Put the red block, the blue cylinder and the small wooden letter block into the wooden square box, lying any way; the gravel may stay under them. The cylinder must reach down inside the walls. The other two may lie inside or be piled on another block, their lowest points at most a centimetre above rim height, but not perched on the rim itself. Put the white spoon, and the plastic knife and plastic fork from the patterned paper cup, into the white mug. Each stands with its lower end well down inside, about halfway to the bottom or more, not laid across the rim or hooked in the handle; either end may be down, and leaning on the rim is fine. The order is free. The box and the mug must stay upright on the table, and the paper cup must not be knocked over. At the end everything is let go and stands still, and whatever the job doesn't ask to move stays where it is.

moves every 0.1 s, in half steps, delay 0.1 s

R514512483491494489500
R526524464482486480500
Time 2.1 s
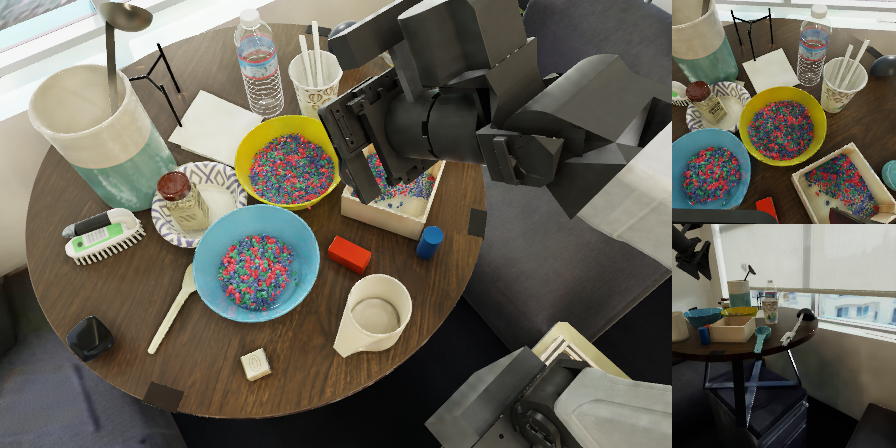C563 R514601320452566557576499565074

R526526464482486480500
R533538452472482471500
R540548447467480466500
R536544453468482468500
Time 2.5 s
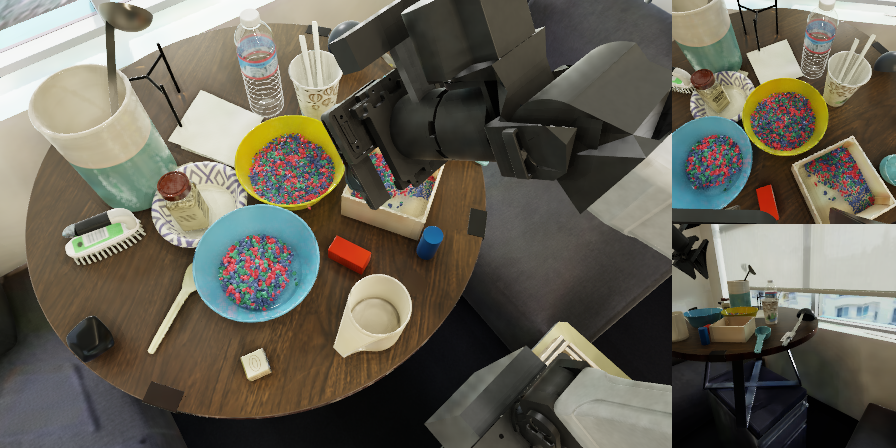C563 R517600317454572552572497569074

R535550456466480467500
R535550456465480465500
R534546459466482467500
R532542459469484470500
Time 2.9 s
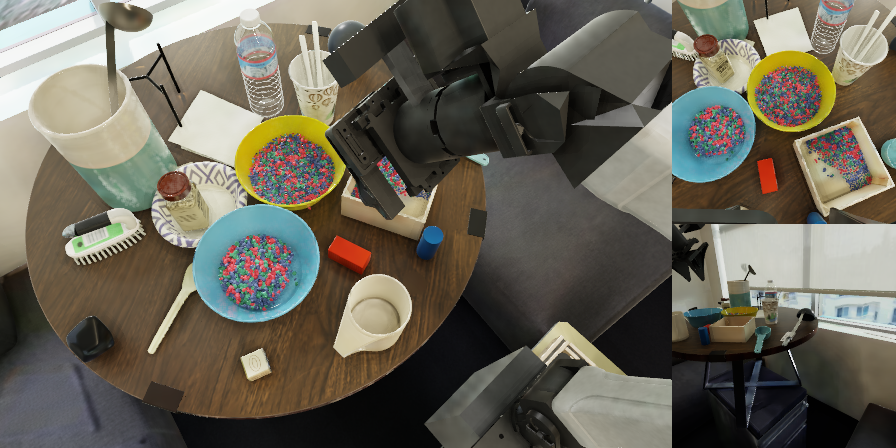C563 R520602314458580543568496573074

R530540460471484474500
R529538463472486475500
R527536466474486476500
R526534469475488478500
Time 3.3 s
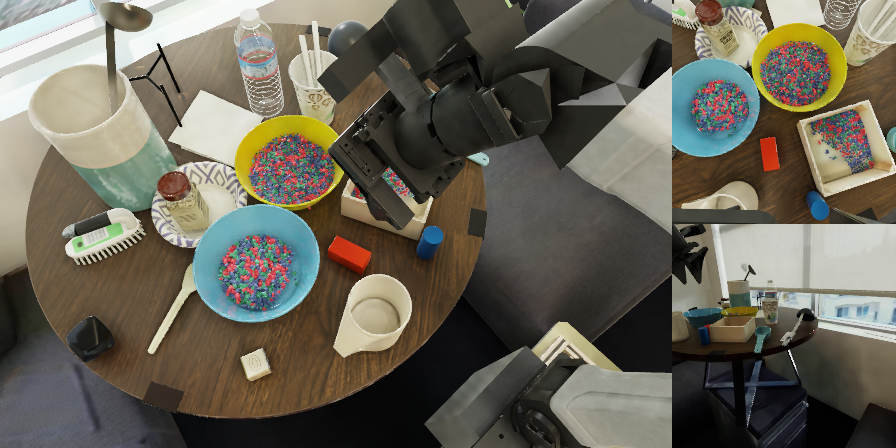C563 R523604311463586535563495577074

R522532471475488478500
R519528474478490481500
R514526478481492487500
R513524479484494488500
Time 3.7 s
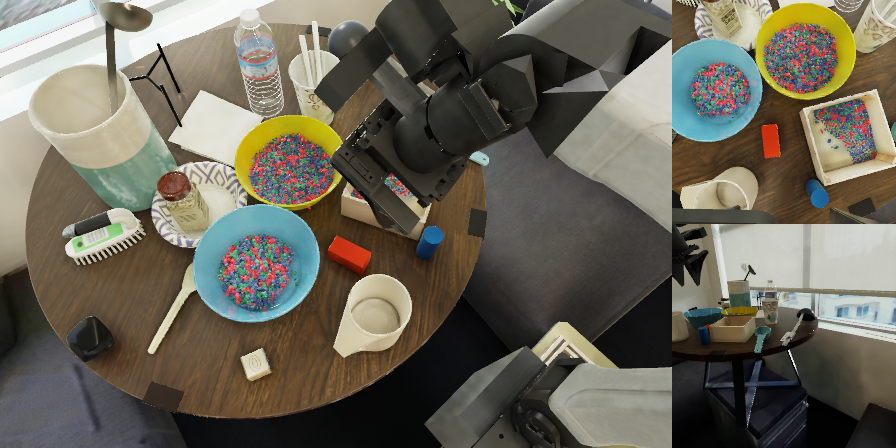C563 R524605310467590530560495579074

R512522482484496489500
R510522483484496489500
R510522483485496491500
R509518485488496492500
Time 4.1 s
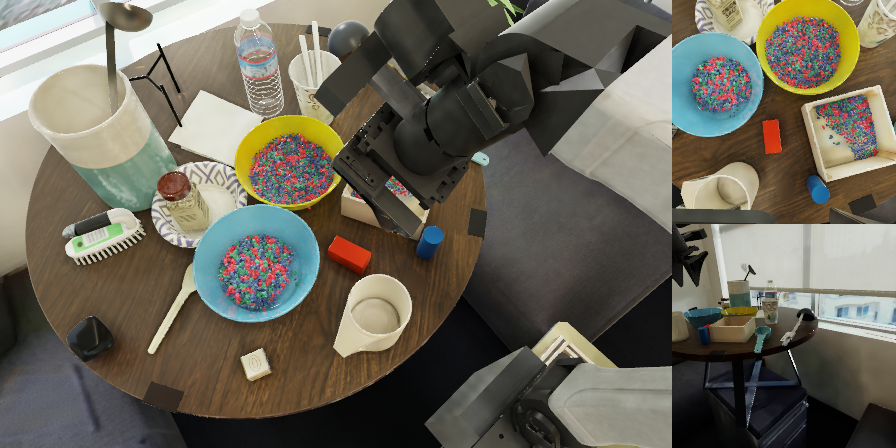C563 R525607308469591527560496580074

R506512489491498495500
R504506494
R502504499
hold
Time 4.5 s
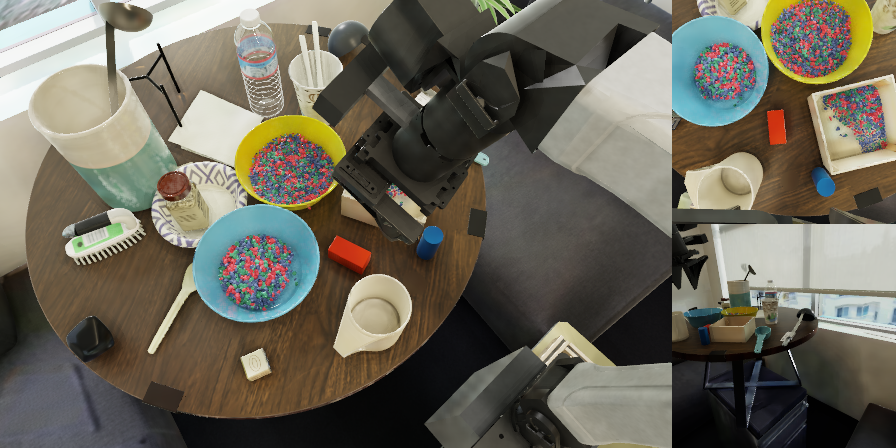C563 R526608307471593523558498581074

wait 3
R485514511503498503500
R471530519505496506500
R458554528503494507488
R448576532501490508488
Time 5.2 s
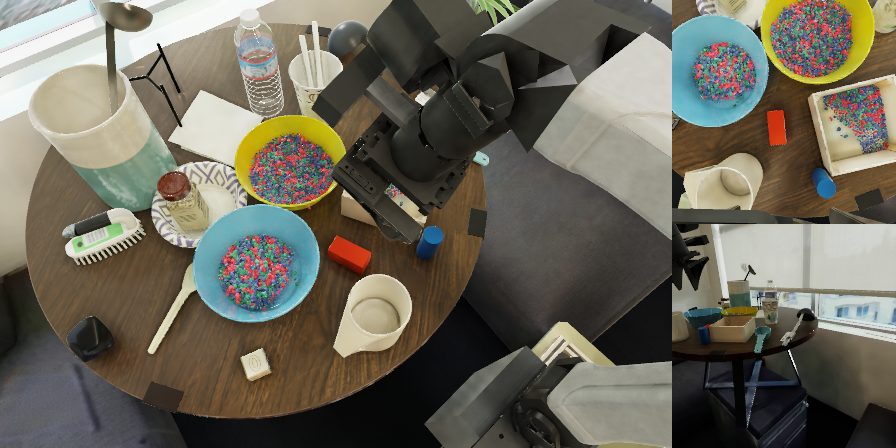C563 R525610308471593522558499581070

R450570531501490508500
R448572530502490510496
R447572528505490511490
R448572525504490509500
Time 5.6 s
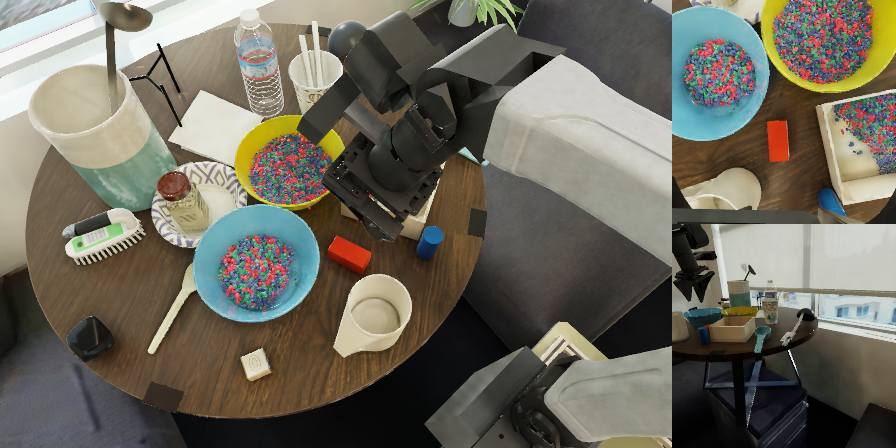C563 R521621311470594518556502583053

R454570520503490507496
R460560518503492507492
R465552515503492507500
R470546511504494505500
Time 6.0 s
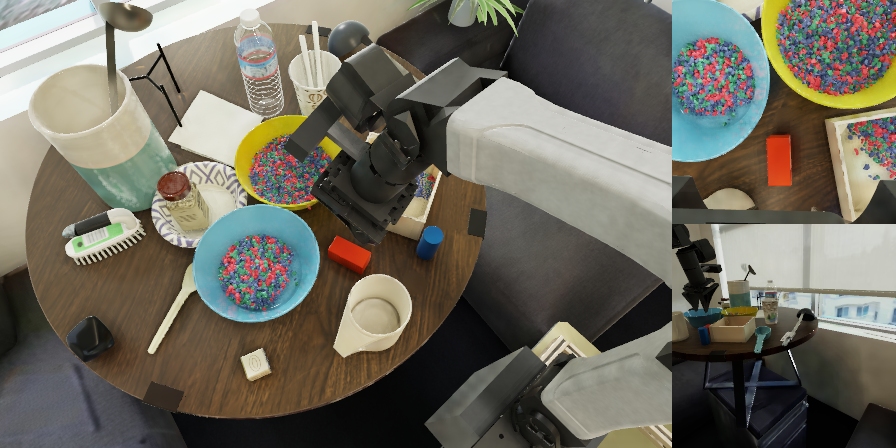C563 R516632313469594514553505584047

R475534509504494505500
R480530504504496505500
R483528501503496503500
R487530499
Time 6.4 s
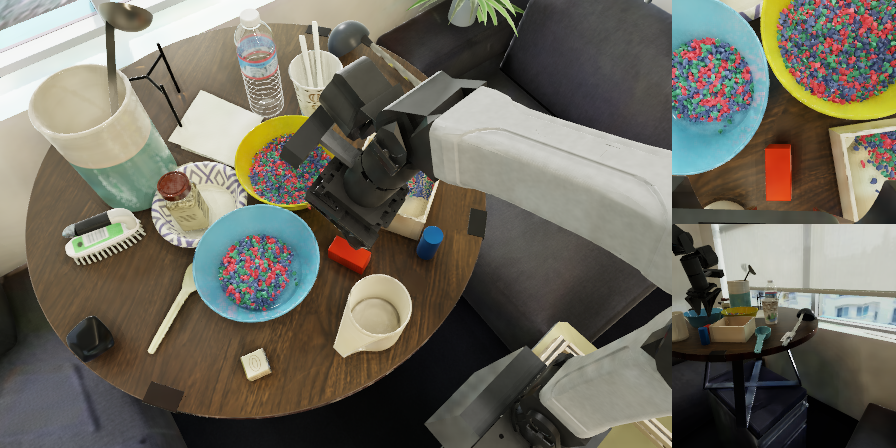C563 R515635314468594514552505585047

R488532497500496500500
R489532496
R488532497
R489528496501498502500
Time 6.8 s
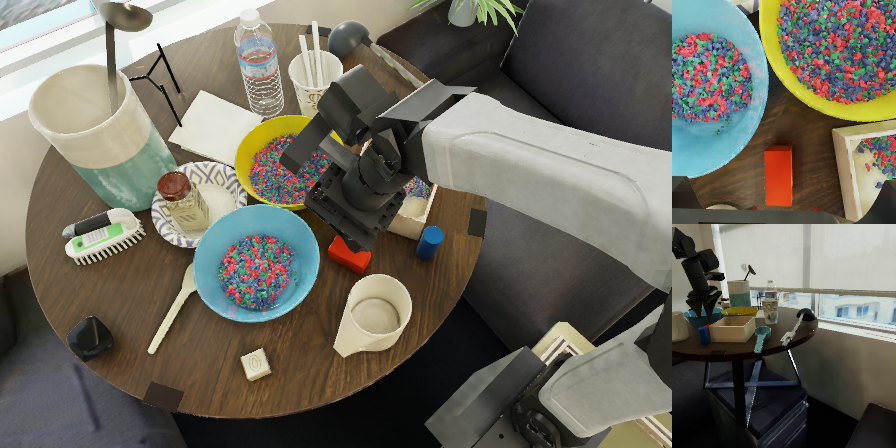C563 R515638313469594513552505585047

R488522497
R488516499
R488514499
R488514499
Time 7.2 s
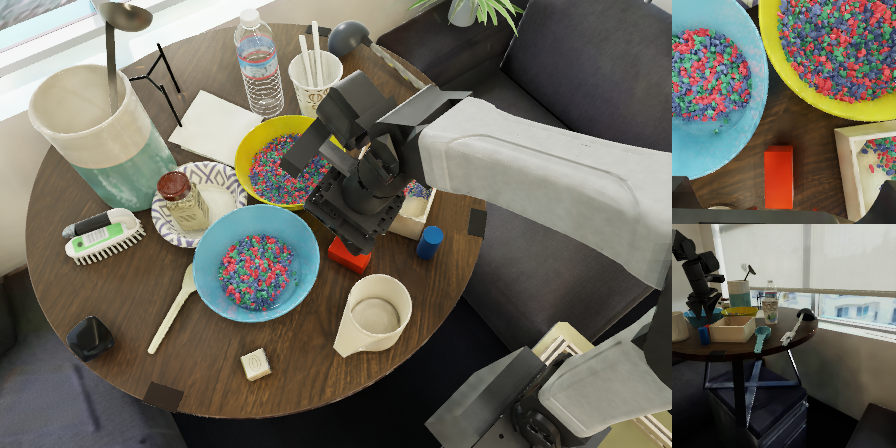C563 R515639313470594512552506585047

R488514499
R490512498
R494506501
R496502502
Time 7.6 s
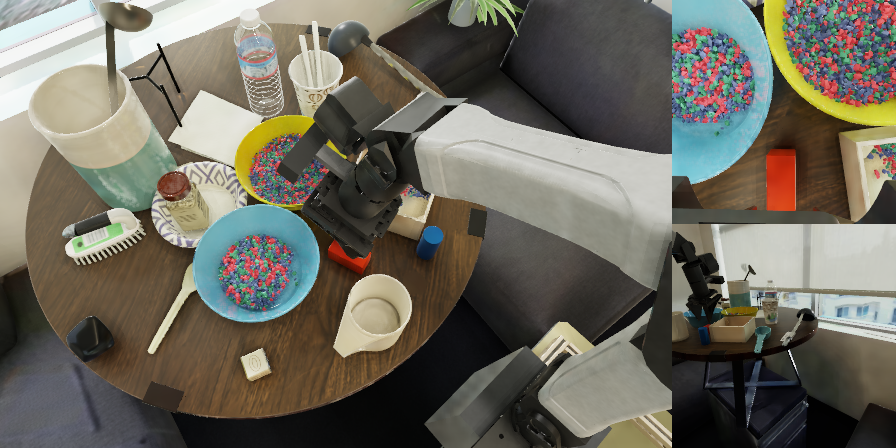C563 R514641313469594513551505586047

hold
hold
hold
hold
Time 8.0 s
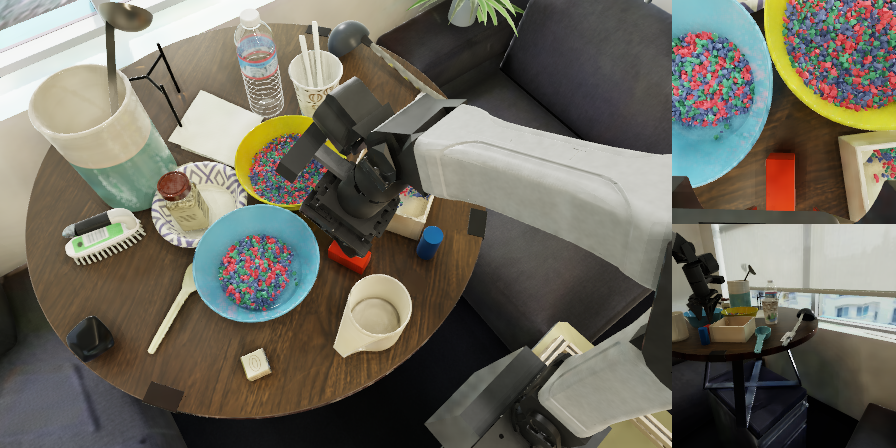C563 R513641313468594513551505586047

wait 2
R492516501500500500495
R482530504503500501495
R480542504
R483542505
R489530509503500501500
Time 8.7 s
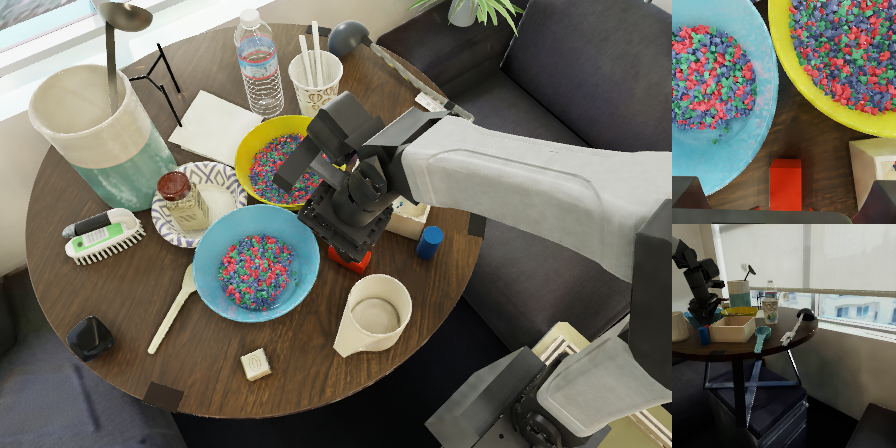C563 R512646312469594512550506586041

R491518510
R493508510
R495500509
R497498508
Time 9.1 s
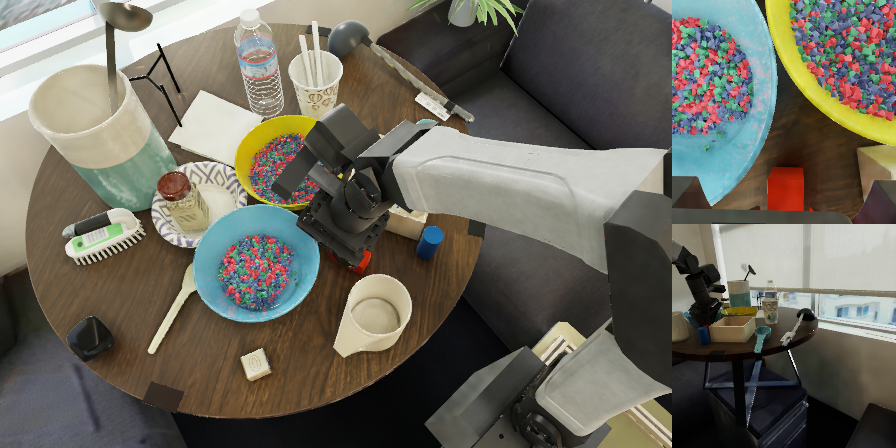C563 R511650312468594512550506586041

R497498508
R496498506502500499495
R498498505502500499495
R498498505502500499460
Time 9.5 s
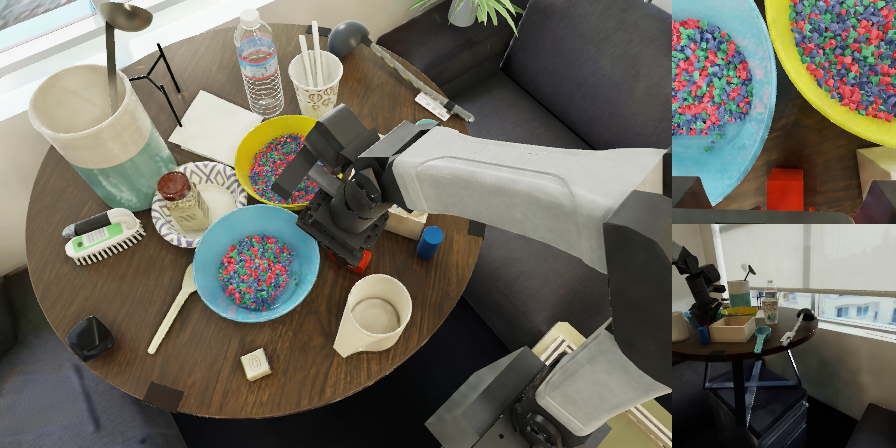C563 R511650312468594512550506586036

R498496505502500499467
R498496505502500499474
R499496507502500499475
R499496507502500499475
R511474500498500496490
R525452491494498492490
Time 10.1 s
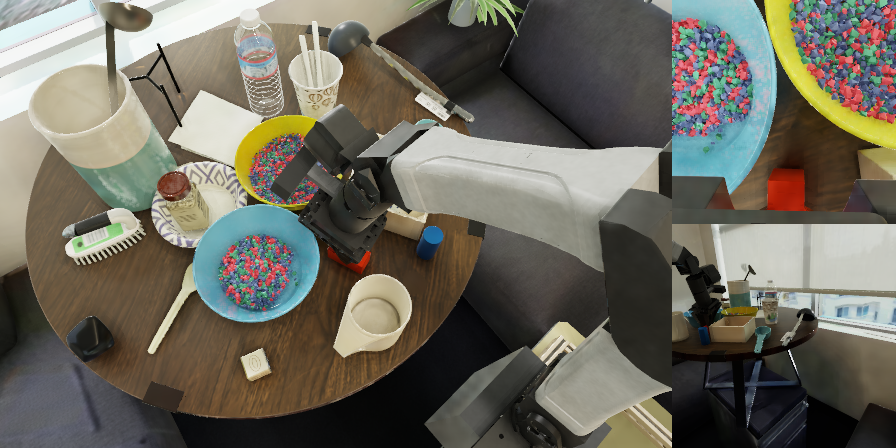C563 R511650313468594512550506586026

R537414490491494491490
R550384489491488491490
R553372501496480495490
R552370508500474500490
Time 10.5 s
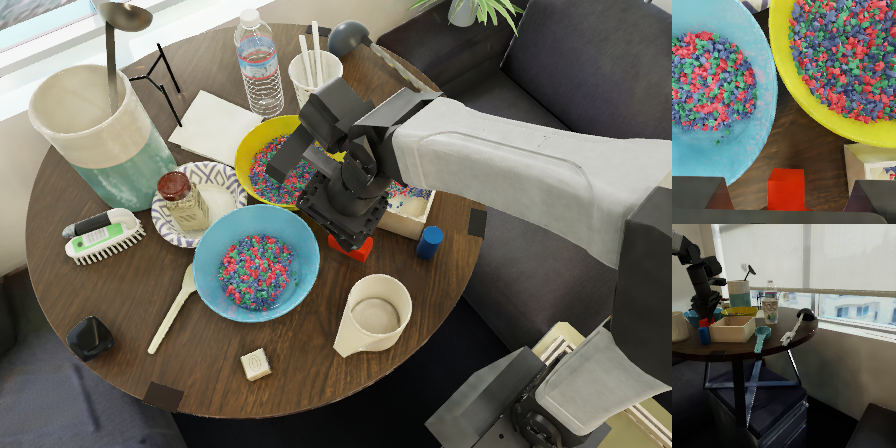C563 R512638315471595510548505588026

R555400519499470503490
R559430529496466502490
R555460521494470501490
R551482530493474499490
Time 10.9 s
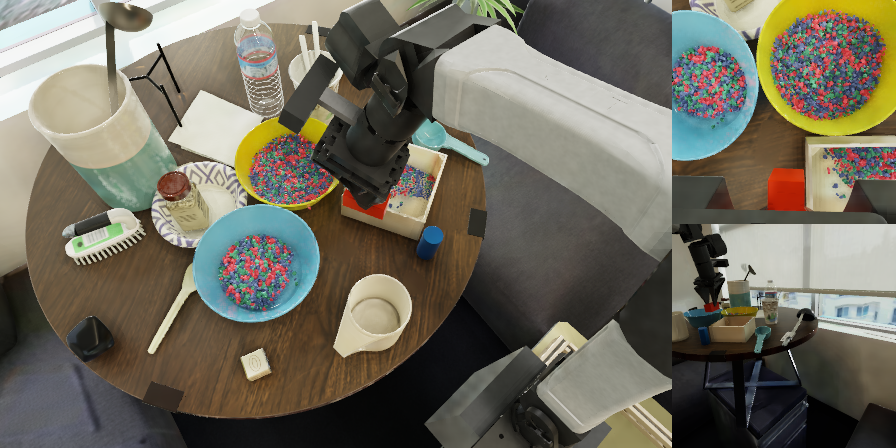C563 R517625324467594512539502592026

R545500537493474499490
R543504547494476501490
R544514548496480502490
R539524544496484502490
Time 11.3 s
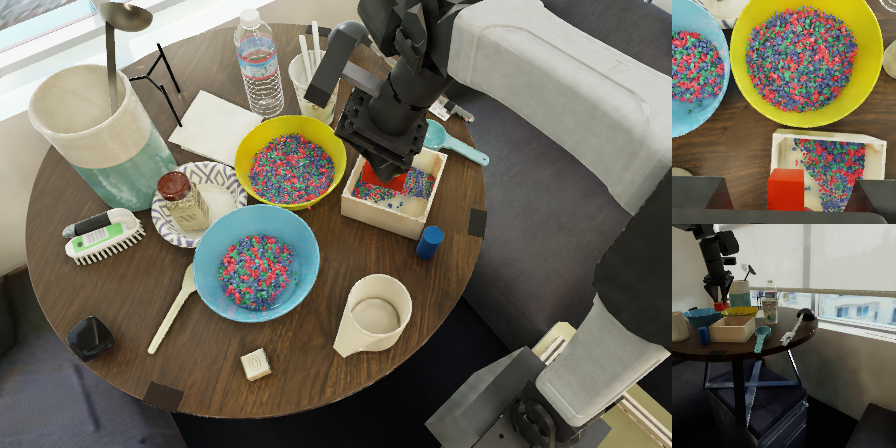C563 R524624333467594510531501595026

R523550527497486503490
R507564521500488504490
R497552512501490506490
R496554506501492506490
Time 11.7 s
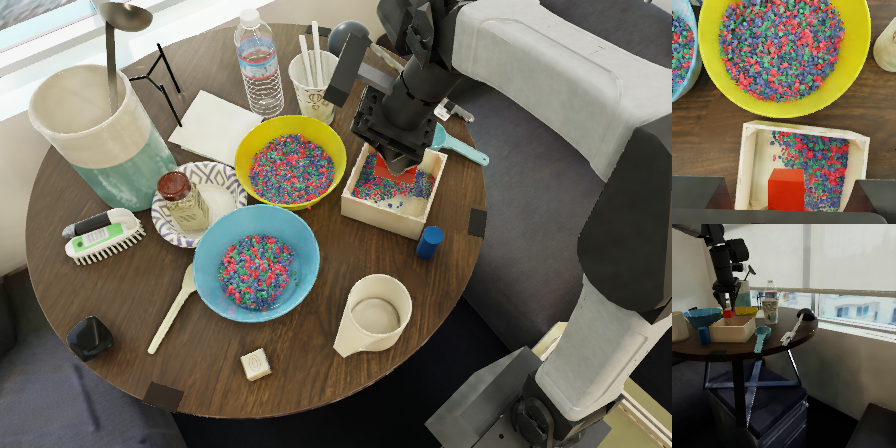C563 R528631339468594507527502596026

R497552503501494506490
R500552500501496506490
R500546500
R499530503
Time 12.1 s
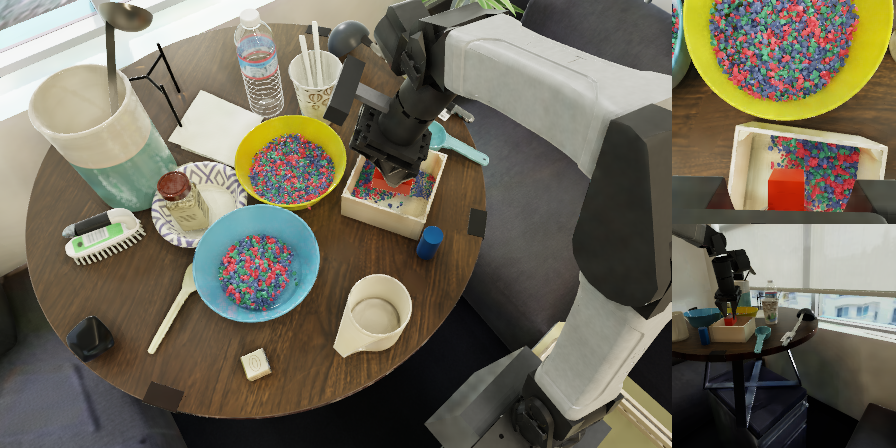C563 R528638339467594507525502597026

R500526500498498505490
R502524495
R504528489495498502490
R507530486492498501490
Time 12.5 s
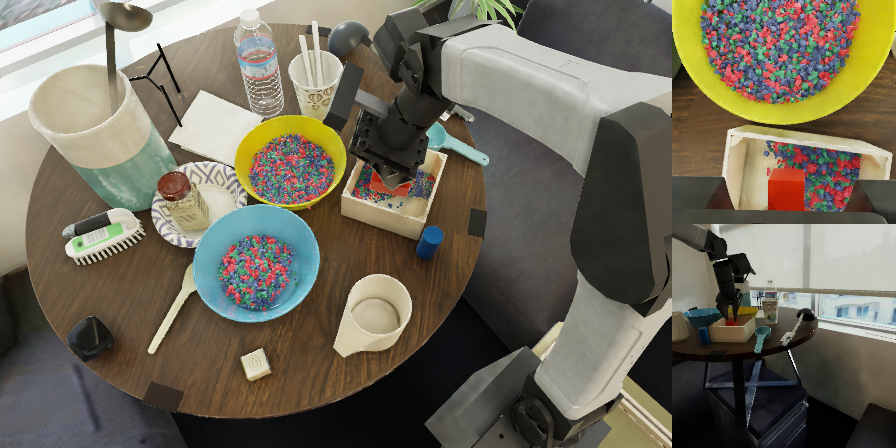C563 R527641339467594507525501597026

R507528486492498501490
R507528486495498502490
R507524486495498502490
R506518489
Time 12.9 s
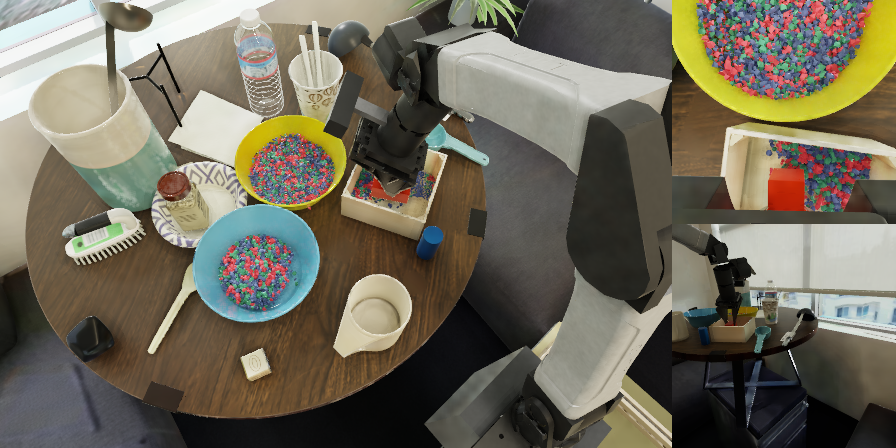C563 R528644338468594505525503597026

R504512494
R502510495
R504510494
R504510494
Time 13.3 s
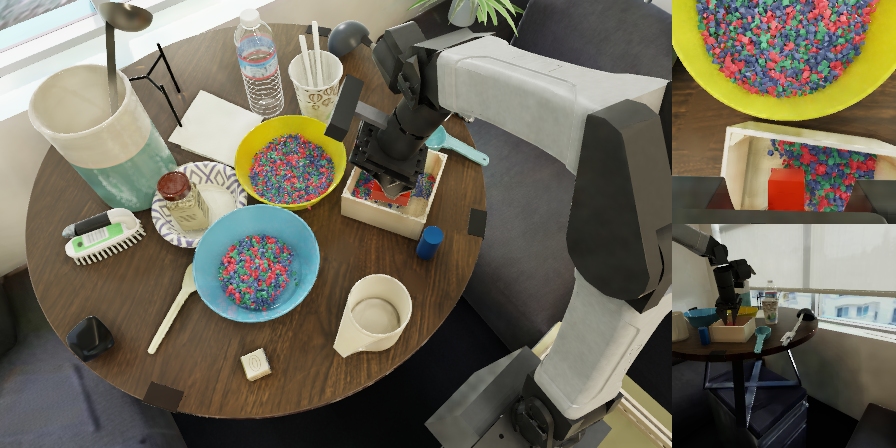C563 R528645338467594505525504597026

R505506496
hold
hold
hold
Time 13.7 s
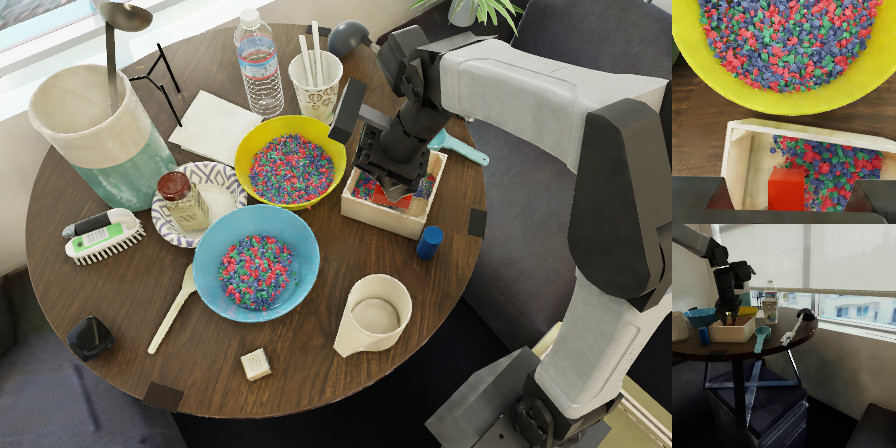C563 R529646337466594503525505597026

hold
hold
R499500498500500500516
R499500498500500500516
R499500498500500500515
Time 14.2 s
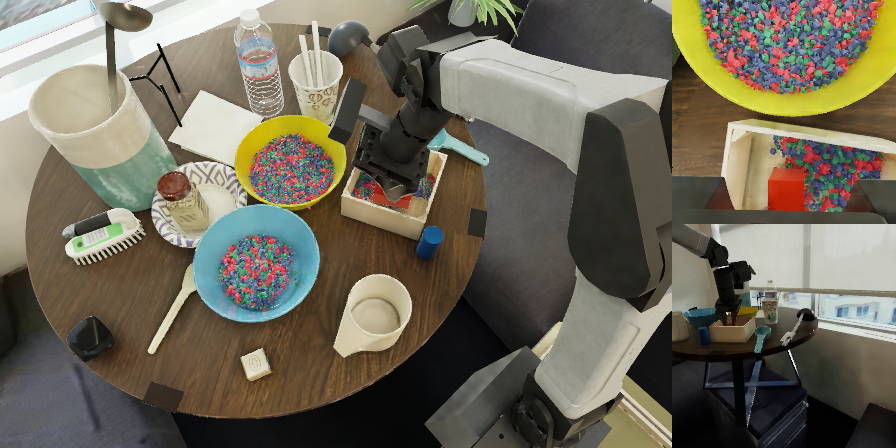C563 R529646337466594503524505597034

R500498500
R504474489497500497500
R507450482492500497500
R502414486497510497500
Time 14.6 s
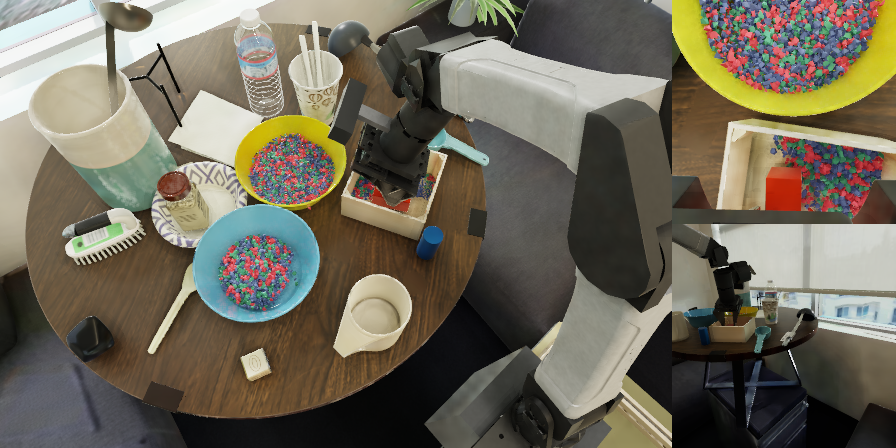C563 R529646337466594503524506597041

R495384494504518500500
R480384476507528501500
R475394448506536499500
R462418425508540499500
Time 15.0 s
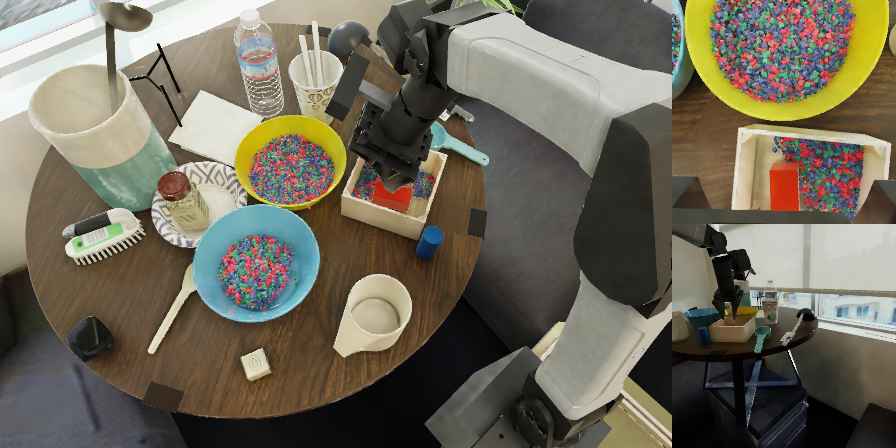C563 R527636337465593506531506595041

R458444416508542499500
R465468421507542497500
R467478436510544498500
R465478446515544500500
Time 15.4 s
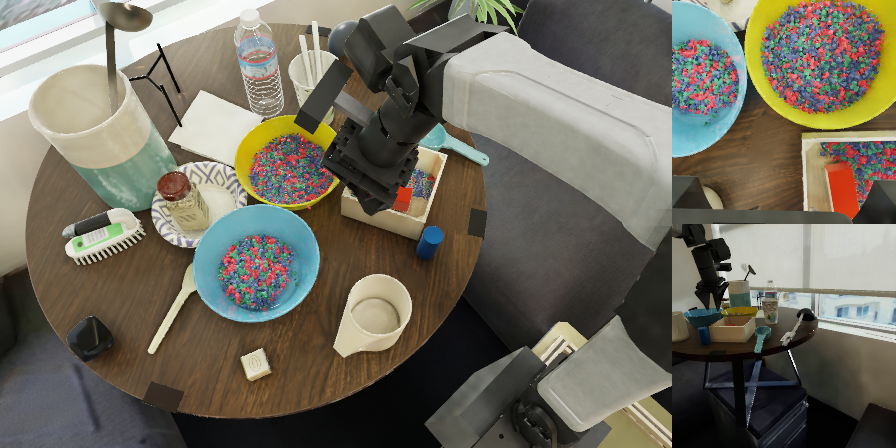C563 R518630322466594510543506590041

R466474447518542501500
R464470444519542503506
R463470446519544504506
R467474451517542503500
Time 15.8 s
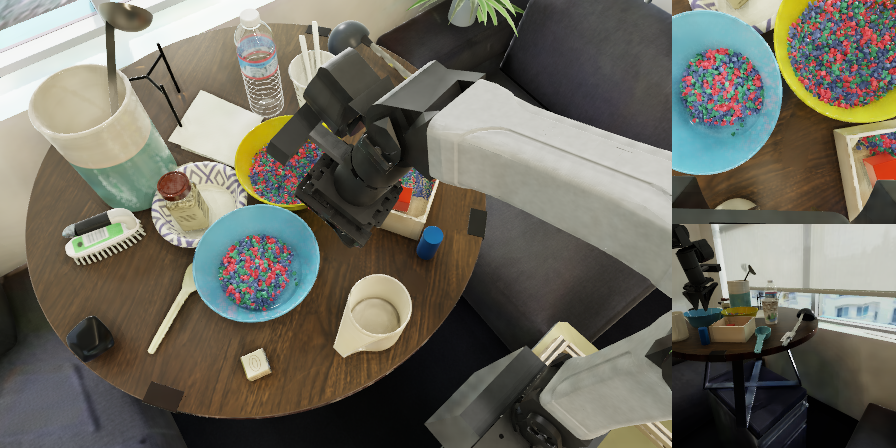C563 R511630310470594517555503584044

R467474451516544506500
R464474448516544506500
R468474453517542508500
R467474451517542508500
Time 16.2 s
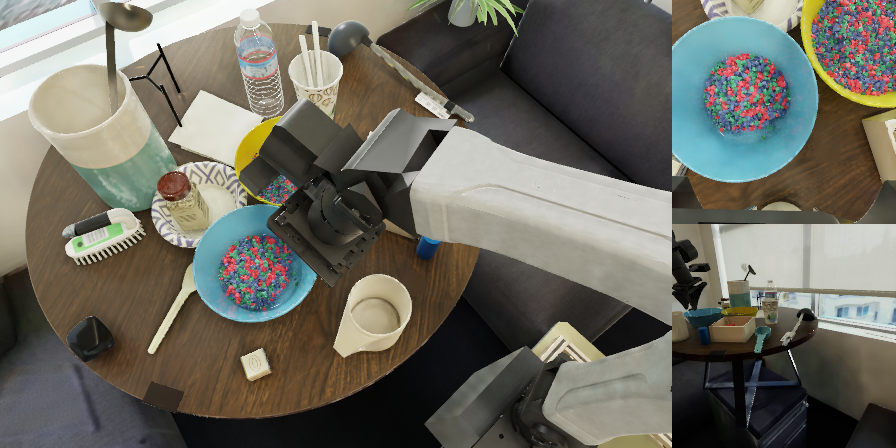C563 R505630299473593523566500576047

R468476448517544508500
R472476456515540509500
R471476449515540509500
R471476449515542509500
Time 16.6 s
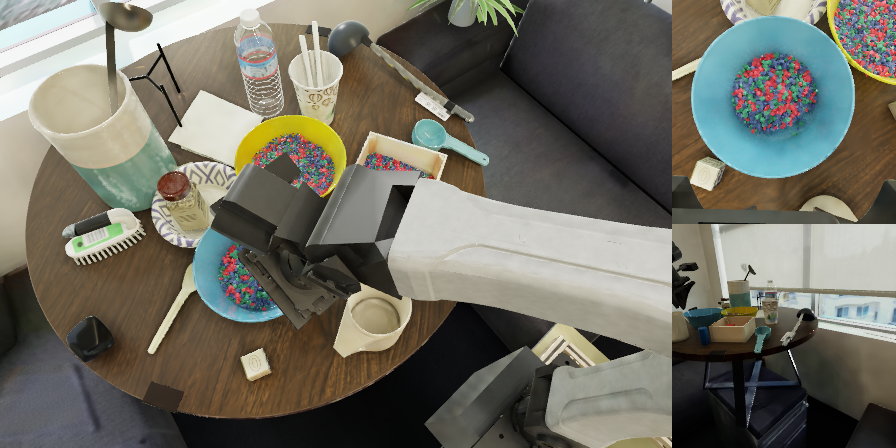C563 R498629288475592530575499567047

R473476453514538507500
R467478451511536506505
R464480453511536504505
R464482455511532504500
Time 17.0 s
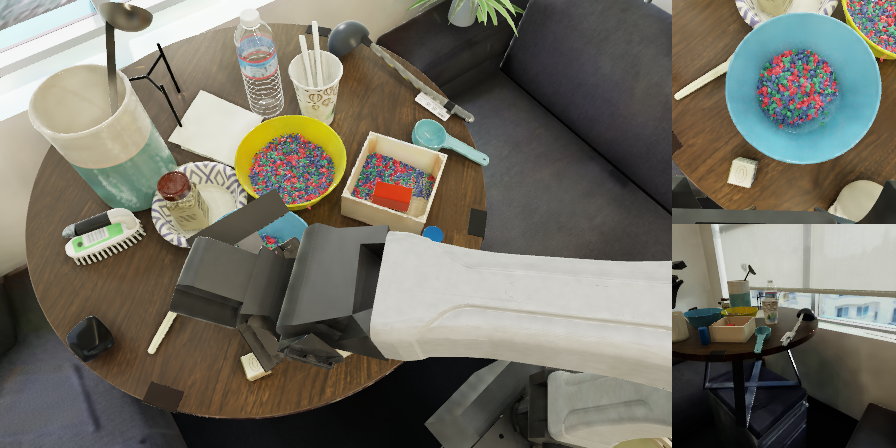C563 R491628278475590536582500557049

R465494452510530502500
R464506455510528502500
R477504473509524500500
R479516492510520502500
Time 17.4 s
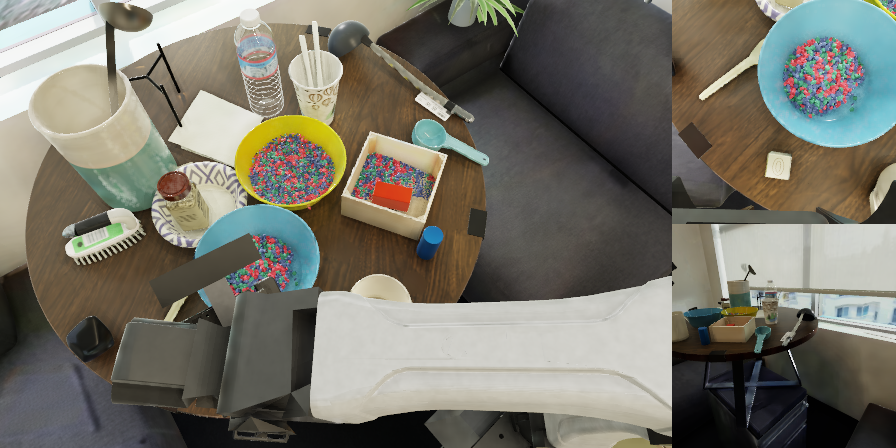C563 R482631266477589539587501549051

R480518509509518505500
R476522515510516507500
R472524515509514509500
R479524516510510507500
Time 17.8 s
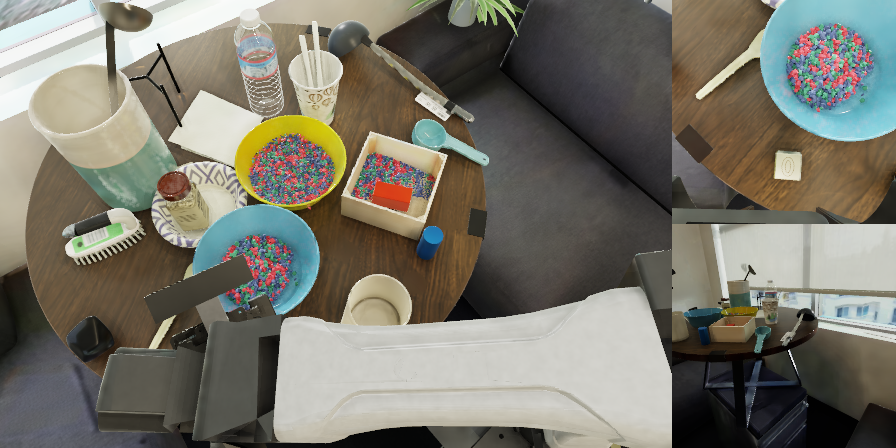C563 R481635266479589541589500545051

R490522517509508505500
R496518519510508502500
R497516519509508500500
R497514519509506500500
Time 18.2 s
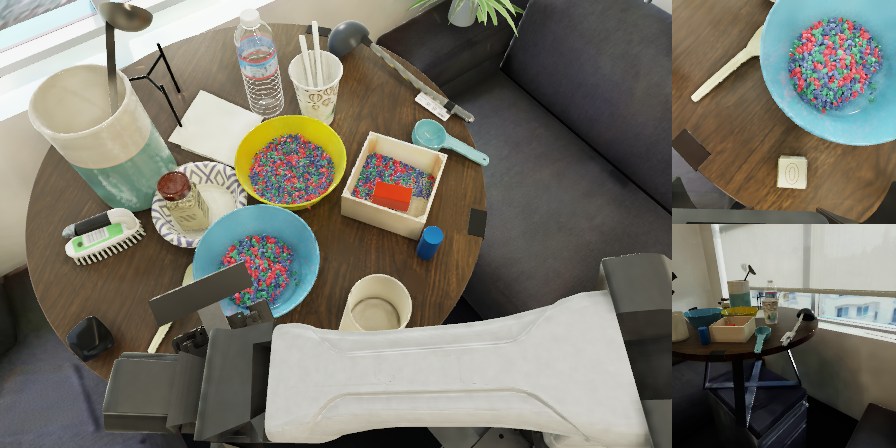C563 R480640266479589542590500544051

R499514518509506500500
R503516521508506499500
R501512522508506499500
R500506520507506501500
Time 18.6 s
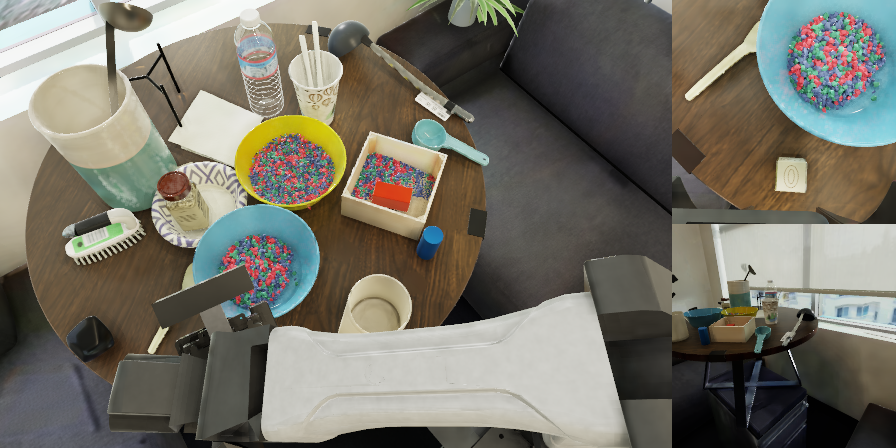C563 R480642267480589542590500543051

R498502516507506501500
R499498513507504501500
R498496514507504501500
R498496514507504501500
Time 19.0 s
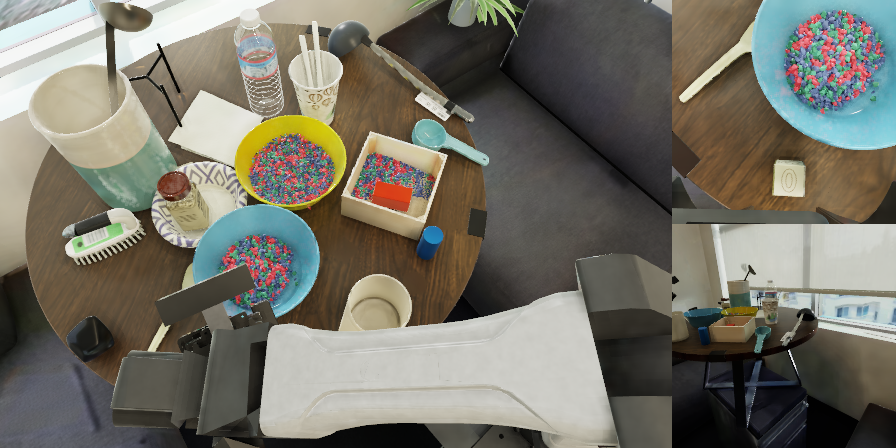C563 R480643267481589542590499543051

R499496513507504501500
R498498510505504502500
R498498505
hold
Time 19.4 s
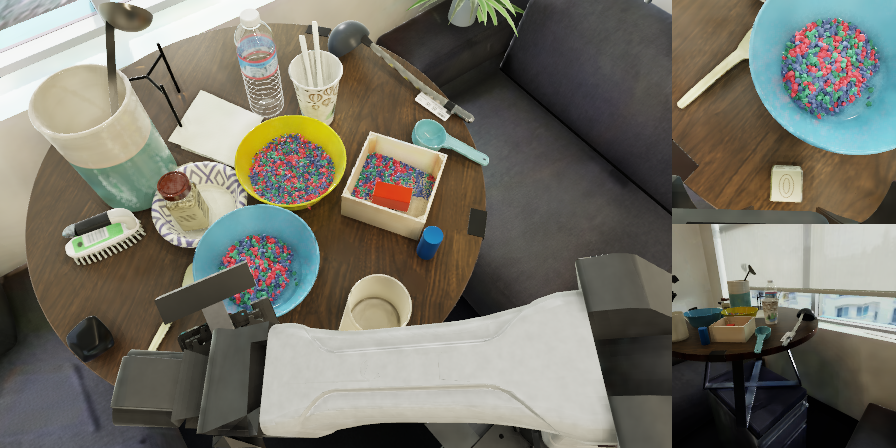C563 R480643269481588544591498542051

hold
hold
hold
R492514508501502502500
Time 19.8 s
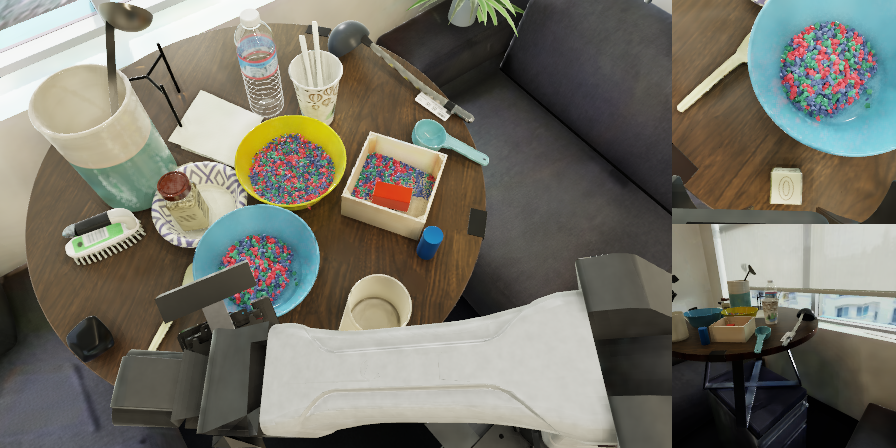C563 R480642269481587545591499541051

R485530515500506504500
R489542520
R494546520500504500500
R498536514499500498500
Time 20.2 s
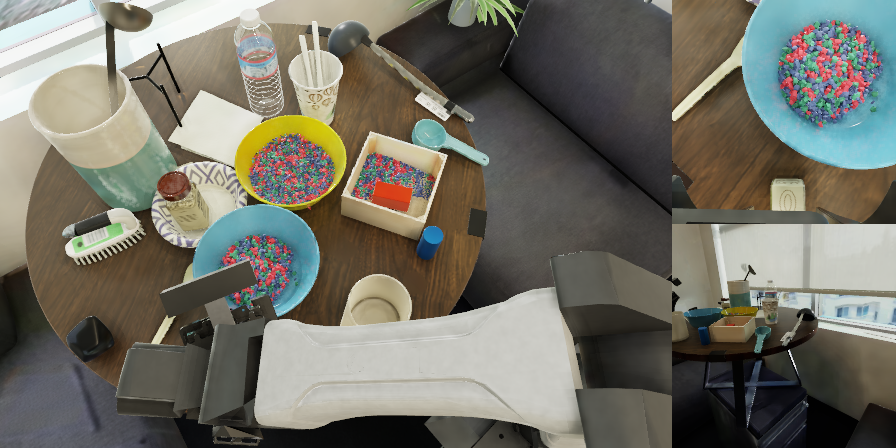C563 R479647272481587546592499539051

R497524508499498498500
R497512503
R500506500
R501504497499496498494
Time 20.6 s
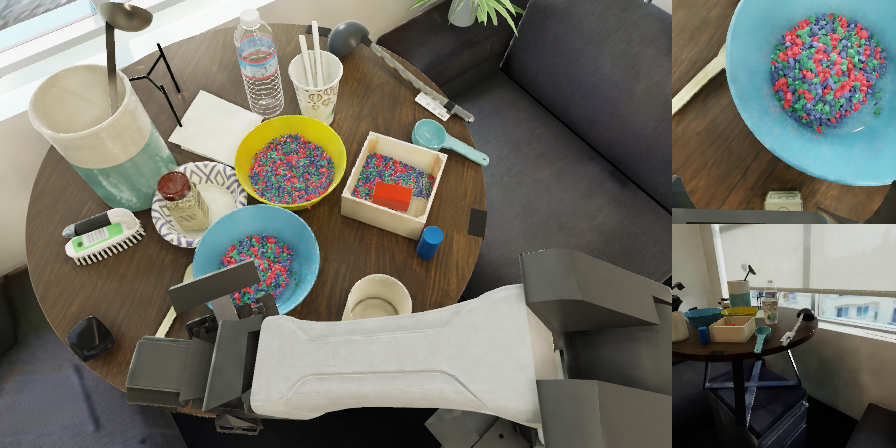C563 R478650273482587546593499537051

R501504497499496498494
R503506497499496498493
R504506498
R504504498499498498460
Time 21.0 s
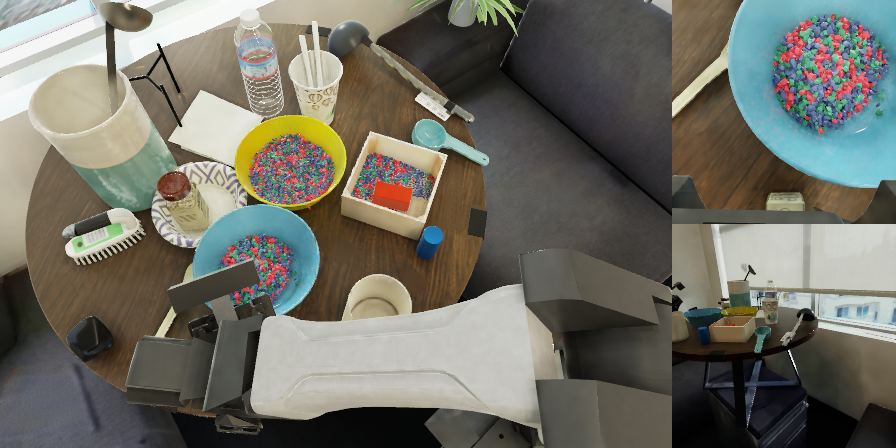C563 R478651273482587546593499537043

R501502497499498498460
R499500498499498498471
R499500498499500498472
R499500498499500498472
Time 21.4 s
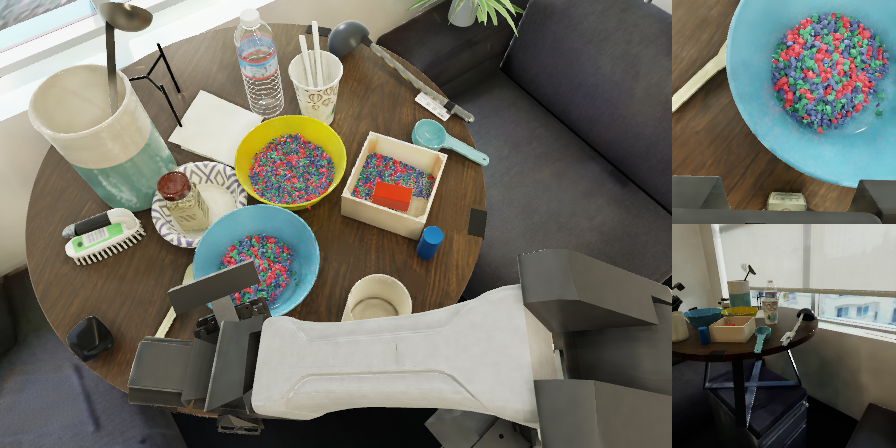C563 R478651273482587546592499538028

R499500498499500498472
R512478497499500494490
R524456496499500487490
R529416496499504487490
R527380497498508490490
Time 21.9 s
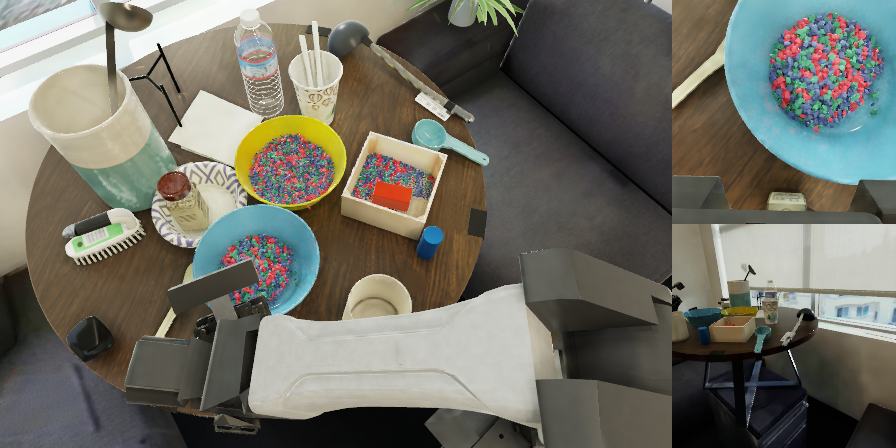C563 R480648273486588546592495538028

R514366502500512500490
R510364507499516507490
R531390530501520508490
R553412551501522506490
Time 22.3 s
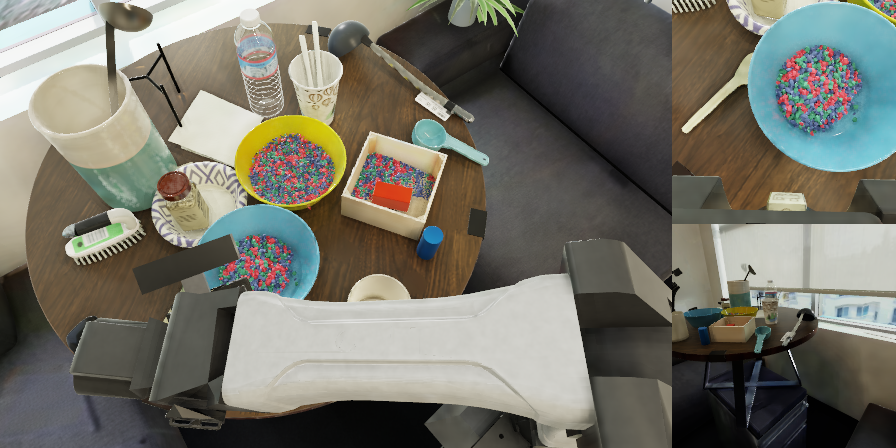C563 R477633274486588546594496535028

R572438569502524504490
R575452574502524504490
R575466570502520504490
R577474564501518502490
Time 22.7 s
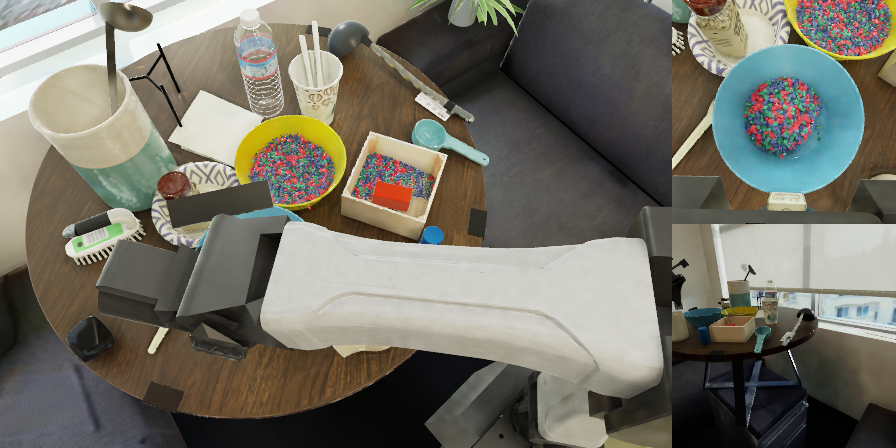C563 R484628286491587548597498523028

R572474562502516504490
R565472563502516505490
R544472540501510508490
R540472541502510510490
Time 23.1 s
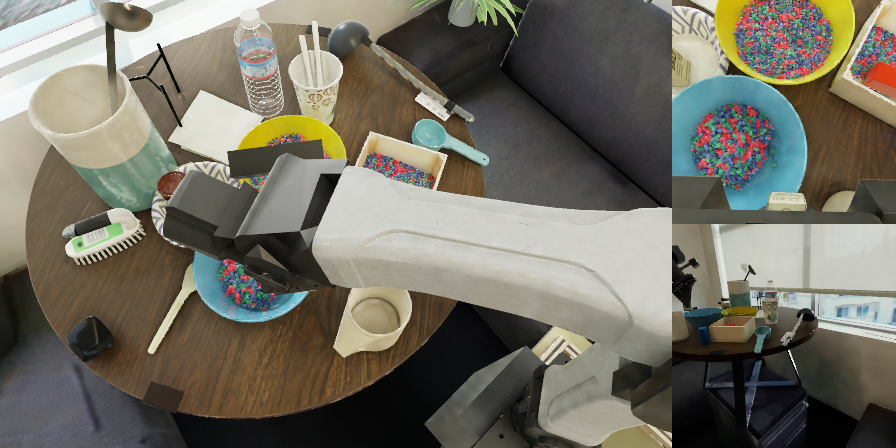C563 R496628297500588548599494511028

R540474546503512512490
R548474558503516512490
R536472545503512512490
R533472544504512514490
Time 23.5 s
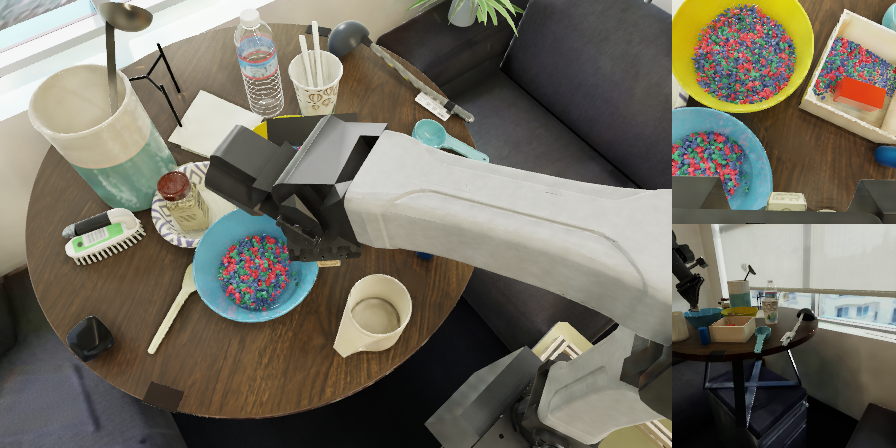C563 R503628307506588548600493502028

R534472546504512514490
R542472556504516514490
R533472544506512513490
R533472544506512513490
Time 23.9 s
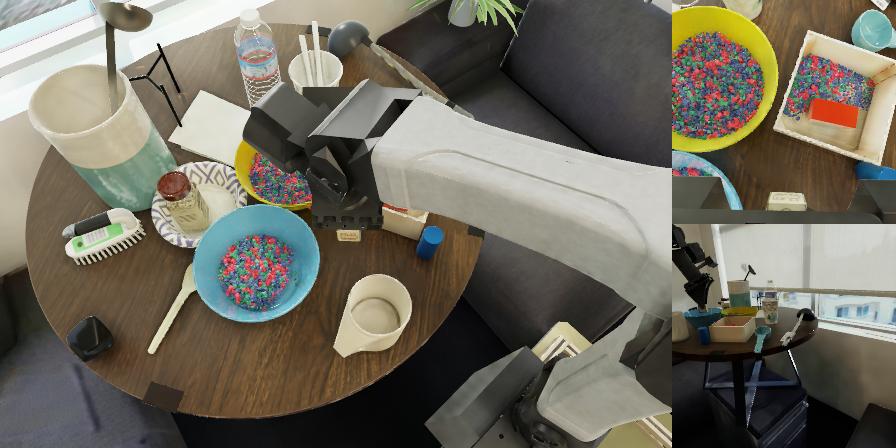C563 R511628316510588547599493492028

R533472549506512513490
R539472559506514513490
R530472548506512513490
R525472552508510512490
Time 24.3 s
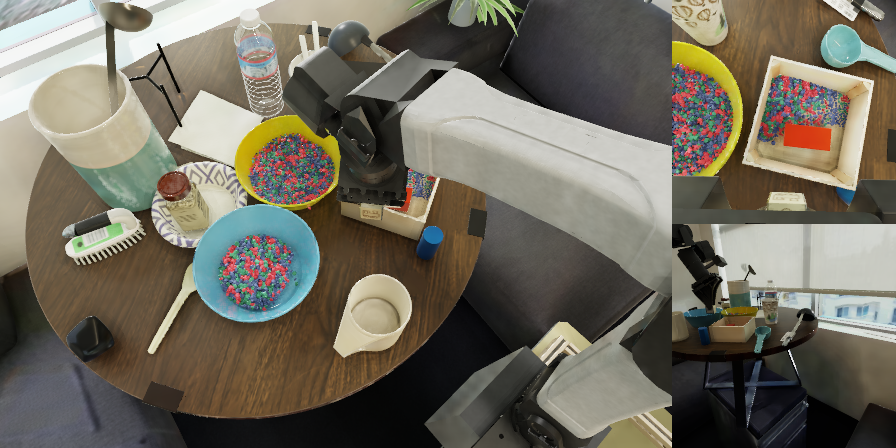C563 R519628324515588545598493483028

R523472557508510512490
R527472571508514512490
R521476561507512510490
R520482559506510508490
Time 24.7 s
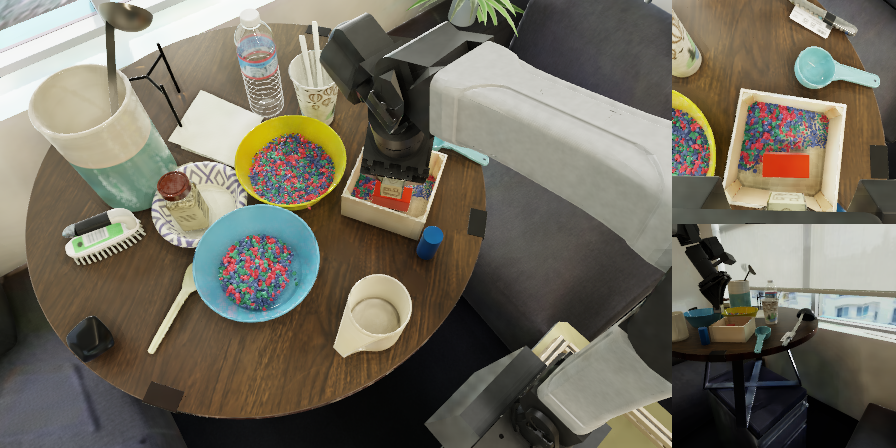C563 R526627332518588545596494474028

R522484560506510508490
R524482564507512510490
R523494571511514510490
R517508571514514511490
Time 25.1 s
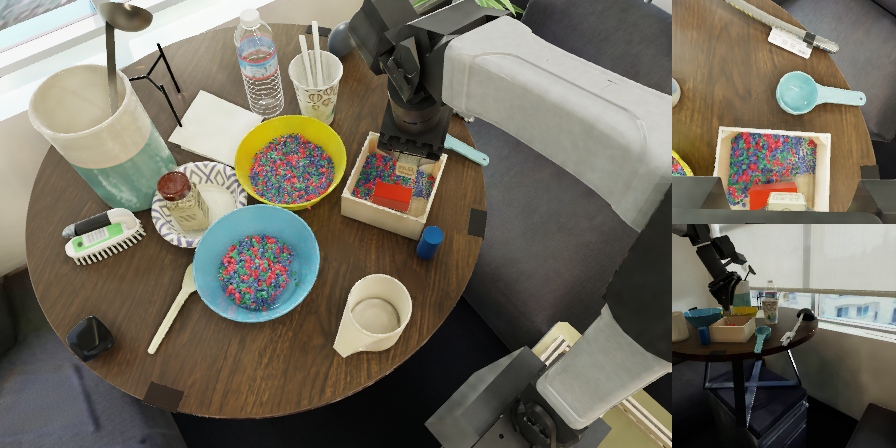C563 R532627341521588543594494466028

R500534555514508511490
R488550542514506511490
R487540525510504509490
R487542515506502508490
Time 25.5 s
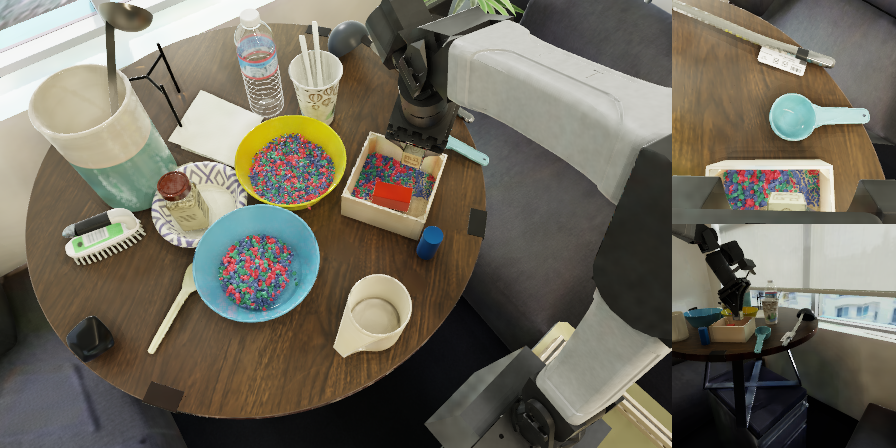C563 R535634348522586545592497461028

R488538512506502508490
R491538509506502508490
R492536506505502506490
R491528504503502507490
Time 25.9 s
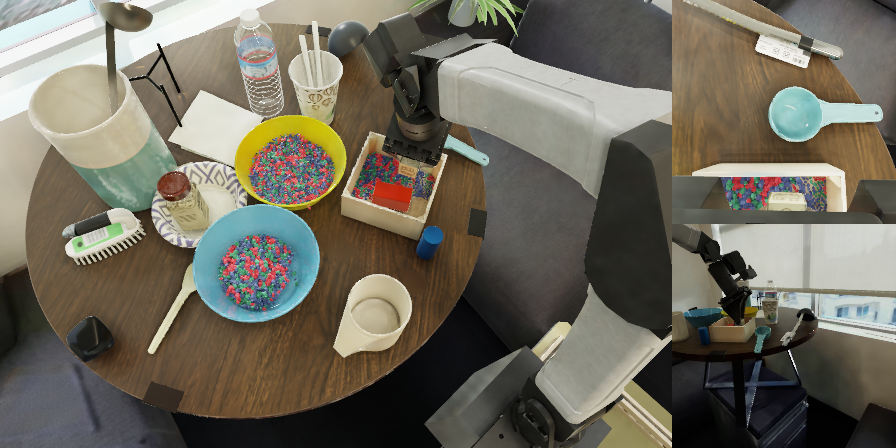C563 R535641348522586545592497461028

R493520503503502507490
R495516502502502505490
R496516500
R497518497
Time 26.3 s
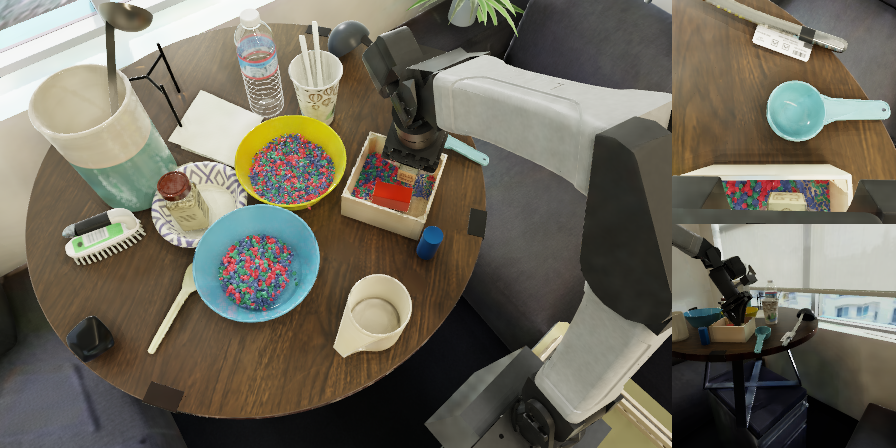C563 R535645348522586545592497461028

R496518495500502504490
R497514497
R494508501
R494504501
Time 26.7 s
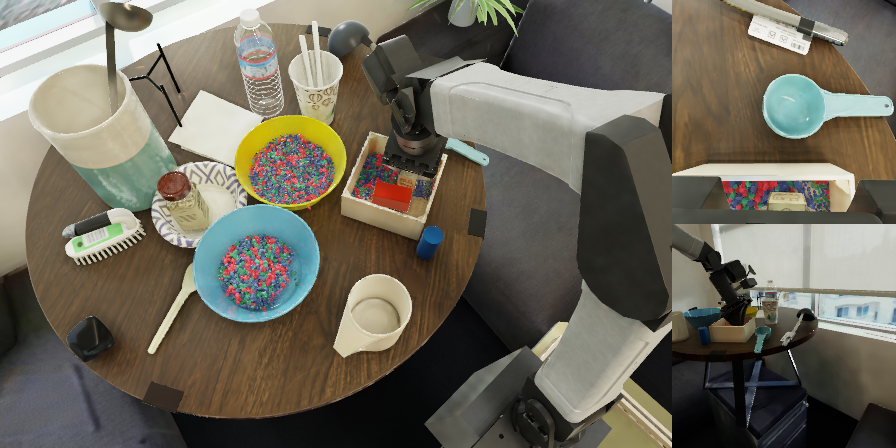C563 R535647347522587544592496461028

R494502501
R496502500
R495502498
R495500498
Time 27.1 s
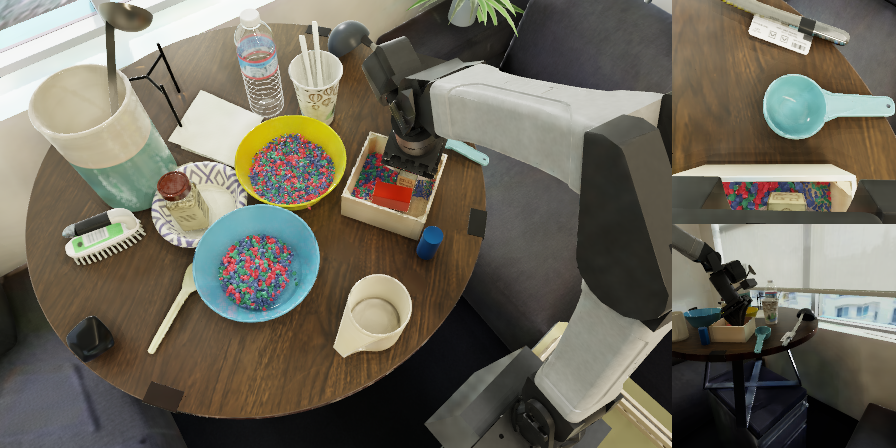C563 R535647347522587545592497461028

R496500500
hold
R497498499502502504515
R497498499499502503515
R497498499499502503514
R497496499
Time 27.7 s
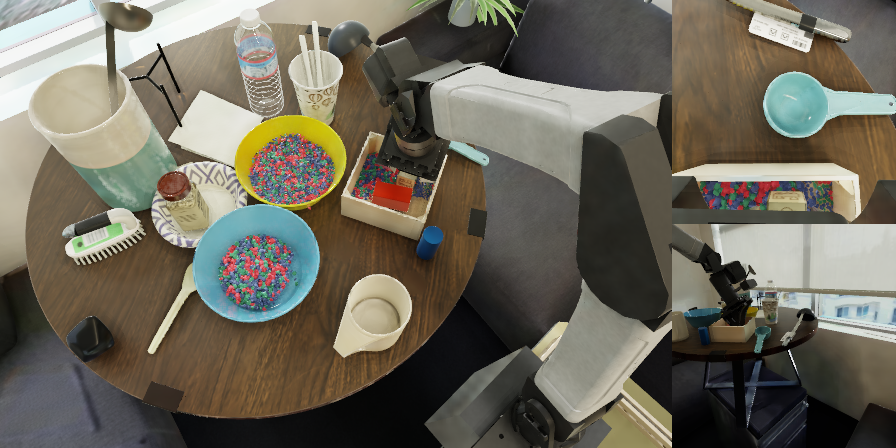C563 R534648347521587544592498461043

R504474489497500497500
R511454480491500495500
R509416481491492495500
R502380486493482499500
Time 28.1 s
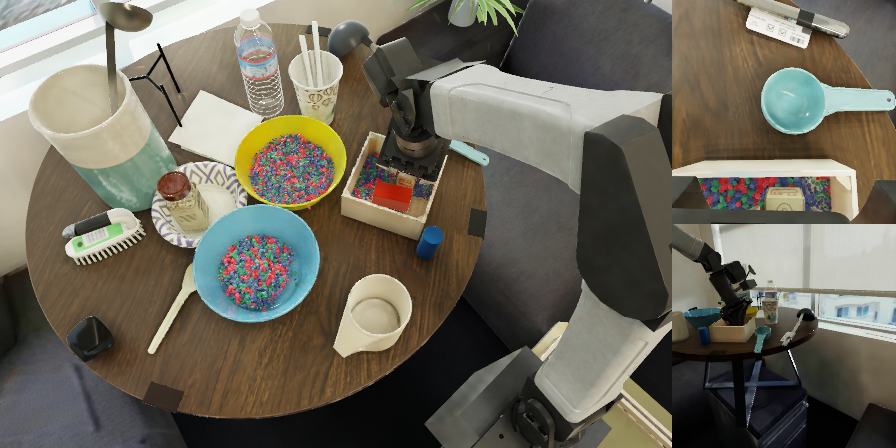C563 R535647346522588542592496460041

R501374473496468502500
R506382454497454503500
R518414422491446500500
R523444409488442497500
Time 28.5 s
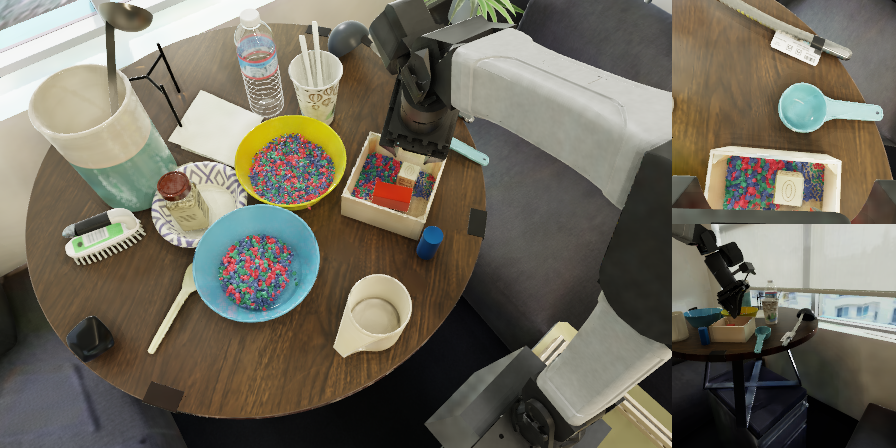C563 R533632345513588545596500472041

R530474395482442493506
R532490389479442492506
R529488393481442491506
R528484396484442494500
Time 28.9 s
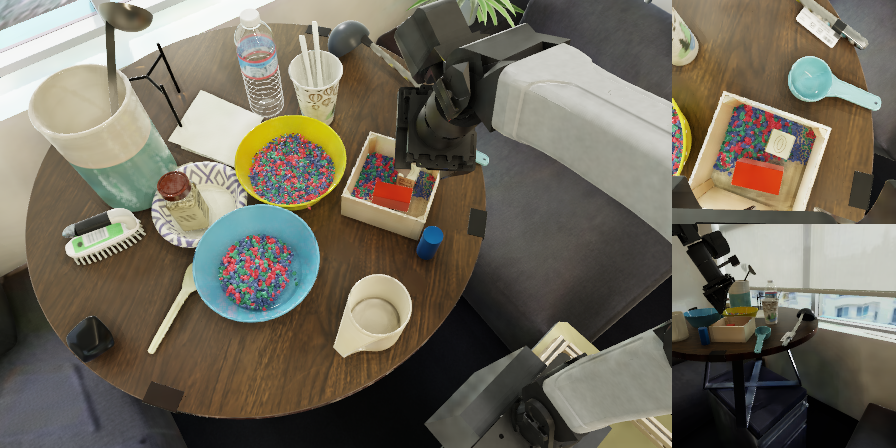C563 R536628332502591542600499497048

R527482403487446495500
R523484409489448496500
R517488431491460495500
R513506450494468496505
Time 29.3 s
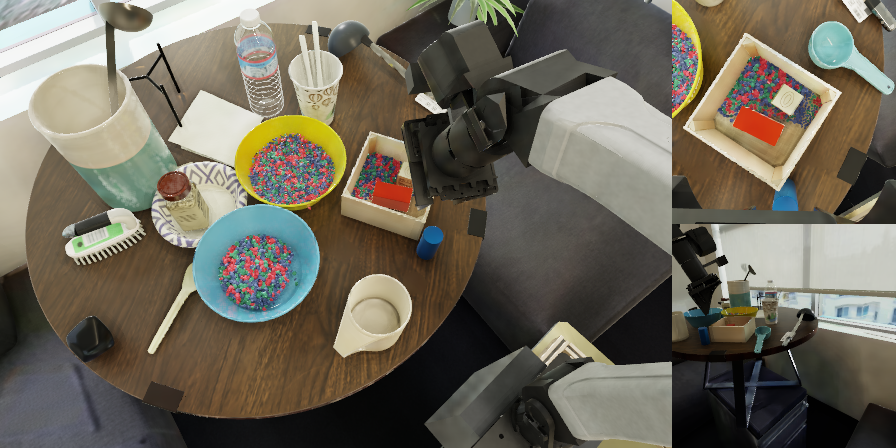C563 R540627320493593537598499520048

R509520465497474497505
R507522473499478498500
R501514488503482501500
R497502503508488503500
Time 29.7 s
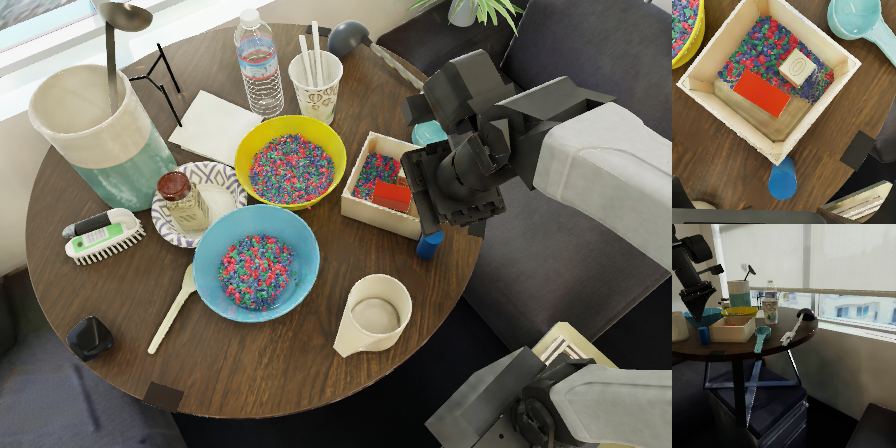C563 R542632314492595530596499529052

R495498509510490502500
R497502508509492500500
R498504505506492499500
R498506505504494500500
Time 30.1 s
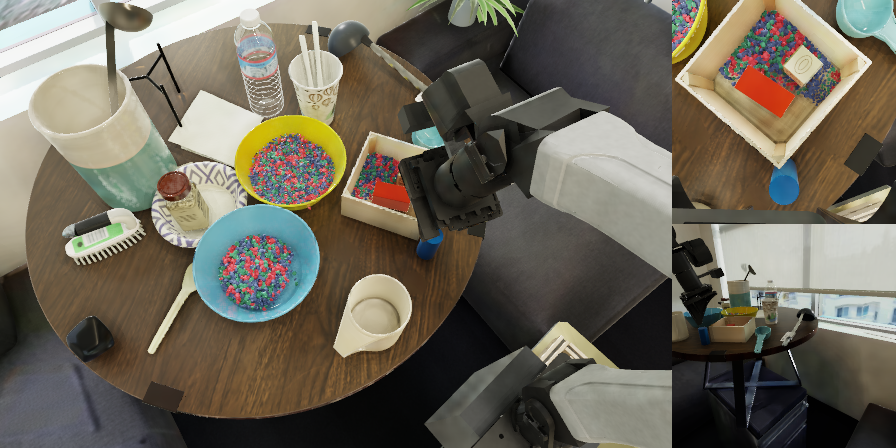C563 R541635314491595531595499531052

R498506505504494500500
R498502505504494498500
R499500503504494498500
R500496504504494498500
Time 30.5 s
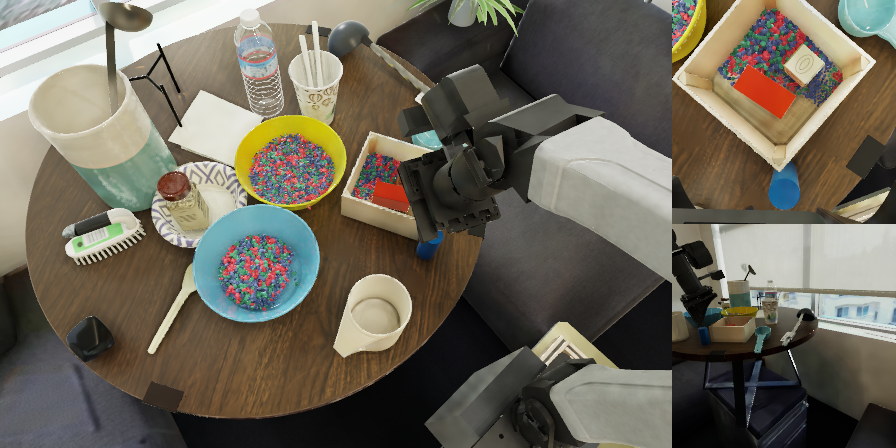C563 R541636314490595531595499532052

R502498504504494498500
R501498502504494498500
R501498502504494498500
hold
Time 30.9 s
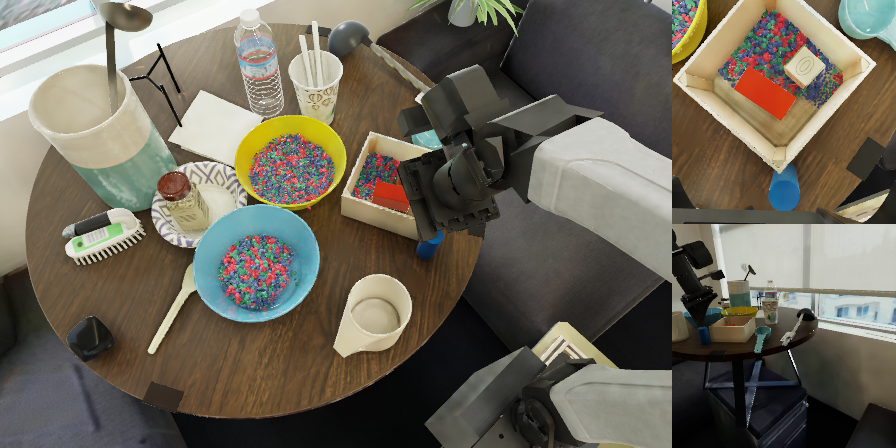C563 R541636314490594532595499532052

R501496502
R501496502
R501496502
R500496500
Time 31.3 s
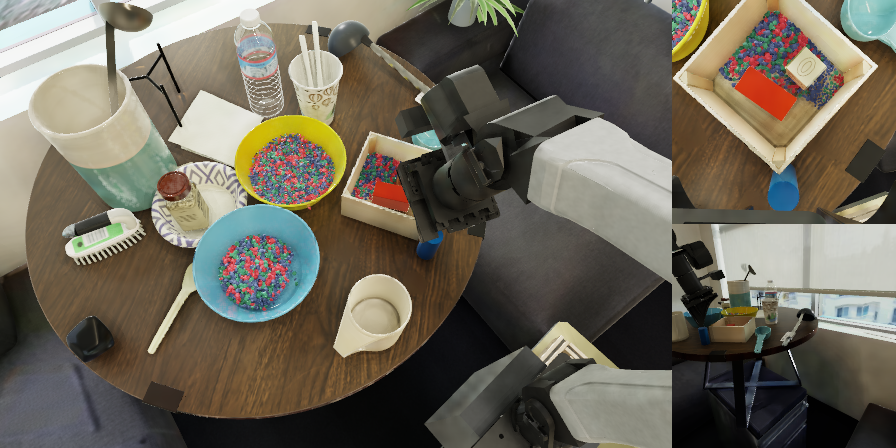C563 R541636315490594532594499534052

R496510511504498500500
R489526520507496501500
R491536519504496500500
R492540517
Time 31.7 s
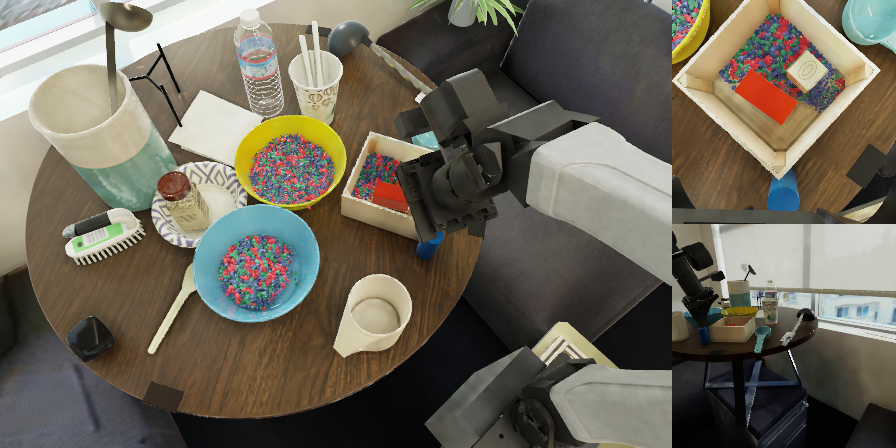C563 R541638315489594534594498535052

R494538511499498498500
R498534505497500497500
R499524503
R499516503
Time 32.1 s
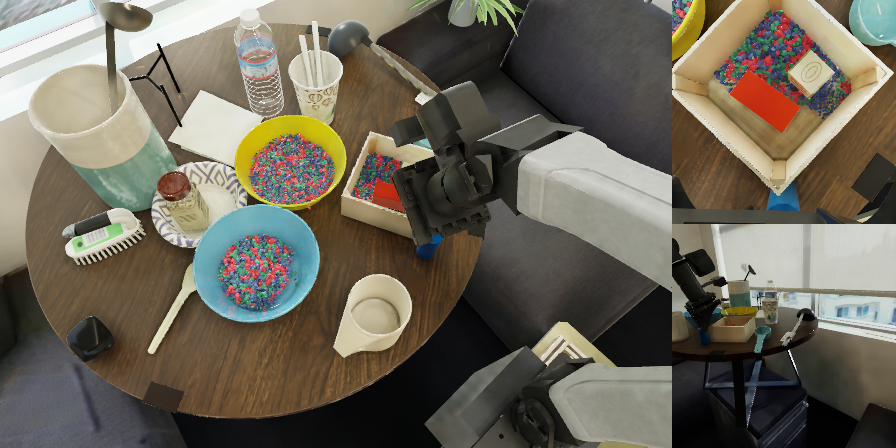C563 R541642317489593534593498536052

R499512503497500497492
R500512500497500497492
R500514500494500496492
R500510500
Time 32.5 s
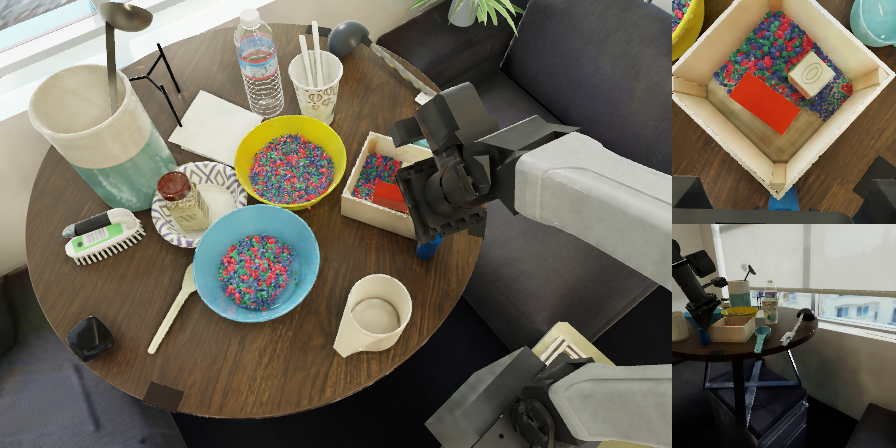C563 R540643317489593534593498536042

R500506500497500499460
R498498501500500500461
R498496501503500501474
R498496501501500502475
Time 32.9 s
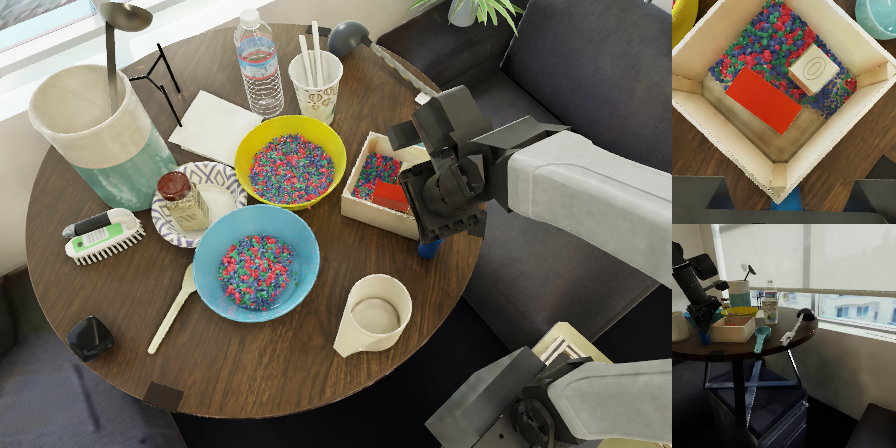C563 R540645317490594532593498536025

R498496501500500500475
R498496501503500501475
R506476484497500497490
R514454467491500495490
R521414458491502495490
R521380453494502496490
R514370467500502500490
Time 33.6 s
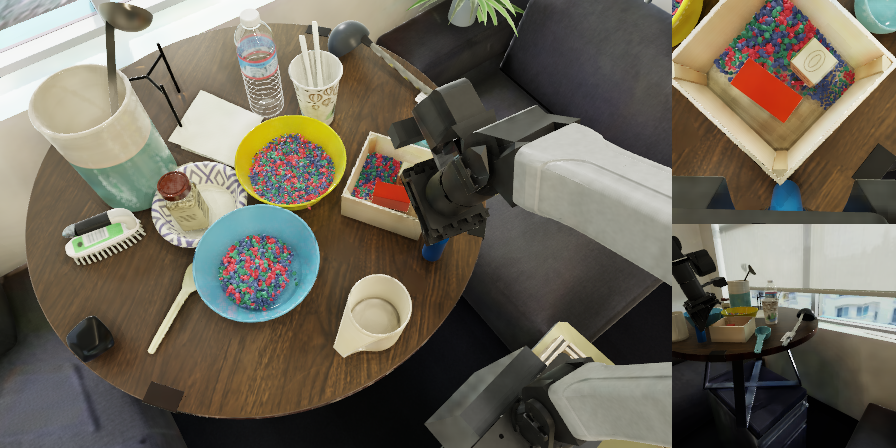C563 R541636314490595530593498536025

R511378475500502500490
R503414497497502499490
R494442516494502496490
R484472538491502495490
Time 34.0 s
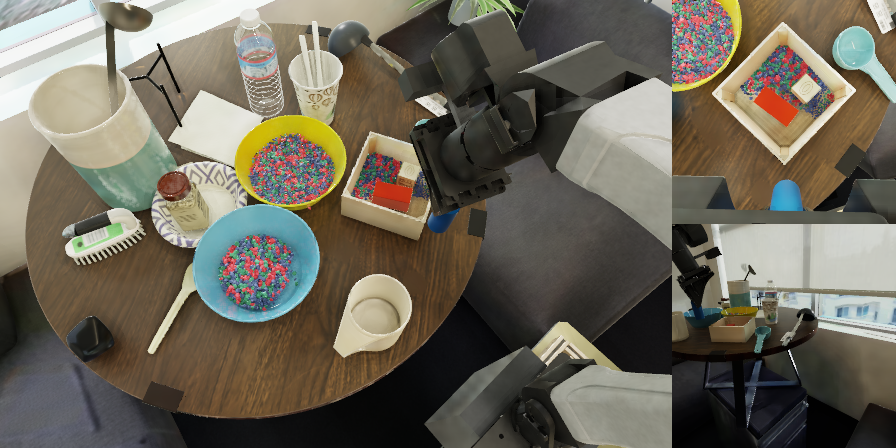C563 R540620317487592536593499537025

R478494554489502494490
R479504555489502494490
R478502558491502495490
R476498563492502497490
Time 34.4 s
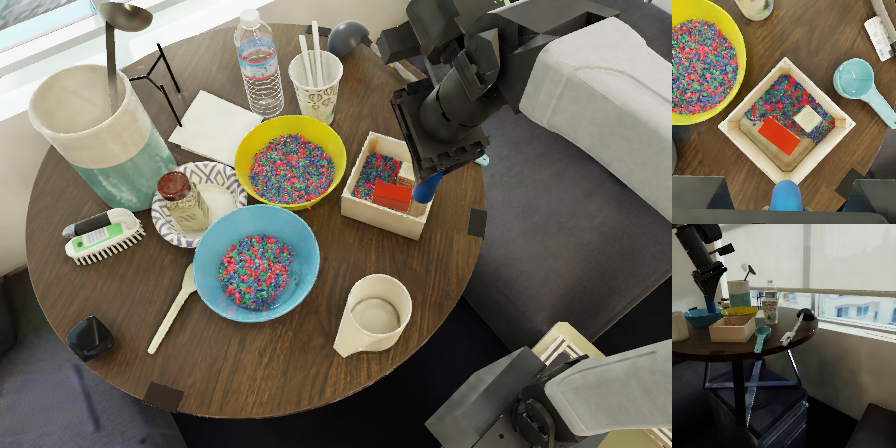C563 R534618327488593535593498537025

R475498566492502497490
R475500566494502496490
R478502564494502496490
R485502550494502496490
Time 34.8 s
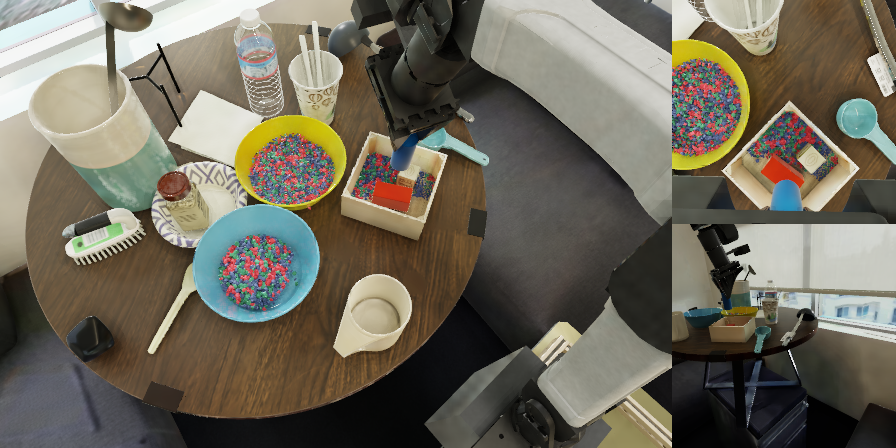C563 R526617342487593536593498537025

R486516548494502496490
R488532547495502498490
R495560537497502497490
R498576529499502498490
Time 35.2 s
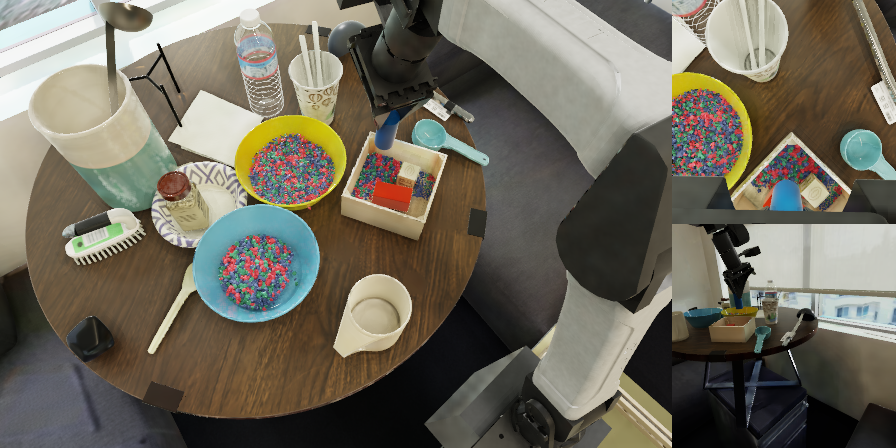C563 R523620349487593536593499537025

R502560523
R505560517
R505554515
R508556512500502500490
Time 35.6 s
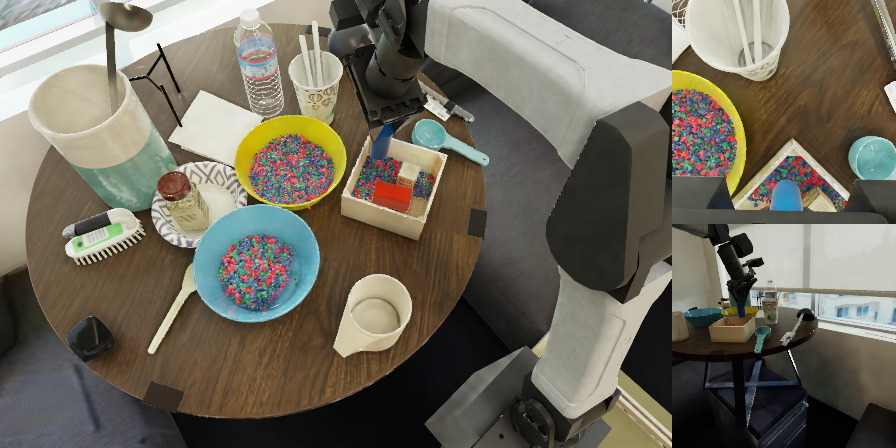C563 R522629351488593535593498537025

R509548509
R509538509
R510536507497502499490
R512534503
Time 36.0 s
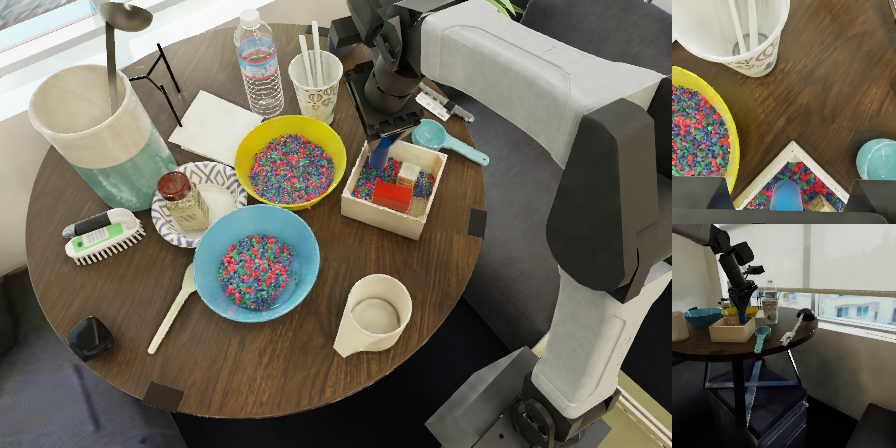C563 R522635350488593535593498537025

R512530503
R513534501495502498490
R515536495494502496490
R514530498494502496490
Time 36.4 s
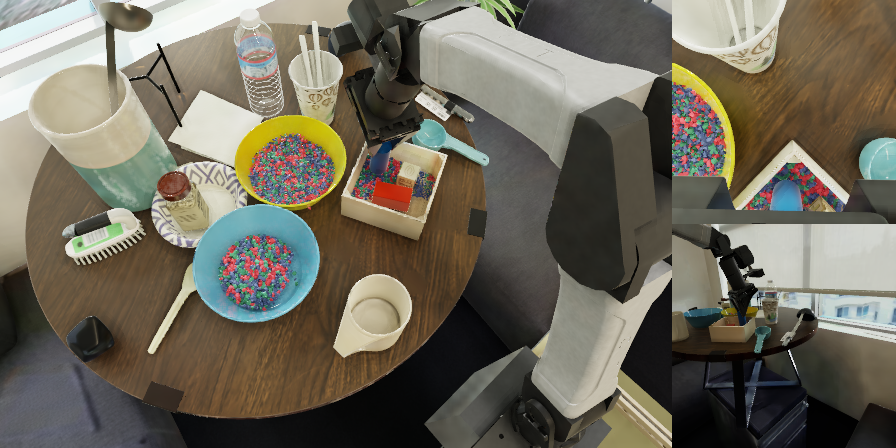C563 R522637350488593535593498537025

R513528499494502496490
R512524501
R512522501
R512520501
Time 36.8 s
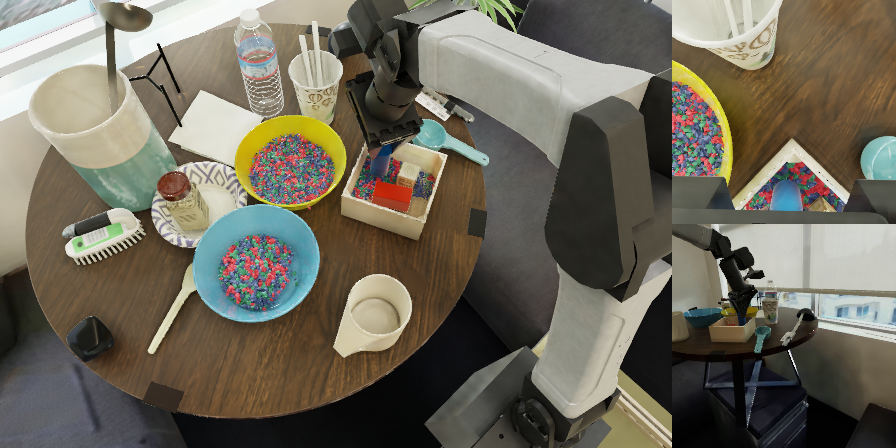C563 R523638350488593534593498537025

R512518501
R509516500
R506512499
R504506498
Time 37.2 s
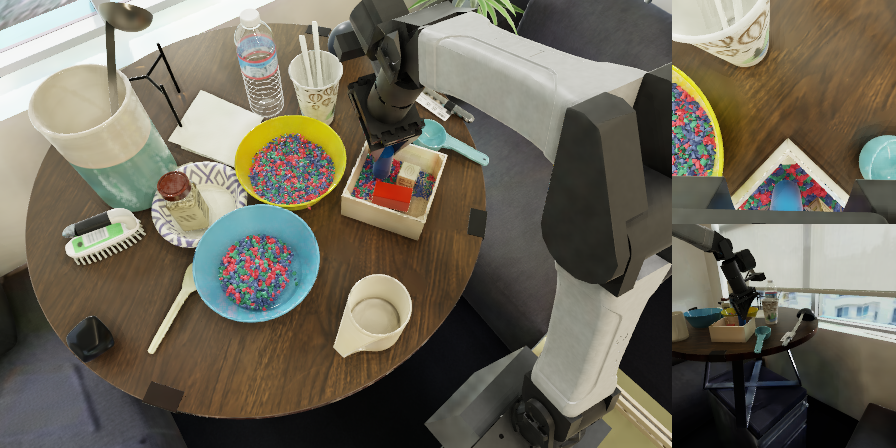C563 R524640350490594532593498536025

hold
hold
hold
R500502500501500502516
R503502501501502502516
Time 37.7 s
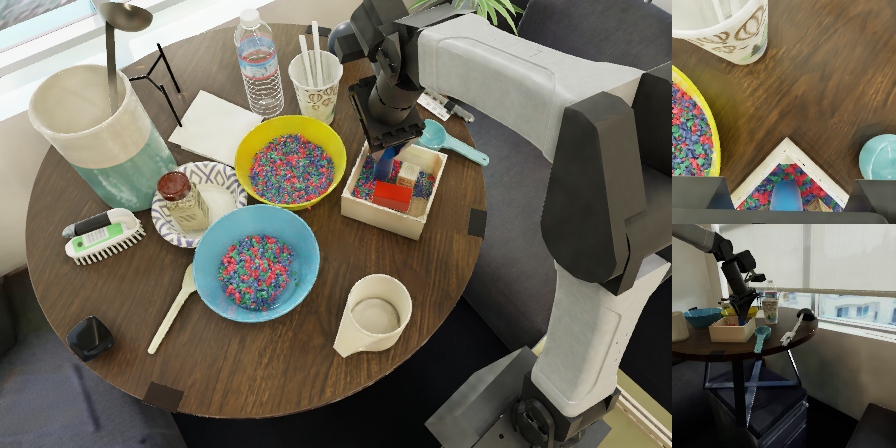C563 R524641350490594532593498536025

R502500499501502502516
R501496502
R504472489497502499500
R508448479492502497500
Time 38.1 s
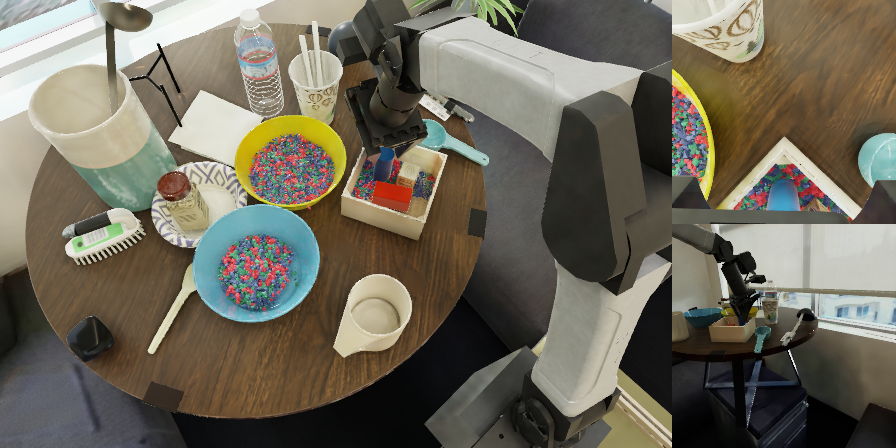C563 R525641350490594532593498536042

R504416479493486494500
R497386484498470495500
R474394476504458494500
R457416458501452493500
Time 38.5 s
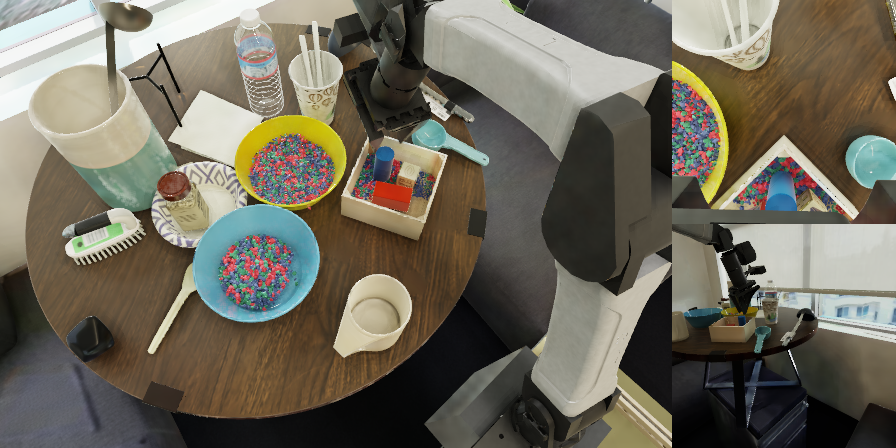C563 R525631352489594533591496541042

R442452429496446491500
R435468417495444489500
R436474419498444490500
R442476423499446492500
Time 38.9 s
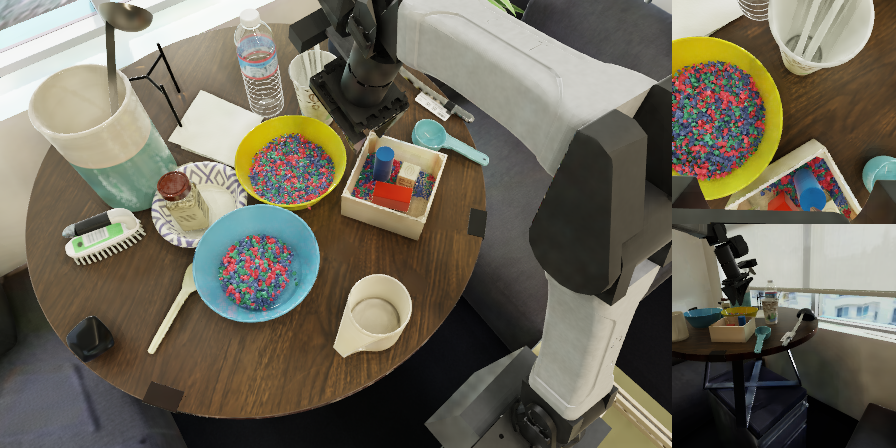C563 R515627346486594531577491563042

R448478427499446492500
R451478425499446492500
R453480425500444489500
R453482425500444489500
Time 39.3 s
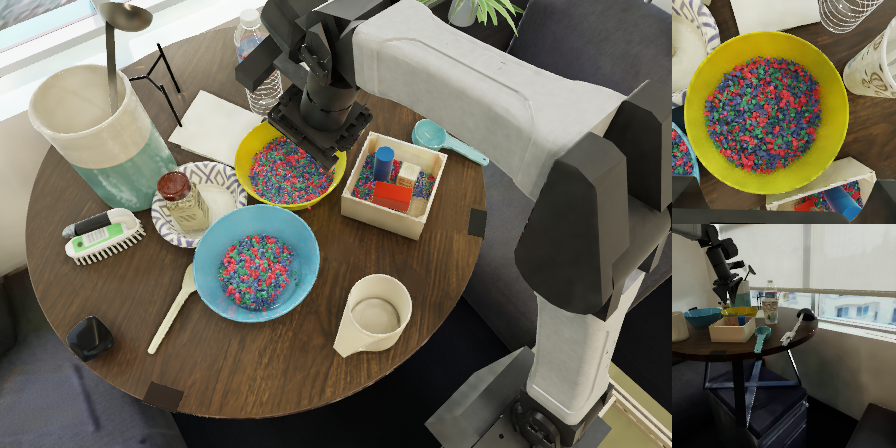C563 R504627338482594528557487581042

R456482426500444489500
R457484429500446489500
R458486431498446490500
R457488434498446490500
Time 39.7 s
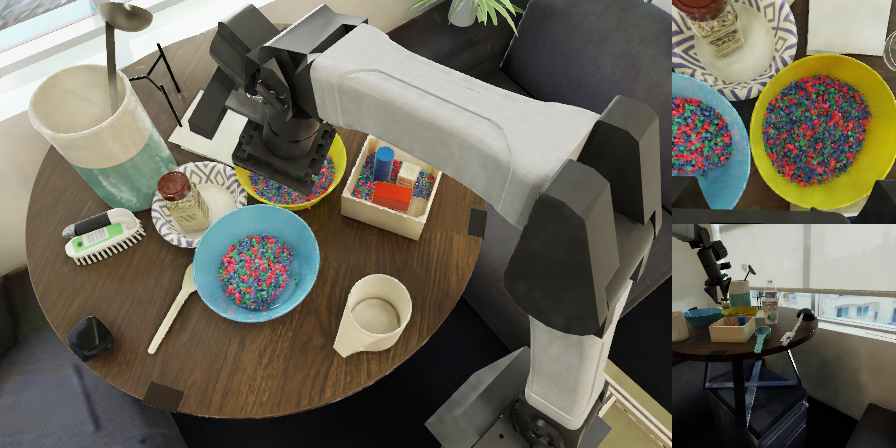C563 R495627329479595525532483593042

R455488434500444489495
R452490436500444489495
R448492438500444489500
R449494440499444487500
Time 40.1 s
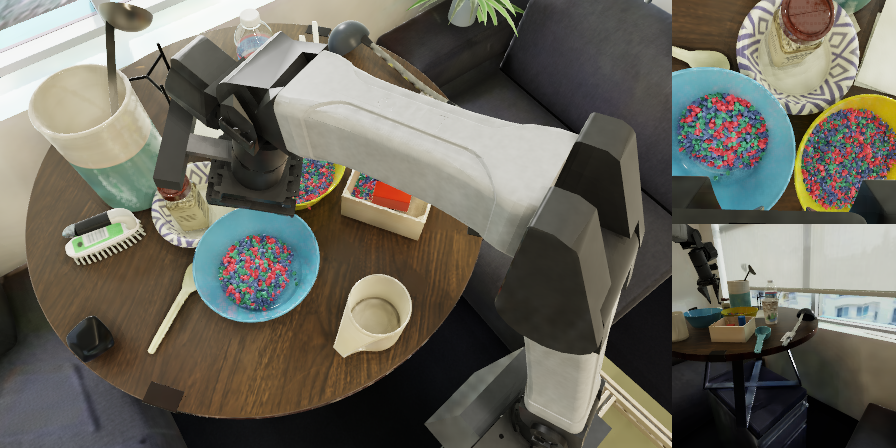C563 R487627321476595520505480598035

R452496441499446487500
R453496438501446487500
R453496438501444487500
R453496438501444487500
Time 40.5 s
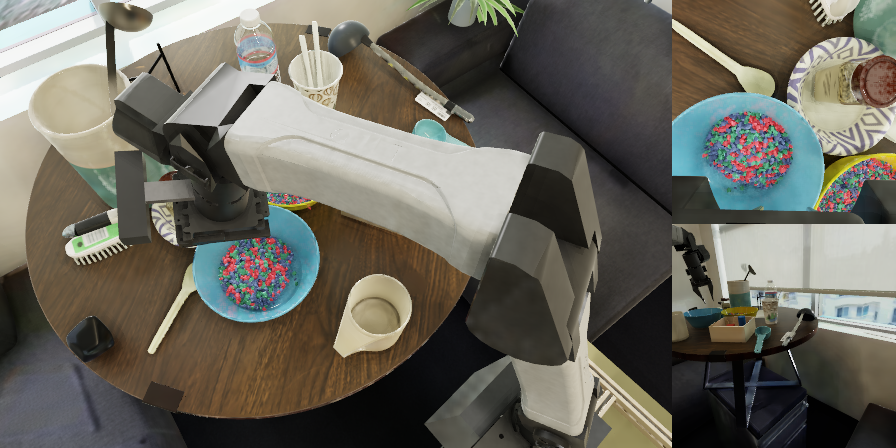C563 R477628313476596516475478594036

R453496438501444487500
R454496437501444487500
R455496434501444487500
R455496433501444487500
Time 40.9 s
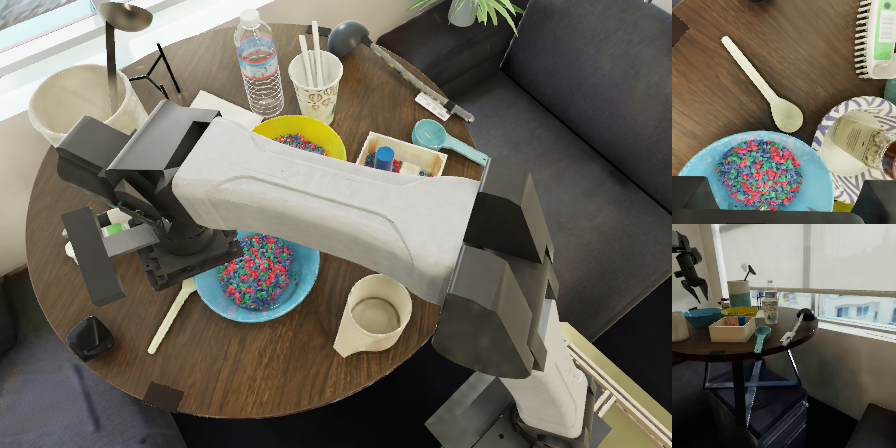C563 R468628306476596513452477585036

R450496432501444488500
R446498432501444488500
R445510435504444489500
R447522436503444488500
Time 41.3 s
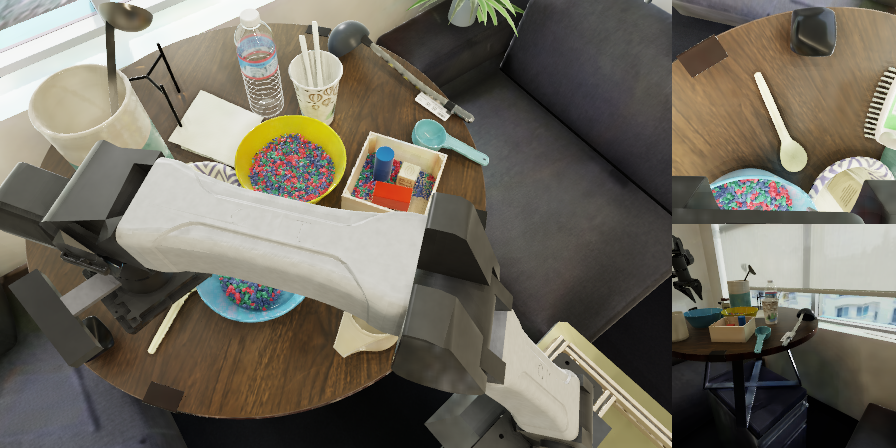C563 R457629298475596509431475568036

R472520451501460488500
R478528466500468491500
R485528476500474496500
R480530480500476500500
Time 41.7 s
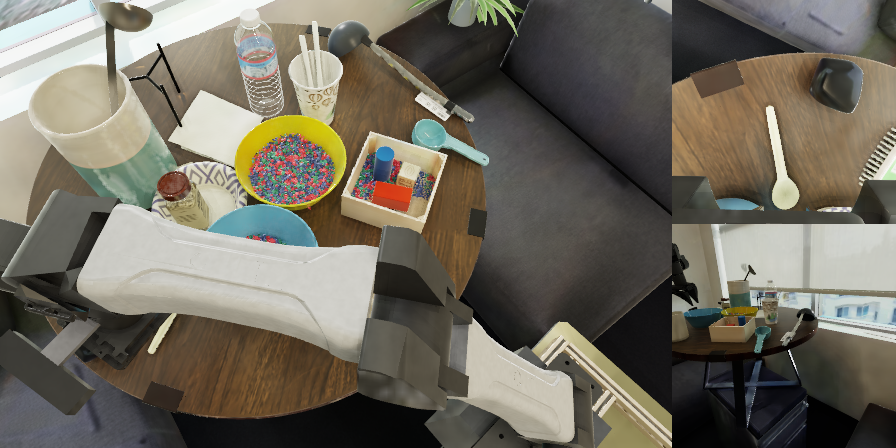C563 R450633292476597507417476551036

R478532481500480500500
R483530481498486501500
R485524481498490501500
R491526480497492499500
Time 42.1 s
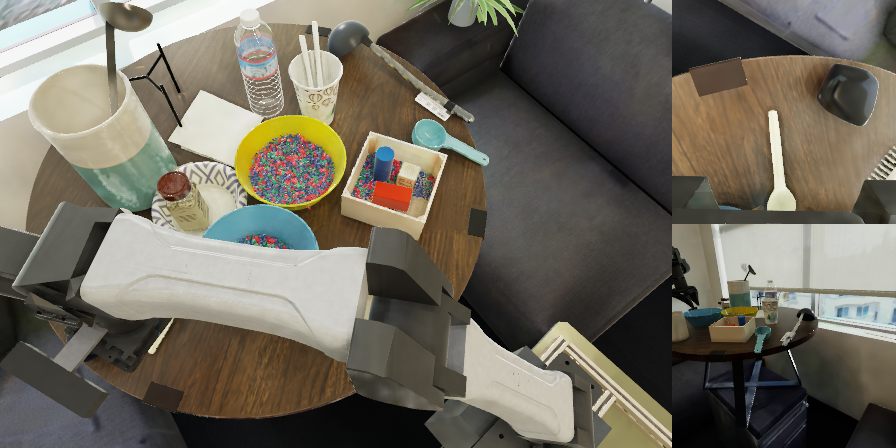C563 R449638293477597506414476546036

R496524480497494497500
R496524480497494497500
R496526480497496497500
R497528479496496495500
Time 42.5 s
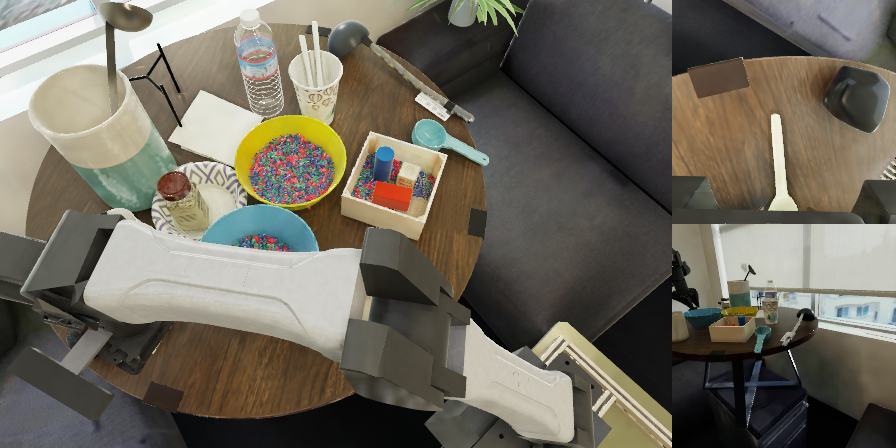C563 R449640292477597506414477545036

R498524481497496497500
R498518481497496497500
R496512482
R494504481
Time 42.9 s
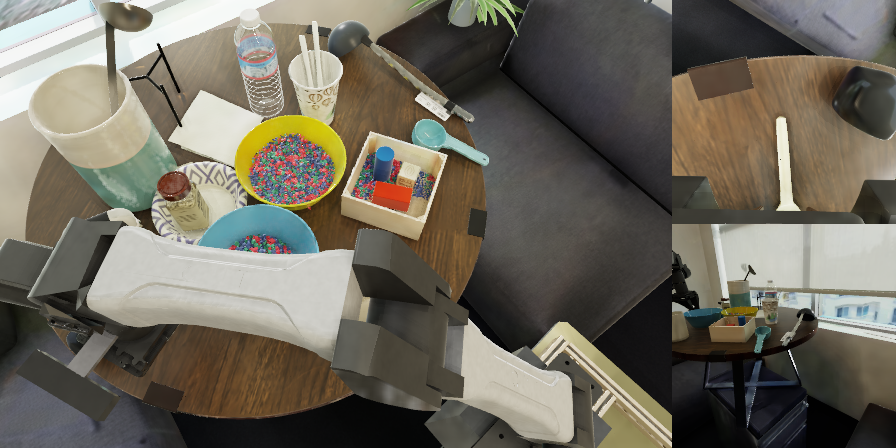C563 R450643292479598506413479545036

R494504481
R494504481
R493504484
R495504489
R497502497
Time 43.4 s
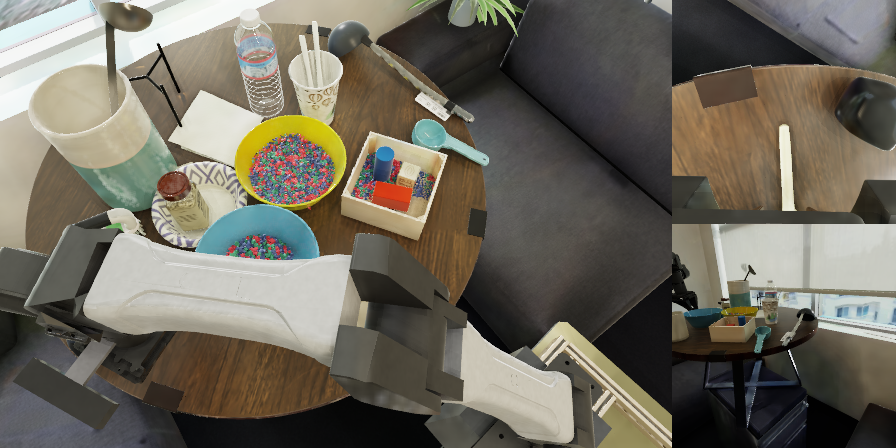C563 R449644290479598505412480544036

R498496501
R497492503
R497492503
R497492503
R499494503
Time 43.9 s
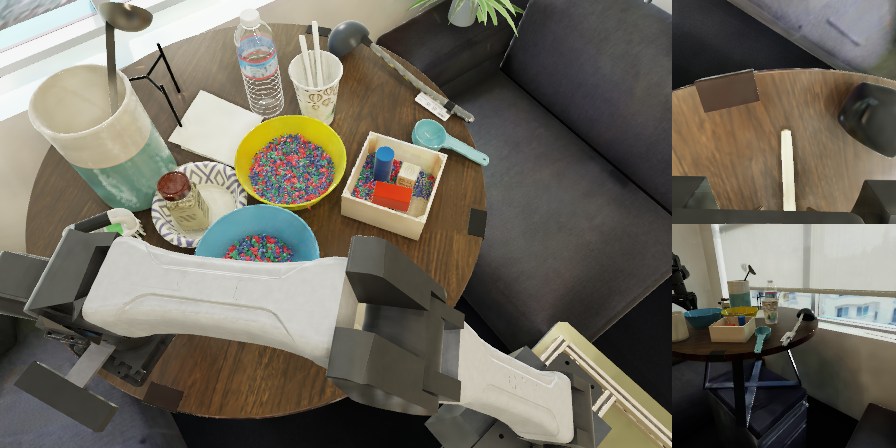C563 R449644289479598504412480543036

R501496502
R502498504
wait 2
R490516498499500503500
R477532493
R477548493
R481560496
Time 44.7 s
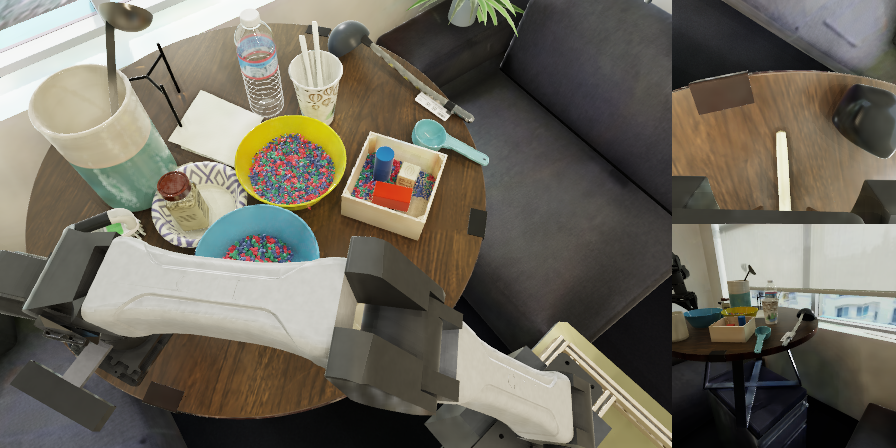C563 R447645290478598504412479543036

R490550493
R497542493499502498500
R500532491498502496495
R500524491498502496495
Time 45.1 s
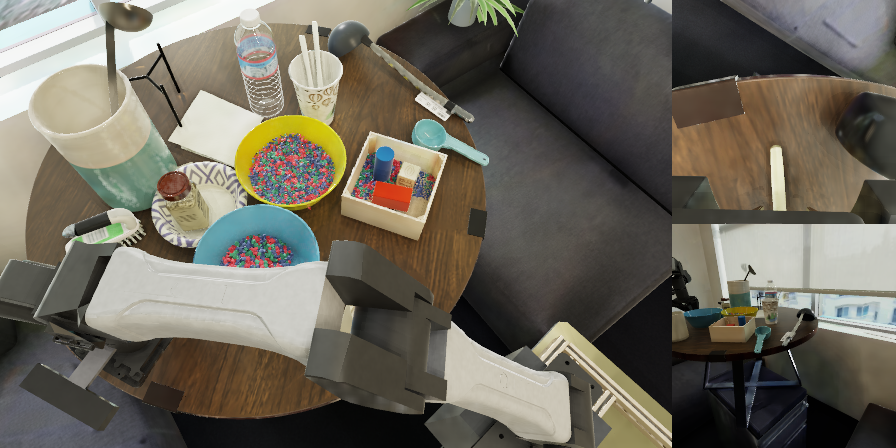C563 R446651290478598504412479543035

R500518491499502498493
R499510492
R499508492500500500495
R499508492
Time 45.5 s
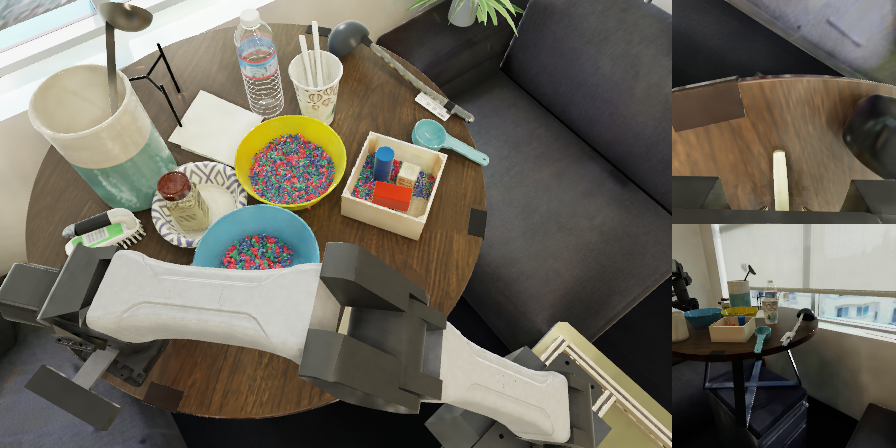C563 R446652290479598504412480543027

R499508494500502500474
R502508495500502500476
R504508498499502498489
R506510499
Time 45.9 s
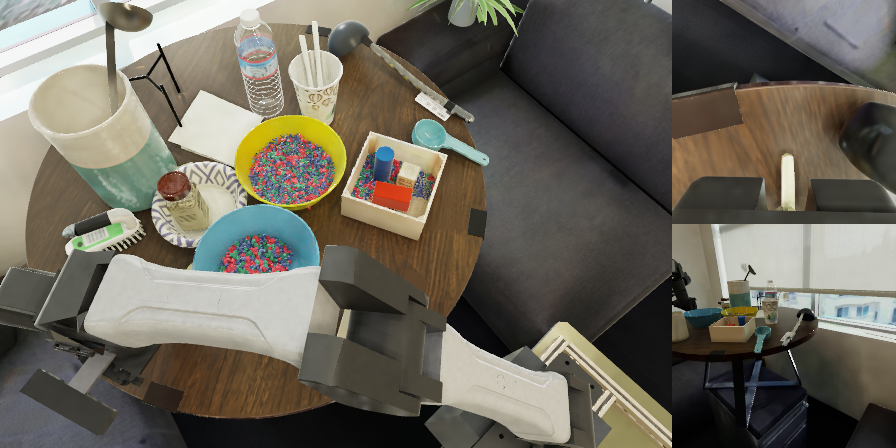C563 R445652289478597504413479544003

R506510499
R506508499
R513494494499500494497
R517478488498502490497
R498446481499502498497
R477414477501500506500
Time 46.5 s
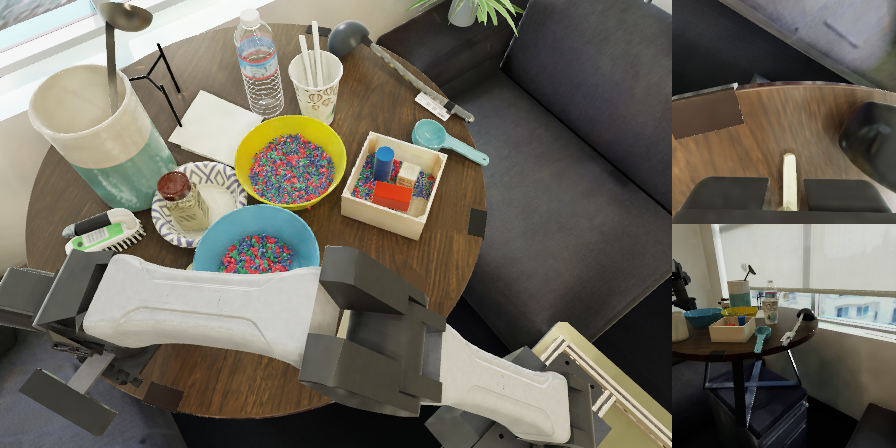C563 R445652288479598504413479544000

R474388472491506519500
R486376469481514526500
R528382470466522517500
R552364475458528514500
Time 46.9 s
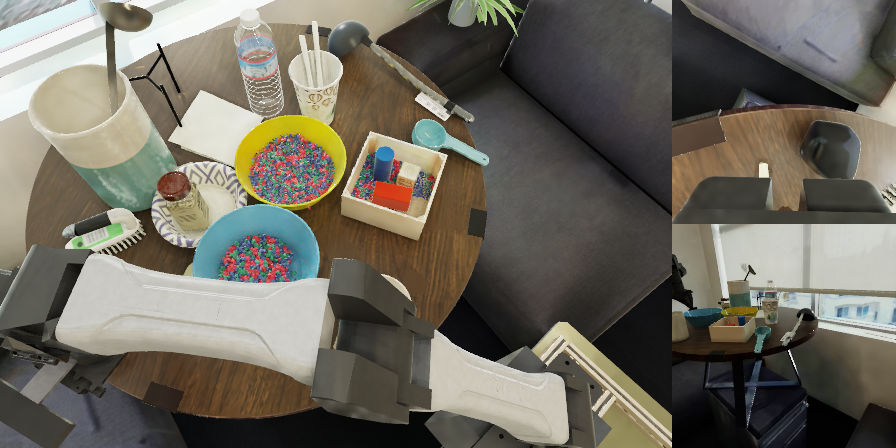C563 R439643284470595500416474548000

R548368481469522514500
R543372498477520521500
R536390506482516528500
R546410506479518531500
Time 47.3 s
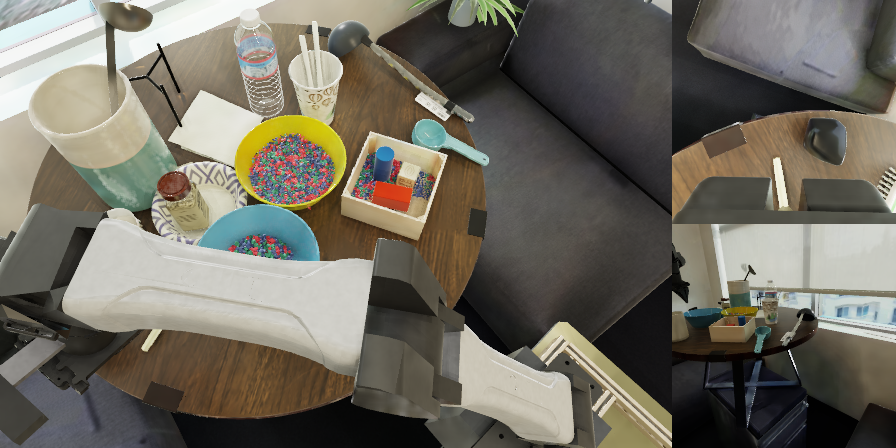C563 R444631281465593489423478560000

R542410510478520538500
R542400512476522544500
R539388513474524551500
R544386511473526553500
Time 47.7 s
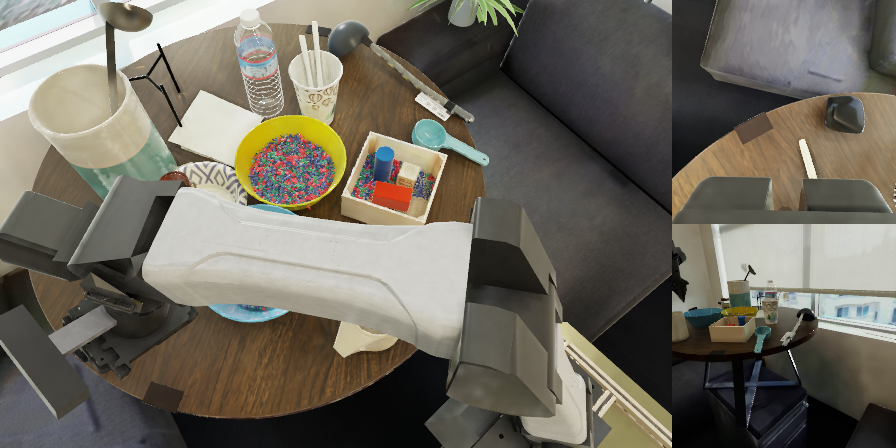C563 R456628281458589482432482571000

R551388510472526554500
R529404507480518544500
R529408507481518541500
R537412505479520542500
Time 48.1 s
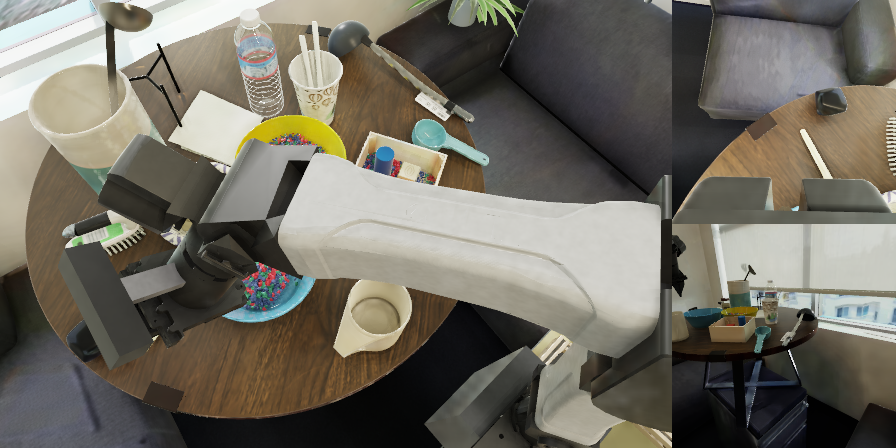C563 R466618283439576478447482583000

R538430501482516534500
R548420505481518537500
R547412507481520541500
R542424505487516534500
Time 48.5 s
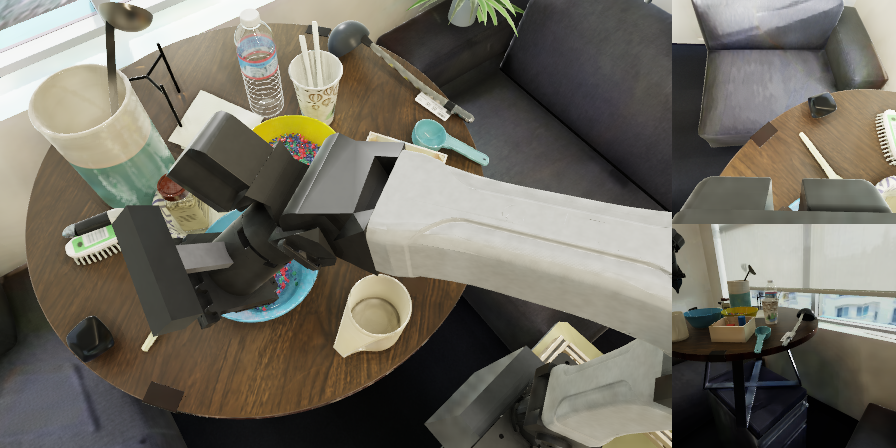C563 R473615282430567476456486589000

R549420507485518535500
R552418503482518539500
R548434499485514531500
R557428501484516533500
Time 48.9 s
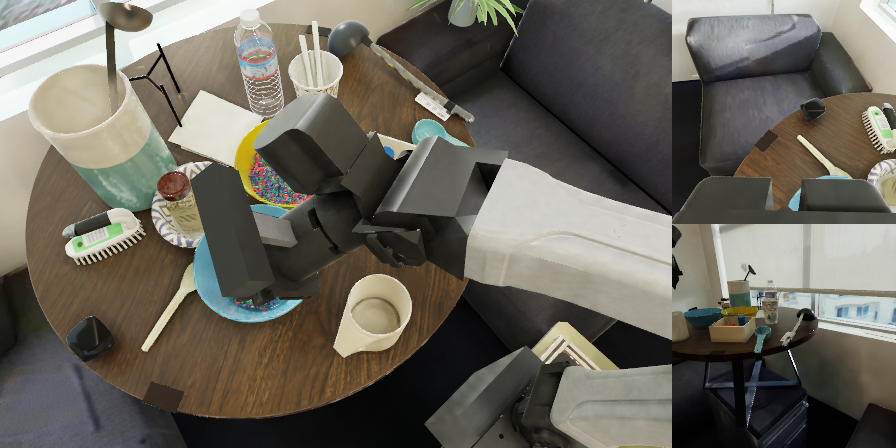C563 R484610283419555479470493595000

R558424498483516536500
R554436493485512531500
R562434496485514531500
R565432493484514533500
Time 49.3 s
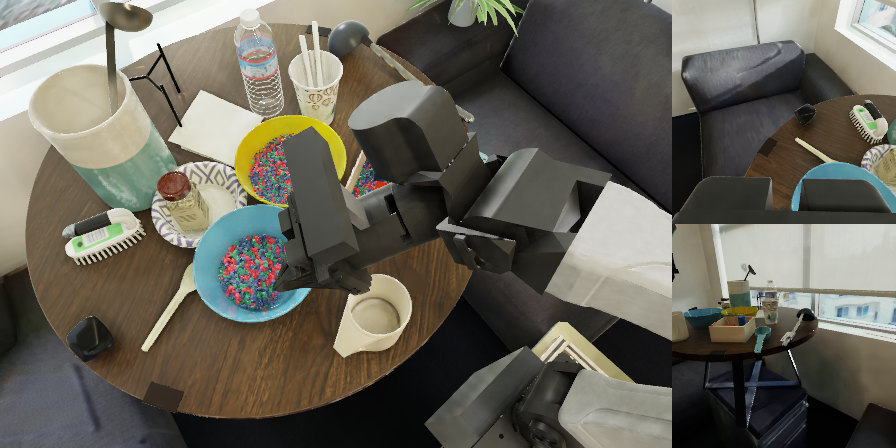C563 R491605284412544482479498598000

R564442491486512528500
R570440495490512531500
R566440495493510529500
R557452494496508526500
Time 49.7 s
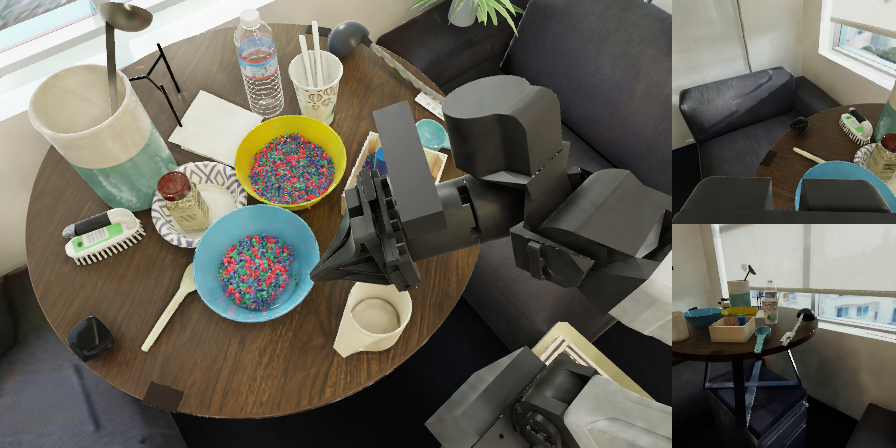C563 R501599285406531487488504599000

R549470496503504516500
R540486495507502510500
R539498498507502506500
R532500494506502504500
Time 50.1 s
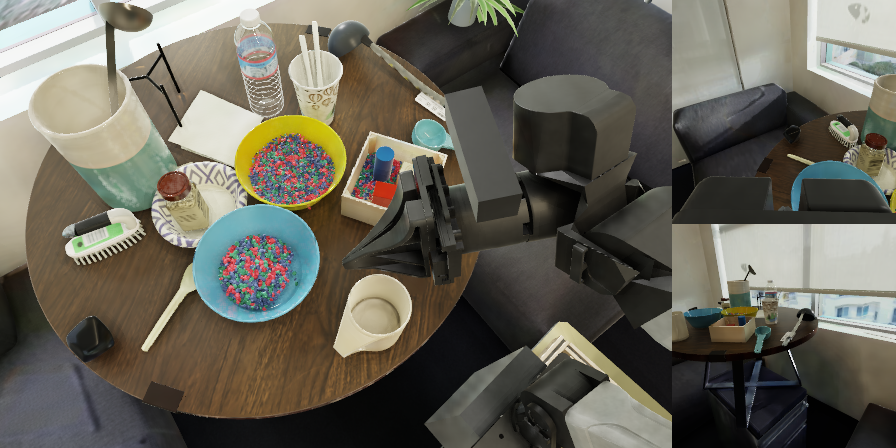C563 R509597287403523493494505600000

R523506488
R517510484
R515512485
R513508490
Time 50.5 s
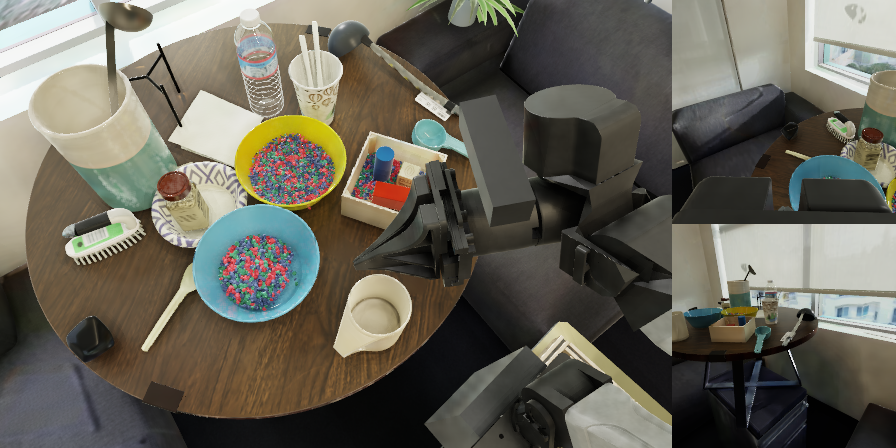C563 R511599287403523493494506600000

R512504492507502501500
R513504494507502501500
R512500497510502502500
R510494498511502504500
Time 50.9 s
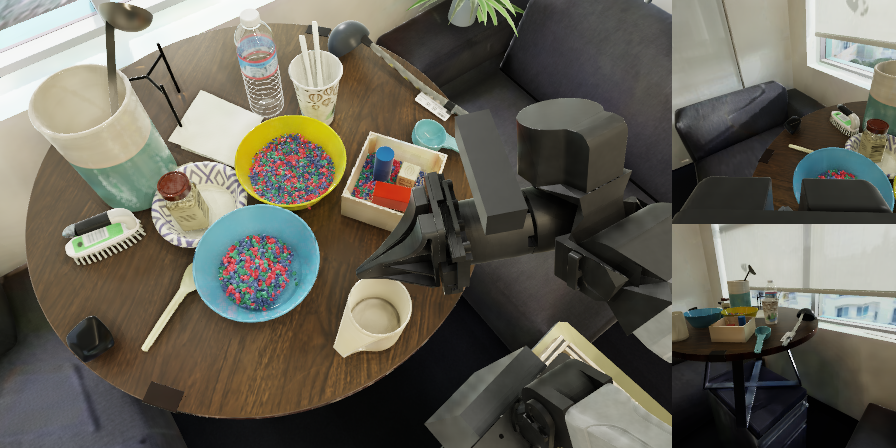C563 R511603286403524492494509599000

R507488497512500503500
R507484497513500505500
R506480499513500505500
R508480499513500505500
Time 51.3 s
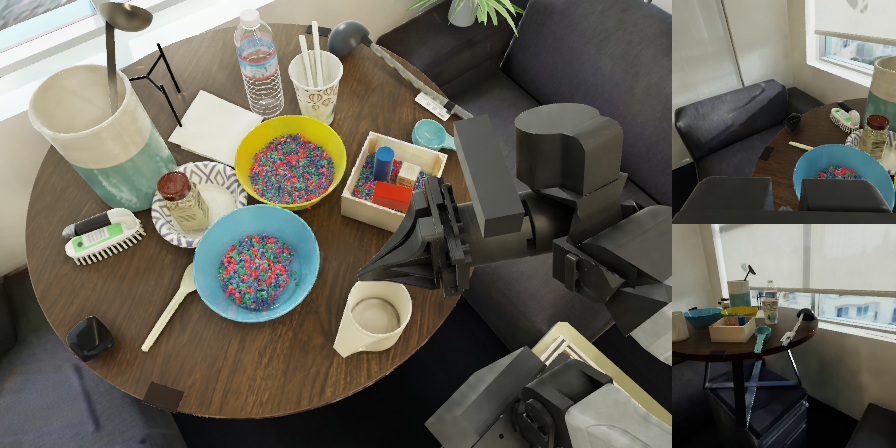C563 R512604286403524492494509599000

R506484499511500504500
R504490498505500502500
R501494497
hold
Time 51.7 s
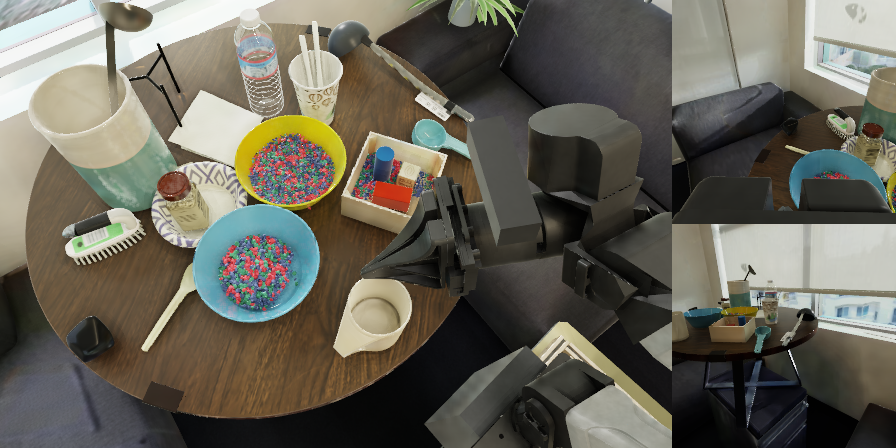C563 R512602286403522493494504600000

hold
hold
hold
hold
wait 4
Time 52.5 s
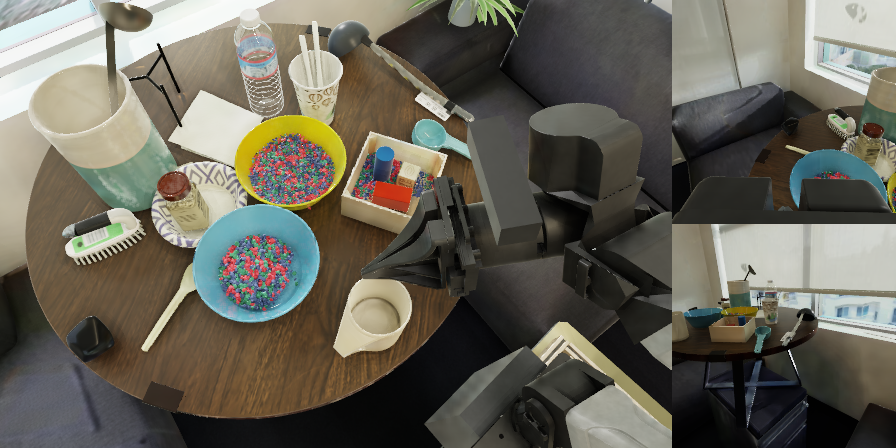C563 R512602286403522493494504600000

hold
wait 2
R484510509508500492514
R469522518515500485506
R444536523521494473506
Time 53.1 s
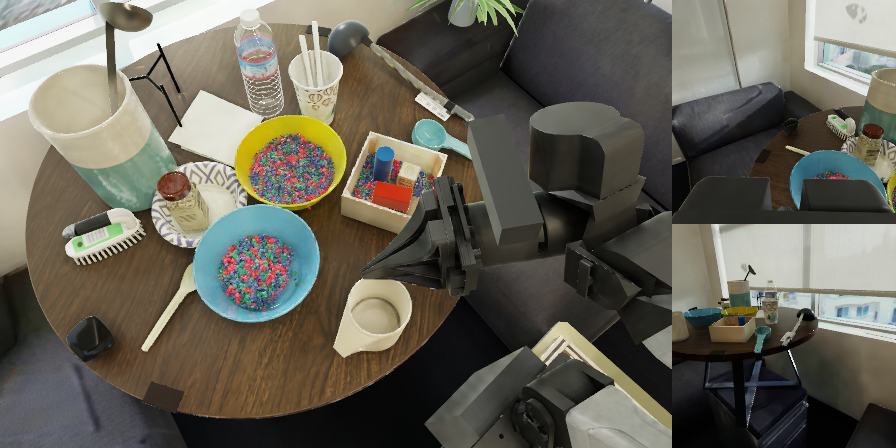C563 R511601285403524492492501600011

R429550527527490466500
R448548532522496471507
R451552528523494468505
R451550522526490464505
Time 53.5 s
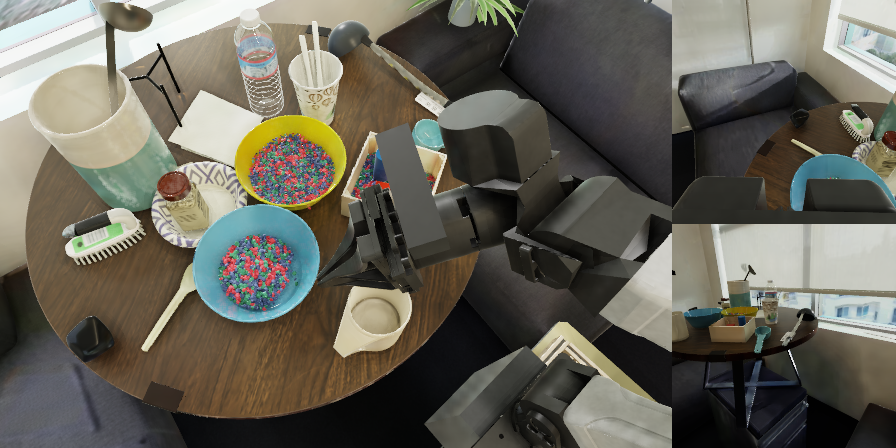C563 R501606286408537485483496598004

R434550519529482461506
R431558518530478458500
R441564520531480456505
R445564520532480455500
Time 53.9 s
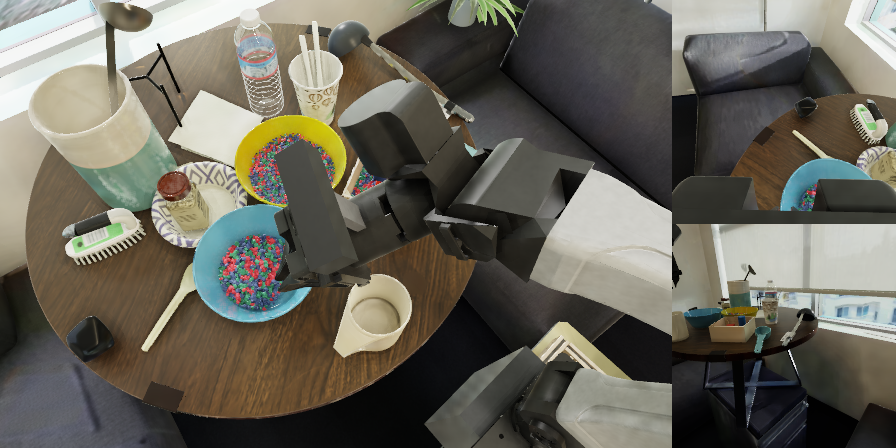C563 R490609286417551479469489594010

R447562519533478457505
R451564518535478456500
R452566519534476454506
R454566519534476454500
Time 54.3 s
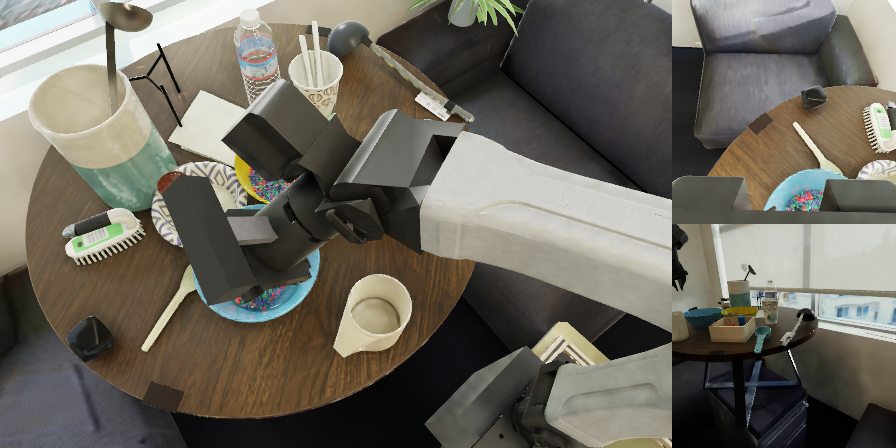C563 R478614287430568477454482587015

R455564518534476454505
R457566517536474453500
R458566514536474453505
R458566514534474454500
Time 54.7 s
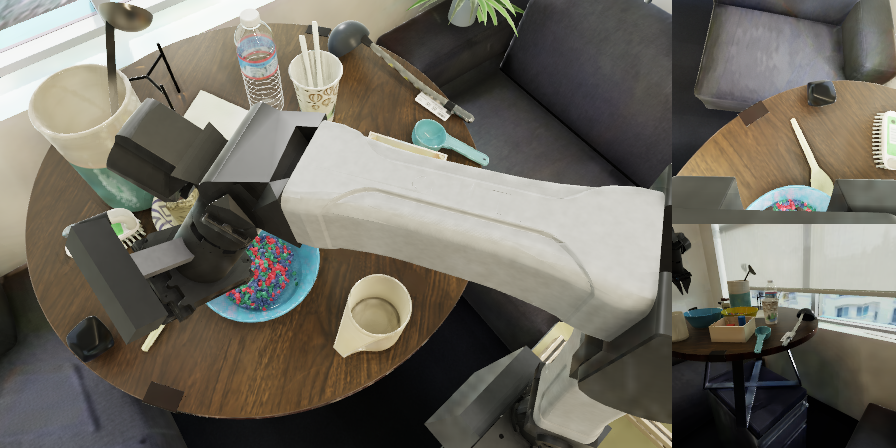C563 R464619288448583480437478575020

R463566514532476455505
R466566517531478458500
R462570519534478463505
R461576520534478467500
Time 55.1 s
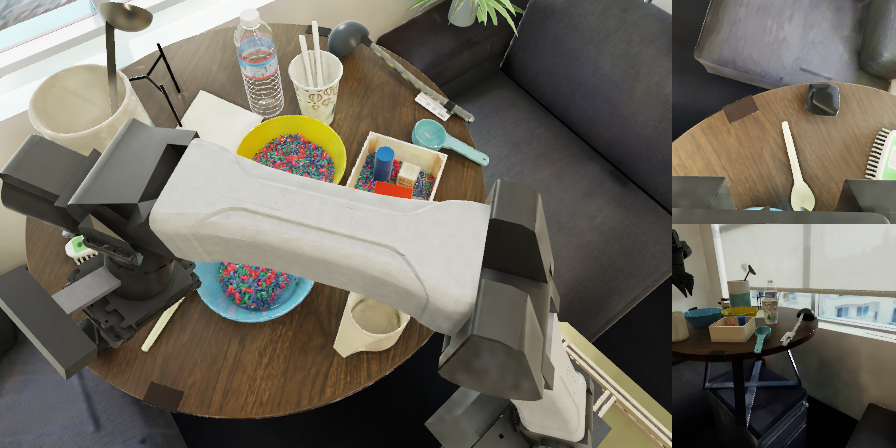C563 R454623289460590485427478565025

R477568517527484473500
R488574512522486475500
R497576508519488474500
R492574508519488478500
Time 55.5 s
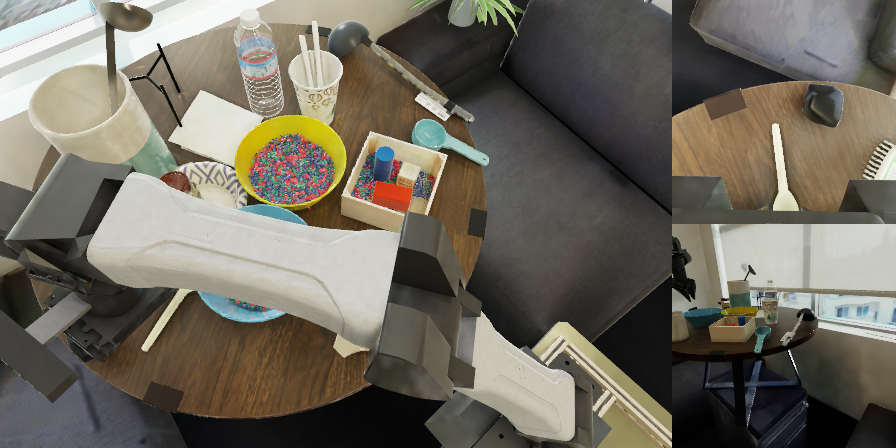C563 R448629290468595492420478556027

R491572504516490482500
R496570502512492482500
R496564506509494485500
R497560508508496488500
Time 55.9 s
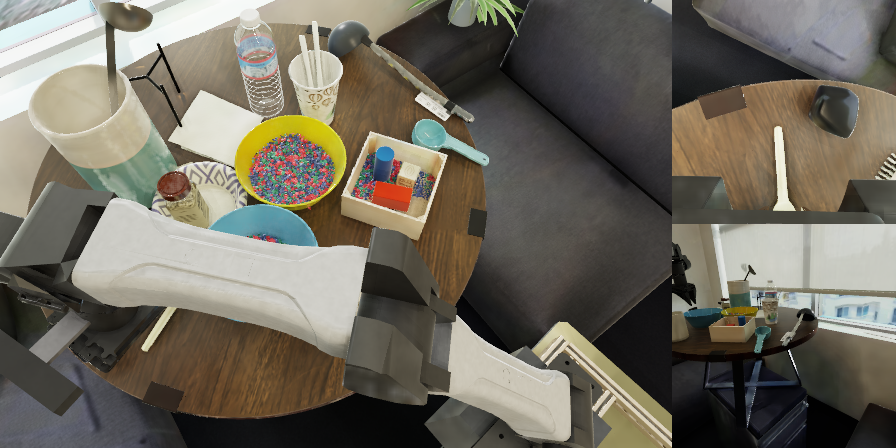C563 R446635289473596495417480552027

R501556506508496488500
R498556505508496488500
R498562505506496489500
R497566503506496489500
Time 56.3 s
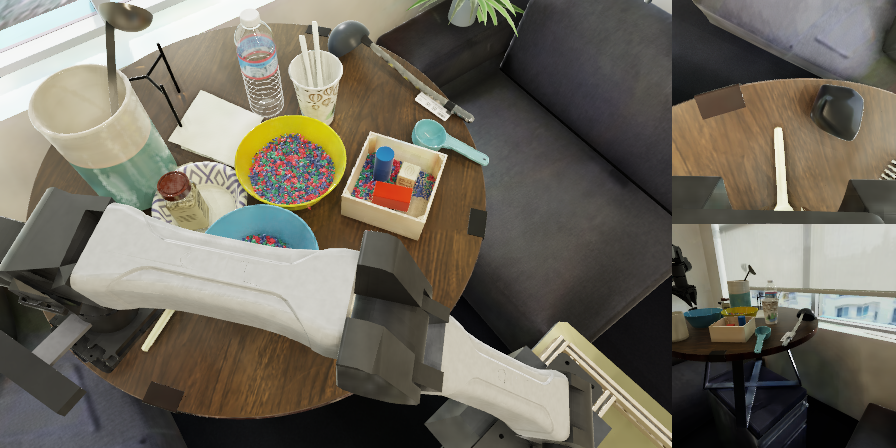C563 R446637289475597496416480551027

R497558503507496490500
R495554504507496490500
R495554504507498490500
R495552504507498490500
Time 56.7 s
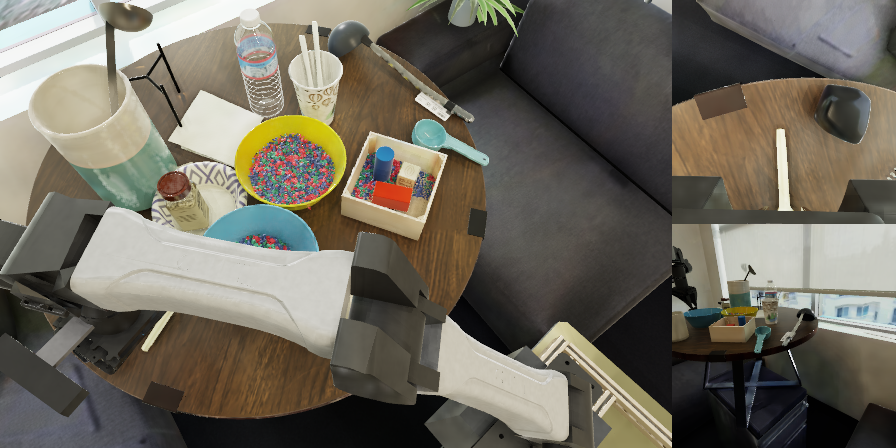C563 R447638289476597496416482551027

R495548504506498493500
R495542504506498495500
R494534505505498496500
R495528504
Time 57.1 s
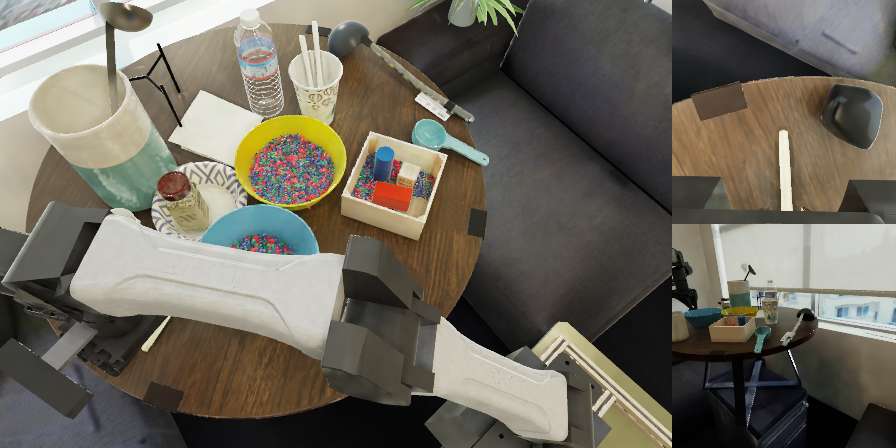C563 R447641289478598497415483551027

R495520504
R495504502
R496492502
R498492501
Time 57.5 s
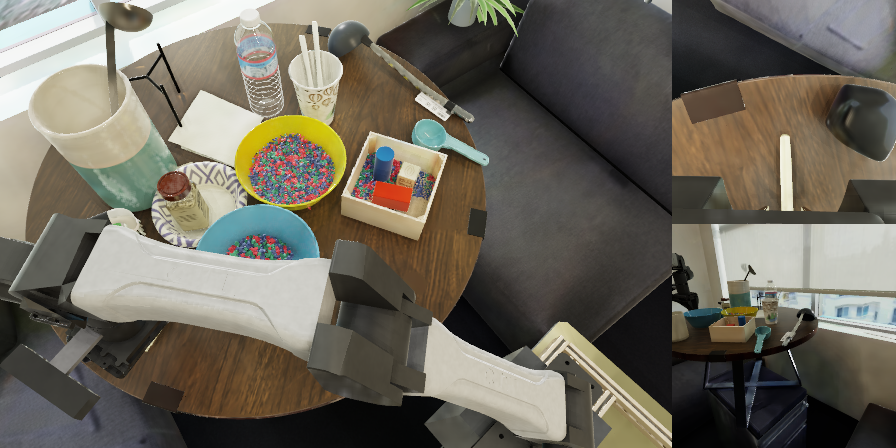C563 R446645290480598498415484550027

R502494499
R502494499
R502494499
R502492499
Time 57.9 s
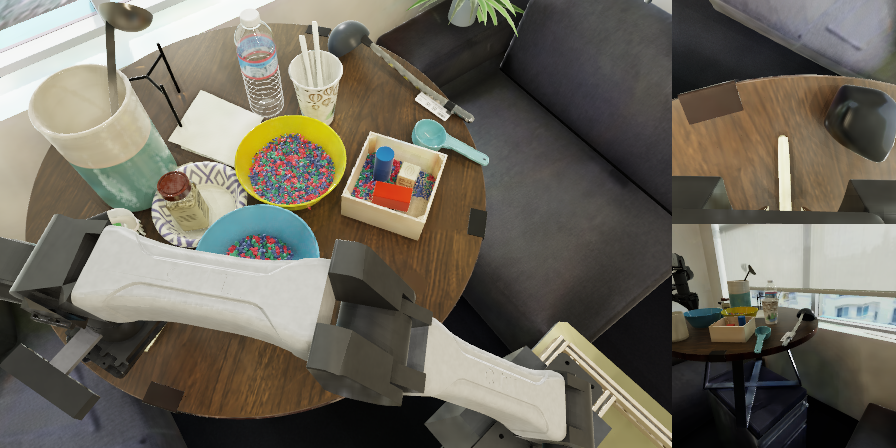C563 R446646290480598498415484550027

R502492499
R502492499
R502492499
R502492499
R502492499
R502492499
R502492499
R502492499
R502492499
R502494499
R493508499502500504500
R487522499
R479526503501500508500
R475524502502500510500
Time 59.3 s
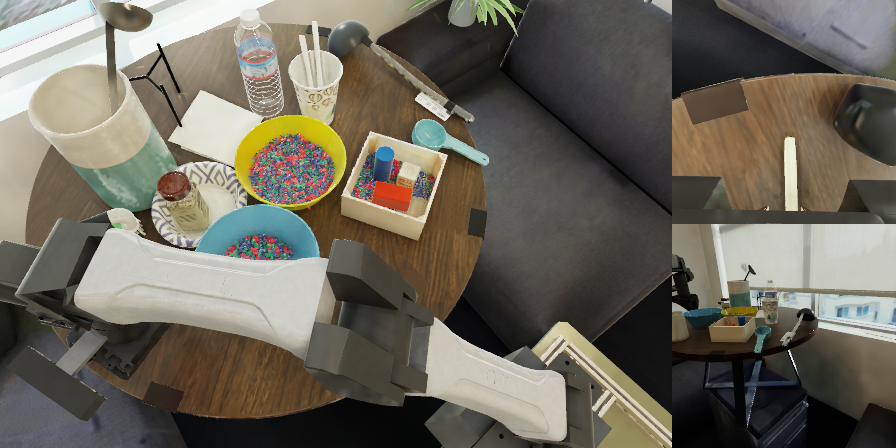C563 R447648290482598498415485550027

R477526502501500508500
R478518501501500506500
R478516501501500508500
R482516499
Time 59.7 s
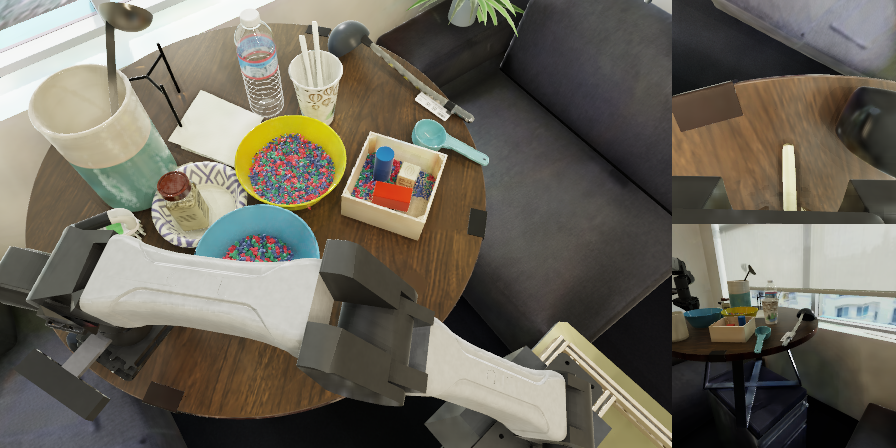C563 R446651290481598498415484550027

R486522498502500504500
R488518499501500502500
R486516498
R488516499
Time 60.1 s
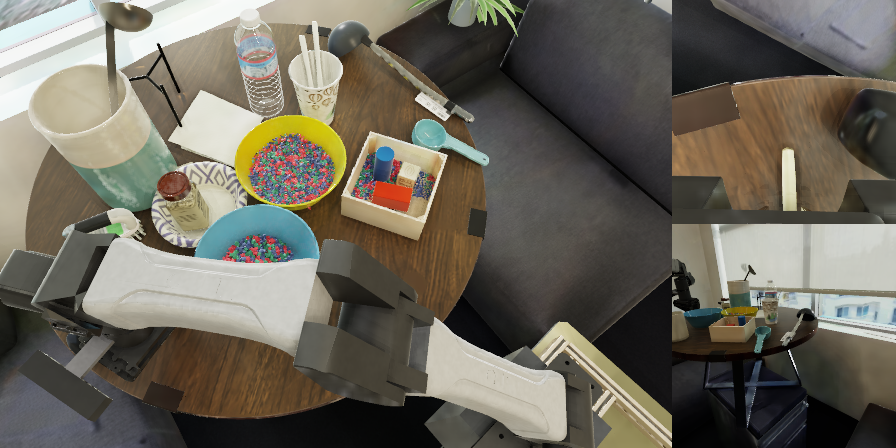C563 R446653290481598498415484550027

R488514499
R490516498
R490516498
R490516498501500502496
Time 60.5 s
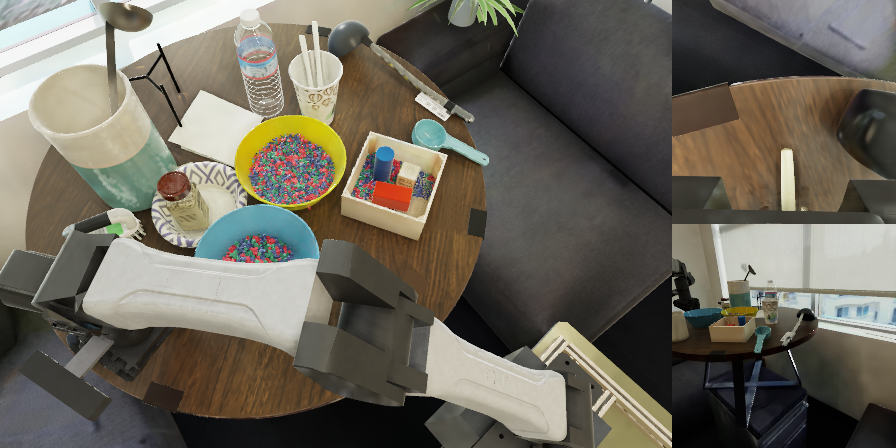C563 R446653290480598498415484550027

R492514497
R495514498500500500473
R500514500499500498479
R501512502499502498490
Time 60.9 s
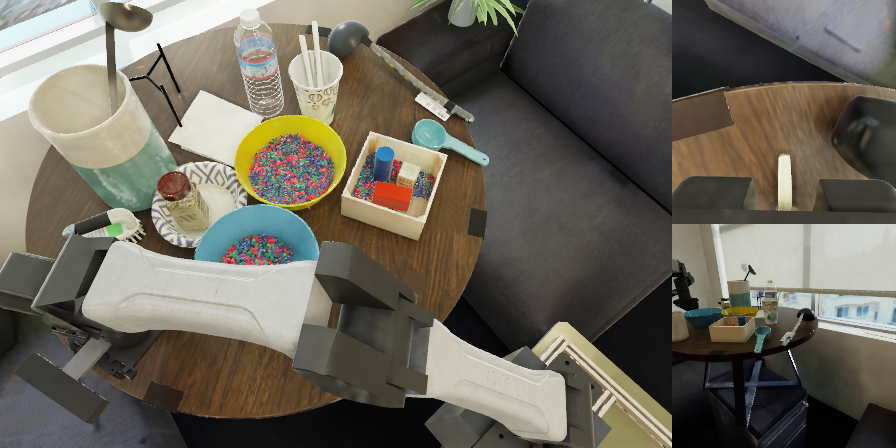C563 R444653289478598498415482549008

R503512501498502496492
R503512501498502496492
R503512501498502496492
R503512501
R503510501
R504510500
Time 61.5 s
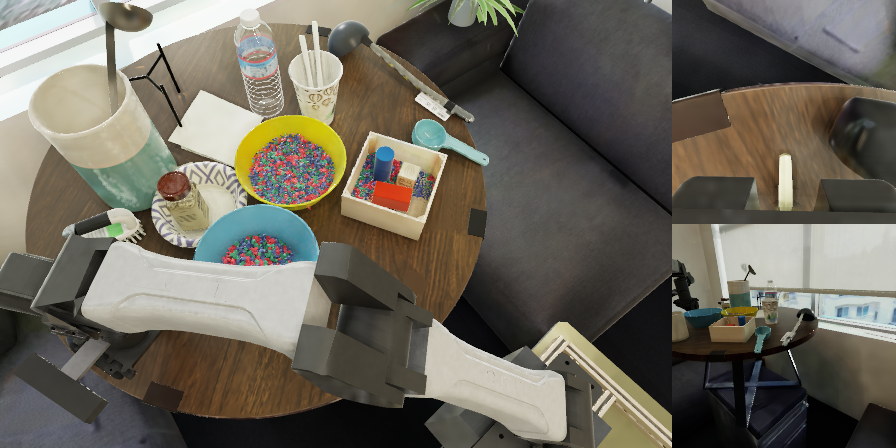C563 R444653290478597498415481549008

R508510499
R511510500
R511510500
R511510500
R510510498
R510510498
R510510498
R510508498
R510508498
R510508498
R506494495
R505478491
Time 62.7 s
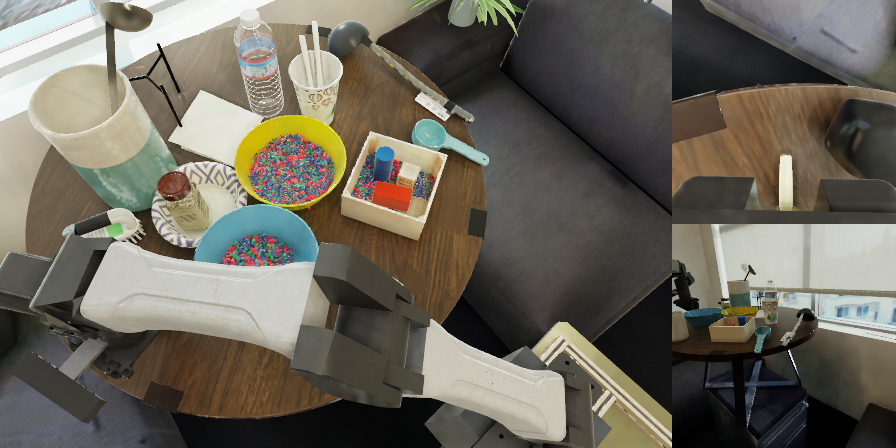C563 R443653290477597498415481549008

R495436483500502504492
R484394474501502517492
R479358463492508530492
R471324458483514545492
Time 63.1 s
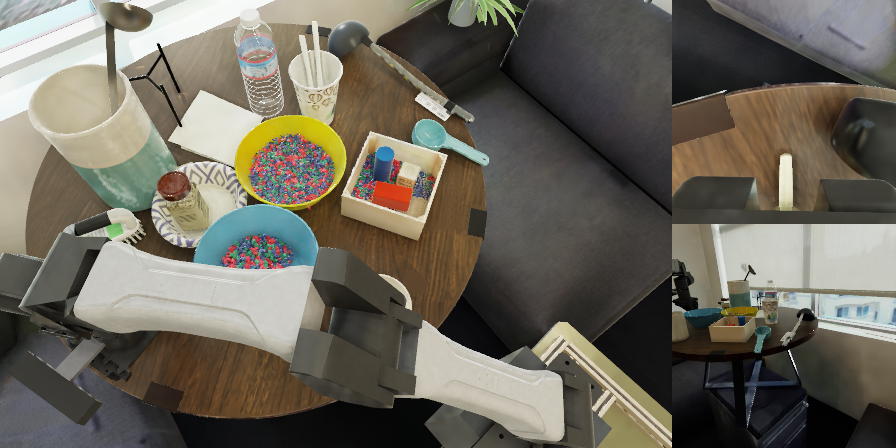C563 R444652288481598498416485552008

R469332470485512544492
R469340479490506542492
R495334483481510537492
R522326481473516532492
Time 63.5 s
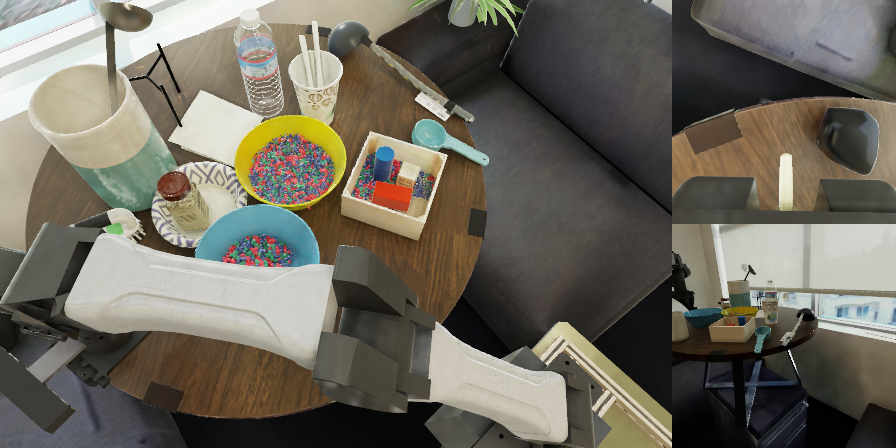C563 R443643284474596493420483558008

R522340481476512530492
R514354492486510528492
R511366500491508535492
R514380502490510537492
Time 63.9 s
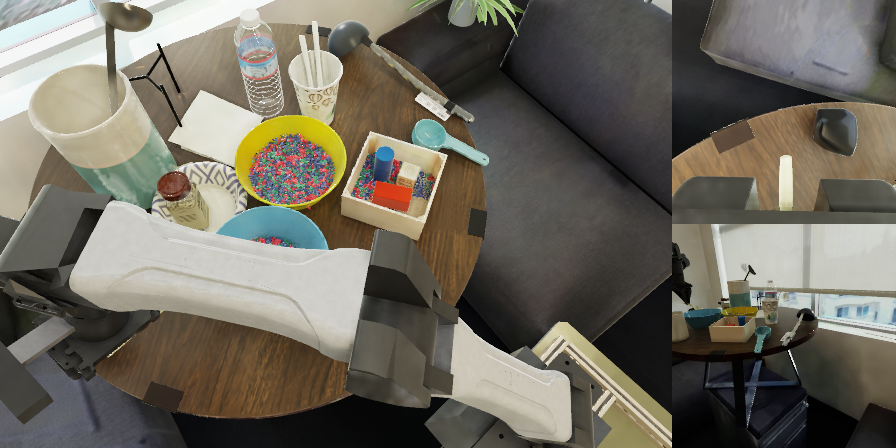C563 R446633282468594485425485564008

R528378505486514543492
R527364512486518552492
R531354515485520559492
R529350511483522565492
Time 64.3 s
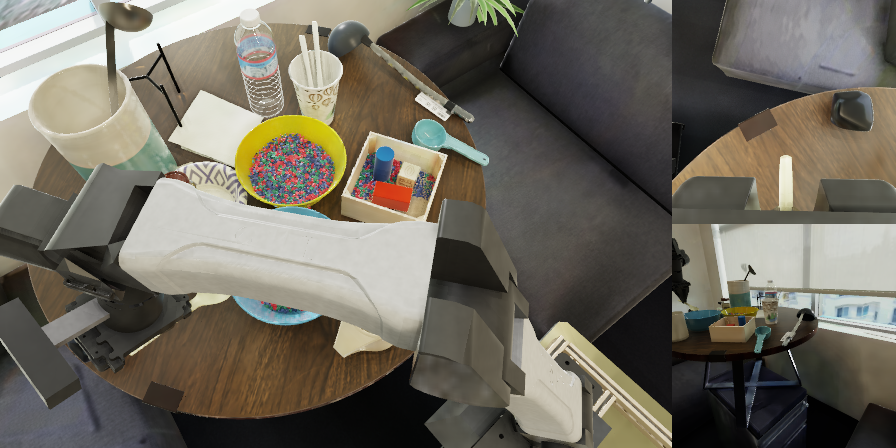C563 R457629282465591479431489571008

R528350505483520569492
R527352501481520570492
R511364500486514563492
R513368501488514562492
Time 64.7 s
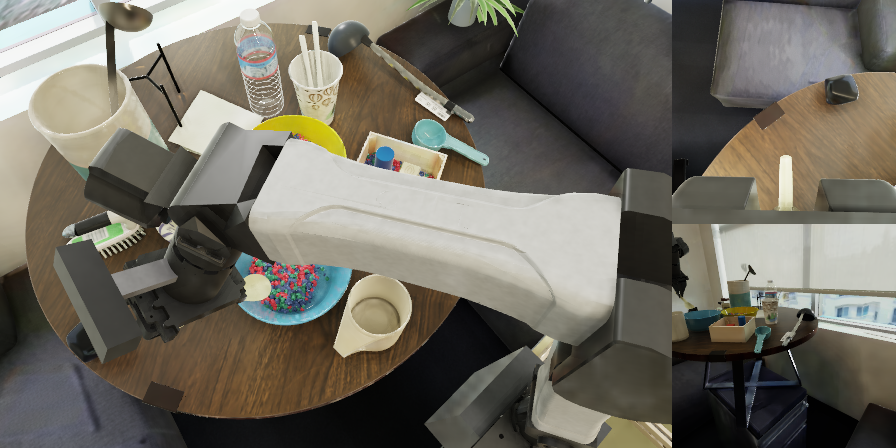C563 R469620283449583476444489582008

R523372498488514562492
R527384497489512555492
R532376499490512557492
R535370500490512561492
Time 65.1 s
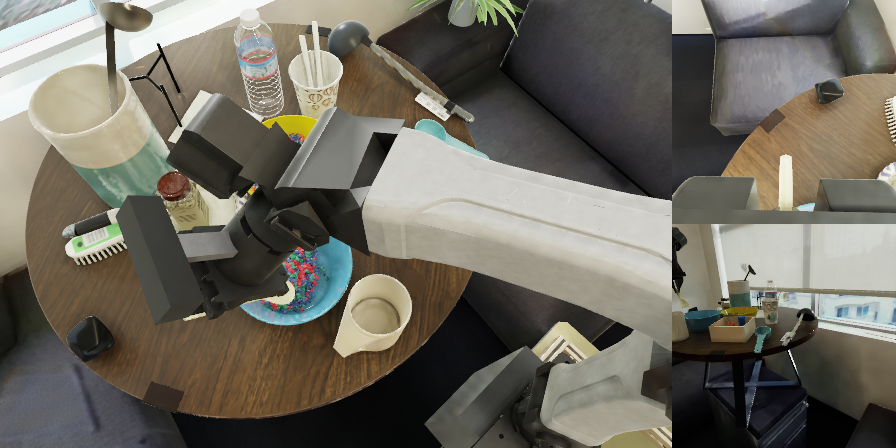C563 R477614283436573475455491589008

R533382496494510555492
R542380497493512553492
R543380494494510555492
R542390492494508551492
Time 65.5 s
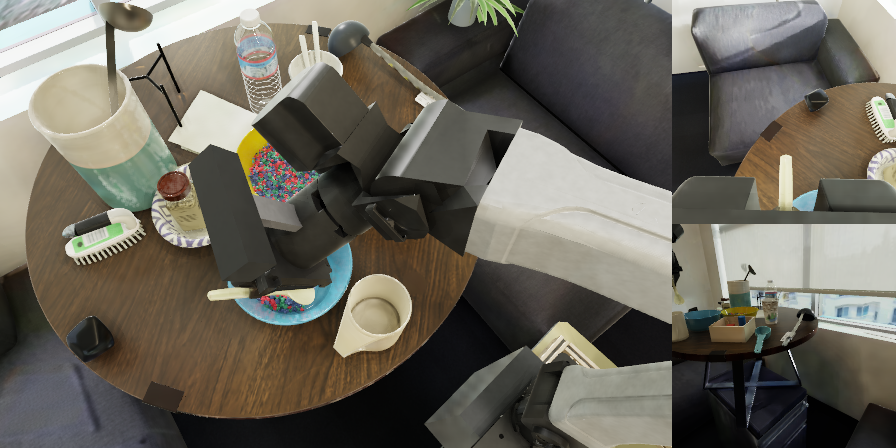C563 R485607284424560476466494594008

R551390492494510551492
R554388489495508553492
R555394486498506549492
R560396487500506550492
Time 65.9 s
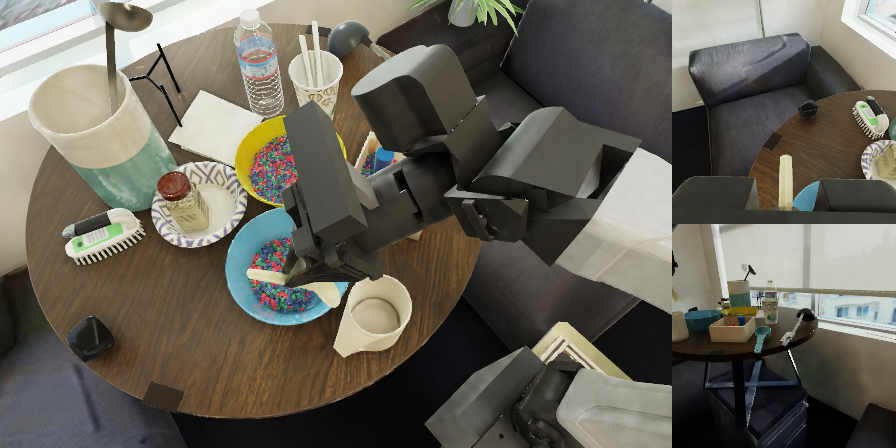C563 R495600285414547480477501597008

R564398487505506550492
R558410487506504543492
R551432492512506543492
R547454497518506540492
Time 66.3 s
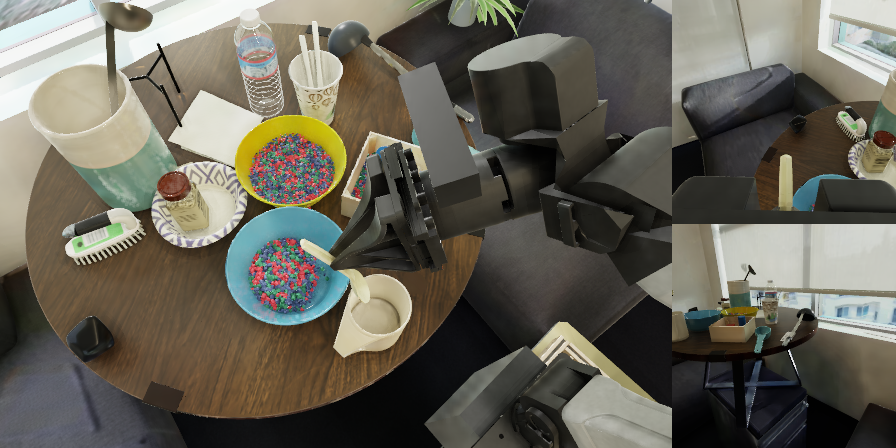C563 R506593286407533487488505599008

R537488494519506533492
R520492496524502529492
R506488493528496525492
R500476496530496524492
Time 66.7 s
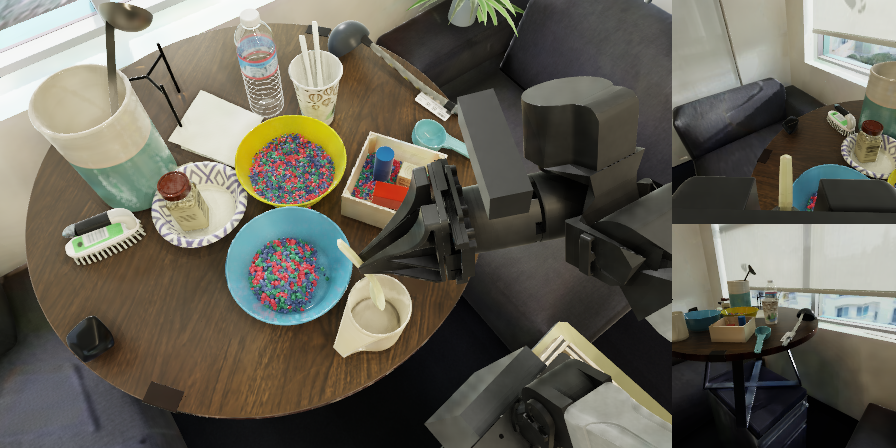C563 R512601287404526492494509599008

R501470497531496521492
R500468496530496519492
R499466494528496518492
R501468493527496516492
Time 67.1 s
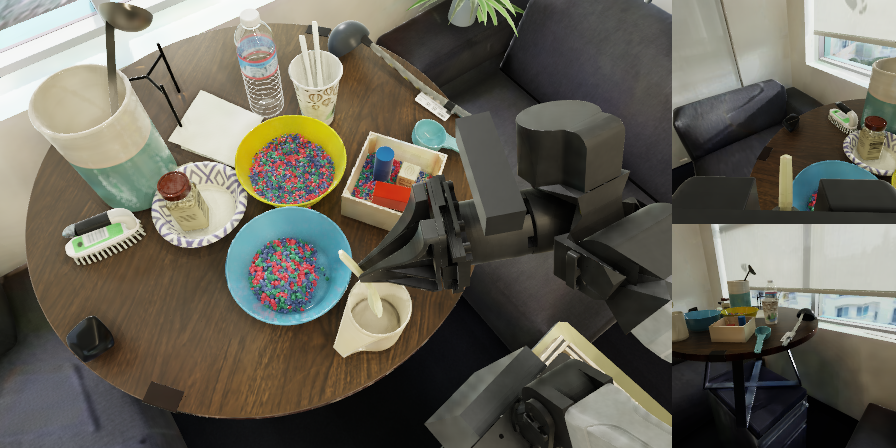C563 R512604287403524492494509599008

R501468493526496515492
R501468493526496515492
R501470493526496515492
R499468494526496515492
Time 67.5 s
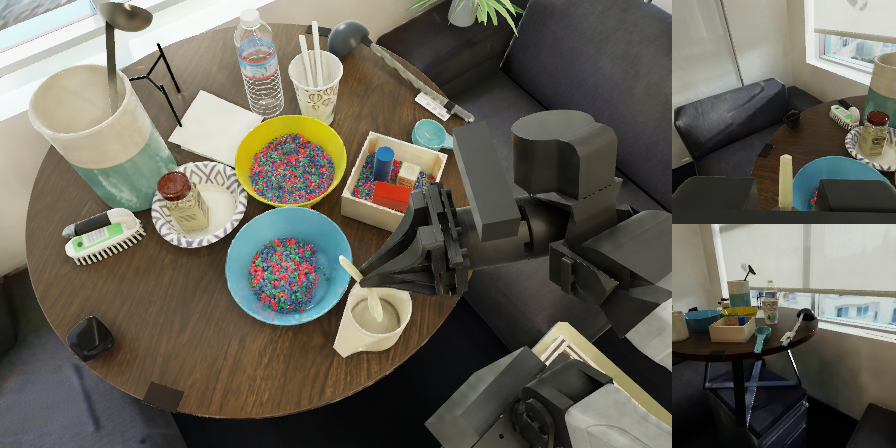C563 R512606286403525492494510599008

R500460496527496516492
R499454498527496516492
R499454498529496516492
R499454498529496516492
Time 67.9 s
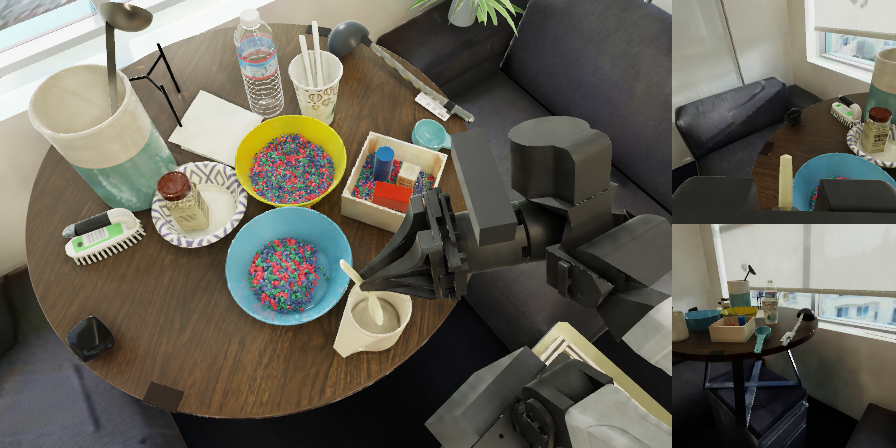C563 R512608286403525492494511599008

R499454498527496516492
R499458498524496515492
R499470498518498512492
R498484501511498506492
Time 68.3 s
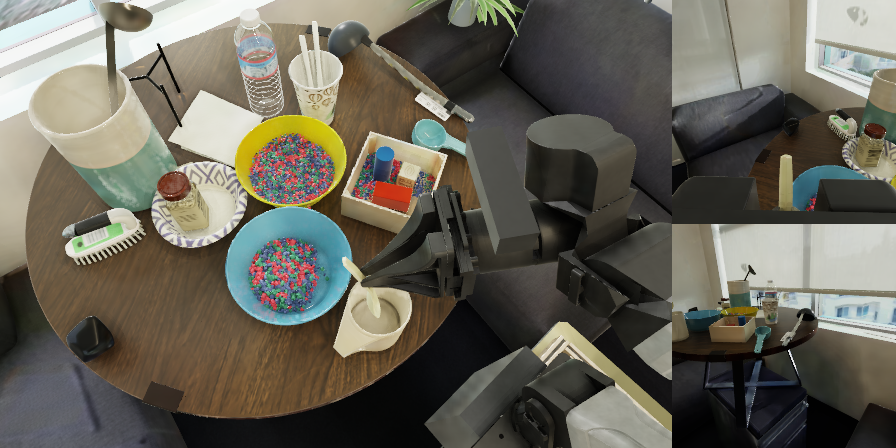C563 R512603286402520493493501600008

R498496501
hold
hold
hold
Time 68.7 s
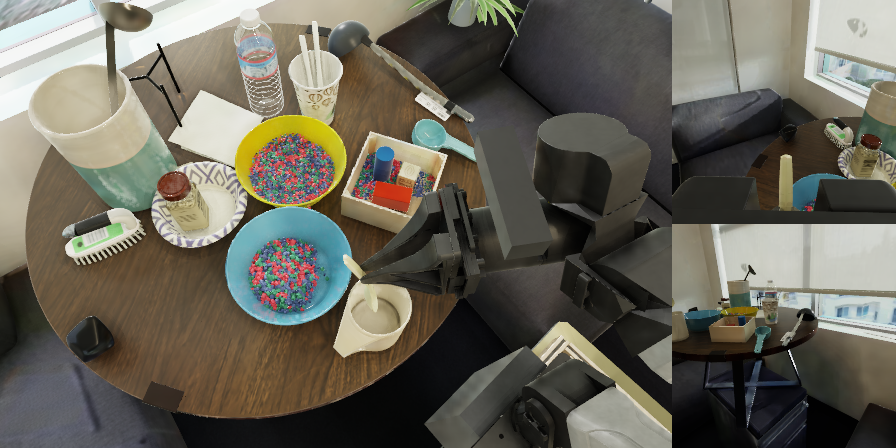C563 R512601286402518493492497600008

hold
R500504500
R500504500
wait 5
R502518504
R502532505502500499492
R505552506504500500492
R507558510508500503492
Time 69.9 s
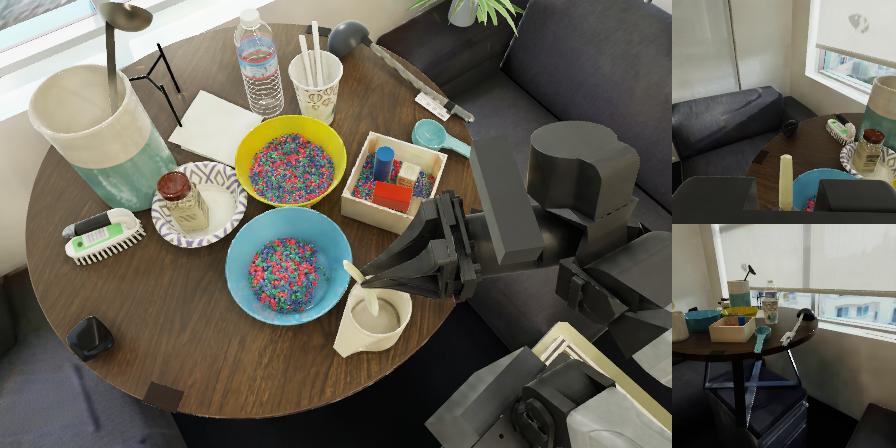C563 R512606285402519493492499600008

R509560509509500505492
R506556508510498507492
R505548506510496507492
R503542507509496505492
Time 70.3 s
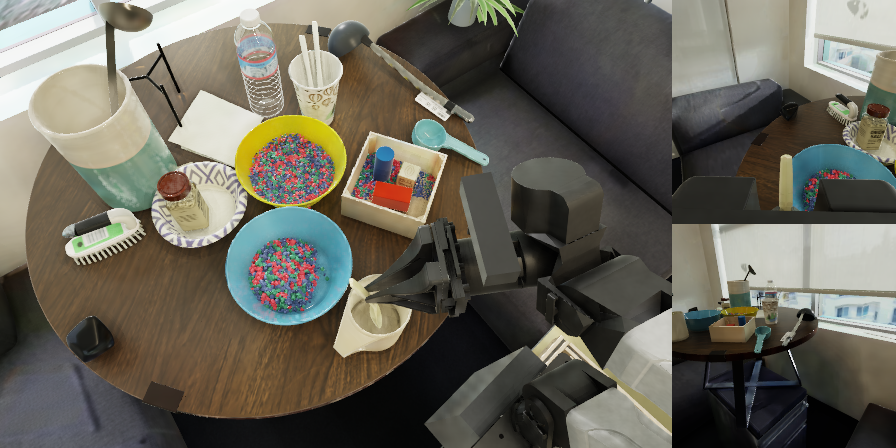C563 R514619286402520494494501600008

R503532507509498505492
R503526503506498504492
R502510504506498504518
R498496505506498504518
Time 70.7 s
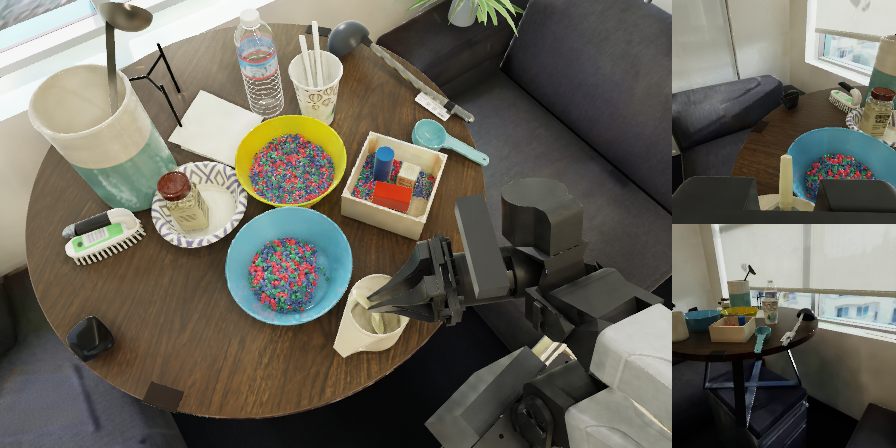C563 R515627285402521493493502600009

R498490505506498504517
R498488505506498504500
R503480497501498502500
R509472490496496500500
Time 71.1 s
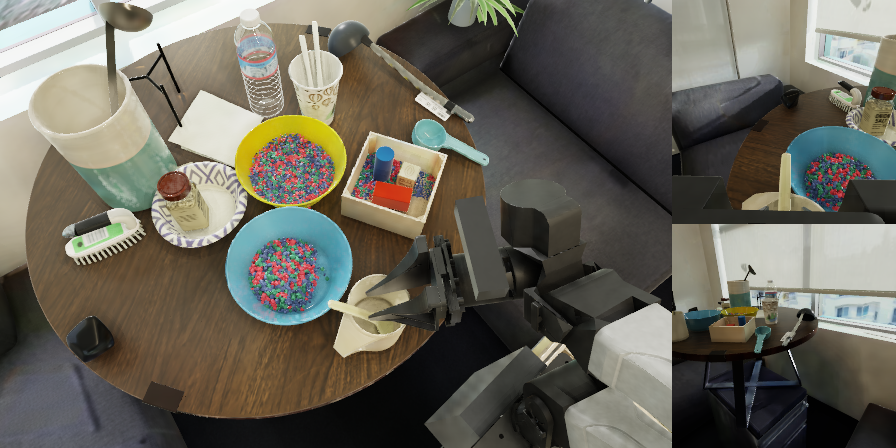C563 R515627286402521493493500600027

R515450489493498499500
R519428489495498498500
R519420494497502493500
R520428491493504485500
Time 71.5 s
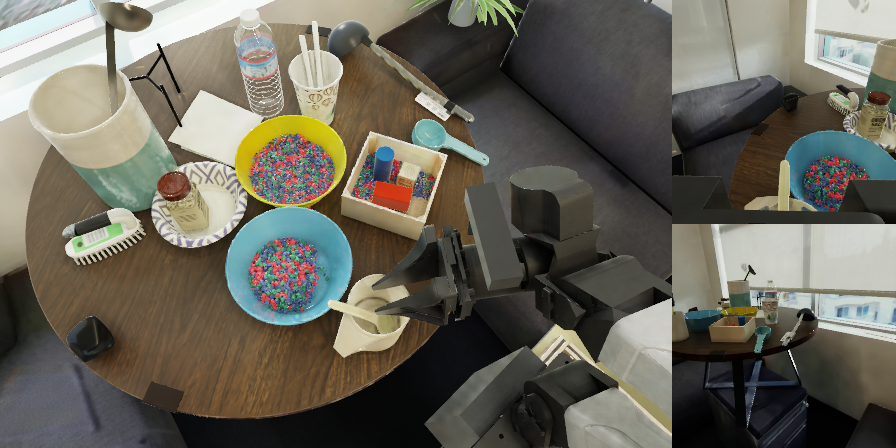C563 R517621286402521494494501600027

R513436501497506479500
R507440516502510475500
R487460534501518467500
R468480545496524462500
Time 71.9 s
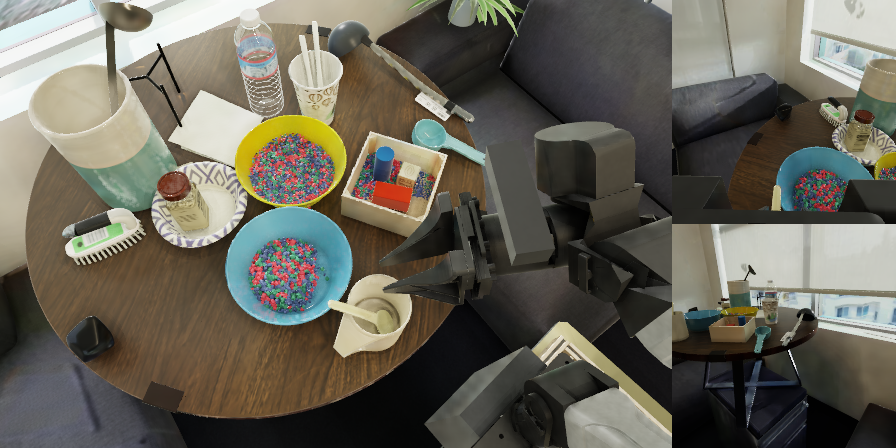C563 R518607289404526496495495600027

R450512546491526456493
R442528557491530451493
R455520555498528461500
R453514561505528463496
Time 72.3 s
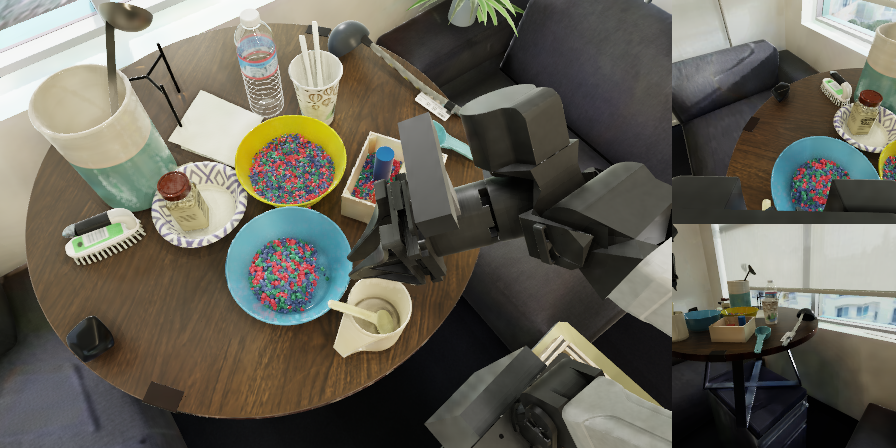C563 R508610291412546495496503600018

R445508559508524464495
R448502551508520468500
R449512547504520465500
R450518546502522460500
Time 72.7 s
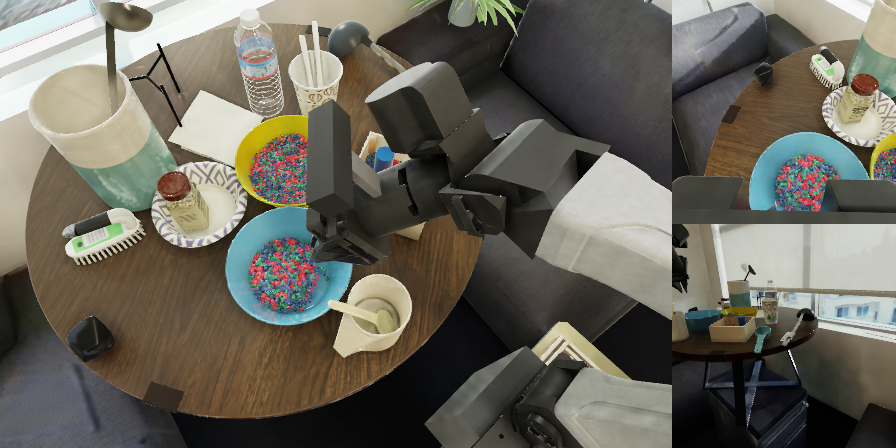C563 R499614298421561500501501600015

R459514536499518463500
R460524533500518465493
R465534529501518462493
R460534529501518462500
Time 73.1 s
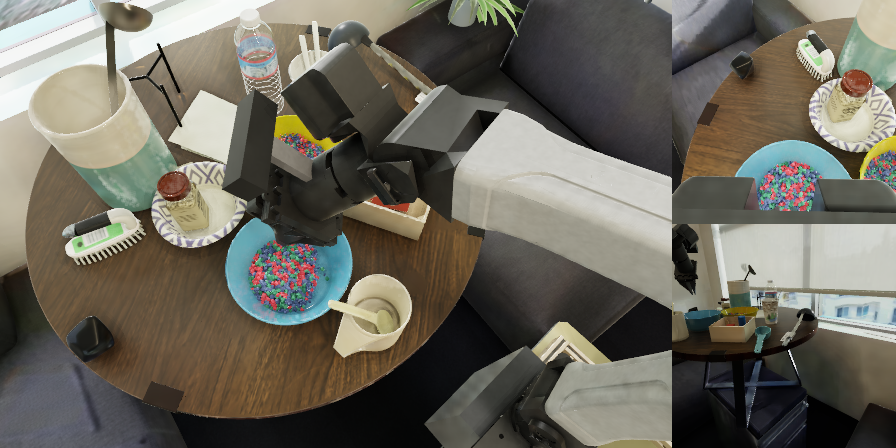C563 R488617304432573504505500600003

R463544521500514465500
R480546513500514470500
R491546509499514472500
R494538505500512476500
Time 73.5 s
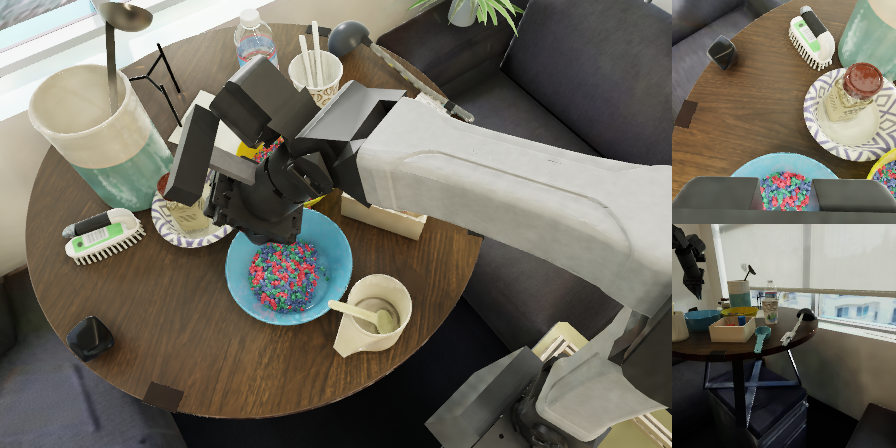C563 R481624306441581504507500600006

R496522506501510482500
R497514503501508487494
R499512503502508490494
R498512501502508490500
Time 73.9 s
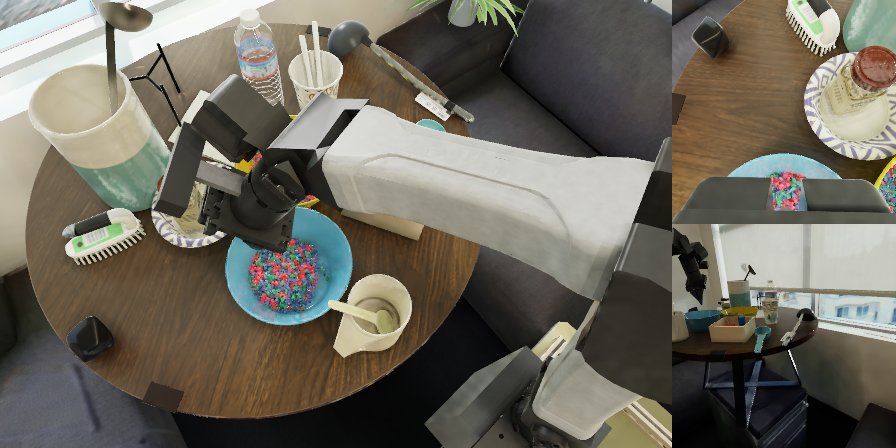C563 R479630306447584505508500600000

R498516501500506491500
R496520502500506491500
R495520502500506491500
R495520502501506493500
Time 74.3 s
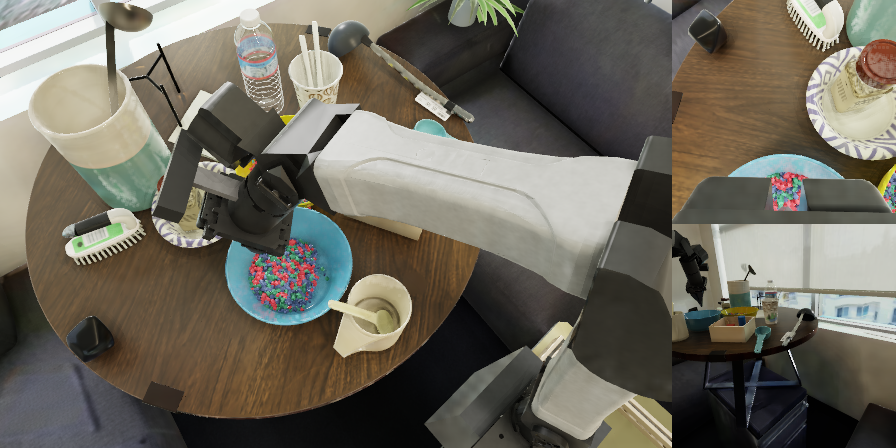C563 R479632306449586504508500600000

R495512502502506495500
R495506504503506497500
R496504506503506497500
R496504506503506497500
R496504506503506497500
R496504506503506497500
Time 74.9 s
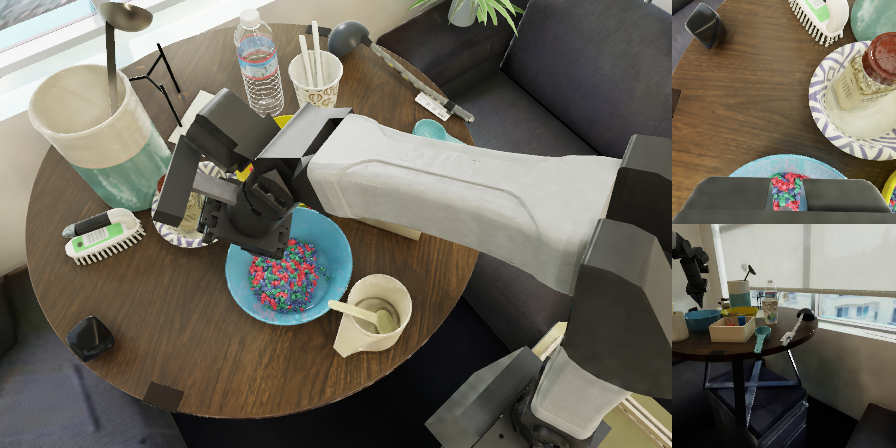C563 R479633305450586503508501600000

R495502504503506497500
R494498505
R494494505
R494492505
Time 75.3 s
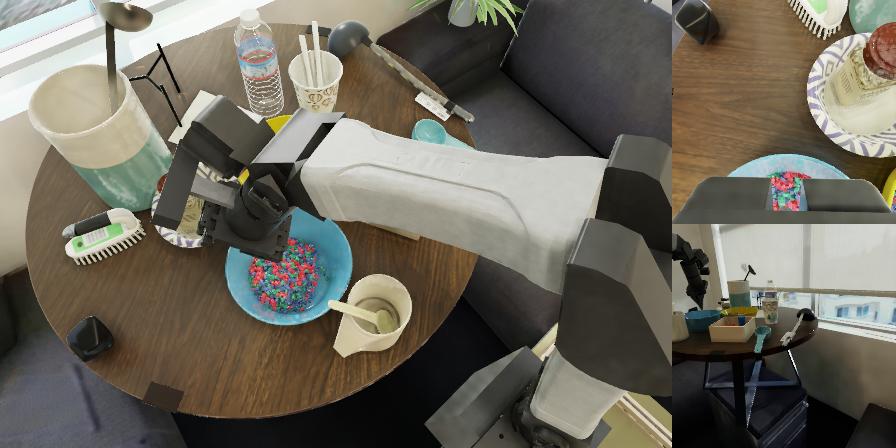C563 R479635305452588505511500599000

R497492503
R498496501
hold
hold
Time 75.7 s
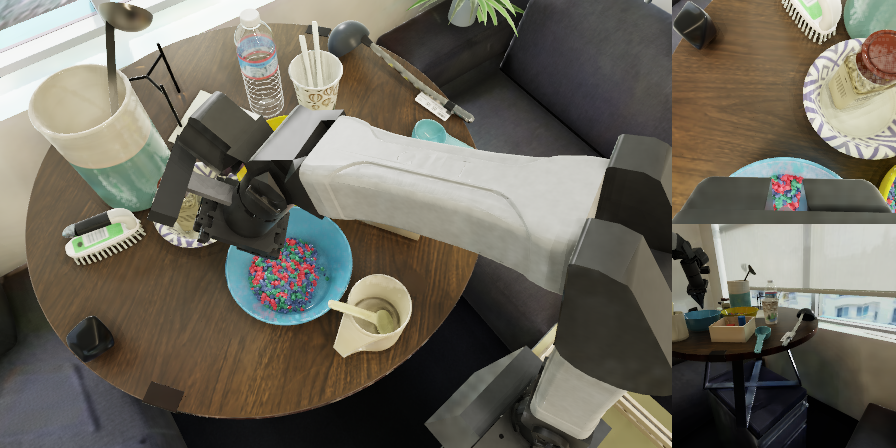C563 R478634306452587506511499599000

hold
R490520502502500504500
R479542507503500507500
R479562503502500504500
R489584494498500495500
R487572490495500494500
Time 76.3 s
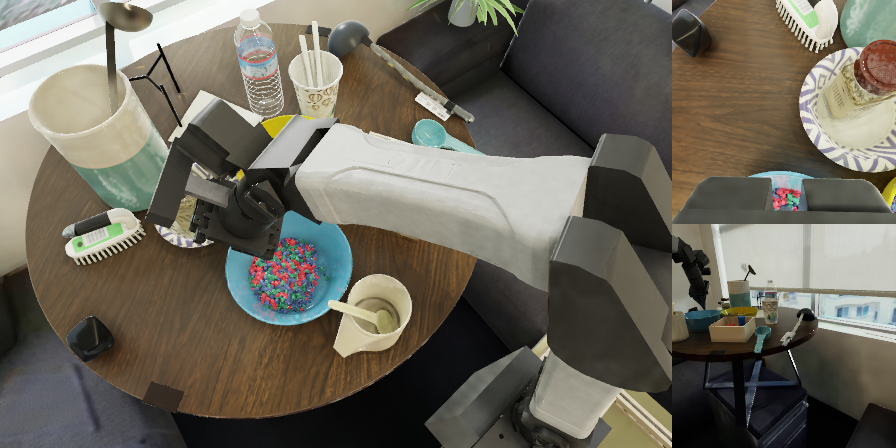C563 R475639307450586507511498599000

R482550493
R474526496
R469510499
R461502502
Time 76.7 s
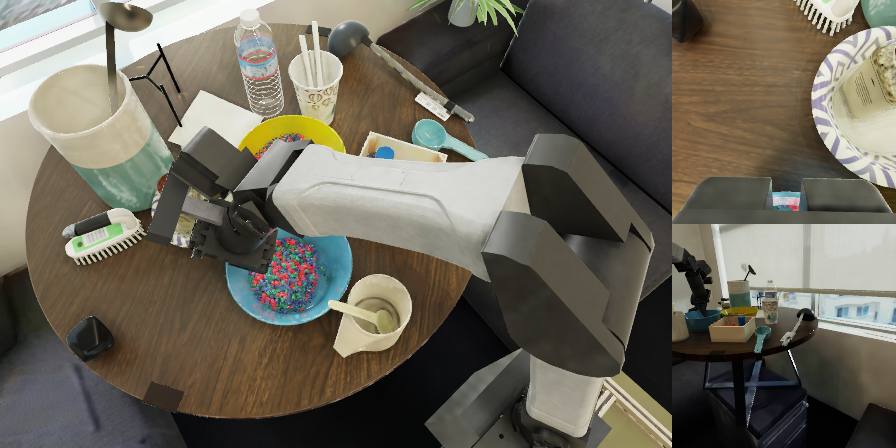C563 R473646306453588505511500599000

R459498501
R473502499
R478504499
R481506497
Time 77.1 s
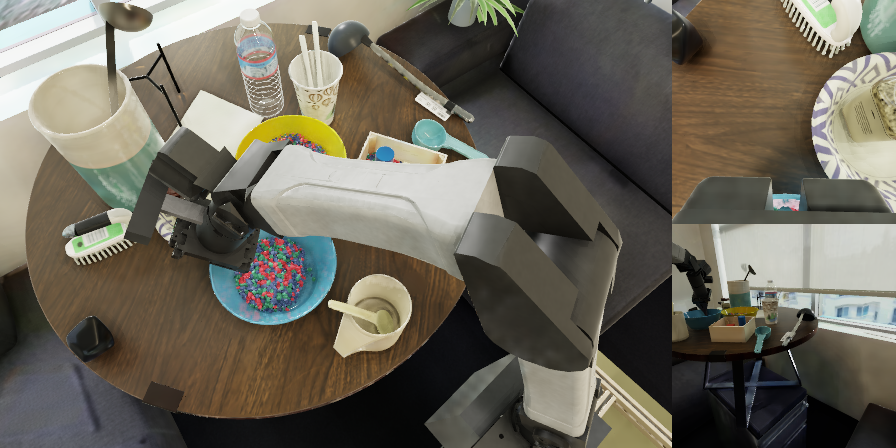C563 R467645306451587506511499599000

R479506498
R489508494
R493508494
R493508494
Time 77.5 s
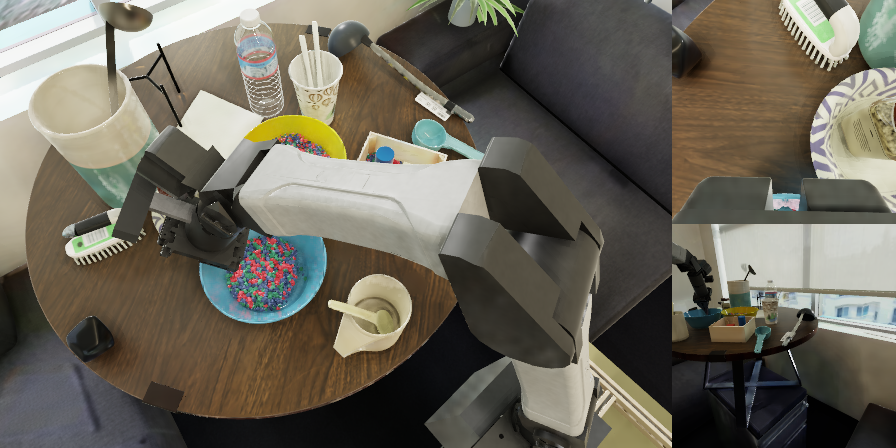C563 R464645307450586507512499599000

R489508494
R490510493
R499510492498498495500
R505512491497498493500
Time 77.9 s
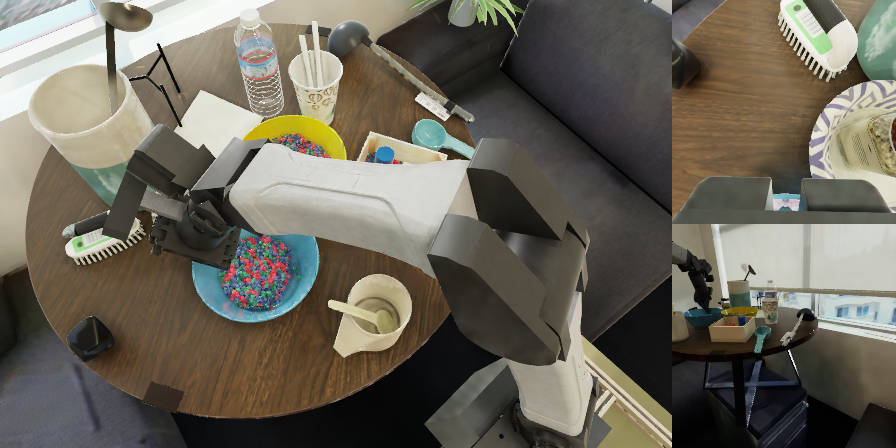C563 R461644307449586508512498599000

R509512491497498493500
R509512491497498493500
R511512491497498493500
R511512491497498493500
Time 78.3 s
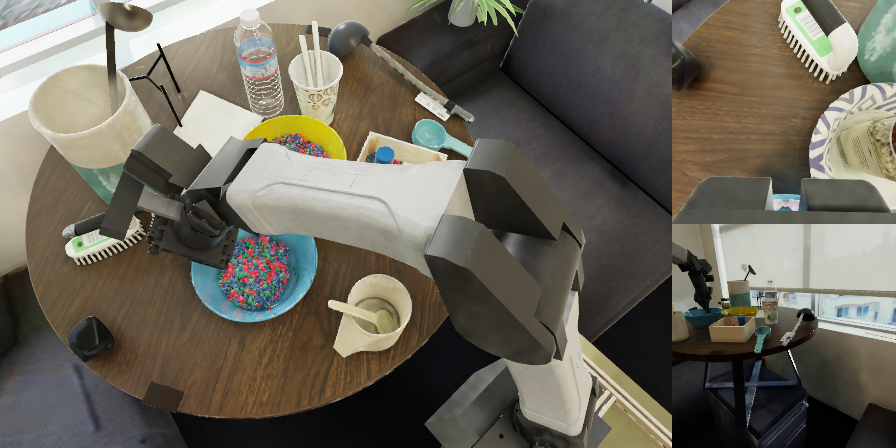C563 R461644307449586508512498599000

R511512491498498495500
R509512491498498495500
R509506496
R507506497
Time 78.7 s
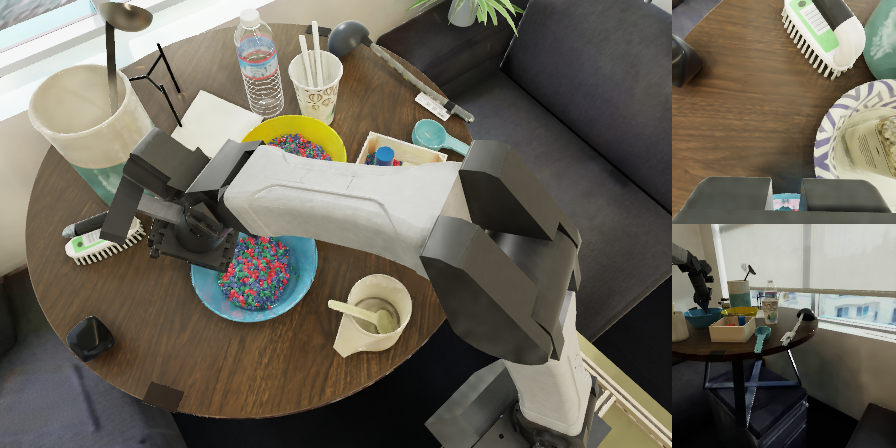C563 R461645306451587507511499599000

R506504499
R503502501
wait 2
R514482498499500498500
R526464495496500495500
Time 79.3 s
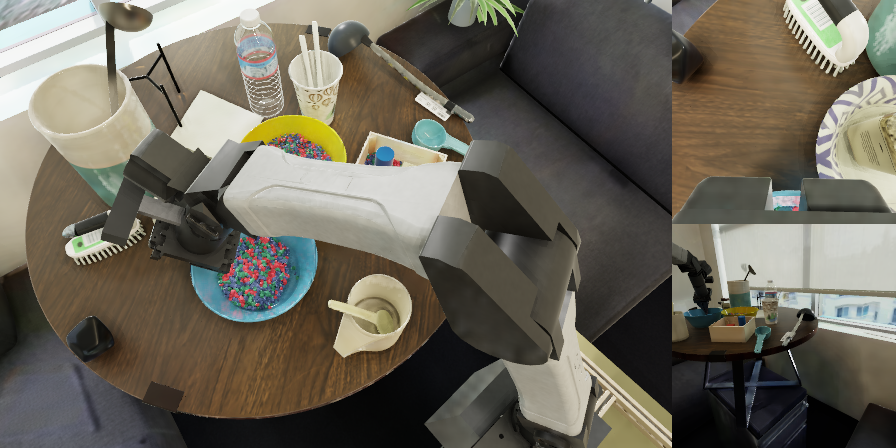C563 R462645306452587506511499599000

R530422498497506503500
R527378501500514515500
R524340515504522529514
R513352520505520531507
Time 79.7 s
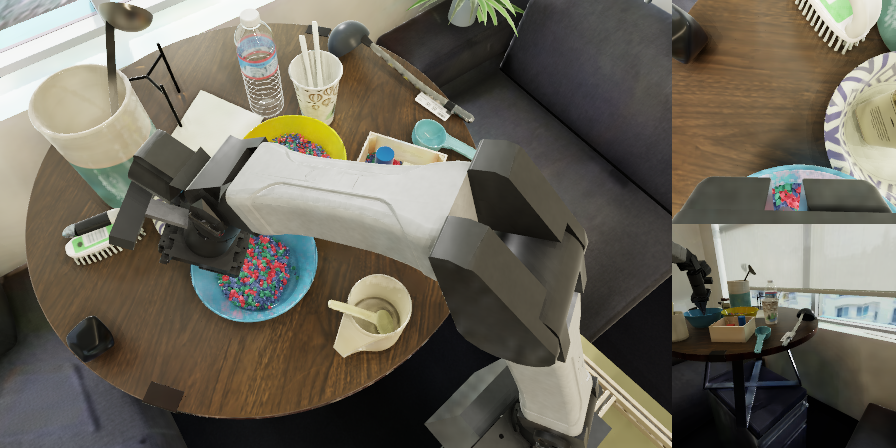C563 R467640304455589505513501599001

R520356526505524535506
R526390539502524534500
R532406552501526537508
R527422551502522534500
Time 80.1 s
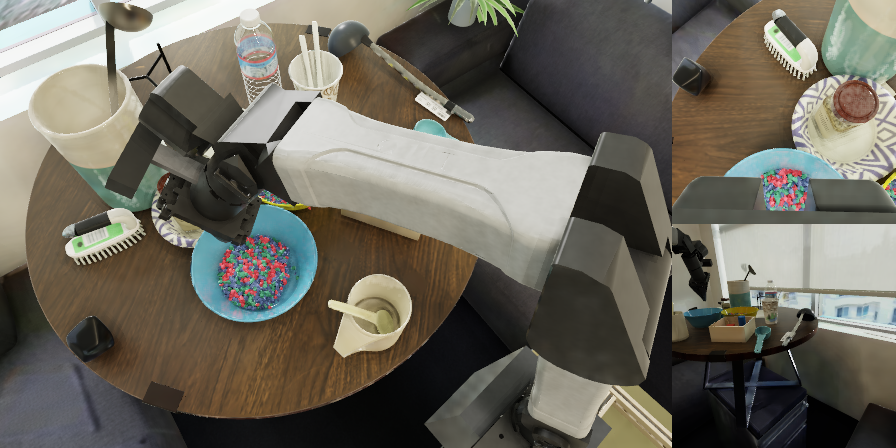C563 R471626309446583512523500597005

R519432562505522540506
R512434567509522544505
R513436564509520544500
R517432573511522545500
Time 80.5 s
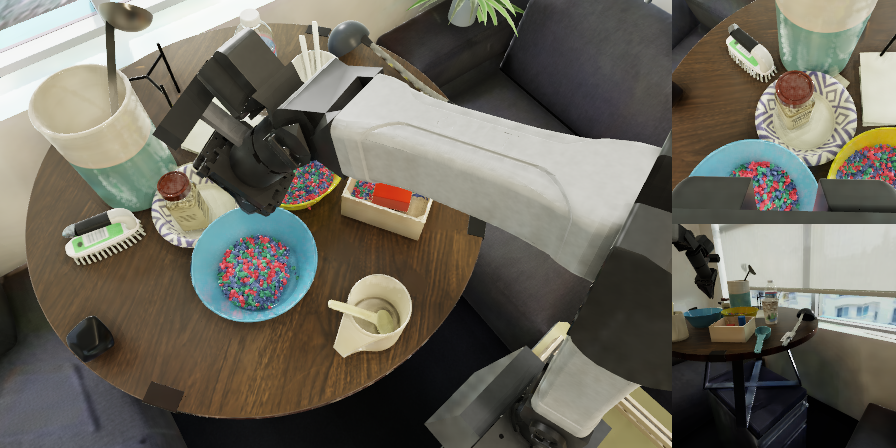C563 R478624319442579520536503593010

R515424579513524549500
R513426569514522546500
R516426570516522545508
R517424573516522545508
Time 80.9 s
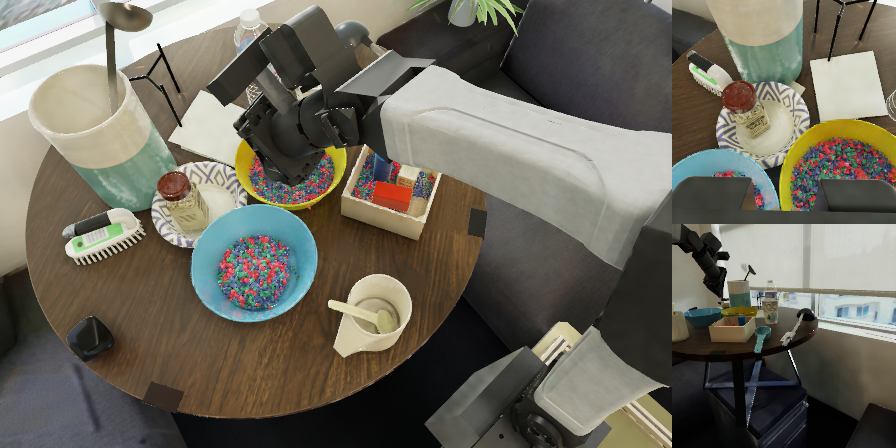C563 R485622332436570532550506587014

R515426568517520543505
R519424572520522544500
R523422571521522543500
R520422564521518541500
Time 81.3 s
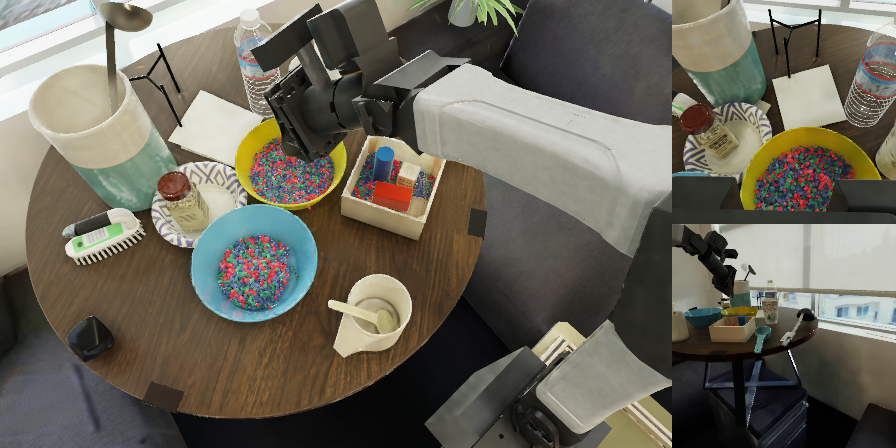C563 R490621341434563541559509580019

R523418571523520542507
R526416574523522542507
R525420566524520540500
R529420570524520540500
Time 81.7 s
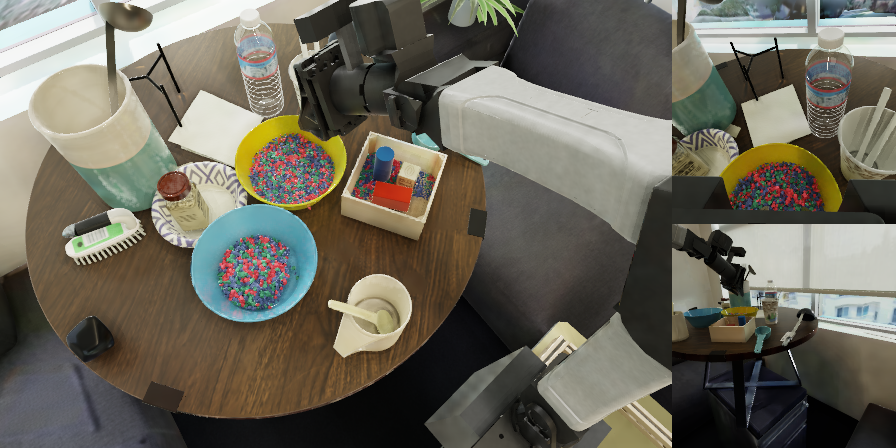C563 R496620353434553553568513572027

R530420572526520539500
R529424570525518537500
R531434574524518535507
R530446577523518531507
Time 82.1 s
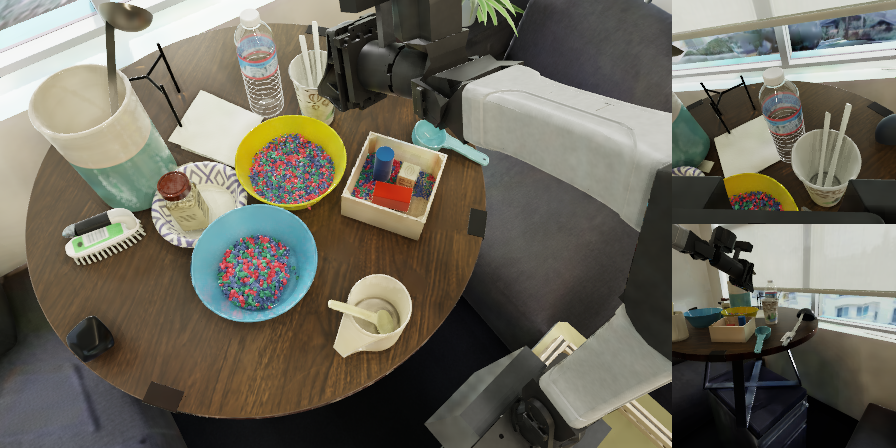C563 R503614364436540566575516564028

R531460580520520530505
R523482577515518524500
R513488569512514521500
R505484561513512518500
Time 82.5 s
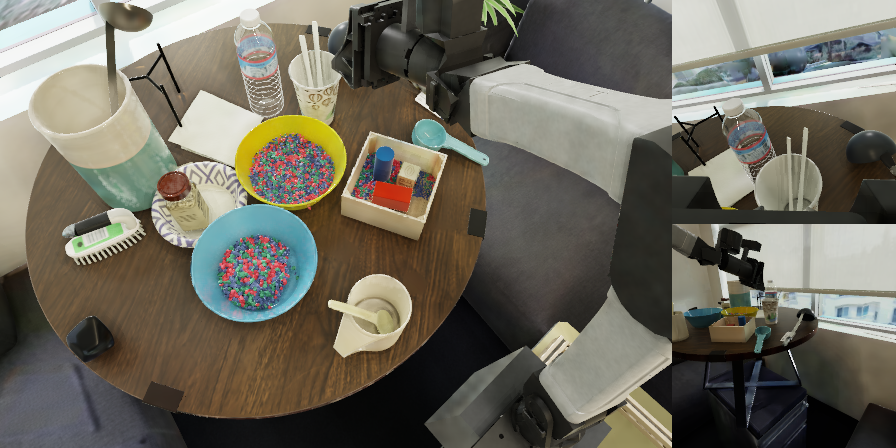C563 R508615374440531573580520557034

R504470557514512516500
R505450550517510514500
R501444548519508513500
R498446545519508513500
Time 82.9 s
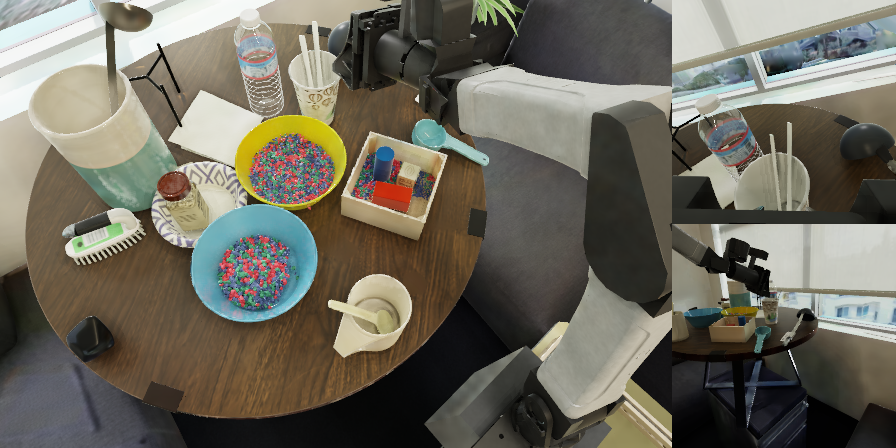C563 R508619379441531575581523554034

R497456543516506511500
R496464539513506510500
R497464537513504510500
R496462535513504510500
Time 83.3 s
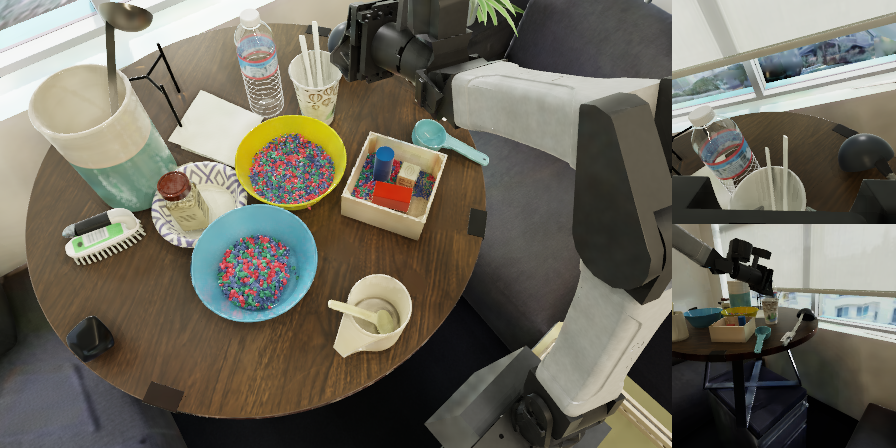C563 R507619383441529576581523554034

R495460533513504510500
R498458529513504510500
R500456524513504510500
R501456522513504510500
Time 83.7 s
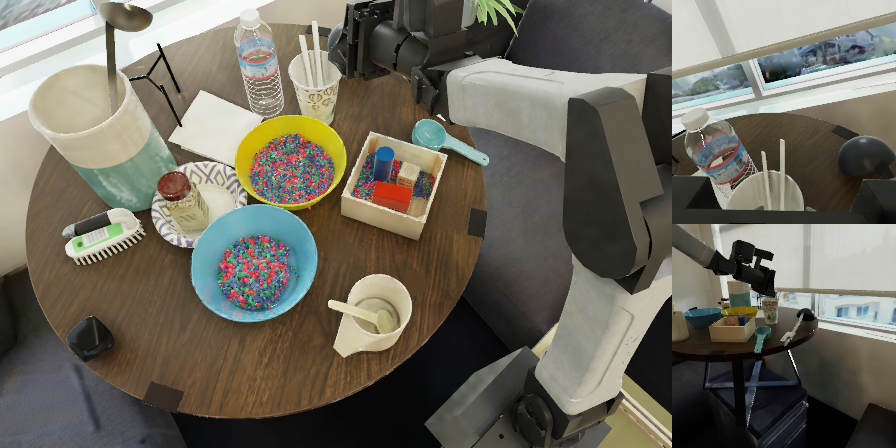C563 R506620385441529576581523554034

R500456520513504510500
R500456520513504510500
R500456520513504510500
R502460519512504508500
R504472514509504505500
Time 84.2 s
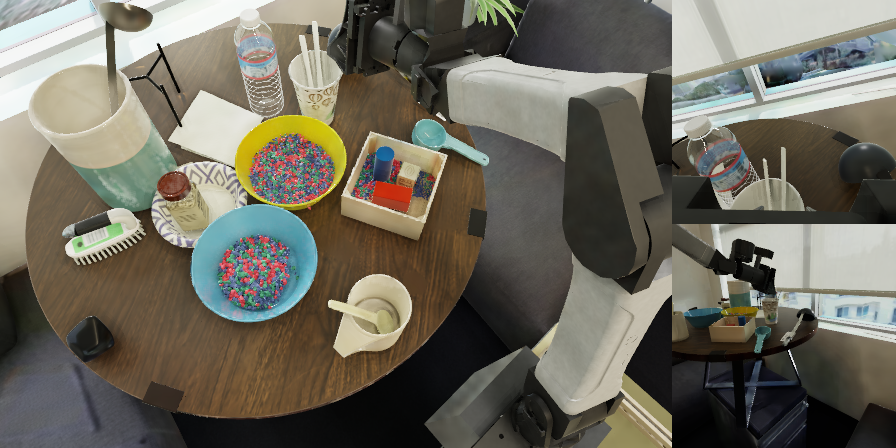C563 R506617386441526577581524554034

R505486506
R503498503
hold
hold
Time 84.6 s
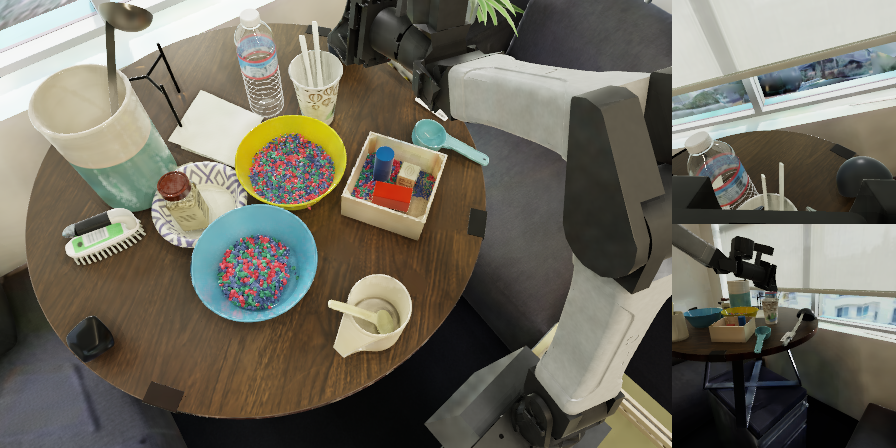C563 R506614388442522578581523553034

hold
R489508514
R475514528497500499500
R459522547
R449534553495500498500
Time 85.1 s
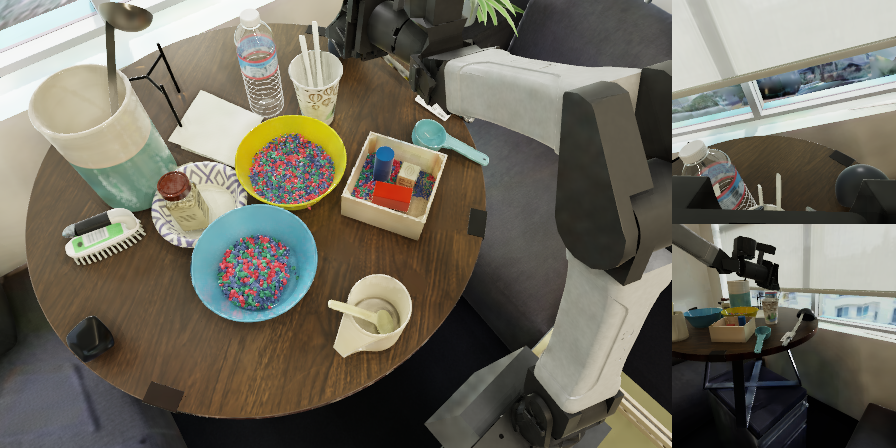C563 R505613392443520579582523553034

R451538542492498497500
R453538527489496496500
R465536509487496495500
R475532502489498494500
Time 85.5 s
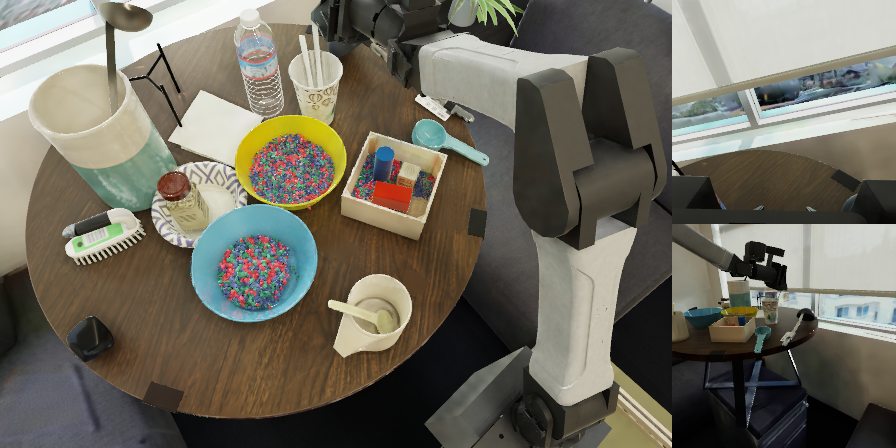C563 R499614401443517580582522554034

R484532494489498494500
R486534489487498495500
R487536486487498495494
R487536486487496495494
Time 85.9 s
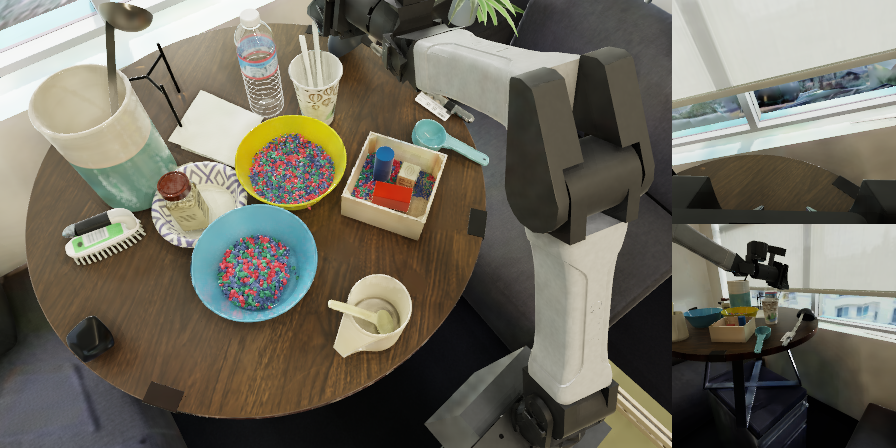C563 R498614403443517580582522553032

R487536486487496495494
R487536486487496495500
R487534486489496496492
R491526489492498497500
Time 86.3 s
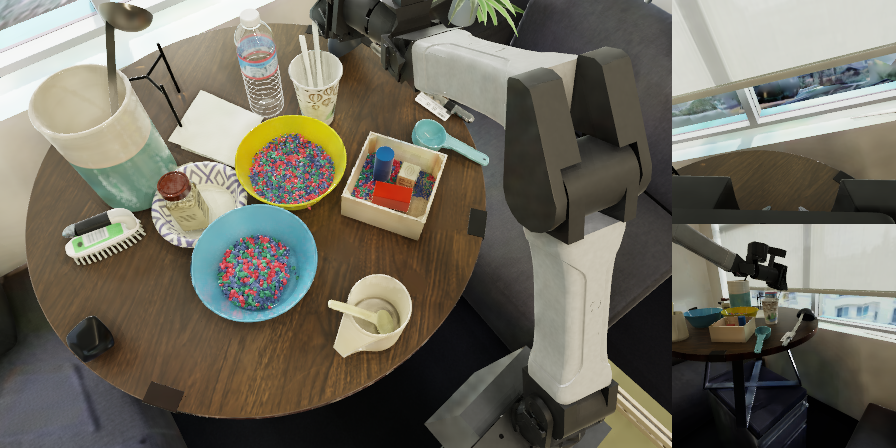C563 R497616402443520580582523553022

R495516494495498498478
R499516494495500498482
R502518495495500498494
R503520497495500498500
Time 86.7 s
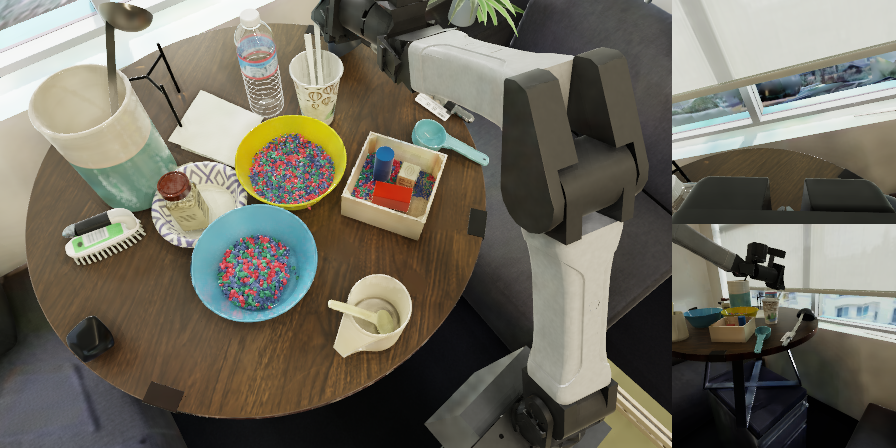C563 R496616402442520579581523554001

R503518497
R502518495
R503498497497500497499
R504476498500500496499
R502448499503496497499
R501420502505494498499
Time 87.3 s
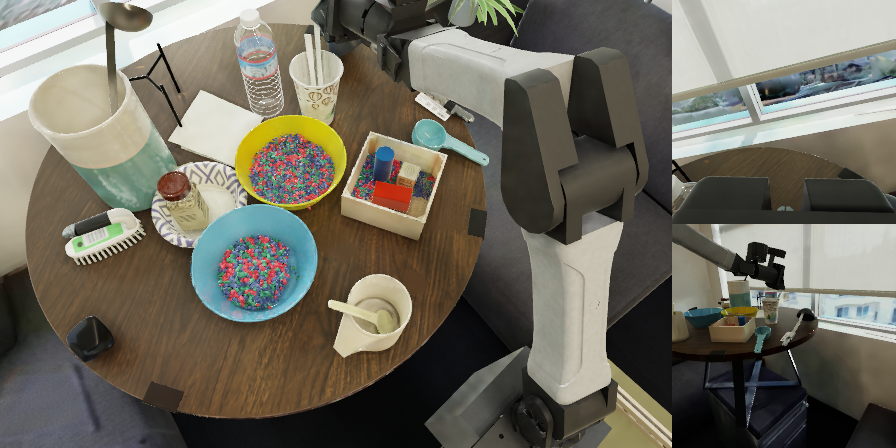C563 R496616402442521579581523553001

R499392503507488497499
R495366504513482499499
R494354507516478502500
R496366506516476502500
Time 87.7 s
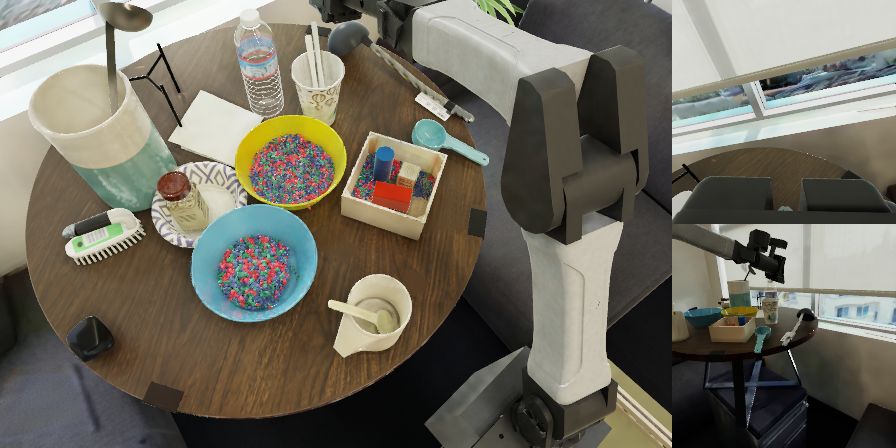C563 R495605402440525576580523555000

R502396505513478501500
R506422504508480499500
R505420496511478500500
R502402490518476501500
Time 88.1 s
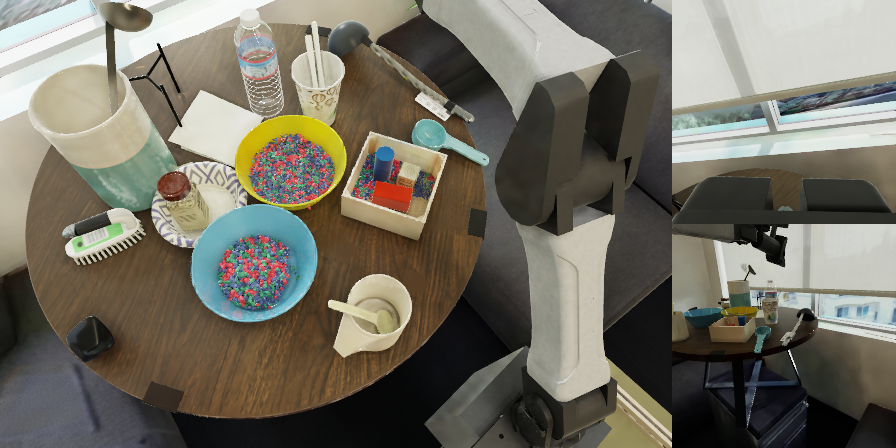C563 R494590404434521572575522562000

R503392462521474502500
R505388438522472501500
R508400415522470501500
R512386398528470503500
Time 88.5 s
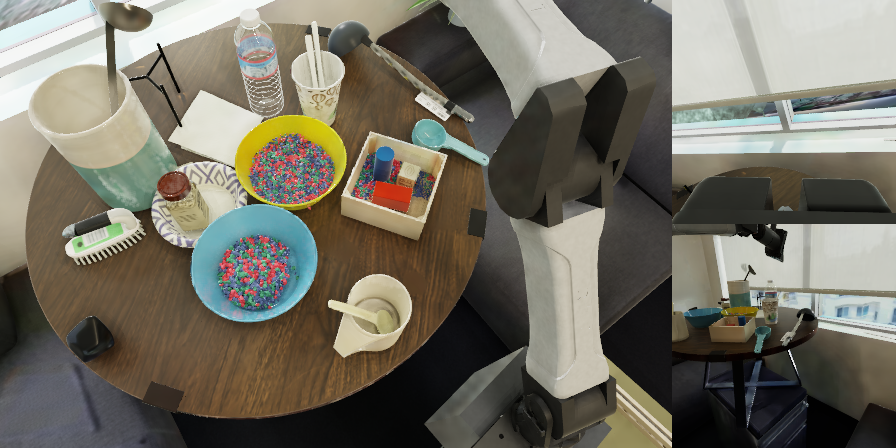C563 R493587401427523565569522569000

R514372417532476508500
R511360447537482510500
R511366465540486511500
R513384446537482510500
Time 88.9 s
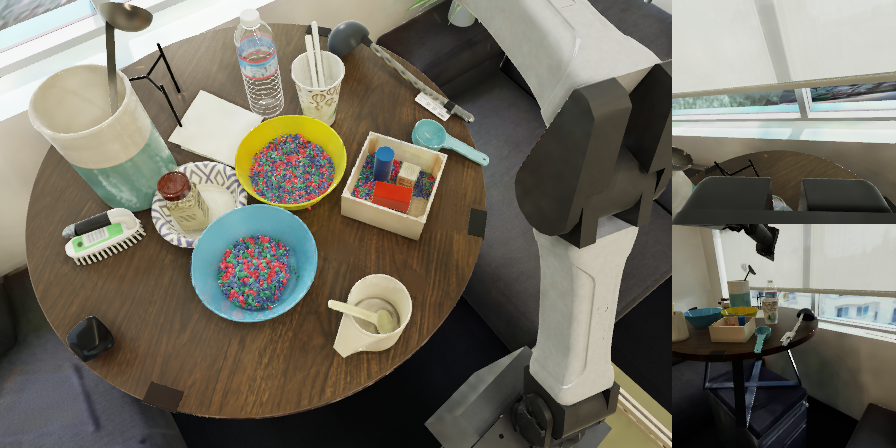C563 R494584391422525558562523575000

R515388421536478508500
R516380399539474509500
R512368424545478513500
R508364450546482515500
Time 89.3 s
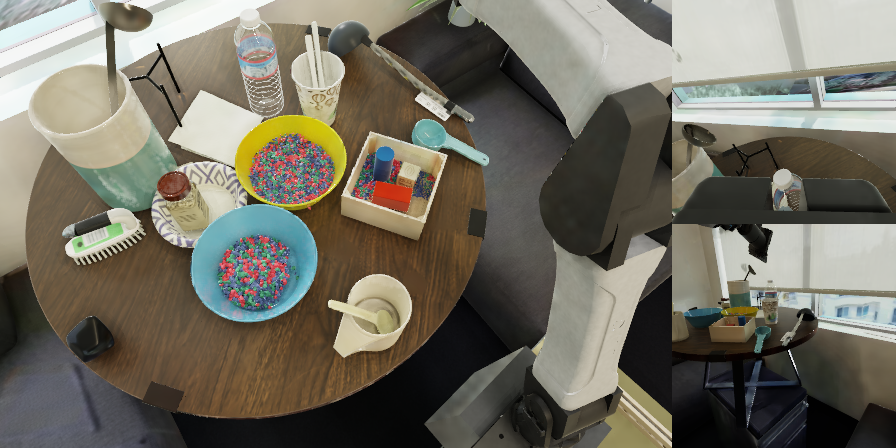C563 R495585379418527550556524579000

R506378445546480515500
R510402425540478511500
R513412402539474509500
R512400418542476512500
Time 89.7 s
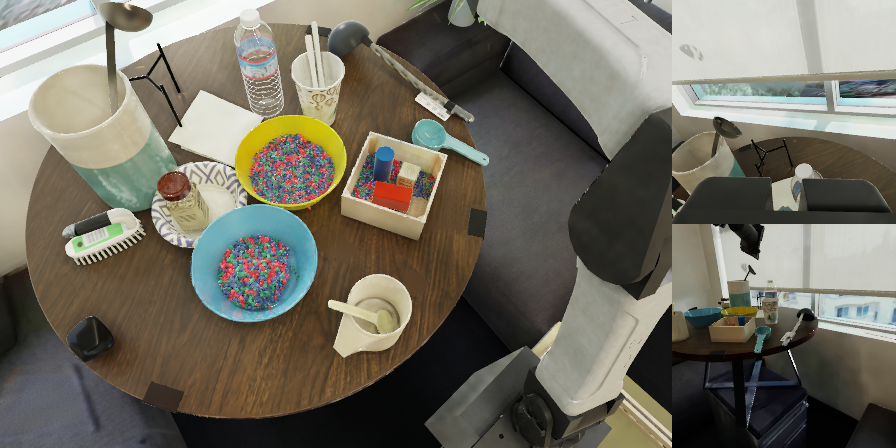C563 R496584371414526544550523583000

R509392417545474513500
R509396413545474513500
R510408399541472513500
R509412417541476513500
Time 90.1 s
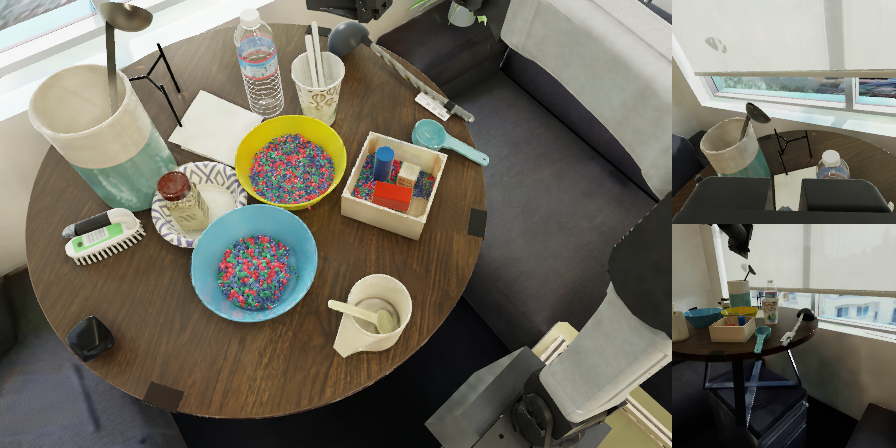C563 R498582360411524538543522588000

R507412418541474514500
R505416412541472514500
R507424398541470513500
R504422415541476513500
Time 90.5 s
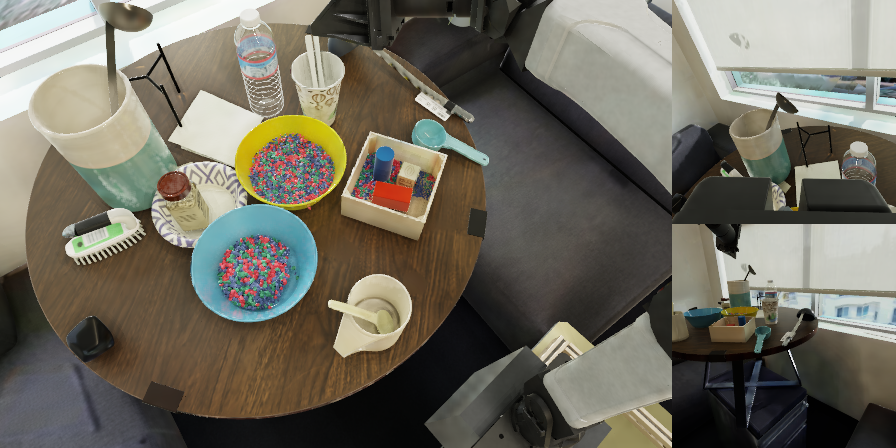C563 R499582349407523530535521591000

R502422411539474513500
R504428406536474512500
R508440396534472511500
R507440413534476511500
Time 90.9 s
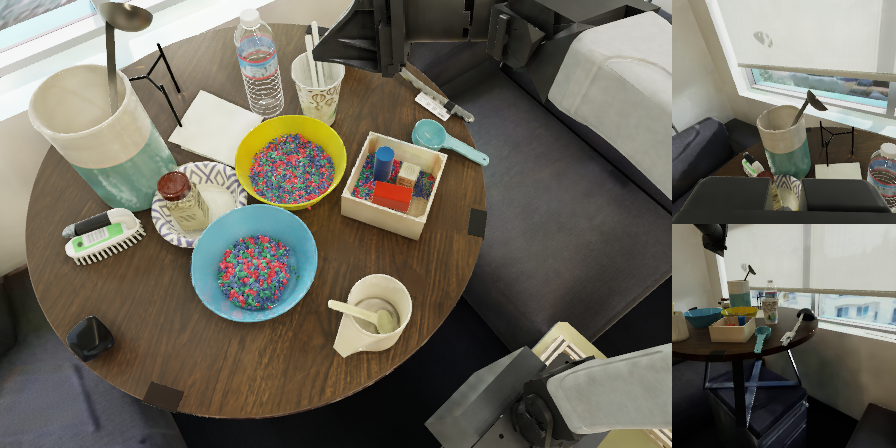C563 R500580337405520522526517595000

R508444409531476510500
R507452403529476511500
R509460389526474510500
R508458409524478509500
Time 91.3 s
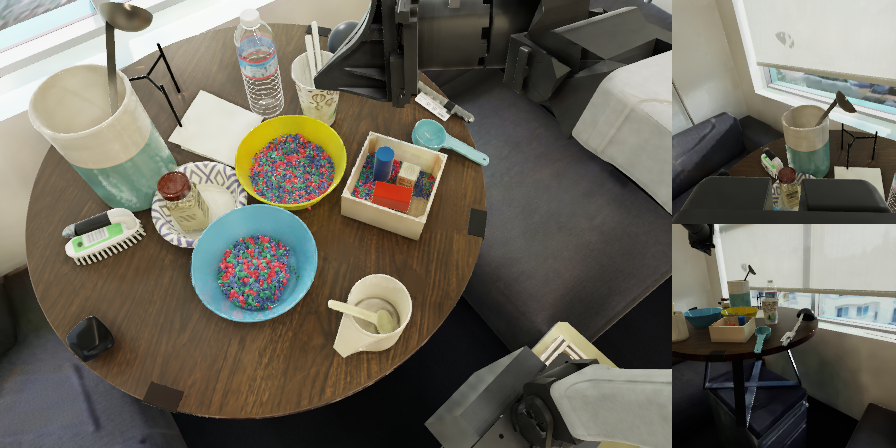C563 R501579326403518514517514598000

R508454411526478510500
R511458407526478510500
R514468393524476509500
R512464414524480509500
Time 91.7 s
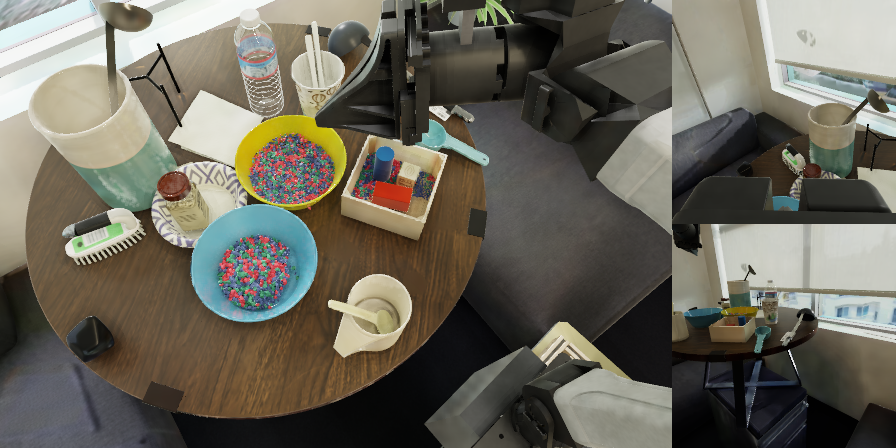C563 R501579314402518507509512599000

R510464414525480511500
R509468413525480513500
R509474408523480512500
R510482419526484515500
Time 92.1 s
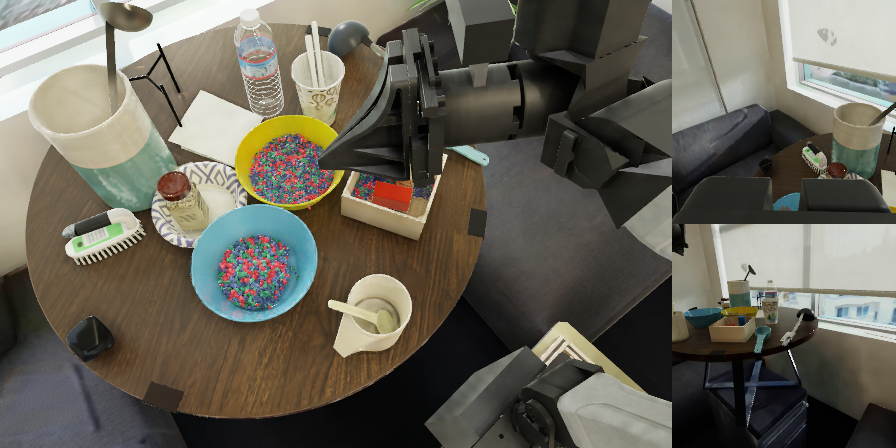C563 R502580302402517499501511599000

R507490438527488516500
R506496454527490516500
R502480475530494517500
R500468489530496517500
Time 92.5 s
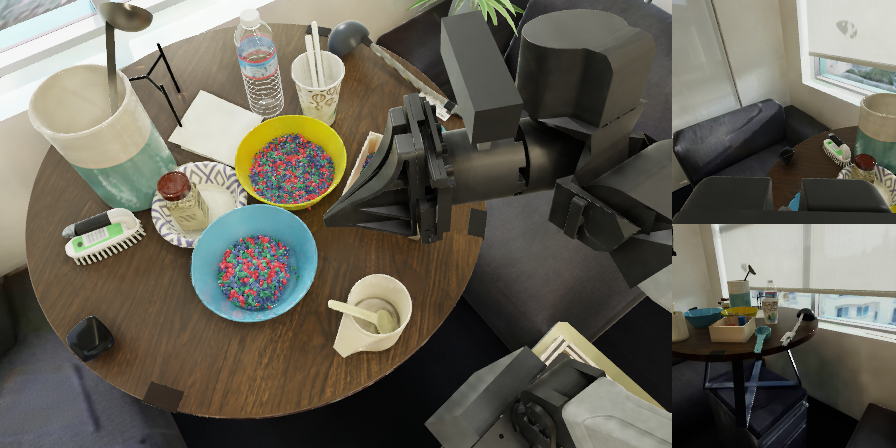C563 R503586292402518494496512599000

R499464494530498519500
R500468496530498517500
R500472496527498516500
R501468497527498516500
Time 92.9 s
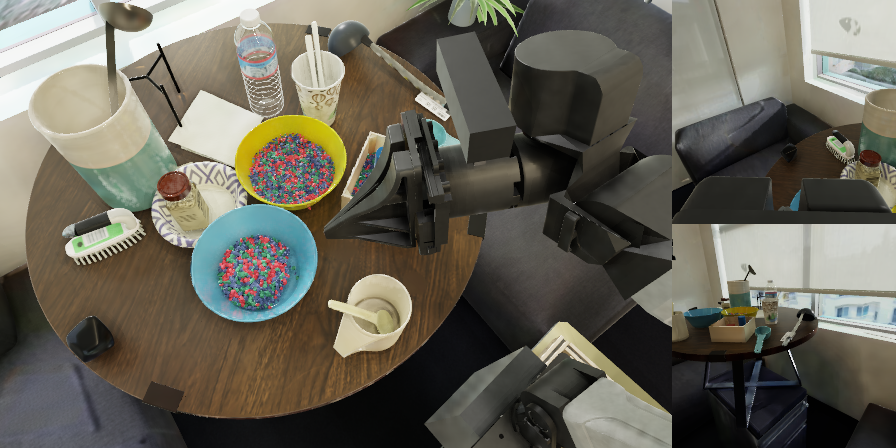C563 R503589291402518493495512599000

R501468497530498517500
R501468497530498517500
R499464498530498517500
R499458498530498517500
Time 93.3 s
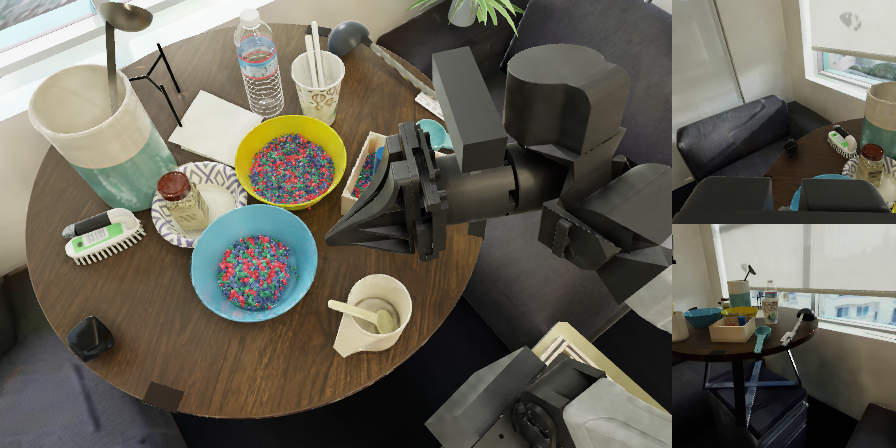C563 R504591290402519492495514599000

R498452501530498519500
R498452501530498519500
R500454500530498519500
R499454498530498517500
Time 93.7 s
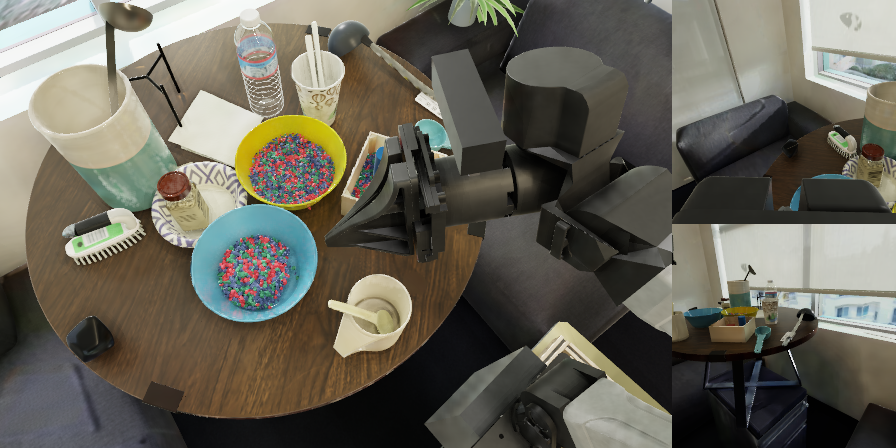C563 R504592290402518493495513599000

R500456500527498516500
R497464503521498513500
R496478506515498509500
R495486504509498505500
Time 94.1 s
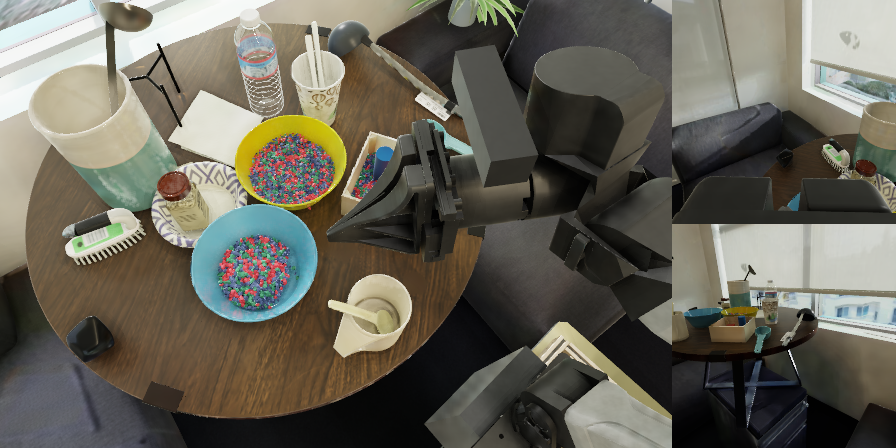C563 R504587290401514494494503600000

R497492503506498504500
R498496501
hold
hold
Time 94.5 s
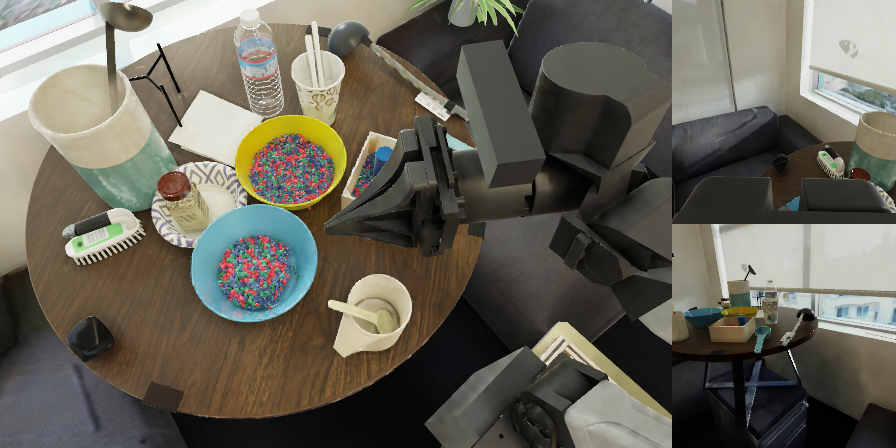C563 R503586290401512494494499600000

hold
hold
hold
hold
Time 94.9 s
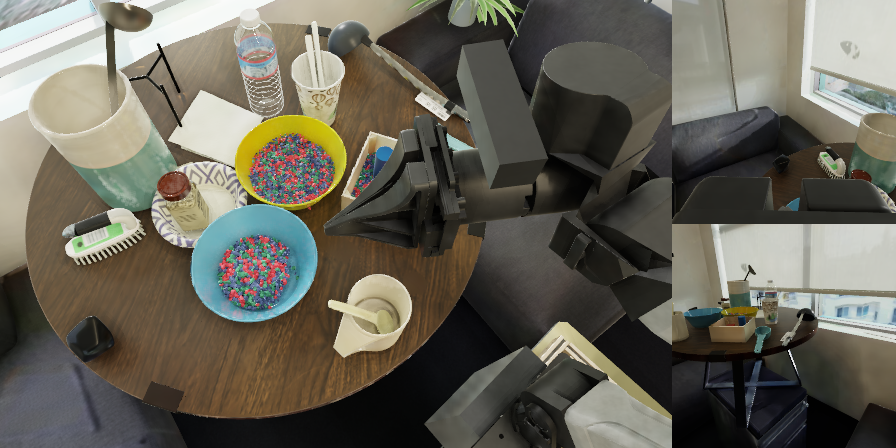C563 R503586290401511493493499600000

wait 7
R501506526499508498514
R500510550499516498506
R501516576499526498507
R505514594502534499500
R506512602502538499507
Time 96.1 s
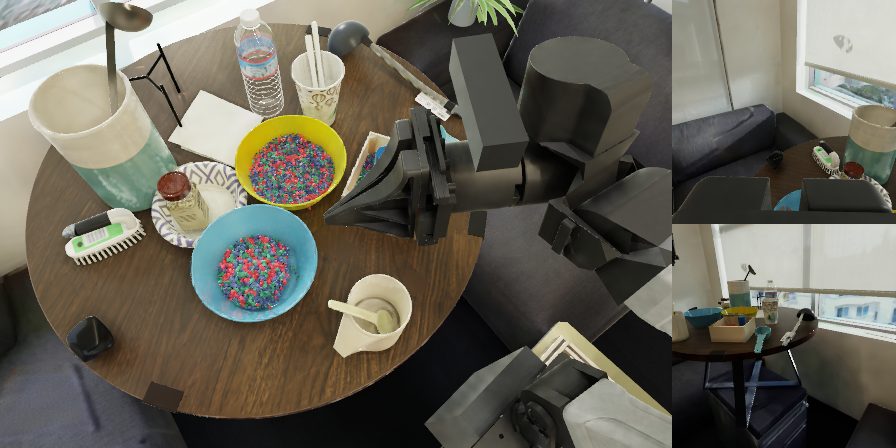C563 R503588296401513498498502600004

R507514609501544497500
R508516610498546496500
R510514605498546496500
R511510609499548498506
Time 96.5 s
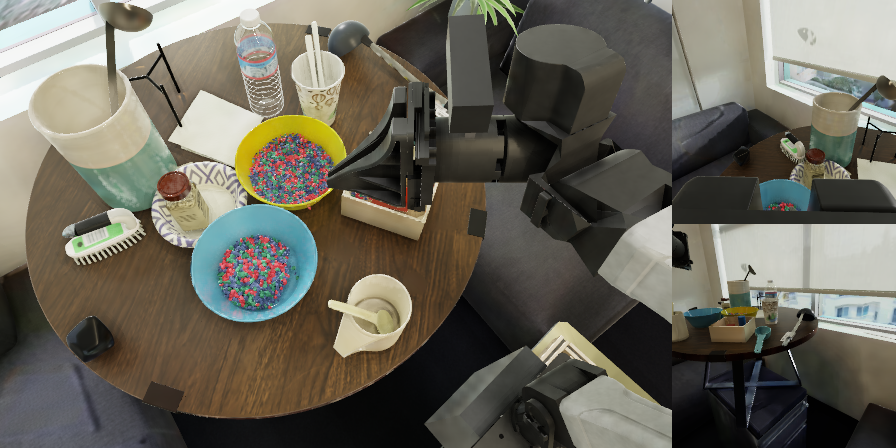C563 R504593311403517516516504599006

R512508611499550498505
R512502602500546500500
R514500605500548500500
R516494609500550500500
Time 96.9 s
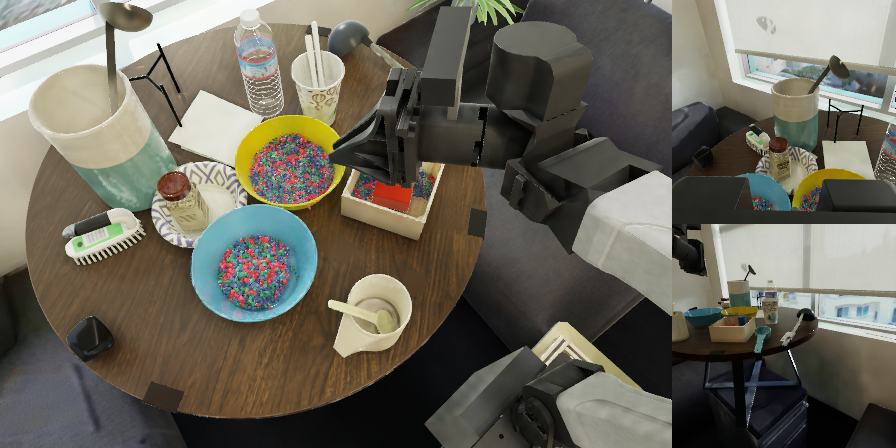C563 R505598322407521530532506595012

R514488601503544501500
R514484605503546501506
R517484611503550503506
R516482600503546503505
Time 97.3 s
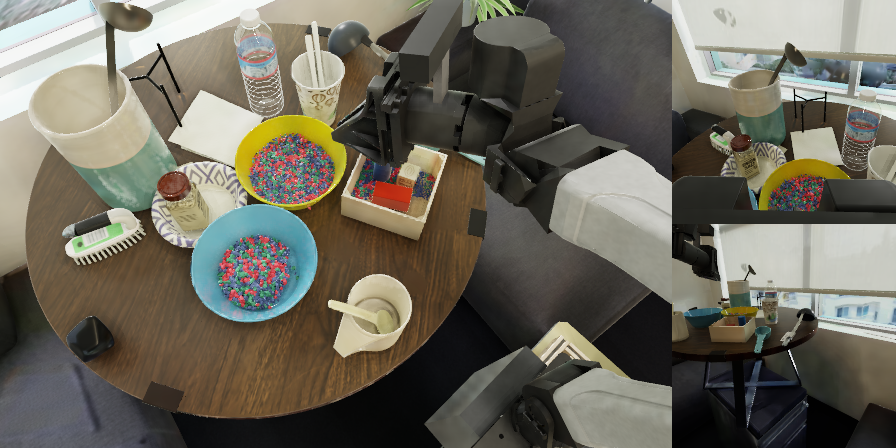C563 R505603333414525545548508587016

R517486602503548503500
R519488606503548501500
R515482598503544503500
R517486602503546503506
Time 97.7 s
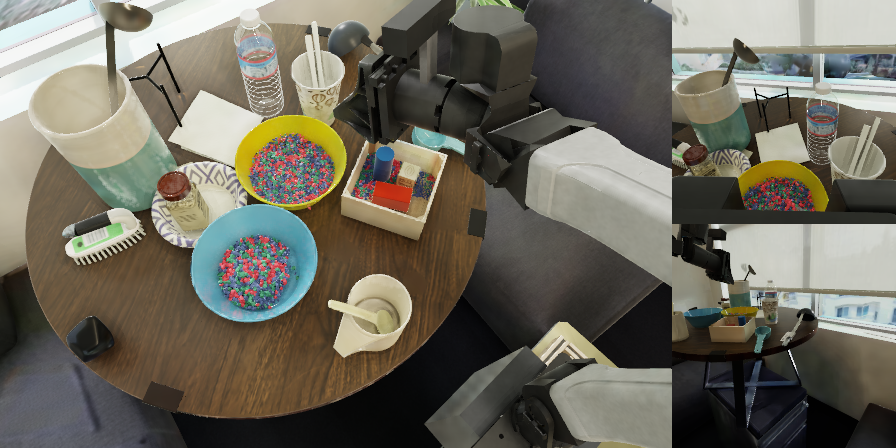C563 R507606346424528559563509577018

R518490604501548502506
R515488598502544504500
R515490603502544504500
R513492604503544503500
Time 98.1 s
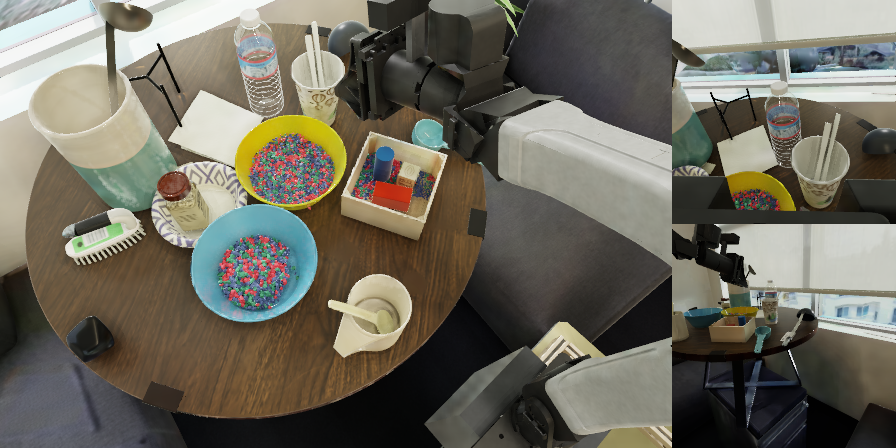C563 R508610358436532570575510565025

R511490604503544503500
R504492597503538503507
R497490582503532503507
R492488571503526503505
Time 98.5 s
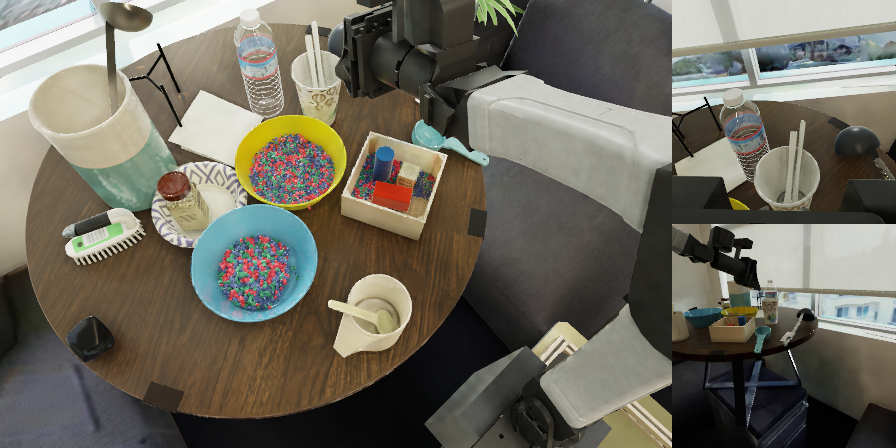C563 R508613371448534578585509552029

R489488560503522503500
R493488543503516503500
R493490534502514504500
R494492531502512504500
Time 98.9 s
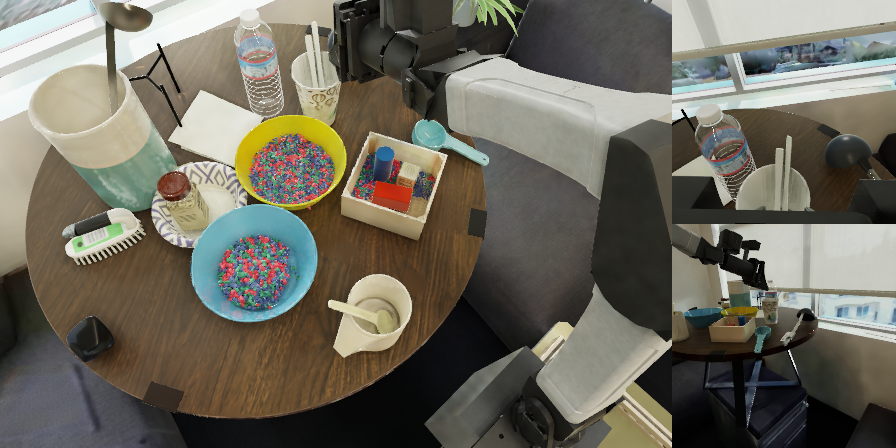C563 R507614378453534582588509547032

R493490534502510504500
R492492532503510503500
R492492530503508503500
R493492529503508503500
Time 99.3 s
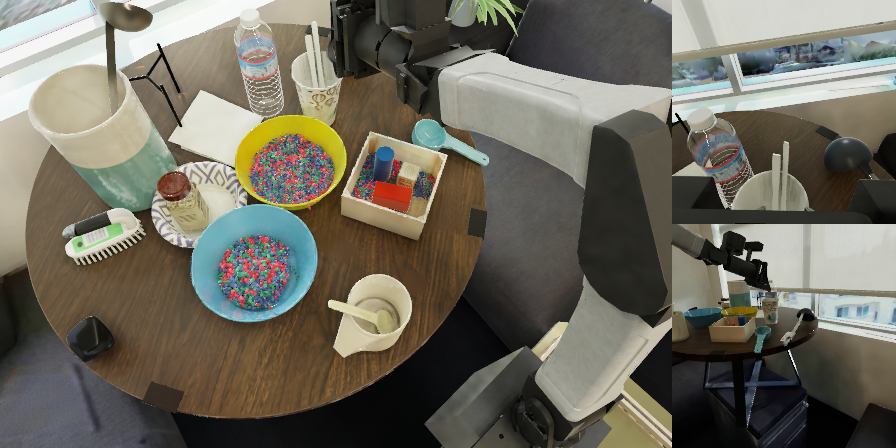C563 R506615381454534582588509546032

R492490530503508503500
R494484527503508503500
R496484521503508503500
R498484516503508503500
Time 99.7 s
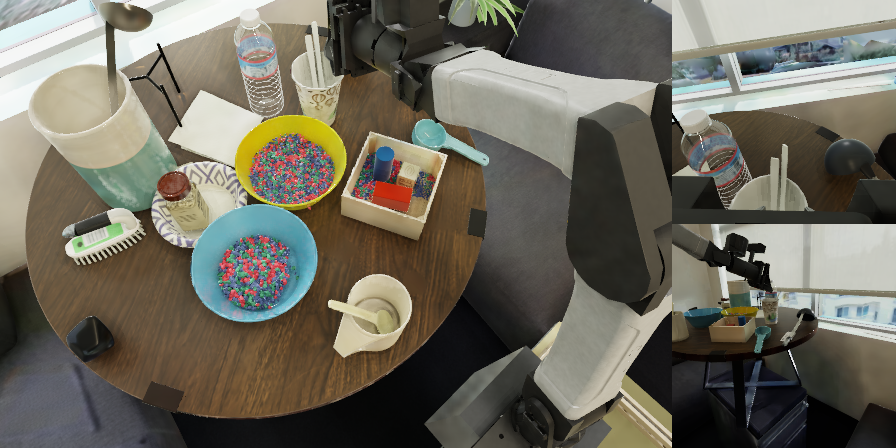C563 R505616383454534582588509546032

R500486515503508503500
R500486515503508503500
R500488515503508503500
R499488513501508502500
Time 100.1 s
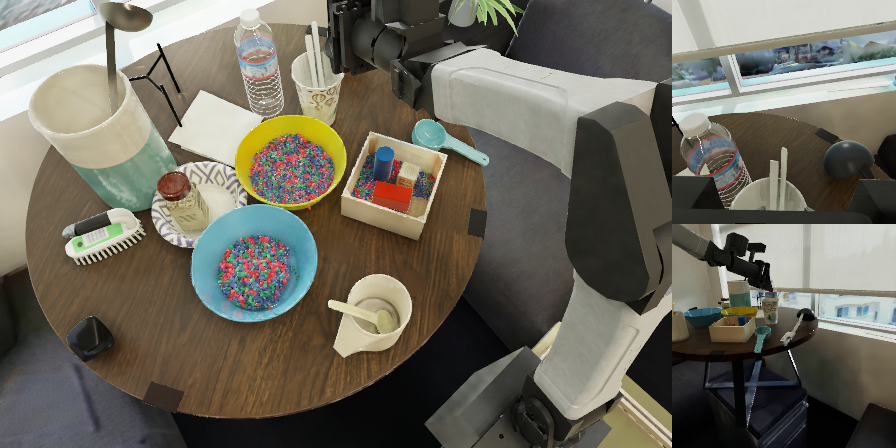C563 R505615384454533583589509545032

R500492509
R499496503
R499504498
R500508496
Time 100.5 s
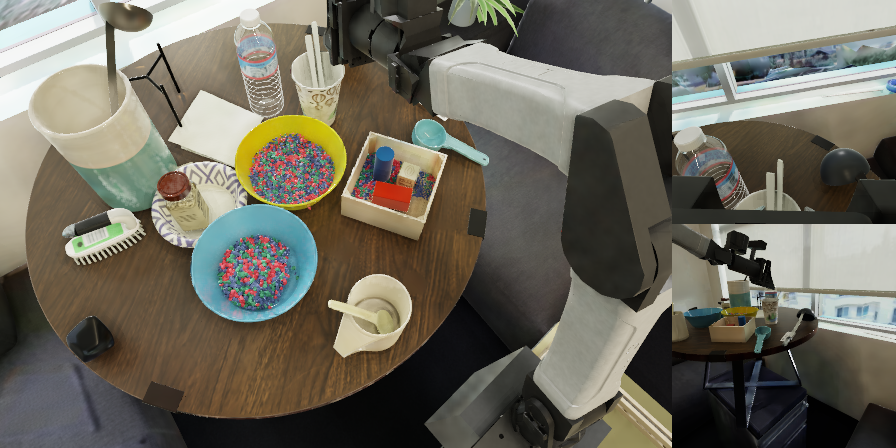C563 R505613386457532584590510543032

R501508497
R501508497
R501508497
R501508497
R501506497
R501506497
R501506497
hold
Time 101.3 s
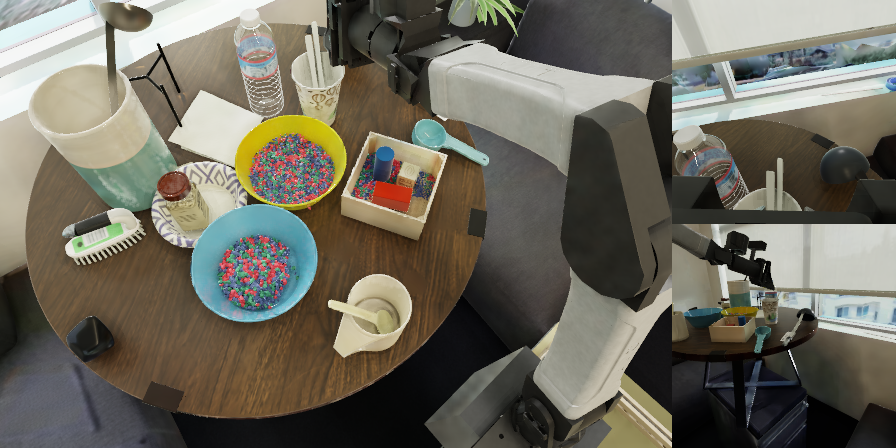C563 R505614385457532584590510542032

hold
hold
R489502509502506499489
R476504520504512498489
R468504525504512498485
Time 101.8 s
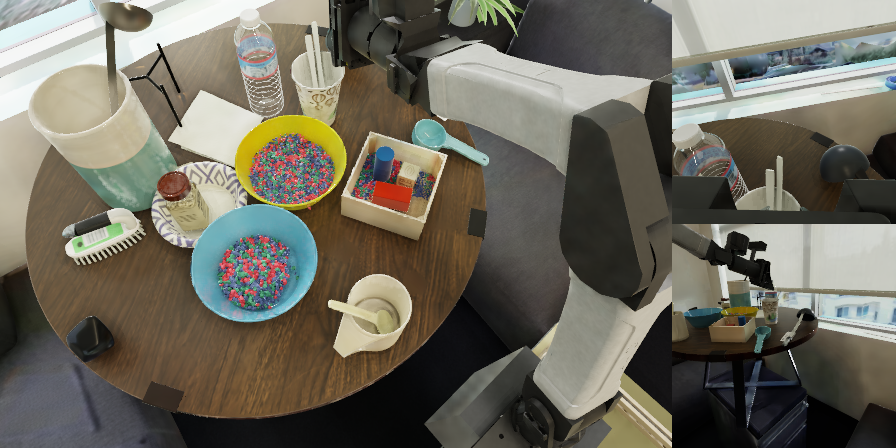C563 R503615386459533585591509541017

R469500523504508500492
R478494521505508502494
R489490520505508502506
R488488518505506502500
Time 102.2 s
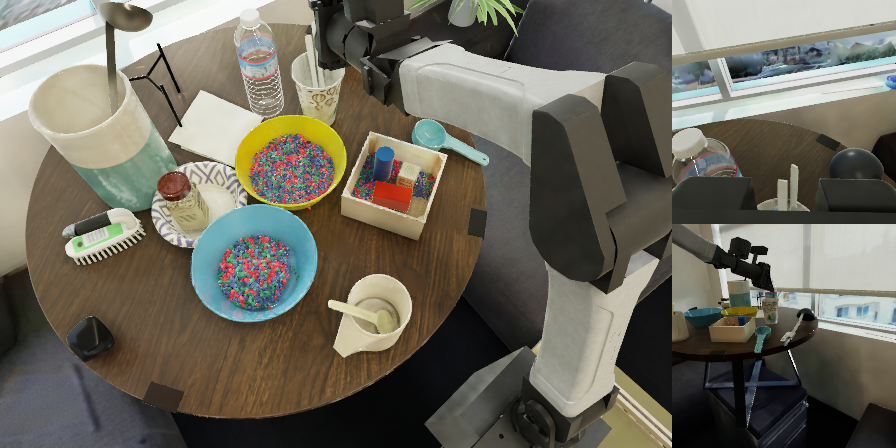C563 R498617389461533586592508539008

R490488513505504502500
R490488513
R492490517
R492490521
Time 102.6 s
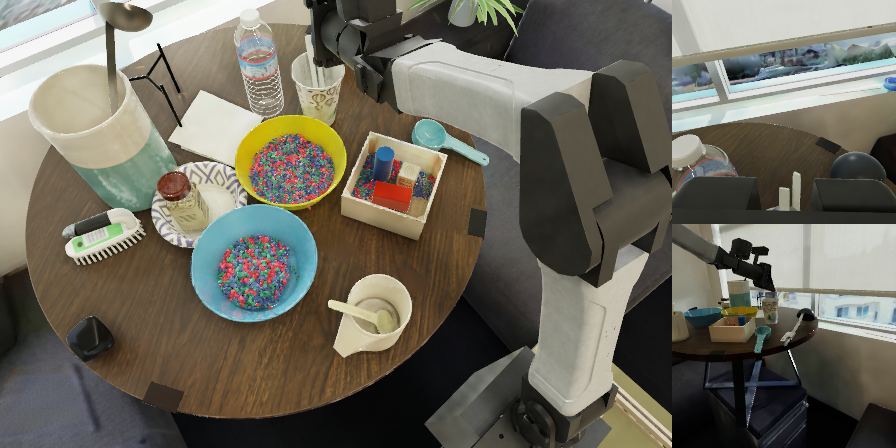C563 R497617390461532586592508538007

R494492516
R498494510
R501494506
R500492504
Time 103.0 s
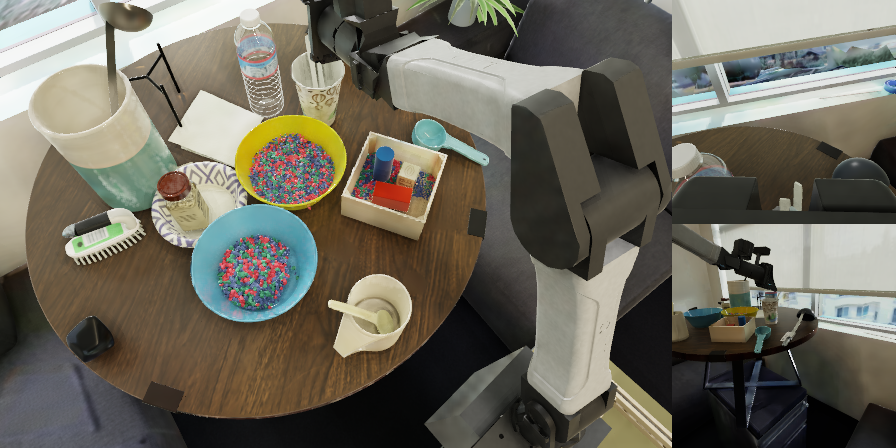C563 R496617392461532587592508538007

R500492504
R500494504
R501496502
hold
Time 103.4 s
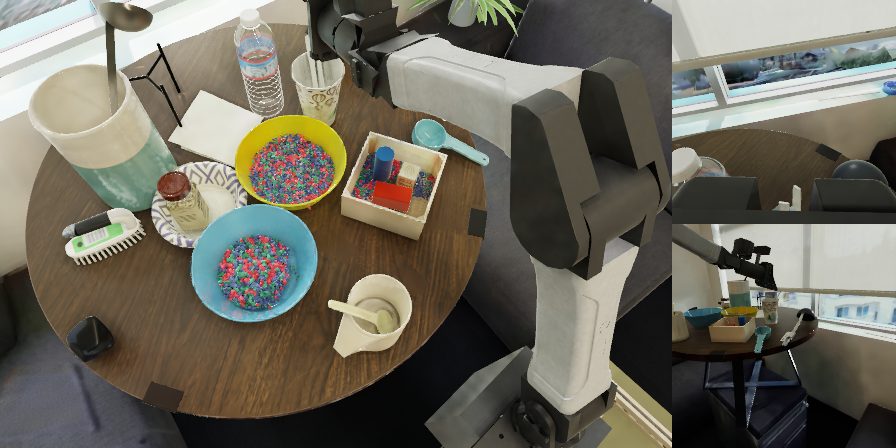C563 R496616393462531587592508538007

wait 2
R497502503500500500492
R492504508500500500492
R490504513
R489504514
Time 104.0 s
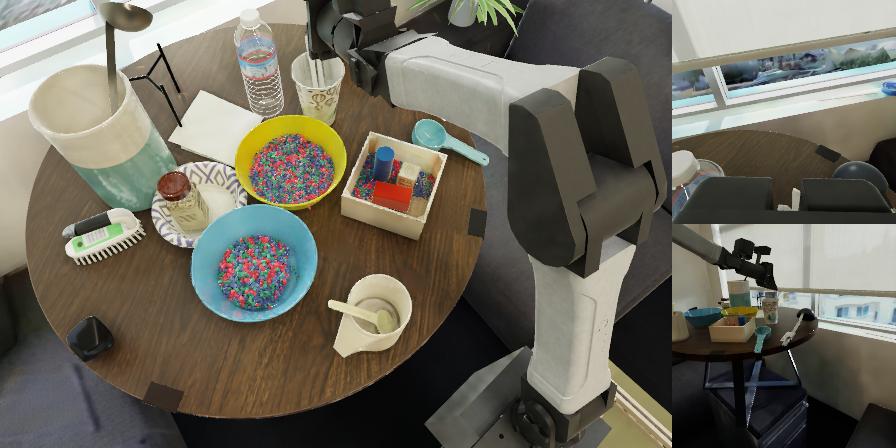C563 R495616394462531587592508537000

R490504511
R491504510
R492506512
R492508512
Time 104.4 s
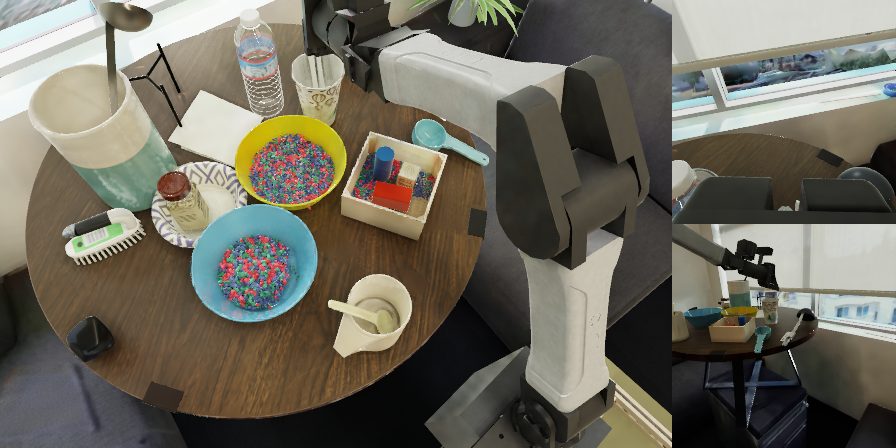C563 R494617396462530587592508537000

R492510512
R492510512
R493508514
R495506513
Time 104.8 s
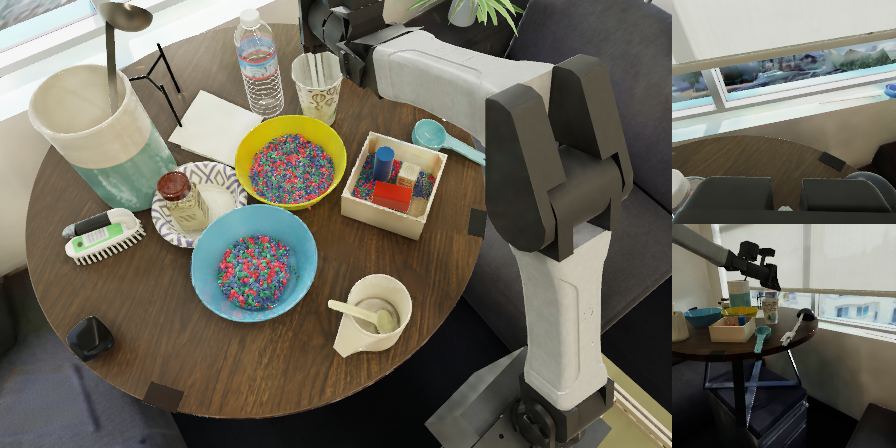C563 R492618398462530587592508537000

R497504508
R499504503
R500504500497500499514
R500504500499500498512
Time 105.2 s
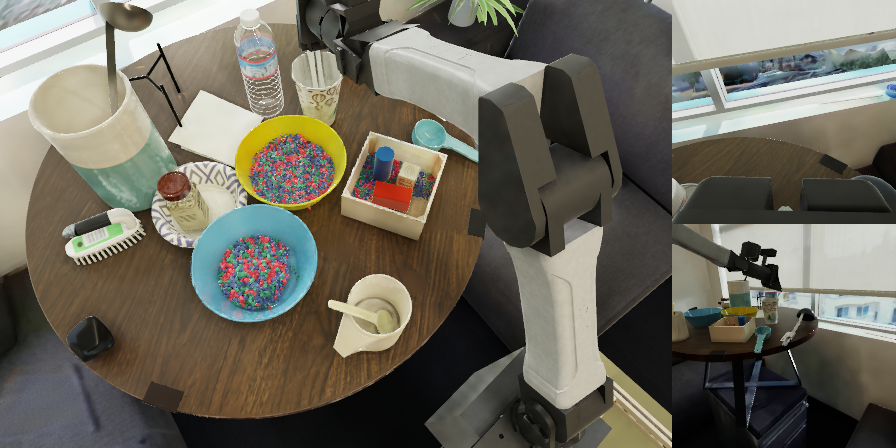C563 R492618400462530587592508537001

R500504500500500500523
R500504500500500500508
R500504500500500500516
R500504500500500500507
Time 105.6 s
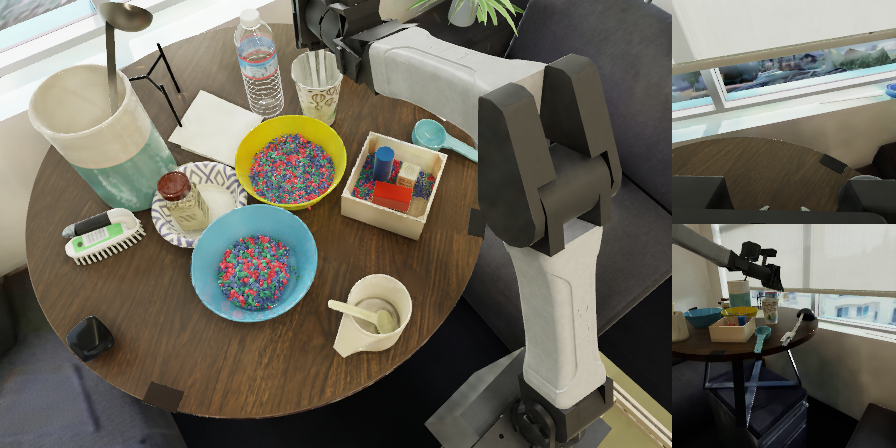C563 R492618400462530587592508537026

R503512497497500499506
R503518492
R504522489495500498500
R505528487492500497500
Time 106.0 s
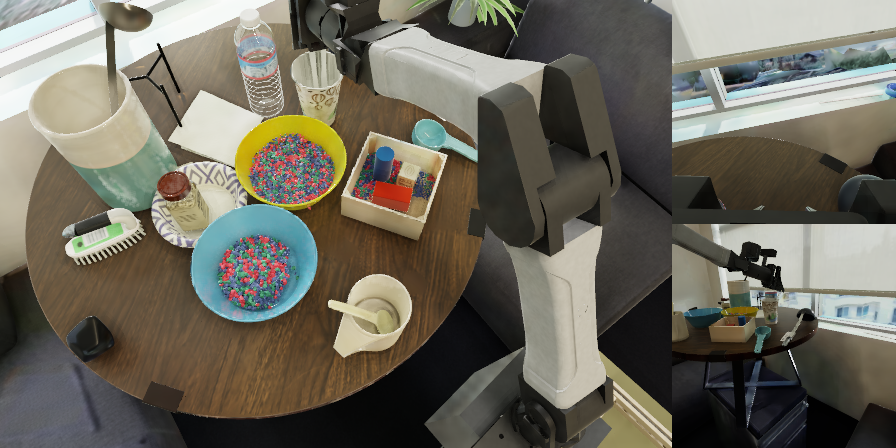C563 R492618400462531587592508537034

R504530485492500497500
R505534482491500495500
R506538480491500495500
R507536482491500495500
R506528484492500497500
R506516489
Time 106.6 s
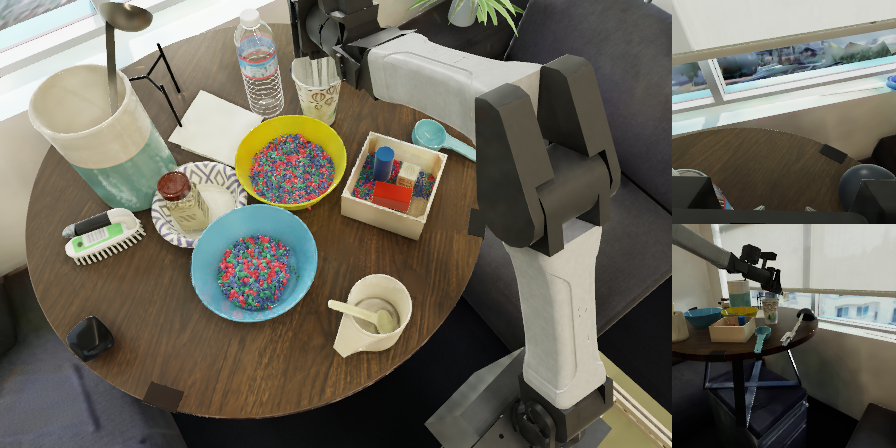C563 R492622398463534586593508537034

R504514489495500498493
R504514489497500497493
R504514489497500497495
R504512489
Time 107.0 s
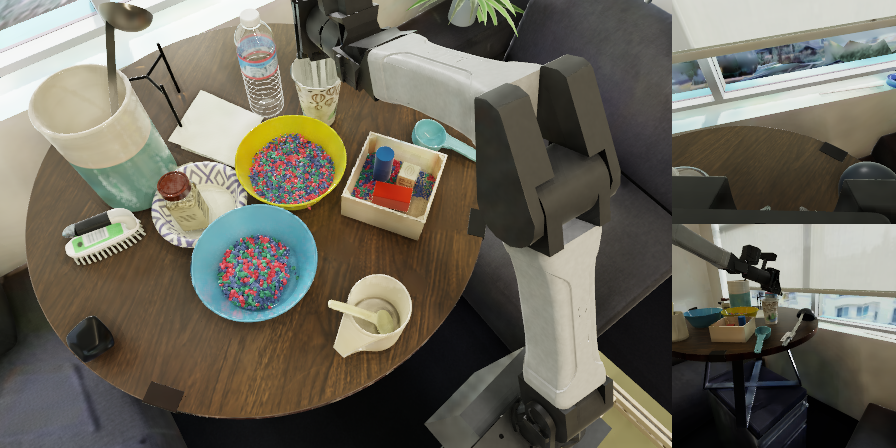C563 R492623398463535586593508537026

R503504492497500499494
R501494497
R500488500503500501478
R500486500503500501479
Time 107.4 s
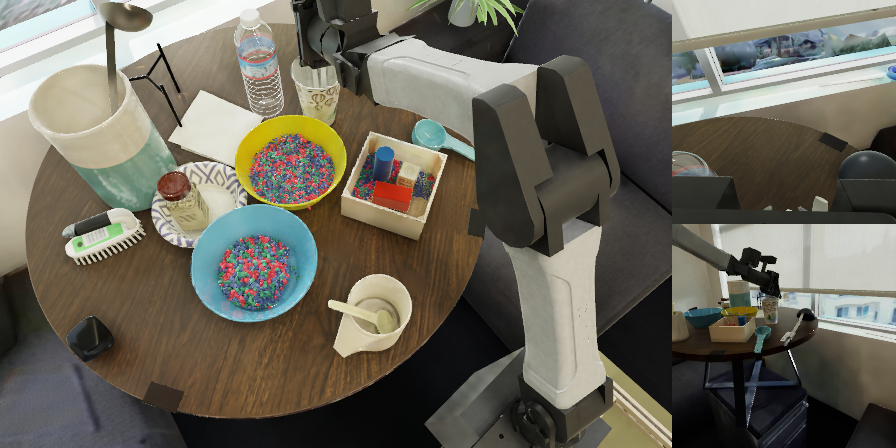C563 R493626397463537585593507537015

R500486500503500501491
R500488500503500501492
R500488500503500501492
R500488500
R500488500
R500488500
R500488500
R500488500
R500490500
R500490500
R500490500
R500490500
R498490501
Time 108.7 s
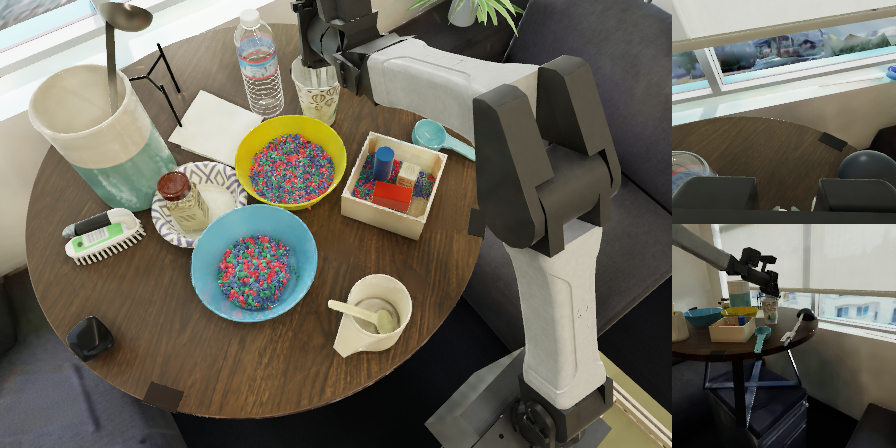C563 R493625397463537585593507537008

R499492503
R499496503
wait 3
R499476503503500501492
R500456504507500501492
R499426507509498500492
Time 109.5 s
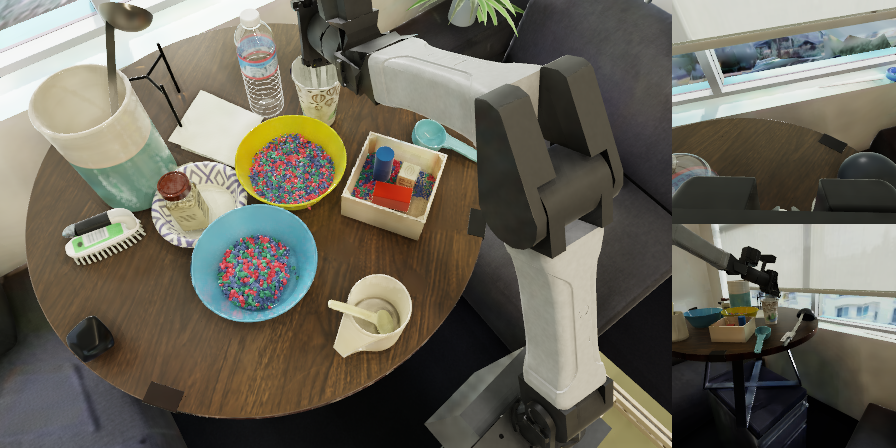C563 R493624397463537586593507537008

R497402508511494500492
R494384507508486499492
R494384501504476498492
R495396498499472498492
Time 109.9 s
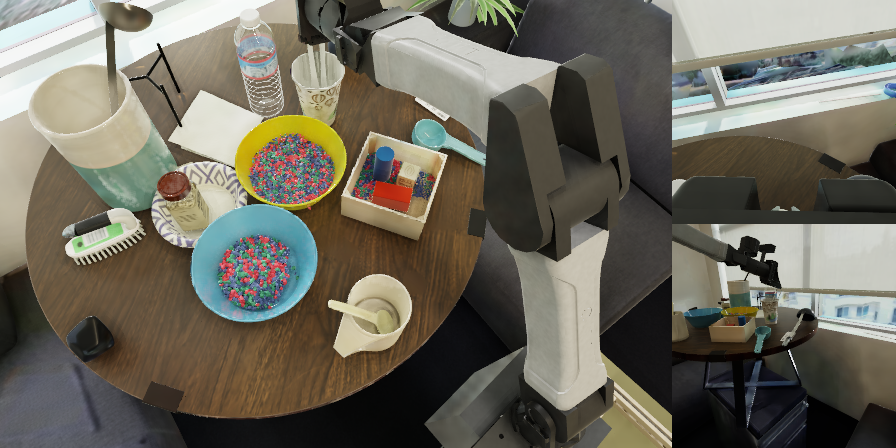C563 R491608399461531587592507539008

R496414495496470495492
R503436497493472494492
R505456496490474493492
R498468490492470492492
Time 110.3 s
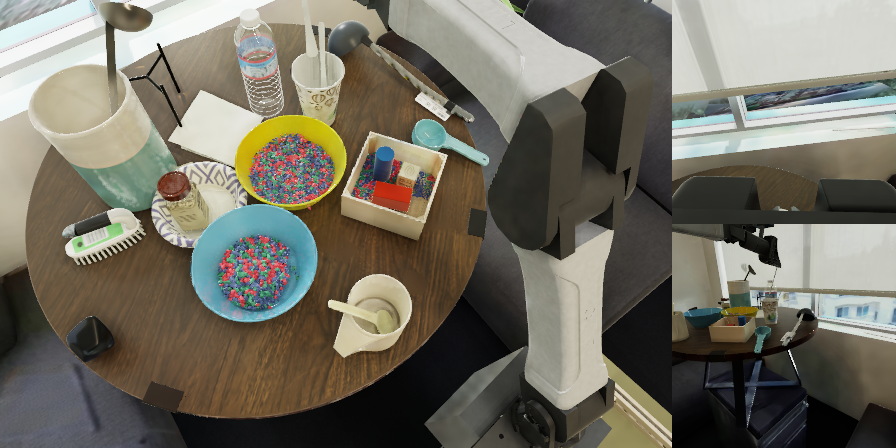C563 R490588399452524584587507548008

R493478485492468492492
R492502467490466491492
R492524449489464490492
R497546429485464487492
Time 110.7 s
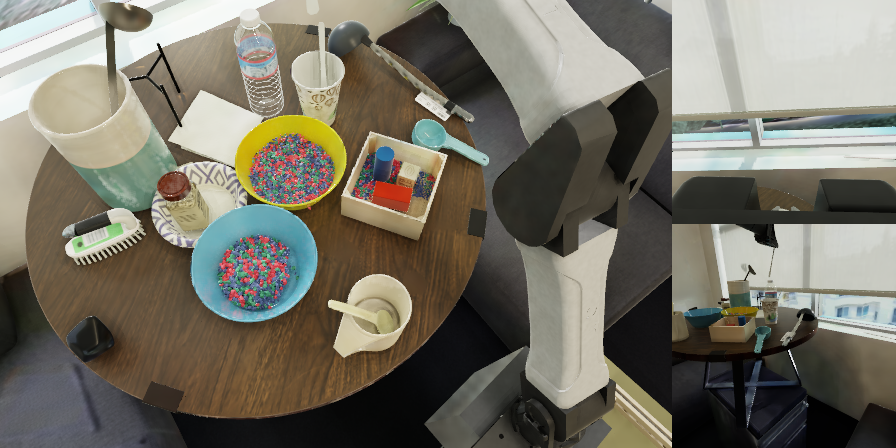C563 R491572396442518580581505558008

R504528411491462489492
R506494416498466495492
R508474415504466500492
R510478414507464501492
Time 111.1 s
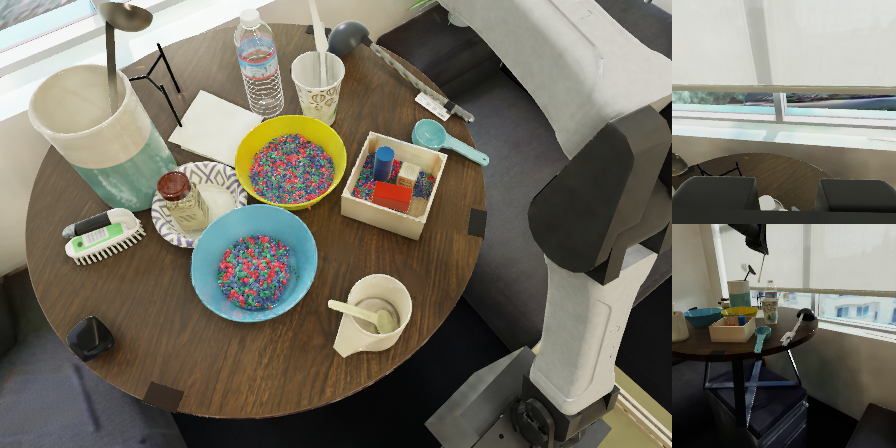C563 R491577383433526569573506569008

R510496410504464500492
R504500439506470499492
R500504441506470499492
R502506436507468501492
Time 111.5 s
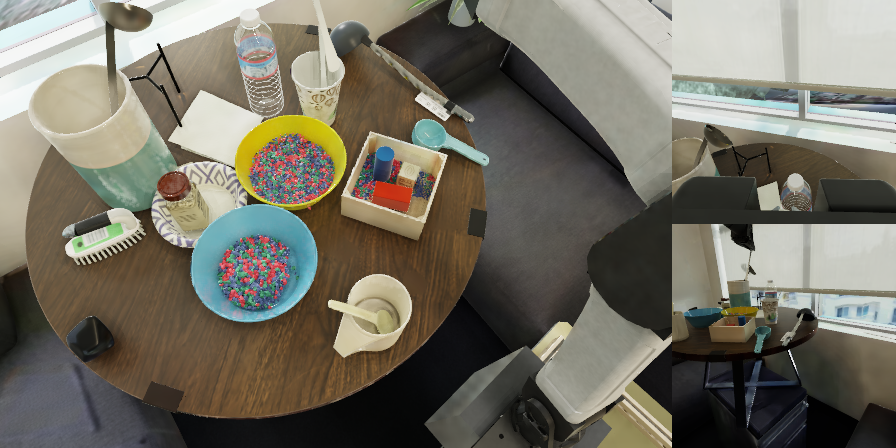C563 R494574368424526559562505578008

R505516419504466500492
R505506437505470502492
R505496437508470503492
R505496432510468502492
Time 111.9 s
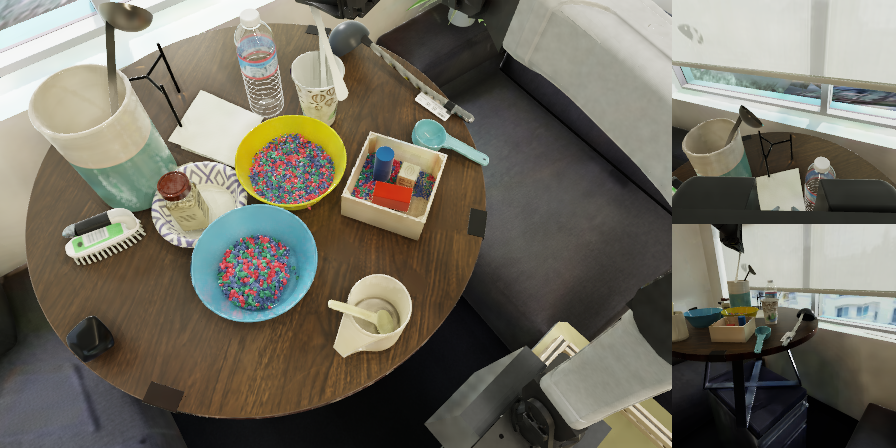C563 R495576357418527550554505584008

R509506417507466501492
R505506437507472501492
R505508437505472502492
R507514431503470501492
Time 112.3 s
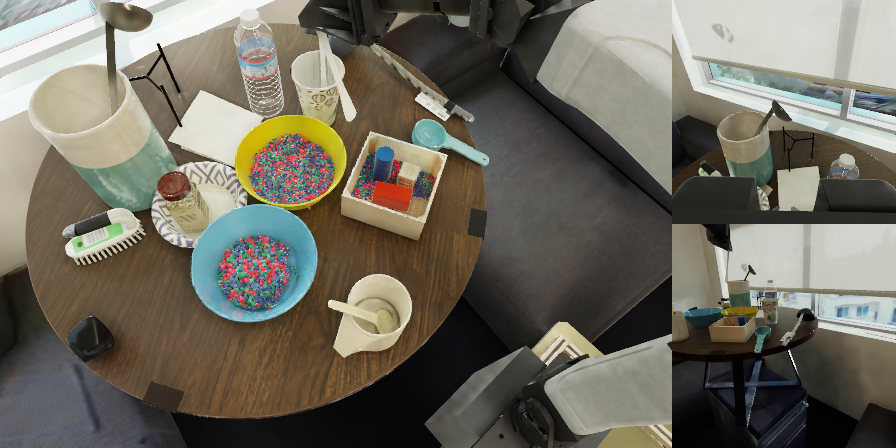C563 R497575346412525541543503590008

R509522417502466499492
R506516434503472501492
R506516430500472500492
R507522422497470499492
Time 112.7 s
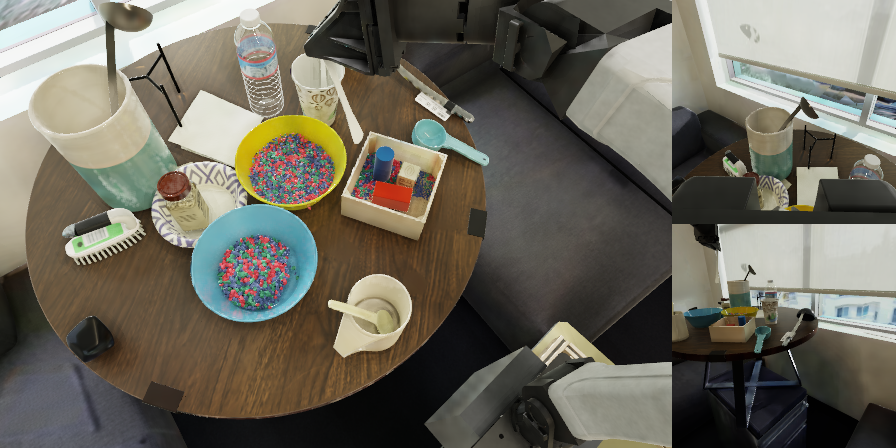C563 R499575335408523532533501594008

R509530408495468498492
R507528427494472496492
R508528424494472496492
R505528419494470496492
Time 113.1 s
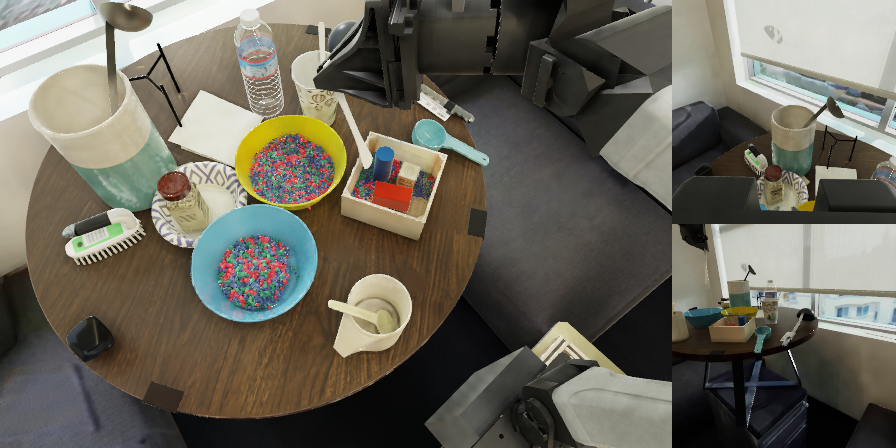C563 R501575324405522524524499597008

R509536402491468495492
R504532421490474498492
R506528421490474498492
R505530417492474497492
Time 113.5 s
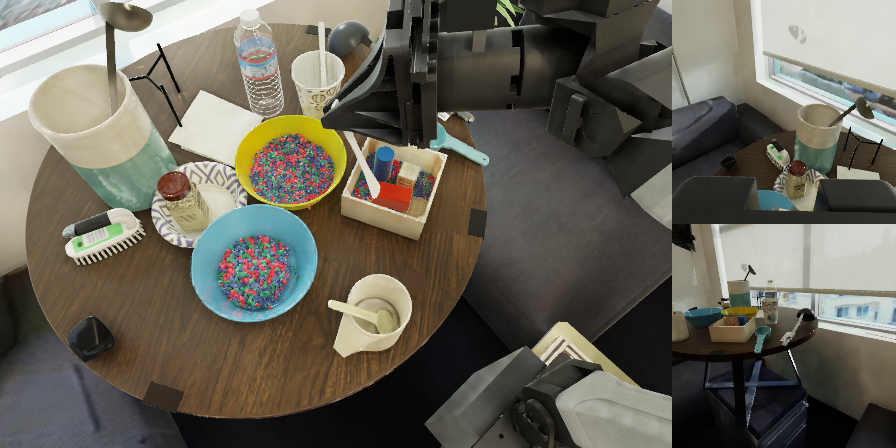C563 R503576313403521515515498599008

R506532405491472495492
R509530397492470497492
R511528401493472499492
R507530418492476497492
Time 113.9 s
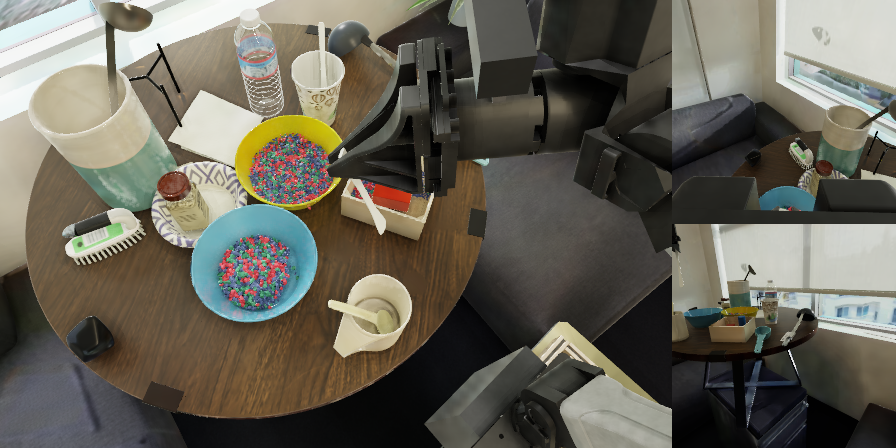C563 R505577297402520504503496600008

R503544437492480497492
R498554457495484498492
R497560469495488498492
R493540484498490501492
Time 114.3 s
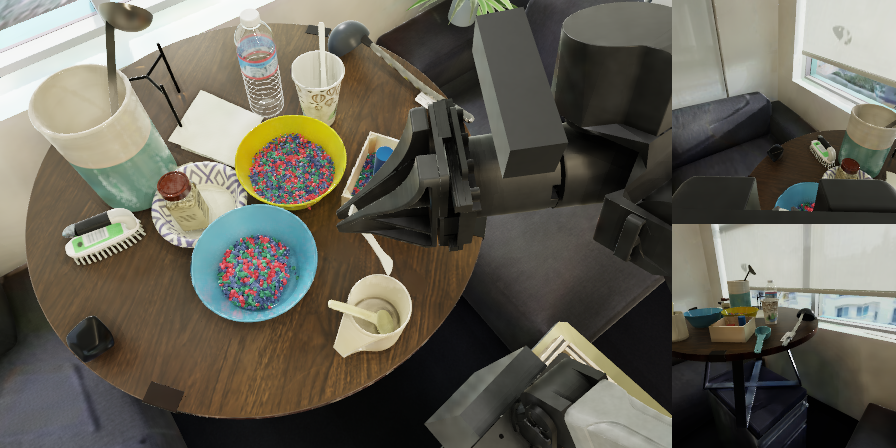C563 R506582289402522498498498600008

R491522495501492502492
R492516501502494504492
R492520501501494502492
R493524499498494501492
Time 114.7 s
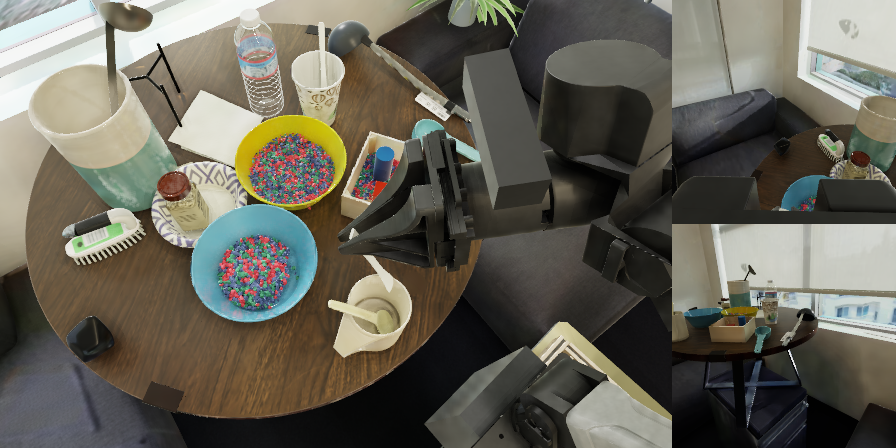C563 R507587287403522497496498600008

R491522500498494501492
R491522500498494501492
R494522501498494501492
R494516501
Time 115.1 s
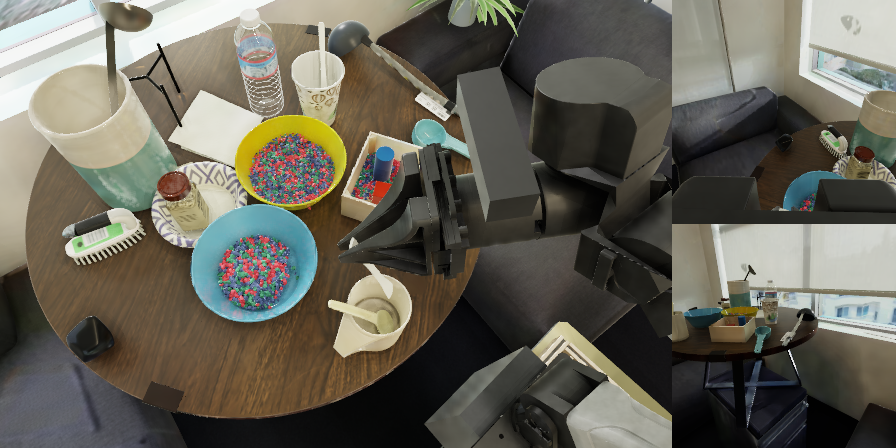C563 R507590286403523496496499600008

R492510501
R493504503
R493504503
R493504503
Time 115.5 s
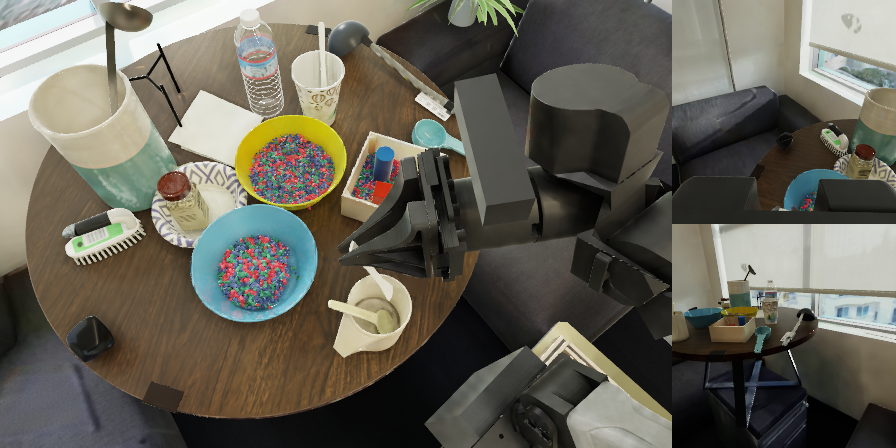C563 R507591286403523496496500600008

R493504503
R495506502
R494508501
R496510502
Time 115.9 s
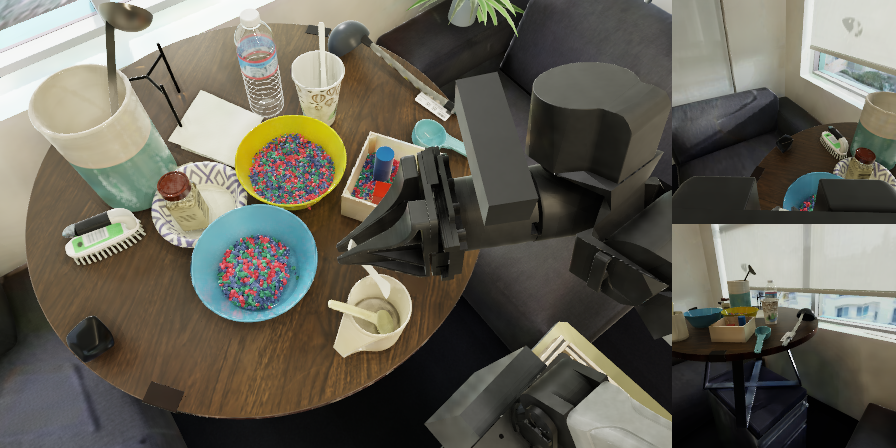C563 R506590286402522495495499600008

R497506503
hold
hold
hold
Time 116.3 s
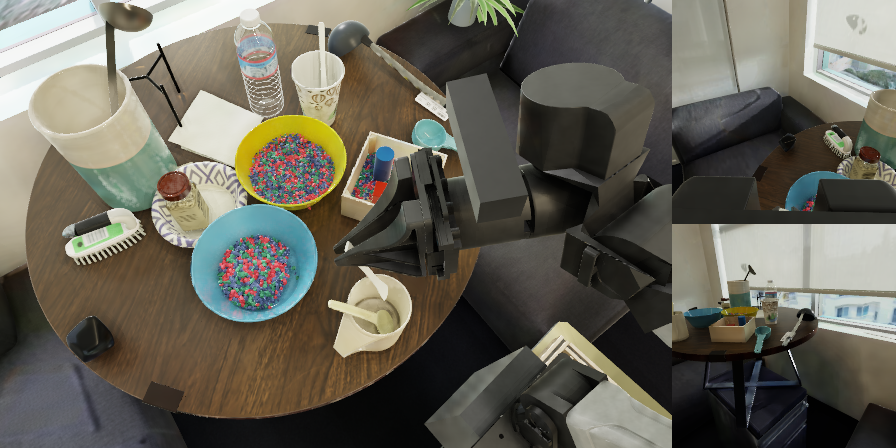C563 R506592286403522493493500600008

hold
R501512502503500501492
R500526504506500504492
R503550503506500504492
R507562501506500504492
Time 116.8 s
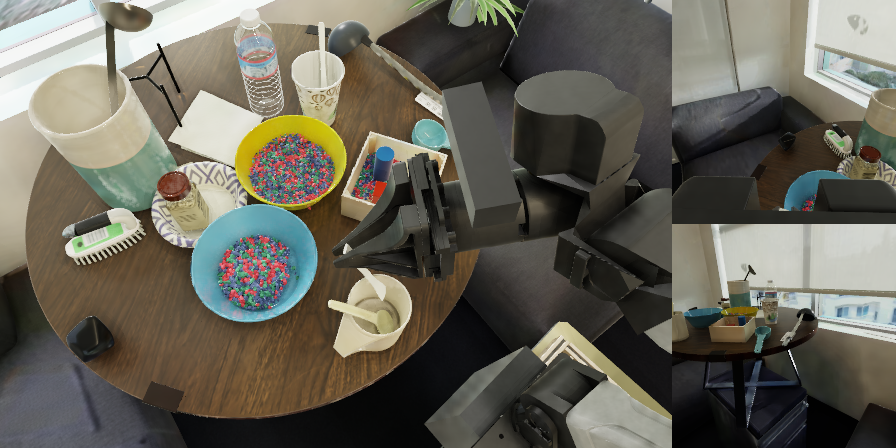C563 R505595287403522493493500600008

R510560502509500505492
R511554504510500507492
R509548505510500507492
R511544504509500505492
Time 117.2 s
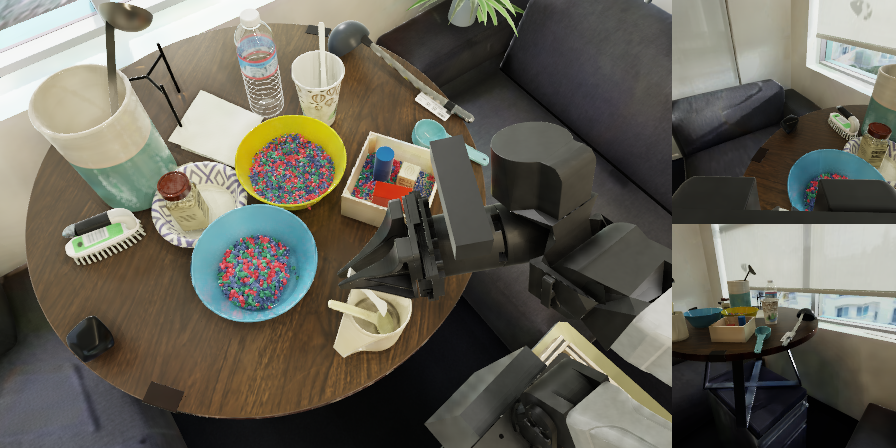C563 R507609286403523492492502600008

R508534503508500503492
R507526501505502502492
R505510502505502502516
R503500503503502503516
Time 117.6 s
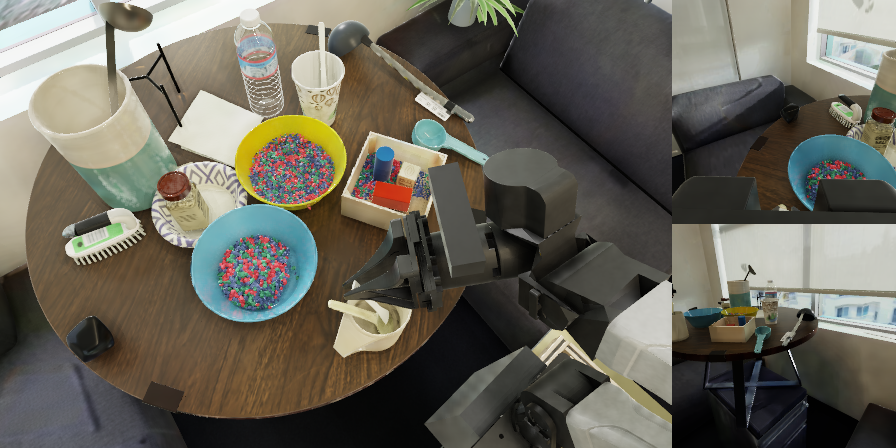C563 R508617286403523492492502600008

R502492504506502504515
R501492502
R515488493500498500500
R526484484495496498500
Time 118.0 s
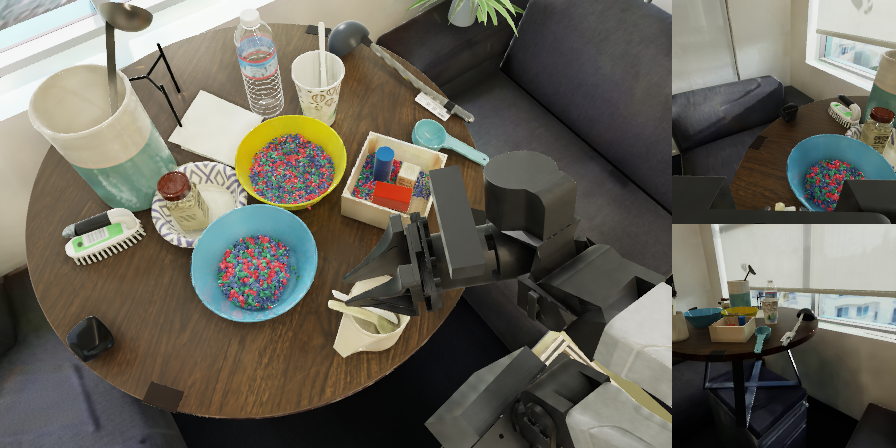C563 R508617287403523493493500600024

R538466487493498499500
R544446491493500499500
R543432518496510502500
R539434538496516502500
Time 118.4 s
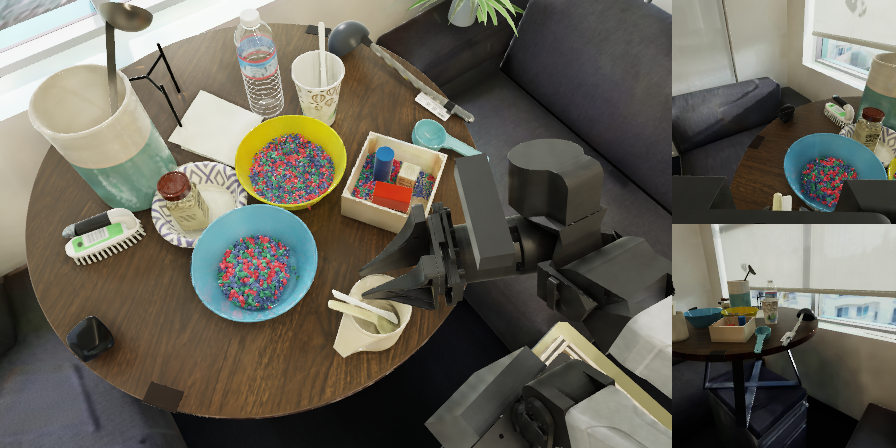C563 R514612289403522495495500600024

R524458555494520501500
R510476566490522502500
R501486576490524502500
R497484567493522503500
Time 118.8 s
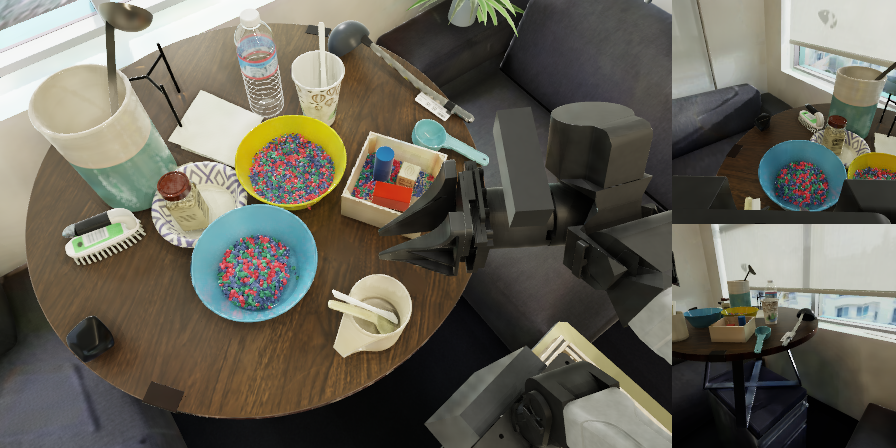C563 R517606297402520505505500600024

R498484580495530504500
R499480592497536503500
R501488611495542504500
R502494589495536502500
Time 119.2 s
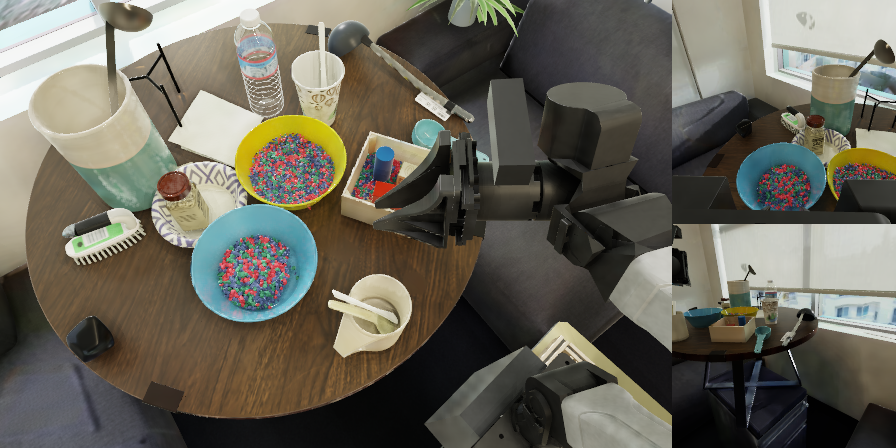C563 R516606307403519514515505599024

R503492591495538502505
R504492597494540505505
R502498608489544505500
R504498617487546506500
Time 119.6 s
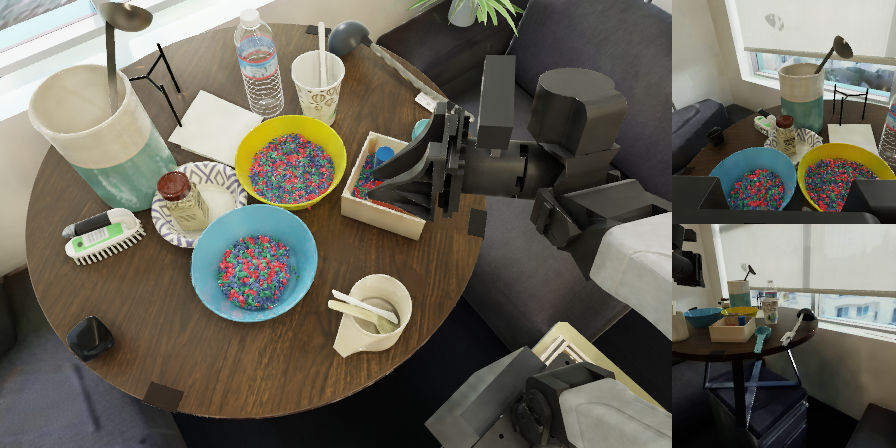C563 R516608318405519526528510596029

R505490620490548507500
R505480618494548507500
R505478620497548508500
R504482621495548509500
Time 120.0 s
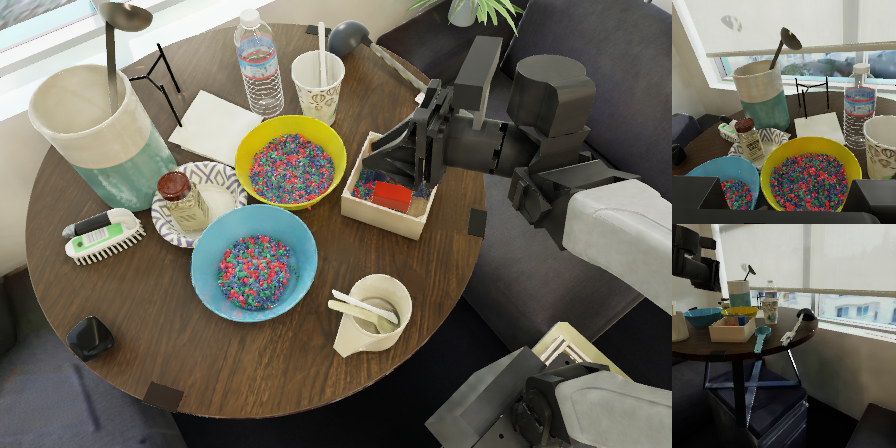C563 R516612332411521541544517588029

R504484617495548509500
R504488617493548510505
R504488617493546510505
R501488616493546510500
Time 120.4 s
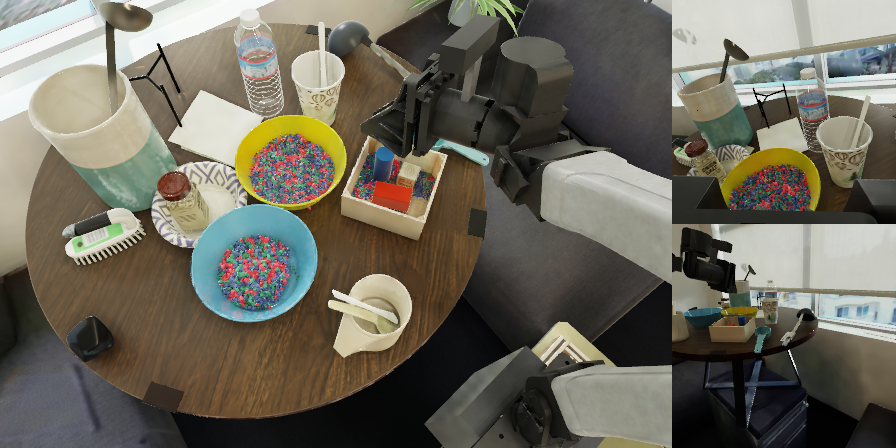C563 R516613347420521556560522577032

R499490616493546510500
R498492613493544510500
R497494615493544510500
R500492588494534507500
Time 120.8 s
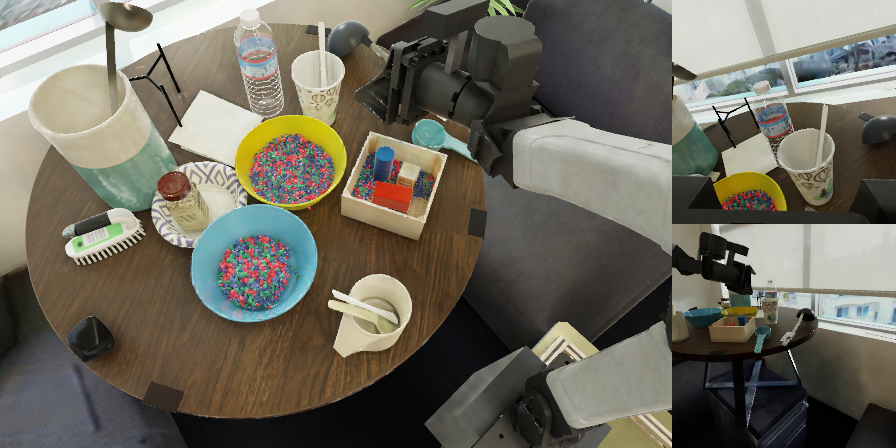C563 R515615364432523569573527563034

R493492578496530506500
R485494570496524506500
R482496572496522506500
R483500565496520506500
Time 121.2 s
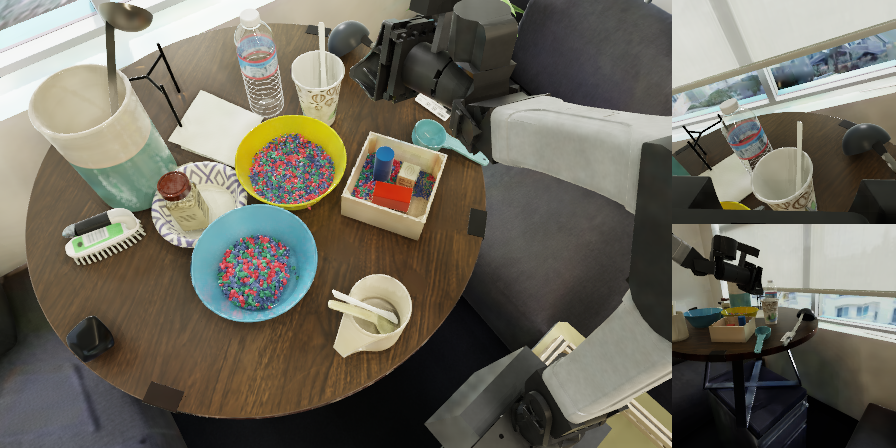C563 R513616372437523575577529556034

R491500548498518505500
R490498542497514503500
R486496537499512503500
R484494538500510504500
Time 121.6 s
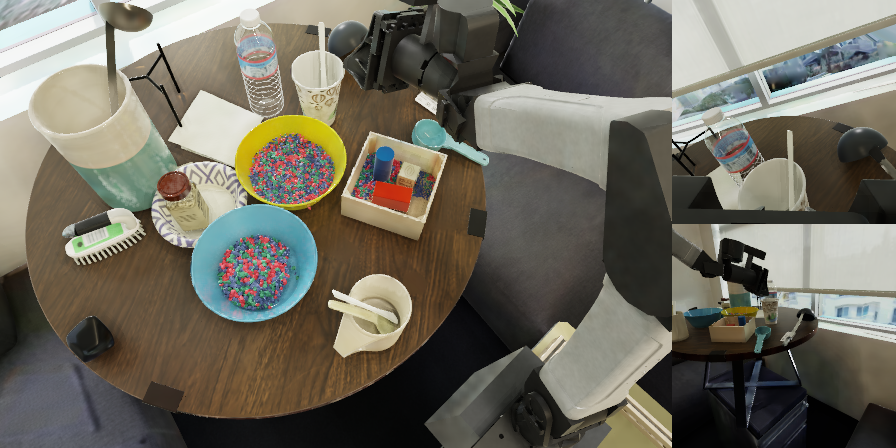C563 R512617378440523577579530553034

R486498533499508503500
R488502532497508503500
R488502532499508503500
R488500532499508503500
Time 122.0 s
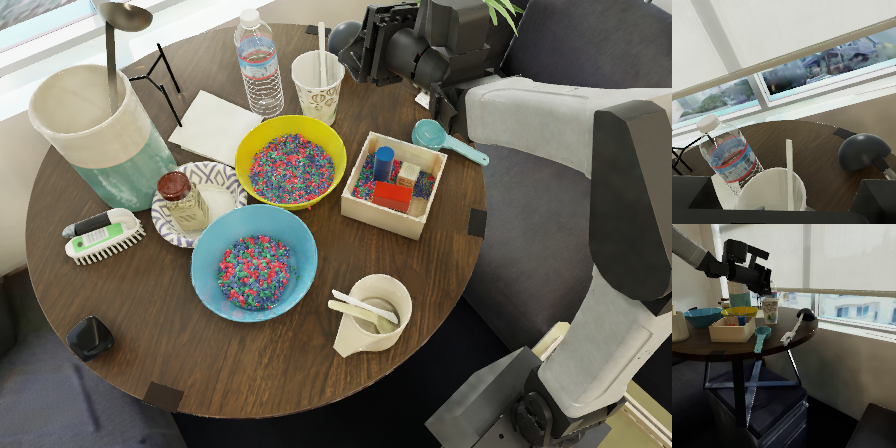C563 R510617381440522577579531553034

R490498526499508503500
R492496521499508503500
R495496518499508503500
R495496518499508503500
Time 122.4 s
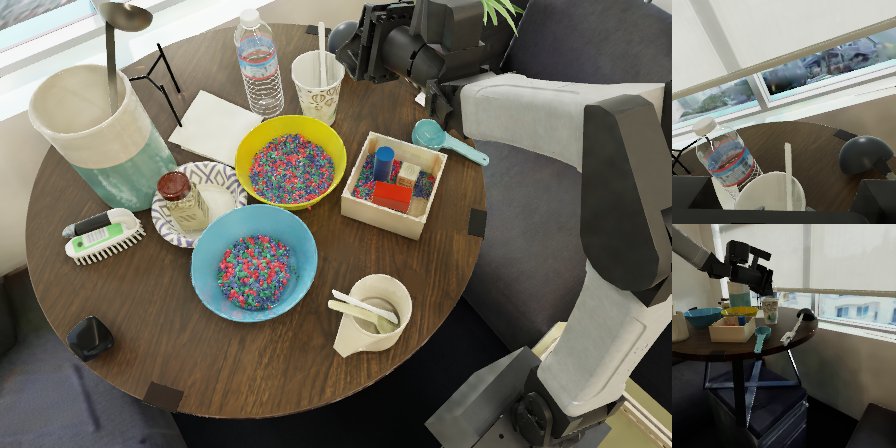C563 R509617382440522577579531553034

R495496518499508503500
R495496518499508503500
R495498513498508501500
R499500507498506501500
R502504504
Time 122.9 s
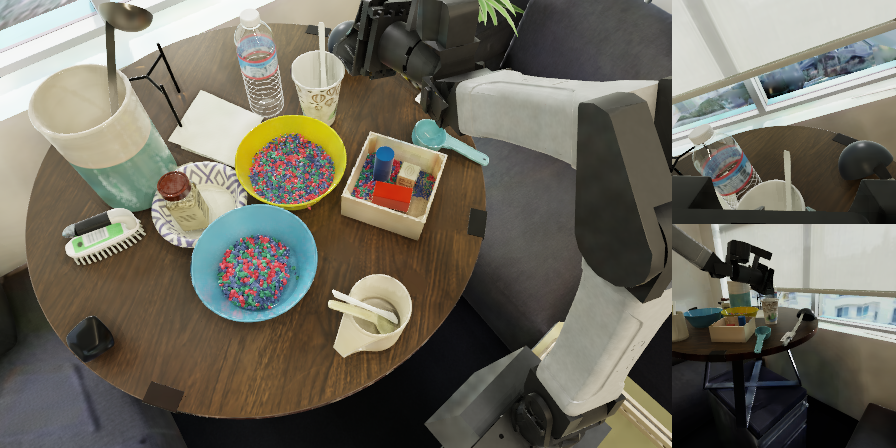C563 R508616384442521579580531551034

R503506501
R503506501
hold
hold
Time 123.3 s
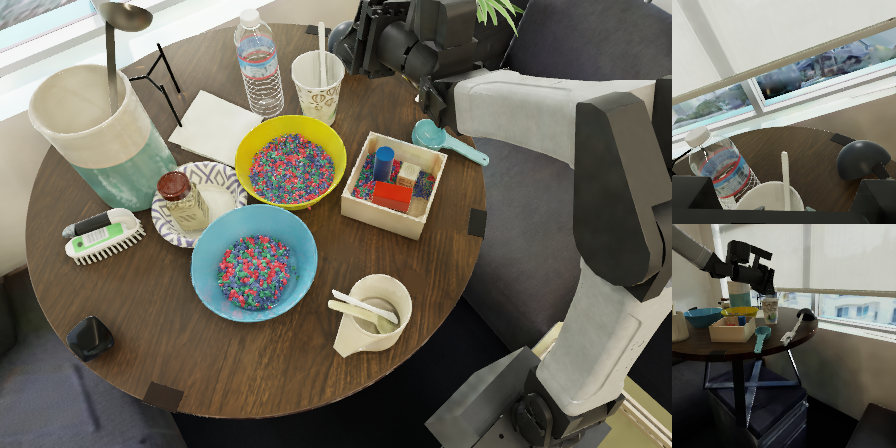C563 R508617384443522579581531549034

hold
R499508507496508491500
R498516514493518484500
R490518522490528472500
R483526521486536464500
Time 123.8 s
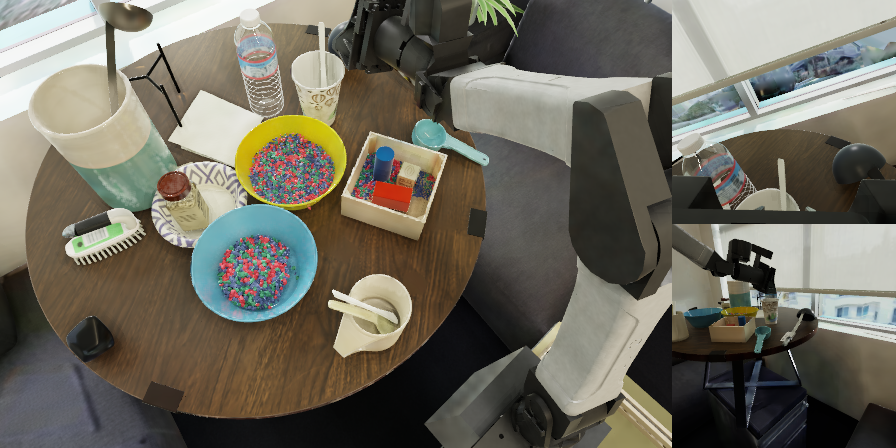C563 R507616387448523582584530545034

R484532523487536460500
R492538521486538458500
R499544527486530464500
R500544530488522473500
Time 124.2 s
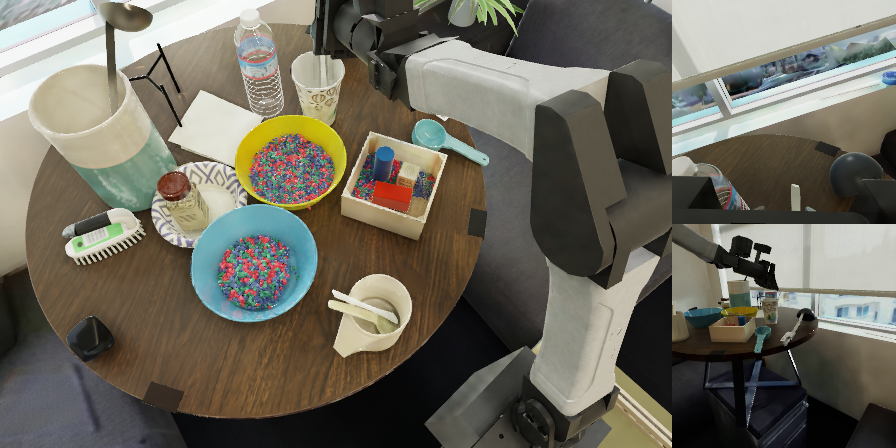C563 R499614392464530588593519532034

R506544528490512478500
R509542525491508484500
R507536516492504488500
R506528513495502489500
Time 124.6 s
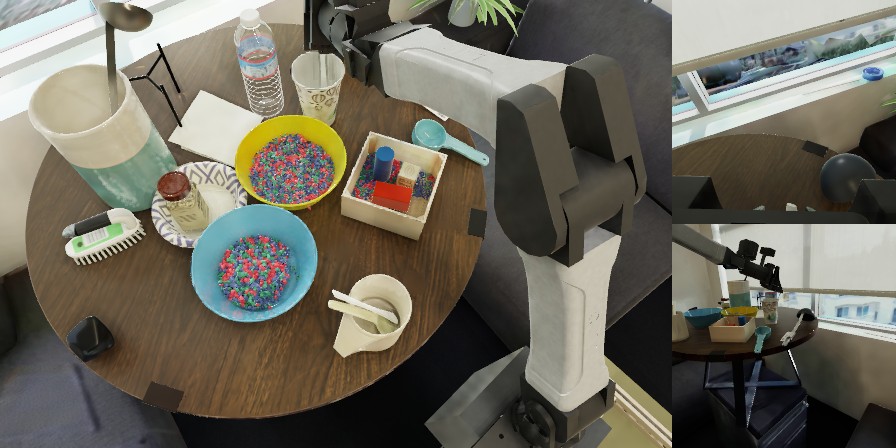C563 R498619398473535590596513524034

R507518506496500491500
R507512501497500493500
R508510499497500493495
R508510499497500493495
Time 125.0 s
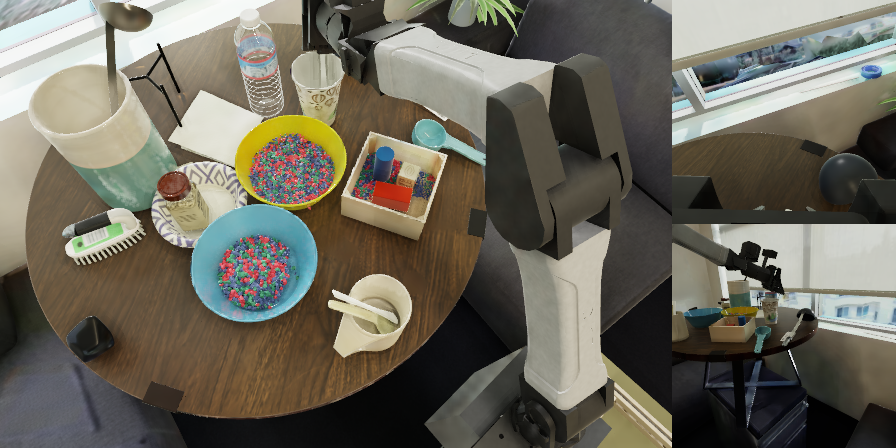C563 R497620399473535590596513524033

R508512499497498493492
R508514499497498493500
R507516497497498493493
R504514498
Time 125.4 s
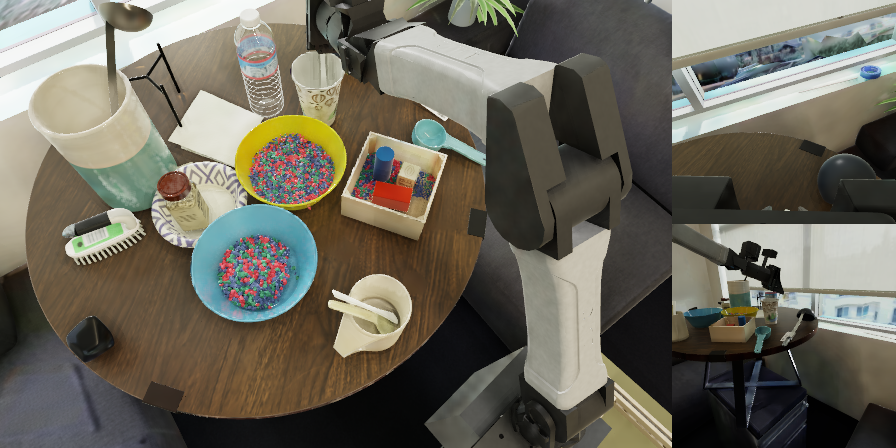C563 R498620399473536589596511524022

R502510499497500497478
R502506499497500499480
R500502500500500500492
R499502498500500500493
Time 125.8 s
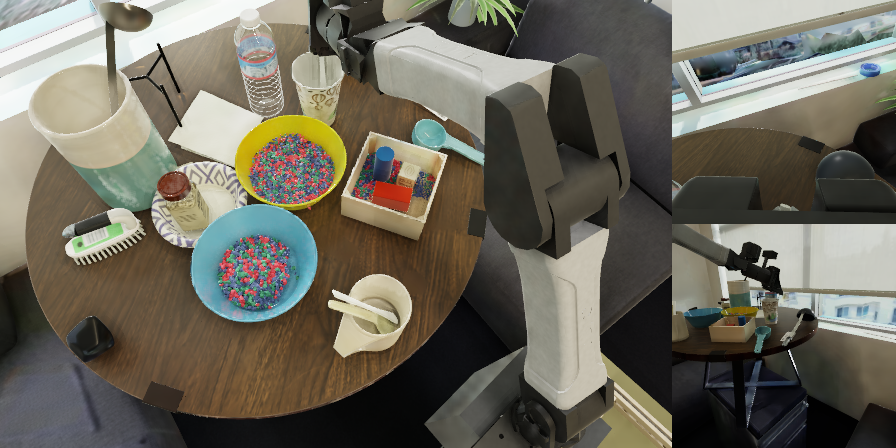C563 R498621399474537589596510524007

R499502498500500500493
R502480499503500501493
R503460503506500499493
R502430504508496499493
R500402504510494498493
R495382502509484500493
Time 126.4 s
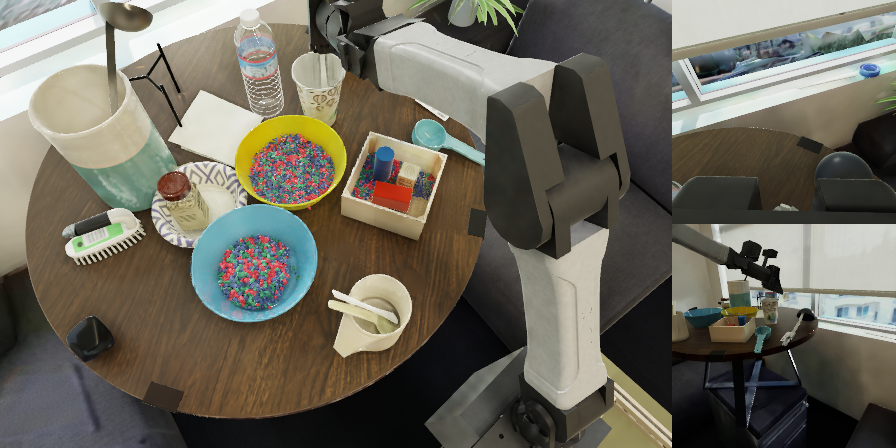C563 R498617399474537589596507525007

R493374499505476502493
R496382495503472501493
R498390495501470502493
R496414491498470501493
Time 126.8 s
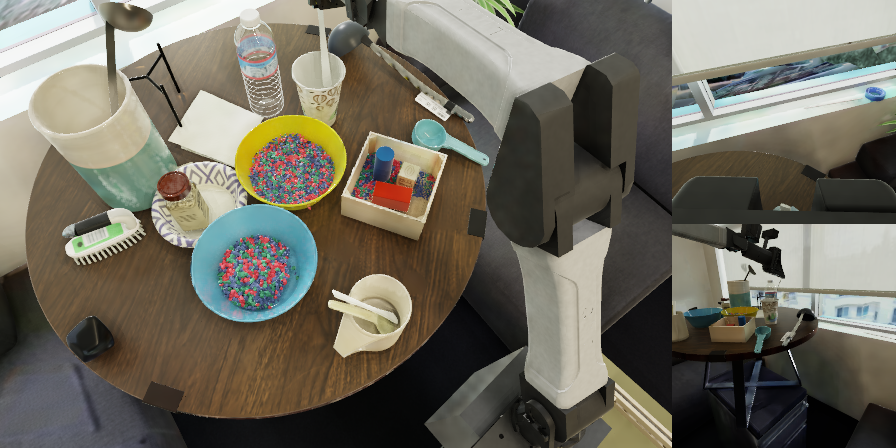C563 R498600402468533589594507532007

R491438489496470500493
R486446478496468500493
R483444471497466499493
R485446446500464500493
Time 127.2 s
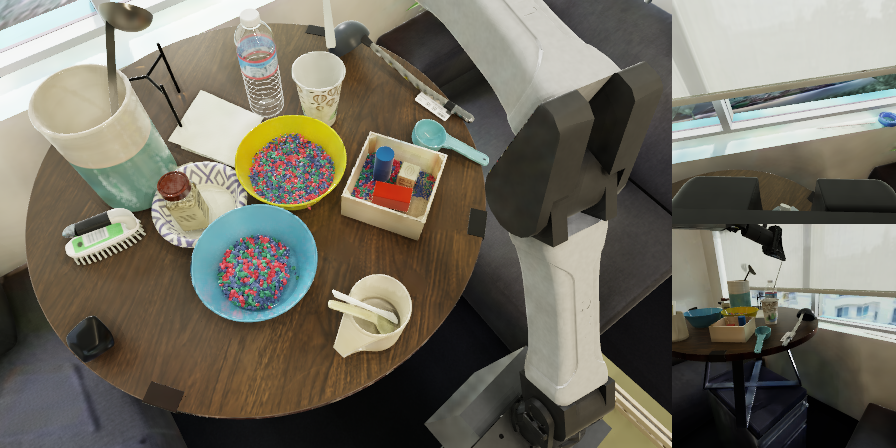C563 R498584402458529586590507542007

R488446429503462501493
R493458407503460501493
R499438389508460503493
R500412397514464507493
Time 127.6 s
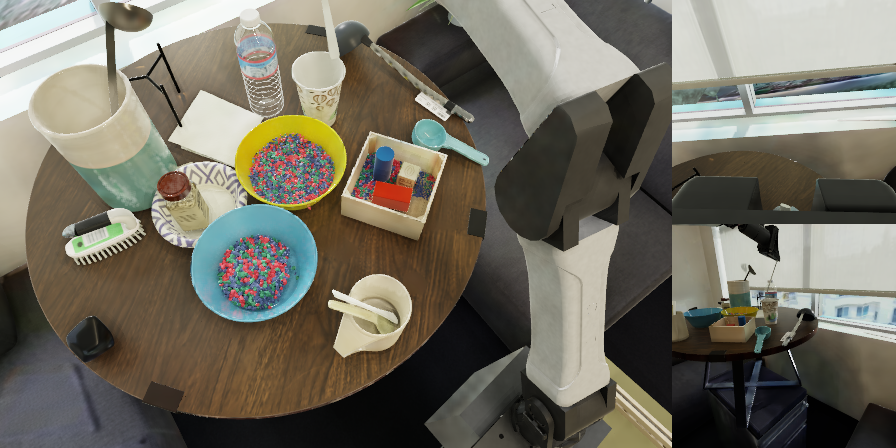C563 R497586394446535577583507555007

R499394400523464512493
R498400398524462514493
R499422391520460511493
R497430416520468511493
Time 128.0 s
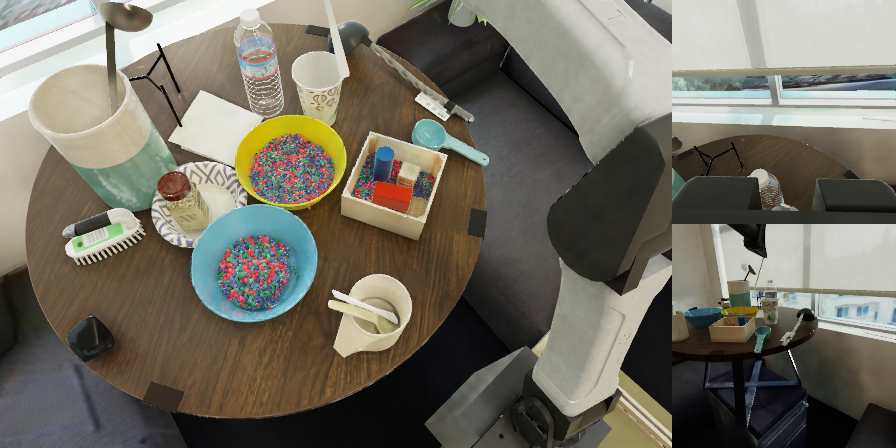C563 R498581380435535568574508567007

R497438416520468511493
R500444410520466511493
R502450396517464510493
R500442412518468512493
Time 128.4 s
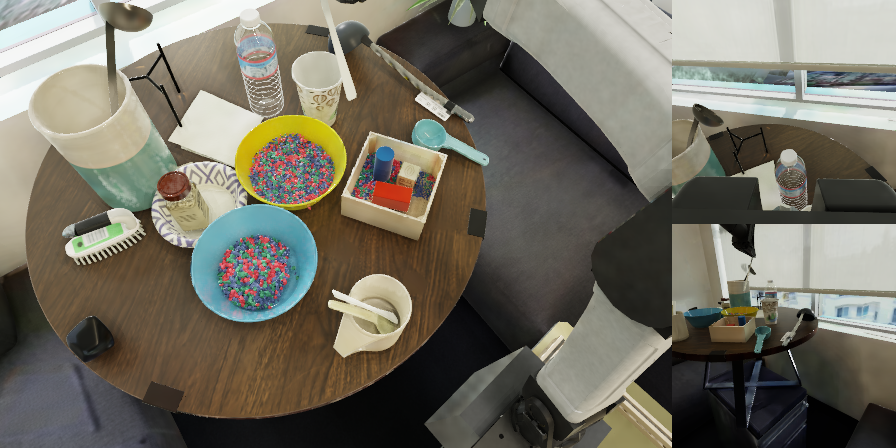C563 R498582368427535558565508576007

R502438411521468513493
R502442405521466513493
R505452393520464511493
R501450414520470511493
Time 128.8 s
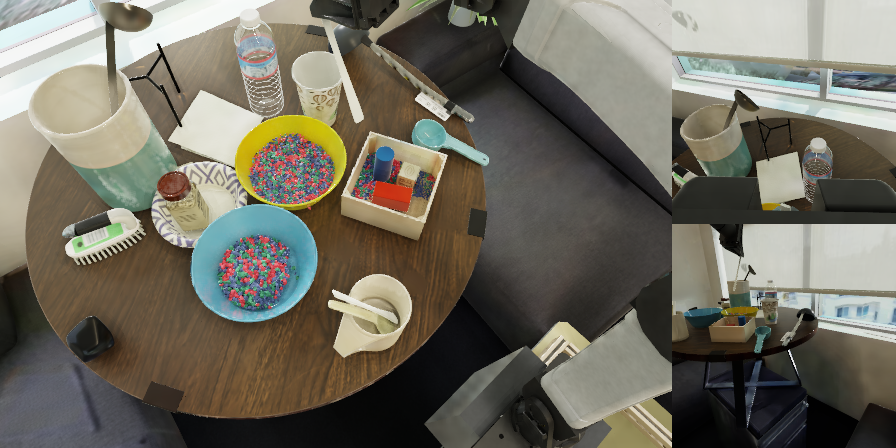C563 R499581356419533549554508584007

R502454411518468512493
R502460407517468510493
R506470390515464509493
R505468408515470509493
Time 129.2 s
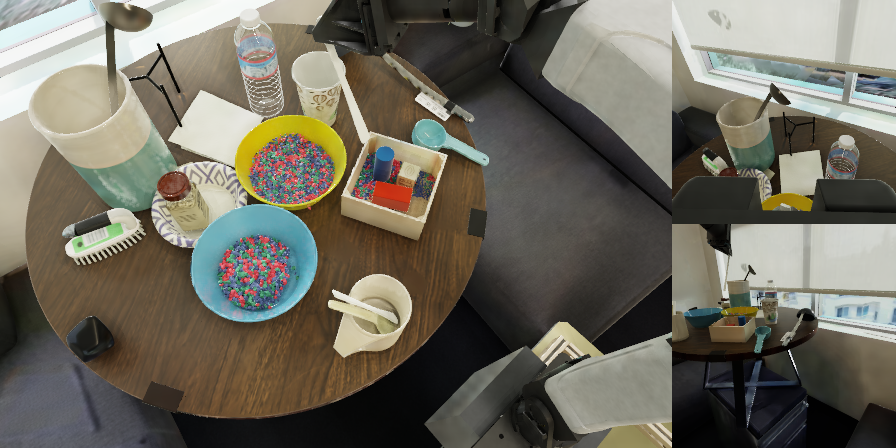C563 R500580345413531539543507590007

R504470402512468508493
R506478395510468507493
R508488380507464506493
R508488400504470505493
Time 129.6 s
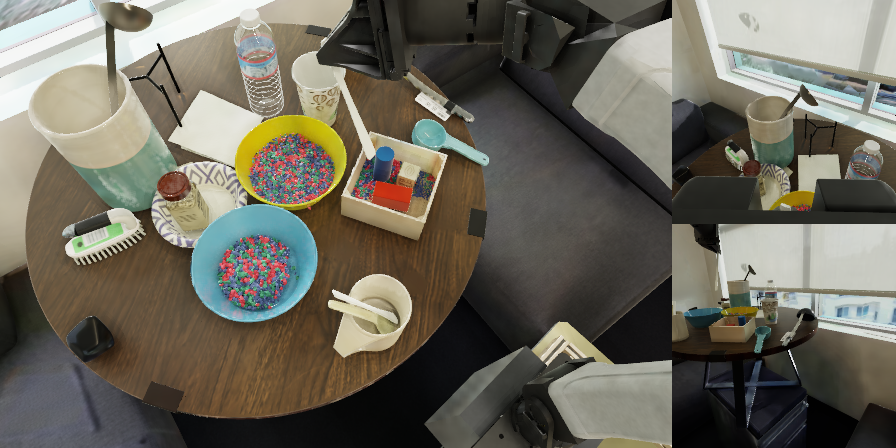C563 R502578334409528530533504594007

R505486397505470506493
R504490391505468506493
R506498375502466505493
R505492397502472505493
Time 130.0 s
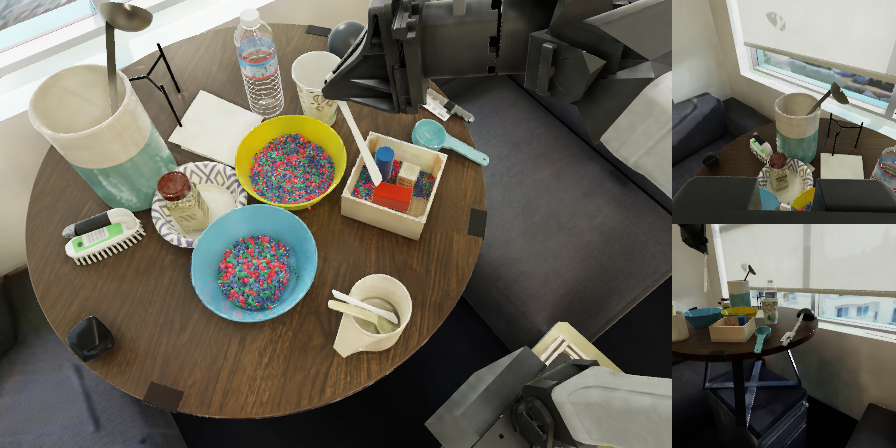C563 R503579323406528520522503597007

R505490397504472505493
R507492394504472505493
R509500382504470505493
R510500375504470505493
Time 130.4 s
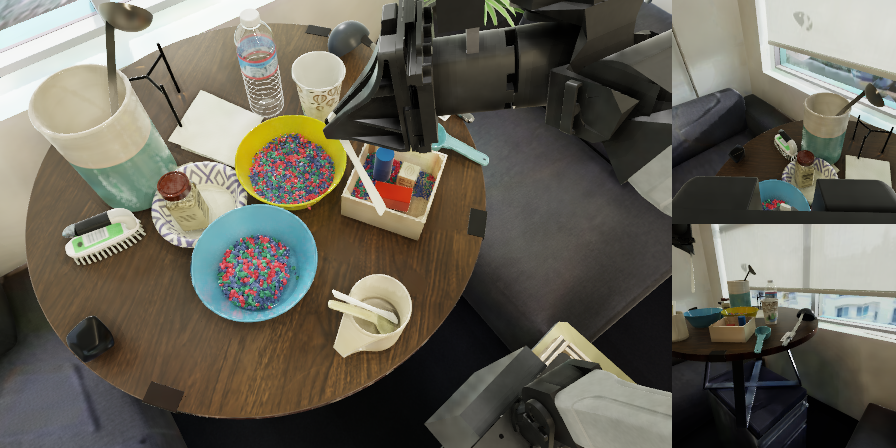C563 R504579309404527509510502599007

R511498377505470506493
R509500393505474506493
R508514415505480506493
R506526434505484506493
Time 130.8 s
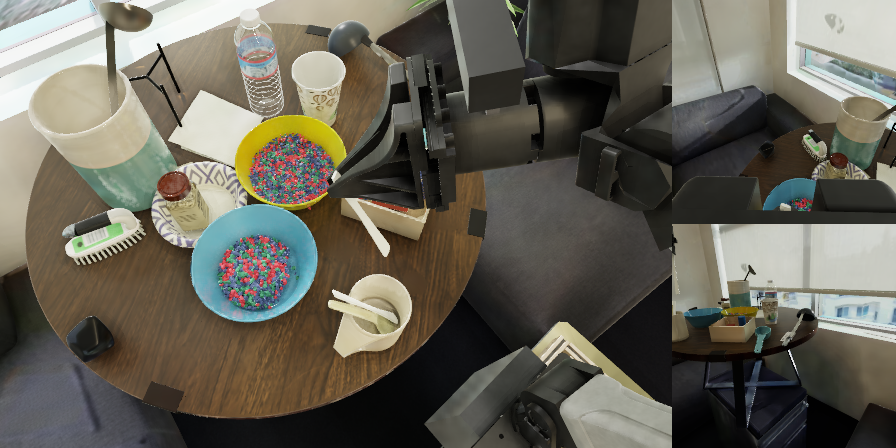C563 R504579294403526499499500600007

R503532448506488508493
R500514465509490509493
R498500477510492513493
R498492486512494512493
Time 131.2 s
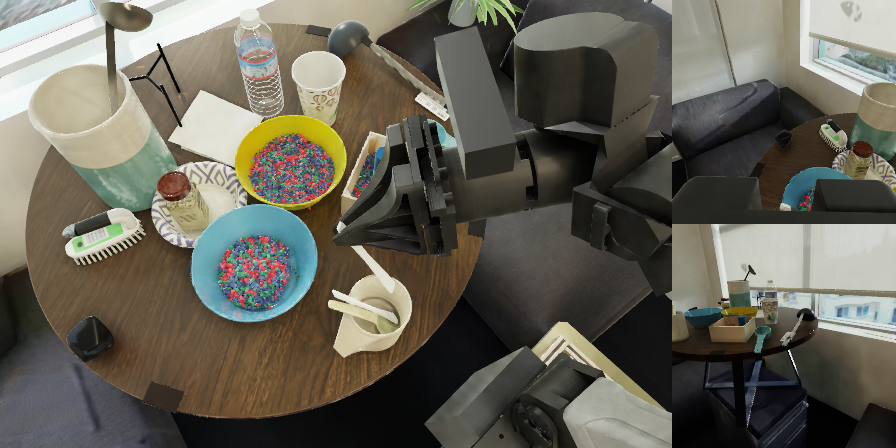C563 R505587289404528495496503600007

R498498486509494511493
R499498483509494511493
R499498483509494511493
R499498483509494511493
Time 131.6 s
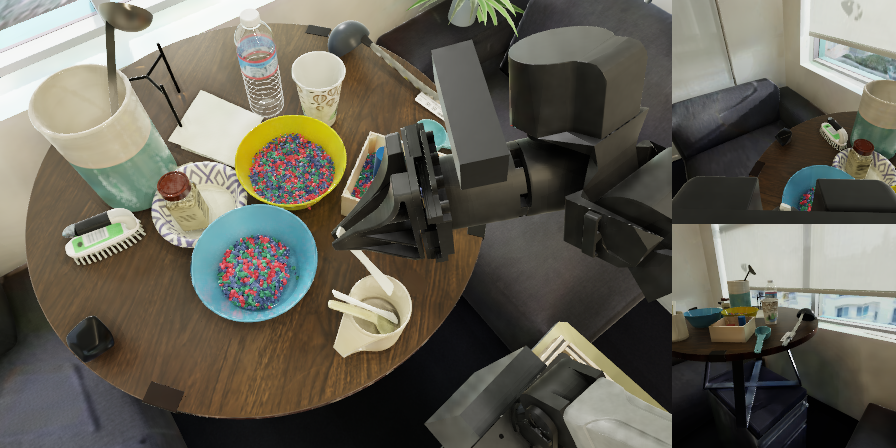C563 R505589289404528495496504600007

R499496483509494511493
R498492486509494511493
R498486486509494511493
R498482486509494511493
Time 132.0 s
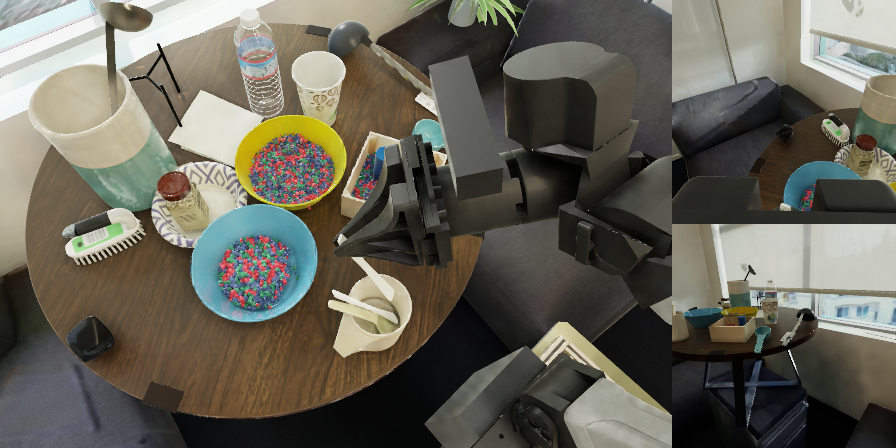C563 R506592289404529495496504600007

R498480486509494511493
R498480486509494511493
R498480486509494511493
R498484486509494509493
R498488490505496506493
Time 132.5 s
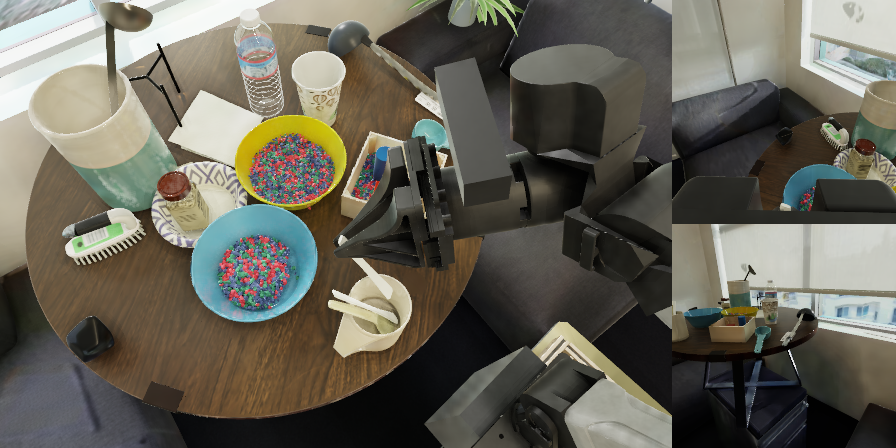C563 R506591288404526495495501600007

R498494495
hold
hold
hold
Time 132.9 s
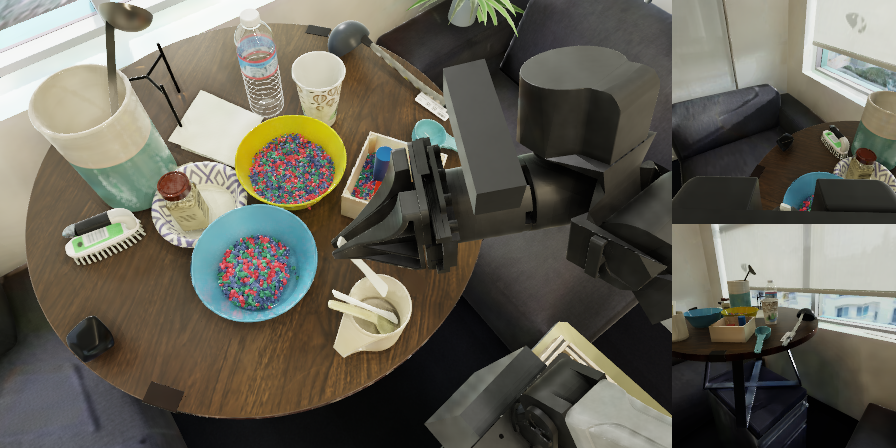C563 R505589287403524494494499600007

hold
R501516502501500502493
R502528504503500503493
R504548505
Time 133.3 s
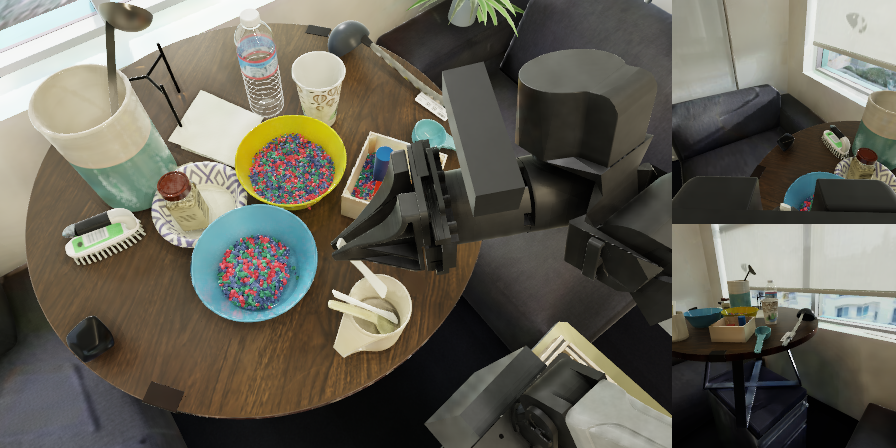C563 R505591287403524494493499600007

R508554508506500504493
R509558511506500504493
R510560513509500505493
R508554514509500505493
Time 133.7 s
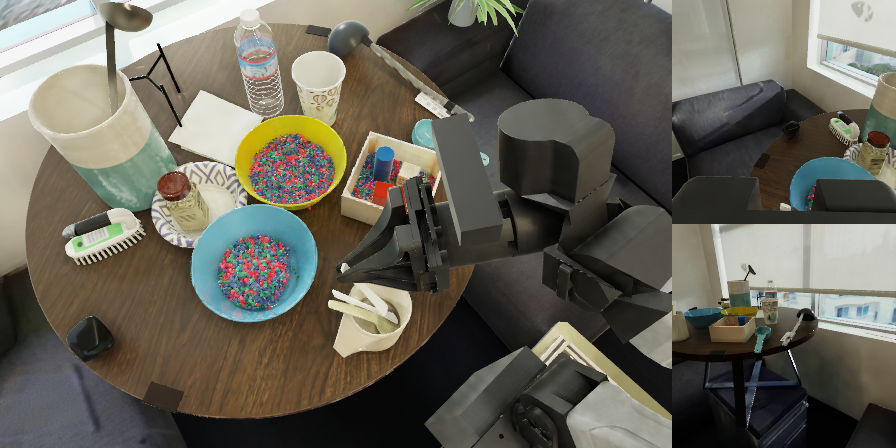C563 R506602286403524492492502600007

R508548512511500504493
R508534512510502502493
R508526512508502503493
R505512511508502503517
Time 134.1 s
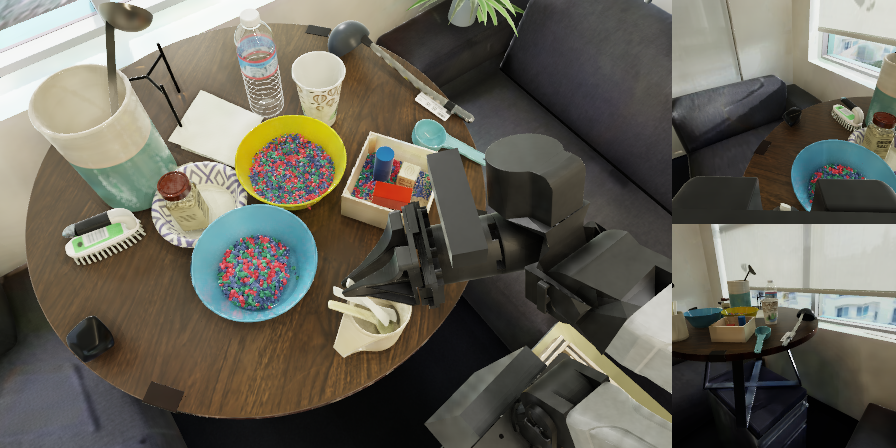C563 R508612285403525492492504600007

R503502512508502503517
R500494511510502502516
R502494510510502502500
R514490502504500500500
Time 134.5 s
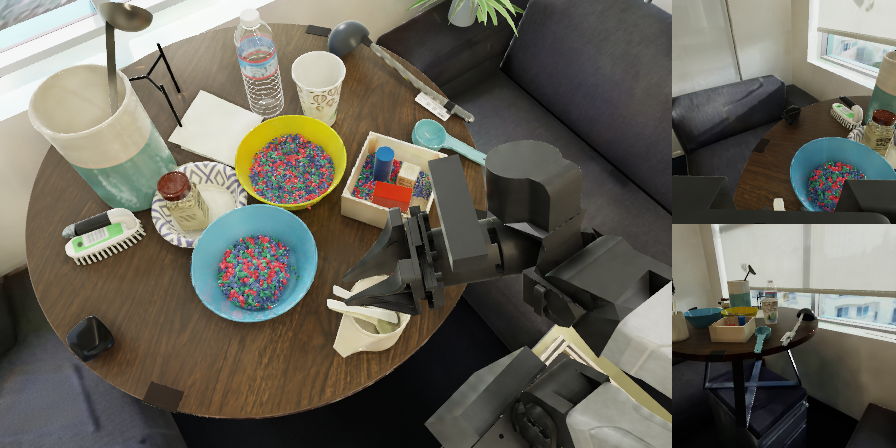C563 R508613286403524492492503600024

R524486496501496497500
R539474494495498494500
R547462492493500490500
R549444498493508485513
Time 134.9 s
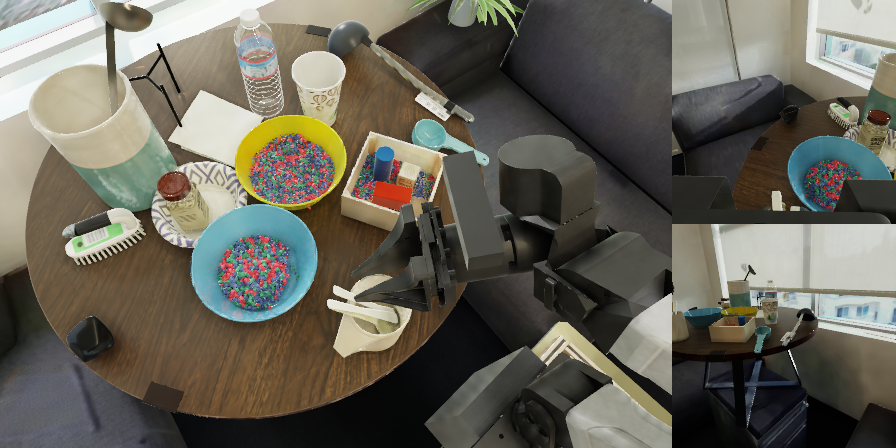C563 R511611287403524493493501600024

R549444498494512481513
R546440499494516476530
R543440507492520473520
R533446516494520476526
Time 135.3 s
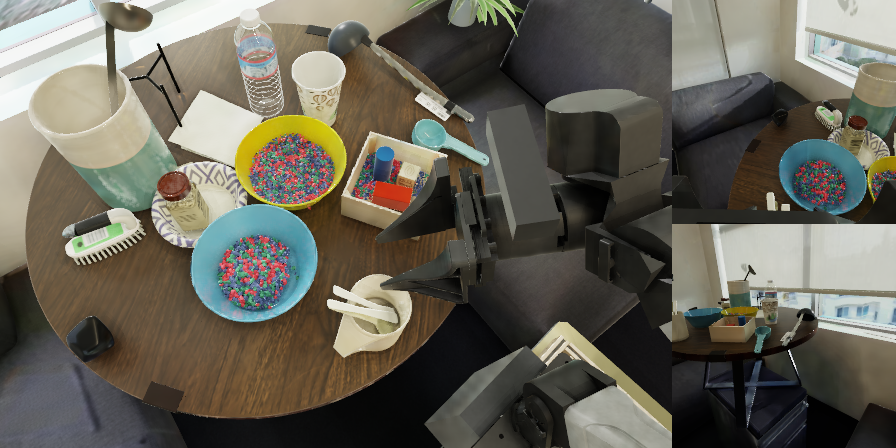C563 R517598289404528499499498600055

R527454525495520478511
R523484518492516482508
R519506513491514484500
R517518508489510485500
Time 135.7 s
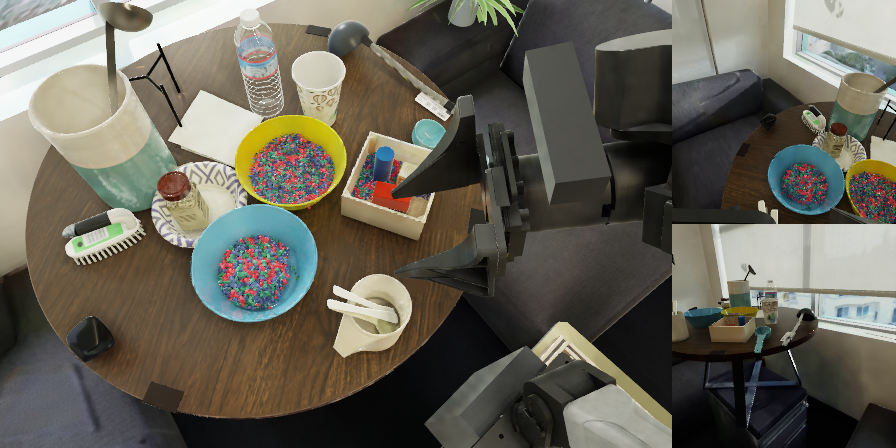C563 R519588291405532505504496600074

R514518507492510486500
R514514507492508488500
R512512508495508489500
R510508507496506491500
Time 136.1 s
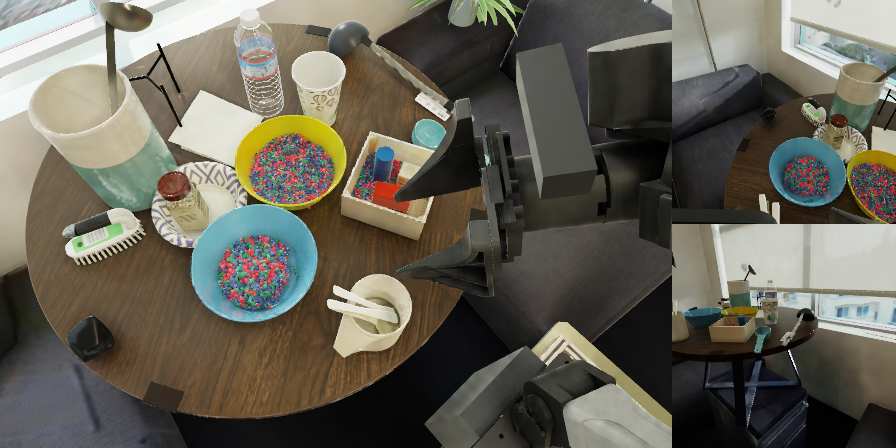C563 R520590291406535506506498600074

R506502504498504495500
R503500503
hold
hold
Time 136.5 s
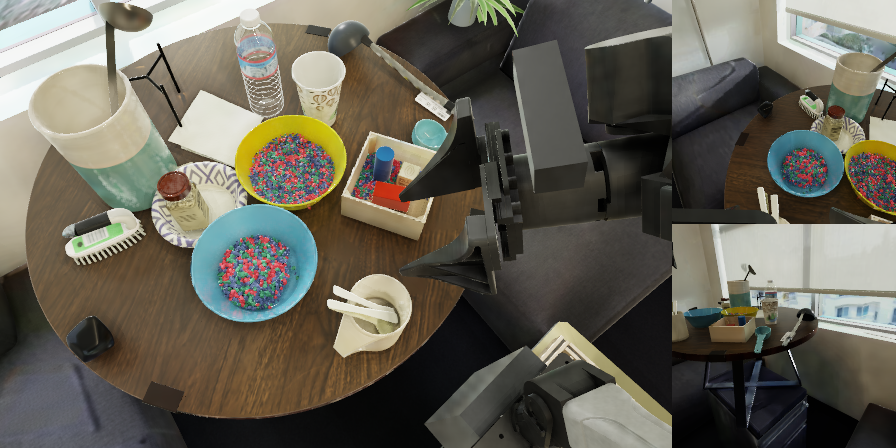C563 R521591292408538507508499600074

hold
hold
hold
hold
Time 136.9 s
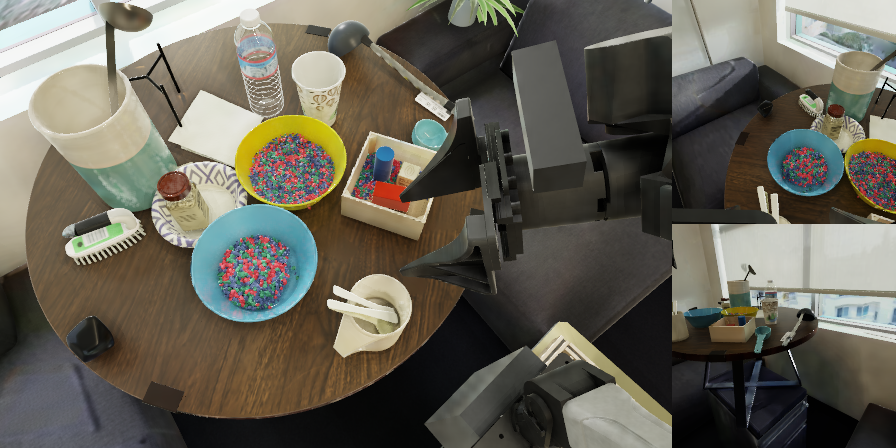C563 R521591292408538507508500600074

hold
hold
hold
hold
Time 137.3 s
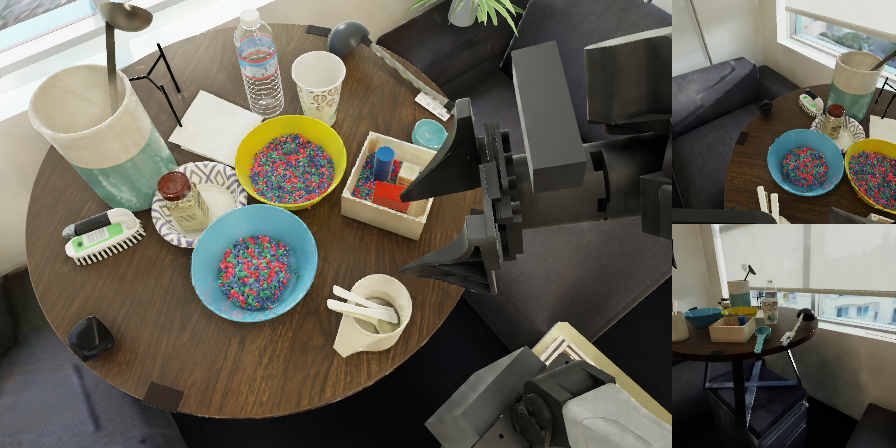C563 R521591292408538507508500600074

hold
hold
hold
hold
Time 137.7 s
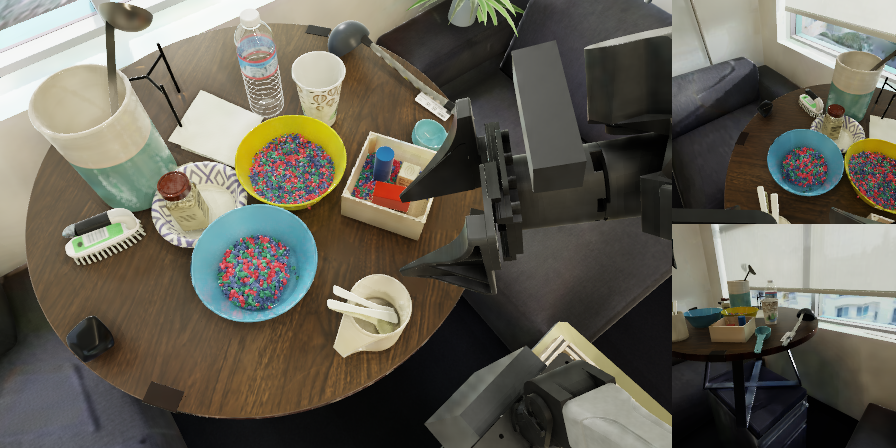C563 R521591292408538507508500600074

done
